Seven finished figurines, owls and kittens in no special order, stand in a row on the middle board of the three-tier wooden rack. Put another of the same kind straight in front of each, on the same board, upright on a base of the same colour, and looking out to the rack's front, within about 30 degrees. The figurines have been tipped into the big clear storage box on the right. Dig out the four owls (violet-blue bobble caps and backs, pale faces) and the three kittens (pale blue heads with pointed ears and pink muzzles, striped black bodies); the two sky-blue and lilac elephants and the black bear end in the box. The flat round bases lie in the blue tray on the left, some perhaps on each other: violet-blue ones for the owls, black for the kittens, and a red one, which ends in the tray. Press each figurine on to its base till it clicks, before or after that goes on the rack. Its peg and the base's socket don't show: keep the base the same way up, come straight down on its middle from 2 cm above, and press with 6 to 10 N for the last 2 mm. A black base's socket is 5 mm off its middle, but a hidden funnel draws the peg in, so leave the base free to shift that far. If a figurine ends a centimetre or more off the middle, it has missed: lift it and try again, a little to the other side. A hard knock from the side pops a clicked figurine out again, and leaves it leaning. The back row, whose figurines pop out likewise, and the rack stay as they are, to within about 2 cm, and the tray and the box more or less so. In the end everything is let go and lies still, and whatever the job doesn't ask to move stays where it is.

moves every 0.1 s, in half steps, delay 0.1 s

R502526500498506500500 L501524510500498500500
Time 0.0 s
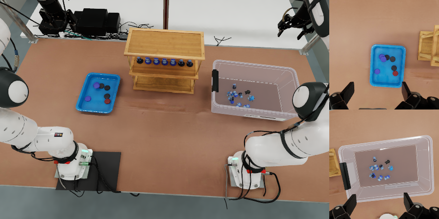C564 R655653421500600498598499478090e632614311 L376660439500600504600500497089e367614321

R504550498496512502500 L501550522500496500500
R504576498496520502500 L502574534500492500500
R506594500496526504500 L502590540500490500500
R506600498496528504500 L502596542500488500500
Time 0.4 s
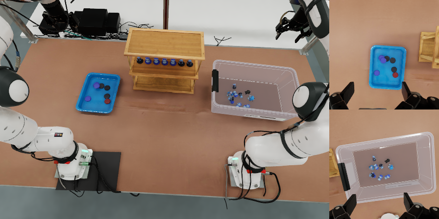C564 R655659421500600495597499474090e632614311 L377666442500600503600500498089e367614322

R504574494498522504500 L502570532500490500500
R502570492498522504500 L501568528500490502500
R499570490498526506500 L499568528500490502500
R497580490498528506500 L500576530502488502500
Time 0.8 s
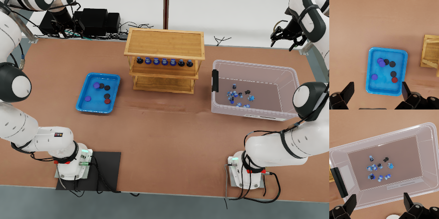C564 R657672421499600492594498465090e633614311 L377679447501600502600499502089e366615326

R495570490500524506500 L499566526502490502500
R495574488500526506500 L499572524502490502500
R495576486500528506500 L499576520500488504500
R495584484500530508500 L499586520500486504500
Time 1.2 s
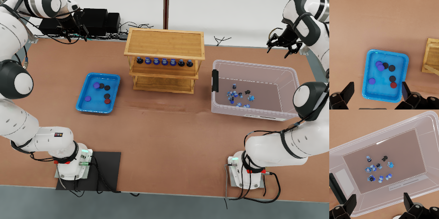C564 R658684420497599490589498455090e633614311 L377690451502600502600498507089e366616330

R495568486502526508500 L499572516500488504500
R495570482502526506494 L499576510502488504495
R495572480502528506494 L496578506502488504495
R493580478500530506494 L496586502502486504495
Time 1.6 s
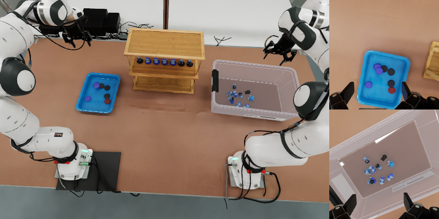C564 R658696418495599488584498446087e633614311 L378702453502600501599498512087e366618333

R491566480502526506500 L496570498502488506500
R493568476502526506500 L496574492500486506500
R493570476502528506500 L495576488500484506500
R495578472502532506500 L497584484502484504500
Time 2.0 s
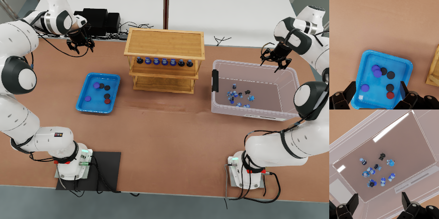C564 R658707416493599488578498437084e633614310 L378714452502600500598498519084e366618335

R495564474502528506500 L497570486502486504500
R495566472502528506490 L497572480502486504492
R492568470504530504490 L497574474502484504492
R492576468504532504490 L496580468502484504492
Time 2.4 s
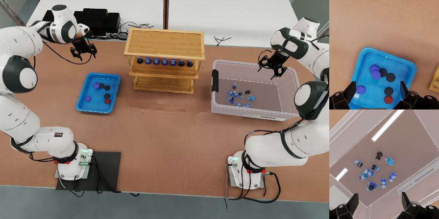C564 R659718412490599488570498428079e634614310 L378726449502600500597498526080e366619336

R492562470504528504500 L497566472500486506500
R492564466504528504492 L496568466500486506495
R494564464504530504493 L496568462502484506495
R494570460504532504493 L496576458502484504495
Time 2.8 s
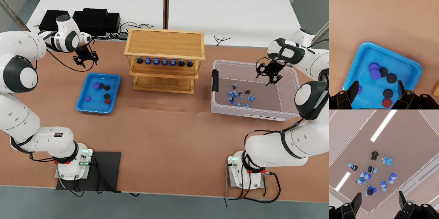C564 R659730408488599489561498421070e634614310 L378738445502600500594498533074e366619337

R494558464504528504500 L494564462502486504500
R494562462504528504492 L494566460502486504495
R494566462504530502492 L494568460502484504495
R494574458504534502493 L494574456502482504495
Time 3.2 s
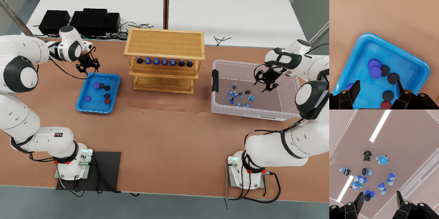C564 R659740403486599490551499414062e634614310 L378748439502600500592498540069e366619337

R494558466502528502500 L494558464500486504500
R496560466502528502493 L494550470500488504500
R496558470502528502493 L493540478502490504500
R499560474504528502493 L493534482502492504500
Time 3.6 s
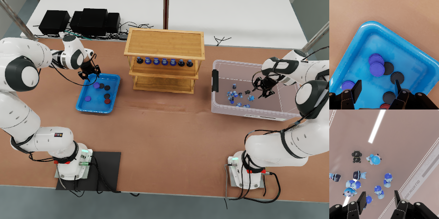C564 R658750397485599492541499409055e635615311 L378758433502600499589498546066e366620339

R499556474502524502500 L493530484502494504500
R499544480502520502500 L493524486502494506500
R499534484502518502500 L496514494502496506500
R499528490504516502500 L496506498502498504500
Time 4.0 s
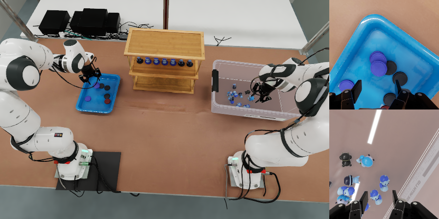C564 R658758393484599493533499406051e635615313 L378762430502600499587499549066e366620340

R499524490504516502500 L496502502
R499522490502514500500 L494500502
R499520490502514500500 L494500502
R500520492502514500500 L494500502
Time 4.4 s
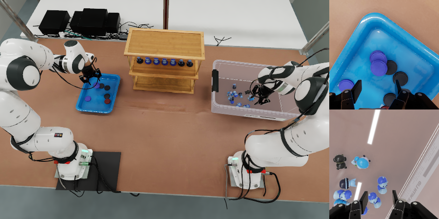C564 R658761391484598494529499404051e636615314 L378763430502600499587499549066e366621340

R500520492502514502500 L494500500
R500516494502512502500
R500512496502510500500
R500506500502508500500
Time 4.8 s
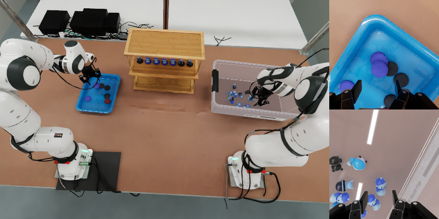C564 R658764390483598494526499403051e636616315 L378763430501600499587499549066e366621340

R500502500504508500500
R500502500504508500500
R500502500504508500500
hold
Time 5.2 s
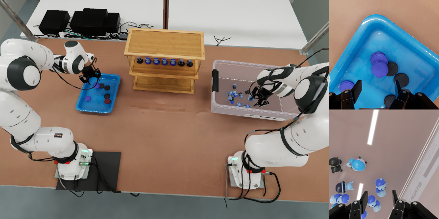C564 R659764390483599495525499403051e636616315 L378763430501600500587500549066e366621340

hold
hold
R498496500
R498494500
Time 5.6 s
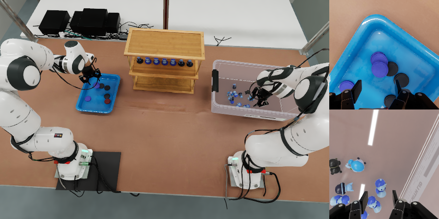C564 R659765390483599496522500403051e636616315 L377763430501600500587500549066e366621340

R498494500
R494514500500500500495 L498516502500488500500
R490532501500500500495 L498534506500478500500
R488548501 L498552506500478500500
R486560501 L500566508500480500500
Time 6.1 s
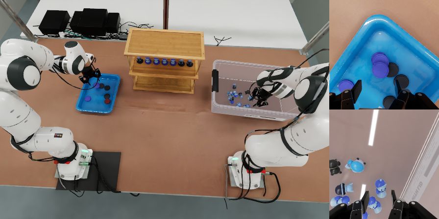C564 R658766390483599497521501402047e636616316 L377764430501600500584499555066e366621341

R484566503 L502572508498488500500
R486568505498494502500 L502570508498494500500
R488560505498492502500 L502560508
R490552507498492502500 L503548510
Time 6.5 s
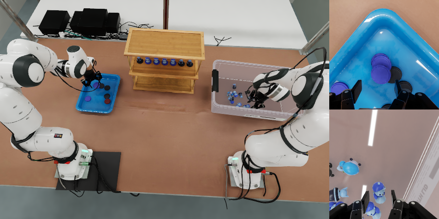C564 R657773389483599497519500402046e637618321 L377772430500600500580500560066e366623346

R490544509500492500500 L503538512
R491538513500492500500 L503534514
R493530514500492500500 L503526514
R493522512500492502500 L503520514
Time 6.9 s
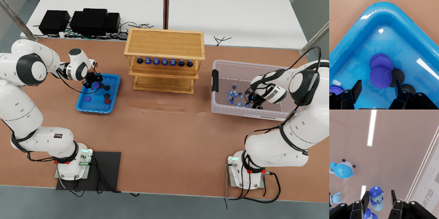C564 R656778388484599497519500402046e638620325 L377776429500600500580500560066e367625349

R495516514500492502500 L503516514
R495514514500492502500 L501512516
R495512514500492502500 L501512516
R495512514500492502500 L501512514
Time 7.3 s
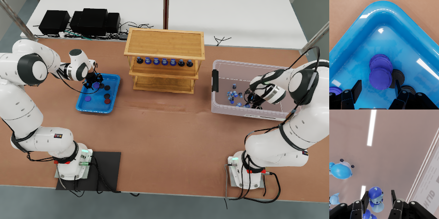C564 R656779388484599497519500402046e638620326 L377777430500600500580499560066e367626350

R497512512500494502460 L502512508498500500460
R497510510500496502460 L502508504498500500460
R498508504500498500460 L500502500500500500460
R500504502500498500471 L500498498500500500460
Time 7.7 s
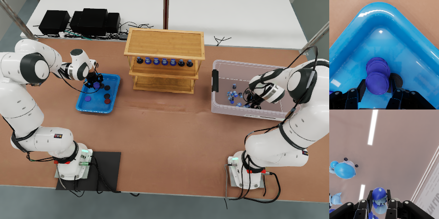C564 R655780390483598497522500402030e638621328 L377779432501600500580500560047e367628352

R500504496498500500471 L496498492498500500460
R500504496498500500471 L498498492498500500460
R500504496 L498498492498500500460
R500504496 L498498492
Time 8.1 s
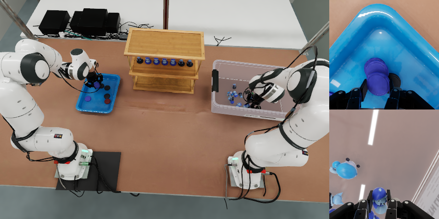C564 R655780390483598497522501403030e638621328 L377779432500600500580500560043e367628352

R500504496 L498498492
R500504496 L500498492
R500504496 L500498492
R500504496 L500498494
R500504496 L500498494
R500484496 L500482494
R502464496 L500464496
R502440496 L500436498
R504416496 L500410504
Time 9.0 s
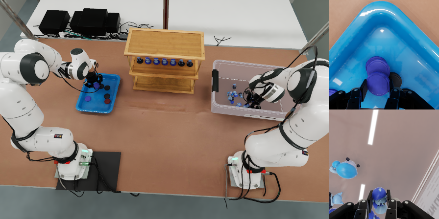C564 R655780390483598496523500403030e638621328 L377778430500600498580501560043e367627351

R504380498 L502394506
R504350496502502500490 L504390506506500498490
R502340492502502502490 L508418506506500498490
R499344488 L510450503506500496490
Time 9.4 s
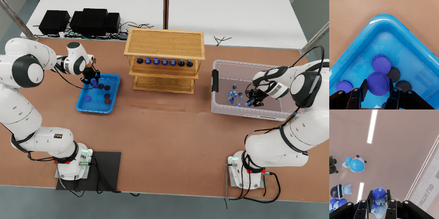C564 R656769392481598495524499403030e637618321 L376766431498600498580503560043e367622344

R501358484 L514478501504500496490
R503372482 L514494501504500494490
R505388482500504498490 L514496503504500494490
R509402482 L514494507504500494490
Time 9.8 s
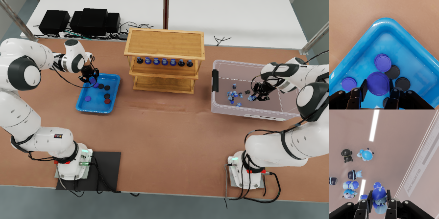C564 R654751393479598496524501403030e634614307 L375762430498600498580503560043e367620340

R513416481 L515492509504500494490
R515432479 L511492509504500496490
R513440479498504496490 L504494508
R513446479498504496490 L500494504
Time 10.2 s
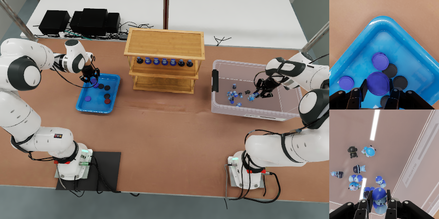C564 R654743393478598496524502403030e633613301 L377762431499600499580501560043e367620340

R513448479498504496490 L498496502
R515450481498504496490
R515450479498504494490
R515450479498504494490
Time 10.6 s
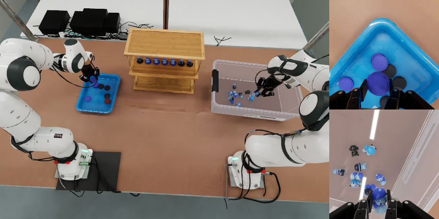C564 R654739393477597496524501403030e632613299 L377761431500600500580500560043e367620340

R513450479498504494490
R513456479500504494490
R513462479500504494490
R515468477500504494490
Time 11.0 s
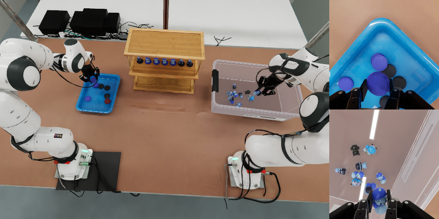C564 R654737393477597496524501403030e632612298 L377761431500600500580500560043e367620340

R515470477498504494490
R515470477498504494490
R513470477498504494490
R511472481
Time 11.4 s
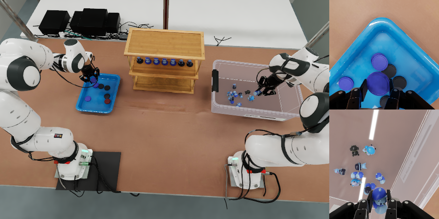C564 R655736392478597495524500403030e632612297 L377761431500600500580500560043e367620340

R505478488
R502488492
R498500494
R498508496
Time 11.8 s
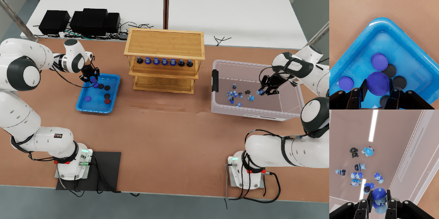C564 R656732391480598495522500403030e631612293 L377761431500600500580500560043e367620340

R498510498
R500508502
R500504504
R502504506
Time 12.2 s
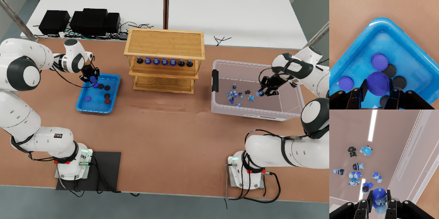C564 R655732390480598495522499403030e631612293 L377761431500600500580500560043e367620340

R502502508
R502502508
R502502506
R500504506
R500504504
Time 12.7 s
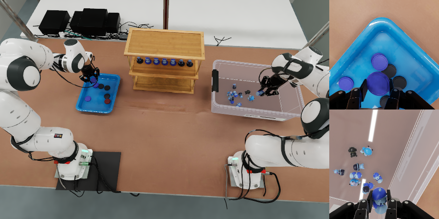C564 R656732390480598495522500402030e631612293 L377761431500600500580500560043e367620340

R500504504
R500504502
R500504502
R474500495500496502490 L523500485500506500490
R449496489500490502490 L544498470500514500490
R423492482500486502490 L568496454500520500490
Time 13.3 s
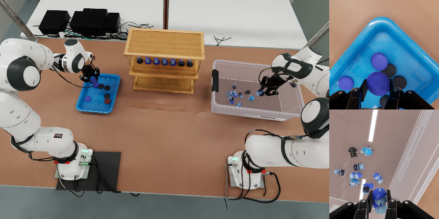C564 R655733390480598495523500403030e631612293 L378761430500600499580500559043e367620339

R405486477500484502490 L581494446502524500490
R396478469502484504490 L583490442502526500490
R416474470502490504490 L560490455502520500490
R416472466502490506490 L558490457502520500490
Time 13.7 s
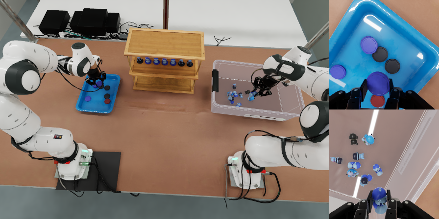C564 R644734389481598492532498405030e630612291 L390761423500600499586500551043e369619336

R412470465502490506490 L560492457502522500490
R400470461500488508490 L570494452502524500490
R408472467500492508490 L560494459502520500490
R404472465500492508490 L566494459502522500490
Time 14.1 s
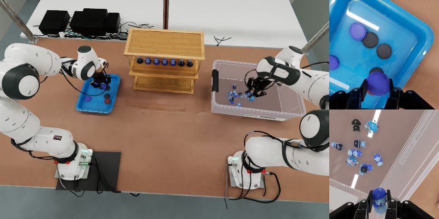C564 R634732386483598491539498408030e628612286 L399761417500600499591501542043e371617332

R402472463500492508490 L568494458502522500490
R396472461500490508490 L576496456502524500490
R410474465500492508490 L564496463502522500490
R408476463502490508490 L568496464504522500490
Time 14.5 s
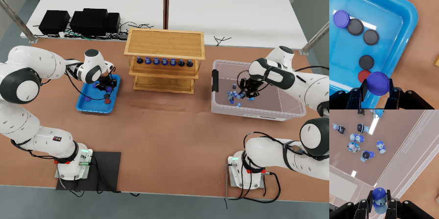C564 R622731384483598489545498411030e627613282 L410761410500600498595501532043e373617330

R406478459502490506490 L570498464504524500490
R398478455502488506490 L578498462502526500490
R414478460502490506490 L564498469502522500490
R412480459504490504490 L569500472502524500490
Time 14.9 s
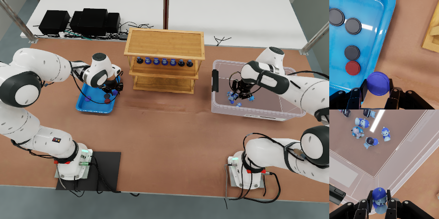C564 R610730381484598489552499415030e626613279 L421761404500600499598500521043e376617328

R412484459506490502490 L571504474502524500490
R404488455508488500490 L581506474502528500490
R418488460508490500490 L571508480502524500490
R418492460512490499490 L577512484502526500490
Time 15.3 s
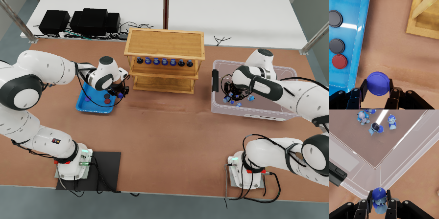C564 R598729376487599489559499419030e626614275 L431761398501600499599499511043e378617327

R418496460516490497490 L581516488502526502490
R412500459518488495490 L594522489502530502490
R424500460516490495490 L582522496500524502490
R426502458516490493490 L588526495500524500490
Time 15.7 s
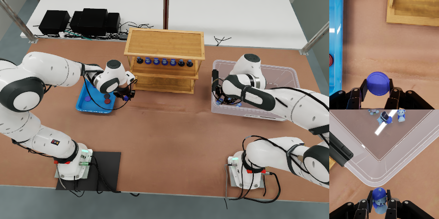C564 R587730373493600494565501424030e625615271 L442761393501600500600499498043e380617328

R428504460518488493490 L592528495500524500490
R426506458522488491490 L600530495500526502490
R440506463518490491490 L588528497500522502490
R446508463519490489490 L592528497500522502490
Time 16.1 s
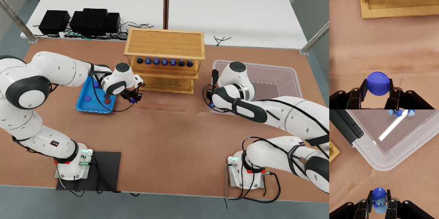C564 R575732368498600502571503430030e624616268 L453762390501600500599499485043e384619332

R452508466521490487490 L592530497500522502490
R452510468525488485490 L600530495500524502490
R465508474521490485490 L584528496498520504490
R465508474523490485490 L588528495498522504490
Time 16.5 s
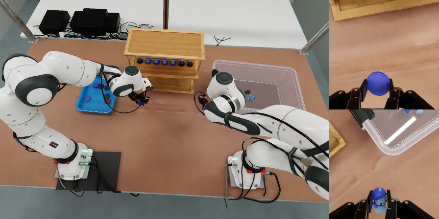C564 R565735363504599511576504435030e622617266 L465765387502600500596498474043e389623336

R463510476523490485490 L592530495500522504490
R457514476525490483490 L600530495500526504490
R467512482521492485490 L586530498500522504490
R461514486523492485490 L588530497500522504490
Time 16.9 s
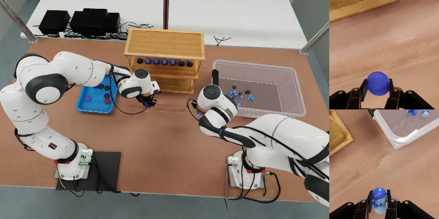C564 R558738358510597521581504441030e620618263 L477767384501600500593499463043e394627340

R456516492523492485490 L592532499500524502490
R446518493525490483490 L598534497500528502490
R452514495519494487490 L582530500500522502490
R440520493519494485490 L564542505500518504490
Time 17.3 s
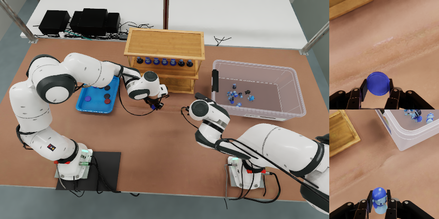C564 R552741355517592535585505447030e615620261 L489769381502600500588498453043e400631344

R430522496521492485490 L547554510500512504490
R424526496521492485490 L533560514500510504490
R414530494523492485490 L523558517500508504490
R410530499525494483490 L517552519502506502490
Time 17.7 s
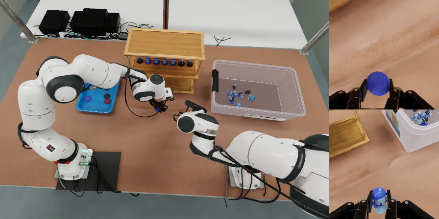C564 R542745353522586547588504453030e606622260 L495774379501600498586498448043e404636347

R412528503527494483490 L515546519
R414524510531496480490 L513540519
R419518520537498478490 L513536519
R419518528543498478490 L513534519
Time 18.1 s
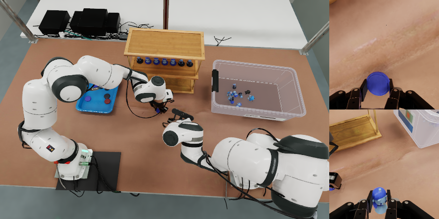C564 R528751349523580555591502458030e594628260 L495778380500600498585498447043e406639349

R444510531537500480490 L515530519
R442514533539500482490 L515526517
R436518533539500482490 L515522517
R421522530539502484490 L515518517
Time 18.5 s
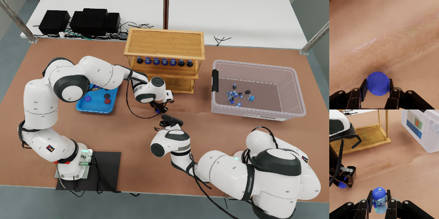C564 R518754351527569567592501462030e582639253 L495780380500600498585498447043e407640349

R433520527533502486490 L513518517
R429524530533504486490 L513518517
R425528530533504486490 L513518513
R415530528535504486490 L511514509
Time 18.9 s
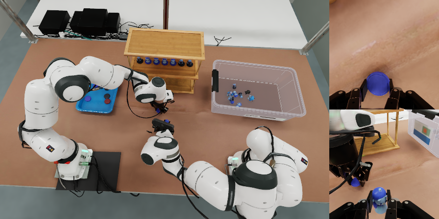C564 R508758352529558577593501464030e573653248 L495781381500600499584499446043e408641350

R431526524529504488490 L506508504
R427530524531502488490
R425532522533502488490
R415534520535502486490 L496496498
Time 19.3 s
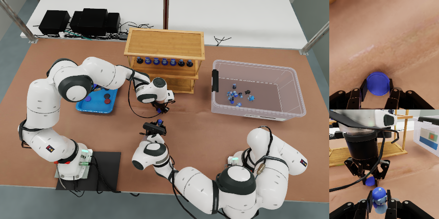C564 R497762354530545584594500466030e566668247 L497783382501600499584499446043e409643351

R435526517528502491490 L496496498
R433528520528502491490 L496496498500500502516
R435528521528502491490 L496496498500500502516
R451518517522504493490 L496472498500500502517
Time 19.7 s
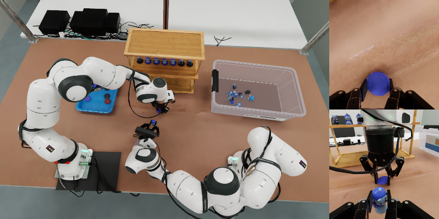C564 R487766356531533589595500467030e560683249 L497783382501600499584499446044e409643351

R467512514516504495490 L494446498500500502514
R485506511510504497490 L474426503500496502500
R498500506506504500490 L452410504500494502500
R504494504504506500490 L444416501498492502500
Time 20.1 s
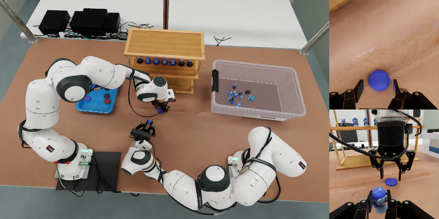C564 R481769357531527591595499468030e557692253 L497778384501600501584500446060e408641350

R504494502504504500490e494498508 L418432498494488500500
R502496504e495496510 L400448495492486500500
R500500506 L388458494492484500500
R500502504 L407470489492488500500
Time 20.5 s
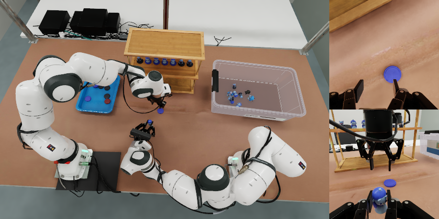C564 R481768357533526591594500466030e557693254 L489770387499600503587502451060e401634346

L409468491492490498500
L411466491492490496500
L404464493494488494500
L419468492494492494500
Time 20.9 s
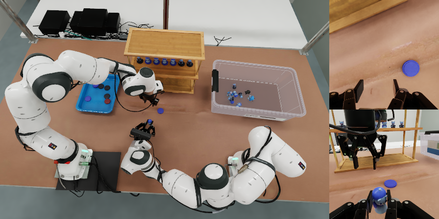C564 R481768358533524591594500466030e556693254 L477767389498600502590502458060e395628343

L415466492496492496500
L419466490496492496500
L423468490496492496500
Re496484506 L429470492496492496500
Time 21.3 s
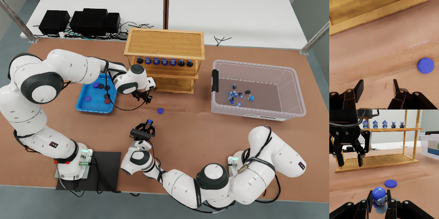C564 R481768358533524591594500467030e556693254 L466764391498600501593502463060e389624339

Re496484508 L443476489496494496500
L453478488496496494500
L461482488496496494500
L465484488496498494500
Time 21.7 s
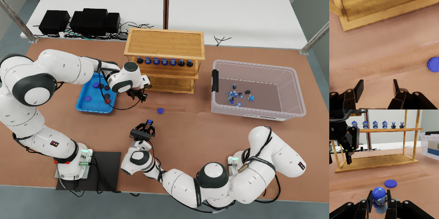C564 R481768357533524591594500467030e556692255 L459761393498600501594502466060e386621335

L467484488496498496500
L469484488
R504502502 L471484487496498496500
L471484487496498496500
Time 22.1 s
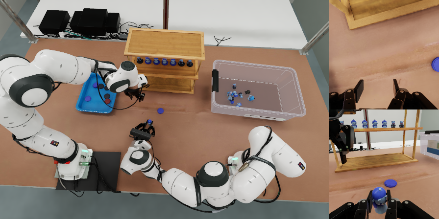C564 R481768357533525591594500466030e556691255 L455760393498600501595502468060e385620333

L473484487496498496500
L477486487
L483488487
L485488485
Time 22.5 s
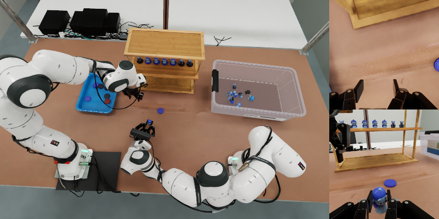C564 R481768358533525591594499466030e556691255 L453760393498600501595502469060e384619332

L487490485496502496500
L489490487
L491492490
L498494494
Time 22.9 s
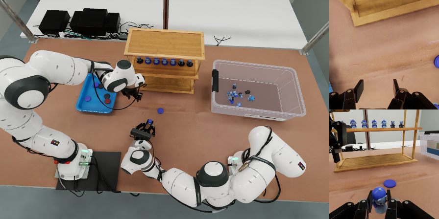C564 R482768358533525591594499466030e556691255 L452759392499600500595501469060e383619331

hold
L504502500
L504504502
L504504502
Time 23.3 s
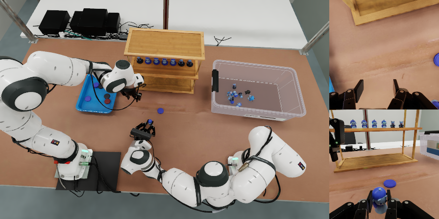C564 R482768358533525591594499466030e556691255 L451758391500600500595500468060e382618329

L504504502
L504504502
L504504502
L504504502
L504504502
L504504502
R509492520 L489506513500488498500
R520486535 L475510523500474498500
R535478556 L454512536500460500500
R548474570498502502490 L440516545500448500500
R539480552 L454514532500460500500
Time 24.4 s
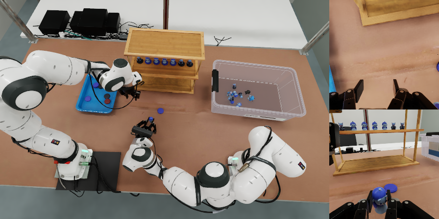C564 R484766363532524592594500467030e556690255 L448758395500600500598500479060e381618330

R543482550 L450514533500456500500
R543484550 L446514531500452500500
R543490550 L434514533500444500500
R543494552e502488498 L424514534500442502500
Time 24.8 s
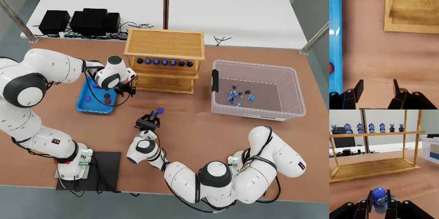C564 R490763373533524591594501466030e556687255 L440760400501600499600499501060e380618331

R539502548e500494500 L416514532500440502500
R536508546 L411512529500438502500
R532512544 L407510523502440500500
R530514544 L403508517502440500500
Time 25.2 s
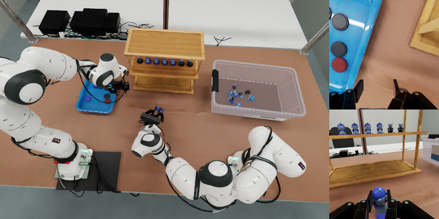C564 R496763380533525591594501466030e556685256 L428762406501600499596500529060e378618333

R520512533 L428504508502456502500
R509510524 L426498502502456502500
R501508512 L422494500502454502500
R496506506 L432490498502462502500
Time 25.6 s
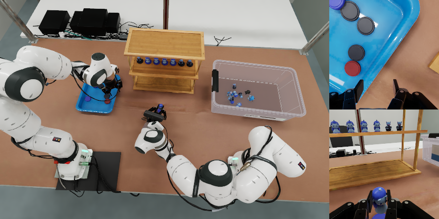C564 R500764385533525591594501465030e556685256 L416765409501600499586500551060e375618333

R494510504 L420490494502460502500
R494514504 L411488493502456502500
R494516504 L419488490504460502500
R496520504 L413488488504460502500
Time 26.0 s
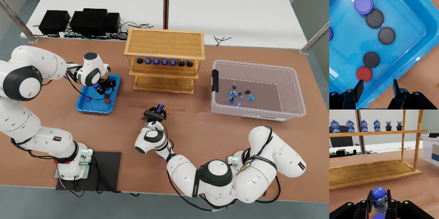C564 R499764385533525591594501466030e556685256 L405766410501600498575500567060e373618332

R496524504 L411490485504458502500
R496526506 L415490484502460502500
R496528506 L409490483502458502500
R494530506 L407488481502456502500
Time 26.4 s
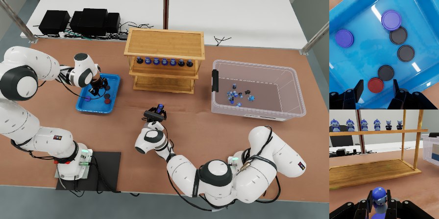C564 R500765385533526591594500466030e556685256 L392766410501600499561500579060e370617330

R494530506 L411488483502458502500
R492530506 L409488481502458502500
R492530506 L407488481502458502500
R490530507 L413488480502458502500
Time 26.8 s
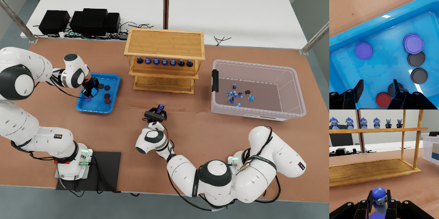C564 R500766385533525591594500466030e556686256 L378767409501600499544501590060e367616329

R488540505 L413490480502458502500
R488548505 L415490482502460502500
R488552505 L441488485502470502500
R488552507 L467488486502482500500
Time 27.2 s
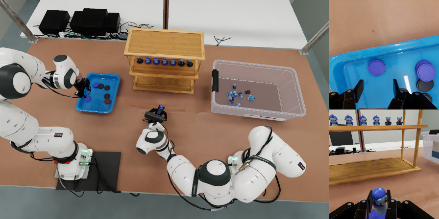C564 R500769385533525591594500466030e555688257 L365767408501600499526501596060e365616328

R486550507 L489486489502490500500
R486548507 L501486490502494500500
R486548505 L503486490
R488550505 L503486490
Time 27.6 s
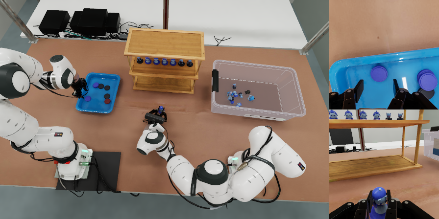C564 R500773385532525591594500467030e555690258 L362767407501600499522501598060e364616327

R490542505 L503488490
R490538503e491518522 L504490492
R492536502e491516520 L504494496
R492536502
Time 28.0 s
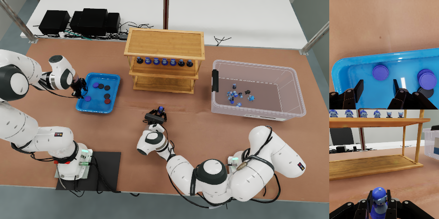C564 R500774385532524592594500467030e554692258 L362766406501600500520500598060e364615325

R492536500
R492536500
R492514500 L498504502
R492492500 L498504502
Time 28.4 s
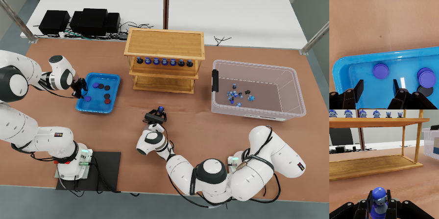C564 R500774385533524591594500466030e554692259 L363765406501600500520499598060e364615324

R490468505 L498504502
R486442509498502502490 L498504502
R479422525498506500490 L498504502
R472412540496510498490 L498504502
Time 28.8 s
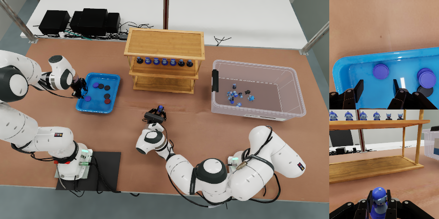C564 R499771387533524591594502466030e554691259 L363765406501600500520499598060e364615324

R474420541494512496490 L498504502
R470422548494514496490 L500504502
R467424552494514494490 L500504502
R463420554496514494490 L500504502
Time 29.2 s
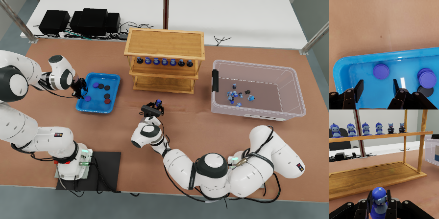C564 R496760393537524590592503462030e552687264 L363765406501600500520500598060e364615324

R470440538496510494490 L500504504
R468436534496508494490 L498502504
R468430532496506494490 L498500504
R468420532498506494490
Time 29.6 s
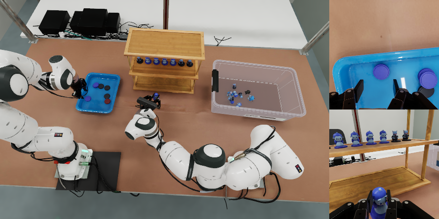C564 R491752400541525588591503458030e550685272 L363766406501600500520500598060e364615325

R473430525498506496490
R475434523496506496490
R479442519496504496490
R481446517496504496490
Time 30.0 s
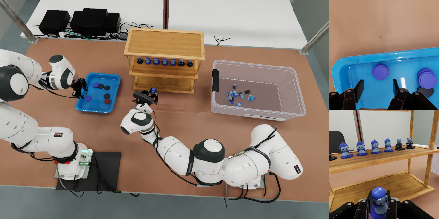C564 R487744405542525587590503456030e549684277 L363766406501600500520500598060e364615325

R485450513496504494490
R489456511496504494490
R490460509496504494490
R490462509498502496490
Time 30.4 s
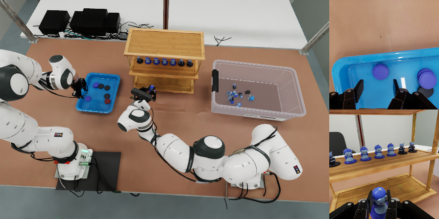C564 R485739407542525587590503456029e549683280 L363766406501600500520500598060e364615325

R492464508498502496490e499500512
R492464508498502494490
R492464508496504494490
R494472504496504496490
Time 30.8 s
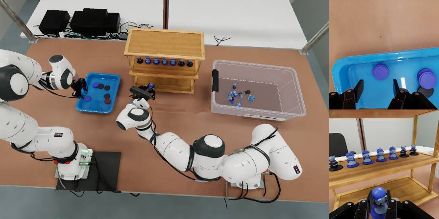C564 R484736408542524587590503456029e549683281 L363766406501600500520500598060e364615325

R496480502496504496490
R500486500496504496490
R502488498496504496490
R502490498496504496490
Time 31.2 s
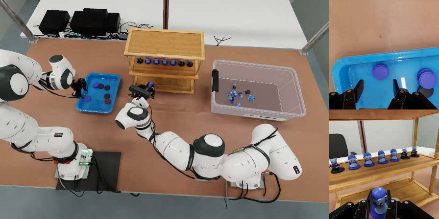C564 R483734409542524587590503456029e549683282 L363766406501600500520500598060e364615325

R502490498496504496490
R500492498496502496490
R498494500
hold
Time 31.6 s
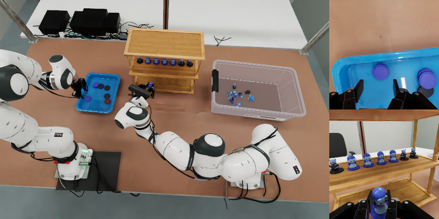C564 R483733408543524587589501455029e549683282 L362766406501600500520500598060e364615325

hold
hold
hold
hold
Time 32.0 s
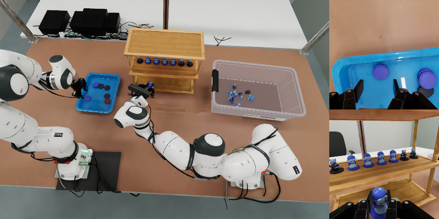C564 R483733408544525586589500455029e548683283 L362766406501600500520500598060e364615325

hold
R505492520 L502518500500510502500
R508480540 L502536500500520502500
R513468563 L504554502502522500500
R512458579500496502490 L504570504502520500500
R508456586500494502490 L504576504502512500500
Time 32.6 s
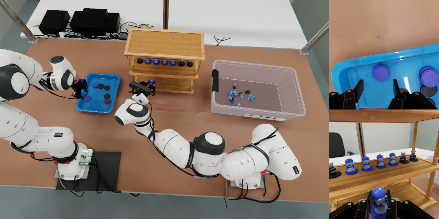C564 R485730413545524586589500454029e548682285 L362768406500600500528500596060e364616327

R508456586498492502490 L504574504500506500500
R508460580498492502490 L504562504
R508464574498492502490 L502550508
R510474568498494502490 L503540512
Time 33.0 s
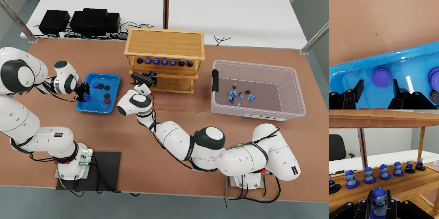C564 R487724425544524587589500455029e548681290 L363777405500600499532501595060e364618335

R513484563498494502490 L501536514
R513496555 L501528514
R510502544 L501522512
R508506536 L501516512
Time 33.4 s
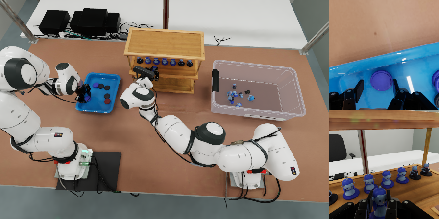C564 R490723434543524587590500456029e548681295 L363780405500600499532501595060e363620339

R506510532 L501514512
R503516526 L501512512
R501522520 L501512512
R497524512e498514504 L500512508502500500460
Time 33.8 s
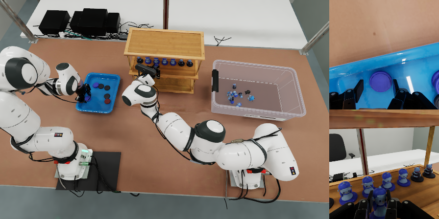C564 R492724437543525587590500456029e548681297 L363780405500600499532501595060e363620339

R494526508e498516502 L502510506502500500460
R492520504 L502506504500500500460
R494520504 L502502502500500500460
R496520504 L502486498500500500460
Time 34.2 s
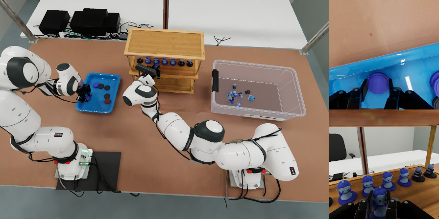C564 R492725438543524587590500456029e548682298 L363782407500600500533500595042e363621341

R496520504 L502470498500500500460
R496520504 L502440496500500500460
R496520504 L502412496
R496520504498498504523 L502390492
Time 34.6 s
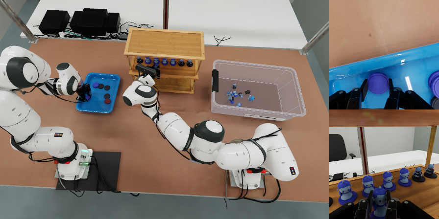C564 R492725438542524587590500456029e548683298 L363780407500600500533500595042e363620339

R498520502498498504523 L501380490
R498516492498498502523 L503404486
R497508482500498502515 L505432482
R497492474 L507462480
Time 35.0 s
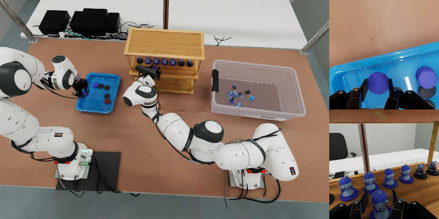C564 R491727438541525588591500457051e548684298 L362768409499600501532500595042e364616330

R492480464 L509480476
R492472456 L509486476
R494468452 L509486478
R493462440 L509484482
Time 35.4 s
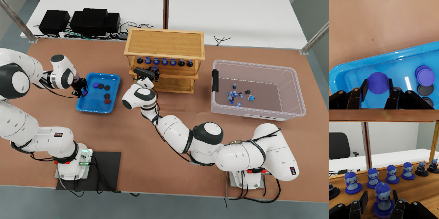C564 R488728435539525589592500460052e548684296 L362767408499600500533500595042e364615327

R490458426500506502500 L509482487
R488456417500508502500 L508484492
R488458417498508502500 L506490496
R490460424498508504500 L504498500
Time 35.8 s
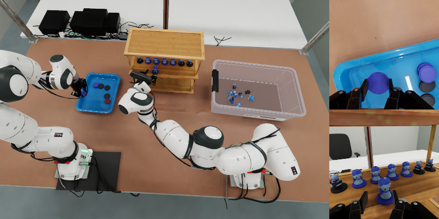C564 R484726427539524589592500460052e548684291 L363764406499600500533500594042e364615324

R493462438498506504500 L502504502
R500466460498506504500 L500506504
R502468468498506502500 L500506504
R505470474500506502500 L500506504
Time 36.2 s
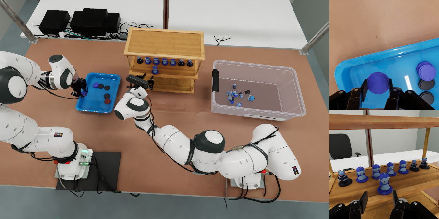C564 R480724418539524589592500460052e548682287 L363764406500600501533499595042e364614322

R505470472500506502500 L500506504
R502470470500506502500 L500506504
R502470468498506502500 L498506504
R502470470498506502500 L498506504
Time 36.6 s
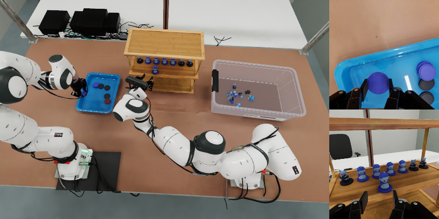C564 R479723416539524589592500460052e548682286 L363764406500600501533499595042e364614322

R502470470498506502500 L498506504
R505472476498506502500 L498506506
R509472480498506502500 L498504506
R511474483498506502500 L498502508
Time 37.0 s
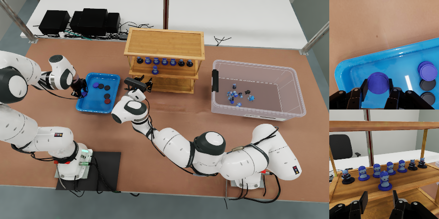C564 R478722413539524589591500460052e548682285 L363764405500600500533500595042e364614323

R511474487498506502500 L498500508
R511474487498506502500 L498500506
R511474487498506502500
R509478489
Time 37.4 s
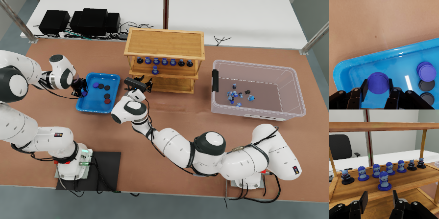C564 R478722413540524588591500459052e548682285 L363764406500600500533500595042e364615324

R506484492
R504492496
hold
R504506502
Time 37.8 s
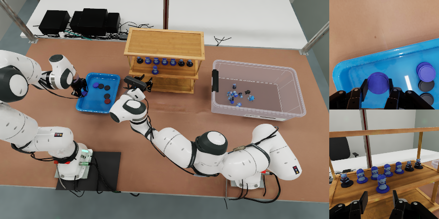C564 R479718412541526587590502457052e549679285 L363764406500600500532500595042e364615324

R504506502
R504502504
R502498504
R500496504
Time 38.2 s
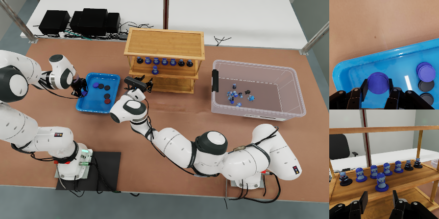C564 R479720411542526587590501457052e549679284 L363764407500600500533500595042e364615324

R498496502
hold
hold
hold
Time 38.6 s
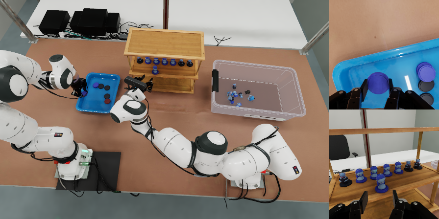C564 R480719412542525587590500457052e549679284 L363764407500600500533500595042e364615324

R506502508498488502500
R517506515494476502500
R533508522488464503500
R553508523486456503500
R565506521482452503500
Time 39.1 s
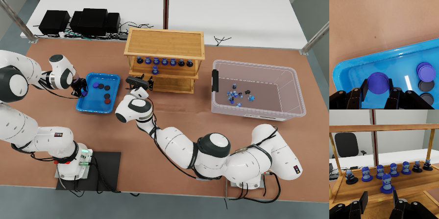C564 R479721415529527592595500470052e550675280 L363764406500600500533500595042e364615324

R571508516480450503500
R563512523482460503500
R552512531484468503500
R530510542490480503500
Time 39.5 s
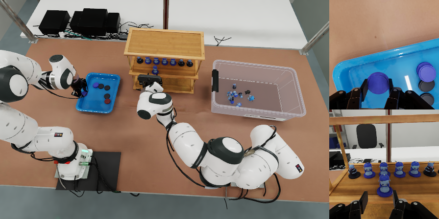C564 R487723420506535593600499493052e555665274 L363765406500600500533500595042e364615324

R511506554496488502500
R499500556500494502500
R489498555
R483498549
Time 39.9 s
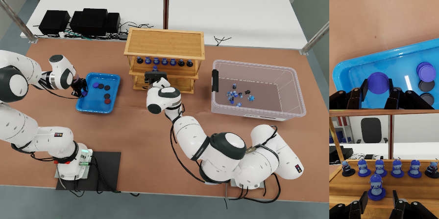C564 R492726426501539592600499499052e555662278 L363765406500600500533500595042e364615324

R476496547e484530535
R474494547506498502500
R477494549506498502500
R477496551506498502500
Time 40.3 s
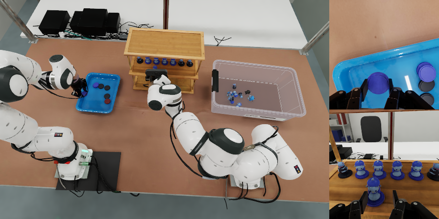C564 R492727430501540592600499500052e554662282 L363765406500600500533500595042e364615324

R477498551506498502500
R476498543506498504500
R476496535506498504500
R475494525508498504500
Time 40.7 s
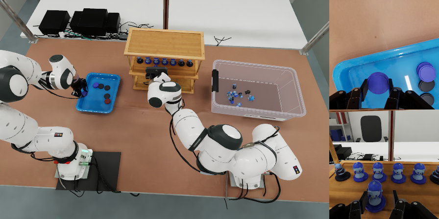C564 R492728434501540591600499500052e553663285 L363765406500600500533500595042e364615324

R477492521508498504500
R477492519508498504500
R479490519506500504500
R481490519506500502460
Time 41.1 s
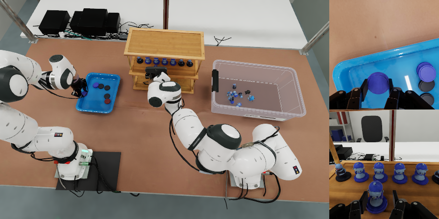C564 R491728435500540592600499500052e553664286 L363765406500600500533500595042e364615324

R489490517506500500460
R497494512504500500460
R502496506504500500466
R502496500502500500470
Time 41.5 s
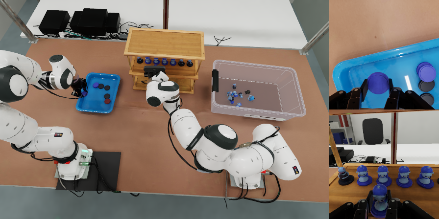C564 R489728437499538593600500501031e552667287 L363765406500600500533500595042e364615324

R502496498500500500470
R502496496498502502470
R504498494
R504500494
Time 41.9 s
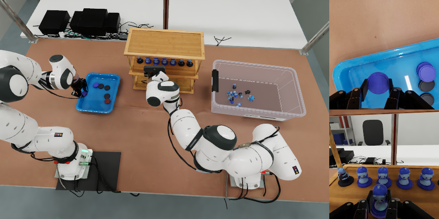C564 R489727438499537593600500501031e551668287 L363765406500600500533500595042e364615324

R504500494
R504500494
R504500494
R504500494
R506488494
R506476494
R507472486
R509472476
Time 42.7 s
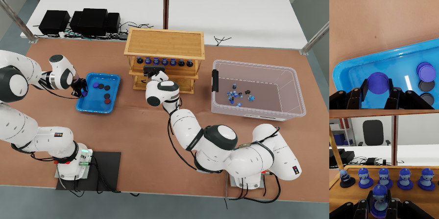C564 R488725437499537593600501501031e552667287 L363765406500600500533500595042e364615324

R510480467
R512488463
R514494465500500494490
R515498475500500494490
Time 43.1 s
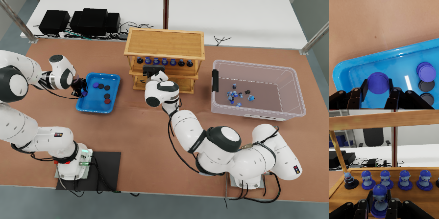C564 R488722434499537593600502500031e553665284 L363765406500600500533500595042e364615324

R515498481500500494490
R515498483
R513496483
R513494481
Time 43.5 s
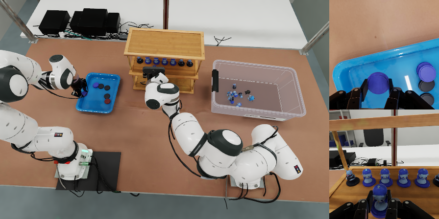C564 R488721431499537593600502501031e554664281 L363765406500600500533500595042e364615324

R513496483
R513498487
R514500493
R512500495
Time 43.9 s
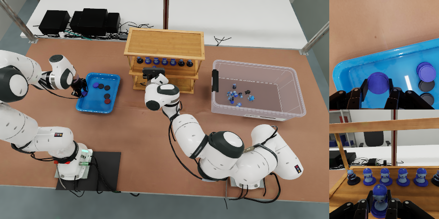C564 R488721429499537593600502501031e554663279 L363765406500600500533500595042e364615324

R512500497
R510500497
R506498498
hold
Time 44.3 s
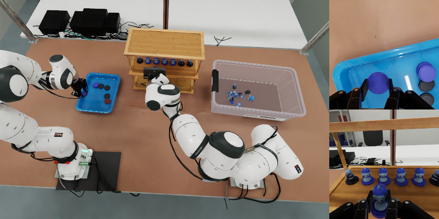C564 R489721428500537593600501500031e554663279 L363765406500600500533500595042e364615324

hold
hold
hold
hold
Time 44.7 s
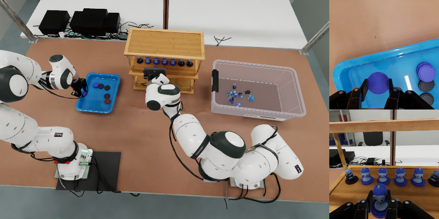C564 R490720428500537593600500500031e555662279 L363764406500600501533499595042e364615324

hold
hold
R503504512500488502490
R507506524500476504490
R506510536500472504490
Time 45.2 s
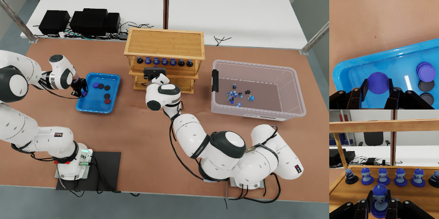C564 R489720428498537593600499503031e555662279 L363764406500600501533499595042e364615324

R510514548500474504490
R503518552502482504490
R491518553502488502490
R483520549504492500490
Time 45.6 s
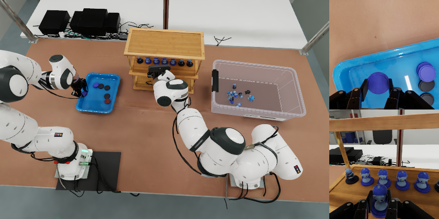C564 R492722434488539591599502513031e554662283 L363764406500600500533500595042e364615324

R472524547504494500490
R468528540504494500490
R468530536504494500490
R473532529504494500490
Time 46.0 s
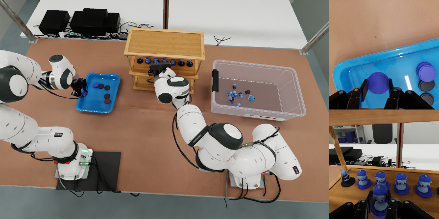C564 R493723438487539591599502513031e553663287 L363764406500600500533499595042e364615324

R475534523504494502490
R475528517504494502490
R477522515504494504490
R477516515504496504490
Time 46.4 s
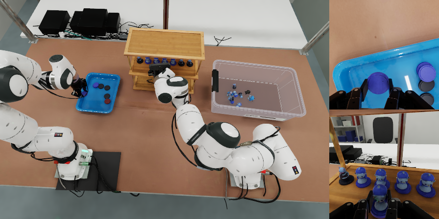C564 R492726439487539591599500514031e552665289 L363764406500600500533499595042e364615324

R477512515504496506490
R477510515504496506490
R479510515504496506490
R483510515504498506523
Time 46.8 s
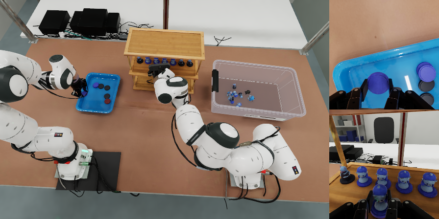C564 R491727439486539591599500515031e552666289 L363764406500600500533499595042e364615324

R489510515502500504523
R492506508502500504523
R494500502500500502515
hold
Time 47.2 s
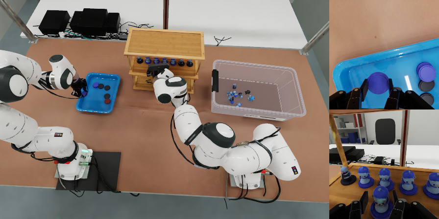C564 R489729442485537592599501516052e551670291 L363764406500600500533499595042e364615324

R502494496
R506494496
R506496496
R506496496
R506496496
R506496496
R506496496
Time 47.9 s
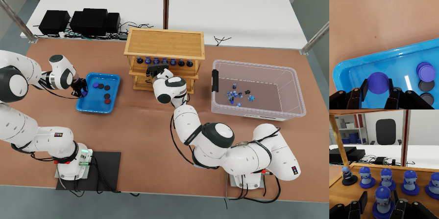C564 R489728442484537592599502516053e551671291 L363764406500600500533499595042e364615324

R511496487
R517494477
R518494467
R516490459
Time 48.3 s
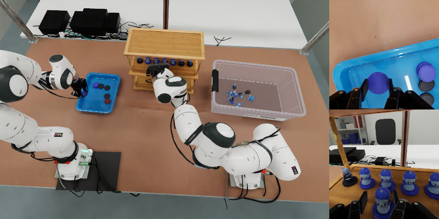C564 R489727441484537591599503516053e551669290 L363764406500600500533499595042e364615324

R514488453
R513488451
R519484439
R522482427
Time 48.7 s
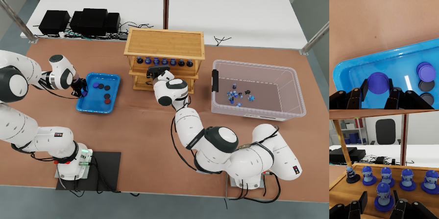C564 R490726435484537591599503516053e552667284 L363764406500600500533499595042e364615324

R524480415
R523482413
R526486421
R527490435
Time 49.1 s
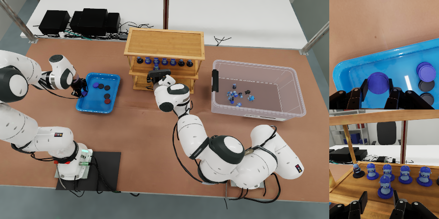C564 R491722424483537591599503517053e555665275 L363764406500600500533499595042e364615324

R522496459
R520496469
R517496475
R515496475
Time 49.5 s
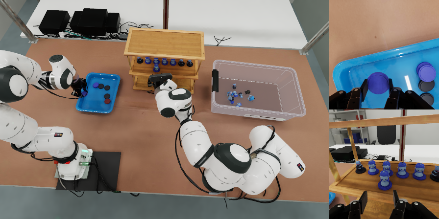C564 R493721417484538591599502517053e557662268 L363764406500600500533499595042e364615324

R513494475
R513496473
R511496473
R513496473
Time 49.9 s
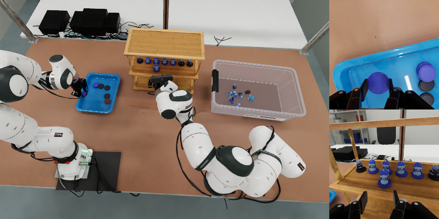C564 R493721415484538591599502517053e558662266 L363764406500600500533499595042e364615324

R511496477
R511496483
R509498489
R508498494
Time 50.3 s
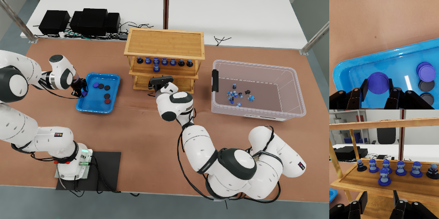C564 R494720412484538591599502517053e560661263 L363764406500600500533499595042e364615324

R508500496
R508500496
R506500496
R504500496
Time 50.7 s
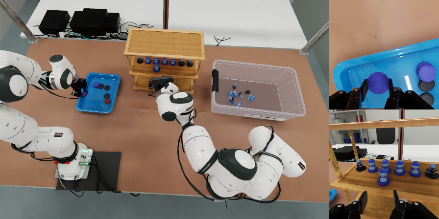C564 R494720412484538591599502516053e560661263 L363764406500600500533499595042e364615324

hold
hold
hold
hold
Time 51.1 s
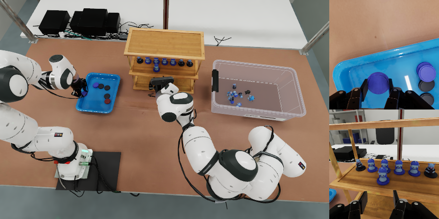C564 R495720411485537591599502516053e560661262 L363764406500600500533500595042e364615324

hold
R526500501494504500500
R554502501488510501500
R580502500482516503500
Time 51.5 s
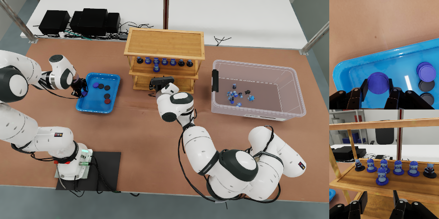C564 R496720412486538592599502514053e561660262 L363764406500600500533500595042e364615324

R594504495476518503500
R600506491472516503500
R573506488476510501500
R573508488476510499500
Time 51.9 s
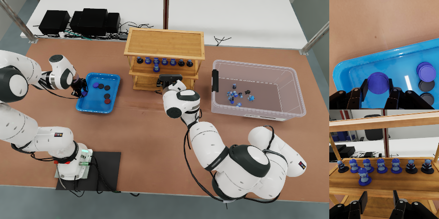C564 R510720413494545589600505504053e565651264 L363764406500600500533500595042e364615324

R575508488476510499500
R584506490476512499500
R568504490480508499500
R570504490478508499500
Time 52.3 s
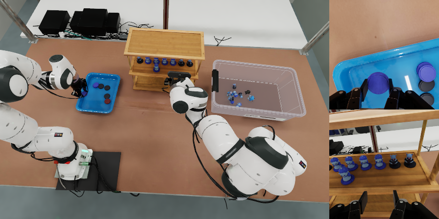C564 R523720412501553585600507495053e572640267 L363764406500600500533500595042e364615324

R574502492476510499500
R582502494474512499500
R564500495478508501500
R564502493476508501500e560448531
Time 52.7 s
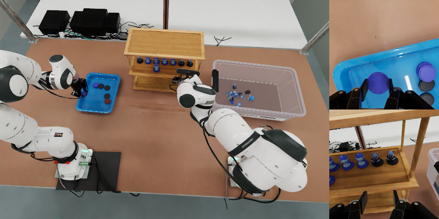C564 R536721412508561579599506486053e580632270 L363764406500600500533500595042e364615324

R568502494476508501500
R578500496476512501500
R558498495478508503500
R558500495478510505500
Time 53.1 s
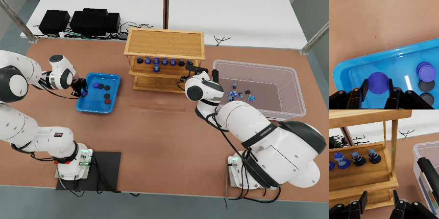C564 R549722412513569572597504478053e589625274 L363764406500600500533500595042e364615324

R562500495476510507500
R572498494474512507500
R556496497478508507500
R556496495478508509500
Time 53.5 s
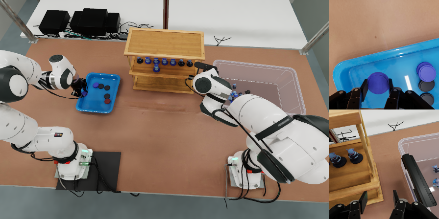C564 R562722411518576563595502470053e597620277 L363764406500600500533500595042e364615324

R558496495477508511500
R568494496477510511500
R552490499480508509500
R554490499481506511500
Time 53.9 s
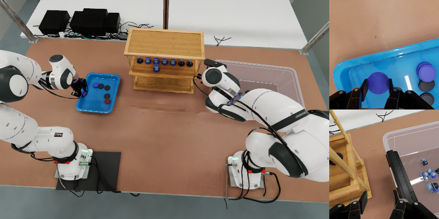C564 R574724409519583552593501463053e604617279 L363764406500600500533500595042e364615324

R556490499479506513500
R568488496477508513500
R552484501483506513500
R552484501483506513500
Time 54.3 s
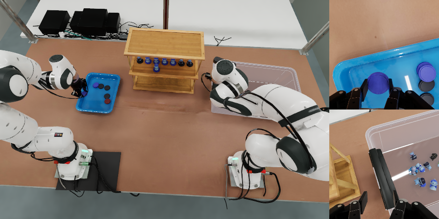C564 R586725408519589541590500457053e609615281 L363764406500600500533500595042e364615324

R554484499481506515500
R566484497477506517500
R550482501483504517500
R552484505483504519500
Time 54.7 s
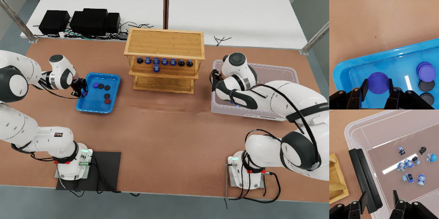C564 R599727406518594529588498452053e613614282 L363764406500600500533500595042e364615324

R552486503481504521500
R560486503479504521500
R545482510483502521500
R543486514485504521500
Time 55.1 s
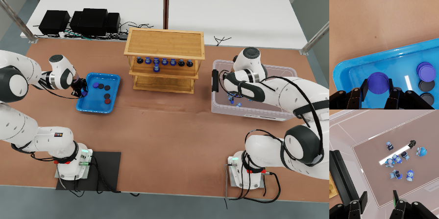C564 R611729402513598517585497448053e616613284 L363764406500600500533500595042e364615324

R545494516483506523500
R557500515481508525500
R547496522485506523500
R547506526485506523500
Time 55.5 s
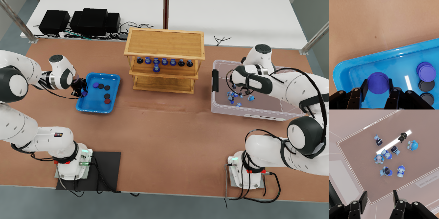C564 R621732399507600504582497443053e620613288 L363764406500600500533500595042e364615324

R545514528485506525500
R547524526483508527500
R538516528489506523500
R536526532489508523500
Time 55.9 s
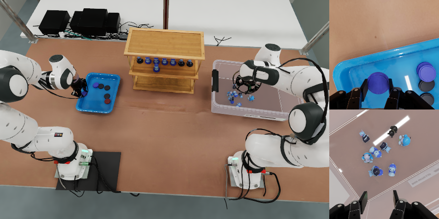C564 R631738396500600493579496439053e624613297 L363764406500600500533500595042e364615324

R530534533491508524500
R532544530489510525500
R526532533493508522500
R524538535493508522495
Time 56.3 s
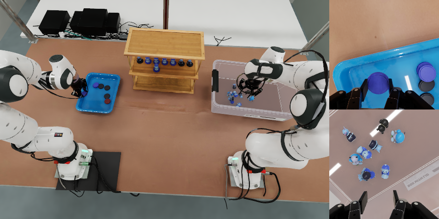C564 R638747394493598484576495435053e629614307 L363764406500600500533500595042e364615324

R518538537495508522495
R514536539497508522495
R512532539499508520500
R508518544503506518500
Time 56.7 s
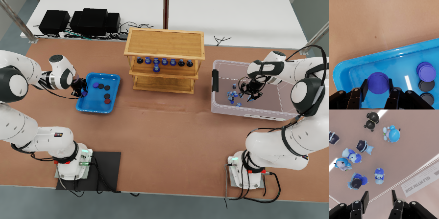C564 R642757393486596476573494432048e634616317 L363764406500600500533500595042e364615324

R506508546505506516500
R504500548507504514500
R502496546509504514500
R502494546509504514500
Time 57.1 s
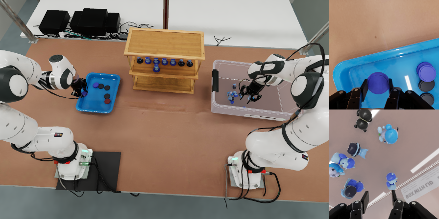C564 R644763392482595473571493430048e638619323 L363764406500600500533500595042e364615324

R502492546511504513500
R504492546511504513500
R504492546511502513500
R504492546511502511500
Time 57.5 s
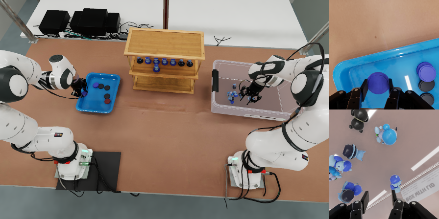C564 R645766392480594471570493429048e639620326 L363764406500600500533500595042e364615324

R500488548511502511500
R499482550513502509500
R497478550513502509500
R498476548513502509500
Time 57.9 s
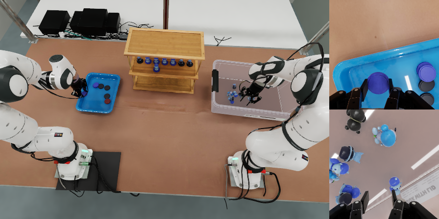C564 R645768391479593471570493429048e641621327 L363764406500600500533500595042e364615324

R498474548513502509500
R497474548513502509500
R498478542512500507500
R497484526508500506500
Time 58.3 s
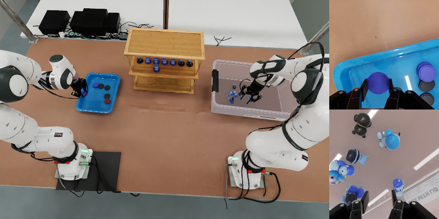C564 R645766395477594474570497428048e641621327 L363764406500600500533500595042e364615324

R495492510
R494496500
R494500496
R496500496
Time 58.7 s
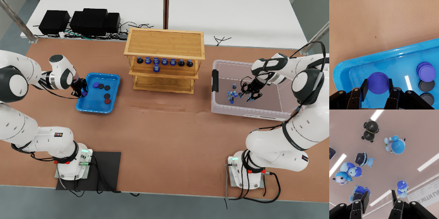C564 R645764398475594476570501428048e641621327 L363764406500600500533500595042e364615324

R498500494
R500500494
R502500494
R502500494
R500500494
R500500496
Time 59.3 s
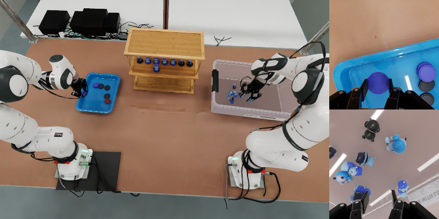C564 R645765398475594476570501428048e641621327 L363764406500600500533500595042e364615324

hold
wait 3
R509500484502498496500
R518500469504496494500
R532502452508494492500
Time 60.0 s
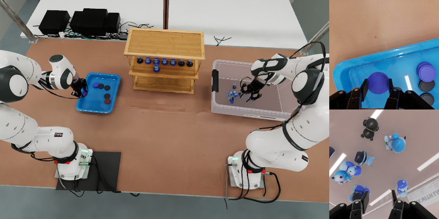C564 R645765397475594476570500428048e641621327 L363764406500600500533500595042e364615324

R541500440511492489500
R547500437511492487500
R545498438511490487500
R532512452509492489500
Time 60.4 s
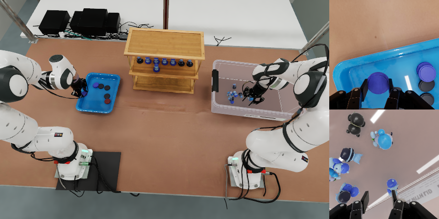C564 R648766390477595478571501430048e640619322 L363764406500600500533500595042e364615324

R520528467507492490500
R511540479504494492500
R505548488502494494500
R504550494502494494500
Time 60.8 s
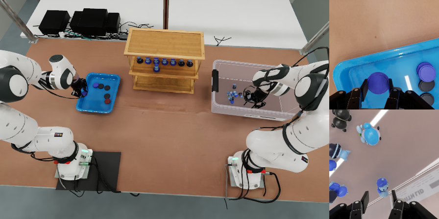C564 R650769384480596481572501430048e639618319 L363764406500600500533500595042e364615324

R502556498502494496500
R500554500502494496500
R500548502500492496500
R500542504500492496500
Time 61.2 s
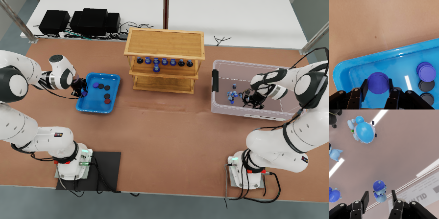C564 R650774382480596482571501430048e640619322 L363764406500600500533500595042e364615324

R500538506500492496500
R502530508502494496500
R502522508502494496500
R504518508502494496500
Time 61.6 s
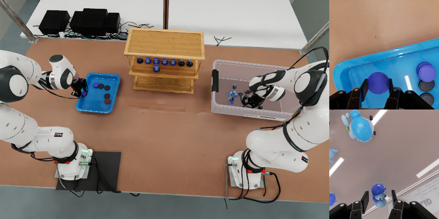C564 R649778381480596481571501430048e642620325 L363764406500600500533500595042e364615324

R504514508502494496500
R504512508502494496500
R504512508500494496500
R502512506500494496460
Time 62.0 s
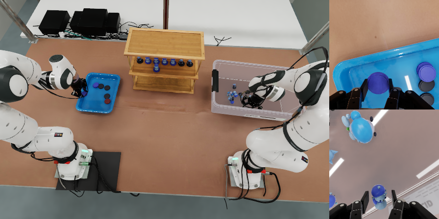C564 R649779382481596482572501430048e642620325 L363764406500600500533500595042e364615324

R500510506500496498460
R500506506500498498460
R500502504500500500470
R500502504500502500471
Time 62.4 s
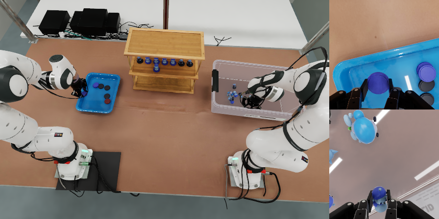C564 R650780382482597481574501433030e643621326 L363764406500600500533500595042e364615324

R500502504500502500471
R500502504500502500471
R500502504
R500502504
R500502504
R500502504
R500502504
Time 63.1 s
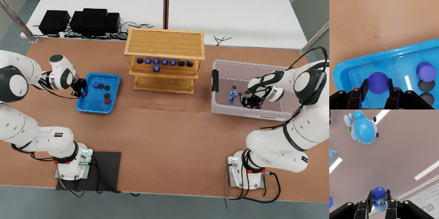C564 R650780382482597481574500432030e643621326 L363764406500600500533500595042e364615324

hold
R500482502
R502464502
R502440500
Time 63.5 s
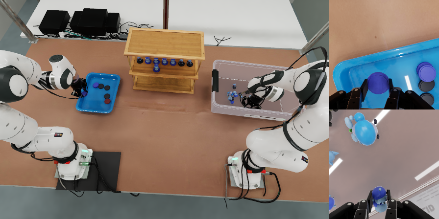C564 R650780383482597482573501432030e643621326 L363764406500600500533500595042e364615324

R500418496
R499382490
R499354484500500498490
R499332480
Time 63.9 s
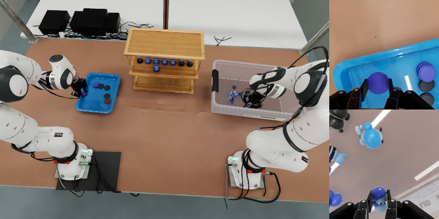C564 R650773385482597481574500433030e640619322 L363764406500600500533500595042e364615324

R497320476
R493362474
R491368474502504500490
R489372475
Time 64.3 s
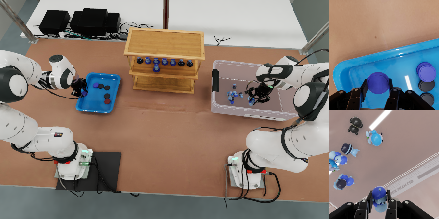C564 R652753386485597482575499433030e632614308 L363764406500600500533500595042e364615324

R487380475502504504490
R487382479e461494410
R487412479e470496427
R485442479
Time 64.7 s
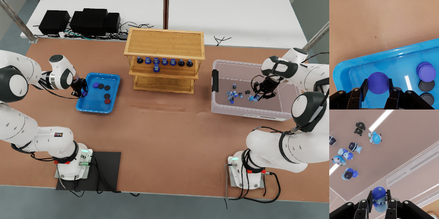C564 R652739385486598483574498433030e627612299 L363764406500600500533500595042e364615324

R483466479
R483478479
R483480479
R483480479
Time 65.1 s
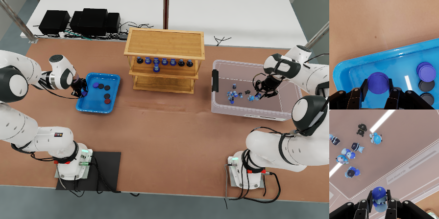C564 R652735385486598483574499432030e626612296 L363764406500600500533500595042e364615324

R485480483
R489482487
R491486490
R496494492
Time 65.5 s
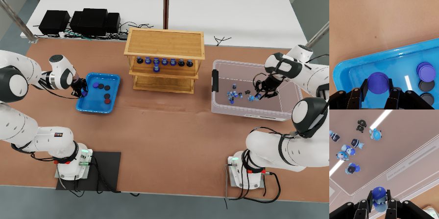C564 R651733383484597483573500432030e625612294 L363764406500600500533500595042e364615324

R498502494
R500506498
R502508500
R502506504
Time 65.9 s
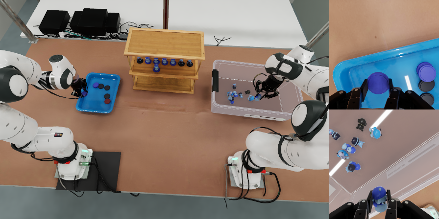C564 R650732382484597483573500431030e624612292 L363764406500600500533500595042e364615324

R502504506
R504504508
R504504508
R504504508
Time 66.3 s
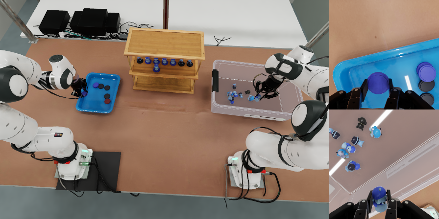C564 R650732382484597483573500432030e624612292 L363764406500600500533500595042e364615324

R502504506
R502504506
R502504504
R500504504
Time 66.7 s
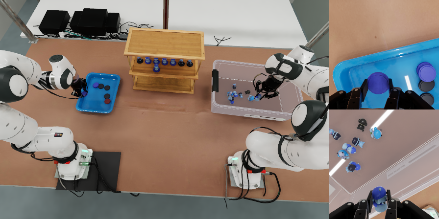C564 R650732382484597484573501432030e624612292 L363764406500600500533500595042e364615324

R500502502
hold
hold
hold
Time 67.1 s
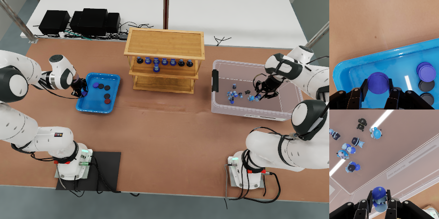C564 R650733382484597483573501432030e624612293 L363764406500600500533500595042e364615324

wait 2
R476494499502498498490 L526498493500506500490
R452490493 L549498485500514500490
R423486488504496496490 L577496476500520500490
R405482479504494494490 L594496467500526500490
R396478469504496492490 L600494461500526500490
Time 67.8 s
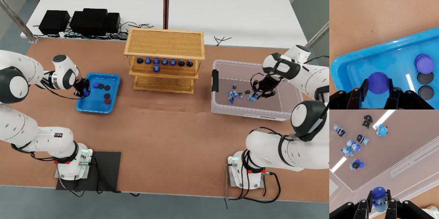C564 R644733384483597484575502434030e624612292 L369764406500600500538500592042e365614323

R396476461505498490490 L600494457500526500490
R400476455505500490490 L596494457500526500490
R403476453505502490490 L596496459500526498490
R430482458503502490490 L572498466500520498490
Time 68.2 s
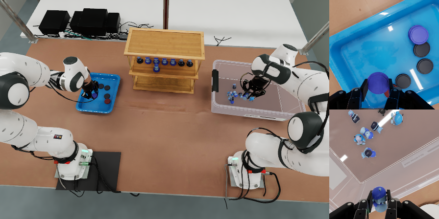C564 R628730383485598485578503437030e620613286 L384763401499600500551500586042e368614320

R432486457503502490490 L572500468500520498490
R428488458505502490490 L578500468500520498490
R418488456505502490490 L590500465498522498490
R434490459505502490490 L575500470498518498490
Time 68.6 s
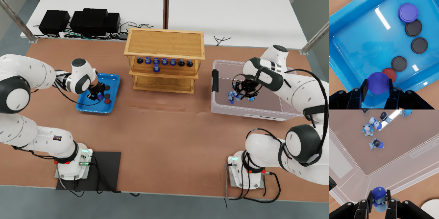C564 R617728380487598487579502439030e617614279 L395763398499600501561500579042e370614319

R434494457507502490490 L579502472498518496490
R432498455509502489490 L583502476500520496490
R424502454511502487490 L595502475498524496490
R442502461511502487490 L581504480498518496490
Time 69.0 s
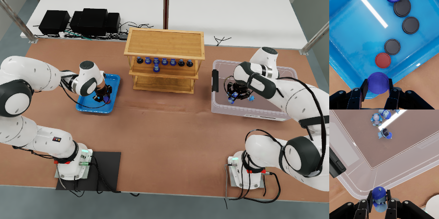C564 R604728377489599488581502441030e615616273 L406763394499600501569500572042e372614318

R442508459515502485490 L585506482498520496490
R442512457517502485490 L589512481496520496490
R433518453519500485490 L601516481496524496490
R452514458517502487490 L585520484496520498490
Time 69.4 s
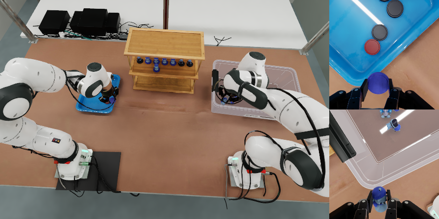C564 R592729373493599492582502443030e614617267 L417762392499600502577499564042e374614317

R454518456519502485490 L589524485494520498490
R454522456521502485490 L591526487494522498490
R445528453525500483490 L601526487494524498490
R460524460521502485490 L586526490496520498490
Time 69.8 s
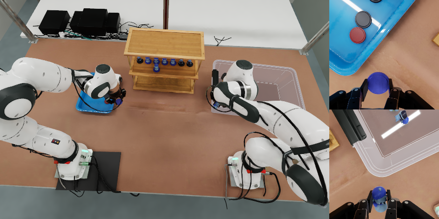C564 R581732368497600499584502446030e614620261 L428762389500600502583499555042e377615320

R464528458523502485490 L590528489496520498490
R464530460525502485490 L594530489494522500490
R458536456529500482490 L603530487494526500490
R472530463525500485490 L590528489494520498490
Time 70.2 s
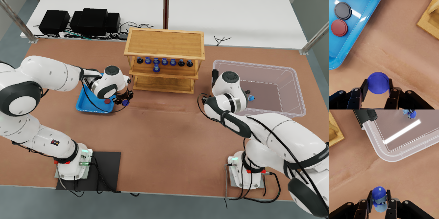C564 R571737362503600507586501449030e613622256 L440763388500600502589499546042e380616324

R470530464527500485490 L594530489494520498490
R468532468529500484490 L594532489494522498490
R458536468533500482490 L604534489496526500490
R473528475527502485490 L589532487494520500490
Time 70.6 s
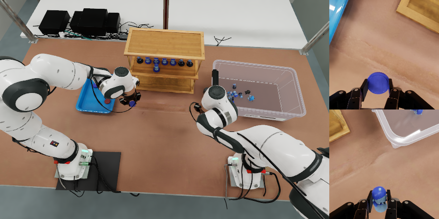C564 R562742356508598517588501452030e612624253 L451764386500600502594499535042e384618329

R467528480529502484490 L593534487494520498490
R461526490531502484490 L597536487494522498490
R450526495535500482490 L606536489494526498490
R464518502531500482490 L587534487494520500490
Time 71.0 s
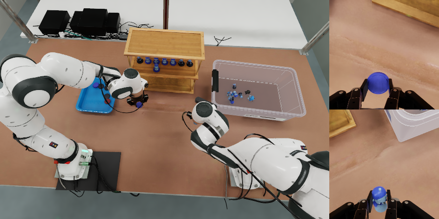C564 R553749350512596527589502454030e609627250 L463765385500600502597499525042e388622334

R460516510533500480490e439564445 L593534487494522500490
R455514516537502478490e431578440 L597536487494524500490
R443518519543500476490 L607536486494528498490
R459512522539502478490 L589536487494522498490
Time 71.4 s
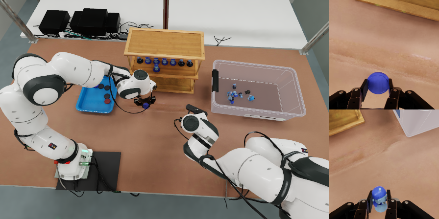C564 R543754346516592536590502456030e601632246 L475766384500600502599500515042e393626339

R457512526541502476490 L591538487494524498490
R456512532543502476490 L591540487494526500490
R444514533545504474490 L599540487494530500490
R458510532539504478490 L583538488494524500490
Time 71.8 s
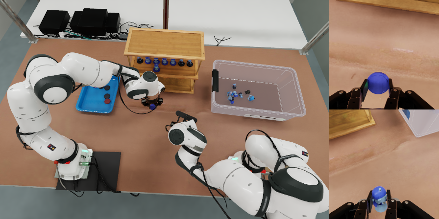C564 R532758344521586547591502458030e593642241 L486768383500600502600500505042e399630343

R454510538543504476490 L565550489494518498490
R448508543545504476490 L544562492494512498490
R436510543547504476490 L532570494494510500490
R452506541541504480490 L526562495494510498490
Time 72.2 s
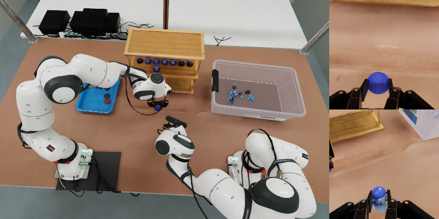C564 R522761345526578557591500459030e584654236 L494771382500600502600500498042e404635345

R448508545543504478490 L524556495496508498490
R444508547545504478490 L522550495496506498490
R432508546549504477490 L520548495498506496490
R446504543543504482490 L520542495498506496490
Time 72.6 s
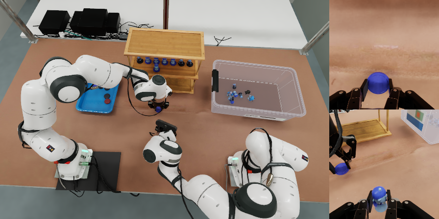C564 R512764346531568567591499459030e577667235 L494775382499600501600501497042e406638348

R442506543545504482490 L518542495498506496490
R438506545545502480490 L518544495498504496490
R428508544549502479490 L518546495498504496490
R422510542549502479490 L518542495
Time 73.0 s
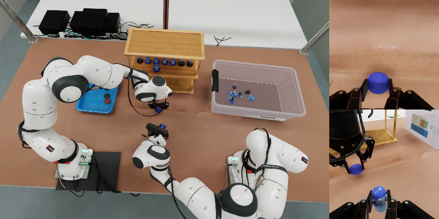C564 R501767348535556575591498459030e570681237 L494777382499600501600501496042e407639348

R420512542549502479490 L518538493
R446506539541502484490 L518534493
R470498536532500490490e472562538 L518530493
R494490530526500495490e487534521 L518528493
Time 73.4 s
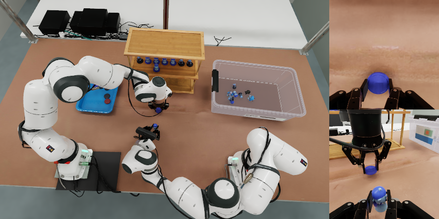C564 R490770350539543582591496459030e563694243 L494779382499600501600501496042e407640349

R507482524520502497490 L518528493
R513478515516504497490 L516528493498504498518
R515478515516504497490 L512522495498502498518
R513484513512504497490 L506512500498502500517
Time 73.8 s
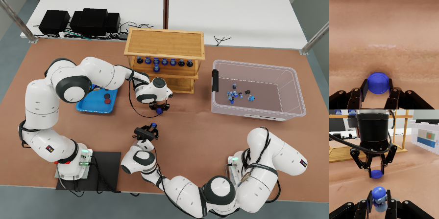C564 R489770352539538584591497459030e562696246 L496782381500600500600500495044e408641349

R509492512508502500490 L502502504498502500514
R504498508 L498494504
R502502506 L496490502
R502502504 L494492498
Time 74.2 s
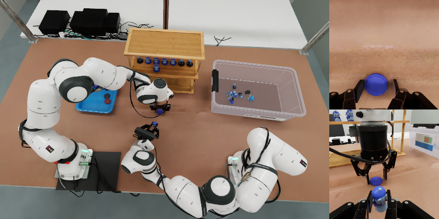C564 R490768353540535585591499457030e561696246 L497783381500600500600500494060e410643350

L492494496
L492494496
L492494496
L494494496
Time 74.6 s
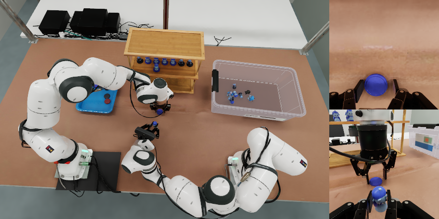C564 R490768354541534585590498457030e561697246 L497783381500600500600500494060e410643350

L496494496
L496468498
L496442498
L480420505500506498500
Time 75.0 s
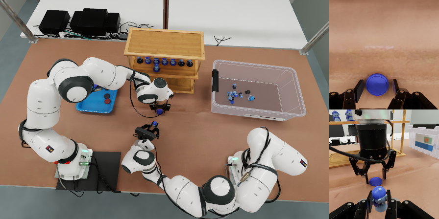C564 R490769354541534585590498457030e561697246 L497782382499600500600501493060e409642350

Re494480506 L464410510500510498500
Re492476508 L454420508498512498500
L435434511498516500500
R498506494 L423448514496522500500
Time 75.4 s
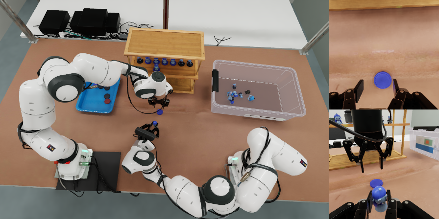C564 R490768354540532586591499458030e561697246 L494770385500600501599500488060e403636347

R498504496494502502490 L415456518496524498500
L431466512496520498500
Re491466515 L431466514496520498500
Re491470515 L431462514498522498500
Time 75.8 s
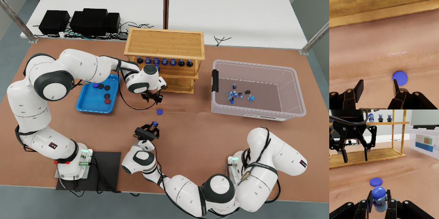C564 R490768354540533585591499458030e561695247 L483763390499600501597501475060e396630345

L431458514498524498500
L438462511498520498500
L442464511498518498500
L452468506498514498500
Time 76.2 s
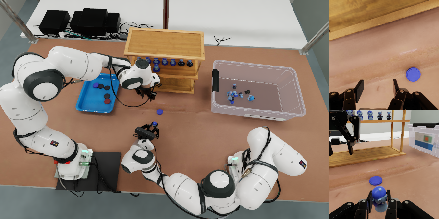C564 R490768353541536584590499457030e560691249 L473758395499600500593501463060e390626342

L460472504498512498500
L466476502498510496500
Re498496502 L474480499498508496500
R500496504e498494504 L478484497498506496500
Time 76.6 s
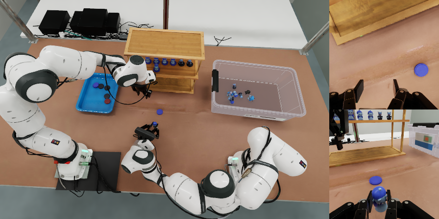C564 R490769353540535585590499457030e560691249 L467755397499600500590501457060e386623339

L482486497498506498500
L484486497
L486484497498504496500
L486484497498504496500
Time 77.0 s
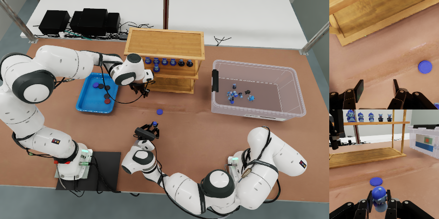C564 R490768354540533585591499458030e560691249 L464753398498600500588501453060e385622338

L490486495
L494490494
R498500496 L500492492
R500502496 L501494490
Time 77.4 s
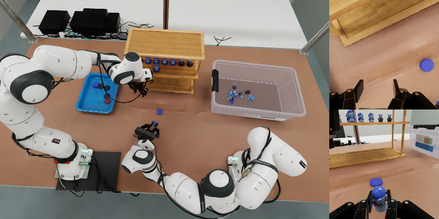C564 R490768354540533585591499458030e559690249 L462752399499600500587501451060e384621337

L501494490
L502494492
L500494494
L500496496
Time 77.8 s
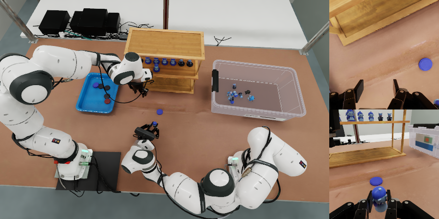C564 R490768354540534585591499458030e559690249 L463752398499600499587500451060e384621336

hold
hold
hold
L504502504
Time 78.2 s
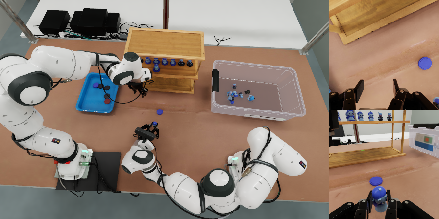C564 R490769354540534585591499458030e559690249 L462751398499600499588500452060e384621335

L504502504
L502502504
L502502502
hold
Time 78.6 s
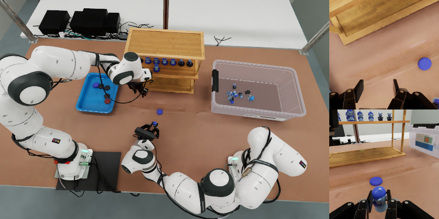C564 R490769354540534585591499458030e559690249 L462751398500600499588500452060e383621335

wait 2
R505490524 L478494501500502500500
R512484547 L456484500500504500500
R518478567 L428478506500508500500
R520472579 L406470509502510500500
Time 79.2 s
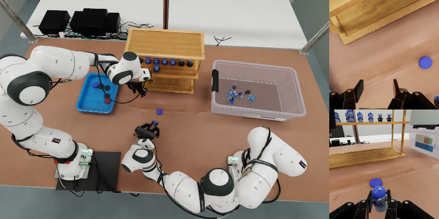C564 R491768356541533585590499457030e559690250 L460751398501600498587498450060e383620334

R520472579 L400466509504512502500
R518476569 L397472513506514502500
R517482557496496500490 L399480515506516502500
R515484551496496498490 L399488519504518502500
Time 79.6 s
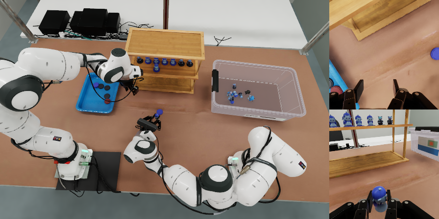C564 R493765368541533585590501456030e557689253 L447748401501600498583498445060e379617327

R510488536496494498490 L425492516502514502500
R510490534496494496490 L429500524502516502500
R510494536496494496490 L431508530502520502500
R510494540496496496490 L424514538502526500500
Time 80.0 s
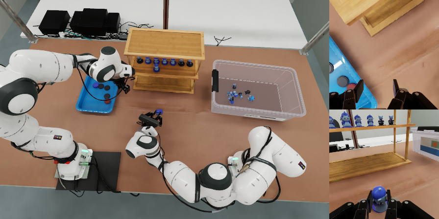C564 R495765374541533585590502456030e556688255 L434748404500600499578499438060e376615323

R508494534496496496490 L438512531502520500500
R508494538496496496490 L438518535502520500500
R506496538496494496490 L440524539502524502500
R508498542498494496490 L436532547500528502500
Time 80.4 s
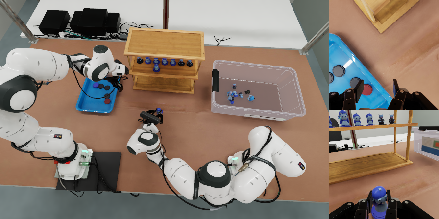C564 R496765378541534585590501456030e555688257 L424750409501600500571499429060e375615324

R506496534498494496490 L450530541500522502500
R503494524498496496490 L446538547500524502500
R501494514498494496490 L443544553500528502500
R498494508498494496490 L435548559500532504500
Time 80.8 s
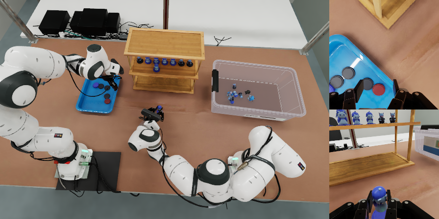C564 R498766382541534584590501455030e554688259 L416753414502600500562499422060e373616327

R496494506498494496490 L447542553500524504500
R498496504498494496490 L445542557500526504500
R500500504 L445544561500528504500
R502502504 L437546567500532506500
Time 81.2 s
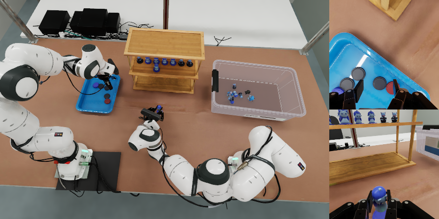C564 R497766383540534585590500457030e554688259 L407758419502600500552499415060e371618333

R502508502 L434548570500532506500
R502512500 L435550567498530504500
R500516500 L457540552498522504500
R500522500 L476530539498514504500
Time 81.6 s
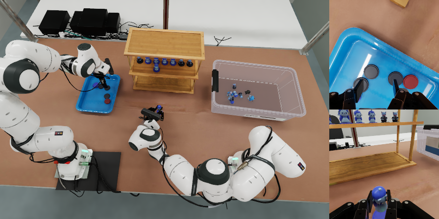C564 R497766383540535585590500457030e554689259 L397763426502600500540499408060e368620339

R500526502 L491520526500510506500
R500528502e496512508 L499512520500508506500
R498534504e495518512 L499510516500506506500
R498540506 L499510516500506506500
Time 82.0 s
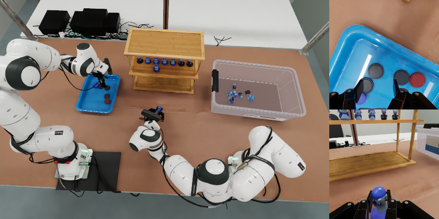C564 R498769382540535585591498458030e554689259 L395764428502600499537499407060e367622342

R494540506 L501510514
R492538506504500504490 L500510508
R488536507506500504490 L502508504
R486536507506500504490
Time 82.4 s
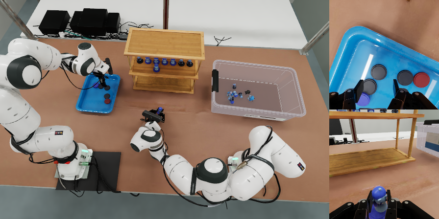C564 R499773382541536584591497458030e554690260 L395766430501600500534500406060e367623344

R486536507506500504490e491524522
R488538507506500504490e489522523 L498496496
R490536505 L496494496
R490534503 L496494496
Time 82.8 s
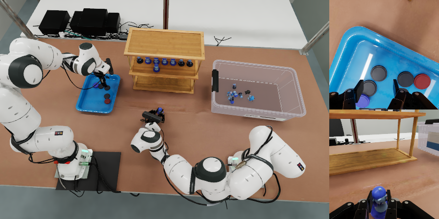C564 R498775383540533586591498459030e553692260 L396766430500600499535499406060e367623345

R492534500 L496494496
R492534500 L498494496
R494534498 L498494496
R494534498 L498494498
R494512498 L498494496
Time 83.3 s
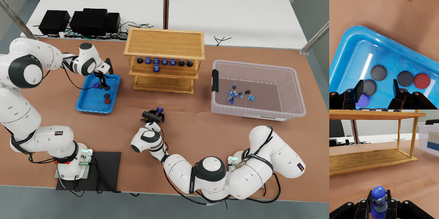C564 R498775383540533586591498459030e553692261 L395766430500600499535499406060e367623345

R494490498 L498494496
R494466504 L498496496
R493440512 L500498496
R494422534 L500500496
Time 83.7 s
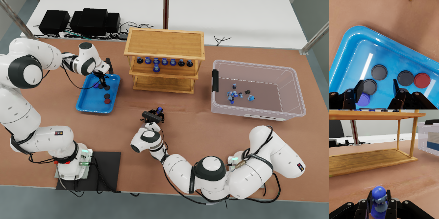C564 R498774383540532586591499458030e553691261 L395766431500600499535500406060e367623345

R499412552 L500502496
R505422558496504500490 L500502496
R510428568494504500490 L500502496
R510432572494502500490
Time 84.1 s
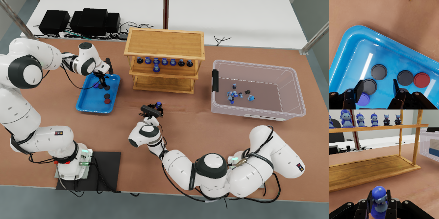C564 R497764390540532586590501457030e552688264 L395766430499600499535499406060e367623344

R506430574
R503446552
R504440548496502498490e497478520
R506432544
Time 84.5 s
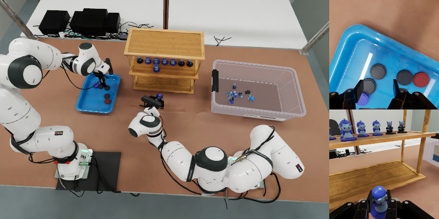C564 R498756401541534585590501456030e551684269 L395766430499600499535499406060e367623344

R505420550
R502438538
R506432534
R512426529496502500490
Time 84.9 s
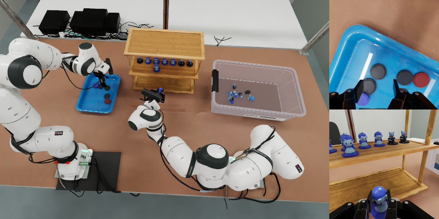C564 R499747407542533584589501455030e551681272 L395766430499600499535499406060e367623344

R515416527
R515426521
R521432513
R522442505
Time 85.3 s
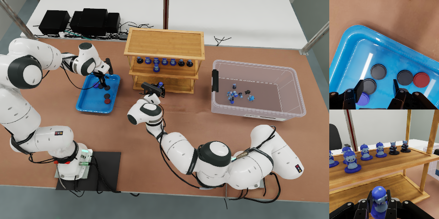C564 R500738412543533584589501454030e551678274 L395766430499600499535500406060e367623344

R524446501
R524452497
R522456495
R520460493
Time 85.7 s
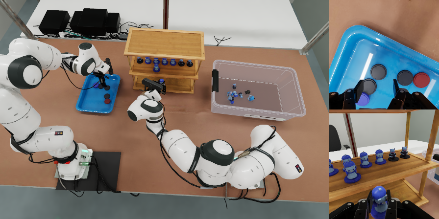C564 R501732413543533584589501454030e552674274 L395766430500600499535500406060e367623344

R518464493
R518466493
R518466495
R518468495
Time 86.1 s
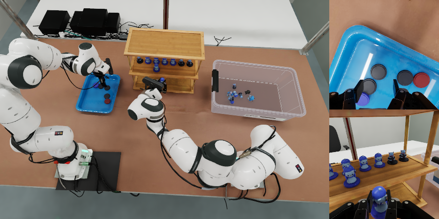C564 R502729413544533584588501453030e552672273 L395766430500600499535500406060e367623344

R516472495
R514478495
R512482493
R512484493
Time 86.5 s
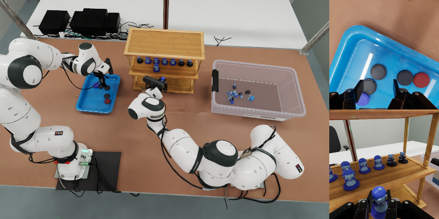C564 R503727413544534583588501453030e553671273 L395766430500600499535500406060e367623344

R512484493
R510484493
R510484493
R508490496
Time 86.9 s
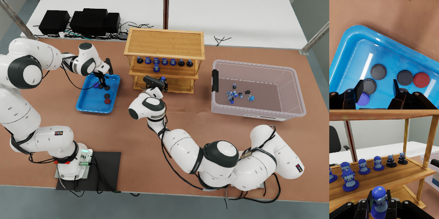C564 R504726413543533584589500454030e553670272 L395766430500600499535500406060e367623344

R504494498
hold
hold
R498502502
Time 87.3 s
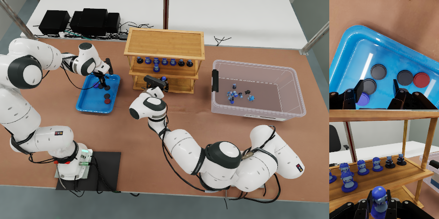C564 R505725412543534583589500454030e554669271 L395766430500600499535500406060e367623344

R496502502
R498502502
R498502502
R498502502
R498502502
R498502502
R498502502
R509498524 L500522504
R522492545502502500490 L498542506
R538488568 L496558508500498500500
R546482584 L494570508
R551480589502502500490 L493572510
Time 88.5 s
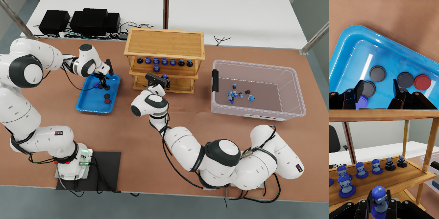C564 R507724418543534583589500454030e553669274 L395769430501600500535499406060e366624346

R551480585 L495568510
R542486568 L497554510
R533492552 L499542512
R524498539 L499534514
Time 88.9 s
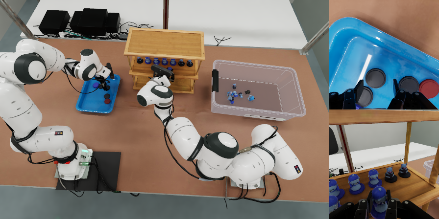C564 R515723431544534583588500453030e552668280 L395778429502600499536498407060e365627352

R520504533 L499530516
R518508531 L499524516
R520512533 L499520516
R516518529 L499516516
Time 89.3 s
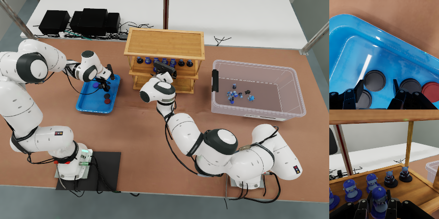C564 R518723436544534583588501453030e552668284 L395780429502600499536498407060e365629354

R511522523 L499512516
R505524516 L499512516
R500526508 L499510514
R498518504 L501510512500500504460
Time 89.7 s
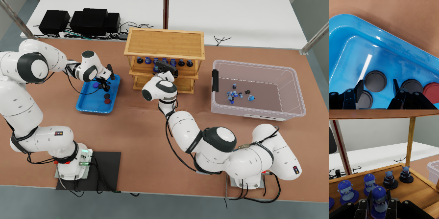C564 R520726438544535583588500453030e551669286 L395781430501600499536499407060e366629354

R496512504 L500510508500500502460
R498506506 L500506504500500500460
R496504506 L498502500500500500460
R496504506 L500502496498500500460
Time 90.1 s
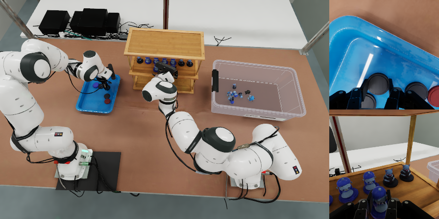C564 R520727438544534583589499453030e551670286 L395782432500600500536500407043e367630356

R496504506 L498502494498500500460
R496504506 L498502494498500500460
R496504506 L500502494
R498504506 L500502494
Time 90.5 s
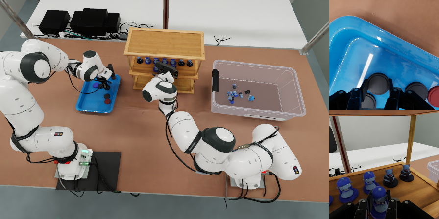C564 R520727438544534583589499453030e551670286 L395782432500600500536500407043e367630356

R498504504 L498502494
R498504504 L498502496
R498504502 L498502496
R498504500 L500502496
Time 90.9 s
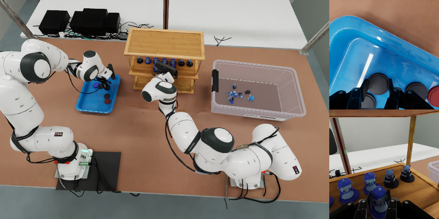C564 R520727439544533584588500453030e550672286 L395782432500600500536500407043e367630356

R500504498 L500486496
R500504498 L500470496
R500504496498502502523 L500440496
R500504496498502502523 L500412498
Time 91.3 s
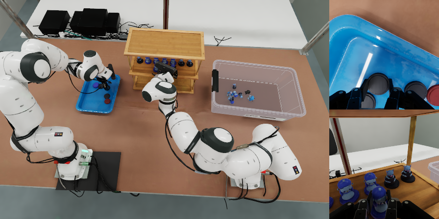C564 R519727439544532584588500453030e550672286 L395781431499600499536499407043e367630355

R497500488498502502523 L500390502
R495494478498502502515 L500376502
R490484470 L500398500506502496490
R488476463e504494468 L502426496504502496490
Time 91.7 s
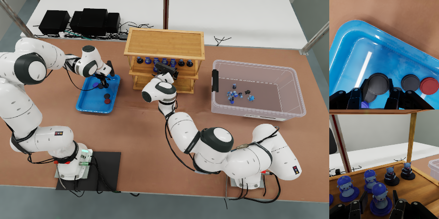C564 R519729439544534583588501453052e550672286 L394772432498600498536499407043e366627351

R486472455e506492462 L504456492504502496490
R487466449 L503474490
R485458437 L505478490502500494490
R480454425500504494500 L506478494504500494490
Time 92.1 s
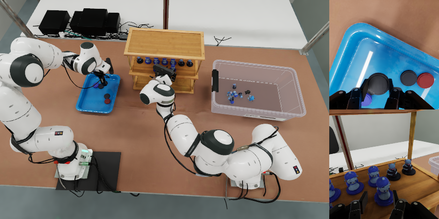C564 R515728435543535584589503454052e551672283 L394767432498600498536499407043e366624347

R478454417500504496500 L504476496504500496490
R478456417 L500478498
R482460425 L500484498
R489464437 L500492500
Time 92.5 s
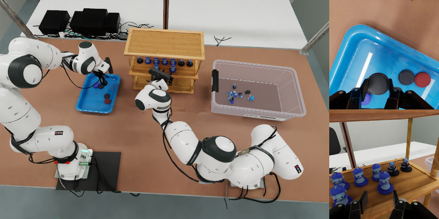C564 R509725425543533584589502454052e552672277 L394765431499600499536499407043e367623345

R500470456
R504472464496504498500 L502506502
R506472468496506498500 L502506504
R506472468496506498500 L502506504
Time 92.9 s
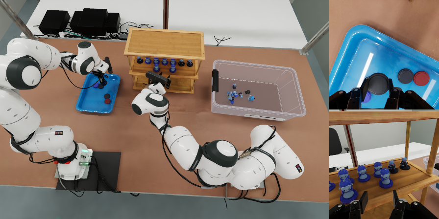C564 R506724419542533585589502455052e552671273 L394764431499600500536500407043e367622343

R506472464496506498500 L502506504
R504472464496504498500 L502506504
R506474464496504500500 L502506504
R506474464496504500500 L502506504
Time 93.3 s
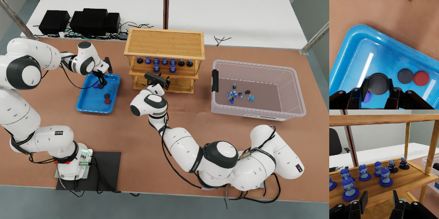C564 R505723417543532585589502454052e553671272 L394764430499600500536500407043e367622343

R510474467496506500500 L502506504
R515474473496506500500 L502506504
R515476477496506500500 L502504504
R517476481496506500500 L502502506
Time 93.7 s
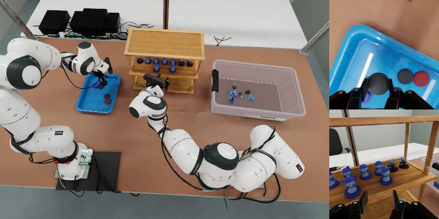C564 R504723415542532585589502455052e553671271 L394764430500600500536500407043e367622343

R517478481496506500500 L500500506
R517478481496506500500 L500498506
R513480483496504500500 L500498504
R509488487
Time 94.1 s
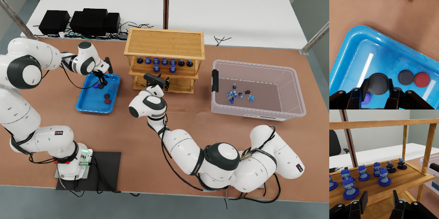C564 R505721414544532584588502453052e553670271 L395765431500600500536500407043e367623344

R508494492
R508500498
R508504502
R506504504
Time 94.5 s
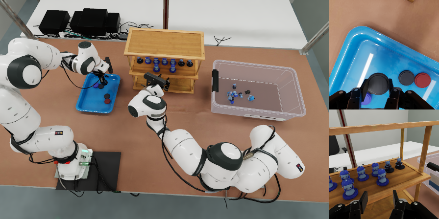C564 R505719412545534583588502452052e554668270 L395764431500600500536500407043e367623344

hold
R496500502
R494500502
R494498502
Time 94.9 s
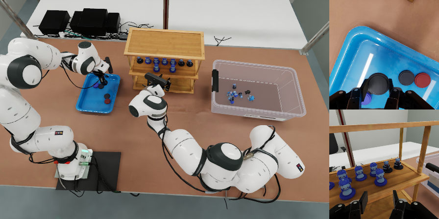C564 R507720412545534582587501452052e555668270 L395764431500600500536500407043e367623344

R494498504
R496498504
R496498504
R498498504
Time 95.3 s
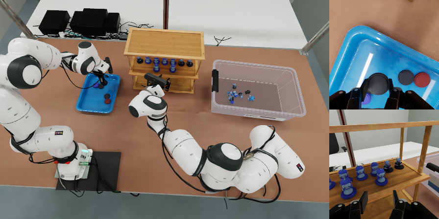C564 R506720412545534583588501452052e555668270 L395765431500600500536500407043e367623344

R500498504
R500498504
R500498504
R526498505494498502500
R552500503488498505500
R582500500482496507500
R600502491475496511500
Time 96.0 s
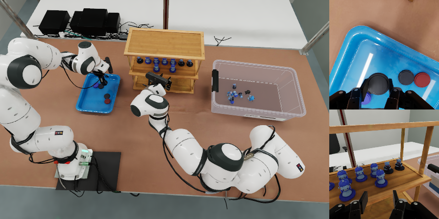C564 R509719414544534583588501453052e555667269 L395764431500600500536500407043e367623344

R607506480469496514500
R583512474473498513500
R581518472471496514500
R581518474471496514500
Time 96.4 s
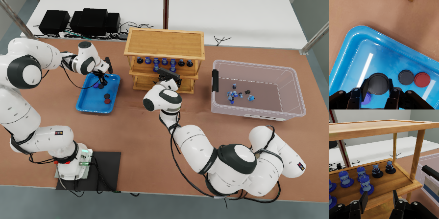C564 R523718415541543581589500455052e560658266 L395764431500600500536500407043e367623344

R589516477469494514500
R575516478473496511500
R577518478471494514500
R577522478471494514500
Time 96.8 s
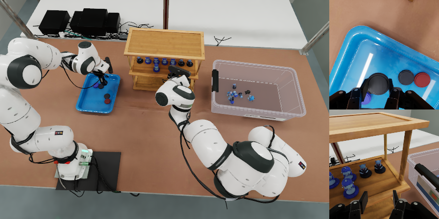C564 R535718415538552577590500456052e567648266 L395764431500600500536500407043e367623344

R585520480469492514500e575410520
R569522478473492511500
R569524478473492511500
R569526478473490513500
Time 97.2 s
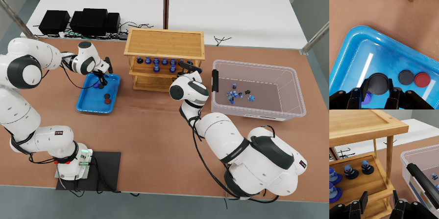C564 R548718415534560572591499459052e575638267 L395764431500600500536500407043e367623344

R577526482473490513500
R563524483475490511500
R565528485475490511500
R565530487475488511500
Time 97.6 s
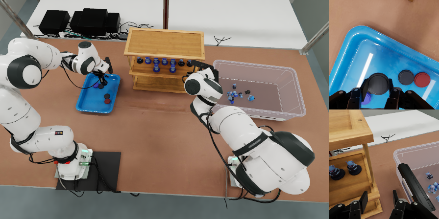C564 R561718414529568568593499462052e583631268 L395764431500600500536500407043e367623344

R573528488472486509500
R558528489476488509500
R558532491476486509500
R560532493476484509500
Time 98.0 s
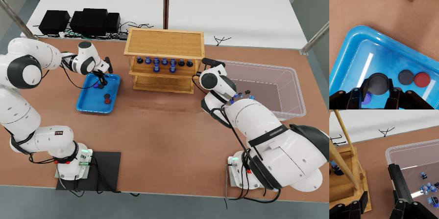C564 R573718414524574563594498467052e592624271 L395764431500600500536500407043e367623344

R570530494476484507500
R556528495480486507500
R556530497480486507500
R558532499480484507500
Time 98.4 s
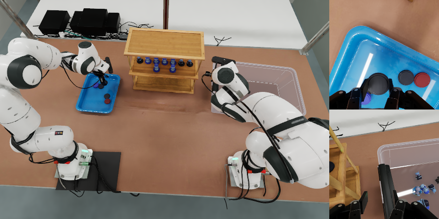C564 R586720414518579558596498474052e602619275 L395764431500600500536500407043e367623344

R568530500480482507500
R554528501482486507500
R556532501482486507500
R556534503480484507500
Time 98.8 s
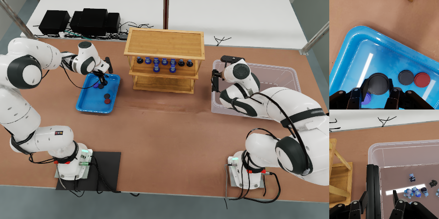C564 R598721415513583554598497481052e610615278 L395764431500600500536500407043e367623344

R566536507480482507500
R552532507482486507500
R553540511482488507500
R551548513482488507500
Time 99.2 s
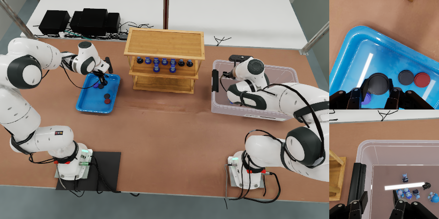C564 R610723416509586550599496489052e617614282 L395764431500600500536500407043e367623344

R559552517480486507500
R545546518482490507500
R543554526480492507500
R540560532480494507500
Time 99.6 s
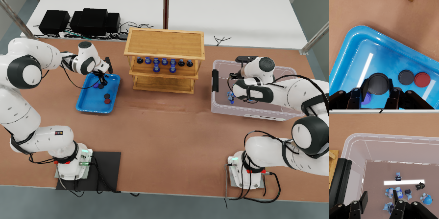C564 R621728416505590544600496496052e623612288 L395765431500600500536500407043e367623344

R546568538478494507500
R536562534478494507500
R532572538478498507500
R526578539476500507500
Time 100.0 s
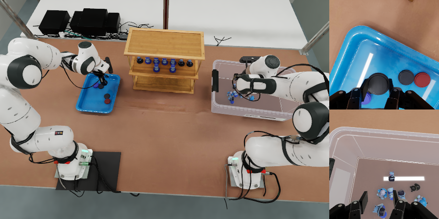C564 R630735419503592539600497499052e626612298 L395765431500600500536500407043e367623344

R526588541474500507500
R522576537478500507500
R520582539478502507494
R518582537478504507494
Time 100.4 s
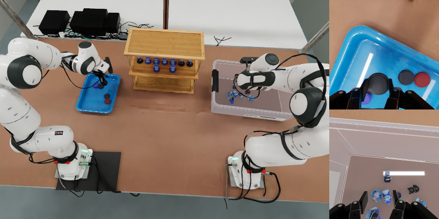C564 R635745423502595532600498499052e629614310 L395765431500600500536500407043e367623344

R514580535478506505495
R510574534480506505500
R507560528484504505500
R505552524486504503500
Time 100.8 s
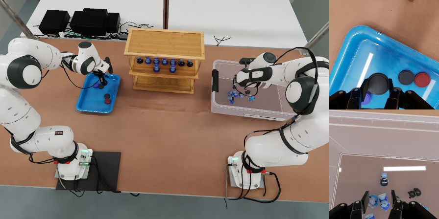C564 R638754427501597526600499497047e631617321 L395765431500600500536500407043e367623344

R503546518486504503500
R501540514486504503500
R501536512486504503500
R501534512488506503500
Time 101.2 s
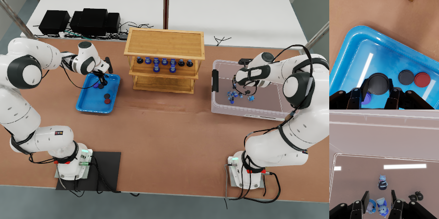C564 R639759429501597523600500497047e632620326 L395765431500600500536500407043e367623344

R501534512488506501500
R501536510488506501500
R498534508488506503500
R496530508490506503500
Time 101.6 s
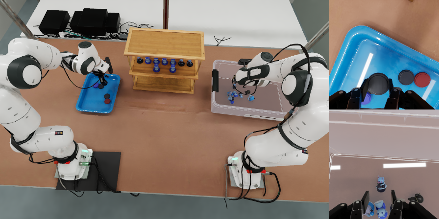C564 R640761431501598522600499496047e633621329 L395765431500600500536500407043e367623344

R494524506490506503500e497514526
R494518504490506503500
R492516502490504503500
R486516503492504502500
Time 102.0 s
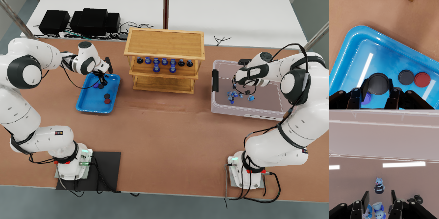C564 R641762431502598521600499496047e633622331 L395765431500600500536500407043e367623344

R484516501492504504500
R486514503494504504500
R490512503494504502500
R494508502
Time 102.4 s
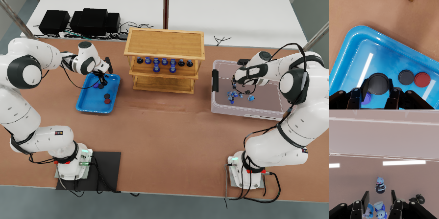C564 R640764431502598518600499495047e632623332 L395765431500600500536500407043e367623344

R494502502
hold
R498496498
R500496496
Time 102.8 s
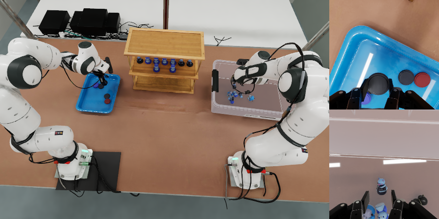C564 R639765432501599517600500494047e632624334 L395765431500600500536500407043e367623344

R500496496
R500496496
R500496496
R500496496
R500496496
R500496496
R500516498
R502534498
R502550500
R502562504
R503568512
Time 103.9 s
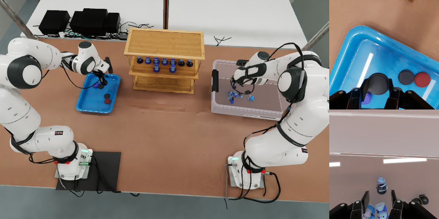C564 R639767431501599516600500494047e633624335 L395764431500600500536500407043e367623344

R503568518
R503560520
R505550524
R505542524
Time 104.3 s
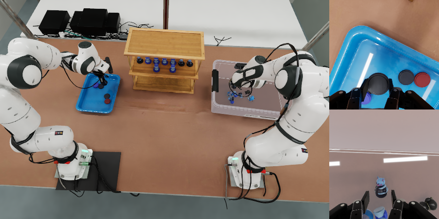C564 R639775430501599515600500494047e633628340 L395764431500600500536500407043e367623344

R505538524
R505530522
R505522520
R505516518
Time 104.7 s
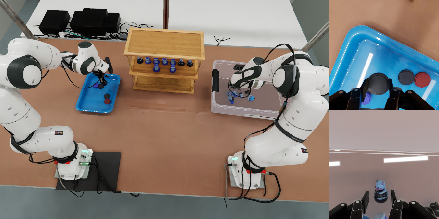C564 R639778431501599515600500494047e634630342 L395764431500600500536500407043e367623344

R505514518
R505512516
R505514516
R505514514504498500460
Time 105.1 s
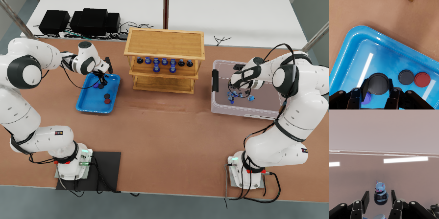C564 R639779432501599516600500494047e634630343 L395764431500600500536500407043e367623344

R505512510502498500460
R504508506502498500460
R504502502500498500471
R504502498500498500471
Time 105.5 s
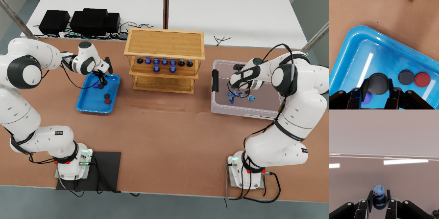C564 R639780434501598517600500494030e634632345 L395764431500600500536500407043e367623344

R504502498500498500471
R504502498
R504502498
R502502498
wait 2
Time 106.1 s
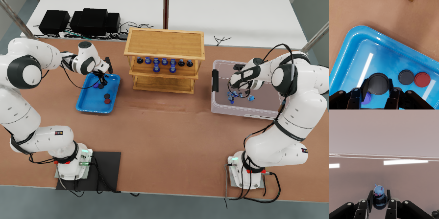C564 R640780434501598518600500494029e634632345 L395764431500600500536500407043e367623344

hold
R498482496
R498462496
R498440498
R496416500
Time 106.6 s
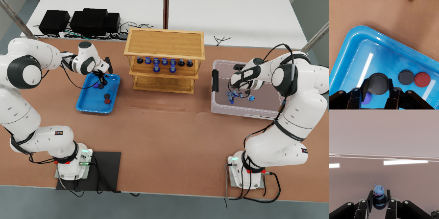C564 R640780434501598518600500494029e634631344 L395764431500600500536500407043e367623344

R492398502502500500490
R488388503
R488410497
R489436491
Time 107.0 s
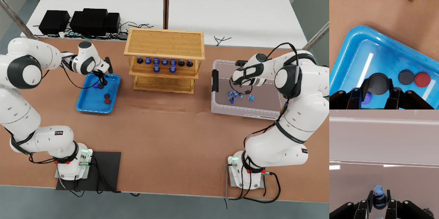C564 R640770437501598520600500495029e634628340 L395764431500600500536500407043e367623344

R491462486
R491476482
R491480482
R491480482
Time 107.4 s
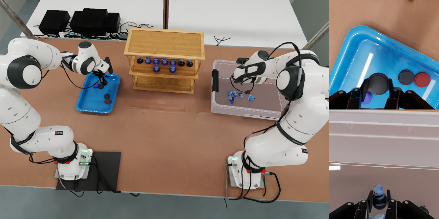C564 R640767437501598520600500495029e633626337 L395764431500600500536500407043e367623344

R491480484
R493480488
R495484490
R498492494
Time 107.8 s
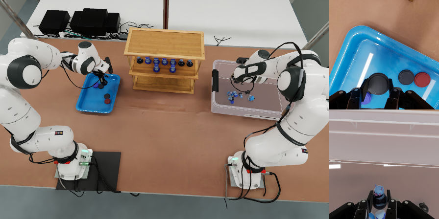C564 R639765436501598519600500495029e633625336 L395764431500600500536500407043e367623344

hold
R498504500
R498506502
R498504504
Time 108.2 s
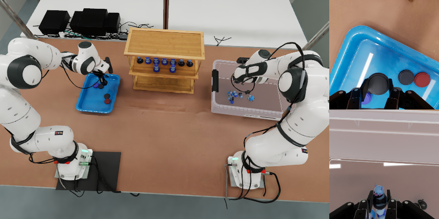C564 R639763435501598519600500495029e633624334 L395764431500600500536500407043e367623344

R498504506
R498504506
R498504506
R498504506
R498504506
R498504506
R521506489
R543508474
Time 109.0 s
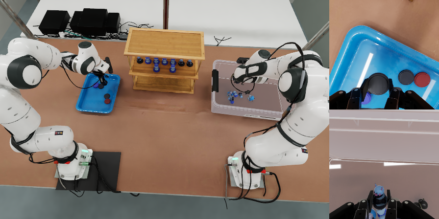C564 R639764434501598519600500494029e633624334 L395764431500600500536500407043e367623344

R564512453
R579512436
R584508424504494498490
R563498437504494498490
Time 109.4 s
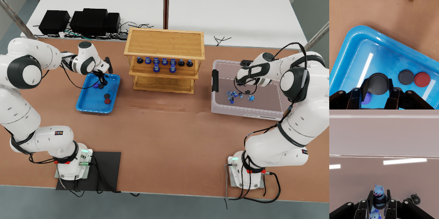C564 R646767430500598518600501492029e635624333 L395764431500600500536500407043e367623344

R540490426504494498490
R522486415504494498490
R515488401504492498490
R513486411504492498490
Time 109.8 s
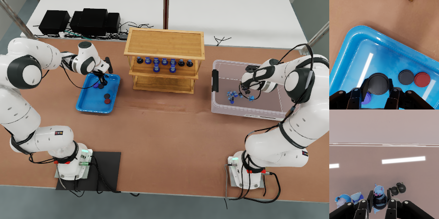C564 R653769420500598518600501492029e637622330 L395764431500600500536500407043e367623344

R507488406504494498490
R501488404504494498490
R495490396504494498490
R496488416504494496490
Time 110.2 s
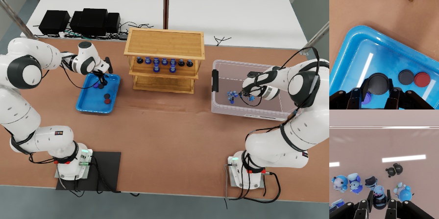C564 R654770408500598518600502492029e636619324 L395764431500600500536500407043e367623344

R499508434504494496490
R501528450504494496490
R502540468502492496490
R505550480502492496490
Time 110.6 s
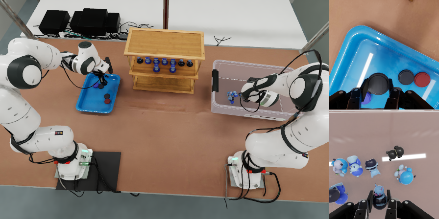C564 R652772399500598519600501492029e635618322 L395764431500600500536500407043e367623344

R508548492502494498490
R508546498502494498490
R508532502502494498490
R508518506502494498490
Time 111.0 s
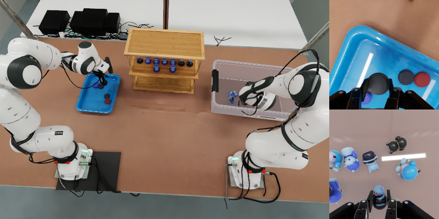C564 R652778396501598519600501492029e637620326 L395764431500600500536500407043e367623344

R507506510502494498490
R507500510502494498490
R507498510502494498490
R506500508502494498490
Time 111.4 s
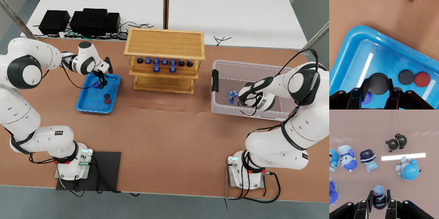C564 R652780396501598518600501492029e638621328 L395764431500600500536500407043e367623344

R504500506502494498516
R504502504502496500516
R504502502500498500516
R502502500500500500509
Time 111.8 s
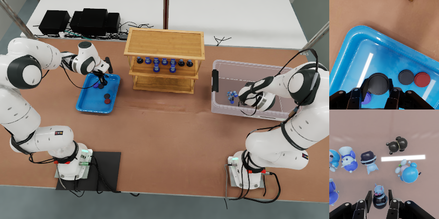C564 R653780397501598519600500495041e638621328 L395764431500600500536500407043e367623344

hold
hold
hold
hold
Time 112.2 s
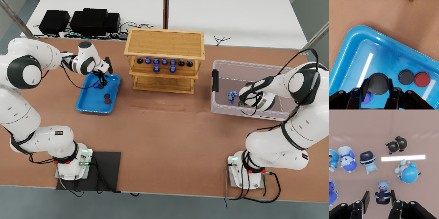C564 R653780397501598519600500495045e639621328 L395764431500600500536500407043e367623344

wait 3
R500482498
R500466494
R500442492
R497418490
R495406486
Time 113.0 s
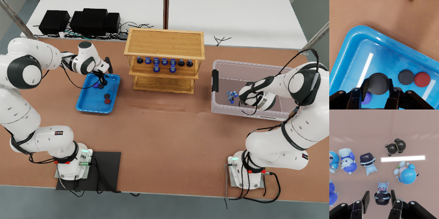C564 R653778398501598520600500495045e638621327 L395764431500600500536500407043e367623344

R493404482
R493426476
R495452472
R494474468
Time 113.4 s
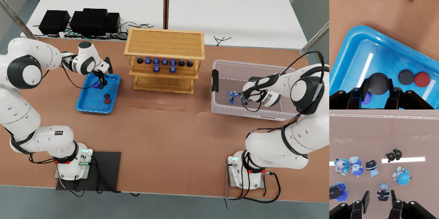C564 R653767400500598521600501495045e634616317 L395764431500600500536500407043e367623344

R494488470
R495492474
R497490476
R497488480
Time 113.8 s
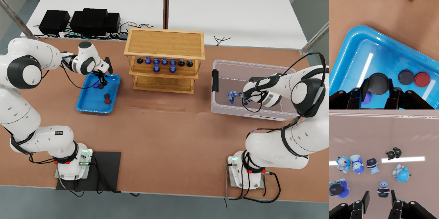C564 R653767398501598520600500495045e633615315 L395764431500600500536500407043e367623344

R497488486
R498488492
R498494496
R500498500
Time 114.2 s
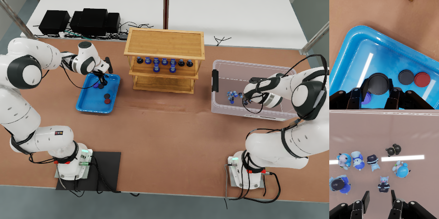C564 R653765396501598519600500494045e632615312 L395764431500600500536500407043e367623344

R502504502
R502506504
R502506504
R502506504
R500506504
R500506504
R500506504
R500506504
R503504512490506503500
R505500522482514505500
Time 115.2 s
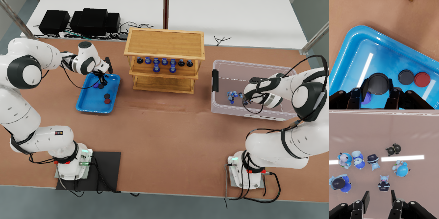C564 R653765395501598519600500494045e632614311 L395764431500600500536500407043e367623344

R508496532470522508500
R514494541464526508500
R514496539472522505500
R516500537468522508500
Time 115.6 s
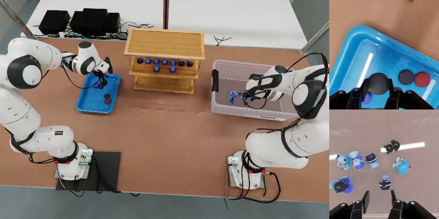C564 R652763397500600505599501485045e633615313 L395764431500600500536500407043e367623344

R512506531466520508500
R509506526470516508500
R509504526466516510500
R509506522460516510500
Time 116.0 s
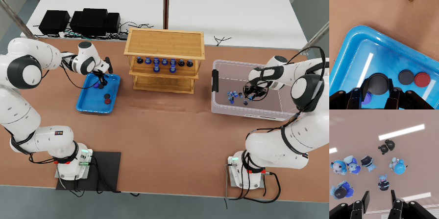C564 R654763400496599489597501475045e636618321 L395764431500600500536500407043e367623344

R509504516453514512500
R509506516449512515500
R507510514453510516500
R505514512457508516500
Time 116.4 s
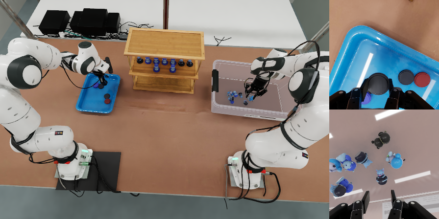C564 R655762398489594467595500468045e640623330 L395764431500600500536500407043e367623344

R503514514473504511500
R499510514484502507500
R495504514494502504500
R493496510
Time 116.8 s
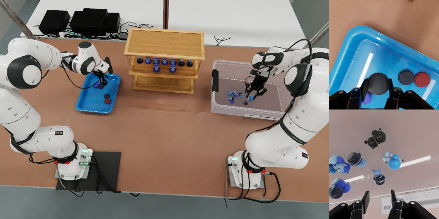C564 R656764399484587454594499466045e644629340 L395764431500600500536500407043e367623344

R492492508
R492490508
R492492506
R492496506
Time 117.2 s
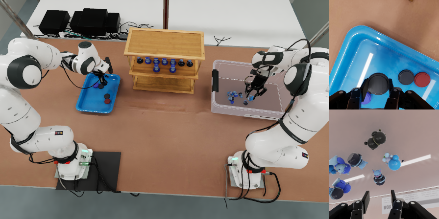C564 R656764399484587453594499466045e644630340 L395764431500600500536500407043e367623344

R492500502
R492502502
R494502500
R496502500
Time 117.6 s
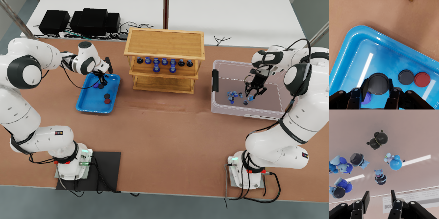C564 R656763400484587453594499466045e644630340 L395764431500600500536500407043e367623344

hold
hold
hold
R496502500
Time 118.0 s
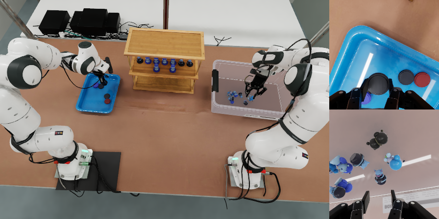C564 R656763400483587453594499466045e644630340 L395764431500600500536500407043e367623344

R496502500
R496502500
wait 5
R500518496492500502500
R498536492486500507500
R498550492484500507500
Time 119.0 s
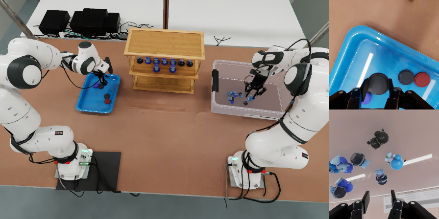C564 R655764399482586452594500465045e645631341 L395764431500600500536500407043e367623344

R500558498486500505500
R502560504490500505500
R504554504
R504542504
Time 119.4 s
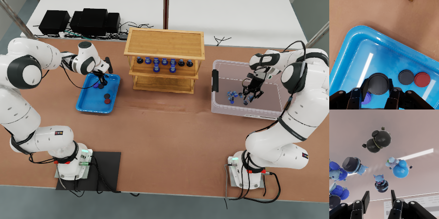C564 R654772397480582447594500465045e647636347 L395764431500600500536500407043e367623344

R506532502
R506526500
R504524498
R506518500
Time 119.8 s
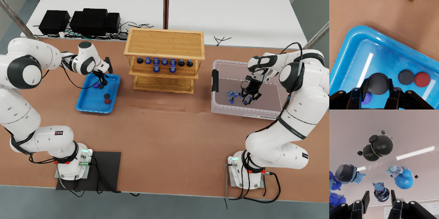C564 R653777397479581445594501465045e648639350 L395764431500600500536500407043e367623344

R506512500
R506508500
R506506500
R506506500
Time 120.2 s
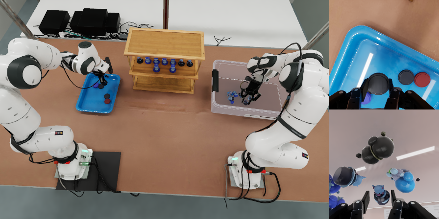C564 R653778396479581445594501465045e648640350 L395764431500600500536500407043e367623344

R506506500
R506504498504500498460
R506504496502500498460
R504500496502500498460
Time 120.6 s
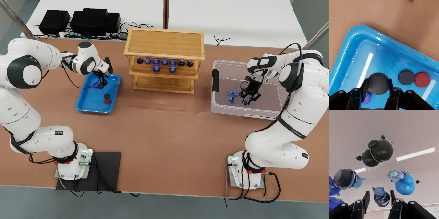C564 R654779397479581446593501465038e648640350 L395764431500600500536500407043e367623344

R502498496500498498469
R502498496500498498469
R502498496500498498469
R502498496
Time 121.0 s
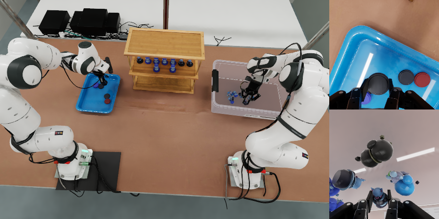C564 R654779397479582446593501464032e648640350 L395764431500600500536500407043e367623344

R502498496
R502498496
hold
hold
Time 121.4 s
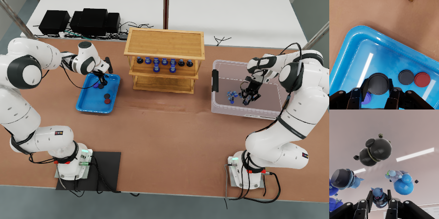C564 R654779396480582446593500465032e648639350 L395764431500600500536500407043e367623344

hold
R502478504
R502460506
R504436506
R502418504
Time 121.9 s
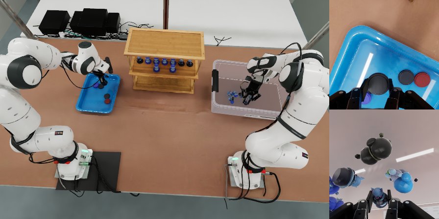C564 R654778397480582447594500465032e647638349 L395764431500600500536500407043e367623344

R502392498
R500374494500500500490
R498356492
R497348490
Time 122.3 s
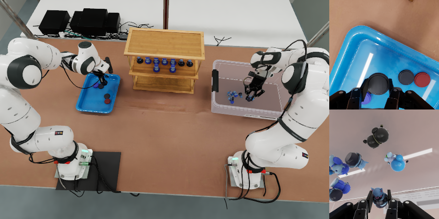C564 R655765398481583447594499465032e645633343 L395764431500600500536500407043e367623344

R495348488
R495352488500502502490
R494374492
R494394494
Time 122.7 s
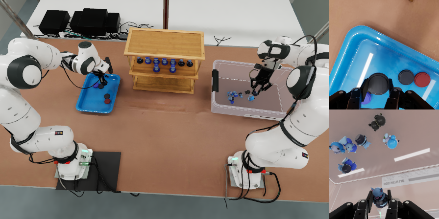C564 R655743396482583448594499466032e641625334 L395764431500600500536500407043e367623344

R494432498
R494462502498502504490
R494484506498502506490
R494492506496504506490
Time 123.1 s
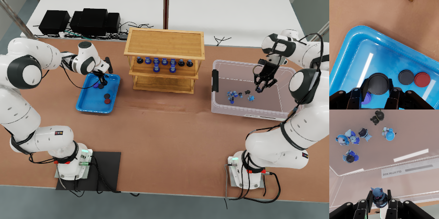C564 R655733395483584449594498466032e639621328 L395764431500600500536500407043e367623344

R494492506496504506490
R494492506496504506490
R496494506496502506490
R499494510
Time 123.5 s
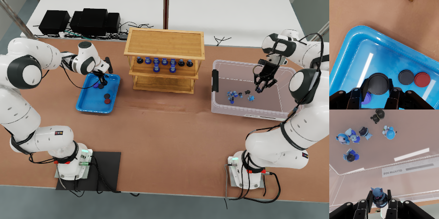C564 R654733395482584448594499466032e639621328 L395764431500600500536500407043e367623344

R501498510
R503500510
R502504506
hold
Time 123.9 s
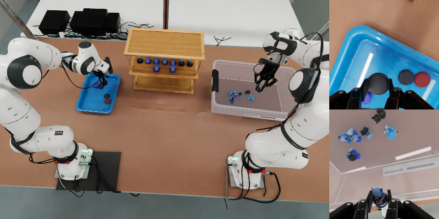C564 R654732396480583448594500465032e640622329 L395764431500600500536500407043e367623344

hold
hold
R498496498
R498496498
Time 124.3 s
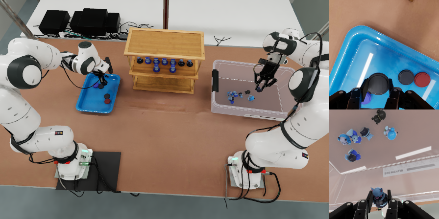C564 R654733396480583447594500465032e641623330 L395764431500600500536500407043e367623344

R498496498
R498498498
R500498496
R500498496
R500498496
R500498496
R500498496
R500498496
R475492489504498498490 L519498483500496500490
R451488483506496498490 L536496466500490500490
R426484472508492496490 L557494447500486500490
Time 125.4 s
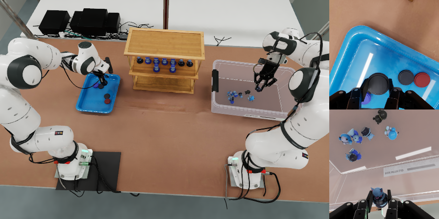C564 R653732396480583448594501466032e640622329 L395765431500600500536500407043e367622344

R410482467512492495490 L573490434500484500490
R402484465514492493490 L578486428500482500490
R429492474512496493490 L555486447500488500490
R433494473512496493490 L551488449502486500490
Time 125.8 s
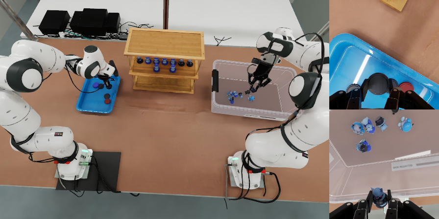C564 R641729393483584449596502472032e635618322 L405765422500600499543499410043e370621341

R431496476512498493490 L553490449502484498490
R419496474514498493490 L563492443500482498490
R431498480512498493490 L555492449500486498490
R427496478512496493490 L561494449500486500490
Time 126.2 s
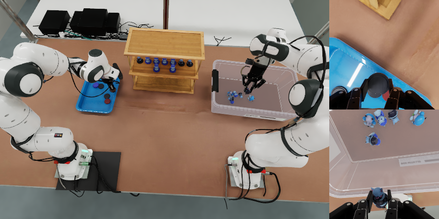C564 R631727389486586451597502476032e631616315 L413764415500600499549499413043e372619337

R423494478514496495490 L565494449502484500490
R415494476514496495490 L573496444502480500490
R431498480512498495490 L560496455500484500490
R427500478514498495490 L560498455500484500490
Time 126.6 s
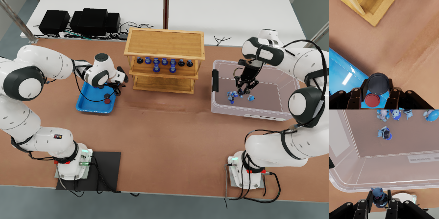C564 R619725385489588454598502480032e627614308 L423765408500600499556499417043e375619335

R423502478514498495490 L562500457500484500490
R413502477514496497490 L572504450502482500490
R429502482512498495490 L562504459502486500490
R427504482512498497490 L566508459502486500490
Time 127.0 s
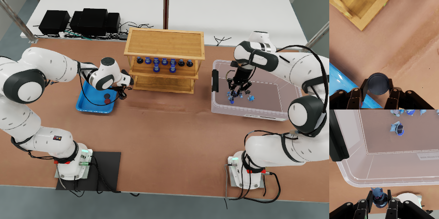C564 R608724381492590457599501484032e624613302 L432765401500600499563499423043e377619333

R423506482514498497490 L568512460500484502490
R413508480514496497490 L576516460500482502490
R429506484512498497490 L562518469500488502490
R425508482512498497490 L571522470500488502490
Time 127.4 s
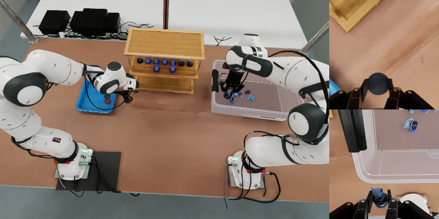C564 R597725378494592460599501488032e622613298 L441765394501600499570499429043e380619332

R421510482514498499490 L577526474500488500490
R413512480514498499490 L587530471500484500490
R429510484512498499490 L575528480500488500490
R427512482512498499490 L577530480500488502490
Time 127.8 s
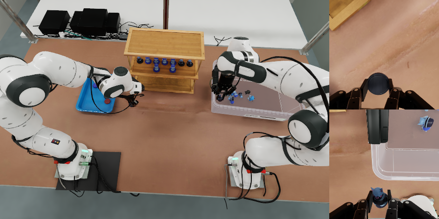C564 R586726375496593463600501492032e620613296 L450767387501600500576499435043e383620333

R421514482512498499490 L577532480500488502490
R411518481514498499490 L583532478500486502490
R427516484512498499490 L569530486500490502490
R423518484510498499490 L550538495500494502490
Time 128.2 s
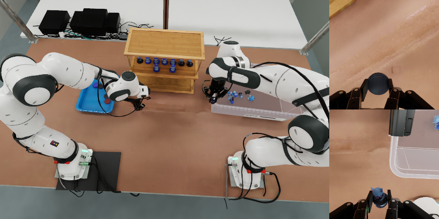C564 R575728372498594467600500496032e619613294 L460770382501600499580499440043e387622336

R421522484510498501490 L532546506
R409526485510498501490 L523554513
R423524488508498502490 L519550513500498500490
R417528486508498504490 L519544513
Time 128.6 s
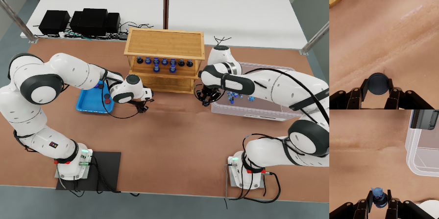C564 R565730368500596471600499499032e618613293 L463774380500600499582499443043e390624339

R411532489510498503490 L517538513
R401536487510498503490 L515534513
R415532488508498504490 L515528513
R413534488510498503490 L515528511
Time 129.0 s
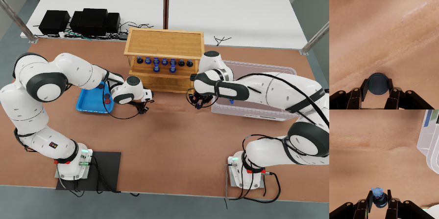C564 R554733365501597476600500502032e616613294 L463778380501600498583498444043e392627342

R411534493514498505490 L517528511
R404536493518496505490 L515530511
R422532496516498503490 L515526511
R422536496520496503490 L515524511
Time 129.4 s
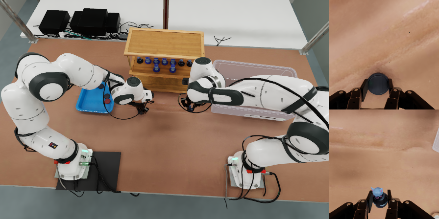C564 R542736362498598481600503504032e615613297 L463780380501600498583498444043e393628343

R418538498524496503490 L515518511
R408542497530496504490 L515516513
R422536494524496505490 L515514513
R417540492526496507490 L513514511
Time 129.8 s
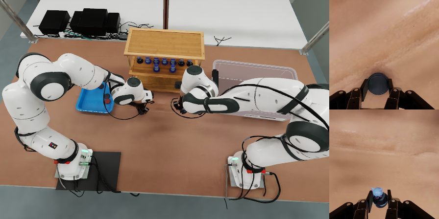C564 R531740361497600493600503507032e613614299 L464780380501600498583498444043e393628344

R416542496532496508490 L513514509
R418540498532496508490 L508512506
R407546489537496512490 L504508504
R401548487541496516490
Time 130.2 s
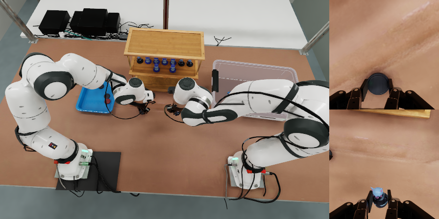C564 R522745361496599510599503510032e611615303 L465782381501600499582499443043e395630345

R403548487543496518490 L498498500502500502517
R421542486529496517490 L496496498502500502517
R423544488529496517490 L496496496500500502517
R418540496535496518490 L496472496500500502515
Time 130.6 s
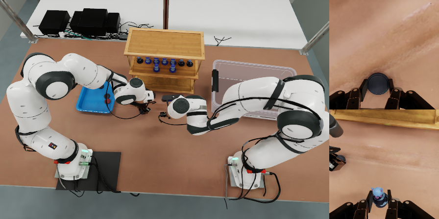C564 R512751359491595531599506513032e607617310 L466783382500600500582499443051e395630346

R408542499543496520490 L494450498
R404548493545496520490 L476426503500498500500
R404550493545496518490 L458408506500494500500
R420542494533498512490 L452418504
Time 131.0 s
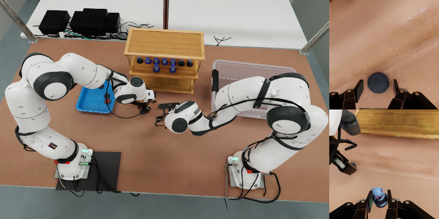C564 R503755359483584552598510516032e600621315 L466779383500600500582500443060e394629344

R426538496529498513490 L426434506498492500500
R430536502529496513490 L408452503496490500500
R432536504533496512490 L396464503496488498500
R432542500533496512490 L388468506496488498500
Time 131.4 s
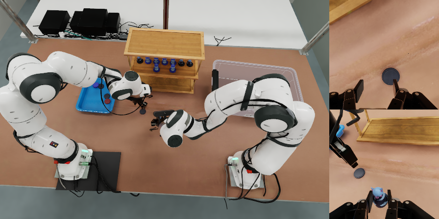C564 R495758359479572565598512519032e591626317 L459771386499600501585501447060e388623338

R430546494533496512490 L388466508498488498500
R427548492533496512490 L392464508498486498500
R429548492533496512490 L398464507500486496500
R434546493531494512490 L406466505500488496500
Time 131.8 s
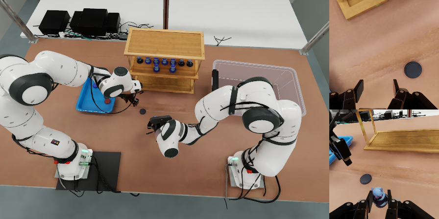C564 R489761359476559577597513521032e583632319 L444768390499600500589501454060e383620334

R438544493527494513490 L416470504500490496500
R446540495523494511490e438568511 L430474502500492496500
R456534496518494509490e451558513 L446478499500494496500
R460532496514494507490 L456482496
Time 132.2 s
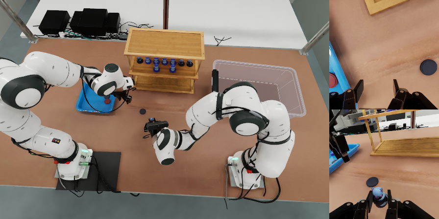C564 R483765359473547584596513524032e574639319 L434766393499600499591501459060e379617329

R462530492512496507490 L460484494500496496500
R463528488512496507490 L464484494
R463526484512494507490 L464484494
R465528484512494507490e469548512 L466484496500498496500
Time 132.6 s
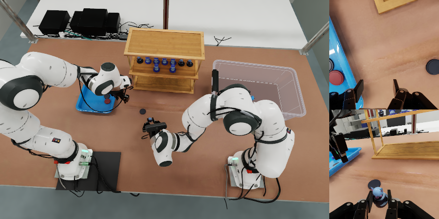C564 R480766360473541587596513524031e571644320 L430765393499600499592501461060e378617328

R467528486510494507490e469548516 L466482496502496498500
R469530488510494507490 L466484496
R473530489506494506490 L472484493
R478528491502494506490 L476486491
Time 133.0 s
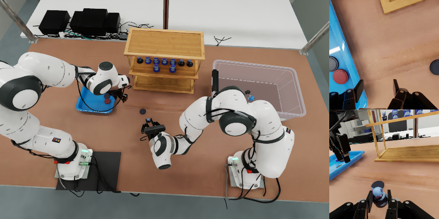C564 R478767360471535589596513526031e568648321 L427764394499600500592501462060e377616327

R481524489500494504490 L482486491
R483520489500494504490 L483488489
R483520489500496504490 L484488491
R485520489500494504490 L483488489
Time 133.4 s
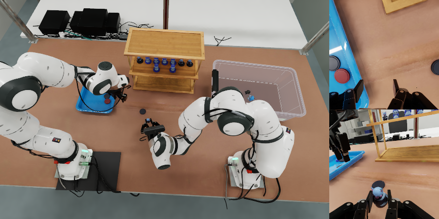C564 R477768360471534589596513526031e567649321 L426764394499600500593501462060e377616326

R487520489 L485488491
R492516492 L490490493
R496510494 L496494496
R496502498 L504498498
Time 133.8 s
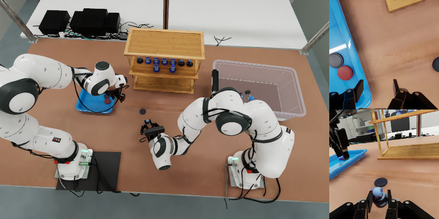C564 R475770359469534589595514528031e566651322 L424763393499600500593501463060e376615323

R498496498 L506502500
R498494500 L508504502
R500494500 L506506502
R502494500 L504506502
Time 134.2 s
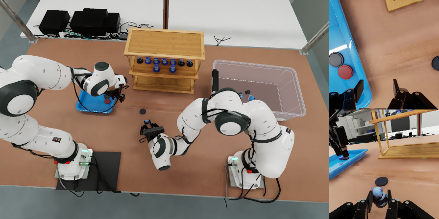C564 R475771358468534589595515528031e566652322 L424762393500600501593501462060e376615322

R502496500 L504506502
R504496500 L502506502
R504496500 L504506502
R504496500 L504506502
R504496502 L504506502
R495488520 L491506522498498498500
R488482539 L478506543
R481476557500500502490 L455508556498494498500
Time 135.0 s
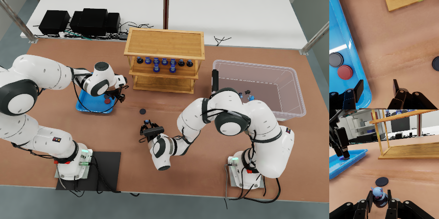C564 R474770359468533589595515528031e566652322 L424763394500600500593500463060e376615323

R474476569 L433508564498492500500
R472480572e520504543 L423510562498492500500
R473488565e520508547 L417510558500492500500
R475496559496498496490 L417510556500494502500
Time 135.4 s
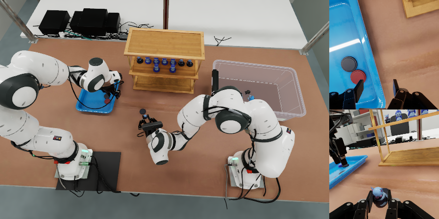C564 R472765368469531590595517527031e567651324 L414764401501600500594499467060e374616327

R475504549494498494490 L417508554500494502500
R470514548494498494490 L421508552500494502500
R467520550494496494490 L425508552
R465528554494496494490e502544548 L448506539
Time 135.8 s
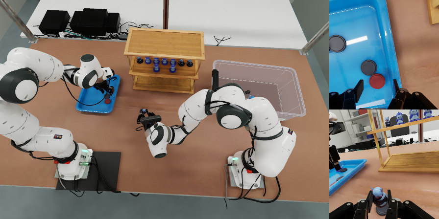C564 R469763376469531590595517527031e569652328 L402765408501600499596499471060e372617330

R465536560494498494490e501550552 L469504526
R474536547494498494490 L489502515
R479534529494498494490 L497498510
R485534513494498494490 L496498508
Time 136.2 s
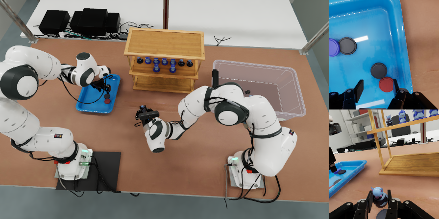C564 R467764383468531590595517527031e569655332 L397766411502600499596498473060e370617332

R486532503494498496490 L496498508
R486532499496498496490 L496498506
R486534501496498496490 L496500504
R488536503496498496490e500536530 L496500502
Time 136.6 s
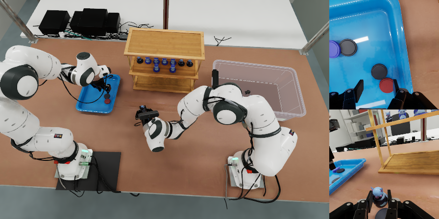C564 R466766383469531590595517527031e569657334 L397766412501600500596499472060e370617332

R488536505e502538532
R490536507
R495536510
R495540510
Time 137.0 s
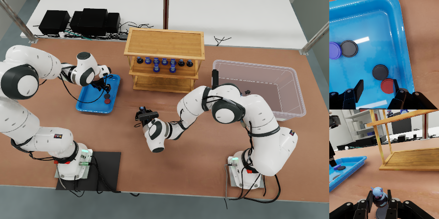C564 R465769383467532589594518528031e569659335 L397766413501600500596499470060e370617332

R494546508
R494546508e500552532
R494546508e500554534
R494544508
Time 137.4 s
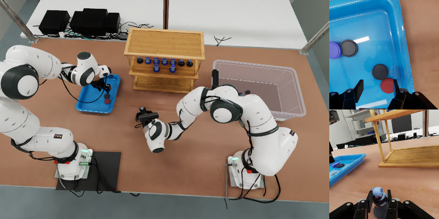C564 R465773383467532589594517529031e568663336 L397766413500600500596500471060e370617332

R497544510
R497542510
R497542510
R496538508e505544528
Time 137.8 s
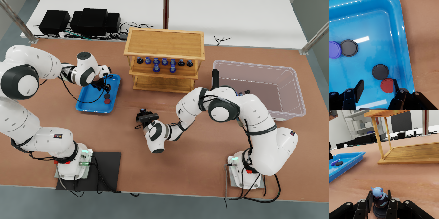C564 R465777383467532589594518529031e568667339 L397766413500600500596500471060e370617332

R498538506496500494490e505540528
R500538504496502494490
R502536504494502494490
R502536504494502494490
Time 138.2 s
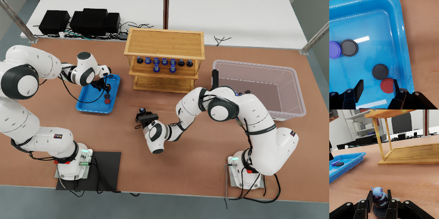C564 R465777383467530589594518529031e568668340 L397766413500600500596500471060e370617332

R500534504494500494490
R502512504494500494490
R502490504494500494490
R506464508496500494490
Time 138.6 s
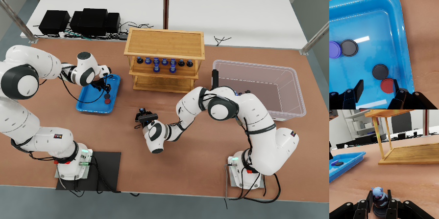C564 R464777383467531589594517528031e568669341 L397766413500600500596500471060e370617332

R507440514496500494490
R514422531498500492490e541444516
R520410545499498490490e549432515
R526418547499498490490
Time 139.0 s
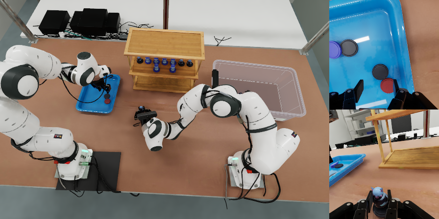C564 R463772387468532589595515528031e571668343 L397766413500600500596500471060e370617332

R533422552499496488490
R537424554501496486490
R537420554501496486490
R535414554501496488490
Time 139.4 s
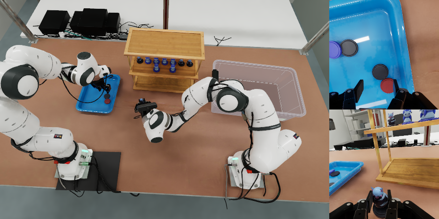C564 R465762397469532589595511529031e577662346 L397766413500600500596500471060e370617332

R535410550499496490490
R535408548499498490490
R534404542498498494490
R532402534
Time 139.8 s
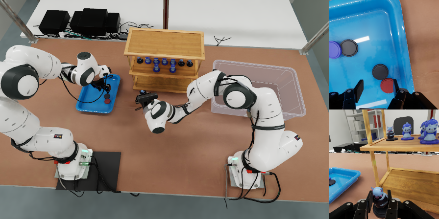C564 R467751407468532589595507531031e583656347 L397766413500600500596500471060e370617332

R529406527496498498490
R527424515
R524434505496498500490
R522444499494498502490
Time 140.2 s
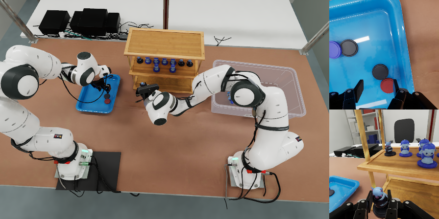C564 R468739413467532589594508533031e588649347 L397766413500600500596500471060e370617332

R522450495494498502490
R522452495
R522456493
R522460491496502500490
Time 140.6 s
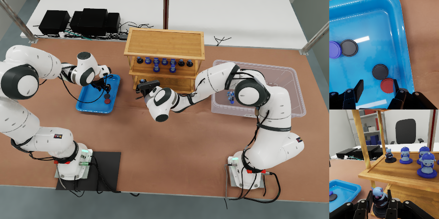C564 R468734415465532588594510534031e590646346 L397766413500600500596500471060e370617332

R520464491496500500490
R520466491
R520466493496500500490
R522470493
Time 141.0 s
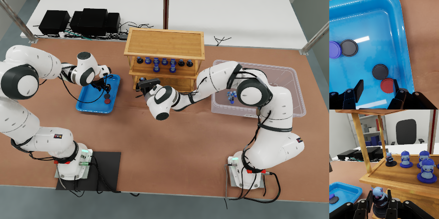C564 R468731416464532588593511534031e592645346 L397766413500600500596500471060e370617332

R521474489
R521480487
R519482485
R519484487
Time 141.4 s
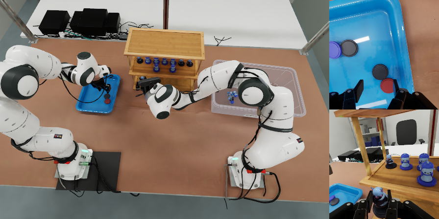C564 R468729416463532587593512535031e593644345 L397766413500600500596500471060e370617332

R519484487
R517482489
R514482493
R508486498
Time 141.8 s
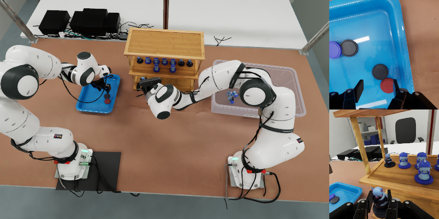C564 R470728415464534587593512534031e593642344 L397766413500600500596500471060e370617332

R504494502
hold
R496508504
R496508504
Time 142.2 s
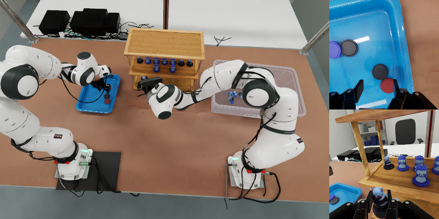C564 R471726414464533587593511534031e594640342 L397766413500600500596500471060e370617332

R494506502
R494506502
R494506502
R492504502
R492504500
R492504500
R492504500
R492502502
R494500502
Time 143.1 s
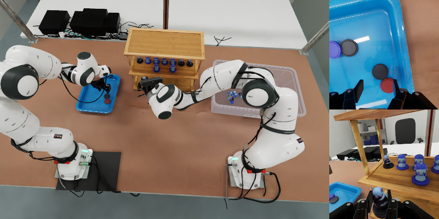C564 R471727414464534587593511534031e594640343 L397766412500600500596500471060e370617332

R494498504
R496498502
R498498502
hold
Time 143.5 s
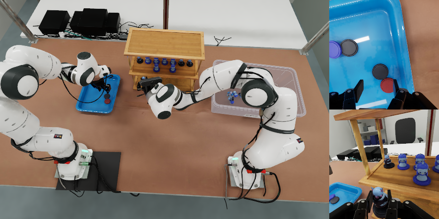C564 R471727415464534587593512534031e594641343 L397766412500600500596500471060e370617332

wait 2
R493494522500500502490 L500522500
R484490547498500504490 L500544502
R474486569498500506490 L502558502
R462488586496498508490 L504572508
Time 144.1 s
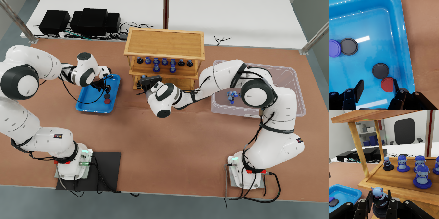C564 R470726418465533587594513533031e593642344 L396767411499600500596500471060e370618333

R459490590496498506490 L505576510
R455494592496496506490 L503576514
R458500578498496504490 L503566514
R461504564 L505556516
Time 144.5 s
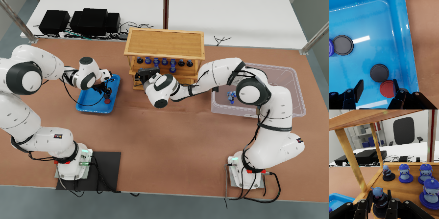C564 R466724430465534587593517531031e592647348 L396774410499600500596500471060e370620338

R467510550 L507548518
R468512542 L507544520
R472512540 L507536520
R474512539 L507530520
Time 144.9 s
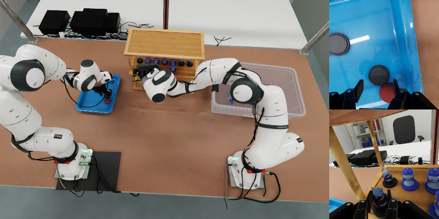C564 R463725438464534587593519531031e590654352 L396778410500600499596500471060e370622342

R478514533 L507526520
R481516525 L507522520
R485518515 L507522520
R488518509 L505522516
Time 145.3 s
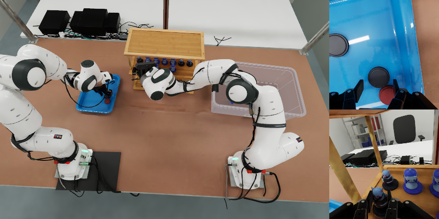C564 R461728443464534587593519531031e588659353 L396779411500600500596500471060e371623344

R490510505 L505518512500498500460
R492508502 L502512506500498500460
R494508502 L500504502500500500460
R494506500 L496498494498500500460
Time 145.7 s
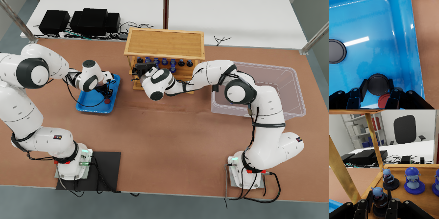C564 R460729443464534587593518531031e587660354 L398781413500600500596500471044e371624346

R496506500 L494498492498500500460
R496506500 L494498492498500500460
R496506500 L494498492498500500460
R496506500 L494498492
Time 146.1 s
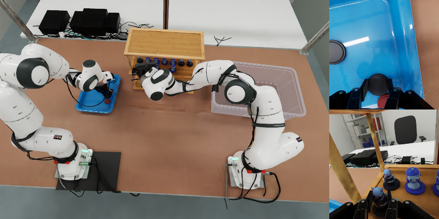C564 R460729443463533587593518532031e587660354 L398781413500600500596500471042e371624346

R498506500 L494498492
R500506500 L494498492
R502506500 L494498492
R502506500 L494498492
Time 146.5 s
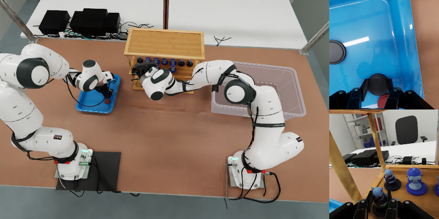C564 R459729443463533587593518533031e587661354 L398781413500600500596500471042e371624346

R502506500 L494498492
R502506500 L494482492
R502506500 L496464492
R502506500498500500523 L498436492
R502506500498500500523 L504406496
R507504490498500500523 L508388500
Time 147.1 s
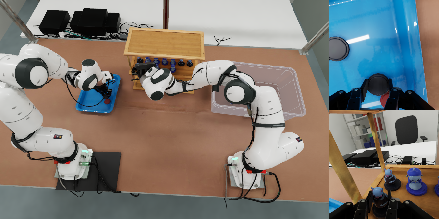C564 R459729443462533587593518533035e587661354 L396780412499600498596500472042e371623344

R513496483500502502516 L508382500
R519492473 L508408498
R522482463 L508440494
R526474455 L510468491
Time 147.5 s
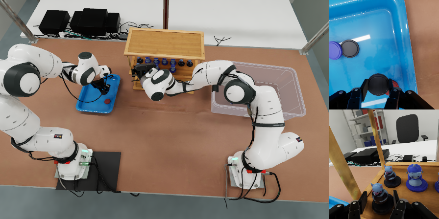C564 R459731443462534586592518534054e587661354 L396767413499600498596501472042e370618335

R529470444 L509484489
R538462428 L512488491
R546456416 L512486495
R553450407502506502500 L510484497
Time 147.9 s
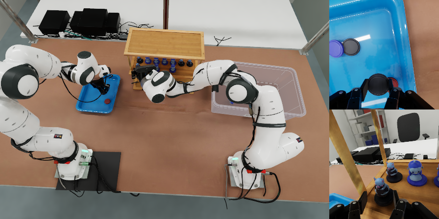C564 R460731437461535585592519535054e589658353 L396766412499600498596500472042e370617332

R559446409504506500500 L506486500
R562446421504508500500 L502488500
R563448435504510500500 L498494500
R556454457504510502500
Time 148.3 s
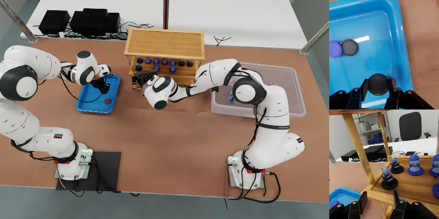C564 R462729425459535584591519537054e591651350 L397764412500600499596500471042e370617331

R552458465504510502500
R548462469504510502500 L500504502
R547462472504510502500 L502504502
R545462472504512502500 L502504502
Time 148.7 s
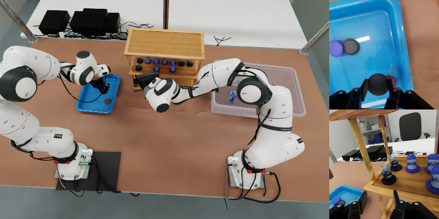C564 R464727421459535584591518537054e593646348 L397763412500600499596500471042e370617330

R545460472504512502500 L502504502
R545458474504512502500 L502504502
R543458474504510502500 L502504502
R543458478506510504500 L502504502
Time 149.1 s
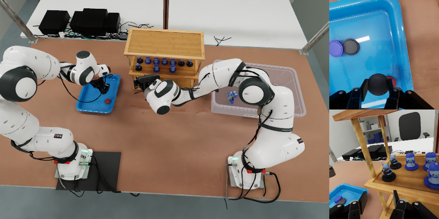C564 R465727417459536584591518536054e594644346 L397763412500600500596500471042e370617330

R541460484506510504500 L502504502
R542464490506510502500 L502504502
R538464494506510502500 L502504502
R536464496504510502500 L502504502
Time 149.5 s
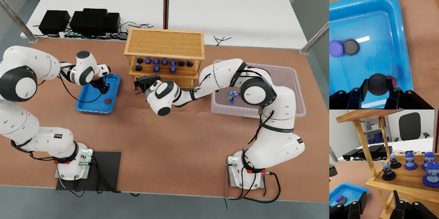C564 R466726416459536584591518537054e594643345 L397763412500600500596500471042e370617330

R536464496504510504500 L502504502
R534464494504510504500 L502502502
R530464492506508502500
R522468493506506502500
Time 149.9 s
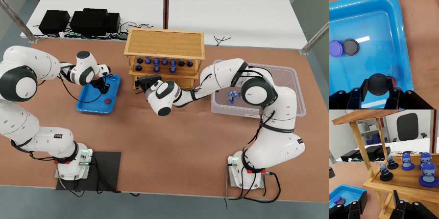C564 R468726416461535585592519534054e595641345 L397764412500600500596500471042e370617330

R514474493
R506482498
R500492502
R496502504
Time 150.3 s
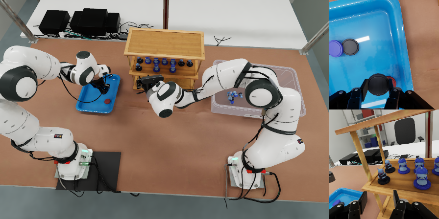C564 R471721414463533587593519533054e596638342 L397764412500600500596500471042e370617330

R494506506
R494508504
R492508502
R492508502
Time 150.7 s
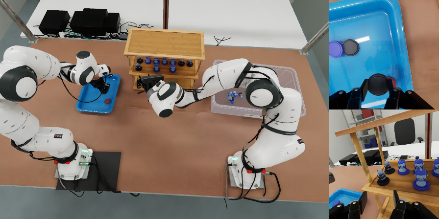C564 R471721415463532587593519533054e596638341 L397764412500600500596500471042e370617330

R492508502
R492508502
R492506502
R492502502
R492500502
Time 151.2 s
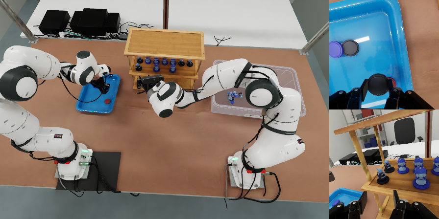C564 R471722415463533587593519532054e596638342 L397764413500600500596500471042e370617331

R492498502
R492496500
R494498498
R496498498
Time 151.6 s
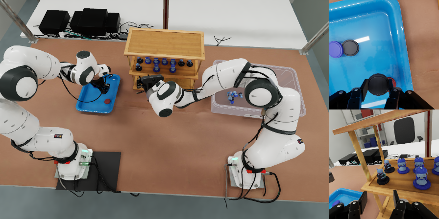C564 R471722415463533587593519532054e596638342 L397764413500600500596500471042e370617331

hold
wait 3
R524502491492504494500
R549504479484508491500
R576506466475514485500
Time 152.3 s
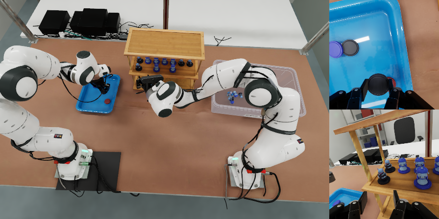C564 R471723415464535587593520531054e596638342 L397764412500600500596500471042e370617331

R598498457471516483500
R610492450473516483500
R619488448473516483500
R625492447473516483500
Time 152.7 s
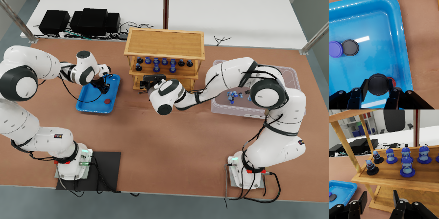C564 R480725411473549583596518521054e600634339 L397764412500600499596500471042e370617331

R627496447473514481500
R602494461481510487500
R604496463483508485500
R608500462481506485500
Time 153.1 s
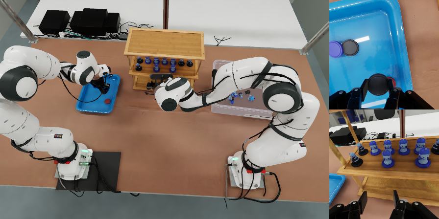C564 R492724405482562577598514512054e606626332 L397764412500600499596500471042e370617331

R620502460477506483500
R607498468481506485500
R613494472485504485500
R615496470485500483500
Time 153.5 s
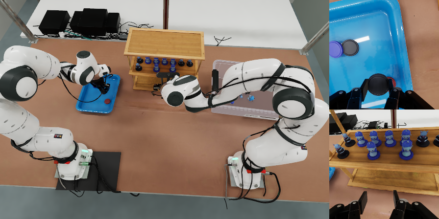C564 R503725402487572568599509509054e611621324 L397764412500600499596500471042e370617331

R622500468481498483500
R609496476487500485500
R615494482491498484500
R619496484491494482500
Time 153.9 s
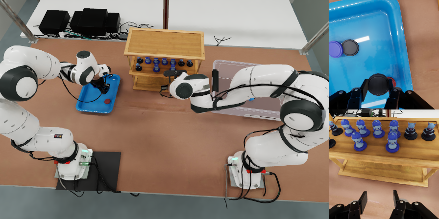C564 R515726398490581558599505511054e613617313 L397764412500600499596500471042e370617331

R625498483489490481500
R612492492495494484500
R612490496497492486500
R610490492495488488500
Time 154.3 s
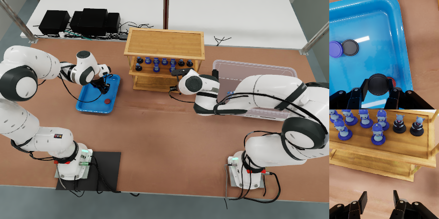C564 R528727397493586550598498517054e613614300 L397764412500600499596500471042e370617331

R616494492489482489500
R598492493493486490500
R598492495494482492500
R600492493492478492500
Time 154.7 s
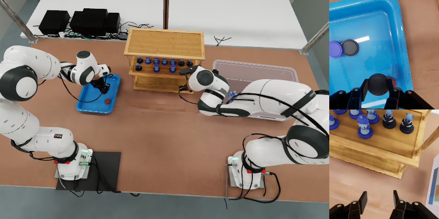C564 R542728397495590544596493527054e615613293 L397764412500600499596500471042e370617331

R606494492488474493500
R612494494488472493500
R614494492487472491500
R610496488485474491500
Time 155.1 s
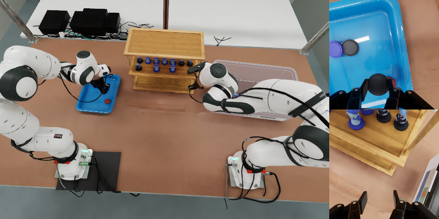C564 R555728399493593537591491541054e620613291 L397764412500600499596500471042e370617331

R607496484484472491500
R605494485484470491500
R599494483484472493500
R599496483484472493500
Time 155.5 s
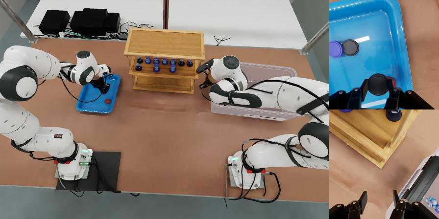C564 R570729401493596529582489556054e624612290 L397764412500600499596500471042e370617331

R599496481482470495500
R593496481482470495500
R591498483482470495500e519500483
R589498487482470497500e514500491
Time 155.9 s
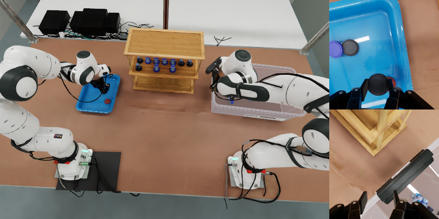C564 R585730402495598520571489569054e628612290 L397764412500600499596500471042e370617331

R588500489482470497500
R592510493484470497500
R592520497484472499500
R590532499484472499500
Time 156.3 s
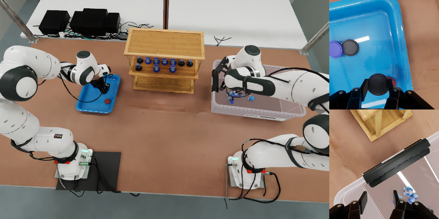C564 R599731402496599512558492581054e629612291 L397764412500600499596500471042e370617331

R568530498488480501500
R562540501490480501500
R562550501490480501500
R568558502490478503500
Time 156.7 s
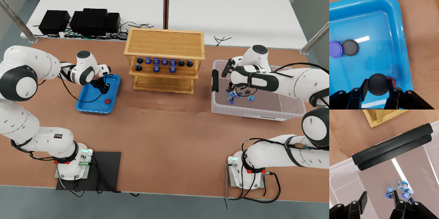C564 R610736402497600506547496588054e630612294 L397764412500600499596500471042e370617331

R558550505494482502500
R554558507496484504495
R544560508498488506495
R538560506498488508495
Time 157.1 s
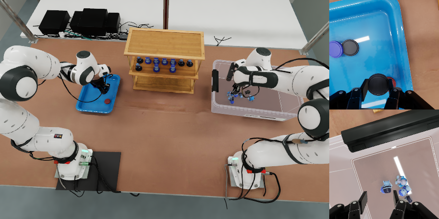C564 R619743402497600502537499593052e630613300 L397764412500600499596500471042e370617331

R536556502500490508500
R528544501500494506500
R522536499500496506500
R516530497502498506500
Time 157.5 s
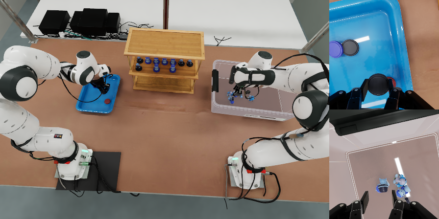C564 R624751403495600501530500595049e629614307 L397764412500600499596500471042e370617331

R514526497502500506500
R514524495502500506500
R514524493502500506500
R514524493502500506500
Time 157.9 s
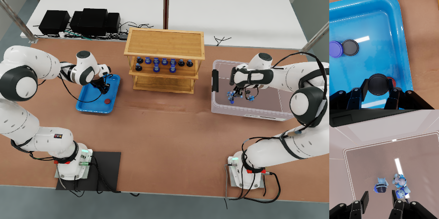C564 R625754403495600501528500596049e629614310 L397764412500600499596500471042e370617331

R514524491502502506500
R514522491502502506500
R509516489502502506500
R507512490
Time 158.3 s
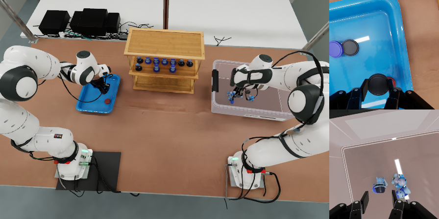C564 R626757404494600502527500596049e628615312 L397764412500600499596500471042e370617331

R505506490
R505504490502504504500
R505504490502504504500
R505504490502504504500
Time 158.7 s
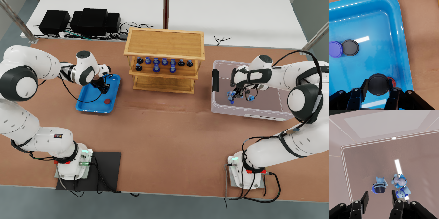C564 R627757404493600502526500596049e628615313 L397764412500600499596500471042e370617331

R505504490
R504500492
R500498494
R498494498
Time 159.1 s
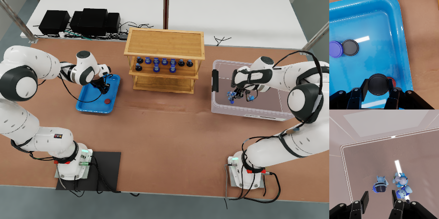C564 R628759403492600502528500596049e629615313 L397764412500600499596500471042e370617331

R496494498
R496494498
R496494498
R496494498
R496494498
R496496498
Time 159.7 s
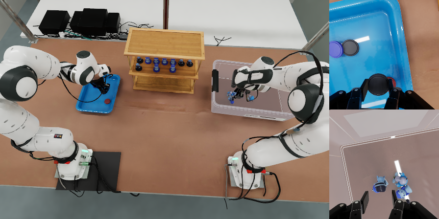C564 R628758403492600503528500596049e629615312 L397764412500600500596500471042e370617331

hold
hold
hold
hold
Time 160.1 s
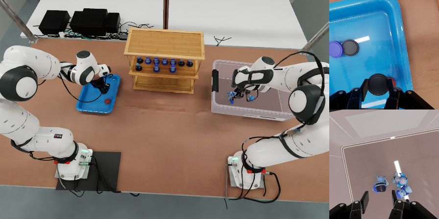C564 R627758402492600503528499596049e629615312 L397764412500600500596500471042e370617331

hold
R496522500
R494540500498502500500
R494556502
R496566508
R499572512
R501574514
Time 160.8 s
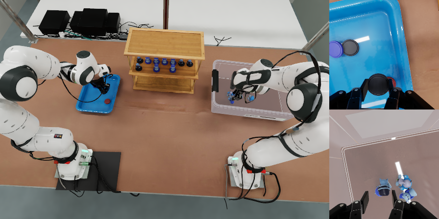C564 R626762401490599503529500596049e628615314 L397764412500600499596500471042e370617331

R501566514
R503558516
R503548518
R503544520
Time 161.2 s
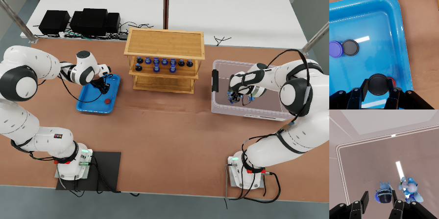C564 R625769400490600502529501596049e626617321 L397764412500600499596500471042e370617331

R503534520
R503526520
R505520520
R505518522
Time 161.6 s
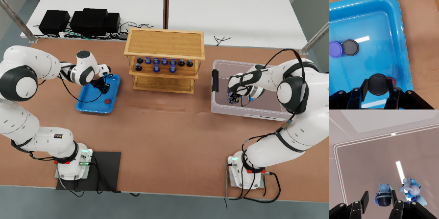C564 R625772400491600502529501596049e625618323 L397764412500600499596500471042e370617331

R505516522
R505516520
R505516518500500498460
R505514512500500498460
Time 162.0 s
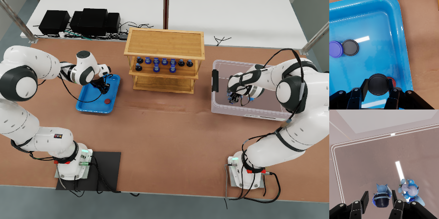C564 R625773402491600502529500596049e625619324 L397764412500600499596500471042e370617331

R504510506500500500460
R502504502500500500469
R504504496500500500469
R504504494498500500469
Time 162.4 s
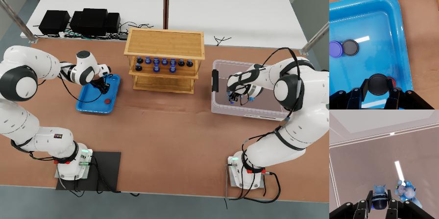C564 R625774404491600503529500596032e624620326 L397764412500600499596500471042e370617331

R504504494
R504504494
R502504494
R502504494
R502504494
R502504494
R502484494
R502464494
R500440496
R498418496500500502490
R494396500502502506490
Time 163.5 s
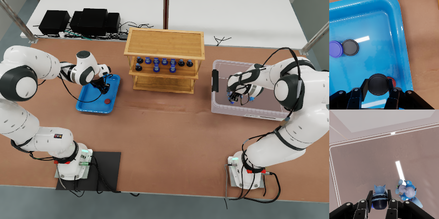C564 R626773403491600502528501596032e625619325 L397764412500600499596500471042e370617331

R488384503504502508490
R490400501504502506490
R494424498
R498450494
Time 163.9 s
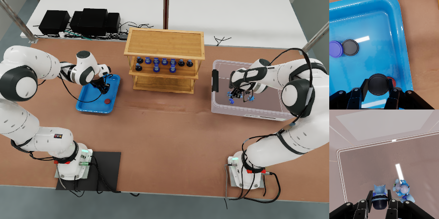C564 R625763404487599503527501596032e627617319 L397764412500600499596500471042e370617330

R499466490
R499472488
R499472488
R497472490
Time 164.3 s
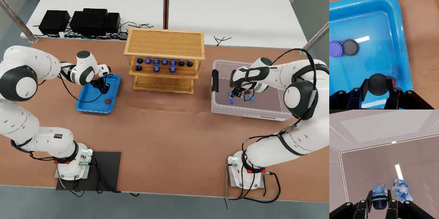C564 R625761404487599503527501596032e627616316 L397764412500600499596500471042e370617330

R496474492
R494482494
R494492496
hold
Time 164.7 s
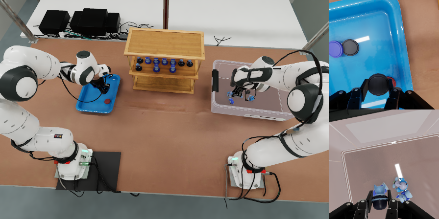C564 R625758403488599503528500596032e628615312 L397764412500600499596500471042e370617330

R500506502
R502508504
R502506506
R502506506
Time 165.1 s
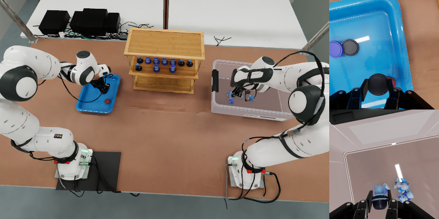C564 R624757403487599503528500596032e629614311 L397764412500600499596500471042e370617330

R502506506
R502506506
R502506506
R502506506
R502504506
R502504508
R503500510
R502500508
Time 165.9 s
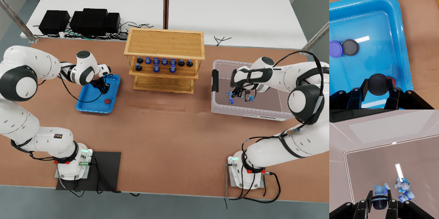C564 R624758403488599503528501596032e628615312 L397764412500600499596500471042e370617330

R500500506
hold
hold
hold
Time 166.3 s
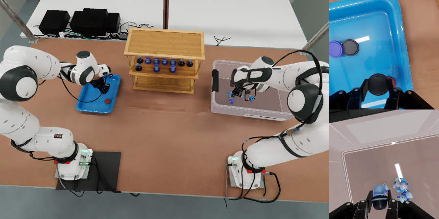C564 R624758404488599503528500596032e628615313 L397764412500600499596500471042e370617330

hold
R520506499500512500490
R540514500500522500490
R566524495500538500490
R584534490500548500490
R583538474500554502490
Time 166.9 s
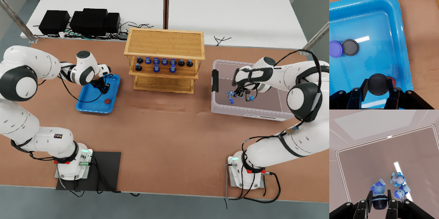C564 R630759404489599505538499592032e629615314 L397764412500600499596500471042e370617330

R574540460500556504490
R555544445500556504490
R543544436500554504490
R523556447500542504490
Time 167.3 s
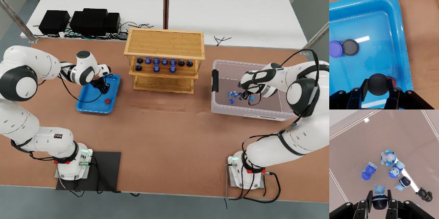C564 R642766400492599507561499579032e630616317 L397764412500600499596500471042e370617330

R512566459500528504490
R505566476500516504490
R499564486500506502490
R498554492
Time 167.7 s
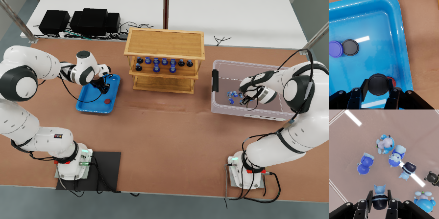C564 R645774395492599509572500569032e629618322 L397764412500600499596500471042e370617330

R498542498
R498526502
R498512502
R498504502
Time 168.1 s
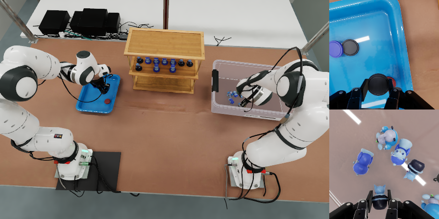C564 R645780394493599508573500569032e628621328 L397764412500600499596500471042e370617330

hold
hold
R496500498
R498500498502500502516
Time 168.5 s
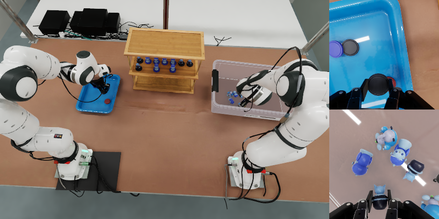C564 R645780394492599508573500569032e628621329 L397764412500600499596500471042e370617330

R500500500502500502516
R500500498500500502516
R500500498500500500510
hold
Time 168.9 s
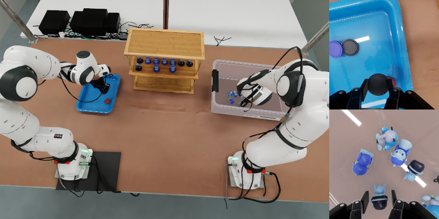C564 R645780394491599509573500569048e628621329 L397764412500600499596500471042e370617330

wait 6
R500482498
R500464496
R502440496
R500418494
R495408486
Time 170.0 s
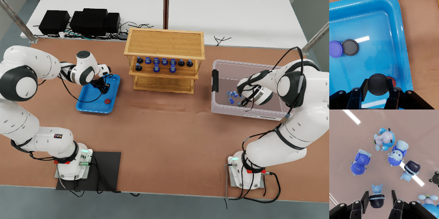C564 R646778396493599509572499570048e629620326 L397764412500600499596500471042e370617330

R491406480500504506500
R489430475500504506500
R491454474500504506500
R493476474
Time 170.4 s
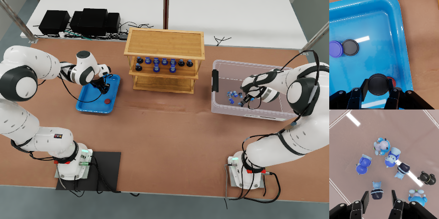C564 R646767397492599510572498569048e631616317 L397764412500600499596500471042e370617330

R495488476
R497492480
R497492482
R497490486
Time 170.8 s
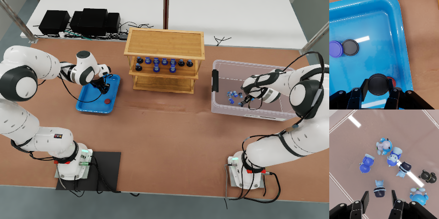C564 R646767395492599510572499569048e631615314 L397764412500600499596500471042e370617330

R497488490
R496490494
R498494498
R498498500
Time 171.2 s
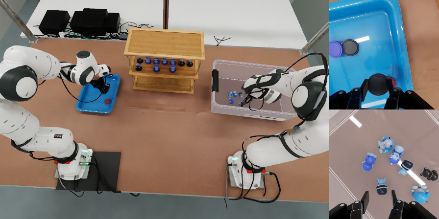C564 R645765394491599509573500568048e632615312 L397764412500600499596500471042e370617330

hold
R502504502
R502504502
R502504502
R502504502
R502504502
R502504502
R502504502
R502504502
R494500500489498491500
R486496499481498481500
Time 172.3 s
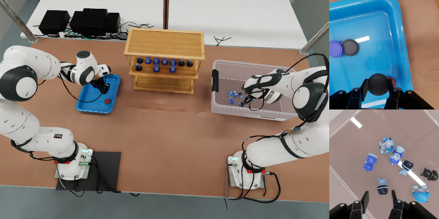C564 R645765393491599509573500569048e632614311 L397764412500600499596500471042e370617330

R474490499471500473500
R464484504466500468500
R463482512464498466500
R467486518462498464500
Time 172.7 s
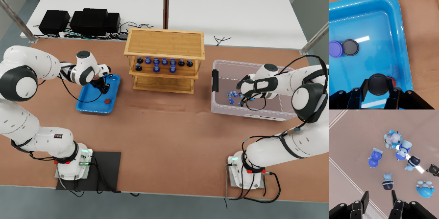C564 R642763390505600494572500569048e631615311 L397764412500600499596500471042e370617330

R483498529462498462500
R496510538462498464500
R504520540470498471500
R506524538477498479500
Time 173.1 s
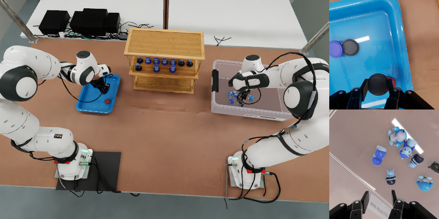C564 R639760392523595477572499570048e627616318 L397764412500600499596500471042e370617330

R508524534481498485500
R507518528483498487500
R507514526485498487500
R503510524485498489500
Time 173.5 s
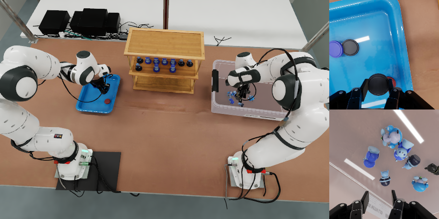C564 R642763395531590469572499570048e623621328 L397764412500600499596500471042e370617330

R497510520490500493500
R493510516492500496500
R491508511
R490506507
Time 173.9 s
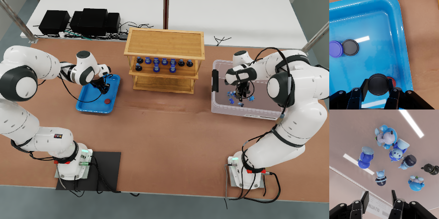C564 R643763397535587465572499570048e621623332 L397764412500600499596500471042e370617330

R488506505
R488506505
R490506505
R492506504
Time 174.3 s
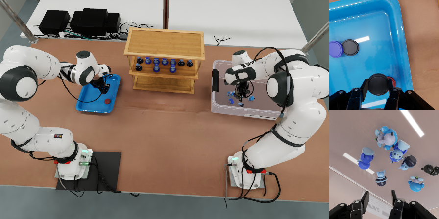C564 R642763397535587465571500570048e621624333 L397764412500600499596500471042e370617330

R496506502
hold
hold
hold
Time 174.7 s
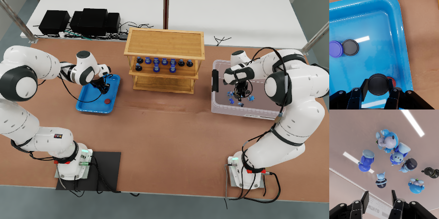C564 R642764398536586464571500570048e620624334 L397764412500600499596500471042e370617330

hold
R496498498
R496498498
R496498498
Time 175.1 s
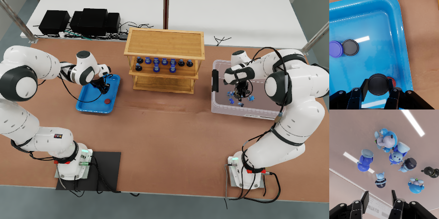C564 R642764398536586464571500570048e621625334 L397764412500600499596500471042e370617330

R496498498
R498498498
hold
hold
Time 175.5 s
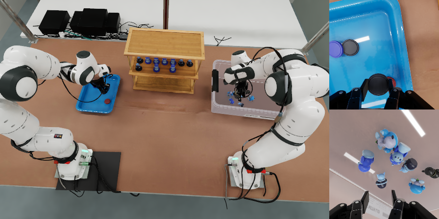C564 R642764398535586464572500570048e621625334 L397764412500600499596500471042e370617330

hold
R504498494498498498500
R509500489494498494500
R515502485491498490500
R519504483489496487500
R518522491491496488500
R516540499493496488500
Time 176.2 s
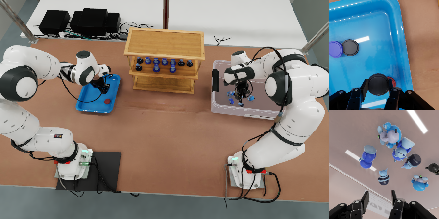C564 R643764395536584460572502569048e621625335 L397764412500600499596500471042e370617330

R514554505495496490500
R513562509497496490500
R513564513502496492500
R511564513504496492500
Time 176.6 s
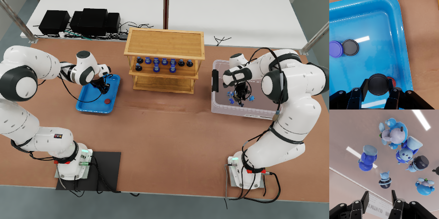C564 R643769393537583457572503569048e620627338 L397764412500600499596500471042e370617330

R513554511504496494500
R515544509504496494500
R518536507504496494500
R520532505504498494500
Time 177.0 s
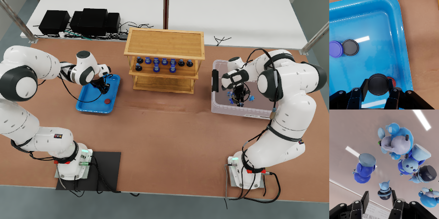C564 R643776393537582457572504570048e618630342 L397764412500600499596500471042e370617330

R520526505504498494500
R518520507504498494500
R516516507504496494500
R515514509506496494500
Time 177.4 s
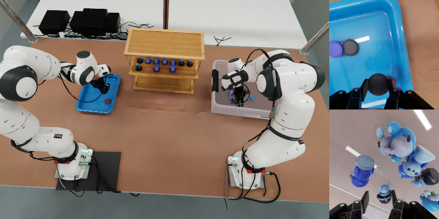C564 R644777393537582457572504569048e618631343 L397764412500600499596500471042e370617330

R515514509506496494500
R515514509506496494500
R514512505504496494460
R512508501502498496460
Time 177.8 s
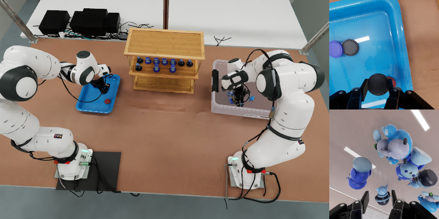C564 R645778394539582458571502570047e618631344 L397764412500600499596500471042e370617330

R508504500500498496460
R506500498500500498470
R504500498500500498470
R502500498500500500470
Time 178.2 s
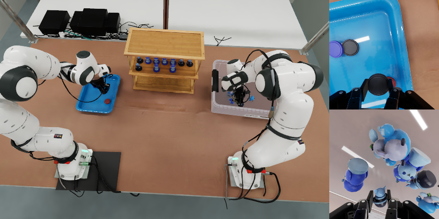C564 R646779394540582459571500570031e618632344 L397764412500600499596500471042e370617330

hold
hold
hold
hold
hold
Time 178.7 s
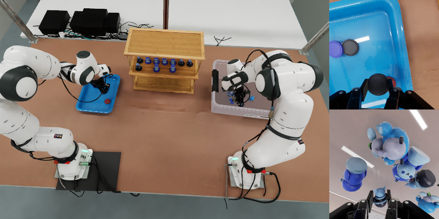C564 R646779394540582459571500570031e618632344 L397764412500600499596500471042e370617330

hold
R496482500
R494462502
R494438502
R494416502
R496382500
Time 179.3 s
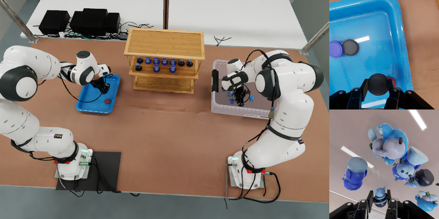C564 R646777394541582460571500570031e618631343 L397764412500600500596500471042e370617330

R498358498
R500338496
R500328494
R502330492
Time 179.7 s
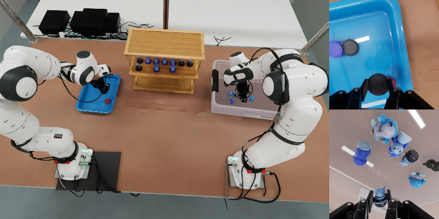C564 R646761395541582459572499569030e620625334 L397764412500600500596500471042e370617330

R502336492500496504490
R502358494
R502378496
R502416496
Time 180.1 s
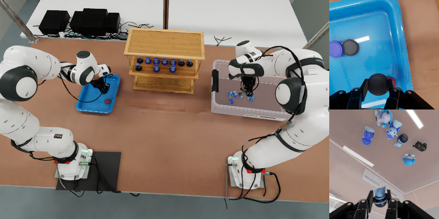C564 R646741395540583461572498569030e624618322 L397764412500600500596500471042e370617330

R502446498496496502490
R502466498494496502490
R502476498494496502490
R502476498494498500490
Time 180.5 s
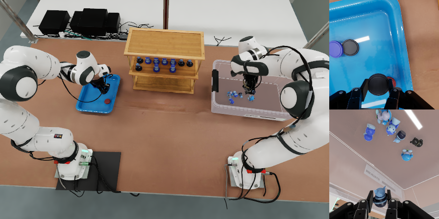C564 R646735394540583461572498570030e625617318 L397764412500600499596500471042e370617330

R502476500494498500490
R500478502
R500484504
R498490502
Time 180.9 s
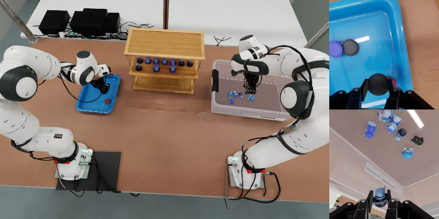C564 R646733394540582460571500570030e625617318 L397764412500600499596500471042e370617330

hold
hold
R498502498
R498502498
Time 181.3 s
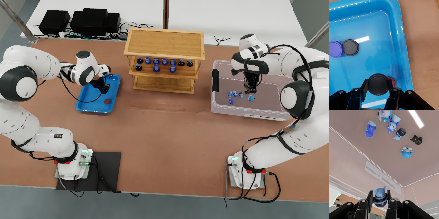C564 R646732394540582460571500571030e625616318 L397764412500600499596500471042e371617330

R498502498
R498502498
R498502498
R498502498
R498502498
R498502498
R477498483502492504490 L523500485
R454494468502482506490 L547498472500504500490
R433488453502474508490 L570496456500506500490
R421482442506468508490 L583494446500506500490
R419480436509466510490 L587490441502506500490
R443482449508472508490 L562488455
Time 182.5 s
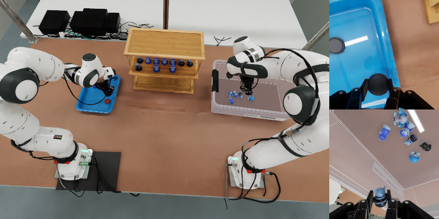C564 R636731389542583463563502578030e625615312 L406764407500600499595500468042e372617329

R447484451508472508490 L558488455502504500490
R448486455508470508490 L558490451500504500490
R437488453509466510490 L567492444500504500490
R446492461508470508490 L560492451
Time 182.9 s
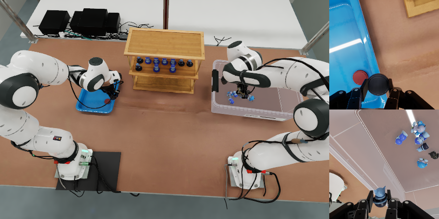C564 R627728382544584470552504585030e627613302 L416764400500600500594500465042e375616326

R442492459509470510490 L563494447500504498490
R440492457509470512490 L563494445
R431492453509468514490 L569494438500504498490
R440494459507474512490 L559494447
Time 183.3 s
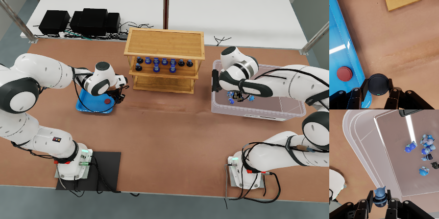C564 R618726376546586478538503592030e629612294 L425764392499600500592501461042e377616324

R434496457507474516490 L561494443500502498490
R430500460505472518490 L563494441500502498490
R424504458503470520490 L569496432500502498490
R436504463503476518490 L557496443
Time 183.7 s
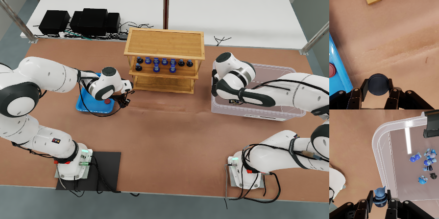C564 R609725370545588486525503597030e632612287 L434764384499600500591501459042e379615322

R434506465503476520490 L557498439500502498490
R432508467501474522490 L557498437
R424510466501472524490 L562500431500504498490
R436508471501478522490 L553500441
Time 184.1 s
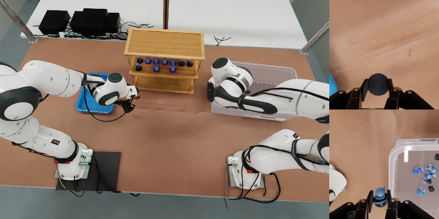C564 R599726366541591491511505599030e634613283 L443764375499600500590501456042e380615321

R436510471501478522490 L555504439
R435514473499478524490 L555506437500502498490
R429516474499474526490 L560510429500504498490
R441514477499480522490 L553510439
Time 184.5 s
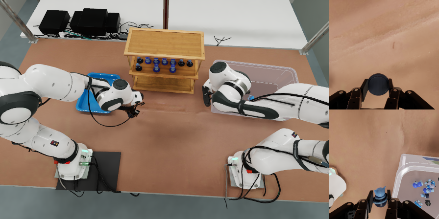C564 R590728362534594495499506600030e636613282 L451765366500600500589500455042e382615319

R441516479499480524490 L555514437
R439518479497478526490 L557516435498504500490
R433520479497476528490 L564520427
R443516483497480524490 L559520437496504498490
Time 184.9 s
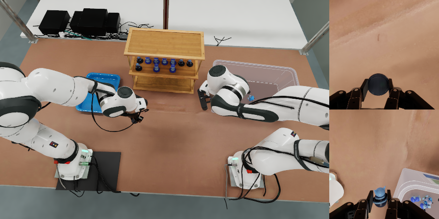C564 R582730360526596496486507599030e637613282 L457765356499600502588501452042e384615317

R443518485497482526490 L567520434494504498490
R441522487495482528490 L569518434494504498490
R437526487494480530490 L576520428494504498490
R447524489495484524490 L569518436494504498490
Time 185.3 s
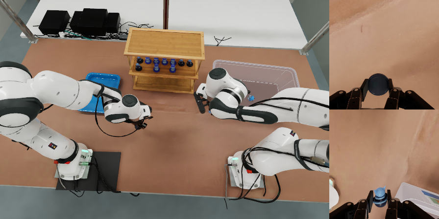C564 R574733357517599497475507597030e638613282 L463767346499600502587502450042e386616318

R445526491493484524490 L571518432494504498490
R439530491491482526490 L571518432494504500490
R434534493489480529490 L576518426
R444532497491486524490 L567518436
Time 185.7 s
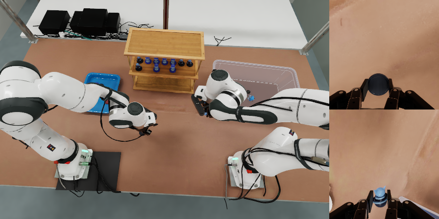C564 R567736355506600495464507593030e638613284 L471768337500600502585501447042e390618321

R444534497491486522490 L567518432494502502490
R440536497489486525490 L565520433496504502490
R434538495487484527490 L570520428496504502490
R446534499491488522490 L559518443
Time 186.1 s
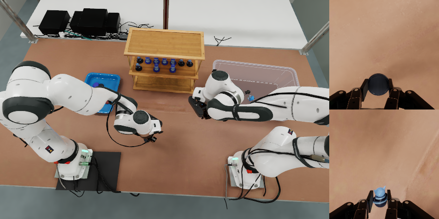C564 R559739353496599490455507589030e636613288 L479770326501600501584500445042e395620322

R436540497487484527490 L550536457
R424544496486482533490 L539554472
R432538500487486527490 L529552486
R428542502485486529490 L526554491494498504490
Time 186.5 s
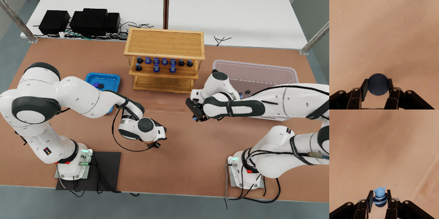C564 R551744350484597482446507584030e632612293 L483773319501600502583500444042e401623324

R420544502482484531490 L524550495
R432536508485488527490 L524538499
R428544510483488527490 L522536499
R422548506479488529490 L520534497
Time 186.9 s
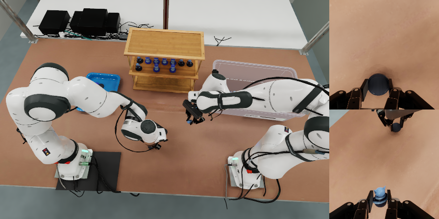C564 R542749347471591471438505578030e625613300 L484778318499600500583501444042e405626327

R436538505483490523490 L520526497
R434542505479490525490 L520520497
R428546500475488527490 L520514497
R418548494468488534490 L520512499
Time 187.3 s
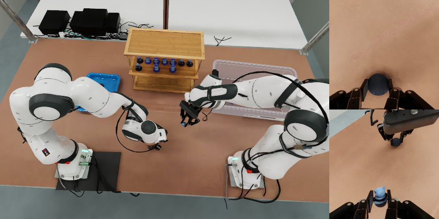C564 R533753344462583459432504573030e613615306 L484781318499600500583501444042e407628328

R416556496466488536490 L518512499
R414562500464488536490 L516512499
R414568502464488536490 L512510497
R412568499462488536490 L506506498500500500517
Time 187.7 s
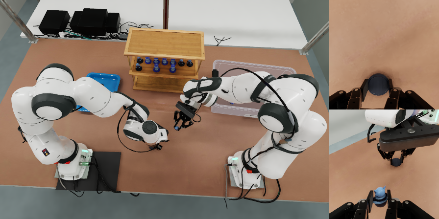C564 R522758339452566442425503566030e599622315 L486782318500600500583500445042e408629329

R410568495462488538490 L502502500500500500517
R416564496466490536490 L498472500502500500517
R424560498468490532490 L496446500502500500515
R446544505479496521490 L478420497502494500500
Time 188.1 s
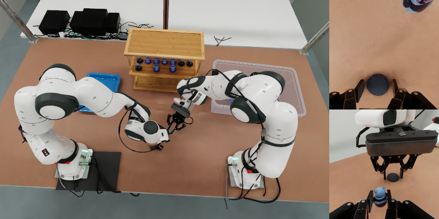C564 R511765335447544427419501559030e586635328 L487782318500600499583500445058e409630329

R463530512487500513490e485556553 L456400496500488502500
R477514515494504506490e502528534 L442404499502488502500
R485500515496506504490 L414412500504484504500
R493498516 L392426498504478504500
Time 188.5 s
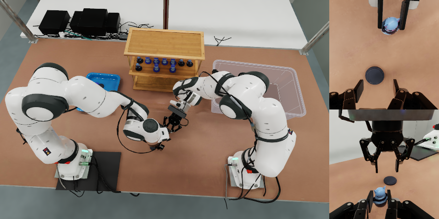C564 R506770335447535423418500557030e581644335 L488773316501600498586498450060e403625325

R499502514 L378432494504472504500
R501504510 L394448500504480504500
R500506504 L394450506508480504500
R498506502 L400452507506478502500
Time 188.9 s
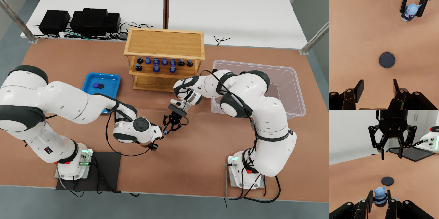C564 R505769336445534424419499558030e582644336 L478765312501600497592498461060e392618315

R498508498 L402454505506478502500
R498508498e509502510 L408458509506482502500
R500508498e511502511 L422464510508486502500
R502506500 L434468505506490502500
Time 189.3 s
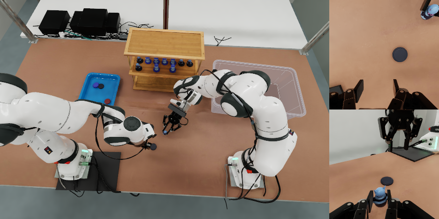C564 R505769336445535424419499558030e582644337 L468760312500600497596499471060e382614303

R506502500 L442474503504490502500
R510502499 L448478503502492500500
R508500498 L450480503502492500500
R506500496 L452482504502494500500
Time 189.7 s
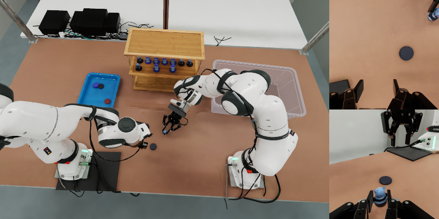C564 R505770337444534425420499560030e583645338 L464757311500600499597500476060e376613296

R504498496 L452482504502494500500
R502498496 L454480504502494500500
Re513496509 L456482506
Re513496509 L462486506
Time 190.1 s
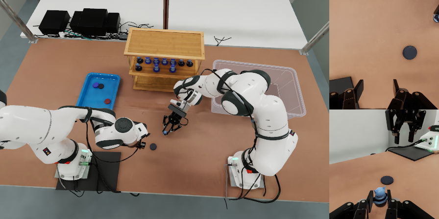C564 R505770336445535424419499558030e583645339 L461756311500600499598500479060e372614292

R500496502 L466488506
R502496504 L470490506
R502496504 L472492505
L472492505
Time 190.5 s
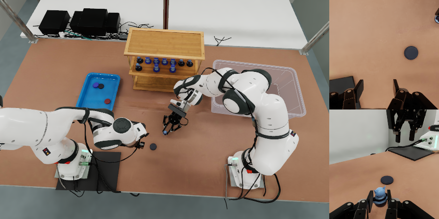C564 R505770337445534424419499559030e585645340 L460755311500600500598500479060e370614291

R500498496 L472492505
R500498496 L476492505
L486490507
L494490504
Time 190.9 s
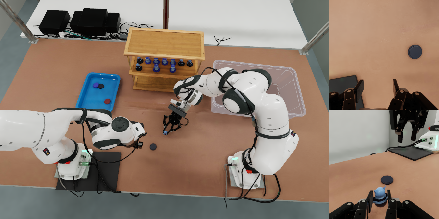C564 R505770336445534424419499559030e585645340 L457755311499600499598501479060e368614289

L500494502
hold
L504502498
L504504498
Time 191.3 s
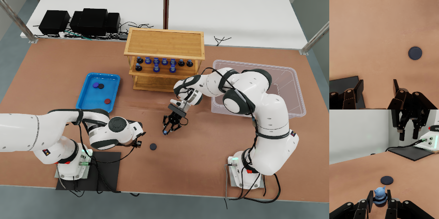C564 R505770337445535424419499559030e585644340 L456753312501600501598500480060e365614286

L504504498
L504504498
L504504498
L504504498
L504504498
L504504498
R483492485 L528494503506498500500
R468484470 L551484509516498497500
R454478454 L577472516526498497500
R443474447502500502490 L593466523536498494500
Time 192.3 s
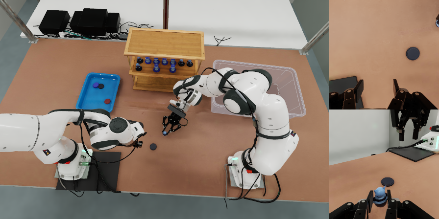C564 R504769334446535423418499558030e585644339 L459752312501600504598500480060e367614286

R441476449 L595468523536498494500
R439480451500506502490 L599472519542496492500
R439484453500508502490e493492484 L603476517546496490500
R442492455498508502490e491500490 L599488509552496489500
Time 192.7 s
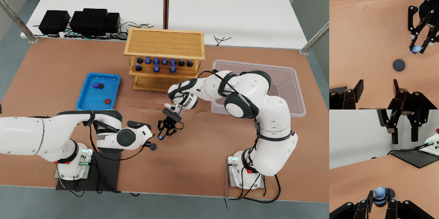C564 R497766326448536423417498555030e583641335 L471747315504597523598501480060e372615285

R442498457498508502490 L588494501549498487500
R457498474496508504490 L566498499536498490500
R457504478496508504490 L556504495538498490500
R455508476496508502490 L550510495546498490500
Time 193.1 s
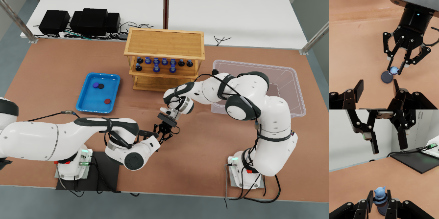C564 R491765319448537423417498555030e582641333 L482748314507590544598501482060e382617283

R461510484496508502490 L542522494557498487500
R467510488496508502490 L536532496569498486500
R474514497494508502490 L524548497579500486500
R478518503494508502490 L520558493581500484500
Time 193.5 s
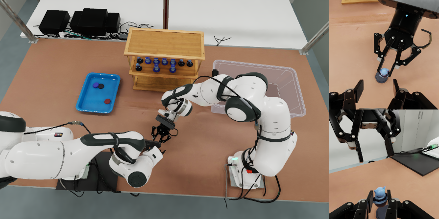C564 R488765316448538423417498555030e581641332 L485751308509582557599501484060e386623271

R480524507494508502490 L513568487579500484500
R478526507494508504490e491530526 L509574484573500484500
R478524507494508504490e491530526 L513558489557500487500
R476524507494508504490 L511554487551502485500
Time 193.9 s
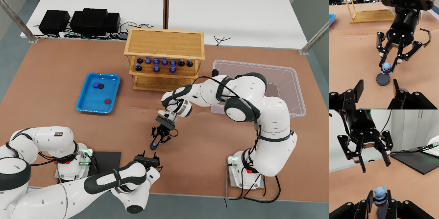C564 R488767315448538424417499556030e581642332 L483762304511559580599503484060e387641247

R476524509494506506490 L509550484545502486500
R477526511494506506490 L509534487533500488500
R477526511494506506490 L512518493523500489500
R475534511496506508490 L514504501514502491500
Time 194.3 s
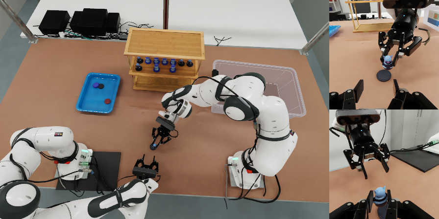C564 R489769315448538424417500556030e580643333 L482769301513543590599503484060e387657235

R473542511496506508490 L512496505508500492500
R473544511496504508490 L508494506506500494500
R471544512497504510490e486554541 L508494506506500494500
R471542512497504510490e488552541 L508496504506500494500
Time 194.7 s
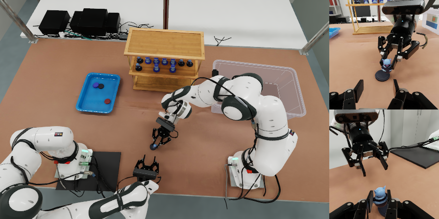C564 R489773315448539424418501557030e579645334 L483770301513540591599502485060e387661233

R473540511497504510490 L506498504504502496500
R477540511497504510490 L506500504
R479542511497502510490
R481536511498502508490
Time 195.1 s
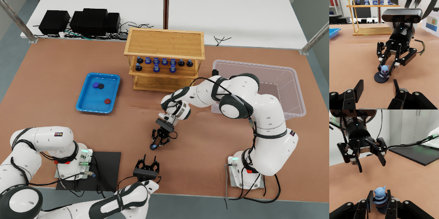C564 R488776315447537424418500558030e578648337 L483770301514538591599501485060e387662232

R480536509498502508490
R482536509498502506490
R482536509498502506490
R482536509498502506490
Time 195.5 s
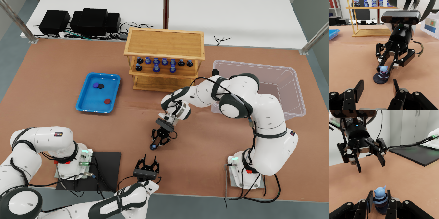C564 R488776315447537424418500558030e578649338 L484769301515537592599500484060e386663232

R482536509498502506490
R484520509498502506490
R488502509 L496502500
R490502509 L496502500
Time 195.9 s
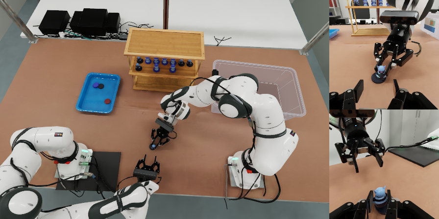C564 R486776315446536424418499557030e578649338 L484769301515537591599500484060e386663232

R490502507e505512518 L496502502
R492502506e505512516 L496502502
R492502504 L496502502
R496504502496500504526 L496502502
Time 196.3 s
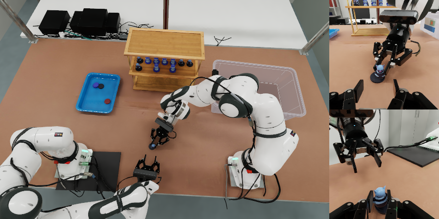C564 R486776316446537425419498558030e579649338 L484769301515537591599500484060e386663232

R498506500498500502526
R498506500498500502526
R496504500498500502518
R496504500498500502505
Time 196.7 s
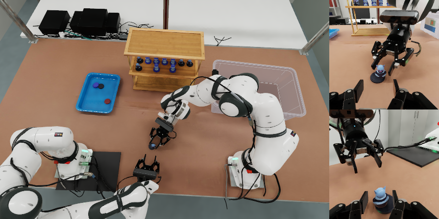C564 R486776316445536425419498558054e579650339 L484770301515537591599500484060e386663232

hold
hold
hold
R502496500
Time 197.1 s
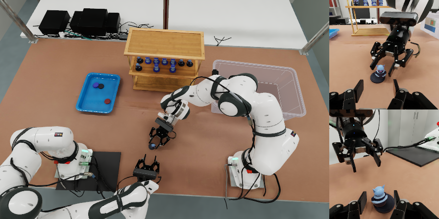C564 R485777316445535425419498559056e579651340 L484770301515537591599500484060e386663232

R502496500
R502496500
R502496500
R517484517
R530472536
R541460556
R545454564500502498500
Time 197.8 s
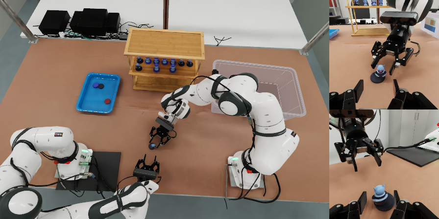C564 R487776318445534424418498558056e580651341 L484770301515538591599500484060e386663232

R545452560
R538456546502506492500e542454492
R534460530501508488500e537450484
R529464517501510486500
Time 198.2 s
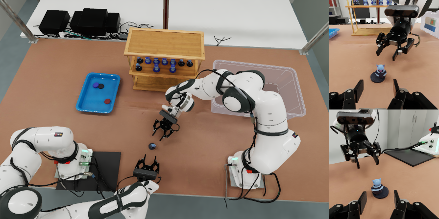C564 R491771328443534425419496559056e585648343 L484770301515538591599500484060e386663232

R524468509501510484500
R522474505503508486500
R520478505503508486500
R520482509503510486500
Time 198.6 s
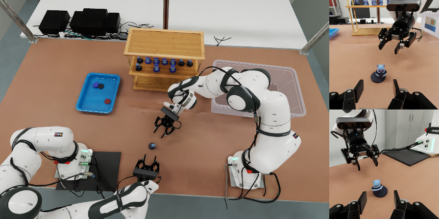C564 R493768331442535426421498561056e587644342 L484770301515538591599500484060e386662232

R521484511503510486500
R521484511503510486500
R518486507503508488500
R516490503503506490500e517476487
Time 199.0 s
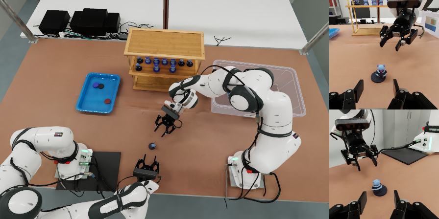C564 R494766333442537428422500563056e589642341 L483770301515538591599500484060e386662232

R514492499501506490500e515478489
R512494499502506492500
R512494497502504492500
R512496497502504492500
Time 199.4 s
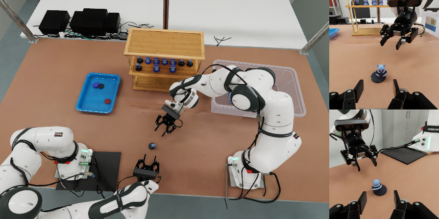C564 R494766334441538429423500564056e590641341 L483770301515538591599500484060e386662232

R510494495502502492500
R506494496
R504494498
hold
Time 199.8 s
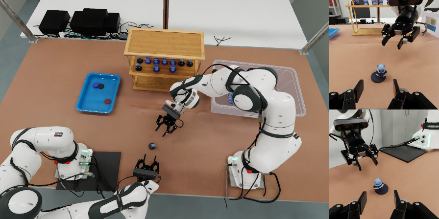C564 R496765333441540430424502565056e591640340 L483770301515538591599500484060e386662232

hold
R498504500
R498506500
R498504502
R498504502
R498504502
R496504502
R496504502
R501494514502508496500 L507508522
R505484526503514490500 L510518544
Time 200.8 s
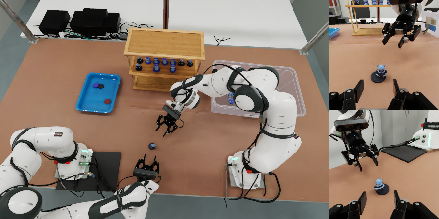C564 R496764333442541430424503565056e591638339 L484770301515538591599500484060e386663232

R508474536503520486500 L515526563
R512460541505522484500 L516530581
R521440553507530480500 L516530583506502500500
R527428561509536474500 L516526579508504500500
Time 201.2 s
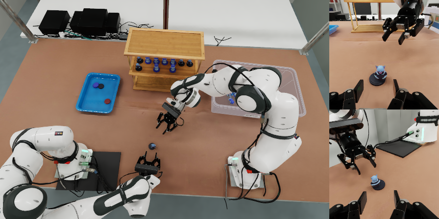C564 R497764338440547435429507570056e593636337 L485773308513541590599500486060e390663233

R524434547509532480500 L515518557510506499500
R527430549509534478500 L514512545510508499500
R529430551509536476500 L512508539510508499500
R524446541507532480500 L510504532510508499500
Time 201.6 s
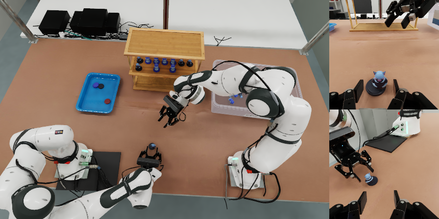C564 R499756347438557446442512580056e598628329 L486777316512541590599500487060e394666233

R526442545509532478500 L509500526510506499500
R529440549509534476500 L509498520508506498500
R526450537507526478500 L509496516508506498500
R528442541509528476500 L509496516508506498500
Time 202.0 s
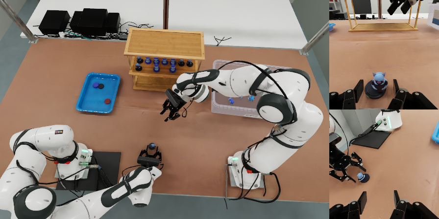C564 R502749356438567459458515589056e603622321 L486778317513541590599500486060e395668233

R530438546509532474500 L507496516508506498500
R526450539509528478500 L507494516508506498500
R526444543509530478500 L507494512508504498500
R530440546509532476500 L506490508506504498500
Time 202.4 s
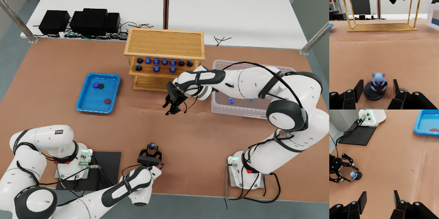C564 R505742364442576471473515595056e606619315 L486778319514540591599500485060e395669232

R528452537507526480500 L504490500
R528446543507530478500 L504490494502502498460
R533444548507532476500 L500494494500500498460
R528454537507528480500 L496498496500500500460
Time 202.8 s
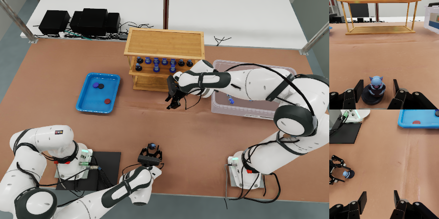C564 R508735372448584482489514598056e610616310 L488777319516538591599500483052e394671232

R530448540505532480500 L494500500500498500460
R536444546505536478500 L494500502500498500468
R530456536503528484500 L494500502500498500468
R538454538503532484500 L500478504500498500468
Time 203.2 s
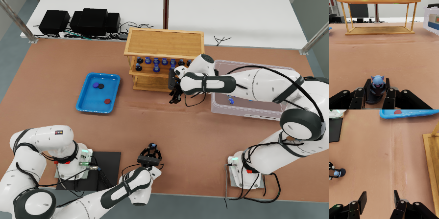C564 R513729379458590493507511599056e613615306 L488777319516537591599500483032e394671231

R550454541503536482500 L504456506
R562458541501540478500 L529448521
R568458539499540480500 L546450532
R565462527495536484500 L552464535496498506490
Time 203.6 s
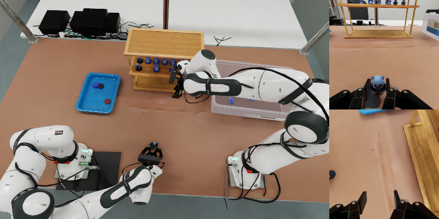C564 R520724385466594503526506596056e616614304 L490772322517535592598498483032e394671232

R567468521493534486500 L566480543494498506490
R569472516493532486500 L578492546492500506490
R573476512493532486500 L591498553494500506490
R560480507493524488500 L580500546494500506490
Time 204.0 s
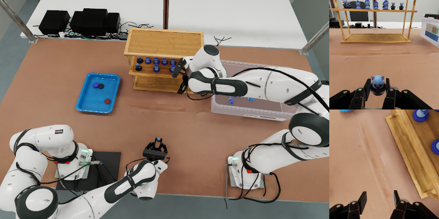C564 R529721390474596507543505590056e618613301 L497767328516536592599498484032e398670234

R566484503493526490500 L585500548498502506490
R572486500493528490500 L589500547
R584490500493532490500 L597498551
R576490494494526492500 L584498544
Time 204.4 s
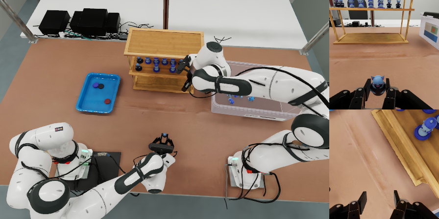C564 R537720392480598508555505583056e620613299 L507766334515538591599498485032e407671239

R582492490494526492500 L587496550
R585494488492528494500 L589494553
R595496485492532494500 L595492559
R583496486494526494500 L585494552
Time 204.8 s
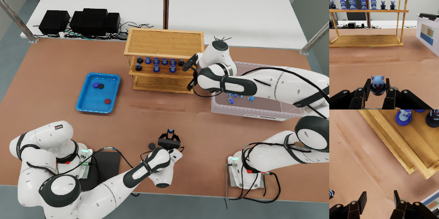C564 R547720393483598508566505575056e622613297 L517764341515537592599499484032e415674243

R585496484494526494500 L583490558
R587498481492528494500 L581486562
R595498481492532494500 L584480568
R581498482492526496500 L573482558
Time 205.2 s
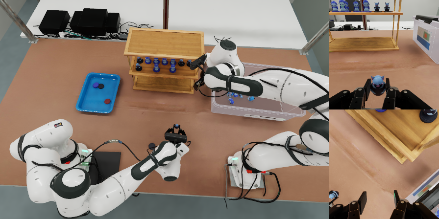C564 R558720393487599507576506564056e625612293 L526762349515537592599499484032e422676249

R583498482492528496500 L569478564
R585498482492528496500 L566472571
R593498481492532496500 L566466577
R579496482494526496500 L558470567
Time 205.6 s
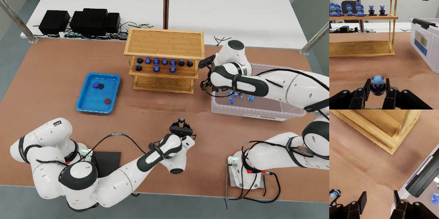C564 R569721393489599505585506552056e627612290 L533758357515537592599499484032e428677255

R581496480494526496500 L554466571
R583496480494528496500 L548462574
R591498479492532496500 L548454580
R577496480492526496500 L542460570
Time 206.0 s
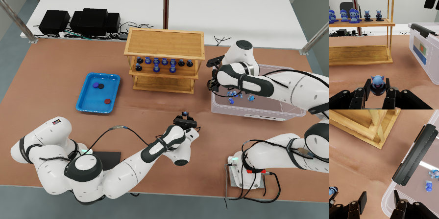C564 R580722393492600504592506540056e628612287 L539752367515537592599500484032e432677260

R579496480492526496500 L536456572
R579496482492528496500 L528452575
R585498482492532496500 L524444581
R573498482494526496500 L522452569
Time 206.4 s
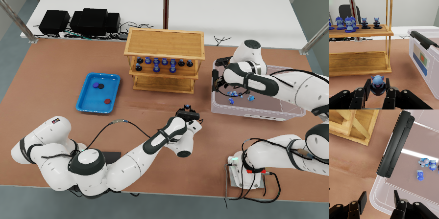C564 R591723393494600502596505526056e629612285 L542746377515536592599500483032e435676266

R547496482496518498500 L518448571
R523492481498508498500 L514444573494502500490
R509490480 L510436578492502500490
R505490482 L508444568492500500490
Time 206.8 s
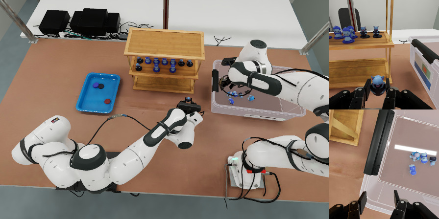C564 R598724393495600501598505517056e629612284 L543739386516534593599501483032e437675270

R505490482 L506442570492500500490
R505492482 L506444568492500500490
R503492484 L507446566494500500490
R501494488 L507450562494502500490
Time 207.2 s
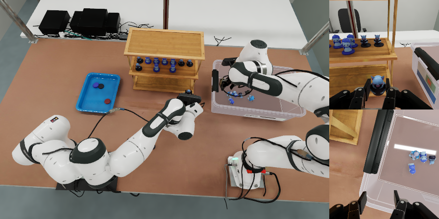C564 R599723392496600500598504517056e629613283 L542731395516535592599500483032e438671274

R500496494 L509460550494502500490
L508464544
L508468538
R498502502 L510468536
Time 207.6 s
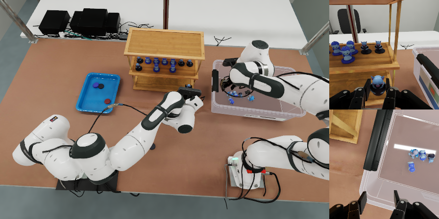C564 R599722390496600501598504517056e630613281 L542727401516536592599501483032e438669278

R498502502 L510470534
R498502502 L510472532
R500502502 L508472532
R500502504 L508472532
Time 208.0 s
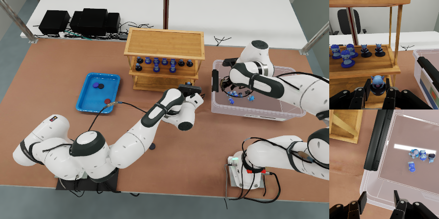C564 R599722390496600501598504517056e630613281 L542725404516536592599501483032e439668280

R500502504 L508472532
R500502504 L509476528
R498502502 L509480524
R498502502 L509482520
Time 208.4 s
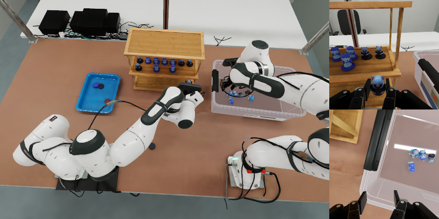C564 R599722390495600501598504517056e630613281 L542723405516536592599501483032e439668281

R498502502 L509484518
R500502502 L509484516
R500502504 L509486516
R500502504 L507488516
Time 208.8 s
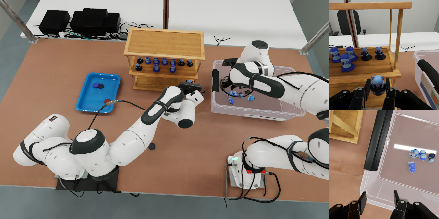C564 R599722390495600501598504517056e630613281 L543722406516536592598501483032e439667281

L505492512
L502500504
L502508498
R500498504 L502510494
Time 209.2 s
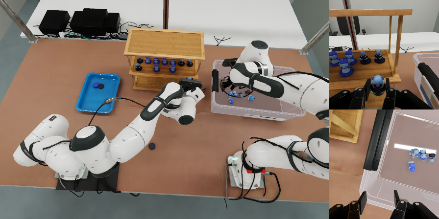C564 R599723390496600500598504517056e630613281 L543720409516537591598500482032e439666284

R500498504 L500508494
R500498504 L500504496
R500498504
hold
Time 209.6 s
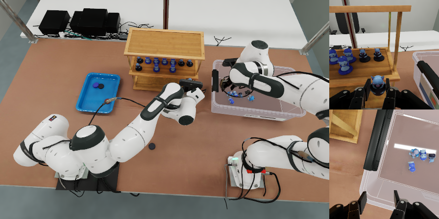C564 R599723390496600500598504517056e630613281 L544721408517538591598500482032e439666284

hold
hold
hold
hold
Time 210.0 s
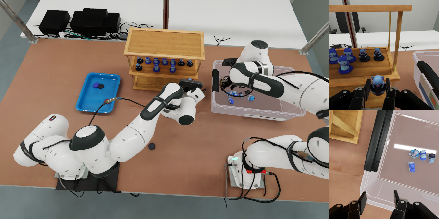C564 R599722390495600500598504517056e630613281 L544721408517539591598500482032e439666284

R518504499498508500500 L501516480
R536508500498518500500 L504534460
R546510500496522498500 L507552440
R548510498496522498500 L506566426
R544512494496520498500 L506572424504496500490
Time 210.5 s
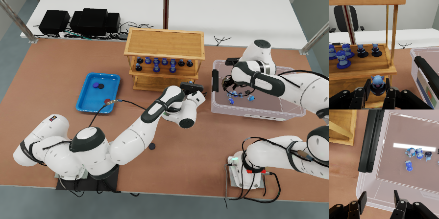C564 R603723391495600500599505510056e630613282 L545725402517540590598500481032e439667282

R532508490496516498500 L501556444506496498490
R536512490496520496500 L497552446506496496490
R543518488496526496500 L497550446504496496490
R554522489494532496500 L495556438504494496490
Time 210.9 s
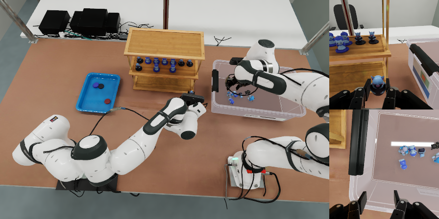C564 R608724392496600499600504501056e629613283 L547734392517539590598502481032e438672276

R547520488496528498500 L493548448504494496490
R546524490496528498500 L491548440504496496490
R542526492496530498500 L489548437504496496490
R544530494498534496500 L484552431504496496490
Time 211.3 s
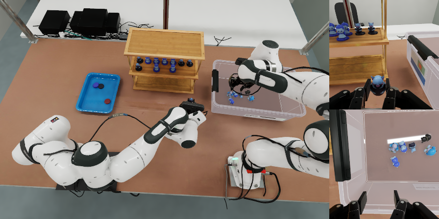C564 R615726392497600497599503487056e629612284 L547741382516540590598501482032e437675271

R536526494498528496500 L481542443504496496490
R532530498500528498500 L475542439506496496490
R528532501500530498500 L469540436504496496490
R530536500502534498500 L462544428504496496490
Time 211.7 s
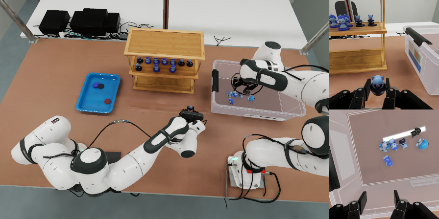C564 R621729392498600495596501473056e629612286 L546748372516540590598501482032e435678266

R526532499502528498500 L465536440504496496490
R524534499502530498500 L459532438504496496490
R520536501502530498500 L455532438504496496490
R520540503502534498500 L448534433504496496490
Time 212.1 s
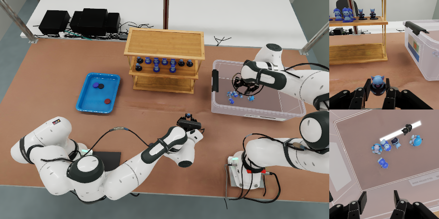C564 R625734393498600495591500459056e628612289 L543753361516540590598501482032e432680259

R516536501502528498500 L453528444504498496490
R512538501502528498505 L449524441506498496490
R508540502502530498505 L443522439506498496490
R506544502502534498505 L436524433506496498490
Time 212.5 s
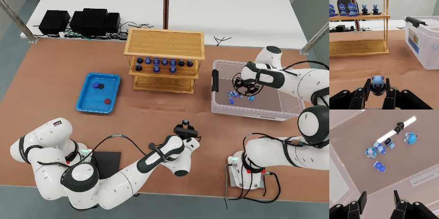C564 R627738394498600495584499446059e628612293 L538758351516540590598501482032e427680253

R504538500502528498500 L443520445504496498490
R502540500504530498500 L439518443504496496490
R500542502504532498500 L437518441504498496490
R498546502504534498500 L429518436
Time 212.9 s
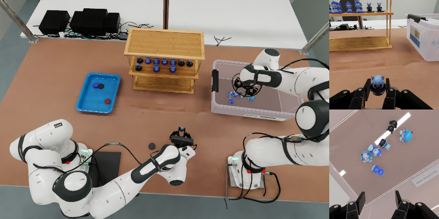C564 R629743396498600496575499434061e628612298 L532760341516539591598501482032e421680246

R496540500504528498500 L435516445
R496542502504528498500 L433516441
R498544502504530498500 L431516440
R498546502504534498500 L426518434
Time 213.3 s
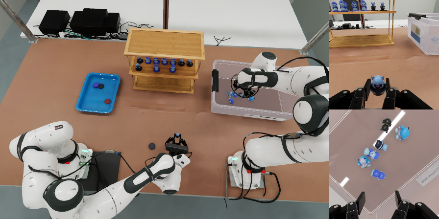C564 R628749397498600497565499424061e628613302 L525763331516538591598501482032e413681240

R498540500504528498500 L435516445
R500540500504530498505 L431516442
R500542502504530498505 L429516440
R500544502504534498505 L424518434
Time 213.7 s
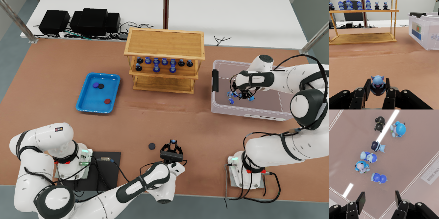C564 R628755399499600498553499415064e628614308 L518765322517537591598501482032e406681235

R500538500502528498500 L431516444
R498536498502526498500 L429516440
R498532500504524498500 L431516444
R498526502504522498500 L433516445
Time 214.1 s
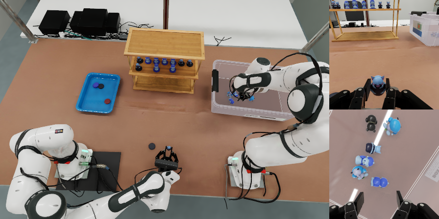C564 R629760400499600498540499408066e628615313 L511767312517537592598501482032e399681231

R498524500504520498500 L437514451
R498518498502514500500 L446510465
R498510498502510500500 L453508472
R498504498502506500500 L457508480
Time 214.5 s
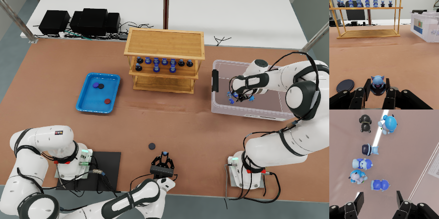C564 R629764400500600499532499405066e629616316 L506769304517537591598501482032e394680229

L459508482
L461508484
L461506484
L461506486
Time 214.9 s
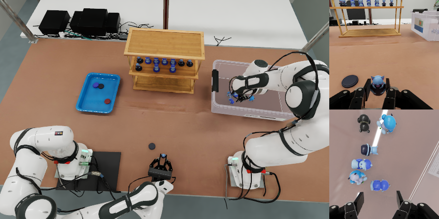C564 R629764400500600499531499405066e629616316 L503770301517537591598501482032e392680228

L463504486
R500500496 L463504488
R500500494 L468502492
R500500494 L470502496
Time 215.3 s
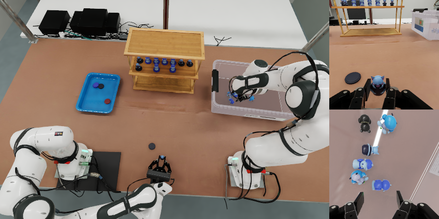C564 R628764401500600500530500405066e629616316 L502770299517537591598501482032e390680228

R500500494 L472502499
R500500496 L474502501
L478502501
L484498499
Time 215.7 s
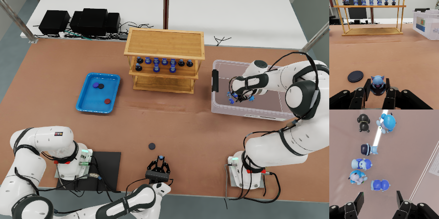C564 R628764400500600500530500405066e629616316 L499771299516537591599500483032e389679228

L494496498
hold
L504496500
L506498502
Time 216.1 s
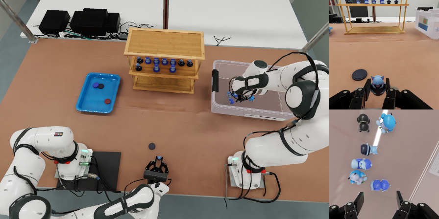C564 R628765400500600500530500405066e629616316 L497771299515539591599500484032e388677228

L506498504
L506498504
L506498504
L506498502
L506500502
L504500502
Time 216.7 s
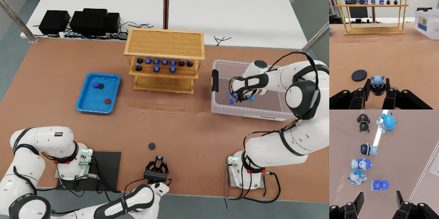C564 R628764400500600500530500405066e629616316 L497770299515538591599500483032e388677228

L504502502
L504502502
L504502502
L504502502
L504502502
L504502502
L504500500
L504500498
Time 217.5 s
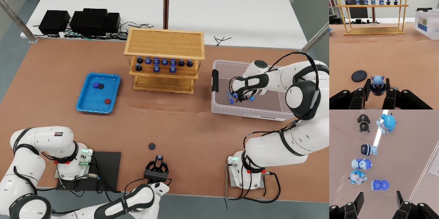C564 R628764400500600500530500405066e629616316 L498771299515538591599500483032e389677228

L504500498
L504500498
R498518500 L489490519
R498538502 L474478539
R496550502 L459470562504500500490
R496562506 L446462577
R496558508 L447466563
R499562510 L445474555
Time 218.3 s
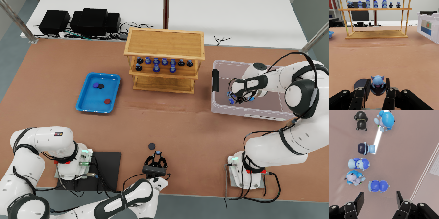C564 R628768399500600500530500405066e629617318 L495768307514535593599500485032e388677228

R501562512 L442482549
R501558514 L440494549
R501556514 L441500553
R503552514 L452500537
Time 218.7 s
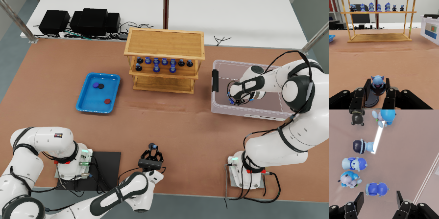C564 R628774398500600500531500405066e629619324 L489767316515534593599500484032e384676227

R503548516 L463498520
R505538518 L474500505
R505530518 L480506497
R505524520 L482510495
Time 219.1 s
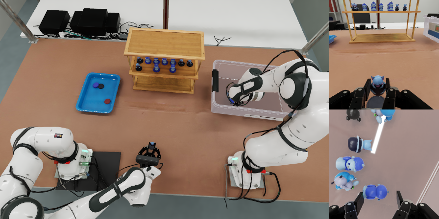C564 R627778398500600500531500405066e629620327 L486767320515534593599501484032e383676227

R505520520 L482516495
R505520518 L482520497
R505520518 L484522499
R505520516500500500460 L486522501
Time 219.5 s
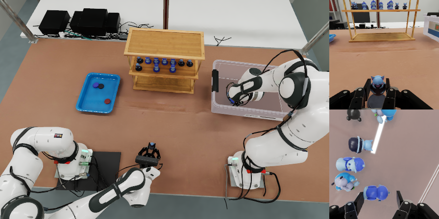C564 R628778399500600500530500405066e629621328 L486769319515534593599501484032e383677227

R503518512500500500460 L488524503
R502512506500500500460 L490532505
R500504502500500500460 L492540504
R500484496500500500460 L494540506
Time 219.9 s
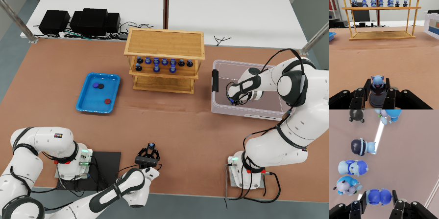C564 R628780401500600500530500405051e629622331 L484772318515535592599501483032e384677227

R500464496500500500460 L498538506
R500440496 L502534504
R500418496 L502534502
R500400492 L502536502
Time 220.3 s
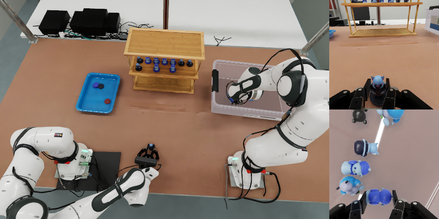C564 R628778402500600501530501405051e629621329 L484776319515535592599501483032e385679227

R497390488 L500538502
R497410482 L500536500
R495434480 L498536500
R495460476 L498536498
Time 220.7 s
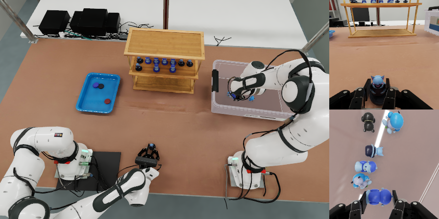C564 R628768404501600501530501405051e629618322 L484777319516534593599501483032e385681226

R497476474 L498536498494498498490
R497482472 L498534498494498498490
R497482472 L498534498494498498490
R497480476 L498534496494498498490
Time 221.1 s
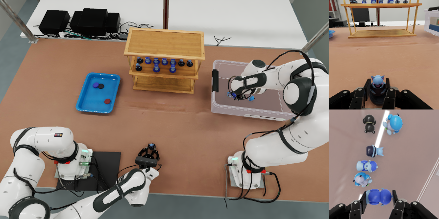C564 R628766403501600501531500405051e629617320 L484777320516533593599501483032e385681226

R495480482 L496534496492498500490
R495482490 L496536496492498500490
R496490496 L496536496492498500490
L496512496492498500490
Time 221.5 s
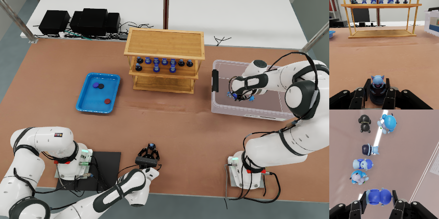C564 R628764401501600500529500404051e628616316 L484777320516533593599501483032e385681226

R498504502 L496488496492498500490
R500508504 L496466500492500500490
R500508504 L496450502492500500490
R500506506 L492444502492500500490
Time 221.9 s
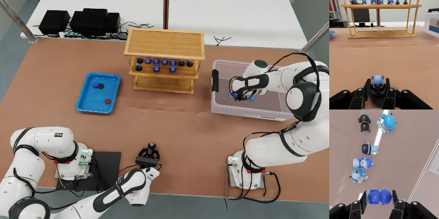C564 R628763400500600501530501405051e628615315 L485775320516533593599500483032e385681226

R500506506 L484456499492500502490
R500506506 L476470505492500504490
R500506506 L473480511490500505490
R500506506 L475484517492500506490
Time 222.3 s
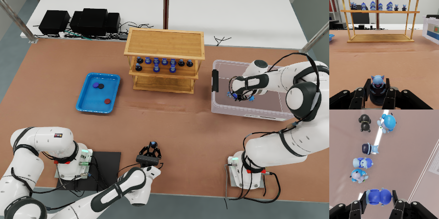C564 R628763400500600501530501405051e628615315 L487769321516532593599498483032e384679226

R500506506 L477484517492500504490
R500504508 L479484517492500504490
R500502508 L481486515490500505490
R500500508 L481486515490500507490
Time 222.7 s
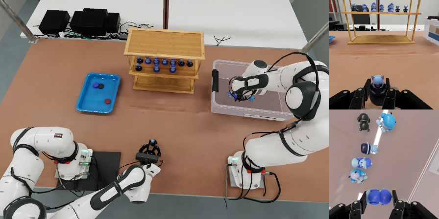C564 R628764400500600500530500405051e628616316 L486767324516532593599498484032e384679226

R500500506 L481488511490500507490
L480492507490500507490
L480496501490500505490
L480498499490500505490
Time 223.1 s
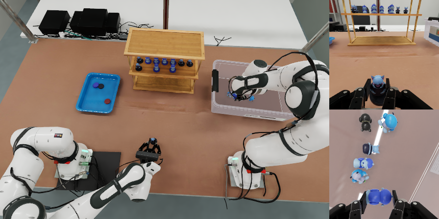C564 R628764401500600500530500405051e628616316 L487766326516532593599499484032e384678227

L482500499490500505490
L482500499490500505490
L482498499492500504490
L484498497494500504490
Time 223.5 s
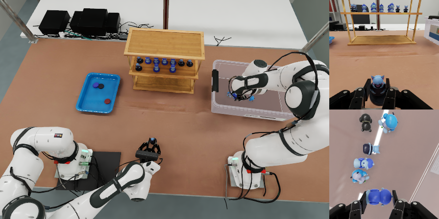C564 R628764401500600500530500405051e628616316 L486766326516533593599499483032e384677227

L488498495
L494500494
hold
L504500500
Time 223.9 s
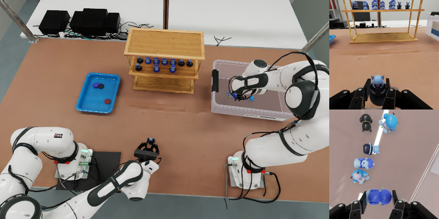C564 R628764401500600500530500405051e628616316 L484766325515537592599501484032e383674227

L506500504
L506500504
L506500504
L506500504
L506500504
L506500504
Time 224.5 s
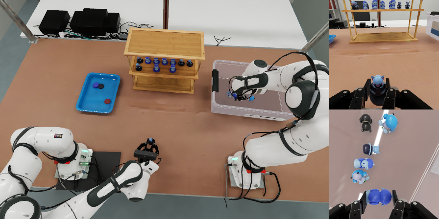C564 R628764401500600500530500405051e628616316 L483766325515537592599501484032e383674227

L506500504
L506500504
L506500502
L506500500
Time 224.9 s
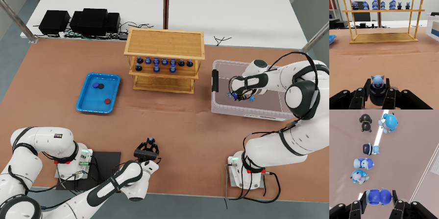C564 R628764401500600500530500405051e628616316 L483766326515536592599501484032e383674227

L504502498
hold
hold
hold
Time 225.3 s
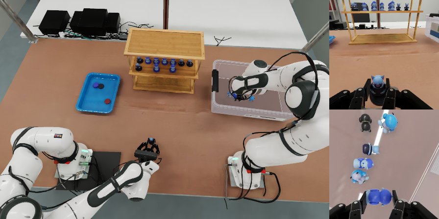C564 R628764401500600500530500405051e628616316 L484765326516535592599500483032e383676227

hold
R498498500500488500490 L513494521
R494500498500478500490 L530486540
R492500498500470500490 L547478564
R490500499500468500490 L560472579
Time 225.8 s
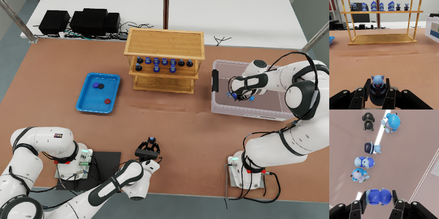C564 R627764401500600500536500407051e628616316 L486765328515535592599501483032e385676227

R490500499500466500490 L566472585
R492500500500476500490 L551478563
R492500500500476500490 L551478559
R492500500500474500490 L553474559
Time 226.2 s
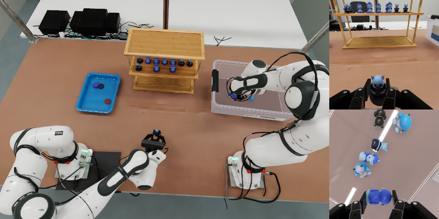C564 R626764401500600500550500413051e628616316 L493761339514537592599500485032e394677230

R490500501500470500490 L559468565
R490500501500476500490 L551472559
R490502501500474500490 L553472565
R490502501500472500490 L556470569
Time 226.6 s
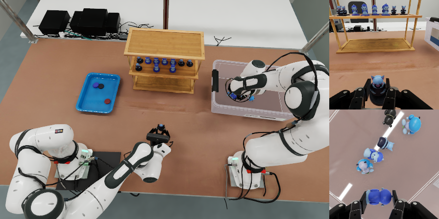C564 R625764401500600500561500421051e628616316 L500758347514537592599500485032e402678233

R488502501500470500490 L562466575
R490502501500476500490 L553470563
R488502499500476500490 L556468567
R488502499500472500490 L558466569
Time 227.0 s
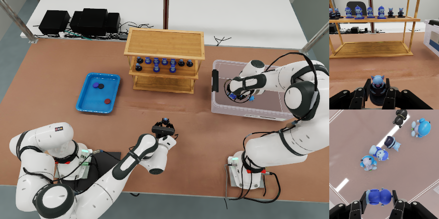C564 R624764401500600501571500430051e628616316 L507755357514538592599500485032e410679238

R488502499500470500490 L562460575504504500490
R490502501500474500490 L551464565504504500490
R488504503500474500490 L552460569504504500490
R486504505500472500490 L552456571506504500490
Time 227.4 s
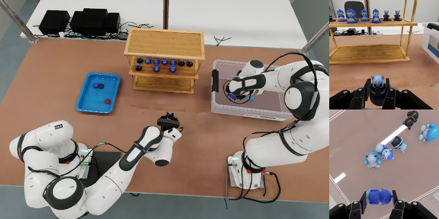C564 R623764400500600501580500440051e627616316 L515752366515538591599500484032e418679244

R484506505500470500490 L556450575506504500490
R484506507500476500490 L547456566506502500490
R483508511500474500490 L548454570
R481510515498472500490 L550450572
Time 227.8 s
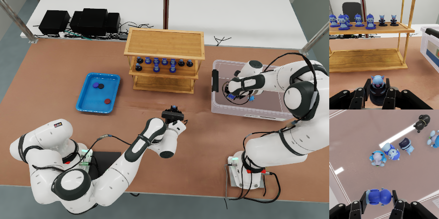C564 R621765401500600501587501451051e627616317 L521747375515538591599500484032e424679250

R479512519498470500490 L552442577504504500490
R481510519498476500490 L546446568504504500490
R481514523500476500490 L544442570
R479516527500474500490 L542440572
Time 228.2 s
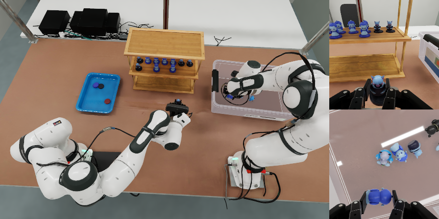C564 R620766401500600501593501463051e627617319 L527742384516537591598500483032e430678257

R477520527500472500490 L544434576502504500490
R481518525498476498490 L537440564
R485528523498482498490 L536434568
R489538521500488498490 L536430568
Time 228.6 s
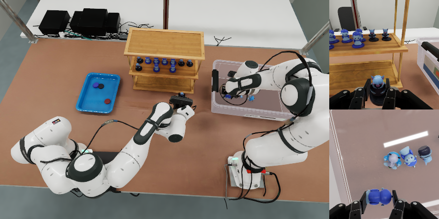C564 R617768403499600501597501474051e627618322 L533736393517536592598501481032e434678264

R493548518500490498490 L538420572500502498490
R497542514500494498490 L529430561
R499540512498494496490 L527428563
R501538514498496496490 L525426563498502498490
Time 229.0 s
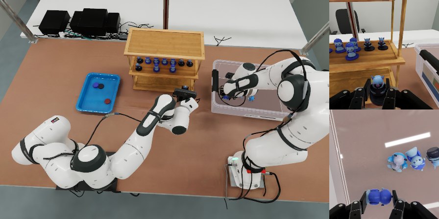C564 R616774403498600501597502477051e627620327 L538730401518536592598502480032e438676271

R503534516500496496490 L518436547
R503534516 L510448536
R505524514500496496490 L503462522
R507516514500496496490 L501470512
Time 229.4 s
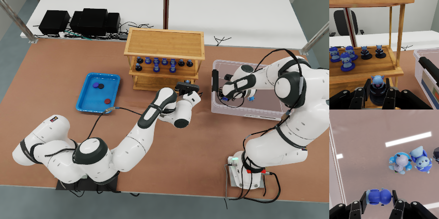C564 R615778404498600501597502477051e627622331 L540725407519536591598502479032e439674276

R507508514500496494490 L498474508
R507502514500496494490 L499474510
R507502512500496494490 L497476510
R507502512 L497482510
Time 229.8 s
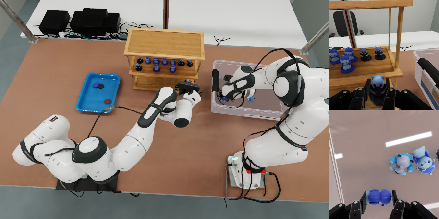C564 R615780404498600501597502478051e627623332 L541723407519536591598502479032e439673277

R506502508500498496516 L496492506
R502502506498500498516
R500502502498502498516 L500506498
R500502498498502498512 L500508496
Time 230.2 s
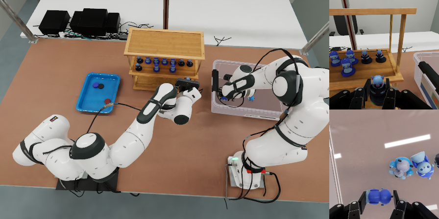C564 R616780406500600501598501480061e626623333 L541720408519537591598500479032e439669279

L500506498
R500498496
R500498496 L498496502
L498496502
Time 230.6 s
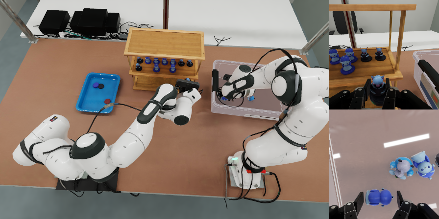C564 R616780405500600500598500479067e626624334 L541722408519538591598500479032e439669279

L498496502
L498496502
L498496502
R502480500 L498496502
R502462500 L500496500
R500446500
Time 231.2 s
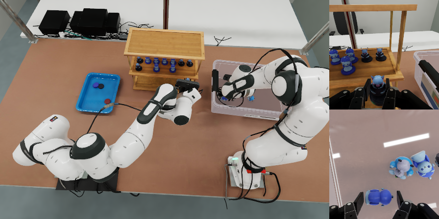C564 R616780405500600500598500479067e626623333 L540722408519537591598501479032e439670279

R500436498 L502498496
R500434496
R498442492
R497452490
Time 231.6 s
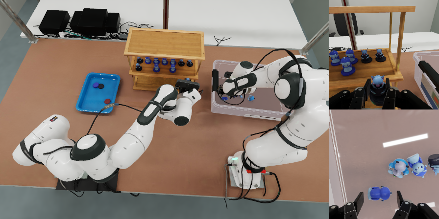C564 R617773407501600500598499479067e626621329 L541721408519536591598501479032e439671278

R495462488
R495468486
R495472486
R495470486
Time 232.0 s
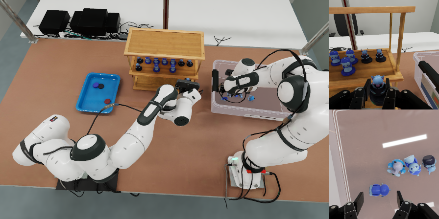C564 R617769407502600500598498479067e626619325 L541721408519536591598501479032e439671278

R493472486
R493476486
R493480486
R493486486
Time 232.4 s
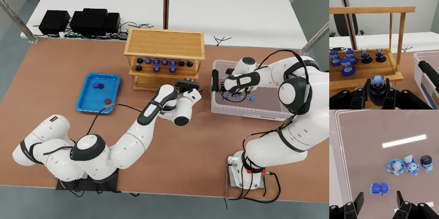C564 R617766407502600500598498479067e626618323 L541721408519536591598501479032e439671278

R493488486
R493490486
R493490486
R493490486
R495492488
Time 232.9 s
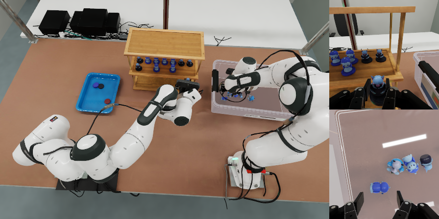C564 R617766406502600500598498478067e626618322 L541721408519536591598501479032e439671278

R498494492
hold
hold
R498504504
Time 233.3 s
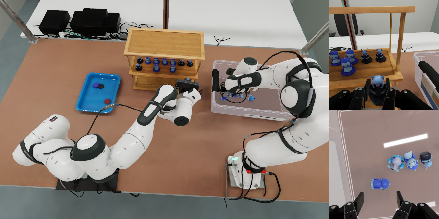C564 R616764405500600500598500479067e626617320 L541721408519536591598501479032e439671278

R498504504
R498504504
R498504504
R498504504
R500504504
R500504504
R498504504
R502504504500512502500 L503504524
R506502502500522502500 L508506548
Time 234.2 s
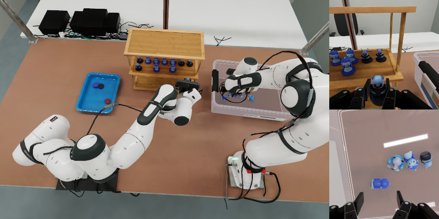C564 R616764405500600500598500479067e626617320 L540721408519536591598500480032e439671279

R510500499500536500500 L514508573500498500490
R518500497500548500500 L527508589
R520498495498556500500 L535508594
R522498493498558500500 L539508594502502504490
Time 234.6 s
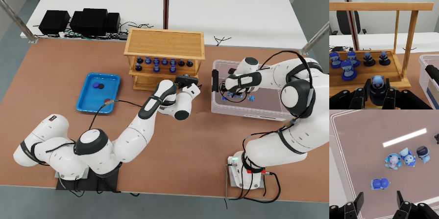C564 R617764405499600500593501464067e626617320 L539722417516537591598499483032e441671285

R522496491498558500500 L540510576504504504490
R519496487498560500500 L539510558504504504490
R515494487498560500500 L534510544504504504490
R513492487498560502500 L532510534
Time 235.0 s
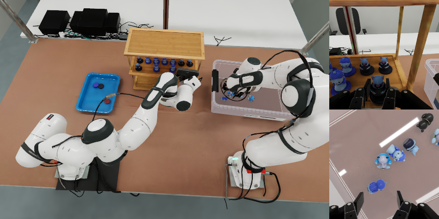C564 R619764405498600500580501440067e626617320 L541724430516537591599500483032e444675296

R511492487498558502500 L530510534
R509490487498558504500 L528508537
R509490487498558504494 L524510531
R507490490496558504494 L521512523
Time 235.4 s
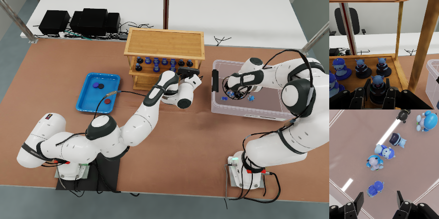C564 R620765404496600499561502421067e627617320 L543727434516537592598500483032e445678301

R505488490496558504492 L519514513
R504490492496558504500 L518514505
R502490492496558506495 L518508501
R500490494496558508500 L516506501
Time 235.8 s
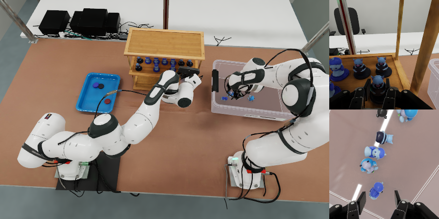C564 R621765404493600499537502407059e627617320 L543729437516537592598501483032e446680303

R498492494496558508494 L516506501
R498492496496558508500 L516504501
R498494498496558508493 L516506499
R496494498498558508500 L512506499
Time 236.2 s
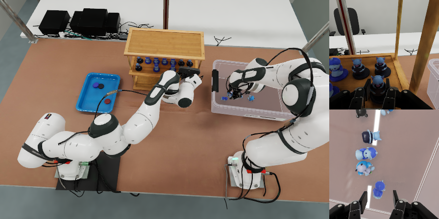C564 R620764405487599500511502401053e627617320 L544729437516536592598501482032e446681304

R498496500498552508494 L508506500500502500522
R498496500498548506500 L504506500500500500522
R502498500500534502500 L497502490500500500522
R504498500502522500500 L491496480500500500517
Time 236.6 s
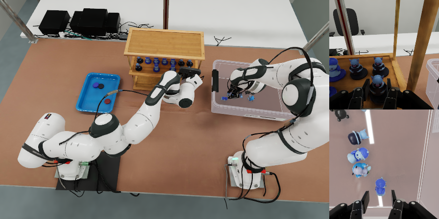C564 R619764405482598502488499401047e627617320 L546730437517536592598501482043e446682304

R504498498502514498500 L489482473500500500505
R504498498502510498500 L486470465
R504496498502508498500 L480464459
R506496498502508498500 L474460455
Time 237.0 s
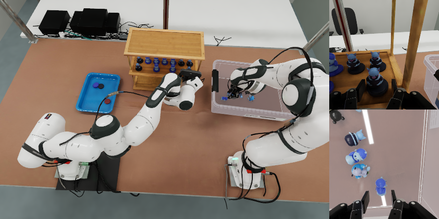C564 R619764405482598502483499401046e627617320 L547732434517536592598502481054e446683303

R504496498502506498500 L467454440
R502496496 L460452426
R502494496 L455452414
R502494498 L451456412
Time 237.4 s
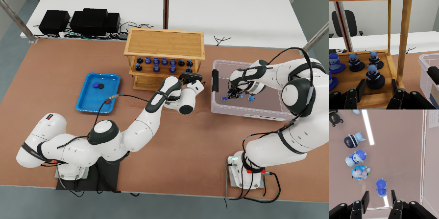C564 R619765405483598503480500402046e627617320 L547729426518535592598503480054e445682296

R502494498 L450464420496496498500
L449470435496494498500
L450478459496494498500
L452482468496494496500
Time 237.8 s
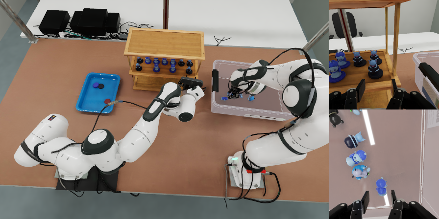C564 R619764405483598504480501402046e627617319 L546725415519534592598503479054e443678286

L455484474494494496500
L459484474494494496500
L460484472494494496500
L462482470494494496500
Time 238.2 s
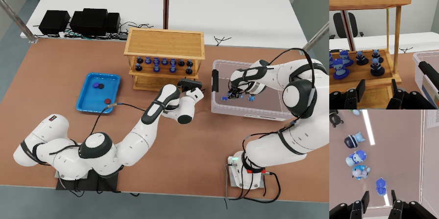C564 R619764405483598504480501402046e627617318 L545724412519534592598503479054e442677282

L460484470496494498500
L460484470496494498500
L461486474496494498500
L461488480494494498500
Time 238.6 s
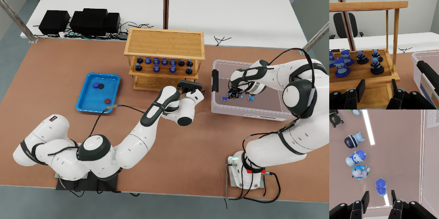C564 R619764405483598504480501402046e627617318 L544723409519534592598503479054e441676280

L461490486494494498500
L462490492494494496500
L462492494494494496500
L464492492494494498500
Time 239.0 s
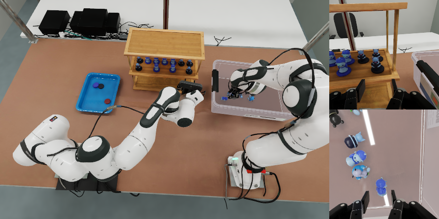C564 R619764405483598504480501402046e627617318 L544723408518534592598503479054e440676278

L468492492496496498500
L472496495
L478500501
L486504505
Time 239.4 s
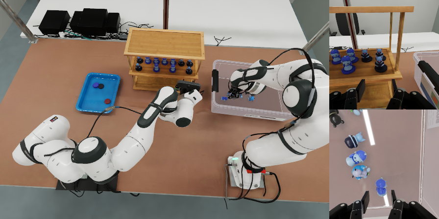C564 R619764405483598504480501402046e627617318 L541721406517536592598500481054e439673277

L496502506
L504500506
L510498503
L510498503
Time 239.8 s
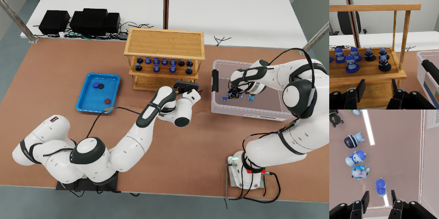C564 R619764405483598504480500402046e627617318 L538722407516537592598501482054e438672276

L510498503
L508500504
L508500504
L506500504
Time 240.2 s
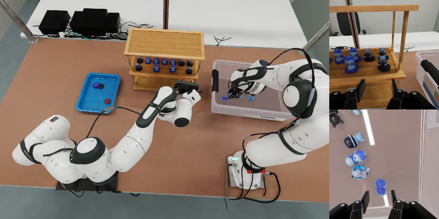C564 R619764405483598504480500402046e627617318 L539722407517536592598501482054e438672276

L506500506
L506500506
R496520504 L480502497494496500500
R492538504 L451504489486494501500
R488546507 L423506478478490501500
R487548511 L396506469470488502500
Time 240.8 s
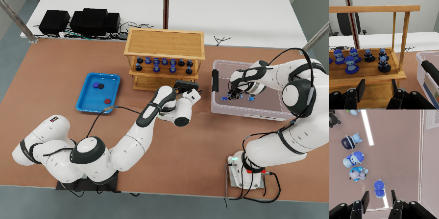C564 R620766404483599502480499402046e627617320 L538721408516537592598501482054e438671276

R485544515 L382508456464486504500
R485532517 L400510455468490504500
R485526517506500504500 L395516449466490506500
R485524517506500504500 L393520449466490506500
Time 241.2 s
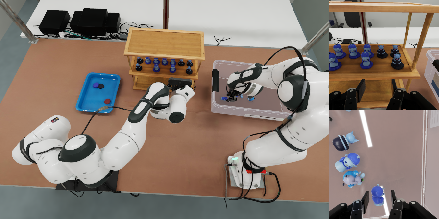C564 R619772404484599501480498402046e626619325 L527720406512545588599498488054e433661274

R485526515506498504500 L383522448462488506500
R485524513506498502500 L399522451466490506500
R487522513506498502500 L397526449464490504500
R487520513506498502500 L393530445462490504500
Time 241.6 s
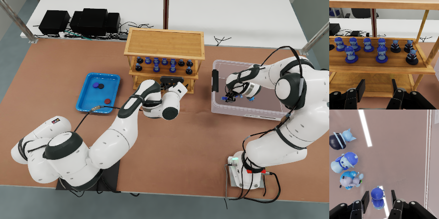C564 R618775404484599501479497402046e626621329 L514720404507554584600497494054e427651273

R487518513506498504500 L385532444458488502500
R489514513508498504500 L403534445462492502500
R489514513508498502500 L401538443460492500500
R491514513508498502500 L399542443458492500500
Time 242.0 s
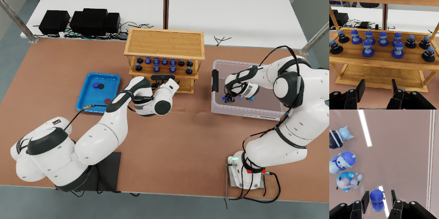C564 R618778404484599501479497402046e626622331 L502720402502562578600496501054e420642273

R491516513506498502500 L391544442456490500500
R491514513506498502500 L409542443460492500500
R491510513506498502500 L409546441458492498500
R491506513506498502500 L409550439456492496500
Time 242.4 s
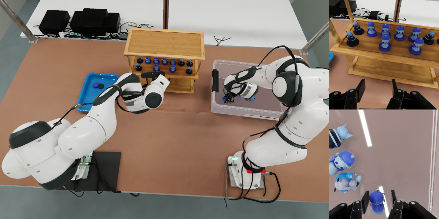C564 R618779404484599501479497402046e626623332 L488721400498571570600495508054e412634275

R491504511506498502500 L399552437452490497500
R491502511506498502500 L417550440458492498500
R493502510506498502500 L417554438456492496500
R492502508506498502500 L417558438454492494500
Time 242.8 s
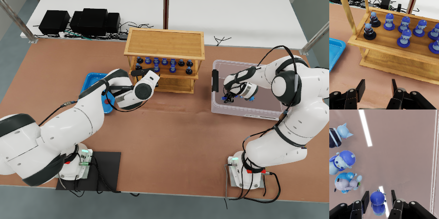C564 R617780405484599501480498402046e625623333 L475722398495579561598494516054e403627278

R494502504 L409560437452490493500
L429558440458496494500
L429562440458494492500
L427564438456494492500
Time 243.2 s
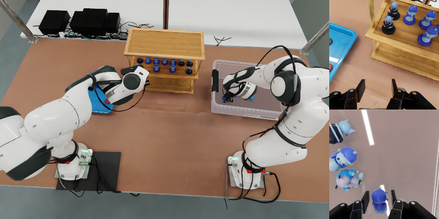C564 R616780406483599503480500402046e625624333 L463724397494587550597492525054e395622281

L417564438454490492500
R502498500500500500460 L411564441453490490500
R502498500500500500460 L411568443453488488500
R502498500500500500460 L415568442453488488500
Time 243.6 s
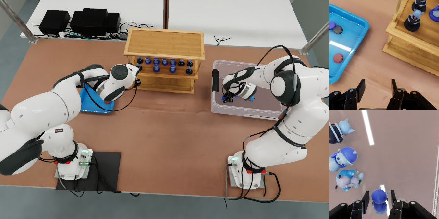C564 R616780406483599503480500402038e625624334 L450728396495593536593492535054e389619284

R502498500500500500471 L417570446453486488500
R502498498500500500471 L419568452455486488500
R502498498500500500471 L422568456457486488500
L450558455465492490500
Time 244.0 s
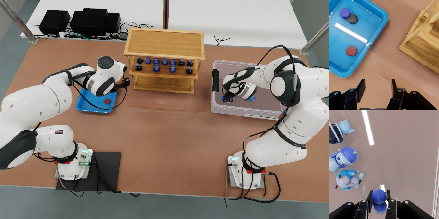C564 R616780406483599504480500402030e625624334 L434733395496597522588493547054e385617287

R502486498 L454558458465490490500
R502474498 L452560464467488488500
R502462498 L438562471465484488500
R502460498 L449558473469488488500
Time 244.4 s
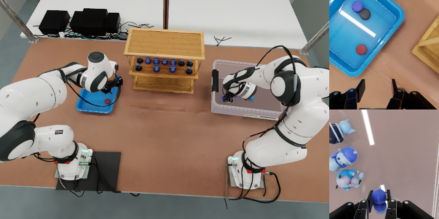C564 R616780406483599504480501402030e625623333 L424736396498599513582495556054e383615291

R502450494 L449560481471486487500
R499444488 L451560487471484487500
R501438486496500502490 L446562493473480487500
R501446484 L459556490475486489500
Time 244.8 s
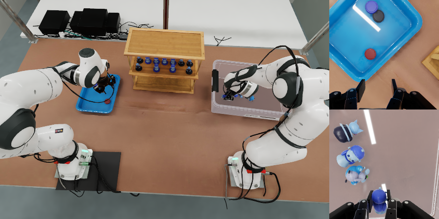C564 R616775408482598505481502402030e625622330 L412741399500600506575496566054e381614297

R501434480 L462556500477484489500
R503424478496502502490 L464556510482482491500
R501414476 L459558522484478493500
R503422476 L469554518484484493500
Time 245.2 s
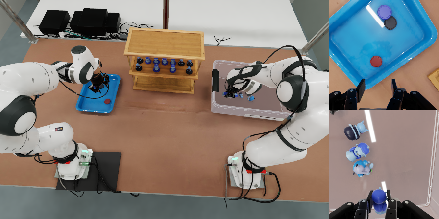C564 R616768409480598506481502402030e626619324 L402745404502600502565497576054e379614305

R503418474496502502490 L471556524486482495505
R503414474 L472556532486480495505
R505408474496502502490 L468558540488476497505
R507420476 L481554529488482495500
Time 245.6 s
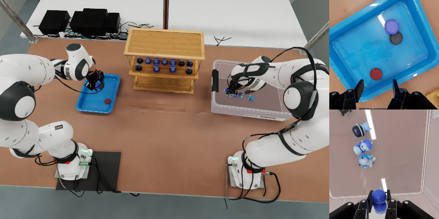C564 R615757409477597506481502402030e627616316 L393748411502600501554498584059e375614314

R507418476496504502490 L482558531490482495500
R509418476 L482560535490480497500
R511414477496504502490 L474560541492476498500
R513428479 L486554531492482496500
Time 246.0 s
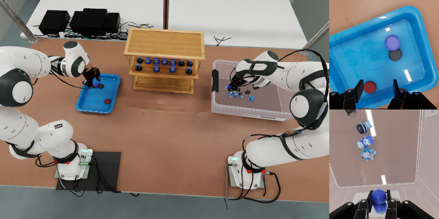C564 R614746408474596507482502402030e628614307 L385752420501600502542498591059e369615324

R515434483 L486556535492482494500
R517444483496504498490 L488556533492482496500
R517452485494504496490 L488556531492484496500
R517458485494504496490 L493554526490486497500
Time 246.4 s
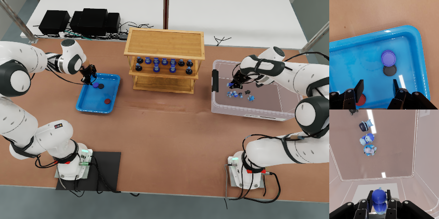C564 R613738408472596508482503402030e629613300 L377755428500600503529497596059e363617332

R517466487494504496490 L505550514490492497500
R517474487494504496490 L512546507490494497500
R519482487494504494490 L518544501490496497500
R519486485494504494490 L522540497492498496500
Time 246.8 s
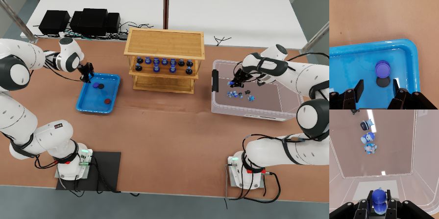C564 R613734408471595508482502402030e629612298 L372758434499600504520497598059e359620338

R517488485494504494490 L524540495492500496500
R517488485494504494490 L524540493492500496500
R517488485494504494490 L526540493490500499500
R515488489496504494490 L526540493490500499500
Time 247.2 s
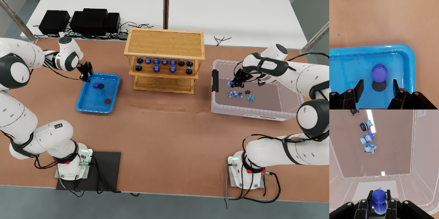C564 R614734407471596507481502402030e629612298 L370759437499600504516496599059e357621340

R512490493 L528540491490502497500
R506494496 L531538486490504497500
L533536480490506497500
L535536478490508497500
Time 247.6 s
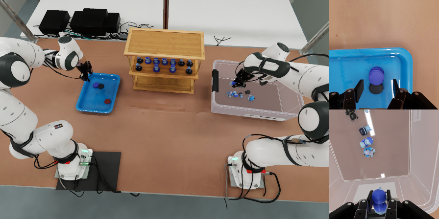C564 R616732406473596506480501402030e630612296 L369760439499600504513496599059e356622342

R500504500 L535534476490508497500
R500504500 L535534476490508499500
R500504500 L531530476490508499500
R498504500 L521522483492506498500
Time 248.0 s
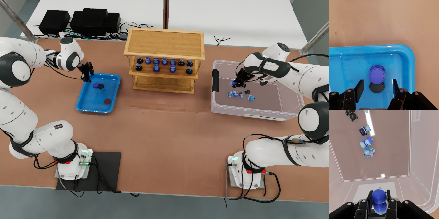C564 R616732406473596506480501402030e630612296 L371762437500600503515497599059e356623343

R498504500 L507510490
R498504500
R498504500 L492494502
R498504500 L494492502
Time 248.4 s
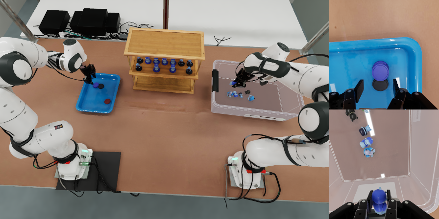C564 R616732406473596506480501402030e630612296 L374765436501600499516500599059e356624345

R498504500 L496494500
L498496498
L500498496
L500498496
L500498496
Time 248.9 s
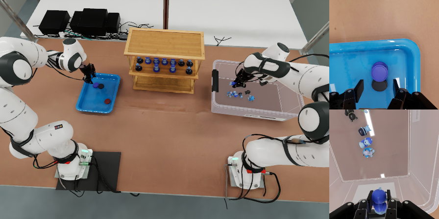C564 R616732406473596506480500402030e630612296 L373764436500600500516500599059e356624345

L500498496
L500498496
R477494489500492494490 L500518496
R455488478499484490490 L502540494
R432480463501476484490 L504550494
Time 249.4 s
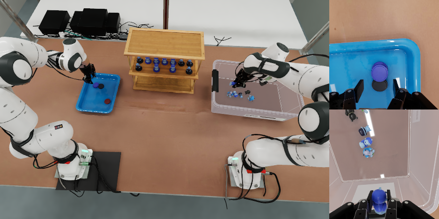C564 R615732405475597505482500402030e629612295 L373765436500600499517501599059e356624346

R417470452501472482490 L506558498
R415462444503472480490 L510558503
R443464453501480486490 L512546505
R447466453503480486490 L512540507
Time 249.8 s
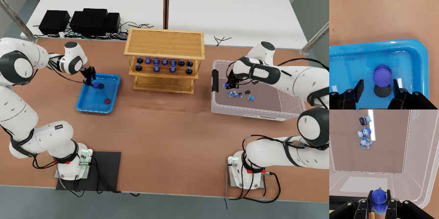C564 R603731401483599502496502400030e627612293 L372770434500600498519502598059e355626348

R447470451503478484490 L511536509
R435472449503476480490 L509538512
R448476457503482486490 L509532512
R442478459503482484490 L511530511
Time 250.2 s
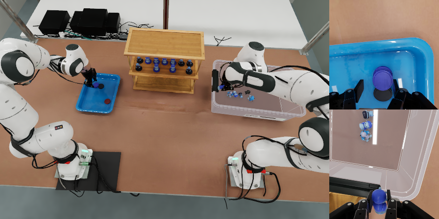C564 R593728396491600502507503400029e626612288 L372774434500600498519502598059e354627350

R442480461505478482490 L511528511
R434482461505476478490 L511528513
R420484464507474476490 L509528514
R414484468507474476490 L509530514
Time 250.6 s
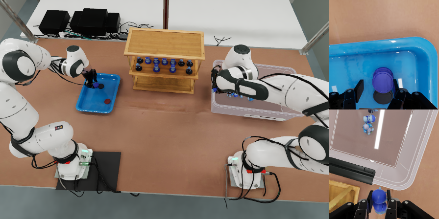C564 R583727391500600504519504402029e624612286 L372776434500600498519502598059e354628352

R415484474507474476490 L509530514
R415492482507476476490 L511526513
R411500489507476474490 L511520515
R410508495507476476490 L511516515
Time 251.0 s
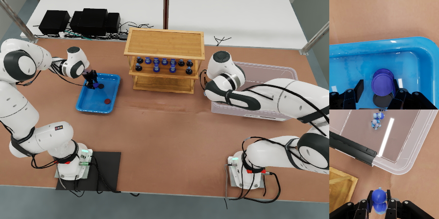C564 R570726386513599512534507406029e621613285 L372779433500600498519502598059e354629353

R404518499507478476490 L509514516
R402522505507478476490 L509514516
R402524507507480476490 L509514512
R400528509507480476490 L506510508
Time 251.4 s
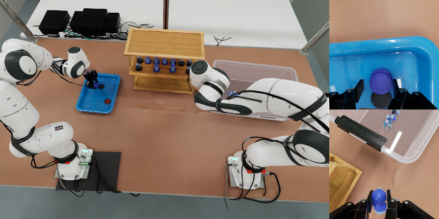C564 R557728385524595521546508412029e617613292 L373779434500600499517501598059e354630354

R400532511507480476490 L504506504
R399536513507480476490
R398540511509482476490 L498498500500500500460
R398542511511482473490 L498496500500500500460
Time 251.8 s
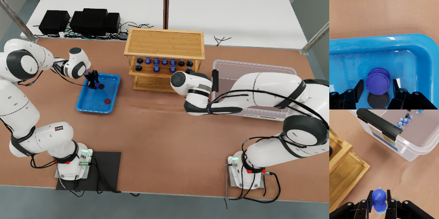C564 R544732385533589532558508419029e611616305 L374781435501600500516500599059e354631356

R402542509511484475490 L498496498500500500460
R404544505513484473490 L498496498500500500460
R406546501515484473490 L498496496500500500460
R414544500515486475490 L498496496500500500460
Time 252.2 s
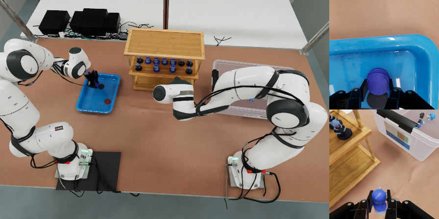C564 R530738385539581543568507427029e601622320 L374781436501600500516500599043e354631356

R416548498517486475490 L498484496500500500460
R418550498521486473490 L498472496
R426546500521488473490 L498464496
R426550494523488473490 L500444494
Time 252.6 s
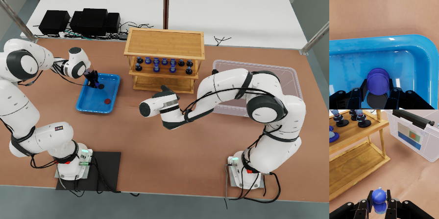C564 R517744383543571556575506434029e589632327 L374780436500600500516500599043e354631355

R425552490523488473490 L500426492
R433548491523490475490 L501422488
R433552487525490473490 L501418484
R435552483527490473490 L503420482
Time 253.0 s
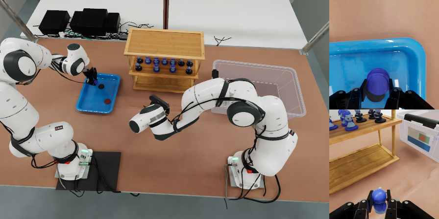C564 R506751380545558568581504442029e574644327 L373773438499600501516499599043e355628351

R441550485525492475490 L503430480
R443550481525492475490 L505452478
R447546483525492477490 L505470476
R455540486523494479490 L505486476496502496490
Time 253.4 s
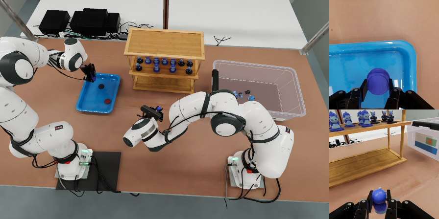C564 R496758376545544578586502449029e562657322 L373764438498600502516499599043e357624346

R463534488519496481490 L507492476496502494490
R478522497513500485490 L507492478496502494490
R484514501509500485490 L507492480496502494490
R488510505509500485490 L503490482
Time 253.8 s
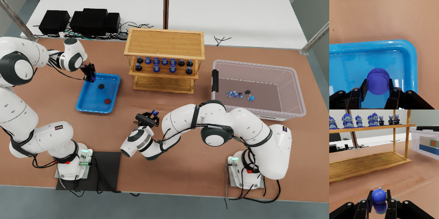C564 R490764372543533584588502453029e555669316 L373764437499600501516499599043e357624345

R488508505507500486490 L501490486
R490508503507500484490 L500492492
R490508501507500484490 L500494496
R492508500507500484490
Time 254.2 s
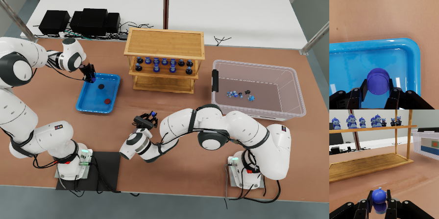C564 R488766372543529586589503455029e553674313 L373763435500600500517500599043e357623344

R492508500507500486490
R494508500505500486490 L502504502
R498504504503500486490 L502504502
R502498506501502488490 L502504502
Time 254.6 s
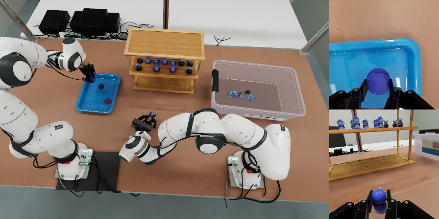C564 R485768370542525587590502456029e551678311 L373762435500600500517500599043e357623343

R506494508499502488490 L502504504
R507492510499504488490 L502504504
R509494510499502488490 L502504504
R509494510499502488490 L502504504
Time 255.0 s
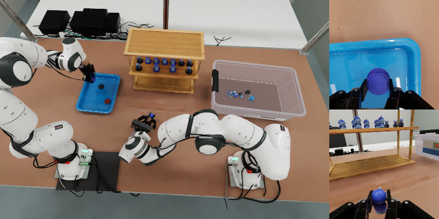C564 R485768370542524587590502456029e551679310 L373762435500600500517500599043e357623343

R506498506500502492490 L502504504
R504500504500502494490 L502504504
L502504504
L502504504
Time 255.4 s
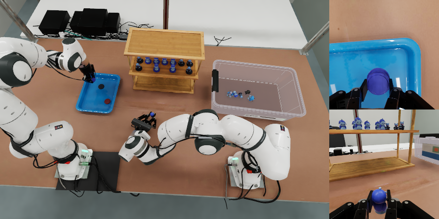C564 R486767371544522587590498456029e551680310 L373762435500600500517500599043e357623343

L502504504
L502504504
L500502504
L500500506
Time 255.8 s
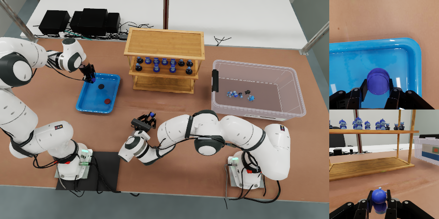C564 R486767371544522587590498456029e550681310 L373763435500600499517501599043e357623343

L500500506
L500498506
hold
hold
hold
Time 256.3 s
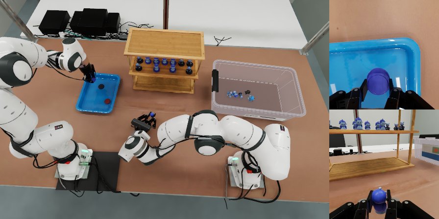C564 R486767371544522587590498456029e550681310 L374763435501600500517500599043e357623344

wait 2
L497514480
L494528460
L491546436
L488552423
L486542433
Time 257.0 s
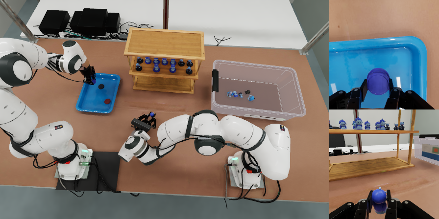C564 R486767371544522587589498455029e550681310 L374767431501600499517501599043e357623344

L487540449
L488536467
L489534477
L491536484
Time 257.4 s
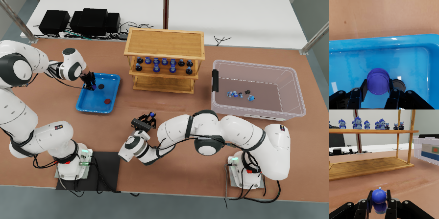C564 R486768371544522587589497455029e550681310 L373773425502600499516501599043e357623344

L493536488
L494528492
L496524492
L494520494
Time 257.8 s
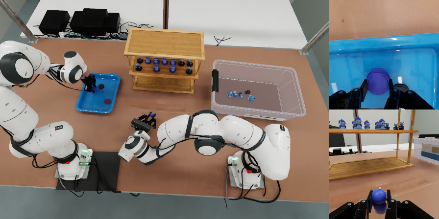C564 R486768371544522587589497455029e550681310 L373778424502600499516501599043e356625347

L494516496
L494512496
L494508498
L494504498
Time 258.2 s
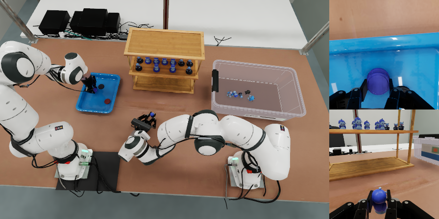C564 R486767371544522587589498455029e550681310 L373780423502600499516501599043e355626349

L494502498
L494500498
L494500498
L496500498502500504517
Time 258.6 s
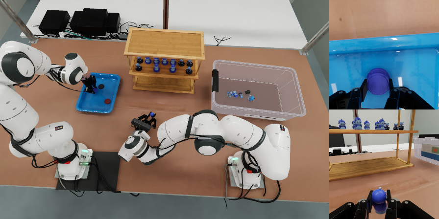C564 R486767371544522587589498455029e550681310 L372780423502600499517501599043e355626349

L498500496502500502517
L498500496500500502517
L500500494500500500514
L498500496
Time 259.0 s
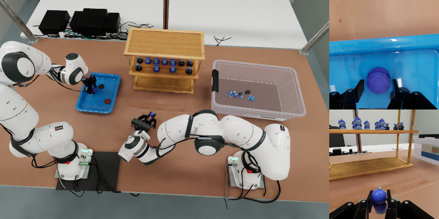C564 R486767371544522587589498455029e550681310 L372780424500600500517500599059e355626349

L500500496
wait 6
L504494500
L510490497
L510490497
L510490497
L508490498
L508492498
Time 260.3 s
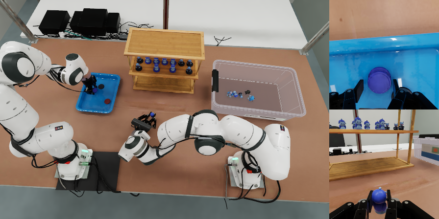C564 R486767371544522587589497455029e550681310 L372780423501600500517500599059e355626349

L506492498
L504492498
L502494496
L500496496
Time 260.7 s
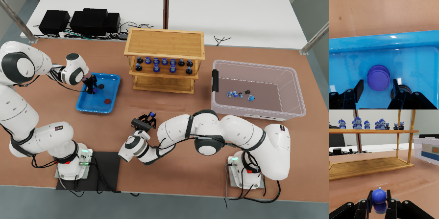C564 R486767371544522587589497455029e550681310 L373780423501600500517500599059e356626348

L500498496
hold
hold
hold
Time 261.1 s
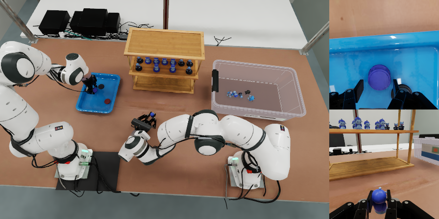C564 R486767371544522587589497455029e550681310 L373779423500600500517500599059e356625348

hold
hold
hold
hold
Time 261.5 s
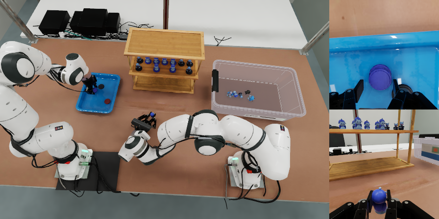C564 R486767371544522587589497455029e550681310 L373779423500600500516500599059e356625348

hold
L498502504
L496502508
L496502508
L496502508
L498502508
L498504506
L498504506500502500460
L498504504500502500460
L498506504500502500460
L498506502500500500460
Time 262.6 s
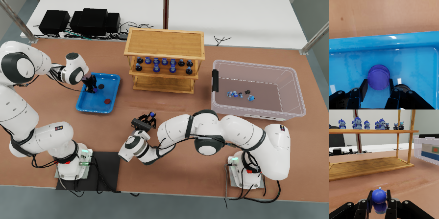C564 R486767371544522587589498455029e550681310 L373779423500600500517500599043e356625348

L500506500500500500460
L500506500500500500460
L502506502500500500460
L502506502
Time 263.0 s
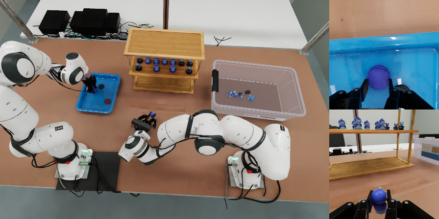C564 R486767371544522587589498455029e550681310 L373779424500600500517500599042e356625348

L502506500
L502506500
L502506500
L502506500
L502506500
L502490500
L502474500
L502448500
L502422500
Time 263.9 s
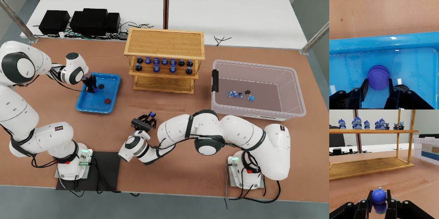C564 R486767371544522587589498455029e550681310 L373779424500600500517500599042e357625347

L498400498
L492386494
L485406491
L485430487
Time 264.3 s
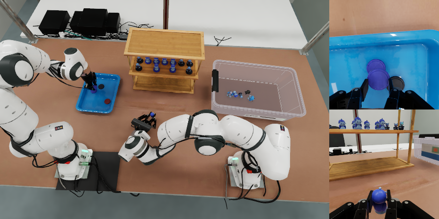C564 R486767371544522587589498455029e550681310 L375770426502600499517500599042e358623344

L487456483
L491474480
L491480478
L491480480
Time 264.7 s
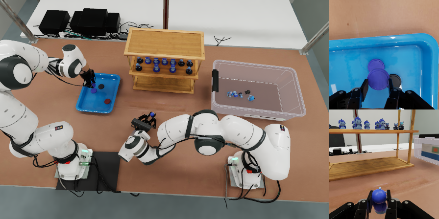C564 R486767371544522587589498455029e550681310 L374766426500600500517500599042e360620339

L489478483
L491478488
L494482492
L498490496
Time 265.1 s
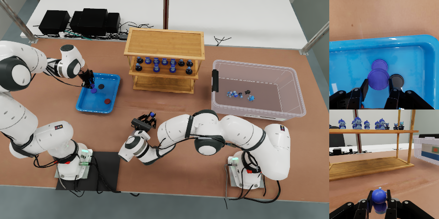C564 R486767371544522587589498455029e550681310 L373764424501600500517500599042e360619337

hold
L502504502
L504506504
L504506506
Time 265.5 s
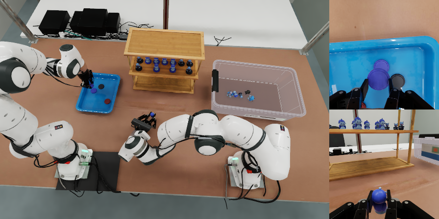C564 R486767371544522587589498455029e550681310 L373763423500600500517500599042e361618335

L504506506
L504506506
L504506506
L504506506
L504506506
L504506506
L502504508
L502502508
L500500506
L500500504
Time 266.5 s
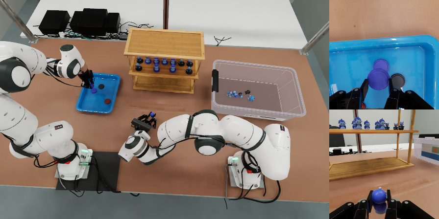C564 R486767371544522587589498455029e550681310 L373763423500600500517500599042e361619336

hold
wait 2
L526498491500508500490
L551496483500516500490
L577496474500524500490
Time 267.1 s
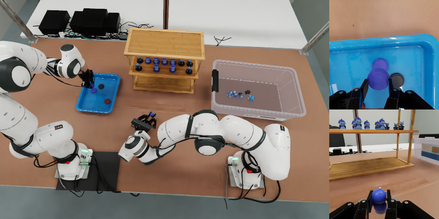C564 R486767371544522587589498455029e550681310 L374763424501600500518500598042e361619336

L592494465500528500490
L596494457500528500490
L566494463500522502490
L562492461502522502490
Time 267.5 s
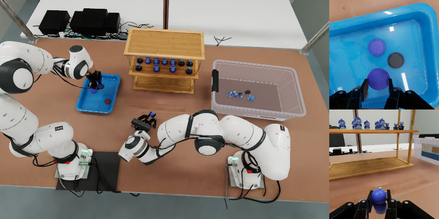C564 R486767371544522587589498455029e550681310 L388764421501600499531500595042e364619336

L560490461502524502490
L570488458502526502490
L560488463502522504490
L564486461502524504490
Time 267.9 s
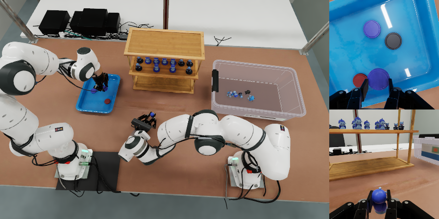C564 R486767371544522587589498455029e550681310 L400764417502600499542500591042e367619336

L566488461502526504490
L570488458504528504490
L556490463502524504490
L556492465502524506490
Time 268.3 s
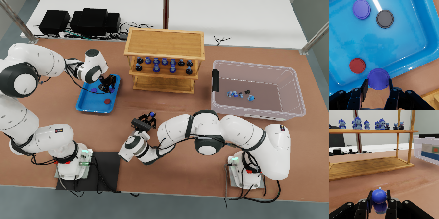C564 R486767371544522587589498455029e550681310 L412763413503600499552500585042e369619335

L560494467502526506490
L568496466504530506490
L557496473504526506490
L561500475502528506490
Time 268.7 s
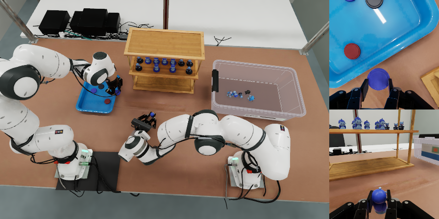C564 R486767371544522587589498455029e550681310 L423763408503600499562499579042e372619335

L565502479502528506490
L575506478502530506490
L563506483500524504490
L567508482500524504490
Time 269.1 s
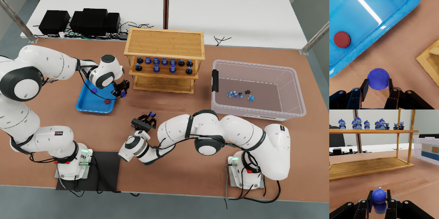C564 R486767371544522587589498455029e550681310 L434762404503600500572498570042e375619336

L569508482500526506490
L577510480502528506490
L565508483502522506490
L569510482502522506490
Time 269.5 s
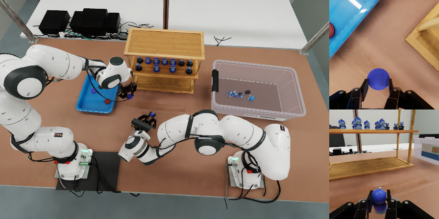C564 R486767371544522587589498455029e550681310 L446763400503600499580498560042e377621339

L571510482502524506490
L579510482502526506490
L567508486502522506490
L571510486502522506490
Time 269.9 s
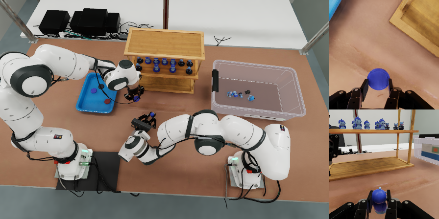C564 R486767371544522587589498455029e550681310 L457765396503600499587498549042e380624344

L573512488502524506490
L579514488504526506490
L566512493504522504490
L570514492504522504490
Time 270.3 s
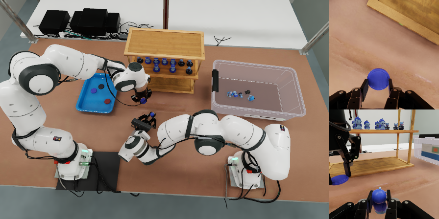C564 R486767371544522587589498455029e550681310 L469766392502600498593499538042e385628348

L572514492504524506490
L580514492504526506490
L568512496504524506490
L572512496504526504490
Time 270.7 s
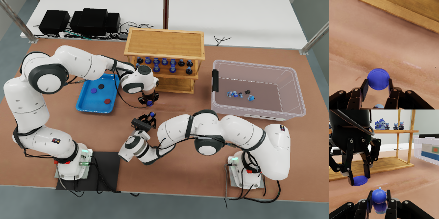C564 R486767371544522587589498455029e550681310 L481768388502600497596499528042e390632352

L574514498506528504490
L580514498506530504490
L568512500506524504490
L574512498506526504490
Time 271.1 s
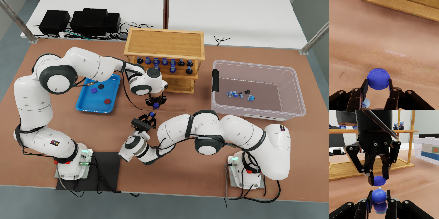C564 R486767371544522587589498455029e550681310 L492769384502600497599499516042e397638354

L576512500506528504490
L584510498506530504490
L568508502506524504490
L556528507506520504490
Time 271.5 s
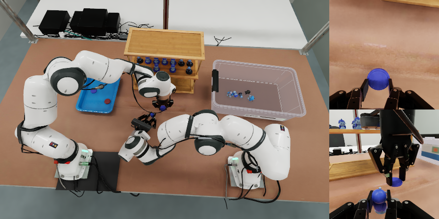C564 R486767371544522587589498455029e550681310 L504771381501600497600499503042e403644356

L541546514508516502490
L523552519508510502490
L513550519506506502490
L509538522506504500490
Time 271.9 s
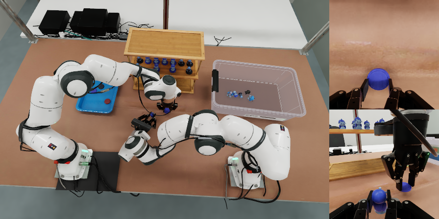C564 R486767371544522587589498455029e550681310 L509777379500600497600500497042e409650357

L509528522508504500490
L509512522508504500490
L507502522508504500490
L505502520508504500490
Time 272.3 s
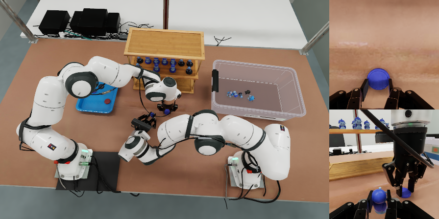C564 R486767371544522587589498455029e550681310 L510782379500600496600500496042e411653358

L505502518508504500490
L503502518508504500490
L503502518508504500490
L503502516506502500518
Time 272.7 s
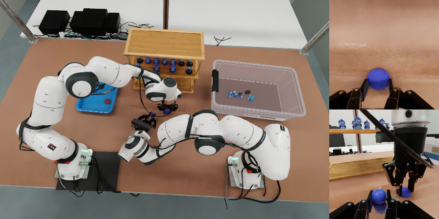C564 R486767371544522587589498455029e550681310 L510782380500600498600500495042e411653358

L503502510504500500518
L502502506502498500518
L500502502500498500514
hold
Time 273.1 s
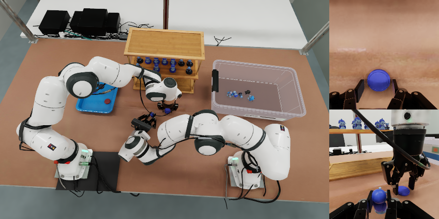C564 R486767371544522587589498455029e550681310 L510783382499600500600501494059e411654359

L502494498
L502492498
L500492498
L500492496
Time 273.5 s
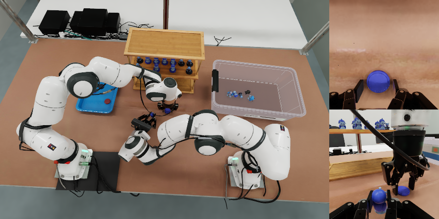C564 R486767371544522587589498455029e550681310 L510783382500600499600500495060e411654359

L500494496
L498494496
L498494498
L496472500
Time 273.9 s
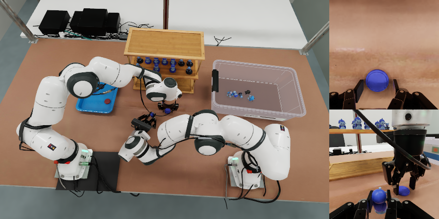C564 R486767371544522587589498455029e550681310 L511783382500600499600500495060e411654359

L494450500
L486420505
L474398505500498502500
L448380511498494502500
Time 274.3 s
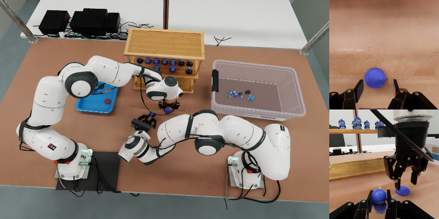C564 R486767371544522587589498455029e550681310 L512777383501600501600499494060e410651358

L427372512496494502500
L407370515494494504500
L397370515494494504500
L395374513494496504500
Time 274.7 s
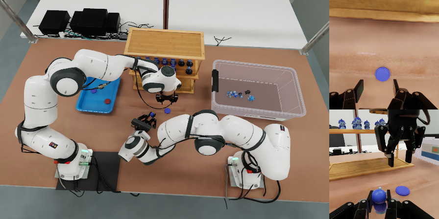C564 R486767371544522587589498455029e550681310 L507759387501600502600499499060e402641354

L398380511494496502500
L422418500494498502500
L445454491494500502500
L467486480492502502500
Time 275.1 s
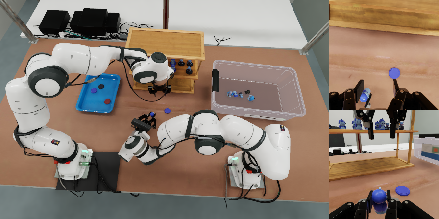C564 R486767371544522587589498455029e550681310 L496742392501600503600499502060e393631348

L483502475490504503500
L487506477490504501500
L489502481490502501500
L491500486492502500500
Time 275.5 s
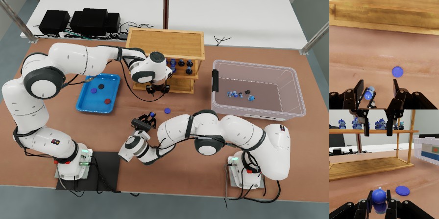C564 R486767371544522587589498455029e550681310 L494741391500600502600500502060e392629346

L492496494
L494494500
L496494500
L498494500
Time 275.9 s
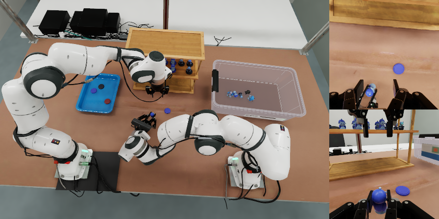C564 R486767371544522587589498455029e550681310 L493742389500600499600500501060e392629346

L500496500
hold
hold
hold
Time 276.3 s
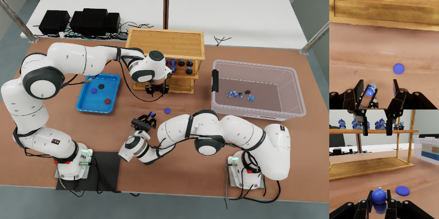C564 R486767371544522587589498455029e551680311 L493741389500600499600500501060e391628345

hold
R521492511
R541484522502500504490
R566476535
R582468546502500506490
R570470540500498506490
R570474538498498506490
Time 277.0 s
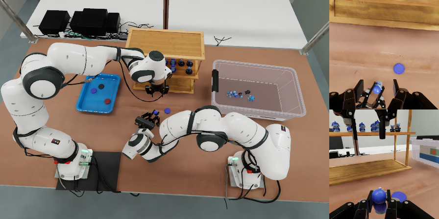C564 R493765375545521587589499454029e553674314 L493741389500600499600500501060e391628345

R570480534498498506490
R572490532498498506490
R572498532
R570504534
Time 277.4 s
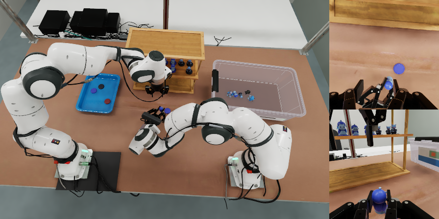C564 R502763381545522587589500454029e557665318 L493741389500600499600500501060e391628345

R568508535
R547504526
R527500517
R510502507
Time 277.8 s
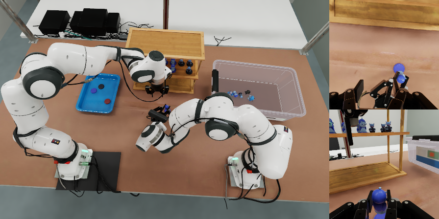C564 R511765385545522587589500454029e560661321 L493741389500600499600500501060e391628345

R502506504
R498510504
R498514504
R498518506
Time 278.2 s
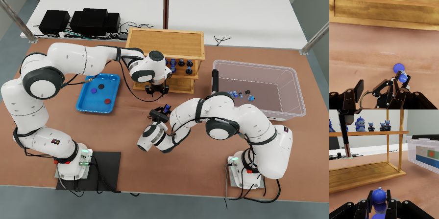C564 R512765385545522587589500454029e560660321 L493741389500600499600500501060e391628345

R498520506
R498524506
R496528506
R494536506
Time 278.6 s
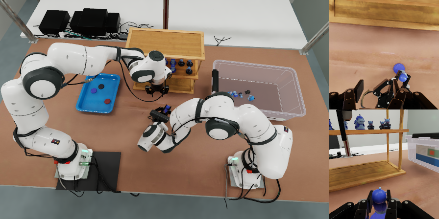C564 R512767385544523587589500454029e560661321 L493741389500600499600500501060e391628345

R494542506
R492542506
R490542507
R486538507
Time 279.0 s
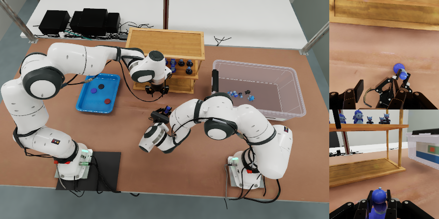C564 R514771385544523587589500455029e559663322 L493741389500600499600500501060e391628345

R484536507
R484536507
R484538509
R484534507
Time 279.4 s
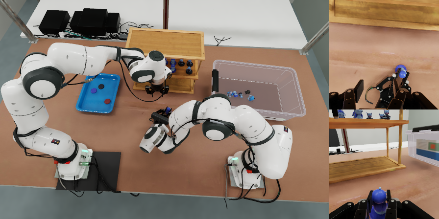C564 R514774385544523587589500455029e558665321 L493741389500600499600500501060e391628345

R486534507
R486532507
R488532505
R488532505
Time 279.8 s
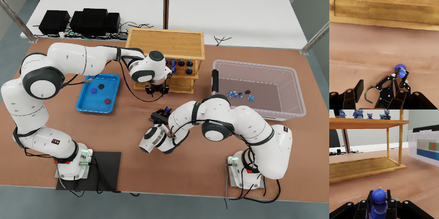C564 R513774385544522587589500455029e558666321 L493741389500600499600500501060e391628345

R490532505
R492514502
R492498502
R492498500
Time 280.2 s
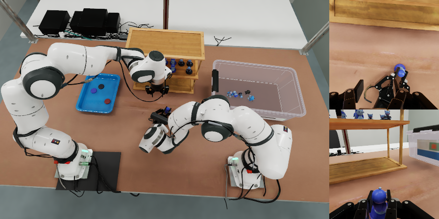C564 R513774385544522587589501455029e558666321 L493741389500600499600500501060e391628345

R492498500
R494498500
R494498500
R494498500498500502526
R496498500498500502526
R498498500498500502526
R502496500500500500518
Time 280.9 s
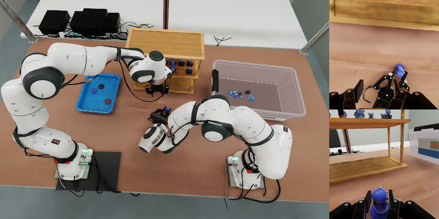C564 R511775385543523587590502456044e558666321 L493741389500600499600500501060e391628345

R504492500502502500505
R504492500
R504494498
R506496498
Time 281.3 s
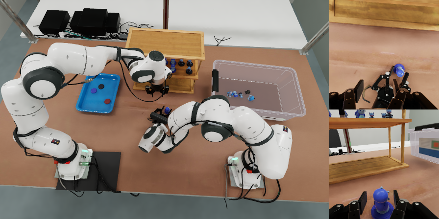C564 R511775386542523588590502456055e558666320 L493741389500600499600500501060e391628345

R506498498
R506498498
R506498498
R504498498
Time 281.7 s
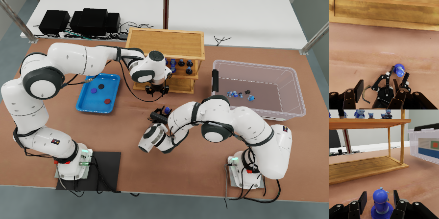C564 R511774386543523587589502455055e558666320 L493741389500600499600500501060e391628345

R493490476
R480480455
R473470439500498498500
R471466433498498498500
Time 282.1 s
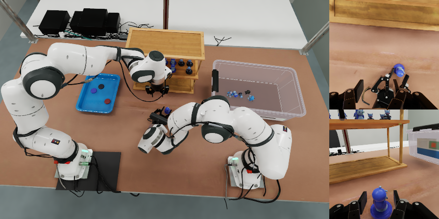C564 R511773383543523587589502455055e557665319 L493741389500600499600500501060e391628345

R475468441
R484476459
R507468480482492497500
R530456492470484498500e563392513
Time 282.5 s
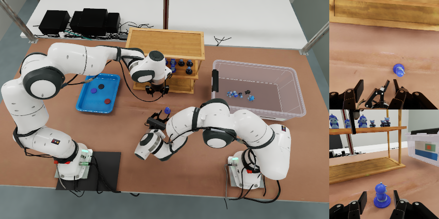C564 R507769374542523588590503456055e557662314 L493741389500600499600500501060e391628346

R534462500470486498500e563398515
R534466502478488497500
R526478501486492497500
R514498495490494495500
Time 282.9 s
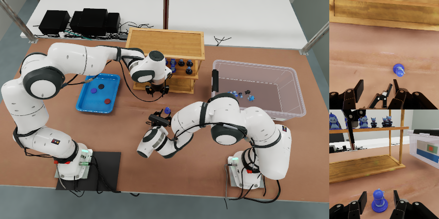C564 R509763374538532587591500459055e562652315 L493741389500600499600500501060e391628346

R506512494492494494500
R502514494492494494500
R500510498494496496500
R498504502
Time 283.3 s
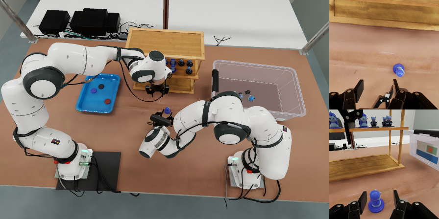C564 R511763373537533587592498461055e564650315 L493741389500600499600500501060e391628346

R496500504
R494498506
R494496504
R492496502
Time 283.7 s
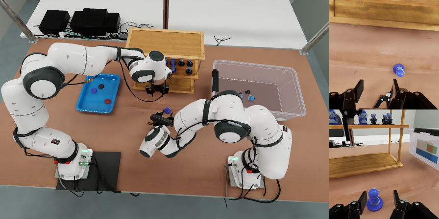C564 R511764373538535586592496461055e564650316 L493741389500600499600500501060e391628346

R492496502
R492496502
R494496502
R496498502
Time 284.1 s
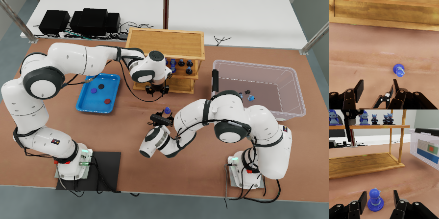C564 R511764373537535586592496462055e564650316 L493741390500600499600500501060e391628346

hold
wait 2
R510490503494496500500
R522482509486492501500
R535472512478488501500
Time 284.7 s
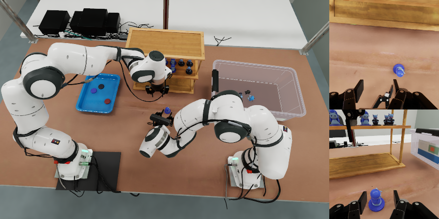C564 R510764374536535586593496463055e565648316 L493741390500600499600500501060e391628346

R549462517476486501500
R567448521468482500500
R579440522462476500500
R569448514468480500500
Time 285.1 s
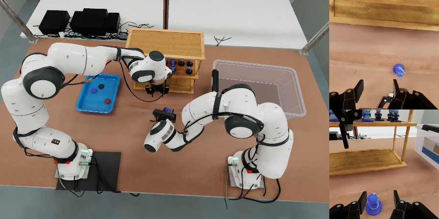C564 R514760377530547583595492470055e574639317 L493741390500600499600500501060e391628346

R579442514466480502500
R581442510464478502500
R566458501470484502500
R576450504468484500500
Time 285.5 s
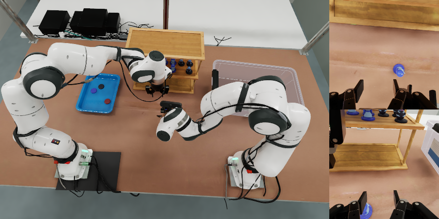C564 R522753381520561577598489484055e590626315 L493741390500600499600500501060e391628346

R578448502462484500500
R562458499468488500500
R568448506466488502500
R573444510462486504500
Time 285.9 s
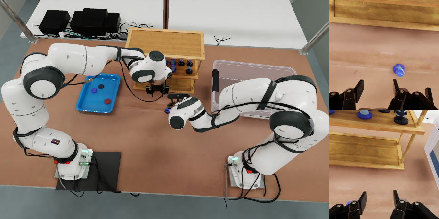C564 R530747383513573567599486496055e604618309 L493741390500600499600500501060e391628346

R558456505468490504500
R565446513468486506500 L508506508500490500500
R569444512464484504500 L517514517500480500500
R554456505470488504500 L517514517500482500500
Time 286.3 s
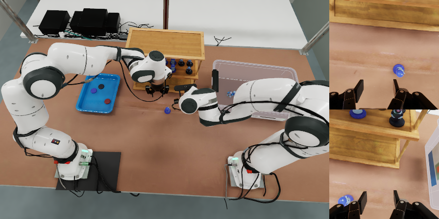C564 R539741385508584554599486507055e614614302 L493741390500600500600500503060e392629346

R561452513470486506500 L529524519500474500500
R565454513466482506500 L537532516498468500500
R555464509470484506500 L535528512498470500500
R561462513472482505500 L540532502498468498500
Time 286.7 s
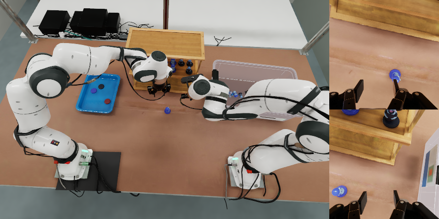C564 R548735388504591540597487519055e621613296 L497744392500600500599500516060e395632348

R565464511470480504500 L544534494500464500500
R556472503472482501500 L538530492500468500500
R564472505470478502500 L543532480500468498500
R569472508470476500500 L546534470500468498500
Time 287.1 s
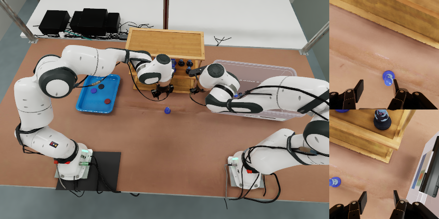C564 R559731392500596529594490532055e627612294 L502749391499600499595501533060e399635350

R563474509472478499500 L542532470502468498500
R565476517474476499500 L538530470502472498500
R565482517474474499500 L534526470502474498500
R565486517474474499500 L531524472500478498500
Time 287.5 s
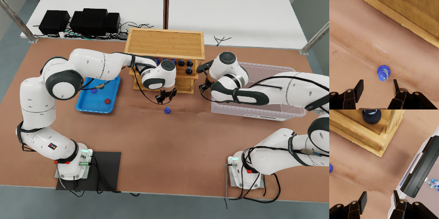C564 R571728395500598517589492545055e631612294 L507754385499600499588501547060e404638350

R569492520476472499500 L521514485500484498500
R569496522478472499500 L514508495500492498500
R571502524480470499500 L508502504
R545504520484480501500 L506500508
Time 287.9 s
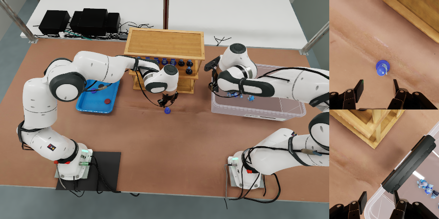C564 R585728398501600509580494560055e633612295 L510757382499600499585501553060e406639349

R547510524486480501500 L506498508
R551516527488478499500 L506500506
R566522533488474499500 L504500502
R558518531488480499500
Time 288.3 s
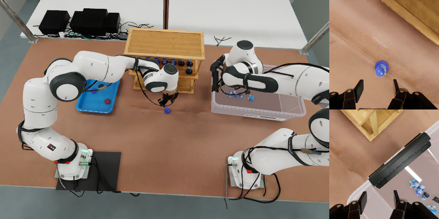C564 R594729400501600505571496571055e634612296 L510756383500600500585501553060e406640349

R564520533490478499500
R568522535490474497500
R576526536490470497500
R558522531492480496500
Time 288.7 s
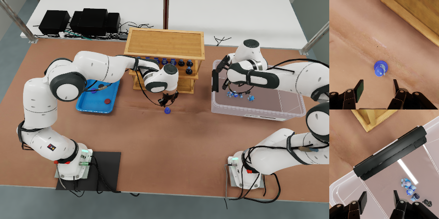C564 R605732403502600502560497580055e634613299 L510756383500600499584500554060e406640350

R562526533494478496500
R564530535494474498500
R570532536496470498500
R578540540496466498500
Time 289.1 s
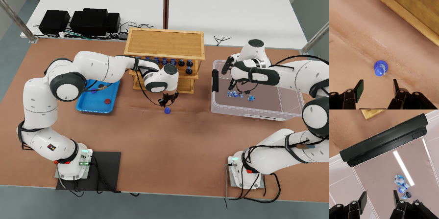C564 R614736405504600500547499588055e633613302 L510756383500600499584500554060e406640350

R582546542496464498500
R570544538498468500500
R568550537498466500500
R566554537498464502500
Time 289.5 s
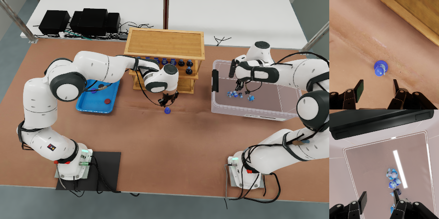C564 R627742408505600499528499596055e632614307 L510756383500600499584500554060e406640350

R554546531498470502500
R558554531498468504500
R560558529498464504500
R549550527498470504500
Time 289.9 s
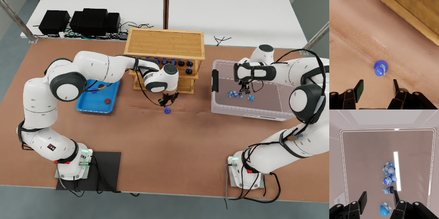C564 R635749410504600499509500600055e629615312 L510757383500600499584500554060e406640350

R549552525500472502505
R541548526500474504505
R537544526500476504505
R533540524500480504500
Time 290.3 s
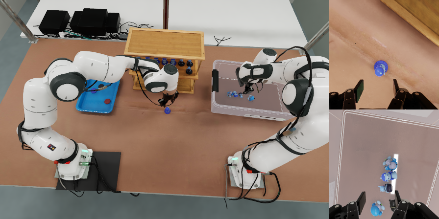C564 R642756411503600499491501600060e627617318 L510757383500600499584500554060e406640350

R527534523500484502500e494518544
R519530523502486502500e496516540
R513526521502490504500
R513524521500492504500
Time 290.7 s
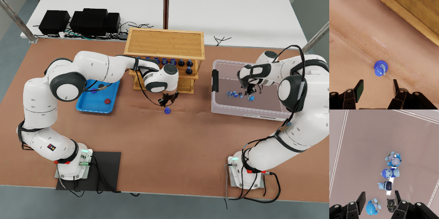C564 R646760411502600499480501598060e626618323 L510757383500600499584500554060e406640350

R511522519500494504500
R509522520500494504500
R509522522502494504500
R505518522
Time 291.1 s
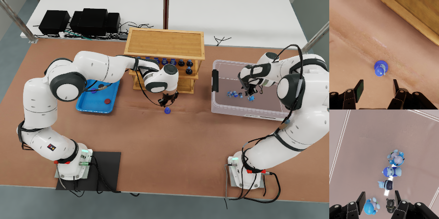C564 R648762411501600499474501597060e626619324 L510757383500600499584500554060e406640350

R503514520
R501510520
R499508520
R499508520
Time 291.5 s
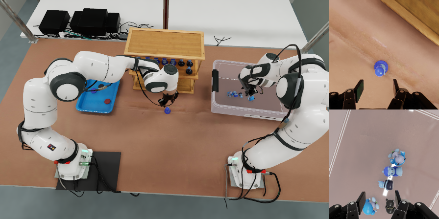C564 R649764411501600499472501596060e626619326 L510757383500600499584500554060e406640350

R499508520
R501508518
R503506512
R502504506
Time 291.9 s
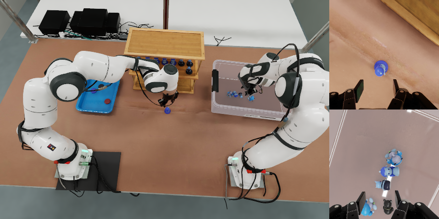C564 R649764413500600500473500596060e626620327 L510757383500600499584500554060e406640350

hold
hold
R498496498
R498496498
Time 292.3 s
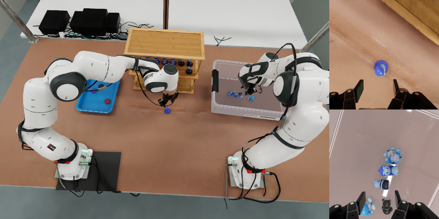C564 R649765414500600500474500596060e625621328 L510757383500600499584500554060e406640350

R498496498
R498496498
R498496498
R498496498
R498496498
R498496498
R498516498 L500520500
R500534496500502500500 L502540500500498500500
R500550496 L504560500
R504564494 L506574500
R508572494 L510580499
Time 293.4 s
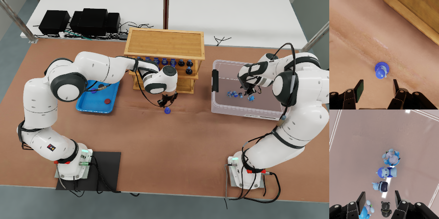C564 R648767414499600501474499597060e625622330 L509760383500600500584500555060e407640350

R508572496 L514582501
R508564496 L514574503
R508554500 L514566505
R506544502 L515556509
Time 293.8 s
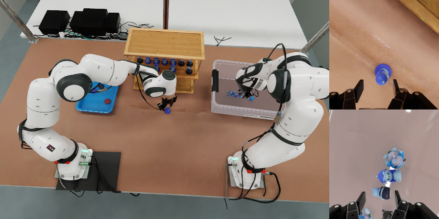C564 R648775413499600500475499597060e624625335 L509769381500600498583501555060e409644351

R506538504 L515548511
R506528506 L515536513506502502500
R506522506 L515526513506502502500
R506518506 L517520511506502500500
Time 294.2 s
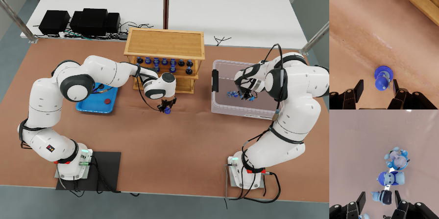C564 R648779413499600500475500597060e623627338 L509774381500600497583501556060e411646352

R504514506 L517518513506504500500
R504512504 L517518513506504500500
R502510502 L515518513506504502500
R502506502500502500460 L515516509504502500460
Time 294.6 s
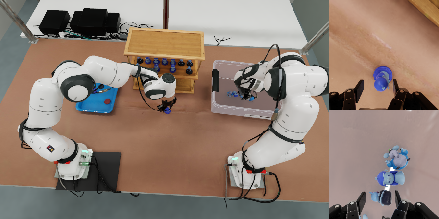C564 R649780414500600500474500597060e623628339 L509774382500600499583500556060e411646352

R500502500500502500460 L514514507502502500460
R500498500500500500460 L508508504500502500460
R500498498500500500460 L504502502500500500460
R498500496500500500460 L500498500500500500468
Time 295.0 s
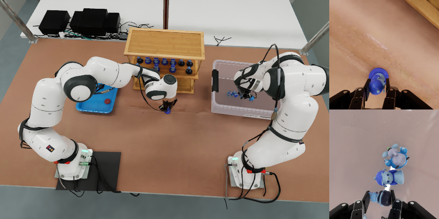C564 R649781414500600500475500597044e623628340 L511776383500600500583500555032e412648353

R500500496500500500460 L498498496498500502468
R500498496 L496498496498500502468
R500498498 L496498496
L496498496
L496498496
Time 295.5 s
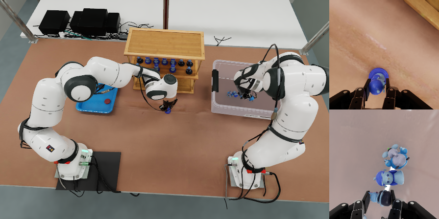C564 R649781414500600500475500597044e623628340 L511776383500600500583500555032e412649353

hold
hold
hold
R500480498 L500490502
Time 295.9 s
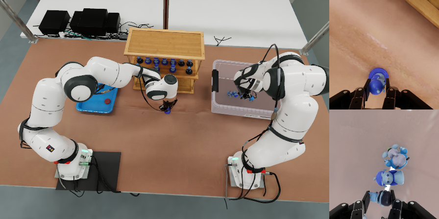C564 R649781414500600500475500597044e623628340 L511776382500600500584500555032e412649353

R500460498 L500480502
R498442498498500502490 L500482500500534498490
R496430496 L498484500500562498490
R494428492496500504490 L496488502500580498490
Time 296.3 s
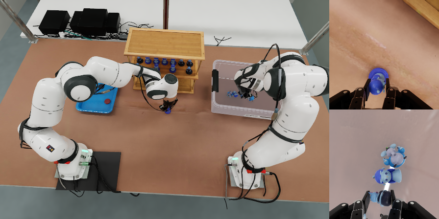C564 R649779415500600501475499597044e623627339 L511775382500600500587500549032e412649354

R493440490 L494492502500562500490
R493450486 L494498502500556500490
R495460484494502502490 L494502500500552500490
R495464484494502500490 L498502500500552500490
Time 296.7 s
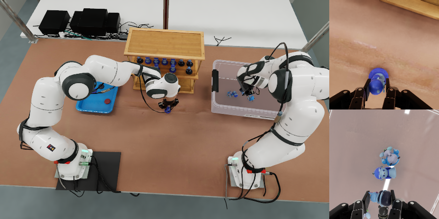C564 R649771416497600501474498597044e624624334 L511774383500600500598500520032e411649355

R495466484494502500490 L498502500500548498490
R495464486494502500490 L498500502500546498490
R495464486494502502490 L498500502500544498490
R495464486494502500490 L498500502500542500490
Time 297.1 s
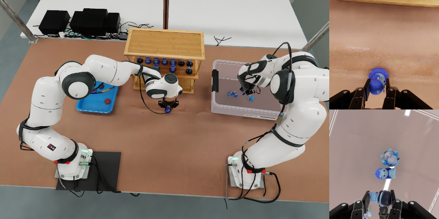C564 R648769415496600501474498596044e625623332 L511774383500600500600500498032e410649356

R497468488 L498500500500574500490
R499474488 L498500500500608500490
R499480490 L500500500498634500490
R501484488496504498490 L500500502498644498490
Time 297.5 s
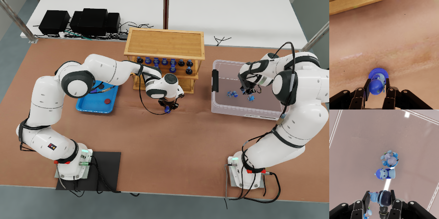C564 R647767415495600501473498596044e626622330 L511774382499600500592501460032e409650358

R501484488496504498490 L502502502498648498490
R501484488496504498490 L502504500498650498490
R499484490 L502504498498606498490
R498488494 L504504496498562500490
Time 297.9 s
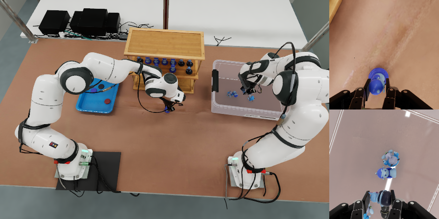C564 R648766415495600499474499597044e626622330 L510774383499600500542500409032e406652361

R498492496 L504502496500528500490
L504502496500516500490
R500502496 L502500496500512500490
R502504496 L502500496500510500490
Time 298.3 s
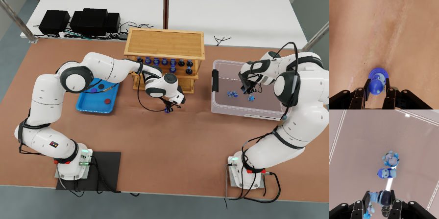C564 R647764414495600499475500597044e626621328 L511774383499600500527500404032e406653363

R500504498 L502502496500506500490
L500502498
hold
R502500504
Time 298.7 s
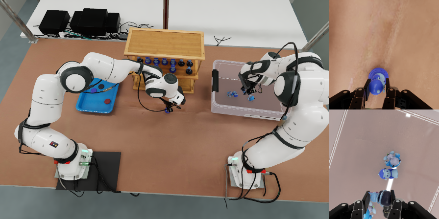C564 R647765413495600498475500597044e626621328 L511774383499600500523500403032e406653363

R502500504
R502500504
R502500504
R503498486500510500490 L500504500
R504494470500522500490 L500508500
R507490450500536500490 L500512500
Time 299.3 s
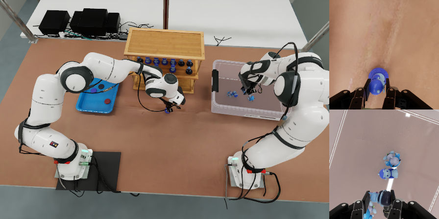C564 R648765413495600498477501597044e626620328 L511774383499600500523500403032e406654363

R505486438502546500490 L500516500
R501484436502550500490 L500514502
R499484440504554502490 L502510502
R496488452504554502490 L502506504
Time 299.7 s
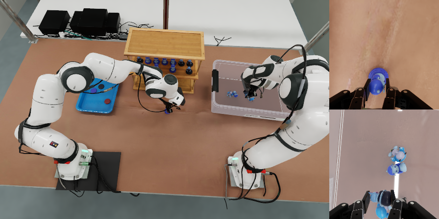C564 R650764405496600498500502600044e628618323 L510776382499600499523499403032e406654363

R498490464504554502490 L502502506
R499496478502554502490 L502502506
R499498488502554502490 L502502506
R500502498502554500490 L502502504502498498524
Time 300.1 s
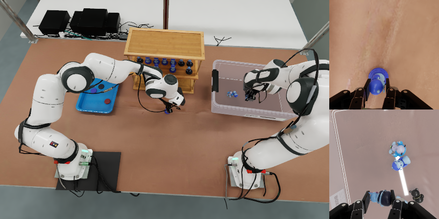C564 R649763400496600500528501596044e630616317 L510776382499600499523499403032e406655363

R500504502502556500490 L502502502502498498524
R500504504502556500490 L502474500502500498524
R500504506502556500490 L502448498502500500519
R502506506502554500490 L502418496502496500506
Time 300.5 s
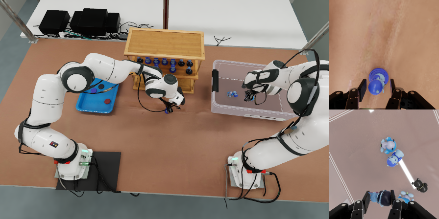C564 R649763399496600501553501585044e631616316 L511776383500600499523499403052e406654363

R502506506502552500490 L500394494502492500500
R502506506502540500490 L492404492500492502500
R502508506502542500490 L499420482502476500500
R502510506502546500490 L509438474504462498500
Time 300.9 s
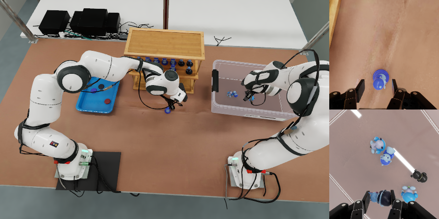C564 R649764399497600502572501569044e630616316 L514765385503600503525502403055e405651361

R504510508502552500490 L520454465506450494500
R504512508502554500490 L528460458506446492500
R504512508502556500490 L534462460510444491500
R504514508502558500490 L532462466512444491500
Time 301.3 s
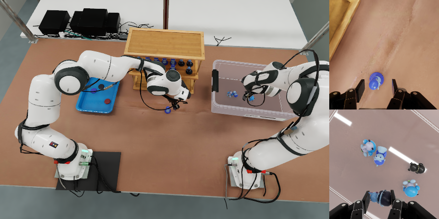C564 R649764399498600503587500550044e630616316 L520759382506600507546503411055e406647357

R504516508502558500490 L533458474512444491500
R505516510502558500490 L537456478513444489500
R507518510500558500490 L537454484515444489500
R507518512500558500490 L539456486515442489500
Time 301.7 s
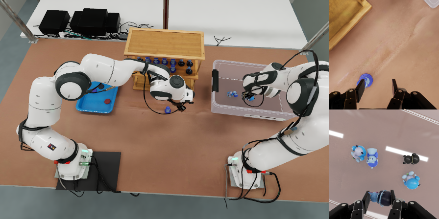C564 R649764399498600504597500523044e630616316 L526755377509599514568504427055e410645351

R509520512500558500490 L535460488519444489500
R509520514500558498490 L531466488521444489500
R509524514500556498490 L521472489526446491500
R509530514500556498490 L513476489530448492500
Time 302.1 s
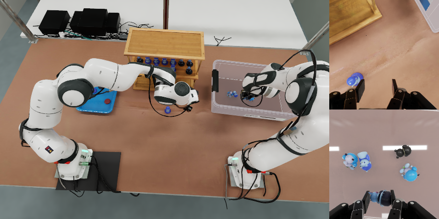C564 R649765399499600504600501495044e629616317 L533752374510597524586503449055e415644345

R509526514502540498490 L501482490534450492500
R511522513502524498490 L495484490536452492500
R511518511502512498490 L485490491540454494500
R511514511500508498490 L478494493542456494500
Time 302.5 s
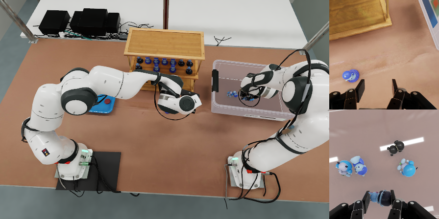C564 R649767399500600504598501478044e628617319 L535752372507591540596505472055e420644338

R509510512500506498490 L470502496546458494500
R509510512 L464508494548462494500
R507510512 L454520492550464495500
R507508512 L445530491550468497500
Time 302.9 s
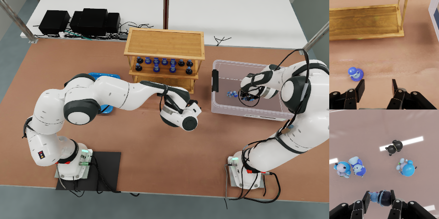C564 R649768399500600504597501476044e627617320 L532754370501580560600505492055e425645329

R505506510 L442540493552470499500
R504502508 L440542495550472499500
R502498504 L456530498538480500500
L460524500534482500500
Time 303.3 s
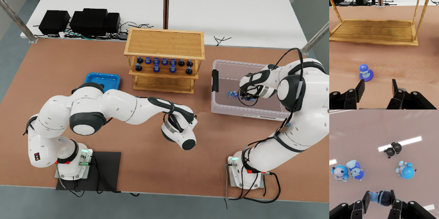C564 R650769401502600504597499474044e626618323 L524760368491563577600504508055e431649322

R498496498 L466514504530484500500
R498496496 L470508508530484500500
R498496496 L476508505528486501500
R498496496 L480508503524488501500
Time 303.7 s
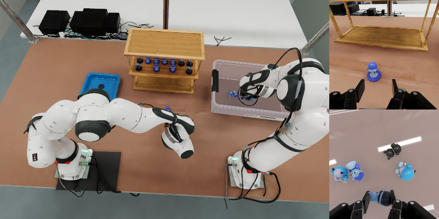C564 R650769401502600504597499474044e625618323 L519765367486552584599503515055e435654318

R498496496 L484506501522490499500
R496496496 L486504501520490499500
R496496496 L486502503518490499500
R496496496 L486502503518492501500
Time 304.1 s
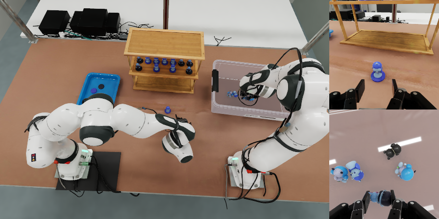C564 R650769401502600504597499475044e625618323 L516767367482545588598501519055e438658315

R496496496 L488500503516492501500
R496496496 L492496502512494501500
R496496496 L496492502510496499500
R496498496 L498490504508496500500
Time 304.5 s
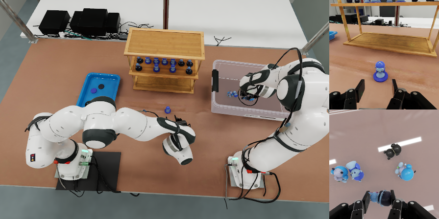C564 R650769401502600504597499475044e626618323 L515769366480540589598501522055e439661313

R498498494 L496488504506496500500
R498500496 L496488504506496500500
R500500496 L496492500
L496496498
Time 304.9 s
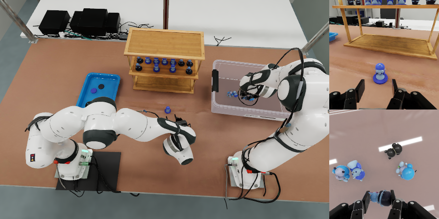C564 R650769401501600504597500475044e626618322 L515767367479538590597500523055e440662313

L496500498
L496502498
hold
hold
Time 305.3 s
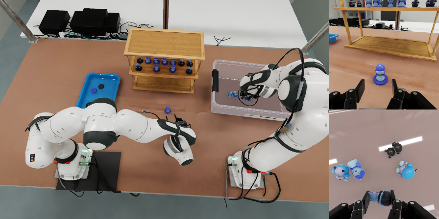C564 R650769401501600504597500475044e626618322 L515767367479537591597499523055e440662312

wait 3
R502524500500502500490 L495508516
R502548500500504500490 L492516534
R502562502 L487524555
R508572504 L487532567
R512570507500502492490 L488534569
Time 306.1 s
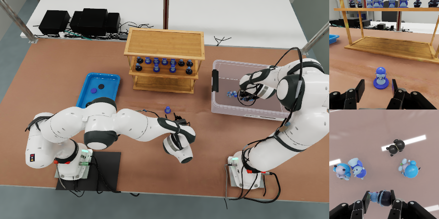C564 R648771400497600505596504474044e625619324 L513768371478536591597500524055e440663313

R513564509500502492490 L489534567
R511548513500500492490 L495528558
R511534517500500494490 L497524550
R509524518 L500520542498506500500
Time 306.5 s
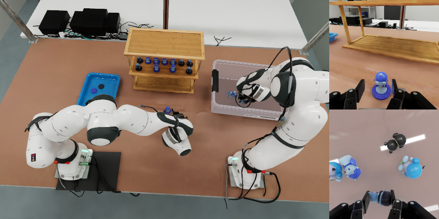C564 R649778399499600504596502474044e623621329 L510772381475537589596500527055e440664317

R509520518 L502518536500506500500
R507520516 L505514526500506500500
R507520516 L509510518500508500500
R507520514500500494516 L511506509498508498500
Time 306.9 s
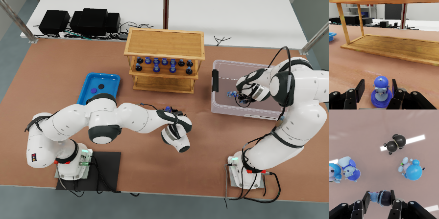C564 R649778399499600505596502474044e623622331 L509774385475537589596500527055e440665319

R507518510500500496516 L512504507498508498500
R504512506500500496516 L512504507498508498500
R502504502500502498511 L510502507500508498500
L506502508
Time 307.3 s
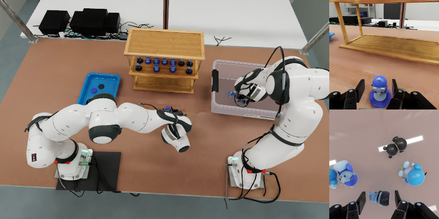C564 R650781401501600505597500474060e622624334 L510774385476537590597500526055e440665319

R498492500 L500504504
R498492498 L496504500
R498492498 L496502496
R498492496 L496500496
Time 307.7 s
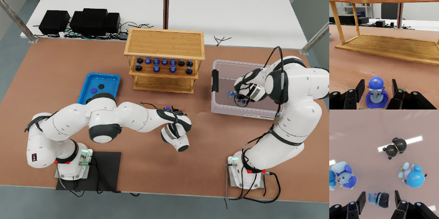C564 R650781401502600504597499474060e621625334 L511775387478537590597500524055e440665320

R498492496 L498498496
R496492496 L498496498
R496476496 L498496500
R494460494 L498494500
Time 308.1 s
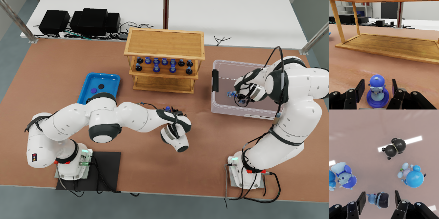C564 R650781401502600505596499473060e621624334 L510775386479538590597500523055e440665320

R494438492 L498494500500498500460
R489424485 L498494500500498500460
R487420481496496504500 L498494500500498500460
R485424479496496506500 L498496500500498500460
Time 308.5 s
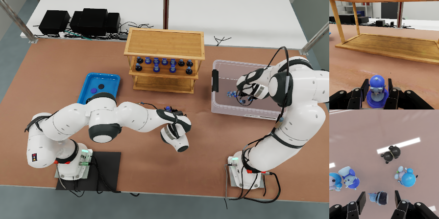C564 R651773403503600506596498472060e623621328 L510775386478538590597499523036e440665320

R487448477496496506500 L498476502500500502468
R489472479 L496454504500502502468
R493490480 L493436524500508502468
R495500482 L490424545498514502490
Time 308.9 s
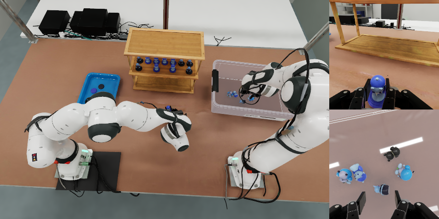C564 R650765403500600507596502472060e627617319 L511772387479537590597498523031e439663321

R497504486496496496500 L488438545498516504490
R499502488496498496500 L481444555496518504490
R499500490 L475448563496522506490
R500500494 L472446570498526506490
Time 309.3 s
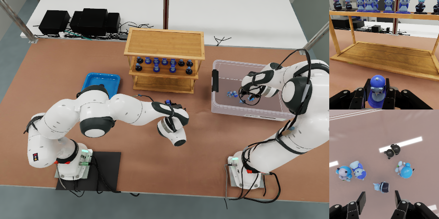C564 R650766401501600505596500473060e628617319 L510763394485537592598498517031e434654323

L477460551498520506490
L464450538498516504490
L457442526498514504490
L451430525500514504490
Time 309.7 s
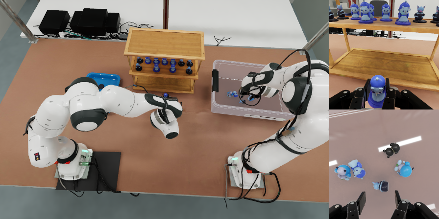C564 R650766401502600504596500473060e628617319 L506756402492538592600498509031e427646326

L461442518498510504490
L455438518498508504490
L451436519498508504490
L445430521500510504490
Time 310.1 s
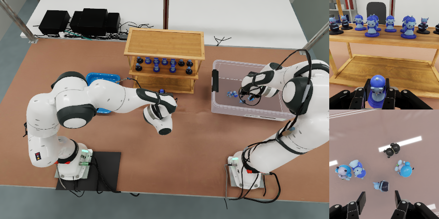C564 R650765401501600505596500473060e628617318 L499748405495538593600498506031e420637325

L455444516498508504490
L453440516498508504490
L451434519498508504490
L447426521500510504490
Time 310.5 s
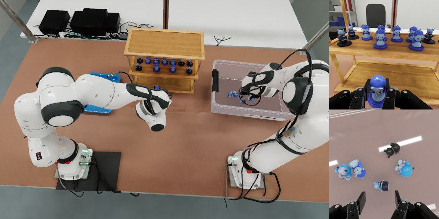C564 R649765401501600505596500473060e628617318 L492739407497537593600498503031e411630324

L457440518498508504490
L455438516498508502490
L459440516498508502490
L461442516500508502490
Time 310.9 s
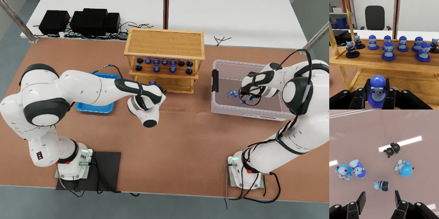C564 R649766401501600505596500473060e628617318 L484731410500538593600499501031e402623322

L465446516500506504490
L475456513498506504490
L483462513498506504490
L489468513498506502490
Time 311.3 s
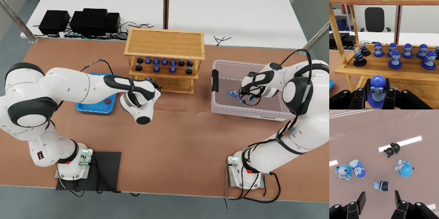C564 R649766401501600505596500473060e628617318 L478725411501537593600499500031e395619319

L491472513
L491474513
L493474512
L493472512
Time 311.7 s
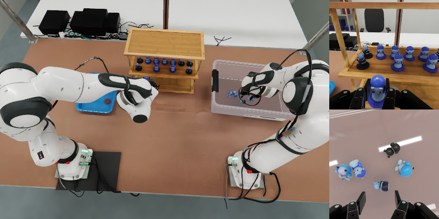C564 R649766401501600505596500473060e628617318 L476722412502538593600499499031e391618318

L495472514
L497474512
L501480512
L505484510
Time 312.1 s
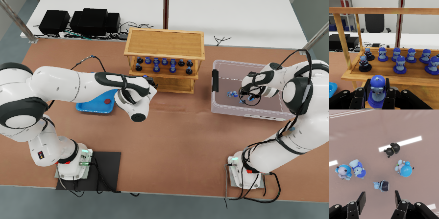C564 R649766401501600505596500473060e628617318 L474720412502538593600499499031e389617317

L507486510
L509488510
L509488510
L509488510
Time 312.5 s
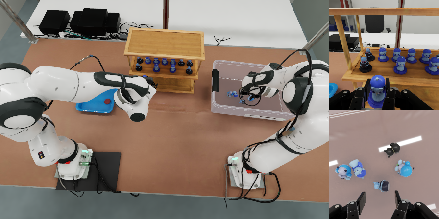C564 R649766401501600505596500473060e628617318 L474720412502538592600499498031e388617317

L508490508
L508492506
L508496502
L508500500
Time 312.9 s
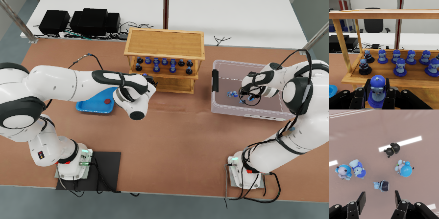C564 R649766401501600505596500473060e628617318 L474718413503538592600500497031e388616317

L506502500
L504504500
L502504500
L502504500
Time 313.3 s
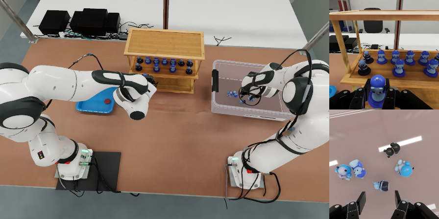C564 R649766401501600505596500473060e628617318 L475718413503538592600500497031e388616317

L500504502
L500504502
L500504502
L500504502
L502504500
L502504500
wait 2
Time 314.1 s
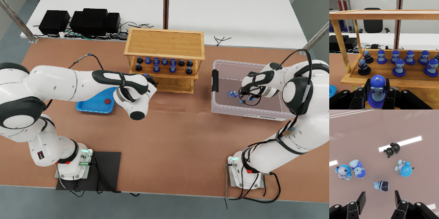C564 R650766401501600505596500473060e628617318 L475718413503538592600500497031e388617317

hold
hold
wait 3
R494498500496488500500 L499502524
R486496501494478500500 L498506548502502500490
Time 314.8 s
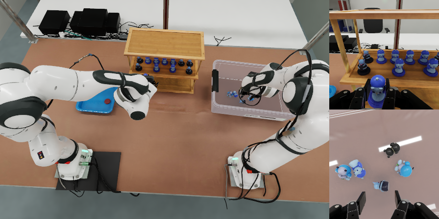C564 R650766401501600505596500473060e628617318 L475718413503538592600500497031e388617317

R478494499488464499500 L500510574
R470492502484452501500 L501516592
R466490504482446499500 L503522598
R466488506482444499500 L505524598496502496490
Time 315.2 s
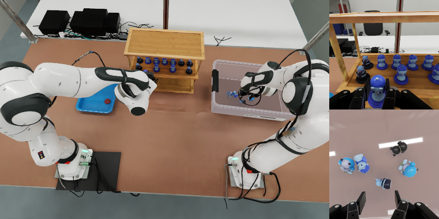C564 R647765400502600500599498488060e627617318 L474718422503536593600501497031e390618320

R470492506482444497500 L506522582496502494490
R472494505482442497500 L507520566498502494490
R476496505482442495500 L509520552498502496490
R480500507480442493500 L510520544
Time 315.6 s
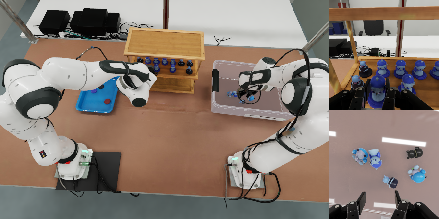C564 R643763399504600493599497514060e627617319 L474720434502536593600501497031e394621326

R484502507480444491500 L510520542498504496490
R488506509479444489500 L508522542496504496490
R493508510477444487500 L506524536496504494490
R495510510477442487500 L503526528496502494490
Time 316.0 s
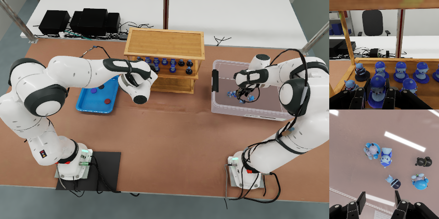C564 R641762399510599487592496540060e625617319 L475722440502536593600501497031e397623329

R499512512477442485495 L503526518496502494490
R503512512477444485495 L503528510
R505512512477444483493 L504520506
R509512512477444483500 L502514504
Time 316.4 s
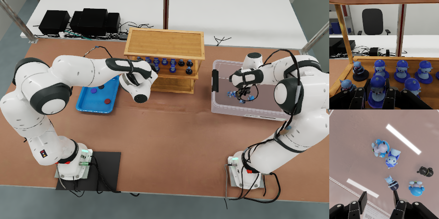C564 R641762400520597483578495563055e622618322 L475726442502536593600501497031e399624331

R511512513477444481500 L502508504
R513512513479446481500 L502504504
R513512513479446479500 L502502504
R513512511477446479500 L502504504
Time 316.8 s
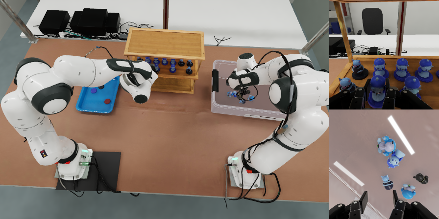C564 R643762401532593482559495581052e619620324 L475727442503536593600501497031e399625331

R511510511479450481495 L500504504498502498523
R511510511479454483495e475516525 L498502504498502498523
R507508510483468489495 L496498492500502500523
R504508508488480493500 L495494478500500500518
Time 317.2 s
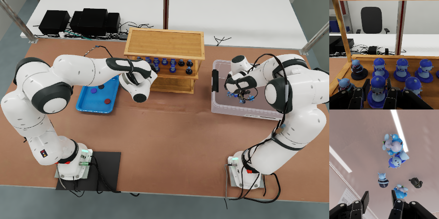C564 R644763401544589485539497592047e617621326 L475727443504537593600499496042e399625332

R504506506490488495500 L496490466500500500506
R506506506492492496500 L494486456
R504506506492494496500 L487480449
R502508506492494496500 L479476445
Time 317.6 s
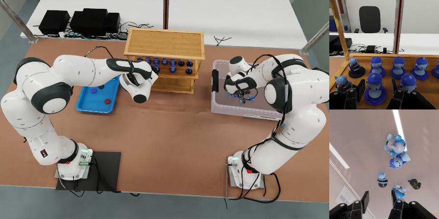C564 R645763402546588486534498594047e616621326 L477727441506538592600499494054e399625331

R502508506494496498500 L474468429
R500508504 L471464413
R500506502 L469462399502494502500
L467464396500492502500
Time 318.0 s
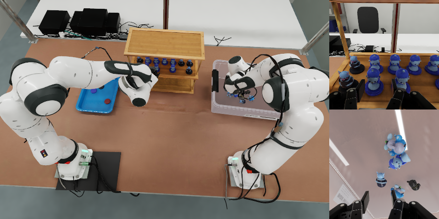C564 R645764403548586485532499595047e615622328 L478725434508537592600499492054e396622328

R496500498 L465470404500492502500
R494498496 L464474416500492502500
R494498496 L463480440500492502500
R494498494 L461484450498492502500
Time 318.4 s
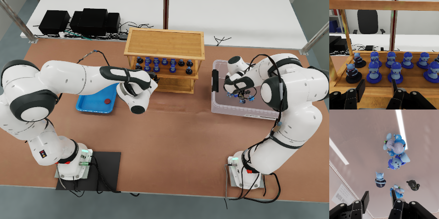C564 R646764403548586484532500595047e615622329 L478722423508537593600498492054e393619323

R496498496 L464486456498490502500
R496498496 L466488456498490502500
R498498496 L468486456500490504500
R498496498 L470486456500492504500
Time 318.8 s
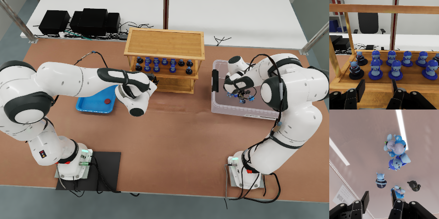C564 R645764403547587484532500595047e615622329 L478721419508537593600497492054e391618321

R498496498 L468486456500492504500
R498496498 L468486458498492504500
R498496498 L466486462498492504500
R498496498 L466486468498492504500
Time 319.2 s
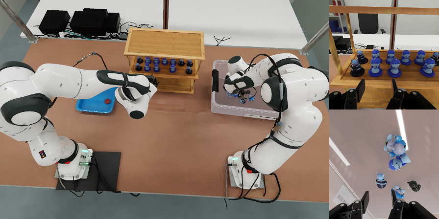C564 R645764403547587484532500595047e615622329 L478721416508537593600498492054e390618320

R498498496 L467488474498492504500
R500500496 L467490476498492504500
R500500496 L467492478498492504500
R500502496 L469492478498492504500
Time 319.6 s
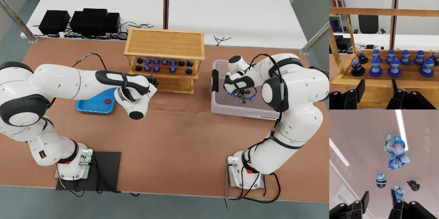C564 R645763403547587484532500595047e615622328 L477720415508537593600497493054e389617319

R500502496 L473490479500494504500
R500502496 L481490485
R500502496 L488494493
L494500500
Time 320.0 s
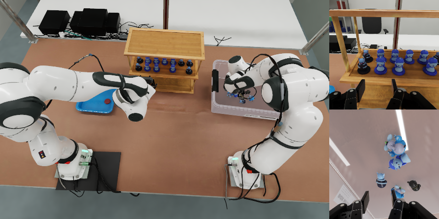C564 R645764402547587484532500595047e615622328 L474719412505537593600498495054e387616317

L498504504
L502504506
L502504506
L504504506
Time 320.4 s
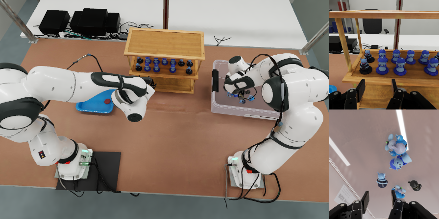C564 R645764402547587484532500595047e615622328 L473718412505537593600499496054e386616316

L506504504
L506504504
L508504502
L508504502
L508504502
R508502500498498494500 L482512509486500501500
R514504497497494490500 L457520514474500501500
R520506495495494486500 L431524522464500502500
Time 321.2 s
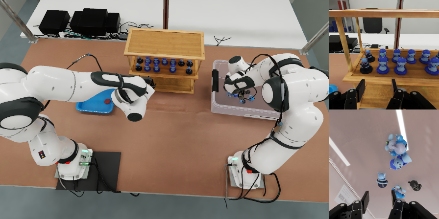C564 R645764402547587484532500595047e615622328 L472720412504539592600499496054e386616317

R526506495495492482500 L407518527458500502500
R528504497495492480500 L409508521464500500500
R524518501497494482500 L402510509462502500500
R520532505499496484500 L402518497460502500500
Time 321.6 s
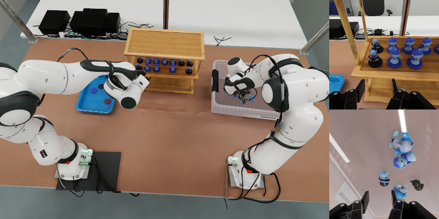C564 R646764400550585483529502596047e615622328 L463725418502557582600501497054e381615317

R518536509501498486500 L417520490464504500500
R517544513501498488500 L421534484464504500500
R515548515503500488500 L423548478460506500500
R513544515503500490500 L437546475466504500500
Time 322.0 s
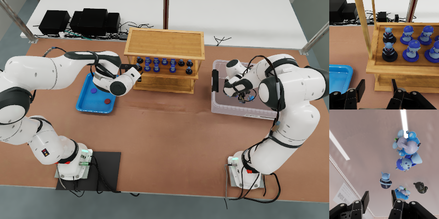C564 R647768399551584482528503596047e613623330 L452729419503572569600501495054e375614317

R513542517503500490500 L446558467468506502500
R511542517504500492500 L458566460470508502500
R511542517504500492500 L465580450466510502500
R513538517504502492500 L469590450466510502500
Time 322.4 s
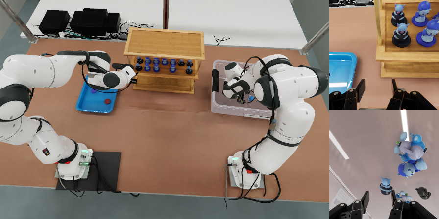C564 R647772399552583482528503596047e611626333 L445737415503583556600501492054e374614318

R515534517504502492500 L472598453468512502500
R517530517504502492500 L474602455470512502500
R515526519504502494500 L480582465476508501500
R517524519504502494500 L463574478476508501500
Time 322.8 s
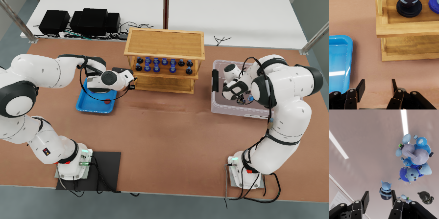C564 R648775398553583482527503596047e609627335 L442750409505591542599501486054e377615322

R519526517504502494500 L445568491476508501500
R519526517504502494500 L428568498474510501500
R517526517504502494500 L438552499480506501500
R515522517504502494500 L432536510484506501500
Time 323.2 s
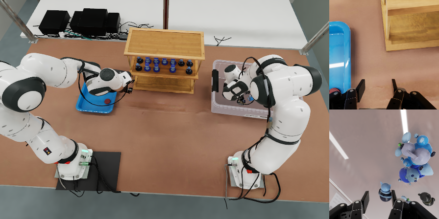C564 R649776398553583483528503596047e609628336 L435760408504595530598501482054e380617326

R513520517504502494500 L433522516486504501500
R511516517504502494500 L425516524486504501500
R511516517504502494500 L433512520488504503500
R511516517504502494500 L427512522488502503500
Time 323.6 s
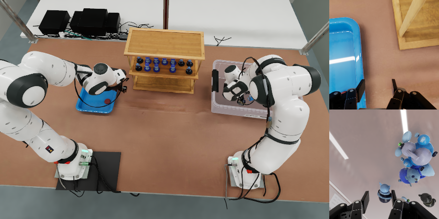C564 R649777398553583483528502596047e609628337 L425763413505597523598500480054e379617329

R511514515504500494500 L427510524486502503500
R509512514502500494500 L422510532484502503500
R507506510 L435508529486502505500
R504500506 L434510533488502505506
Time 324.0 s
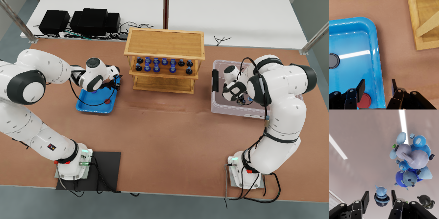C564 R650779400554582483529501596047e608630338 L413763417504598517598500478054e377618331

R502496502 L434510533486502503506
R500492498 L426512536484502503506
R500492496 L438512531486502503500
R500492496500500502460 L434512533486502503500
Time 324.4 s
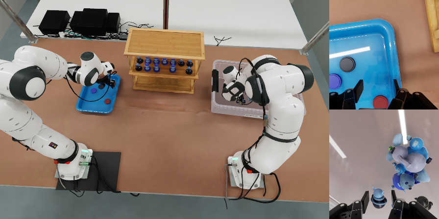C564 R651780401555582484529500596047e607631340 L403764423502599512597500477060e375618334

R498494496500500502460 L432512536486502503500
R498494496500500502460 L424512540484502503500
R498494496500500502470 L438510531488502503500
R498494494500500502470 L438510533488502503500
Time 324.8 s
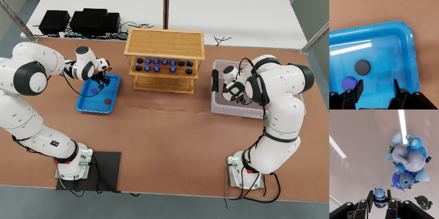C564 R651779401555582484529500596031e607631340 L392764428501600506597501475060e374620338

R498494494500500502470 L436512531488502503500
R496476494 L453510522488500501500
R496460494 L469510514492500500500
R496438492 L484508505494498500500
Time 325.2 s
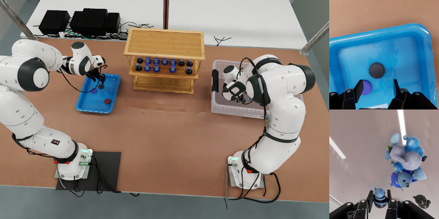C564 R650778402555582484529499596031e608630338 L384765433500600502597501474060e373622342

R495424490 L496508498
R497408490 L498506494
R499400488 L498504494
R499408486 L498504496
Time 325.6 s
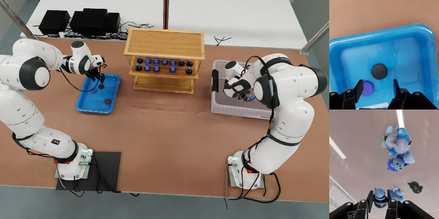C564 R650768402555582484530498595031e612625333 L383765433499600501597501474060e373622343

R497408486 L498502498
R497408484496496502490
R497408486494496502490
R497412488494496502490
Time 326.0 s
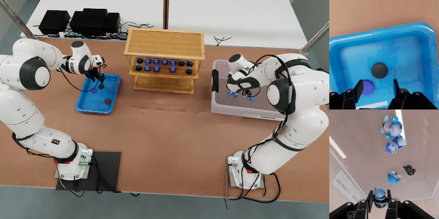C564 R651754402555582484530498595031e618619323 L383766433499600500597500474060e373623343

R495420490494496502490
R496430492496496502490
R496440496496496502490
R496456498496496500490
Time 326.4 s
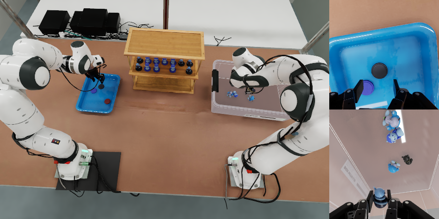C564 R651742401554583484531498595031e624616315 L383766433500600500597500474060e373623343

R496464500494494500490
R496470500494494500490
R496474502494496500490
R496474504494496500490
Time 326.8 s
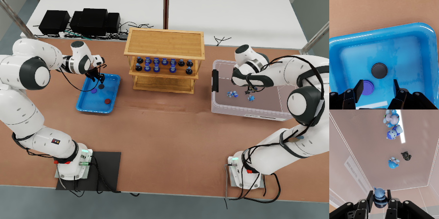C564 R651737400554583485530498595031e627615311 L383766433500600500597500474060e373623343

R494474504494496500490
R494472504494496500490
R494474504494496500490
R494480504494496500490
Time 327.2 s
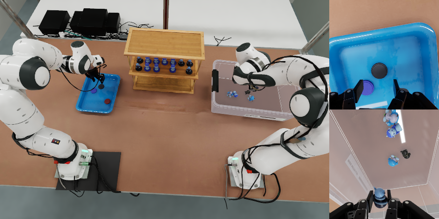C564 R651734400554583485531498595031e628614310 L383766433500600500597500474060e373623343

R492486504494496500490
R492490502494494500490
R492494502494494498490
R492494502494496498490
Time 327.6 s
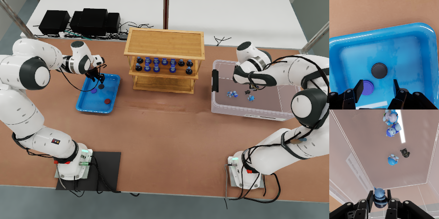C564 R651733400553583485530498595031e629614309 L383766433500600500597500475060e373623343

R492494502494496500490
R494494504
R496496504
hold
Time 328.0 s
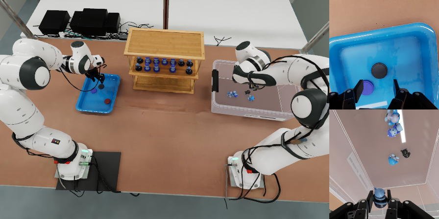C564 R651732400554583484528500596031e629614309 L383766433500600500597500475060e373623343

R498504500
R498506500
R496506500
R496506500
R496506500
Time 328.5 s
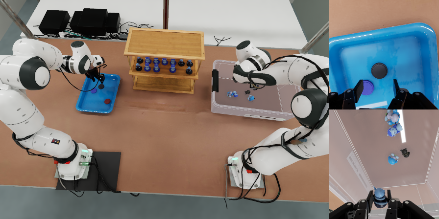C564 R651731401554583484528500596031e629614309 L383766433500600500597500475060e373623343

R498506500
R498504502
R500504502
hold
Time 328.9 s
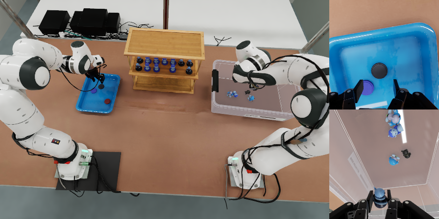C564 R650732400554583483529501596031e629614310 L383766433500600500597500475060e373623343

hold
hold
hold
hold
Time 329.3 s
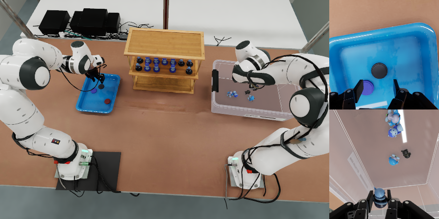C564 R650732401554583483529501596031e628614310 L383766433500600500597500475060e373623344

hold
R477496487502508502490 L498522502
R455492472504518502490 L496542506
R432486457506526504490 L496554506
R417480448506532502490 L498558508
R411474441508536504490 L499556510
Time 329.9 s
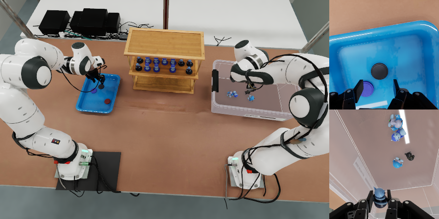C564 R645733398551584479536501593031e628614310 L383769433499600499597501475060e373624345

R435476453508528502490 L501540510
R437474451508528504490 L503534512
R435472445508530504490 L503530512
R425472438508536504490 L503532510
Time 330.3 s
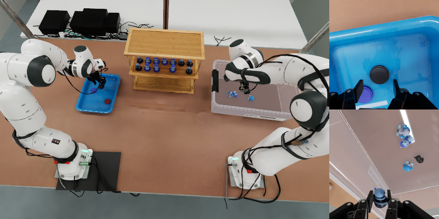C564 R634731392546585474548501588031e627614309 L382775433499600499597501475060e374626349

R439474447508528502490 L503528510
R435474447508528502490 L502526508
R431476446510532503490 L503524510
R421476440510536503490 L503522510
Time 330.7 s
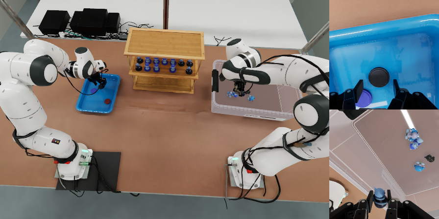C564 R624729386540586470560500580031e628613306 L382778433499600499597501476060e375628351

R439478449510528501490 L502518508
R437480449510528503490 L502520508
R431484448512532503490 L502520508
R421488442514536505490 L502522508
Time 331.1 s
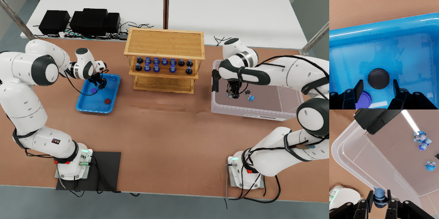C564 R613727381534588468570500571031e629613304 L382779433499600499597501476060e375628352

R441490449512528501490 L502520508
R437492449514528503490 L502518508
R431496451516530505490 L502514508
R419500450518534507490 L502510508
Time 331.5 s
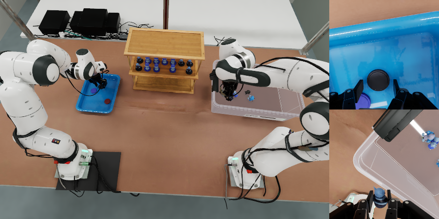C564 R602726377528590467579498561031e630613302 L382781433499600499597501476060e375629353

R440500459516528505490 L502508508
R436504463518528505490 L502508508
R430508466522530505490 L500508506
R418512464524532507490 L500508504
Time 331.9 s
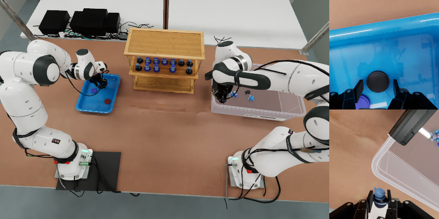C564 R591727373521593469586497551031e631613300 L383781433499600499597501476060e375630354

R410514465526534507490 L498504502
R408516465528534509490
R410516469528534509490
R412520473530532508490 L502498500500500500460
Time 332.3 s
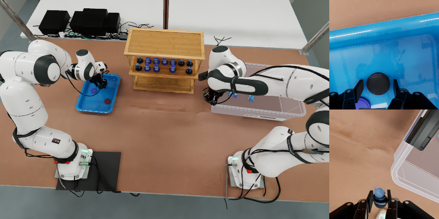C564 R576729371514596477593495537031e630612298 L383782434500600500597500475060e375630355

R415522476530532508490 L502498500500500500460
R417522478530530508490 L500498498500500500460
R417524480530530508490 L502502494498500500460
R417528484532530506490 L502504492498500500460
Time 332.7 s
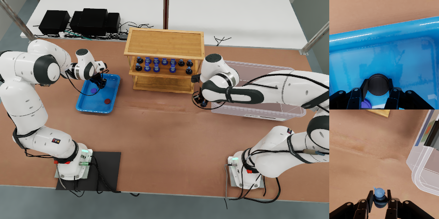C564 R562733370508599490597495524031e629612297 L382782435500600500597500475043e375630354

R419530488532528504490 L502502492498500500460
R422536494534526502490 L502490492498500500460
R422540498536524500490 L502478492
R424540500536522498490 L502470492
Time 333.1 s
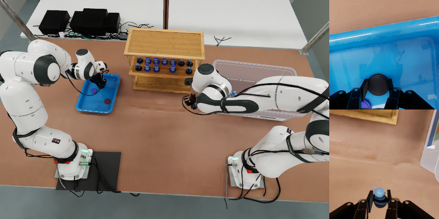C564 R548736368504600503599496510031e625612297 L383782435500600500597500475043e375630354

R422542498536522498490 L502448492
R418540496538522500490 L500428494
R418536498536520500490 L500414496
R414534498538518500490 L498408496
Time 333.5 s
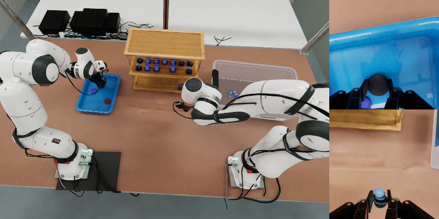C564 R537742367506598519600495498031e618613300 L383778434500600499597500475043e374629352

R410536499540516500490 L496408494
R414534500538516500490 L494420492
R410536497538514500490 L491442490
R410538497540514498490 L489460491
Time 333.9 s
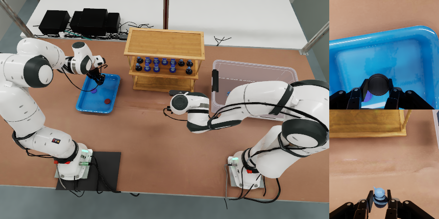C564 R525747366508593536599495489031e608616304 L384768435501600499597498475043e373625347

R420530498538514498490 L487476489
R416532496540514498490 L487482489
R412532497544512496490e401554527 L487484489
R424526498540510496490e411552523 L487482491
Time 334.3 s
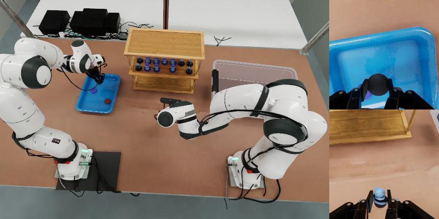C564 R514753364513585550598495482031e595621307 L384767435502600499597498475043e373624345

R416532494542510496490 L487482491
R412534497544510498490 L488484493
R424526502542508498490 L492488494
R416530496544508498490 L498494496
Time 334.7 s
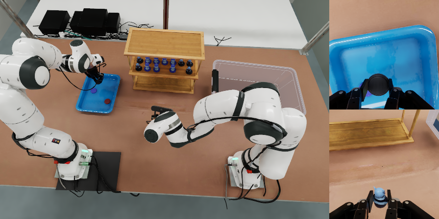C564 R504758362520574564597494476031e581630309 L383765434501600499597499474043e372623344

R412530495548508498490
R420522500542506498490 L504504502
R418524500542506500490 L502506504
R422522504540506500490 L500506504
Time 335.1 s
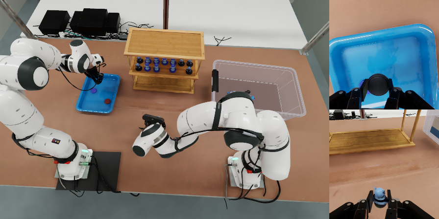C564 R495763359527561575595494471031e568642307 L383764433500600499597500475043e372622342

R428514508538504500490 L498504504
R434510507536504502490 L498504504
R440506507532502502490 L498504504
R448500509528502505490 L500504504
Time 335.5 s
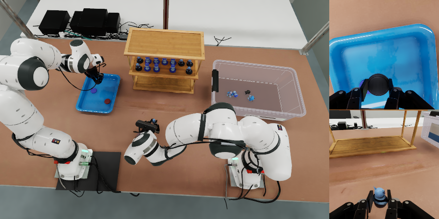C564 R487768358531549581594494467031e558656303 L383764433500600499597500475043e372622342

R454496508524500505490 L500504504
R460492510522500505490 L500504504
R462490510522498505490 L500504504
R464488508522498505490 L500504504
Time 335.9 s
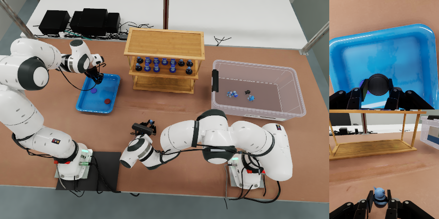C564 R483771358534543584593495465031e553665300 L383764433500600499597500475043e372622342

R464490508522498505490 L500504504
R468488508518498505490 L500504506
R474486507516496505490 L500502506
R478482509514496505490 L500500506
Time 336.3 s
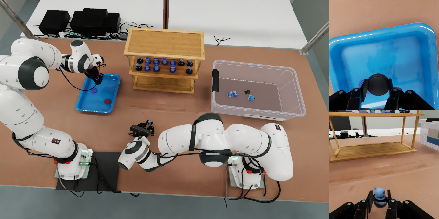C564 R481772357535539585593497463031e551670298 L383764433500600499597500475043e372622343

R483478511512496505490 L500500506
R485476511512496505490 L500500504
R485478511512494505490
R488484507510496505490
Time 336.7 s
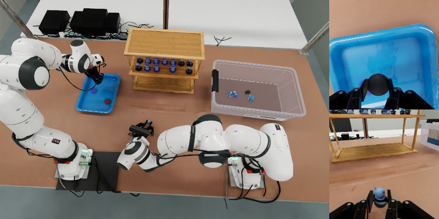C564 R479771358534537586593498464031e550672298 L383764434500600499597500475043e372622343

R494490502506498504490
R498496500
hold
hold
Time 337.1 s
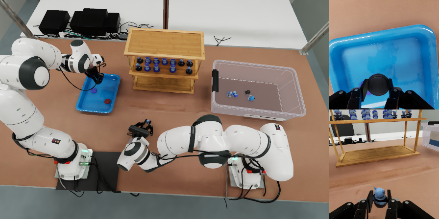C564 R478769358533535588594501465031e550672297 L383764434500600499597500475043e372622343

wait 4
L519498485500498500490
L540498470500496500490
L564496451500494500490
L579494436500492500490
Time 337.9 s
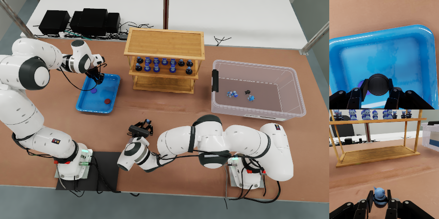C564 R478769359533535588594501465031e550672297 L385765433500600499597500476043e373622343

L584488426502492500490
L584480422502490498490
L580476420502490498490
L576474420502490498490
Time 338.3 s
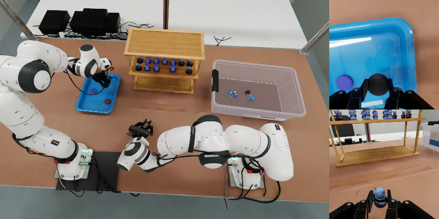C564 R478769359533535588594501465031e550672297 L398766426500600499598500480043e376622341

L555476435502492500490
L555478437502494500490
L559482437502492500490
L571484432502492500490
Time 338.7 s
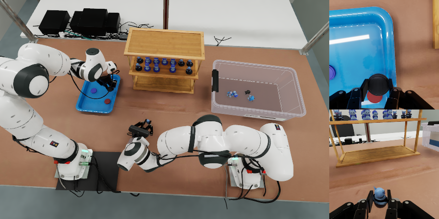C564 R478769359533535588594501465031e550672297 L408765418500600499599500483043e377620336

L557484443502492500490
L559484443502492500490
L561486443502492500490
L569486438502492500490
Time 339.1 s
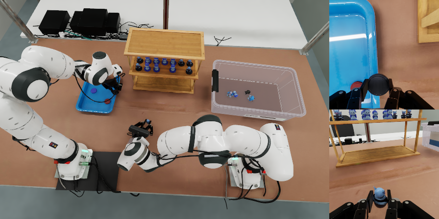C564 R478769359533535588594501465031e550672297 L418765411500600499599500487043e379619334

L555486447502494500490
L559488447502492500490
L561488449502492500490
L571490444502490500490
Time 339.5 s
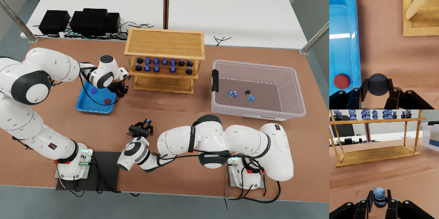C564 R478769359533535588594501465031e550672297 L428765405500600499600500490043e381619333

L556492453502492500490
L562494455502492500490
L566498459502492500490
L576502458500490500490
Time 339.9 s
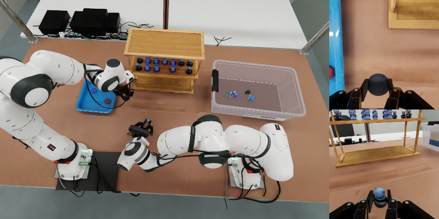C564 R478769359533535588594501465031e550672297 L438765399500600499600500494043e384619331

L564502467500492500490
L571508470500492500490
L575512470500492502490
L586514467500490502490
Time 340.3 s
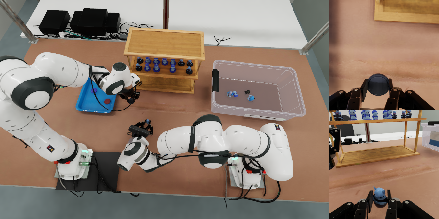C564 R478769359533535588594501465031e550672297 L448765393501600500600499498043e387620331

L571514474498492502490
L575514474498492502490
L577516474498492502490
L585516472498490502490
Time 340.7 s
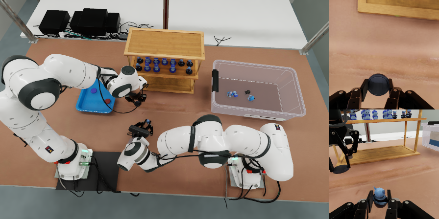C564 R478769359533535588594501465031e550672297 L459767389501600500600499502043e391622333

L569512474498492504490
L573512472498492504490
L575514472498492504490
L582514468498490504490
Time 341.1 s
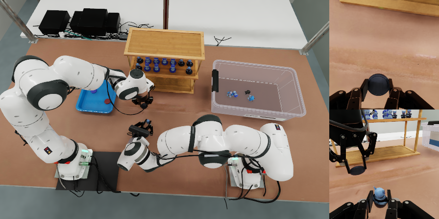C564 R478770359533535588594501465031e550672297 L470769386502600500600498506043e397625334

L567512473498492504490
L571514472498492504490
L575514472498492504490
L581516472498490504490
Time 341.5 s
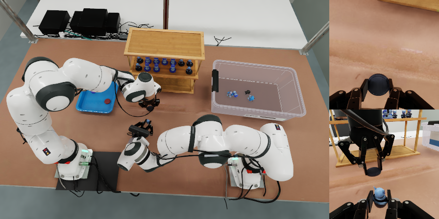C564 R478770359533535588594501465031e550672297 L481771382502600500599498510043e402628336

L567534474498492504490
L551552479498494504490
L525556489498496504490
L512552497
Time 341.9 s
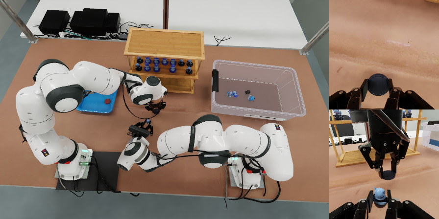C564 R478770359533535588594501465031e550672297 L490775378502600500599499513043e408633337

L506540504
L504530504
L504516504
L504506502
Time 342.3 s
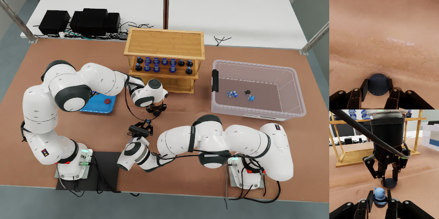C564 R478770359533535588594501465031e550672297 L491782378501600498599499514043e412637340

L504500502
L504498502
L504498502
hold
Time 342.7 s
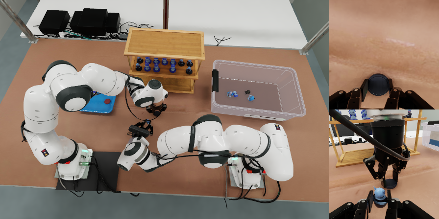C564 R478770359533535588594501465031e550672297 L491783378501600499599499514043e412637340

L502500500502500502517
L500500498502500502517
L498500500500500502517
L498500500500500502514
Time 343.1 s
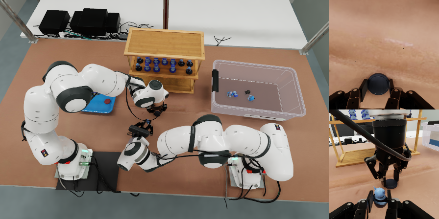C564 R478770359533535588594501465031e550672297 L492782378501600500599499514051e413637339

hold
hold
hold
hold
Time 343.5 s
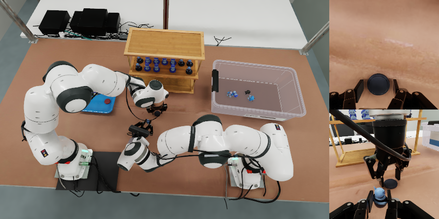C564 R478770359533535588594501465031e550672297 L492782378500600500599500515059e413637339

hold
hold
hold
hold
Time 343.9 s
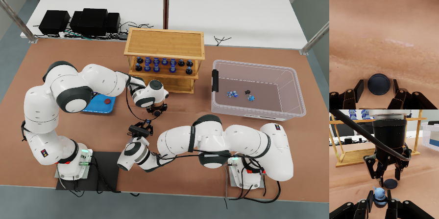C564 R478770359533535588594501465031e550672297 L492782378500600500599500514059e413637339

L500476498
L498452498
L480424499
L458398496500502498500
L430398494
L405410489498504498500
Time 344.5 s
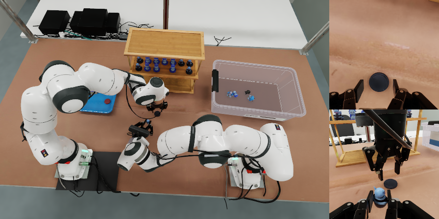C564 R478770359533535588594501465031e550672297 L491775380499600501599501515059e410634337

L387426484496506498500
L407450479494506496500
L409454477494506496500
L411454475494506494500
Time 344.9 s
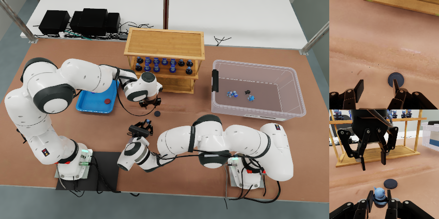C564 R478770359533535588594501465031e550672297 L479766381498600502599502513059e401626333

L405450475494506494500
L423456476494504494500
L419452476496504494500
L415450476496504494500
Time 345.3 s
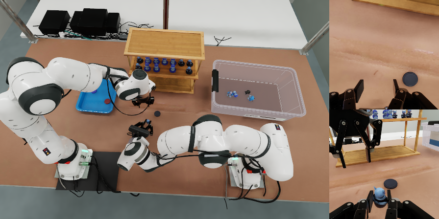C564 R478770359533535588594501465030e550672297 L469762381497600502599503511059e393621329

L411450475494504494500
L421456476494504494500
L427460478496502494500
L435464479496502494500
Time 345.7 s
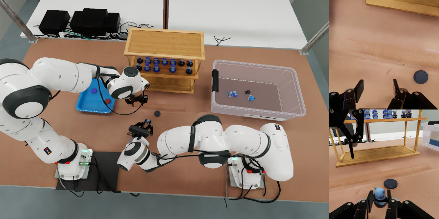C564 R478770359533535588594501465030e550672297 L459757381497600501599503510059e386617324

L443468479496502494500
L449472481496502492500
L455474480496502492500
L459478482496502492500
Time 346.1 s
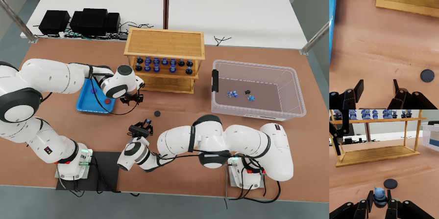C564 R478770359533535588594501465030e550672297 L453754381497600502600503509059e382615320

L463480482496502494500
L465480482496502494500
L467480484496502494500
L469480484496502494500
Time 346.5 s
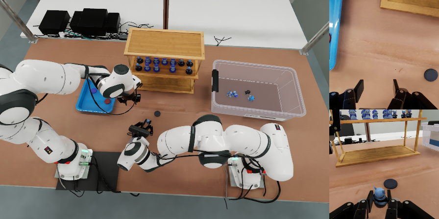C564 R478770359533535588594501465030e550672297 L449752381497600501600503509059e379615317

L473482483496502492500
L479484483496502492500
L483488483496502492500
L485488483496500494500
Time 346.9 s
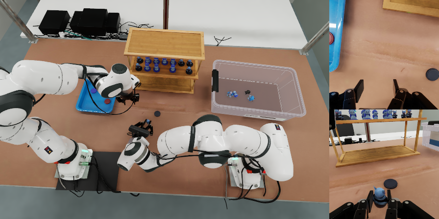C564 R478770359533535588594501465030e550672297 L448751381497600501600503508059e378614316

L485490483496500494500
L487490485496500494500
L487490487498502494500
L489490491
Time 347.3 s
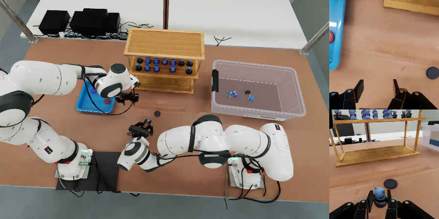C564 R478770359533535588594501465030e550672297 L447751380498600500600502508059e377614315

L496494492
L502498496
L506502498
L508504502
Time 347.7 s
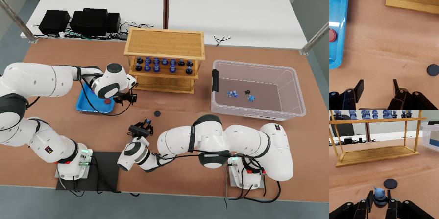C564 R478770359533535588594501465030e550672297 L445749378500600500600500508059e374613312

L506506504
L506506506
L504506506
L504506506
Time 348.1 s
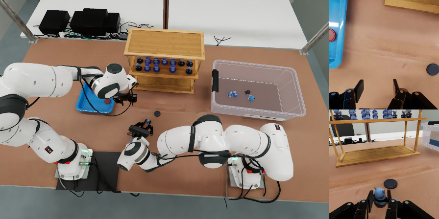C564 R478769359533535588594501465030e550672297 L445749378500600500600500507059e374613312

L504506504
L504506502
L504506502
L504504502
L504502502
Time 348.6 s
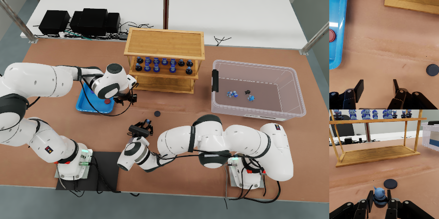C564 R478769359533535588594501465030e550672297 L445750378500600500600500507059e375613313

L504500502
L504498504
L504498502
hold
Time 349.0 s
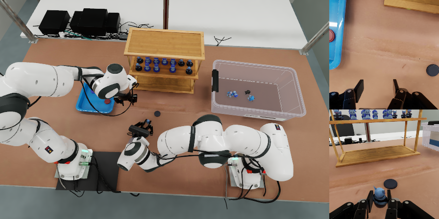C564 R478769359533535588594501465030e550671297 L446750379500600500600500507059e375613313

hold
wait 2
R515490521
R528480541
R543472564
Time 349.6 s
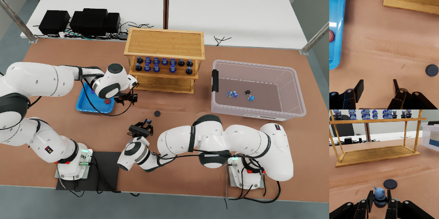C564 R479769359533535588594500465030e551670298 L446750379500600500600500507059e375613313

R552468579
R546472568
R541480562
R535486556504494502490
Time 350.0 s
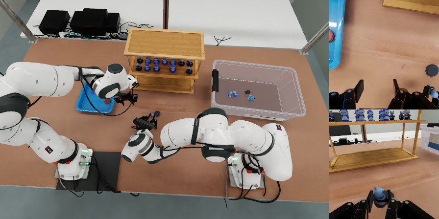C564 R486766369535537586593499463030e554664302 L446750379500600500600500507059e375613313

R531496554506494502490
R531504558506494502490
R518504543508494504490
R508500530508494504490
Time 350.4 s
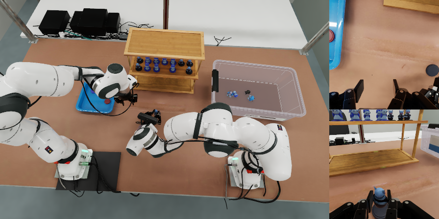C564 R492766376536537586593497463030e556660306 L446750379500600500600500507059e375613313

R495500514508494506490
R488502507508494506490
R486506505508494506490
R484508507508494506490
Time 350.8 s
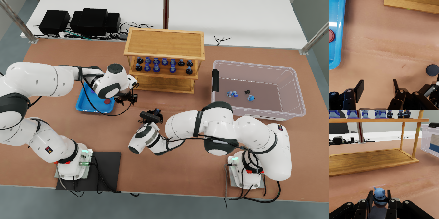C564 R494768378535538586593497463030e556659307 L446750379500600500600500507059e375613313

R484512507508494506490
R484514509508494506490
R482518509508494504490
R482520509510496503490
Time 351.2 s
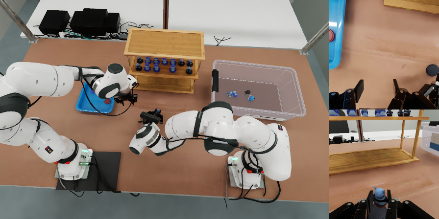C564 R495769378535538586593497463030e556659307 L446750379500600500600500507059e375613313

R483530511510496503490
R481538511510496505490
R479540511510496505490
R475538513510496505490
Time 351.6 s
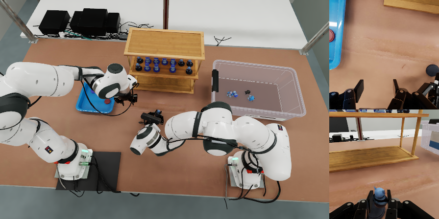C564 R496772377535538585593497463030e556661307 L446750379500600500600500507059e375613313

R473534513510496505490
R469532516510496505490
R469532516510494505490
R469534516510494505490
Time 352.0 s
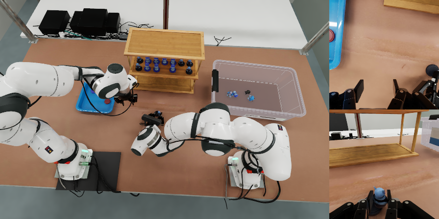C564 R496776377535538586593497463030e555663307 L446750379500600500600500507059e375613313

R471532514510496505490
R473532513508496506490
R473532511508496504490
R475532511508496504490
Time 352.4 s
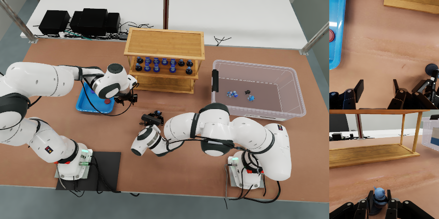C564 R496777378535538586593497464030e554664307 L446750379500600500600500507059e375613313

R474532509508496504490
R474532509508496504490
R478514507506496504490
R480498505504498504490
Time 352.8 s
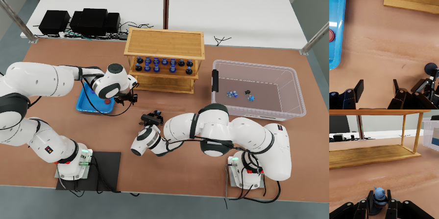C564 R495776378534536587593498464030e554665307 L446750379500600500600500507059e375613313

R482498505504498504490
R482498505504498504490
R482498505504498504490
R484498505504498504490
R484498505504498504526
R486498505504498502526
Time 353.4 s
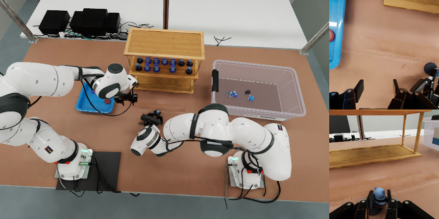C564 R494776378534537587593499464030e554665307 L446750378500600500600500507059e375613313

R490500505504498502526
R494502502504498500518
R498504502502500500505
R500502500
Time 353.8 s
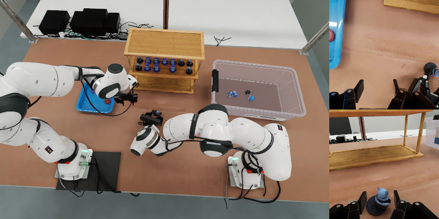C564 R492776379532536588594500465056e554666307 L446750378500600500600500507059e375613313

hold
R502496500
R502494500
R502494500
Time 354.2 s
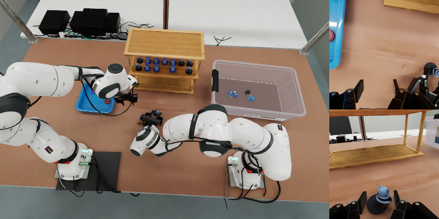C564 R492777379532536588594500465056e553666307 L446750378500600500600500507059e375613313

R504494500
R504496500
R495484478
R486474457
R480460433
R480450415496504502500
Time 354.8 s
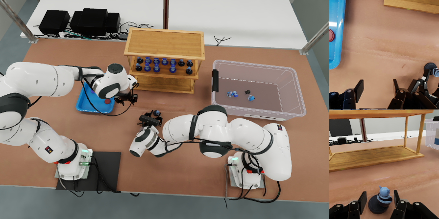C564 R491775377532534588594501466056e553666306 L446750378500600500600500507059e375613313

R509444433486514509500
R540440458477524517500
R556448489473528519500
R562460507475524517500
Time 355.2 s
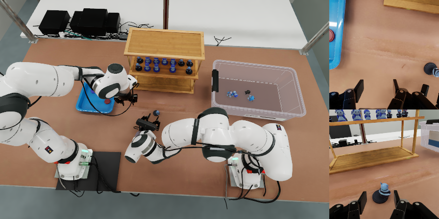C564 R488767368534537586592504462056e554662302 L446750378500600500600500507059e375613313

R559478509477520515500e543426524
R552494501479514513500e537440516
R544500492483512511500
R540500490485510511500
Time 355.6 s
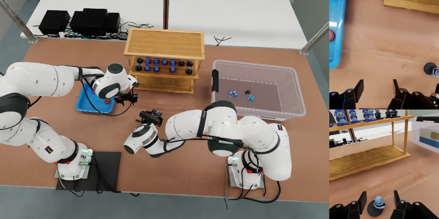C564 R494762372540545580588507453056e559655305 L446750378500600500600500507059e375613313

R536500490485510511500
R534498494485510511500
R532498494484508509500
R528500493486506509500
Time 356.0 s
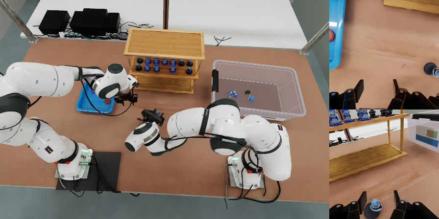C564 R496761372541548578586508450056e560652306 L446750378500600500600500507059e375613313

R521502489488504507500
R519504485488504505500
R517506485488504505500
R517506485490504505500
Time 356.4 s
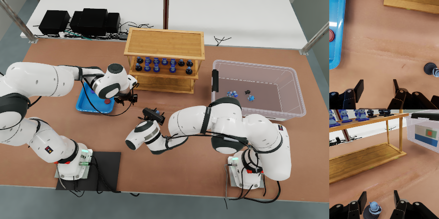C564 R498761373541549576585508449056e561650307 L446750378500600500600500507059e375613313

R513502489492502504500
R512498493494502502500
R506498496
hold
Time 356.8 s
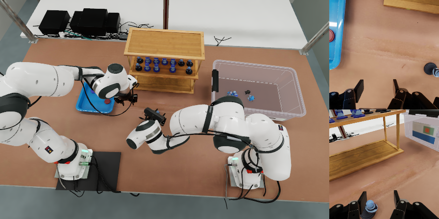C564 R499761371542553574585508447056e563648307 L446750378500600500600500507059e375613313

hold
R496504498
R496504498
R498504500
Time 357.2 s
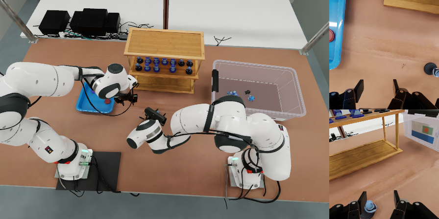C564 R500761371541554574584507447056e563647307 L446750378500600500600500507059e375613313

R498504502
R498504502
R498504502
R498504502
R498504502
R496502502
R496502502
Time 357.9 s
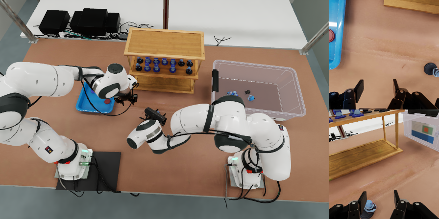C564 R500761371542554573584507447056e563648307 L446750379500600500600500507059e375613313

R496500502
R494498502
R494498502
R496498502
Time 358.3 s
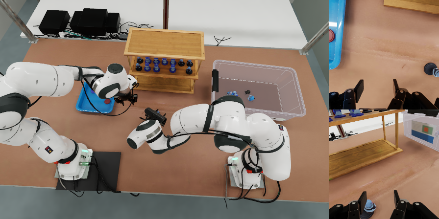C564 R500762371542554573584507447056e563648307 L446750379500600500600500507059e375613313

hold
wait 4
R512490507496504504500
R525482513492510508500
R537476518487514515500
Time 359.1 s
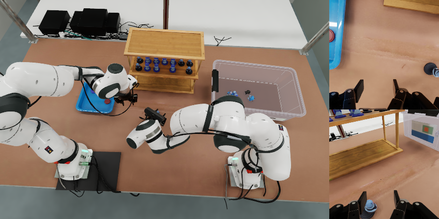C564 R500762372542554573584507446056e563648308 L446750379500600500600500507059e375613313

R545470518483518517500
R559460521477524525500
R575454522473528527500
R567460515477520523500
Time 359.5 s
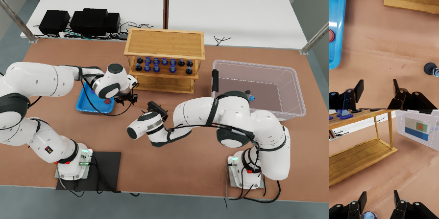C564 R505759377546561565577510437056e567644311 L446750379500600500600500507059e375613313

R575458514475520525500
R579458512473522527500
R566468503477518523500
R573462508477520525500
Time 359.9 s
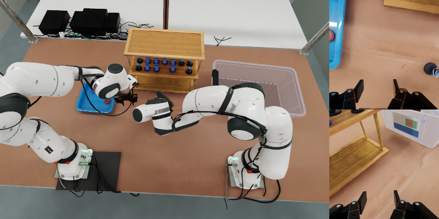C564 R513753382546572552566510426056e576636315 L446750379500600500600500507059e375613313

R577460508477524525500
R566468503479520523500
R574464506479522523500
R581464508479524525500
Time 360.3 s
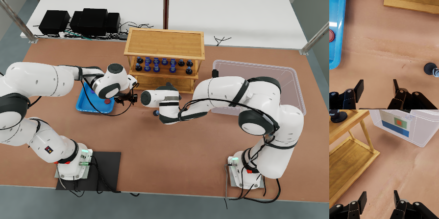C564 R522748386544581538555509417056e585629317 L446750379500600500600500507059e375613313

R574468504483522523500
R583464508485526525500 L518506505500492500500
R588464505485528525500 L536510508500484500500
R584466504487526523500 L549514511500480500500
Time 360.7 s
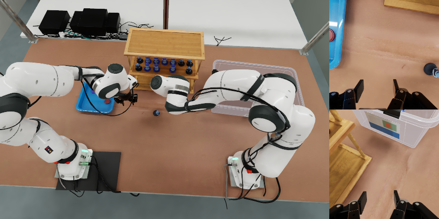C564 R532744389541588525542506410056e594625317 L446750379500600500600500509059e376613313

R590466503489528523500 L573524514498474500500
R594466503489528523500 L593536515498470500500
R596468501491530522500 L607544516496466500500
R598470499493530522500 L615548512496466500500
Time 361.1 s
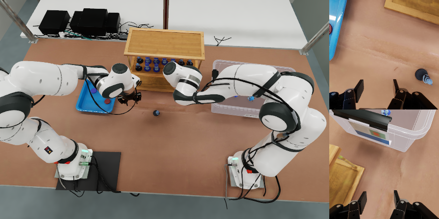C564 R544739392537592513527503404056e602620315 L454749379500600502597499523059e379614316

R600470497495530520500 L617548508496466500500
R600472493497530520500 L616546506496466500500
R578478490497524516500 L592538505496474500500
R577480488499524516500 L590534499496474500500
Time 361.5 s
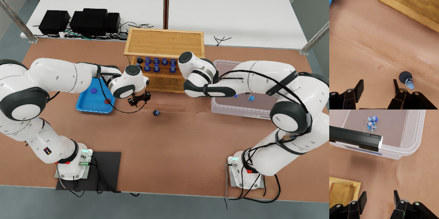C564 R559735394533594505511501401056e610617312 L468753380500600502592499540059e387618323

R579482486501526514500 L592532495496472500500
R589482487501528514500 L600532491496468500500
R575484486501526514500 L586530492496474500500
R579484486503528514500 L578532494496478500500
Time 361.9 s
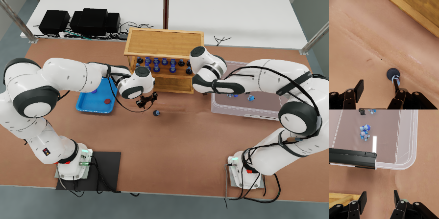C564 R570733395531595500499500400056e616615309 L479754378501600502585499553059e394621327

R583484484505530512500 L570532496496480500500
R591484483505534512500 L568532496496480500500
R575488482505530512500 L556530497496486502500
R577492482507532512500 L542528500496492502500
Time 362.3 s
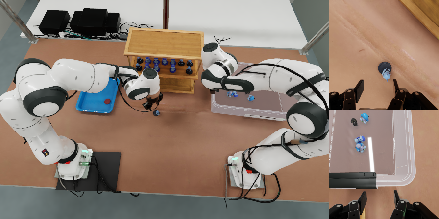C564 R583731396529596496487500401056e621614306 L488755377501600502579499561059e399624329

R577496484507534512500 L528526503496496500500
R585500488509538514500 L518524505
R565500489509530512500 L512522505
R568508492511530513500 L512522503
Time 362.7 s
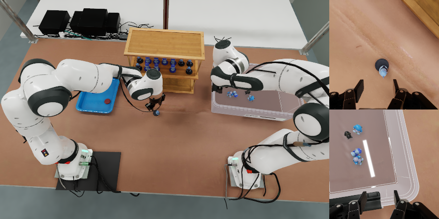C564 R595730396526596493472501404056e625613303 L490756377500600501578499563059e401625330

R570514494513534513500 L512522503
R576518498515536513500 L512520503
R582526502519540515500 L510516503
R584532506521540515500 L508510504
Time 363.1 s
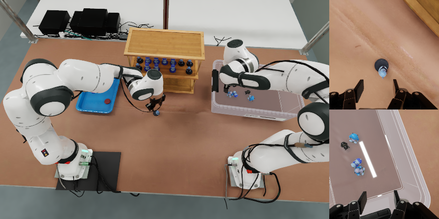C564 R606732398522597493458503409056e629613301 L491758377500600500578500563059e402626331

R576534504521538515500 L506504502
R572540506523536513494
R569546510525536513494 L502494498
R561546511525534511494e507500488 L500494496
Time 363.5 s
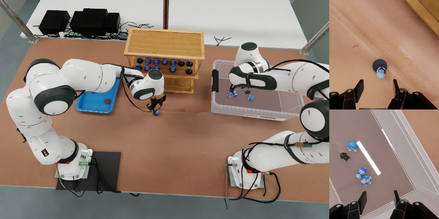C564 R618737401516599497442507419053e631613300 L492760378500600500577500563059e403627332

R561554515525534511500e502500502 L500496496
R559562519525536511500 L498496496
R551566521525534511500 L496496496
R545572522525534511495 L496496496
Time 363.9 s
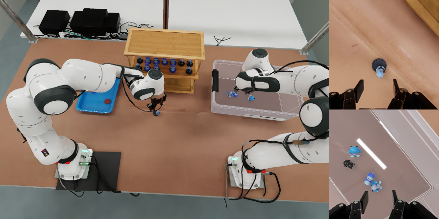C564 R628744404511599506429512430050e632613301 L492759378500600500577500563059e403627332

R539572522522530509495 L496496496
R535566520520528509495 L496496496
R529556519518524507500 L496496496
R519538511514520507500 L494496496
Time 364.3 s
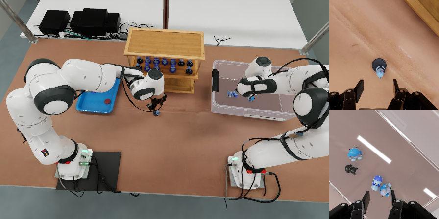C564 R635754408509599514421516441045e630614308 L492759377500600500577500563059e403627332

R514530507512518507500 L494498496
R512522505510516507500 L494498496
R512520505510514507500 L496498498
R512520503510514505500
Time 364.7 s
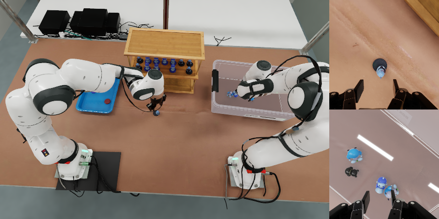C564 R638758410509598517417517447045e629615314 L492759377500600500577500563059e403627332

R510518501510512505500
R510518501510512505500
R510518499510512505500
R510516499510512505500
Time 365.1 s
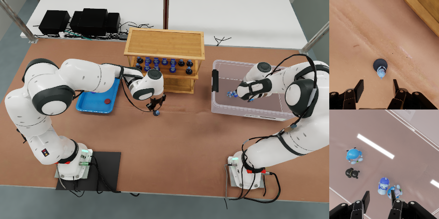C564 R639761412509598520415518450045e629616317 L492759377500600500577500563059e402627332

R508512498508510506500
R504506496508508504500
R502502494506506504500
R500500494506506504500
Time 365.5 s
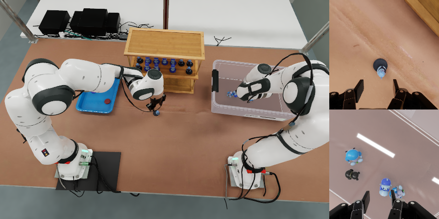C564 R640763412509597521414518453045e628617319 L492759377500600500577500564059e402627332

R500498492506506504500
R500498492506506504500
R500500492504504504500
R498498492
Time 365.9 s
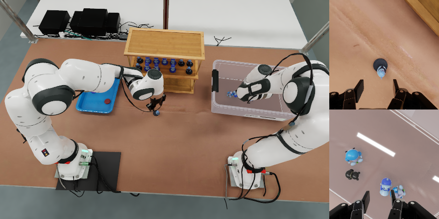C564 R641763412508597522413518454045e629617319 L492759377500600500577500564059e402627332

R496496496
R496494498
R496494500
R496494498
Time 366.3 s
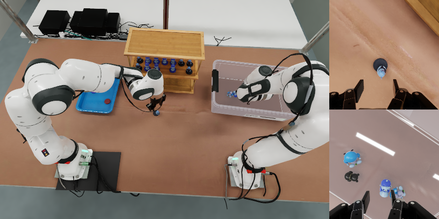C564 R641763412508597523412517456045e629617319 L492759377501600500577500563059e402627332

R498494498
R500494498
R500494498
R502496498
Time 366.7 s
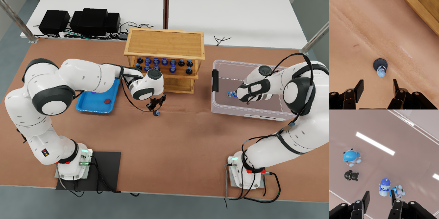C564 R640763412507597523412517455045e629617319 L492759377501600500577500563059e402627332

R500498496
hold
hold
hold
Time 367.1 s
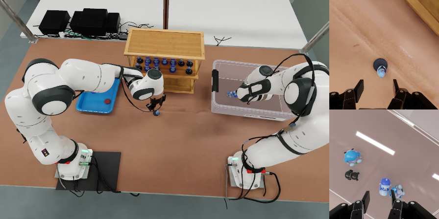C564 R640762411507597524412517455045e629616318 L492759377501600500577500563059e402627332

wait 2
R500514504490502507500 L504522500500506502500
R498528508481502513500 L506542500500512502500
R495542518475502517500 L508562500500516500500
R496554530473500517500 L508576502500516500500
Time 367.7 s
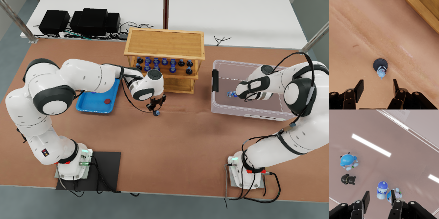C564 R640764409503598518411511455045e628617319 L492760377501600499579500561059e403627333

R504570536481502511500 L506580502502512502500
R508584536486502505500 L504576504502508502500
R508586530492502500500 L502564508504506504500
R503580524 L503552510504506504500
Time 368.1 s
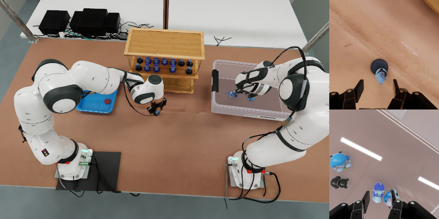C564 R639769411496599509411500454045e628619325 L492771375501600497582500558059e407632336

R503568526 L503542512506506504500
R505558526 L505536514506504504500
R507544526 L505524514506504504500
R507534524 L505516514506504504500
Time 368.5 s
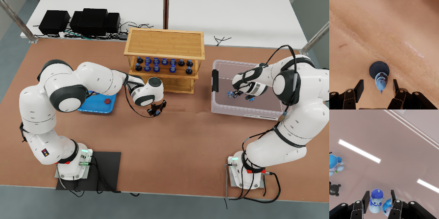C564 R638776411495600507411499454045e627623332 L492777375501600497582501557059e410634338

R507526524 L505510512508504504500
R505524522 L505506512508504504500
R505522522 L503506512508504504500
R505522518 L503506510508504504500
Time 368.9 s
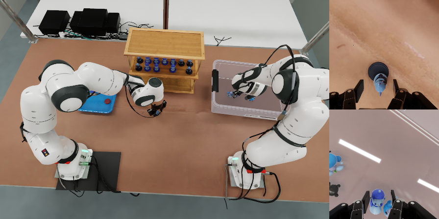C564 R638777412496600507411499455045e627624334 L492778376501600497582501557059e410635338

R505520514500500498460 L502506508506502502460
R504512508500500498460 L504506504504500502460
R500504504500500500460 L502504502502500502460
R500498498500500500469 L502502502500500500460
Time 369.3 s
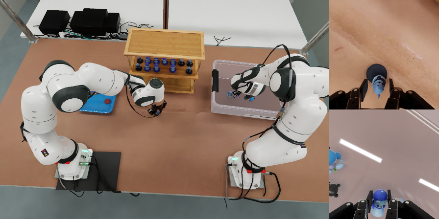C564 R639780414496600508411500455032e627626337 L493778377500600500583500555037e411635338

R500498494500500500469 L500500502500500500470
R500498494500500500469 L498500500500498500474
R500498494 L496500500500500500474
R500498494 L498500500500500500474
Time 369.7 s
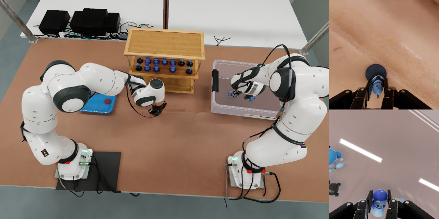C564 R639780415496600508411500455032e627626337 L493779377500600500583500556026e411636338

R500498494
R500498494
R500498494
R500498494
R500498494
R500498494
R500478494 L498478498
R500460494 L498456498
R500436494 L496434496
R500414496502500502490 L493414490
R500392496504500502490 L484426463
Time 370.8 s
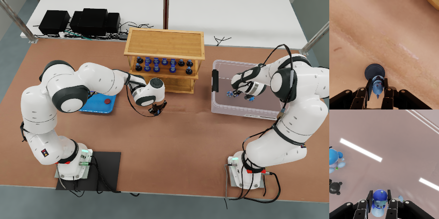C564 R639778415496600509411500455032e627624335 L494776378501600501583499556026e410635338

R500380496504500504490 L475446435
R500386492504500504490 L468470420
R497386490504502504490 L468494416
R499388490504502502490 L476506423
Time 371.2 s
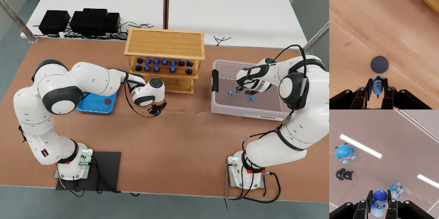C564 R640764416493599512411500454032e629619324 L492770372500600501584499555026e407631334

R499390490504502502490 L482510431
R502392492504504502490 L487504451
R502400492504504502490 L490496468
R504412492 L493488482
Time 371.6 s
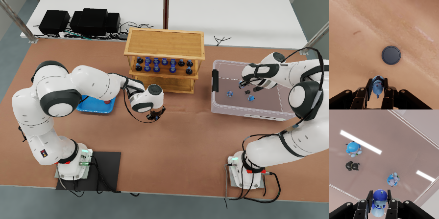C564 R639750416491598516412500453032e630615313 L491773364499600500584500555026e407630332

R506426492502504500490 L493484490
R506442492 L493484490
R508452492500504500490 L493484490
R510458491 L493484490
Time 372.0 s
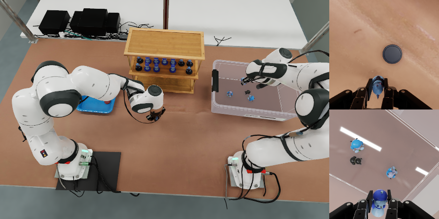C564 R639741417490598519412500453032e632613305 L491773364500600500584500555026e407630332

R510462491 L493486490
R510462491 L496490492
R510460493500504498490 L498496494
R510460493
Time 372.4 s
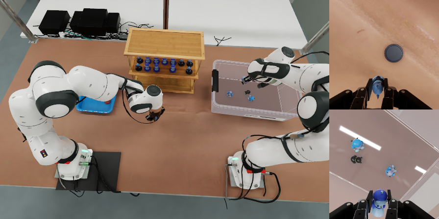C564 R639738416489597520412499453032e632613302 L490771363500600501583500555026e406628330

R512460493 L502504498
R512468491 L502504500
R512474491 L504504500
R512478491496504498490 L504504500
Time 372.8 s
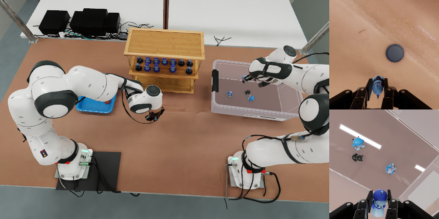C564 R638735417488597521412500453032e632613300 L489771362500600501583500555026e405628330

R512482491496504496490 L504504500
R512482493496504496490 L504504502
R510482495 L502504502
R504484500 L502504502
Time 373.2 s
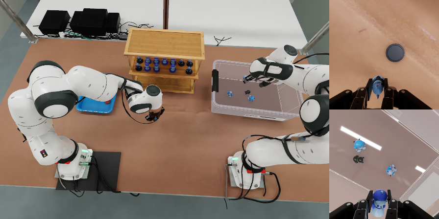C564 R640734416490597520411500454032e633613299 L490771362500600500583500556026e405628330

R500490502 L502504502
R498496506 L502504502
R498502506 L504504500
R498504506 L504504500
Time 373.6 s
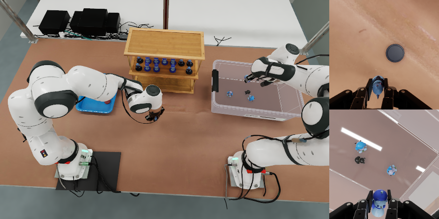C564 R640732415490597520411500455032e633612297 L489771362500600500583500556026e405628330

R498504504 L504504500
R500506504 L504502502
R500506504
R502506504 L502500504
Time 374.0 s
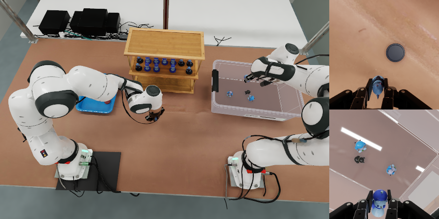C564 R640732415490597520411500454032e633612297 L490772362500600500583500556026e406628330

R502506504 L502498502
R502506504
R502504504
R502502504
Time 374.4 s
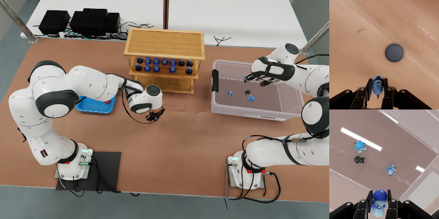C564 R640732415490598520411500455032e633612298 L490772362501600500583500556026e406628331

hold
hold
hold
hold
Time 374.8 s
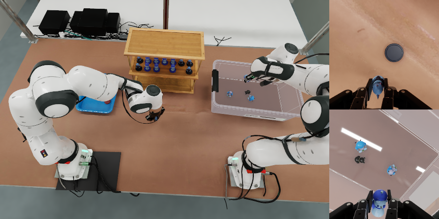C564 R640733416490598519411500455032e633612298 L490771362501600500583499555026e406628331

hold
L497486522
L496472544
L496468568
L492466585500500498490
L492480583
L490496577
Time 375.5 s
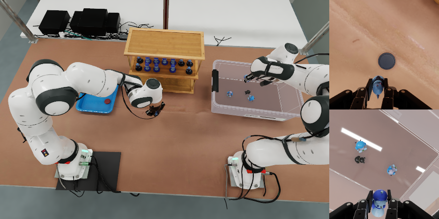C564 R640733416490598519411500455032e633612298 L490768372502600500583499555026e405628333

L493504548
L497508526
L501512510
L500514502
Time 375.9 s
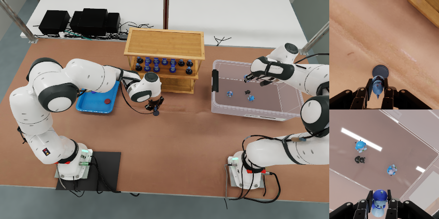C564 R640733416490598519411500455032e633612298 L489768379502600499583498556026e404629336

L500514502
L500516502
L502516504
L502518506
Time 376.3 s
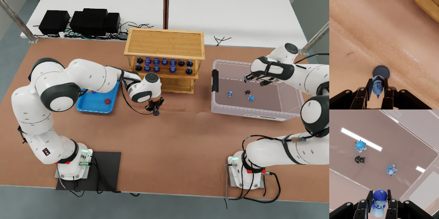C564 R640733416490598519411500455032e633612298 L489770379502600499583500556026e405630337

L504518506
L504520508
L504526508
L502532508
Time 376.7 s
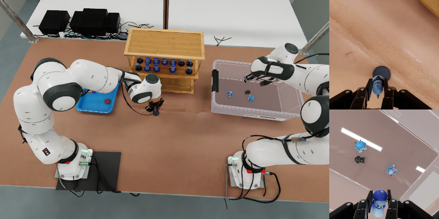C564 R640733416490598519411500455032e633612298 L489772378501600498583500556026e406631338

L503534510
L503534510
L503530512506500500490
L503526512506500502490
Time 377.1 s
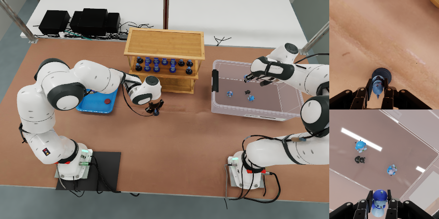C564 R640733416490598519411500455032e633612298 L489777378502600497583500556026e408633339

L503518512508500502490
L503510512508502502490
L503510510508502502490
L501508510506500502490
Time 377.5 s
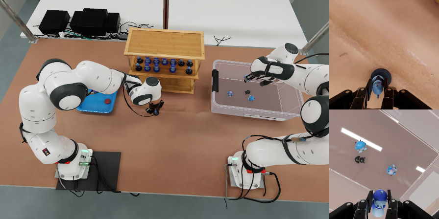C564 R640733416490598519411500455032e633612298 L489779378502600497583500556026e409634340

L501508510506500502490
L501508510506500502490
L501508510506500502490
L500508508
L498508506
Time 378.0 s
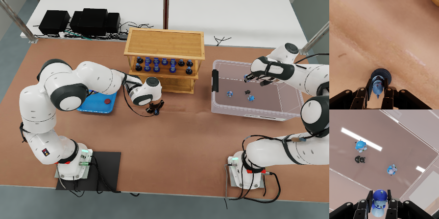C564 R640732416490598520411500455032e633612298 L489779379502600498583500556026e409634339

L498508504
L496488504
L496468504
L500448496
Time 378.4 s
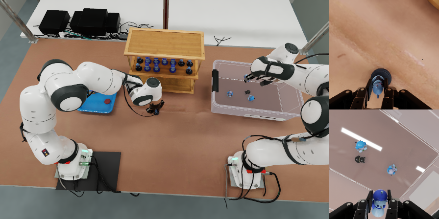C564 R640732416490598520411500455032e633612298 L489779379501600500583499556026e409634339

L503428486
L503426476
L500430468
L498440464
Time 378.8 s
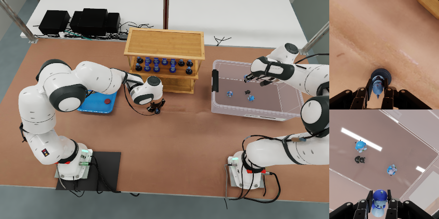C564 R640733416490598519411500455032e633612298 L491775380502600501583498556026e409634338

L496452464
L494458464
L492460464
L490460468
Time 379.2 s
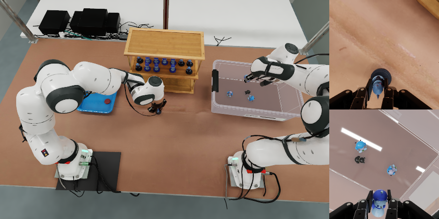C564 R640733416490598520411500455032e633612298 L493772377502600501583498556026e408632336

L487460473
L485462479
L483462481
L483464481
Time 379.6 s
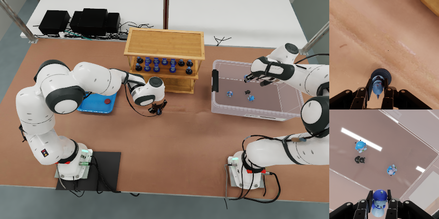C564 R640732416490598520411500455032e633612298 L494772376502600501583498556026e408632335

L483464481
L485466483
L489472487
L491484490
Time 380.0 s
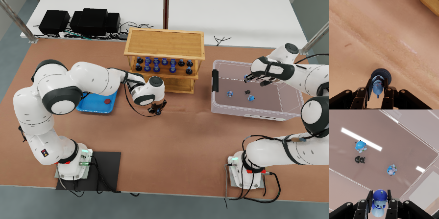C564 R640732416490598520411500455032e633612298 L493768374500600501583499555026e407630334

L496496496
L500504498
L504508500
L506508502
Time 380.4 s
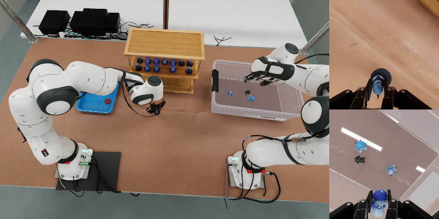C564 R640732416490598520411500455032e633612298 L491766373500600500583500556026e405628333

L508506502
L508506502
L508506502
L508506504
L508506504
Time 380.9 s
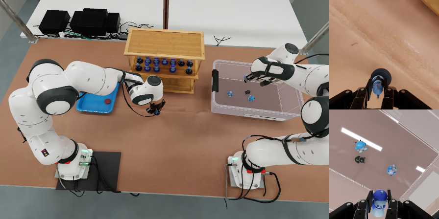C564 R640732416490598520411500455032e633612298 L491766373500600500582500557026e405628333

L508506504
L506504504
L506502504
L504500504
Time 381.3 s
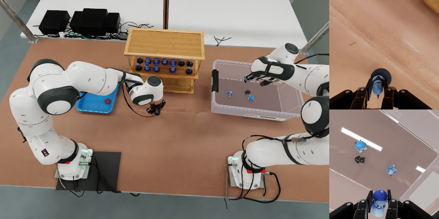C564 R640732416490598520411500455032e633612298 L491767373501600500583499556026e405629333

L504498504
hold
hold
hold
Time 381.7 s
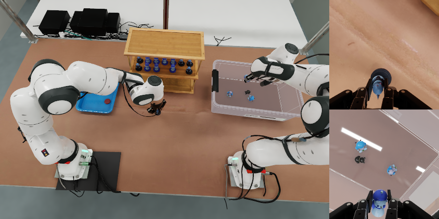C564 R640732416490598520411500455032e633612298 L492767374501600500583499556026e406629334

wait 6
L492514508
L491526515
L489534519
L493530516
L499528516
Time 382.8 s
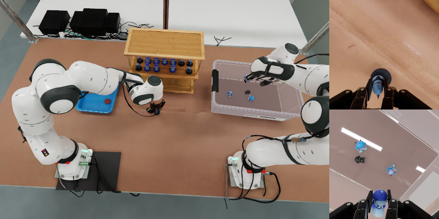C564 R640732416490598520411500455032e633612298 L490770375500600499583501556026e406630335

L503522516
L505520516
L505518518
L503518518
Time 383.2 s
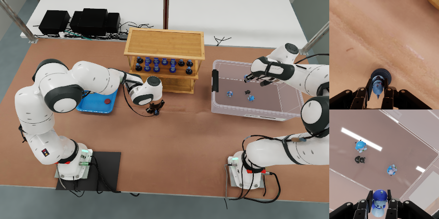C564 R640732416490598520411500455032e633612298 L489773376500600498583501556026e407632336

L503518518
L503516516
L505512514504540498490
L507506510504578496490
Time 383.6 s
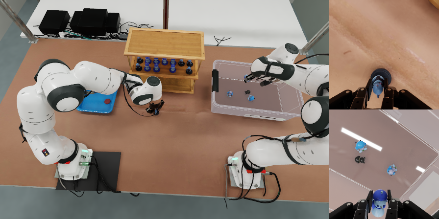C564 R640732416490598520411500455032e633612298 L489776377500600498584501555026e408633338

L507502510504608496490
L507500510504622496490
L505500510506626498490
L504502508506628498490
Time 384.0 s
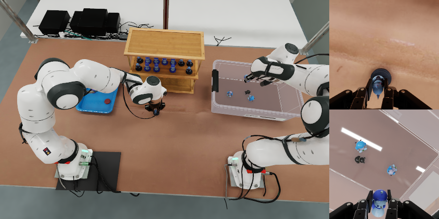C564 R640732416490598520411500455032e633612298 L489776378501600497600499507026e407634340

L504502506506630500490
L504502504504630500490
L504502506504630500490
L504502506504630500490
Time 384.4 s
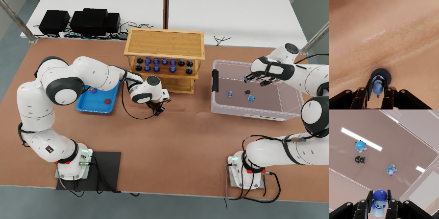C564 R640732416490598520411500455032e633612298 L489776378501600497583497444026e404635344

L502502506506630500490
L502502506506630500490
L504502504506592500490
L504500504504554500490
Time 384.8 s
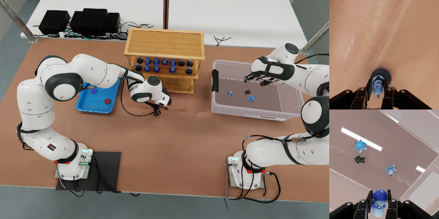C564 R640732416490598520411500455032e633612298 L489776378500600496532497405026e402636348

L504500504506524500490
L502500504506512502490
L502500504506508502490
L502500504506506502490
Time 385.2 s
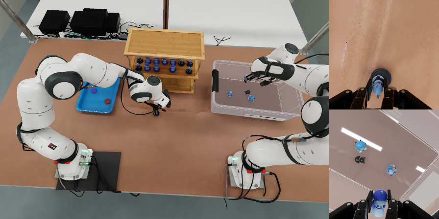C564 R640732416490598520411500455032e633612298 L490776378500600497518497402026e401636349

L502500504504504500490
hold
hold
hold
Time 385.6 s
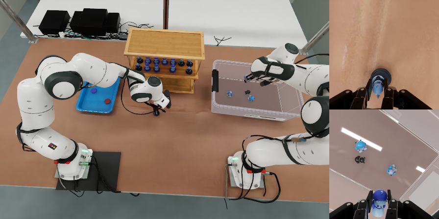C564 R640732416490598520411500455032e633612298 L490776378499600498515498401026e401636350

hold
hold
hold
hold
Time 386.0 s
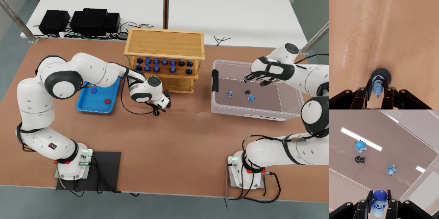C564 R640732416490598520411500455032e633612298 L490776379499600498516499401026e401637350

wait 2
L502504500
L502508500
L502514500
L502516500
L502514502
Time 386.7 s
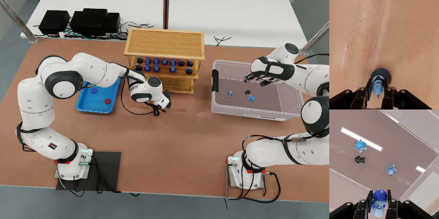C564 R640732416490598520411500455032e633612298 L489777378499600498516498401026e401637350

L504510502
L504506504
L504504504
L502502504
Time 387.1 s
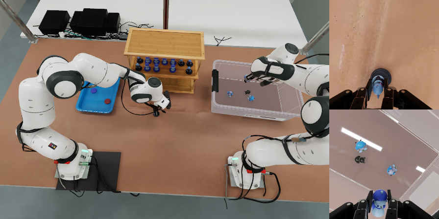C564 R640732416490598520411500455032e633612298 L490778378499600498516498401026e402638351

L502502504
L500502504502500500530
L500502502502500500530
L500502500502500500530
L500502498502500500523
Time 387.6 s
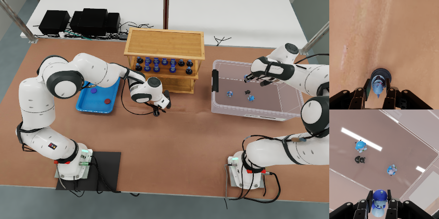C564 R640732416490598520411500455032e633612298 L490778379500600498516498401039e402638351

L500500498500500502511
hold
hold
hold
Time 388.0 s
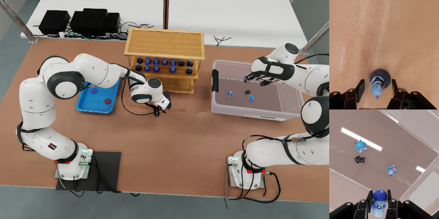C564 R640732416490598520411500455032e633612298 L490779379500600499516499401056e402638351

hold
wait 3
L500472498
L500446498
L506416492500498498500
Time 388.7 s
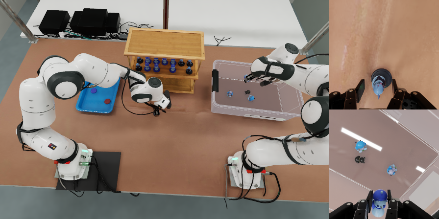C564 R640732416490598520411500455032e633612298 L490778379499600499516499401056e402637350

L507392486500494496500
L524406469502478494500
L540432456503464490500
L555462441503452488500
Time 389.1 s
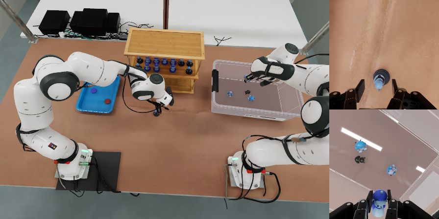C564 R640732416490598520411500455032e633612298 L494767379501600501521501402056e401634347

L566486430503448488500
L573496432503446486500
L573496442507446484500
L568496454511446483500
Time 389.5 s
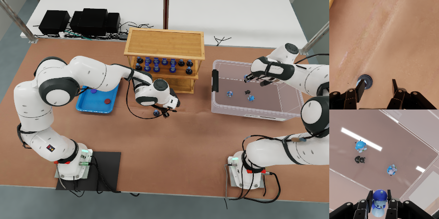C564 R640732416490598520411500455032e633612298 L504764369505600505546502411056e404632341

L562498465515448483500
L549500473521450483500
L539502478523452483500
L523504483527456483500
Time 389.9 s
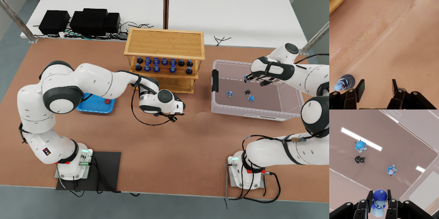C564 R640732416490598520411500455032e633612298 L513764362510598515569504428056e410633335

L511502487531458482500
L494502494535460484500
L480502497535462484500
L464502500537464486500
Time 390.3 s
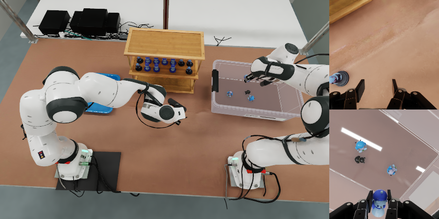C564 R640732416490598520411500455032e633612298 L516766361511593534584509447056e415633327

L452500502539464488500
L446498505541464488500
L446498505541466488500
L446500503540466490500
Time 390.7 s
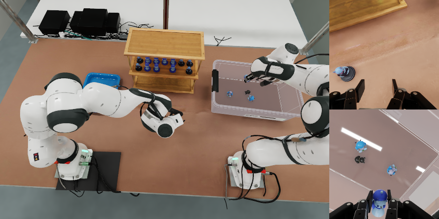C564 R640732416490598520411500455031e633612298 L512767361509583555594512467056e418634319

L446504505540466490500
L448508505540468490500
L450516507540468490500
L452520506540468492500
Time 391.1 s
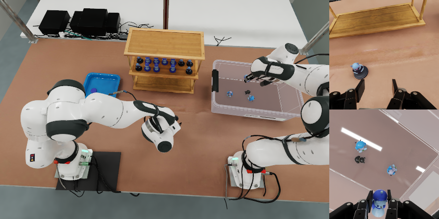C564 R640732416490598520411500455031e633612298 L505766362501569572599511488056e421635312

L458522508540468492500
L474518509530478494500
L482518509526480495500
L482516509522482497500
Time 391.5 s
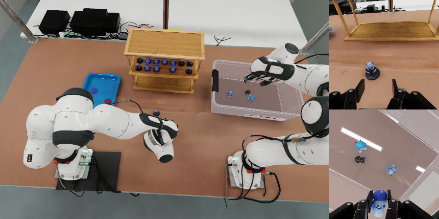C564 R640732416490598520411500455031e633612298 L499767362492554583600507505056e426639307

L479514511522482497500
L480516507516484497500
L478518503516482499500
L474518501516482499500
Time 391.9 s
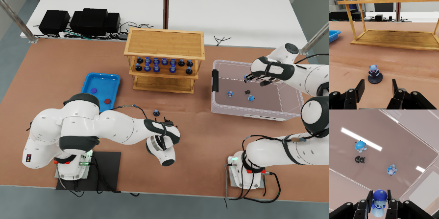C564 R640732416490598520411500455031e633612298 L497767363487545588599502514056e430644305

L472518499516480499500
L476520495510484499500
L480520495502488502500
L482518495498490504500
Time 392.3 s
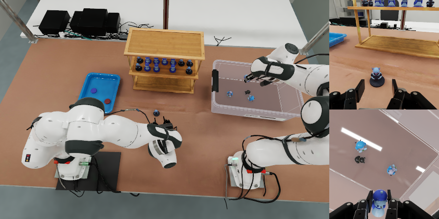C564 R640732416490598520411500455031e633612298 L496768364483537591598498519056e433648303

L480514497496492504500
L480512497496492504500
L480514495494492504500
L484512495496494504500
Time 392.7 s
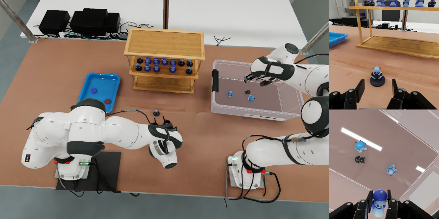C564 R640732416490598520411500455031e633612298 L495768364481537591598498521056e434649302

L490510497
L496506496
hold
hold
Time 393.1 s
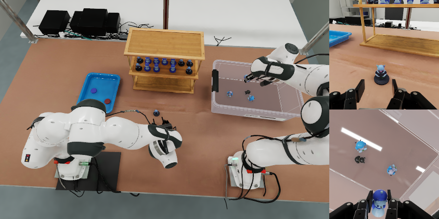C564 R640732416490598520411500455031e633612298 L493770363478537590597499524056e434650302

hold
hold
hold
hold
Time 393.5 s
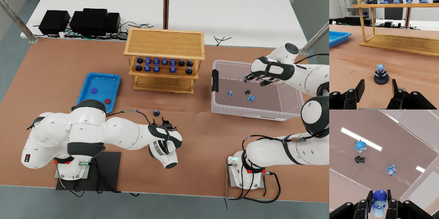C564 R640732416490598520411500455031e633612298 L493770363479537590597500523056e434650302

hold
L495510522
L490518545
L487528565500498500500
L486536577
L488538577
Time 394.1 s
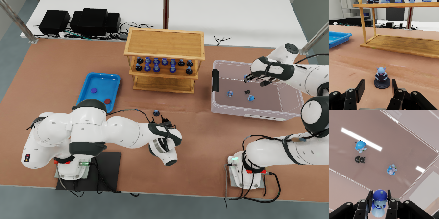C564 R640732416490598520411500455031e633612298 L491771368476537590597500525056e435651303

L494536572
L501528562500506498500
L505524552500508496500
L510516536500508496500e504506508
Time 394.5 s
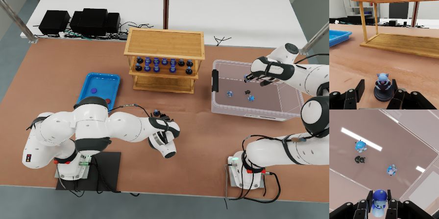C564 R640732416490598520411500455031e633612298 L488776377474537589596502528056e436653307

L513510521500508496500e502504502
L515504511502508496500
L514502505502508498500
L514502501502508498500
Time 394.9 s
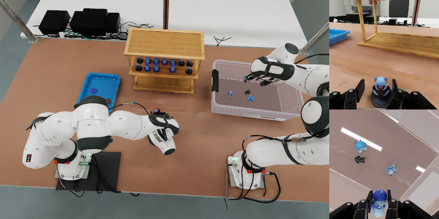C564 R640732416490598520411500455031e633612298 L488777381474538589596501528056e436654308

L512502503502508498500
L510502505502508498460
L506502506502506498460
L500502504502502498460
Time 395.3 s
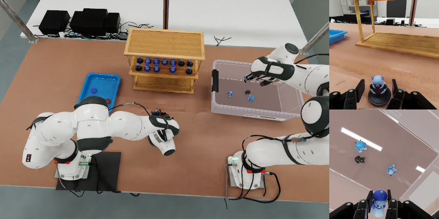C564 R640732416490598520411500455031e633612298 L489777381476538589597501525048e436654307

L498500502502500498460
L496500500500500498467
L496500500500500498467
L496500498500500500467
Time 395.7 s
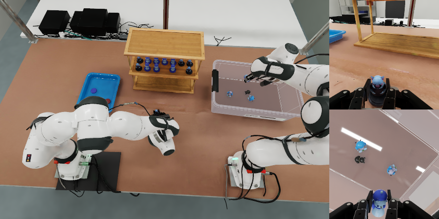C564 R640732416490598520411500455031e633612298 L490777381477538590597500524032e436654307

L496500498
L496500498
L496500498
L496500498
L496500498
L496500498
L498478500
L502456502
L521430513500502500490
L541408524500506500490
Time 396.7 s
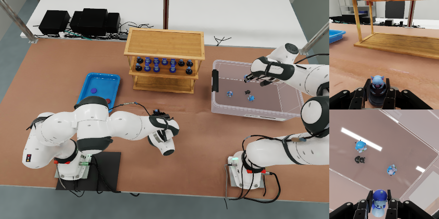C564 R640733416490598520411500455031e633612298 L490776381478538590597499524032e436653308

L570392542500510502490
L591388555498512502490
L608390567498514502490
L616396572498516502490
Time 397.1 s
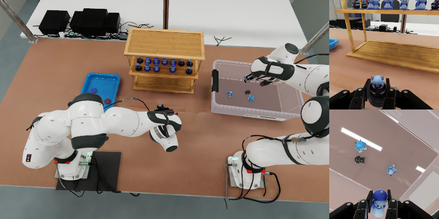C564 R640733416490598520411500455031e633612298 L499763386482537591598499520032e433649308

L616396574498518502490
L612394574498518502490
L604384571498520504490
L598376569498522504490
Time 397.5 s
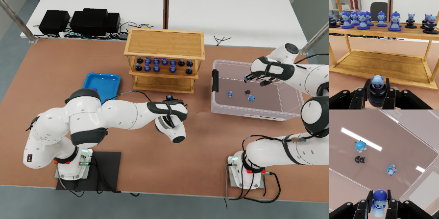C564 R640733416490598520411500455031e633612298 L514749396490537592599499511032e431647312

L586368566500522502490
L577364564500524502490
L561378555500520502490
L548392546500518502490
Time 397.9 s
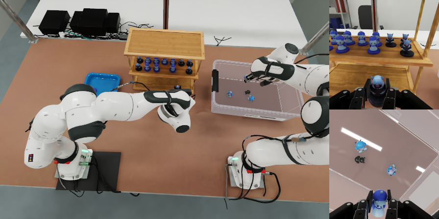C564 R640733416490598520411500455031e633612298 L526732405501537593600499500032e429644315

L532426530500512502490
L519454519500508502490
L513474511
L510482507
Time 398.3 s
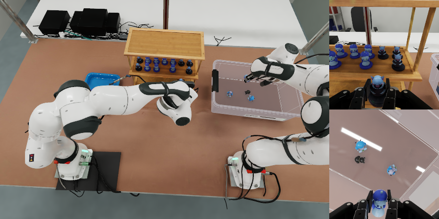C564 R640733416490598520411500455031e633612298 L530723408506538592600499494032e426640317

L510484507
L508484508
L508484508
L508486508
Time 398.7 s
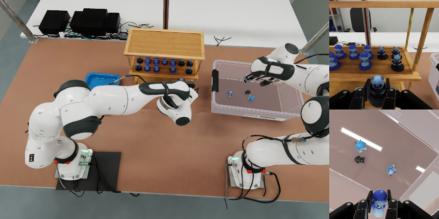C564 R640733416490598520411500455031e633612298 L530722409506538592600500494032e426640317

L506490506
L504496502
hold
L500504498
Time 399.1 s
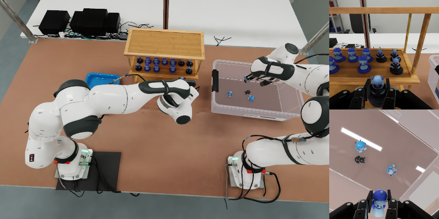C564 R640733416490598520411500455031e633612298 L531721410507537592600500493032e426640317

L500504496
hold
hold
hold
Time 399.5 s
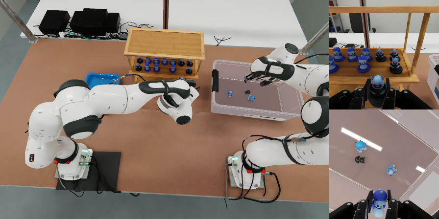C564 R640733416490598520411500455031e633612298 L532721409507538592600500493032e425640317

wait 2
L497504524
L498506548
L500510574
L505512592500502498490
L511514598
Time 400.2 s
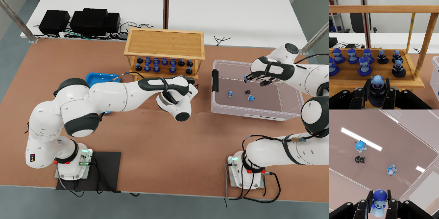C564 R640733416490598520411500455031e633612298 L530721415506538592600500494032e425641320

L515516597
L518516579
L523516561
L525514549
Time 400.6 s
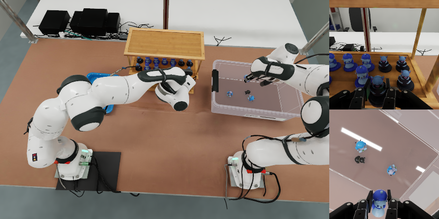C564 R640733416490598520411500455031e633612298 L529723428506540592600499494032e426644325

L524514543506504500490
L522514541504504500490
L520516543
L518518537
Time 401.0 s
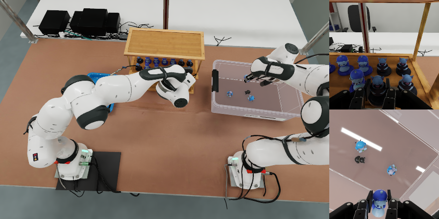C564 R640733416490598520411500455031e633612298 L530725434507539592600499493032e428648328

L518518529
L517520519
L519522511
L518516507
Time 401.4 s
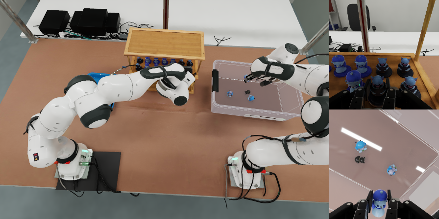C564 R640733416490598520411500455031e633612298 L530728437507540592600499493032e429650330

L516508507
L514504507
L512504505
L512504505
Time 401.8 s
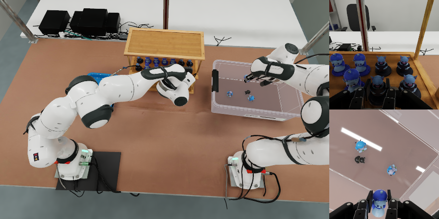C564 R640733416490598520411500455031e633612298 L531729437507539592600499493032e430651330

L512504505
L512504505504502498514
L510504503504500498514
L506504500502500498514
L504504496502500498512
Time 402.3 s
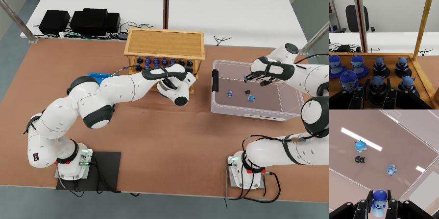C564 R640733416490598520411500455031e633612298 L532730438508538592600499492040e431653330

hold
L498494498
L498490500
L496492500
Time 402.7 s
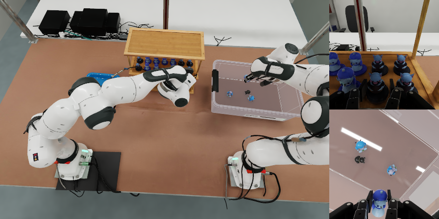C564 R640733416490598520411500455031e633612298 L533731438508538592600499492046e431654330

L496494500
L494496498
L494498498
L491494488
L487492479
L486488469
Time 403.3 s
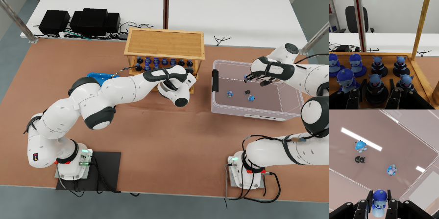C564 R640733416490598520411500455031e633612298 L533730438509537592600498491046e431653330

L484486459
L482484453
L479484449
L477482435
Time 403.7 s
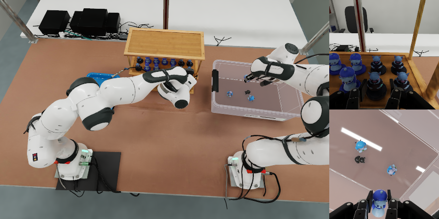C564 R640732416490598520411500455031e633612298 L534728434509537592600498491046e431651328

L476480423
L473478411
L473480411
L474482417
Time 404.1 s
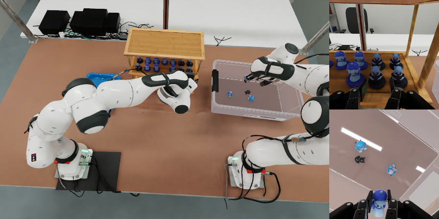C564 R640732416490598520411500455031e633612298 L533725425509536593600498491046e429647323

L472488431
L474494453
L474496461
L476498467
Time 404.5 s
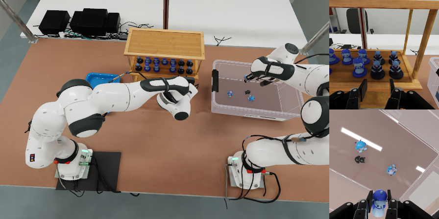C564 R640732416490598520411500455031e633612298 L532723416510536593600498491046e427643319

L478498467
L480496467
L480496467
L480496467
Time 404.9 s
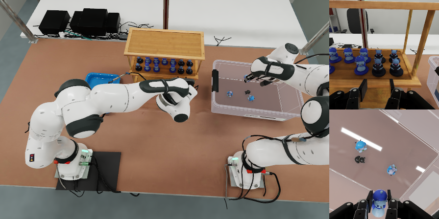C564 R640732416490598520411500455031e633612298 L532722413510536593600498491046e426641318

L480496467
L480498471
L481498477
L481500483
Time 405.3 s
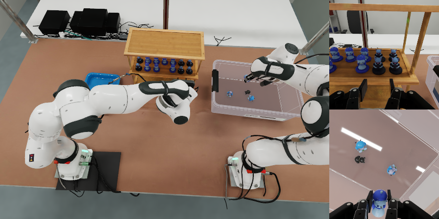C564 R640732416490598520411500455031e633612298 L532722410510536593600498491046e425640317

L481500485
L481502487
L485502487
L489502491
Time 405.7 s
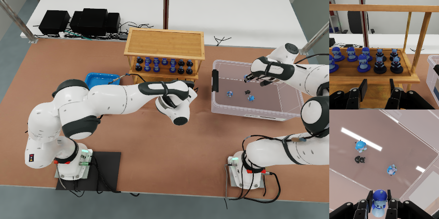C564 R640732416490598520411500455031e633612298 L530722409509536593600498491046e425639317

L494500496
L496502500
L498504502
L500504502
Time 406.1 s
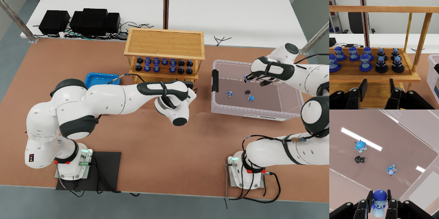C564 R640733416490598520411500455031e633612298 L529721408509537593600499491046e424638316

L500504502
L500504502
L500504502
L500504502
L502502502
L504502502
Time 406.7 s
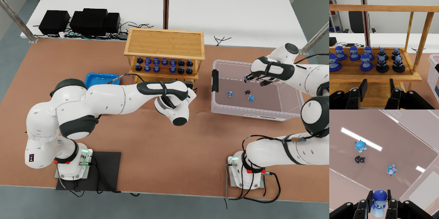C564 R640733416490598520411500455031e633612298 L529721408508537592600498492046e424638316

L504502500
L504502500
R481498487496490496490 L478508503490500503500
R463494474491480490490 L452516504482500503500
R448490461487474487490 L424522506472502503500
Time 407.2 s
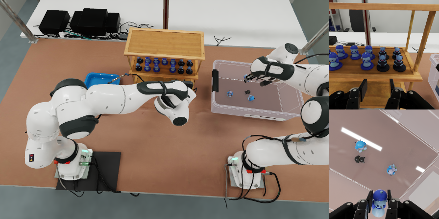C564 R639733416491598519412501453031e633612298 L528722408507539592600498493046e423638317

R443486453485470485490 L404522505466504504500
R443478449485470483490 L392518502464504504500
R460476454489478487490 L412508495472504503500
R461474452491480486490 L411510491472504503500
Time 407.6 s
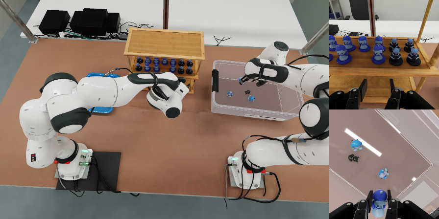C564 R631733412495599511420503440031e631612298 L517727411506552585600498494046e416632320

R461474450489480487490 L411516485470504506500
R457474444489478485490 L403526485468506506500
R463476452489482487490 L417520488472506505500
R461476452491480484490 L413522490472506503500
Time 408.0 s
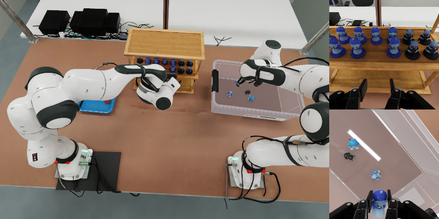C564 R624732407499600506428504430031e630612295 L505729411505563577600499494046e408627321

R463476452491480482490 L409524487470504504500
R459476450489476483490 L403530485466506504500
R466476456491482484490 L417524484472506503500
R466476458493480484490 L417526482472506501500
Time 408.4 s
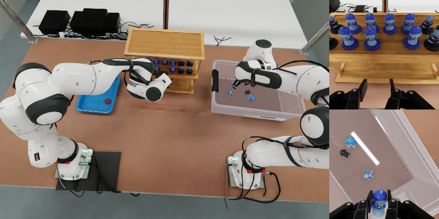C564 R617731402504600501438504422031e629612294 L493734411504574567600500493046e401623323

R466478458493478482490 L417530478470506502500
R462478456493476480490 L410536473468506504500
R468480462495480482490 L425530478474506503500
R466480464495478482490 L425532476474506501500
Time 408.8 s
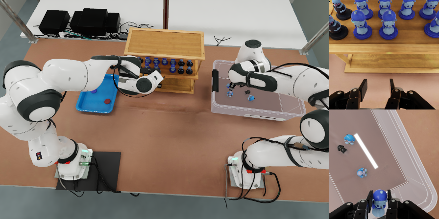C564 R610730398510599498448504415031e628612293 L482739410504584555600501492046e395620323

R466480464497478480490 L424538470472506501500
R462480462495476478490 L420546466468506502500
R470480467497480480490 L430536470474506501500
R468482472497480480490 L430538472476506501500
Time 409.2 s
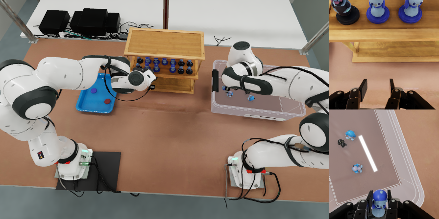C564 R602729394517598497460504409031e627612293 L471746407503591542600501491046e391619324

R469486474499478480490 L430538468476506501500
R463488474499476478490 L426544464472508501500
R469490480499480480490 L436536469478506499500
R465492482499480480490 L429532478480506499500
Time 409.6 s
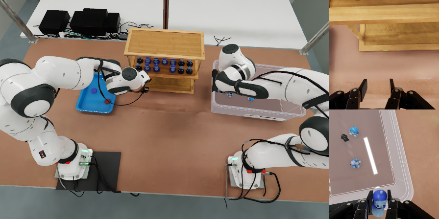C564 R595728390524597498472505404031e626612292 L461753404502596529599501490046e389619325

R463496486499478478490 L423530482480506499500
R459498486501476476490 L415530482478506501500
R465498490501482478490 L427522486484506499500
R464498492501482478490 L423518492486504499500
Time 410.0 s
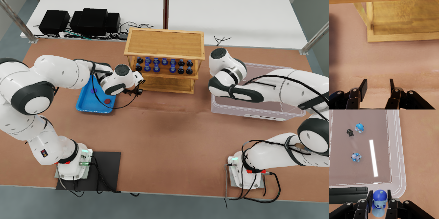C564 R588728388531595501485506401031e624612294 L450760402501598518599501488046e387619327

R462498494503480478490 L420514496488504499500
R456498494503476476490 L412512499488504499500
R464498496505482480490 L424508500490504499500
R462500496505482480490 L420502506492504500500
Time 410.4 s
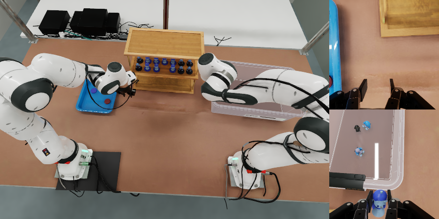C564 R580729386538593505499506400031e621613297 L439763403501599510599501487046e385618328

R460500500507480478490 L417498512494504500500
R456500500507478478490 L409496517496504500500
R462498500507482480490 L421494512
R460500502509482480490 L417492512496502498505
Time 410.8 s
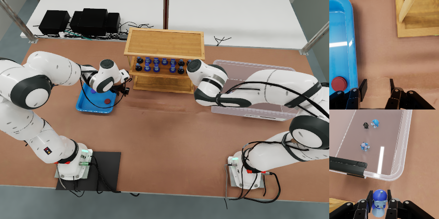C564 R572731385543590511512506401031e617613300 L428765406500600507599501486046e382618329

R458500504509480480490 L415492514496502498505
R452500504511476477490 L407492517496502498505
R460498504509482482490 L421492514
R458500504511482481490 L419492514
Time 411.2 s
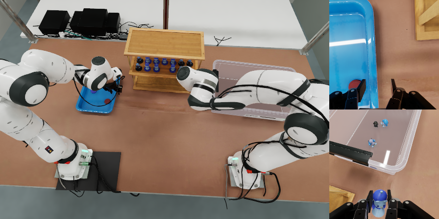C564 R564732384547586518525507403031e614615304 L416765410500600506599500486052e379618330

R456500506511480479490 L419492514496504500500
R452500506513476477490 L411492517
R460500506511482481490 L425492512
R456502504511482481490 L421492514
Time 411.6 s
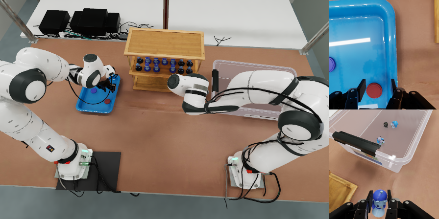C564 R557734383551582526538506408031e609616308 L404766414500600504599501486052e377618331

R454504506513480481490 L421492516496502498500
R450504507515478479490 L413494519
R458502504515482481490 L425494518
R454506502515482481490 L423494522496502500500
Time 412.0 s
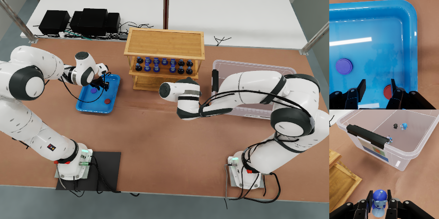C564 R549736382553578534549505413031e604619312 L392766417500600503599500485052e374618332

R450506505515478479490 L421494526
R444508505517476479490 L413496531494504500500
R456506504515482483490 L429500528
R448512501517480481490 L431504528496502502505
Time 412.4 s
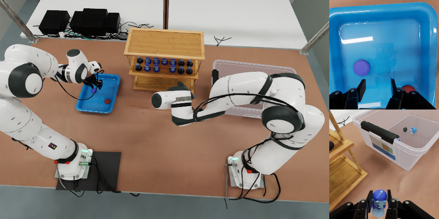C564 R541739381554573543560503420031e598622315 L381765420501600502599500485052e372618333

R438516501521474477490 L433508529496502502505
R444512501521476479490 L445510525496502502505e492512530
R434522495523474477490e431552526 L461510520e493510526
R430526494523474475490e423562524 L477510513
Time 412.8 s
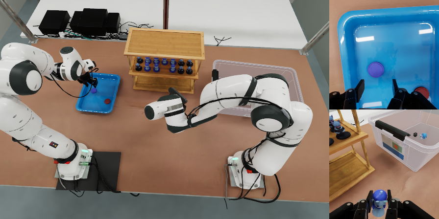C564 R533743379554565553570500429031e590627318 L372764423501600501599500485057e370618335

R438522497521478477490 L488508509
R434528495523476477490 L494508506496504502500
R428532496525474477490 L496506506496504502500
R436526497525476479490 L494506506
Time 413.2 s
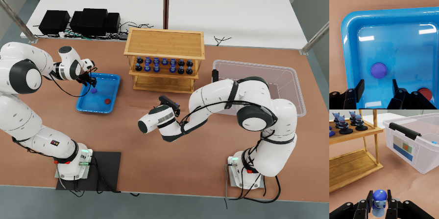C564 R524749377553556564579495439031e580635321 L371765423501600501599499486057e369619336

R433530491527476477490 L492506506
R429532492529476474490 L492506504
R436526495527478477490 L494504502
R436528493527476477490
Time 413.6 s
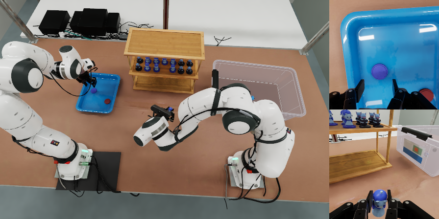C564 R515756373550544575585490449031e570646321 L370766424500600500599499484057e370619337

R438526497525478477490
R442518499525478479490
R448512501523480481490 L500496498
R454504502521484485490 L500496498
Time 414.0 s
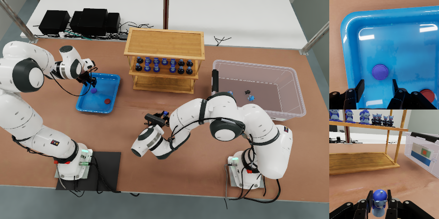C564 R507764370546534582589485457031e561657318 L370766424500600499599500484057e370620338

R462496504519486487490 L500496498
R466490506517488489490 L500496498
R470486508516488491490 L500496498
R472484507516488491490 L500496498
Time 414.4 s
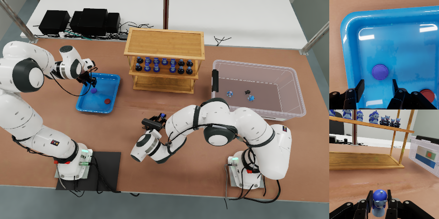C564 R503768369543528586590482461031e557663316 L370766424500600499599500484057e370620338

R472482507516488491490 L500496498
R472482505518490491490 L500496498
R474482505516490493490
R478480505516492495490
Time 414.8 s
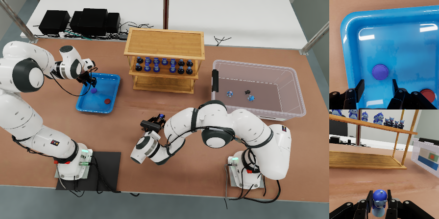C564 R501769369541525588591480463031e555666314 L370766424500600499599500484057e370620338

R482478507514492495490
R485472511512494497490
R487470511512494497490
R487470511512494497490
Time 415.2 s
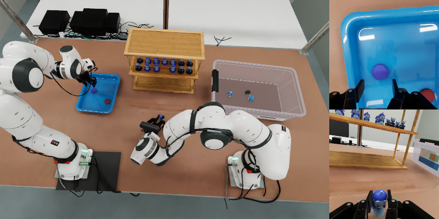C564 R500770368541524588591479463031e554668313 L370766424500600499599500484057e370620338

R487470511512494497490
R490476507510494497490
R492482502506496498490
R496490500
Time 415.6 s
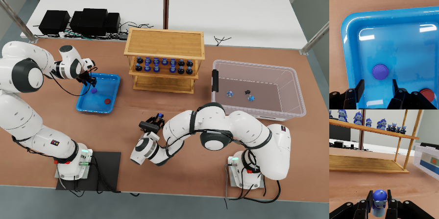C564 R499768369539519590591480464031e554668313 L370765424500600499599500484057e370619337

R500494502
R500496502
R502498504
hold
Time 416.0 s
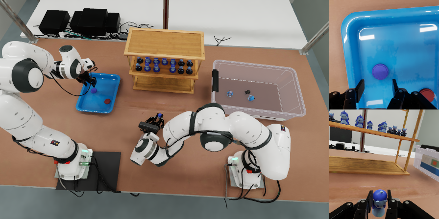C564 R498767369539518590591480465031e554668312 L370765424500600499599500484057e370619337

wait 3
L500522502
L500544502
L500560504
L500572506
R502502500 L501576510
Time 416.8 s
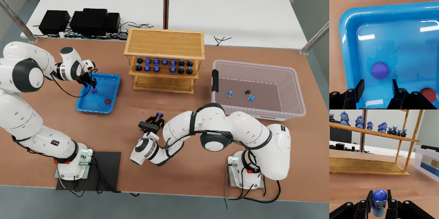C564 R498766370539518590591480465031e554668312 L370768423500600499599500484057e370620338

R502502498 L503574514
R502502498 L503566516
R502502498 L503556516
R502502498 L503548518
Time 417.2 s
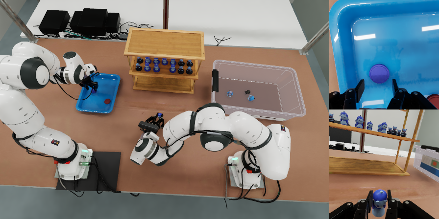C564 R498766370539518590591480465031e554668312 L370776422499600499599501484057e372623344

R502502498 L503544520
R502502498 L503536522
R502502498 L503530522
L503524522
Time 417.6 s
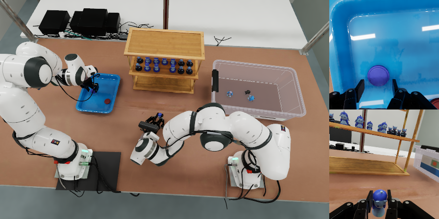C564 R498766370539518590591480465031e554668312 L370779421499600499599501484057e372624346

L503522522
L503522520
L501522518
L501518512500500498460
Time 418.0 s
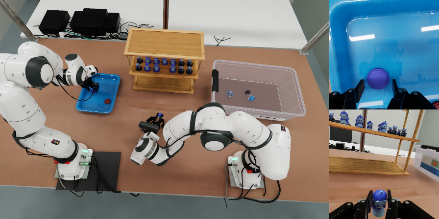C564 R498766370539518590591479465031e554668312 L370780423500600499599500484057e373625347

L500510508500500500460
L500502502500500500460
L502504494500500500460
L502504492500500500460
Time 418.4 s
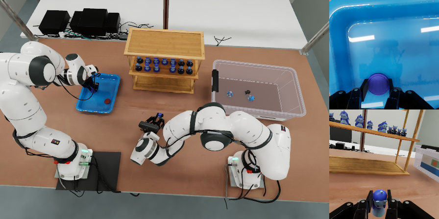C564 R498766370539519590591479465031e554668312 L370781425500600500599500484043e373626349

L502504492500500500460
L502504492
L502504492
L502504492
L502504492
L502504492
L502504492
L502488492
L502470492
L502442492
L502412492
L502390492
L497374490
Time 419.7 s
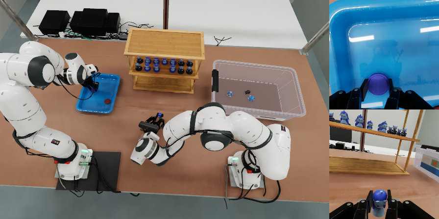C564 R498766370539519590591479465031e554668312 L371779425501600500599499484043e373625348

L495396488
L493424486
L491452482
L491472480
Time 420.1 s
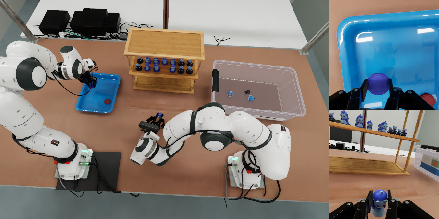C564 R498766370539519590591479465031e554668312 L371768426502600501599498483043e371621340

L491476480498498506490
L491476484498498506490
L491474488
L495476490
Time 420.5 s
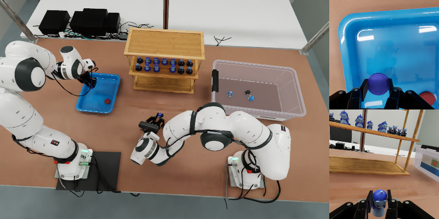C564 R498766370539519590591479465031e554668312 L371767425501600500599499484043e370620339

L496482494
L498492496
hold
L500506500
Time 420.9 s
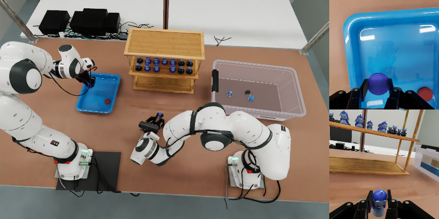C564 R498766370539519590591480465031e554668312 L370764424500600500599500484043e369619336

L500508502
L500506504
L500506506
L500504506
L500504506
L500504506
L500504506
L522504493
L545504480
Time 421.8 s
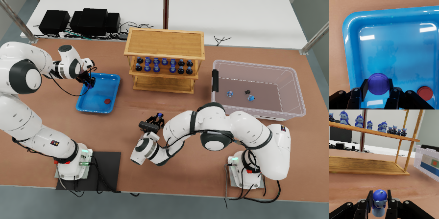C564 R498766370539519590591480465031e554668312 L370764423500600500599500484043e370618335

L568502464
L584500452
L587494445
L562488457
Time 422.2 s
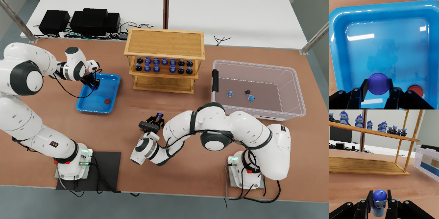C564 R498766370539519590591480465031e554668312 L379766420499600499599501484043e371618335

L558482455504498496490
L560480453
L571480444
L560480451
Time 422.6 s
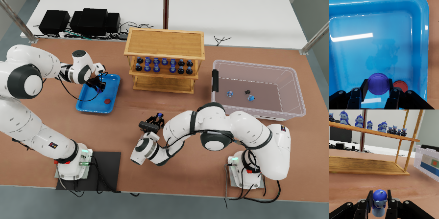C564 R498766370539519590591480465031e554668312 L389766414499600499599501485043e373618332

L566482451
L568482452502498498490
L578482450
L562484459
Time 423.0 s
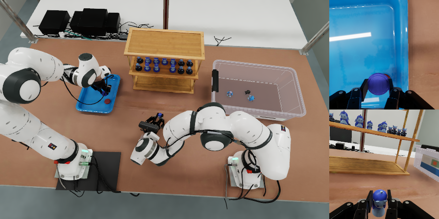C564 R498766370539519590591480465031e554668312 L400765408499600499599501486043e374617329

L566484459
L566486459
L576486456
L560486463
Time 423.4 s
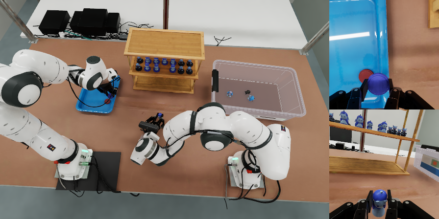C564 R498766370539519590591480465031e554668312 L411765403499600499599501486043e376616328

L564486465502498498490
L568486466
L578488468
L565488475
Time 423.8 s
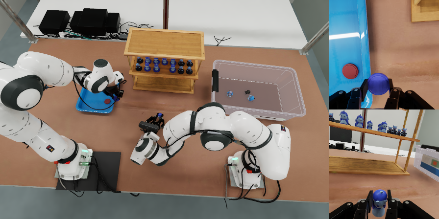C564 R498766370539519590591480465031e554668312 L422765398499600499599501487043e378616326

L571490480
L575494484
L585498484500498500490
L571502488
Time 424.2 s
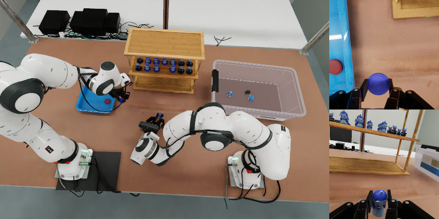C564 R498767370539519590591480465031e554668312 L433763394500600500599500487043e380617325

L576508490
L578510492
L588512493498498502490
L572510494
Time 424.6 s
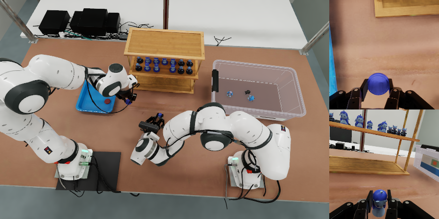C564 R498767369539519590591480465031e554668312 L444764391501600501599499488043e385618327

L578510496
L582510498
L592510499498498502490
L576510500
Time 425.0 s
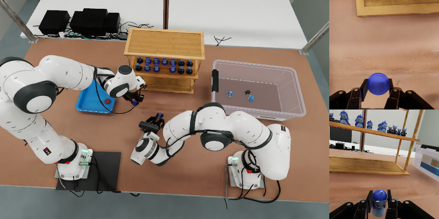C564 R498767369539519590591480465031e554668312 L456764389501600501599499488043e390620329

L578512502
L582514506
L592514507496498502490
L576512506
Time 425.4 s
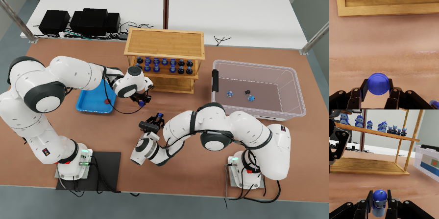C564 R498767369539519590591480465031e554668312 L467766389501600501599499489043e396623332

L581512508
L585514508
L595514509498498502490
L579512508e540538530
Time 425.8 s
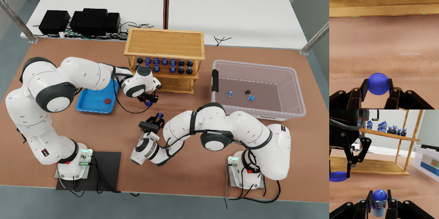C564 R498767369539519590591480465031e554668312 L479767389500600500599500490043e402628334

L583514508e542542532
L587514510
L595514513496496500490
L579510514
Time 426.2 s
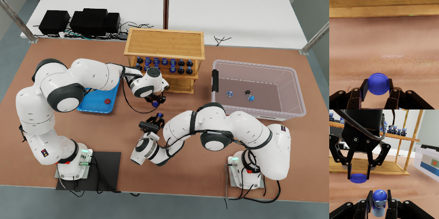C564 R498767369539519590591480465031e554668312 L491768389500600501600500490043e408633337

L583512512
L589514509
L592514507
L583512508
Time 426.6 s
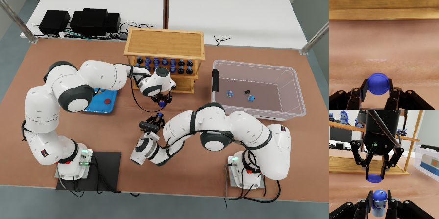C564 R498767369539519590591480465031e554668312 L502770390500600500600500492043e414639340

L575512508
L565512509
L557508509
L549506509
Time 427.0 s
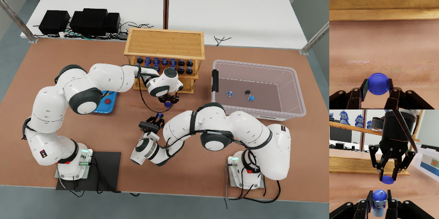C564 R498767369539519590591480465031e554668312 L512771390500600500600500492043e420645341

L542506508
L534504506
L530504504498498500490
L528502505
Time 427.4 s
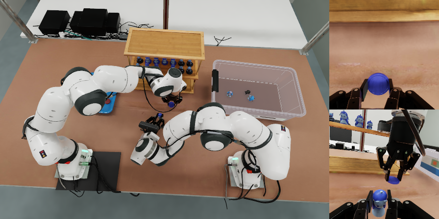C564 R498767369539519590591480465031e554668312 L517772391500600500600500492043e423650342

L526502503
L526502503
L520502503
L514502503
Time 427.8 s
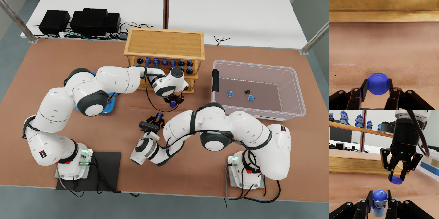C564 R498766370539519590591480465031e554668312 L520772391500600500600500493043e424652342

L510500503
L506500504
L506498502
L504500502
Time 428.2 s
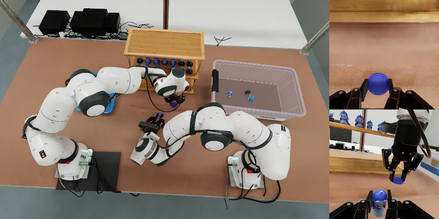C564 R498766370539519590591480465031e554668312 L521773391500600500600500493043e425653342

hold
hold
hold
hold
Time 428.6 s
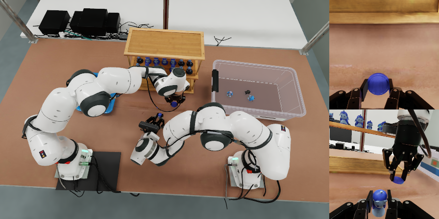C564 R498766370539519590591480465031e554668312 L522773391500600500600500493043e426654343

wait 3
L506520500
L514542499
L514550499
L514554501
L514546503
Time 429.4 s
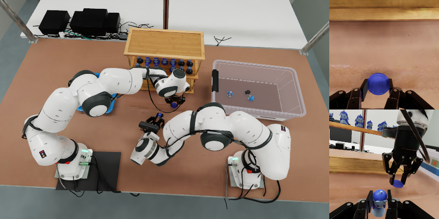C564 R498766370539519590591480465031e554668312 L522777391499600499600501493043e426657343

L512536505
L512522505
L510510505
L510502505
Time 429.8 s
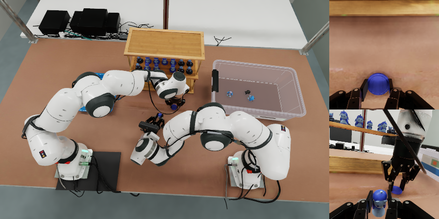C564 R498767369539519590591480465031e554668312 L522782391499600498600501493043e428660344

L510500505
L508500504
L508502504
L506502502504500500517
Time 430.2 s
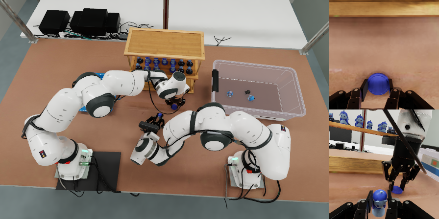C564 R498767369539519590591480465031e554668312 L523782391500600498600500493043e428660344

L504502502504500500517
L502502500502500500517
L502502500502500500515
L498502502
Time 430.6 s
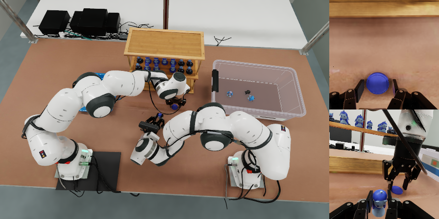C564 R498766369539519590591480465031e554668312 L524782391500600499600500492059e428661344

L498500504
L496500504
hold
hold
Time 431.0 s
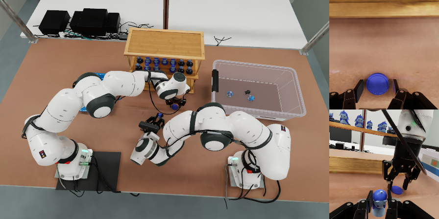C564 R498767369539519590591480465031e554668312 L524783391500600500600500492060e428661344

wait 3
L500476498
L498454500
L482428501
L462406500
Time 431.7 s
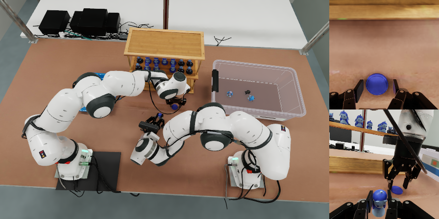C564 R498767369539519590591480465031e554668312 L525781392501600500600499493060e428660344

L430410500498504504500
L402420497496506504500
L386438496496508504500
L376448494494508504500
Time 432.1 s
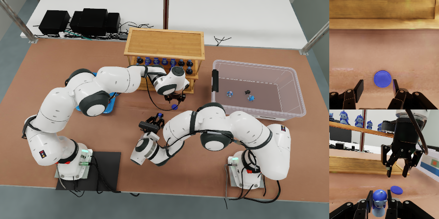C564 R498767369539519590591480465031e554668312 L520770394501600502600499493060e424652342

L378454494496510502500
L383456490496510500500
L385456488496512498500
L385454488496512498500
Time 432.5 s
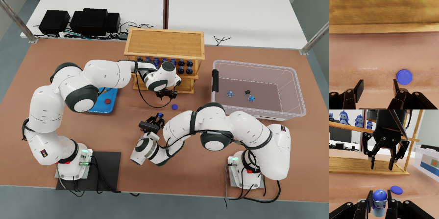C564 R498767369539519590591480465031e554668312 L506765397499600502600501491060e415641341

L389454486496510498500
L393454486494510498500
L405458483494510496500
L417462482494508496500
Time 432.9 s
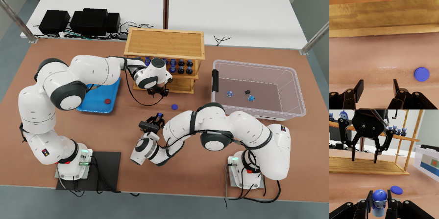C564 R498767369539519590591480465031e554668312 L492759399498600502599502487060e407633339

L431468480494508496500
L449474477494506496500
L459478476494506494500
L465482478494506494500
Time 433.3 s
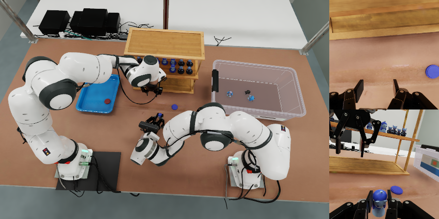C564 R498766369539519590591480465031e554668312 L483756399497600502599503485060e402628337

L467484478494506494500
L469484480494504494500
L471482479494504494500
L471482479494504494500
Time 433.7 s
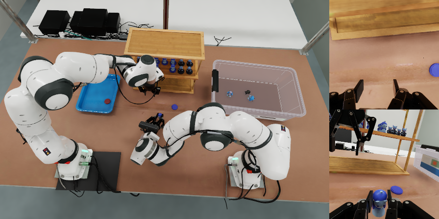C564 R498766369539519590591480465031e554668312 L480755399498600503599503484060e399627336

L471482479494504494500
L477484479494504494500
L483486479494504494500
L487488479492504494500
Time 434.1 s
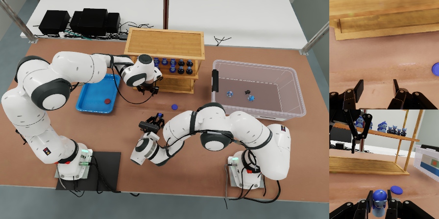C564 R498766369539519590591480465031e554668312 L477754400498600503599503484060e398625335

L489490479492504494500
L491490482494502496500
L493492486
L498494492
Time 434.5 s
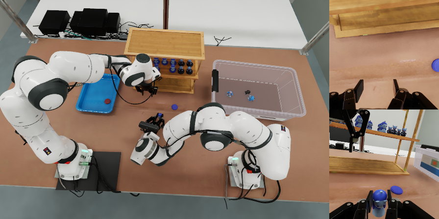C564 R498766369539519590591480465031e554668312 L476753398499600500598501483060e396624334

L502498494
hold
L504504502
L502504504
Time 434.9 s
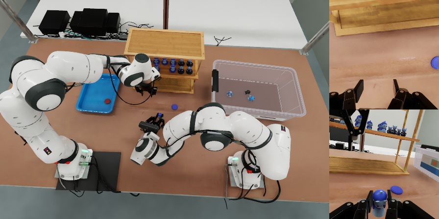C564 R498766369539519590591480465031e554668312 L475752397500600500598500482060e395624333

L502504504
L502504504
L502504504
L502504504
L502504504
L502504502
R517494515502500502490 L488512509
R534488530 L473522515
R555478547502500504490 L453536524
R571472560502498506490 L437546529
R565472551500496508490 L445540523
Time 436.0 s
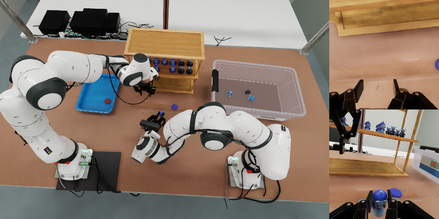C564 R502766373541517590591480463031e555667313 L472755399499600499598501483060e395624334

R567470555499494510490 L449536519
R569470556499492510490 L455530516
R552474543498490508490 L470520510
R548482542498488508490 L482512505
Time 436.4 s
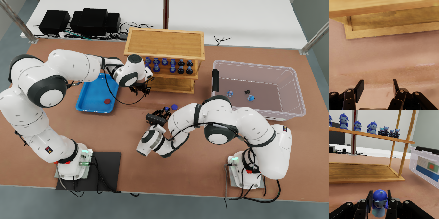C564 R511763381543517589590481460031e559661318 L464760402499600499599501483060e394624336

R546488540500488506490 L494506500
R548494542500488506490 L500502500
R550500545500488506490
R551502547498488506490
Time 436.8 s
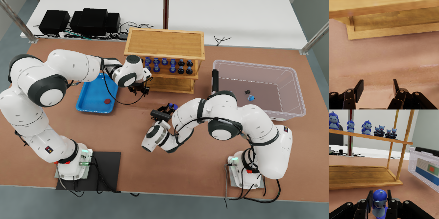C564 R518762387543517589590482460031e562656320 L462761403500600499598500483060e393624337

R553504547498490506490
R538498534498490506490
R523496519498490506490
R508498506498488506490
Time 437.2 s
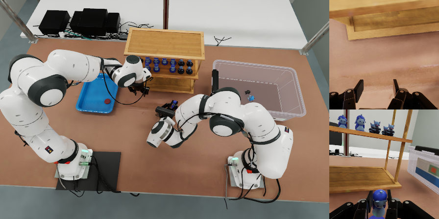C564 R524764393543517589590482460031e564655323 L462761403500600500598500483060e393624337

R500502500498488506490
R498508500498488506490
R498510500500488506490
R498514500500490504490
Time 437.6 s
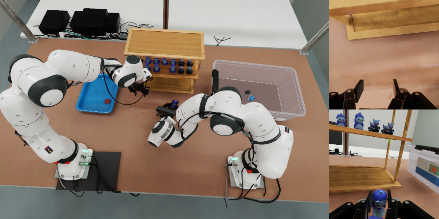C564 R525764393542518589590482460031e565654323 L463761403500600500598500482060e394624336

R498518502500490504490
R498522502500490504490
R496526502500490504490
R496534504500490506490
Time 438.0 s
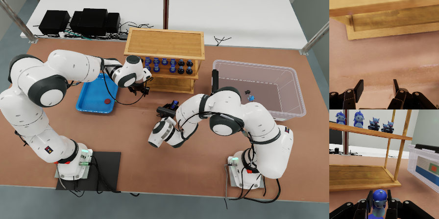C564 R526766393542518589590482461031e564655324 L463761403500600500598500482060e394624336

R494542504500490506490
R492542504500490506490
R490540507500490504490
R486538507500492504490
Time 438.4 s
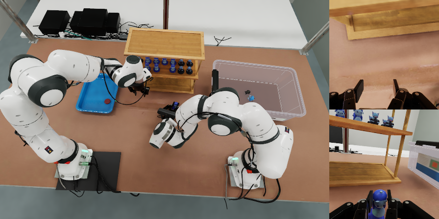C564 R527770393542518589591482461031e563657324 L463761403500600500598500482060e394624336

R484536507500492504490
R484536507500492506490
R484538505500492506490
R486536505500492506490
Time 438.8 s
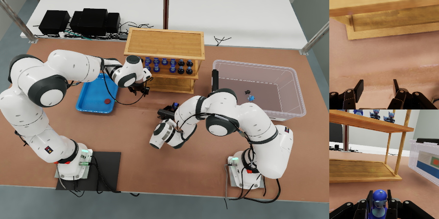C564 R527773393542517589590482461031e562660325 L463761403500600500598500482060e394624336

R488534503498492506490
R488534503498492506490
R488534503498492506490
R488534501498492506490
R490534501498492504490
R490510501498492504490
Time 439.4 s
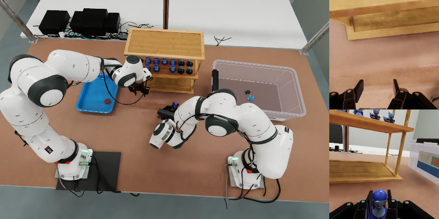C564 R526773393541516590591483461031e562660324 L463761403500600500598500482060e393624336

R492486500496492504490
R488458503496492506490
R484430507496492508490
R473406515499490510490
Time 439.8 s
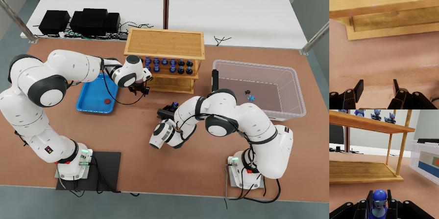C564 R525772394541517590591484462031e562659324 L463761403500600500598500482060e393624336

R469392524501488512490
R467390528501488512490
R469394530499486510490
R470398532498484508490
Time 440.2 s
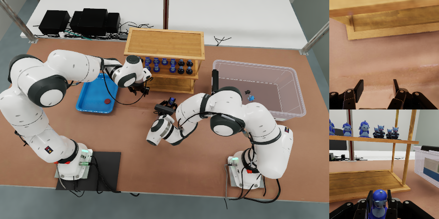C564 R519759397538517591593492463031e565653323 L462761403500600500598500482060e393624336

R470400532498484506490
R479418523498486504490
R479416521498484500490
R477414521498480498490
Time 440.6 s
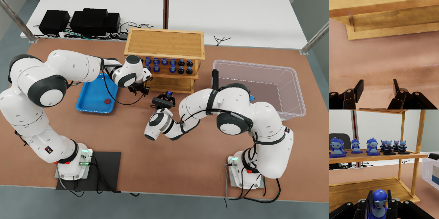C564 R513747402534518593594497467031e570646322 L462761403500600500598500482060e393624336

R473408523496478494490
R481416519496480494490
R485420517496482492490
R491430513495482490490
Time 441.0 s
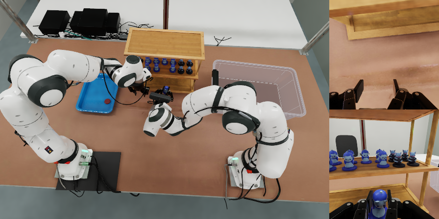C564 R508737406528518594596496472031e573642321 L462761403500600500598500482060e393624336

R492438508497482490490
R494446506497484490490
R496452504497484490490
R498458502498486492490
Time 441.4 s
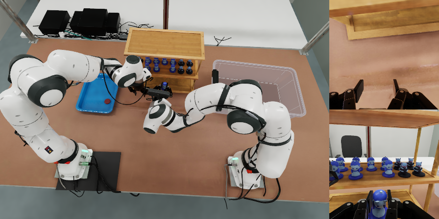C564 R505731409524518595597493477031e576638320 L462761403500600500598500482060e393624336

R500462502498486492490
R502462500498488492490
R502462500498488492490
R502462500498488492490
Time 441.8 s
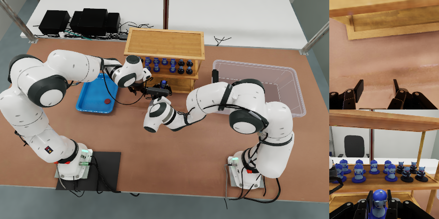C564 R504728409522518596598491480031e577637320 L462761403500600500598500482060e393624336

R502466500498488494490
R506472498498490494490
R508476498498490496490
R510480495500492496490
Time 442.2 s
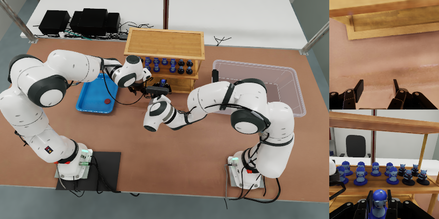C564 R503726410520518596598490481031e578636320 L462761403500600500598500482060e393624336

R510480495500492496490
R508480496500492496490
R510482495500494496490
R508486498
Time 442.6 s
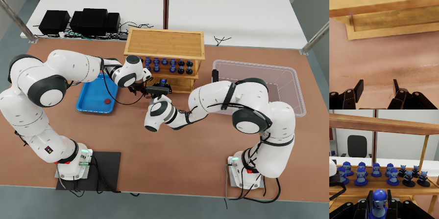C564 R503725410519518597598489483031e580635320 L462761403500600500598500482060e393624336

R506492498
hold
R498504500
R496506500
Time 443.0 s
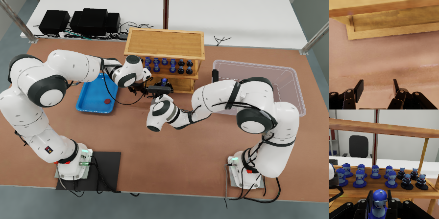C564 R505723409517518597598488485031e582633319 L462761403500600500598500482060e393624336

R494504502
R494504502
R494504502
R494504502
R494504502
R494504502
R494504502
R494504502 L472500501
R496502502 L446500501
R497496526500498500490 L422500502
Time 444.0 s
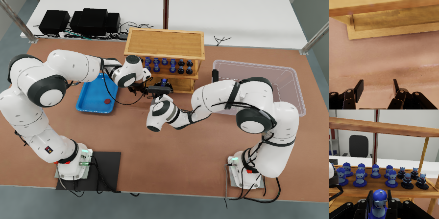C564 R504723409517518597598488485031e582633319 L461761402499600499599501483060e393624336

R499490550 L408498505
R502484576500496498490 L432498506
R505482596498496496490 L462498504504504496500
R505484604498496494490 L488498501504504496500
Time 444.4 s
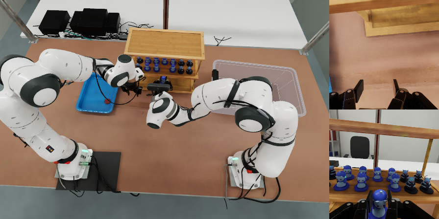C564 R503722415516517597598488486031e582634321 L449761403498600498599502484060e389622334

R503486602498496494490 L504500500502504496500
R502494586498496496490 L506502502502504496500
R502500568 L508502504502504496500
R501508554 L506502504
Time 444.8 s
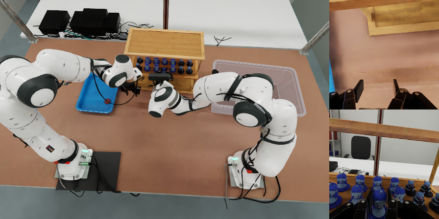C564 R504719430514517597598486488031e583635325 L448761403499600499599501484060e387621333

R500512546 L504502502
R502514542
R502516544
R504518536
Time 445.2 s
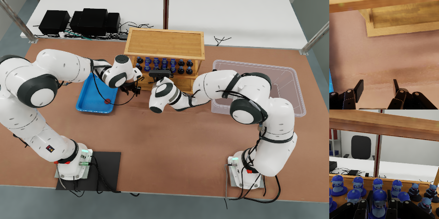C564 R505721436514518597598486488031e582637328 L449761403500600500598500483060e387621333

R504520530
R501522520
R501522512
R500514508
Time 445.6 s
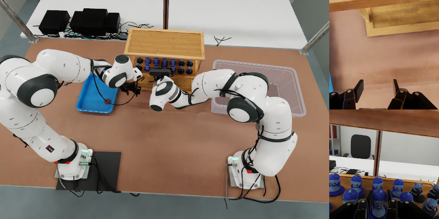C564 R505724439514518597598485488031e582640330 L449761403500600500598500483060e387621333

R500508506
R502504506
R502504504
R502504504
R502504504
R502504504498498502517
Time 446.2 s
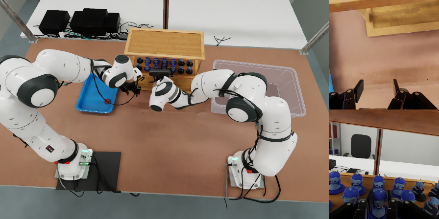C564 R505725440514518597598485489031e581640331 L449761403500600500598500483060e387621333

R502504504498498502517
R502504502498500502517
R504502500500500502510
R504498498
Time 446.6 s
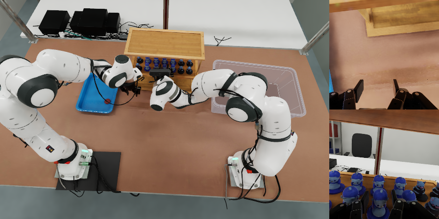C564 R505726441513519597598485490048e581640331 L449761403500600500598500483060e387621333

R502496498
R502496498
R502496498
R502496498
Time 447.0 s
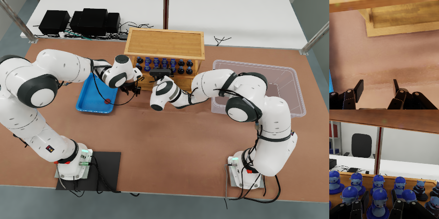C564 R505726441513519597598485489048e581640331 L449761403500600500598500483060e387621333

R502496498
R502496498
R503494488
R505490478
R504486466
R504482458
R505476450
R507474444
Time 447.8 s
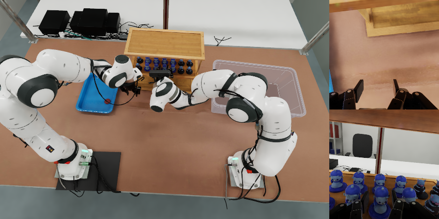C564 R504726438512518598599486490048e581640330 L449761403500600500598500483060e387621333

R508470429
R510470417
R511470405498506498500
R513474405498506498500
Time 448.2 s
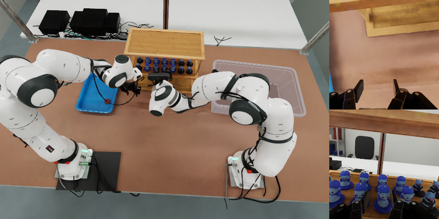C564 R501722431510517598599486492048e582637327 L449761403500600500598500483060e387621333

R518476413496506498500
R520482425496508498500
R523486449496508500500
R524488457496508500500
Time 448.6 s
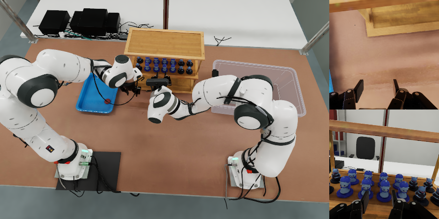C564 R500720420510517598599486492048e583634322 L449761403500600500598500483060e387621333

R522492463496508500500
R522492463496508498500
R522492461498508498500
R520490461498508498500
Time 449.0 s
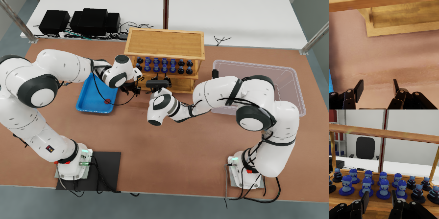C564 R500719417510517598599486492048e583633321 L449761403500600500598500483060e388621333

R520490461496506498500
R520490461496506500500
R522490467496508500500
R525492473496508500500
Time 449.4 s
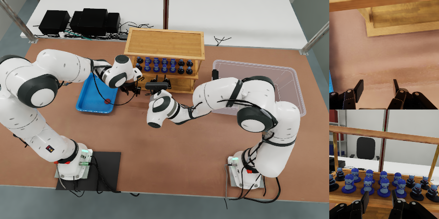C564 R499718414510517598599486492048e583632320 L449761403500600500598500483060e388621333

R523494477496508498500
R523496481496508498500
R523496481496508498500
R523496483496508498500
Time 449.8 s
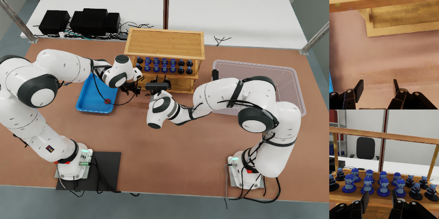C564 R500718413511517598599486492048e583632319 L449761403500600500598500483060e388621333

R517494483
R511494489498502498540
R506496494500500498540
R502498500500500498540
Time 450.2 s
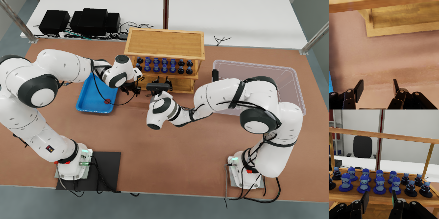C564 R502717410513518597598486489055e584631318 L449761403500600500598500483060e388621333

R500500502500500498528
R498502504500500498516
R498502504
R498502504
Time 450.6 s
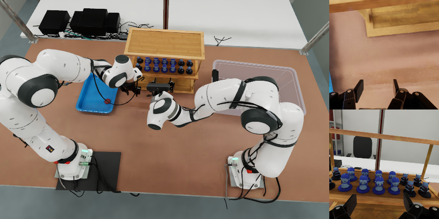C564 R503717410513518597598486489089e585630318 L449761403500600500598500483060e388621333

R496502504
R496502504
R496502502
R496502502
R496502502
R496502502
R496502502
R496502502
R496502502
R496502502
R496502502
R498502502
R498502502
hold
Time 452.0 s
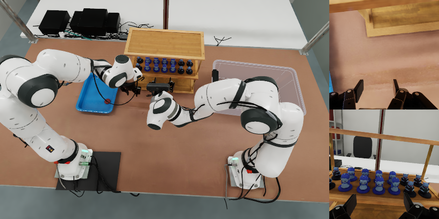C564 R502717410513518597598485489090e585630318 L449761403500600500598500483060e388621333

hold
hold
hold
hold
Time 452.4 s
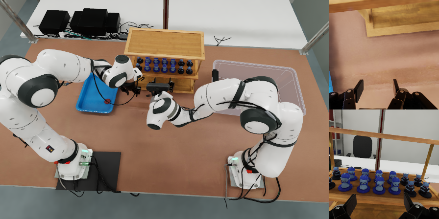C564 R502717410514518597598485489090e584631318 L449761403500600500598500483060e388621333

hold
hold
hold
hold
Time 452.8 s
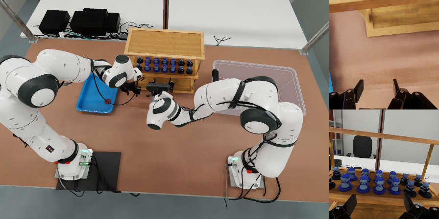C564 R502717410514518597598485489090e584631318 L449761403500600500598500483060e388621333

hold
hold
hold
hold
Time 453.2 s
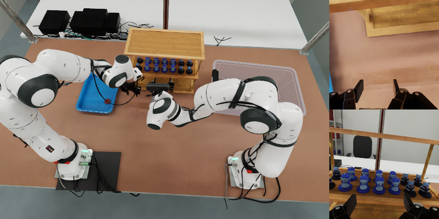C564 R502717410514518597598485489090e584631318 L449761403500600500598500483060e388621333

hold
hold
hold
hold
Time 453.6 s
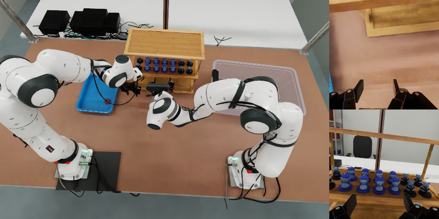C564 R502717410514518597598485489090e584631318 L449761403500600500598500483060e388621333

done
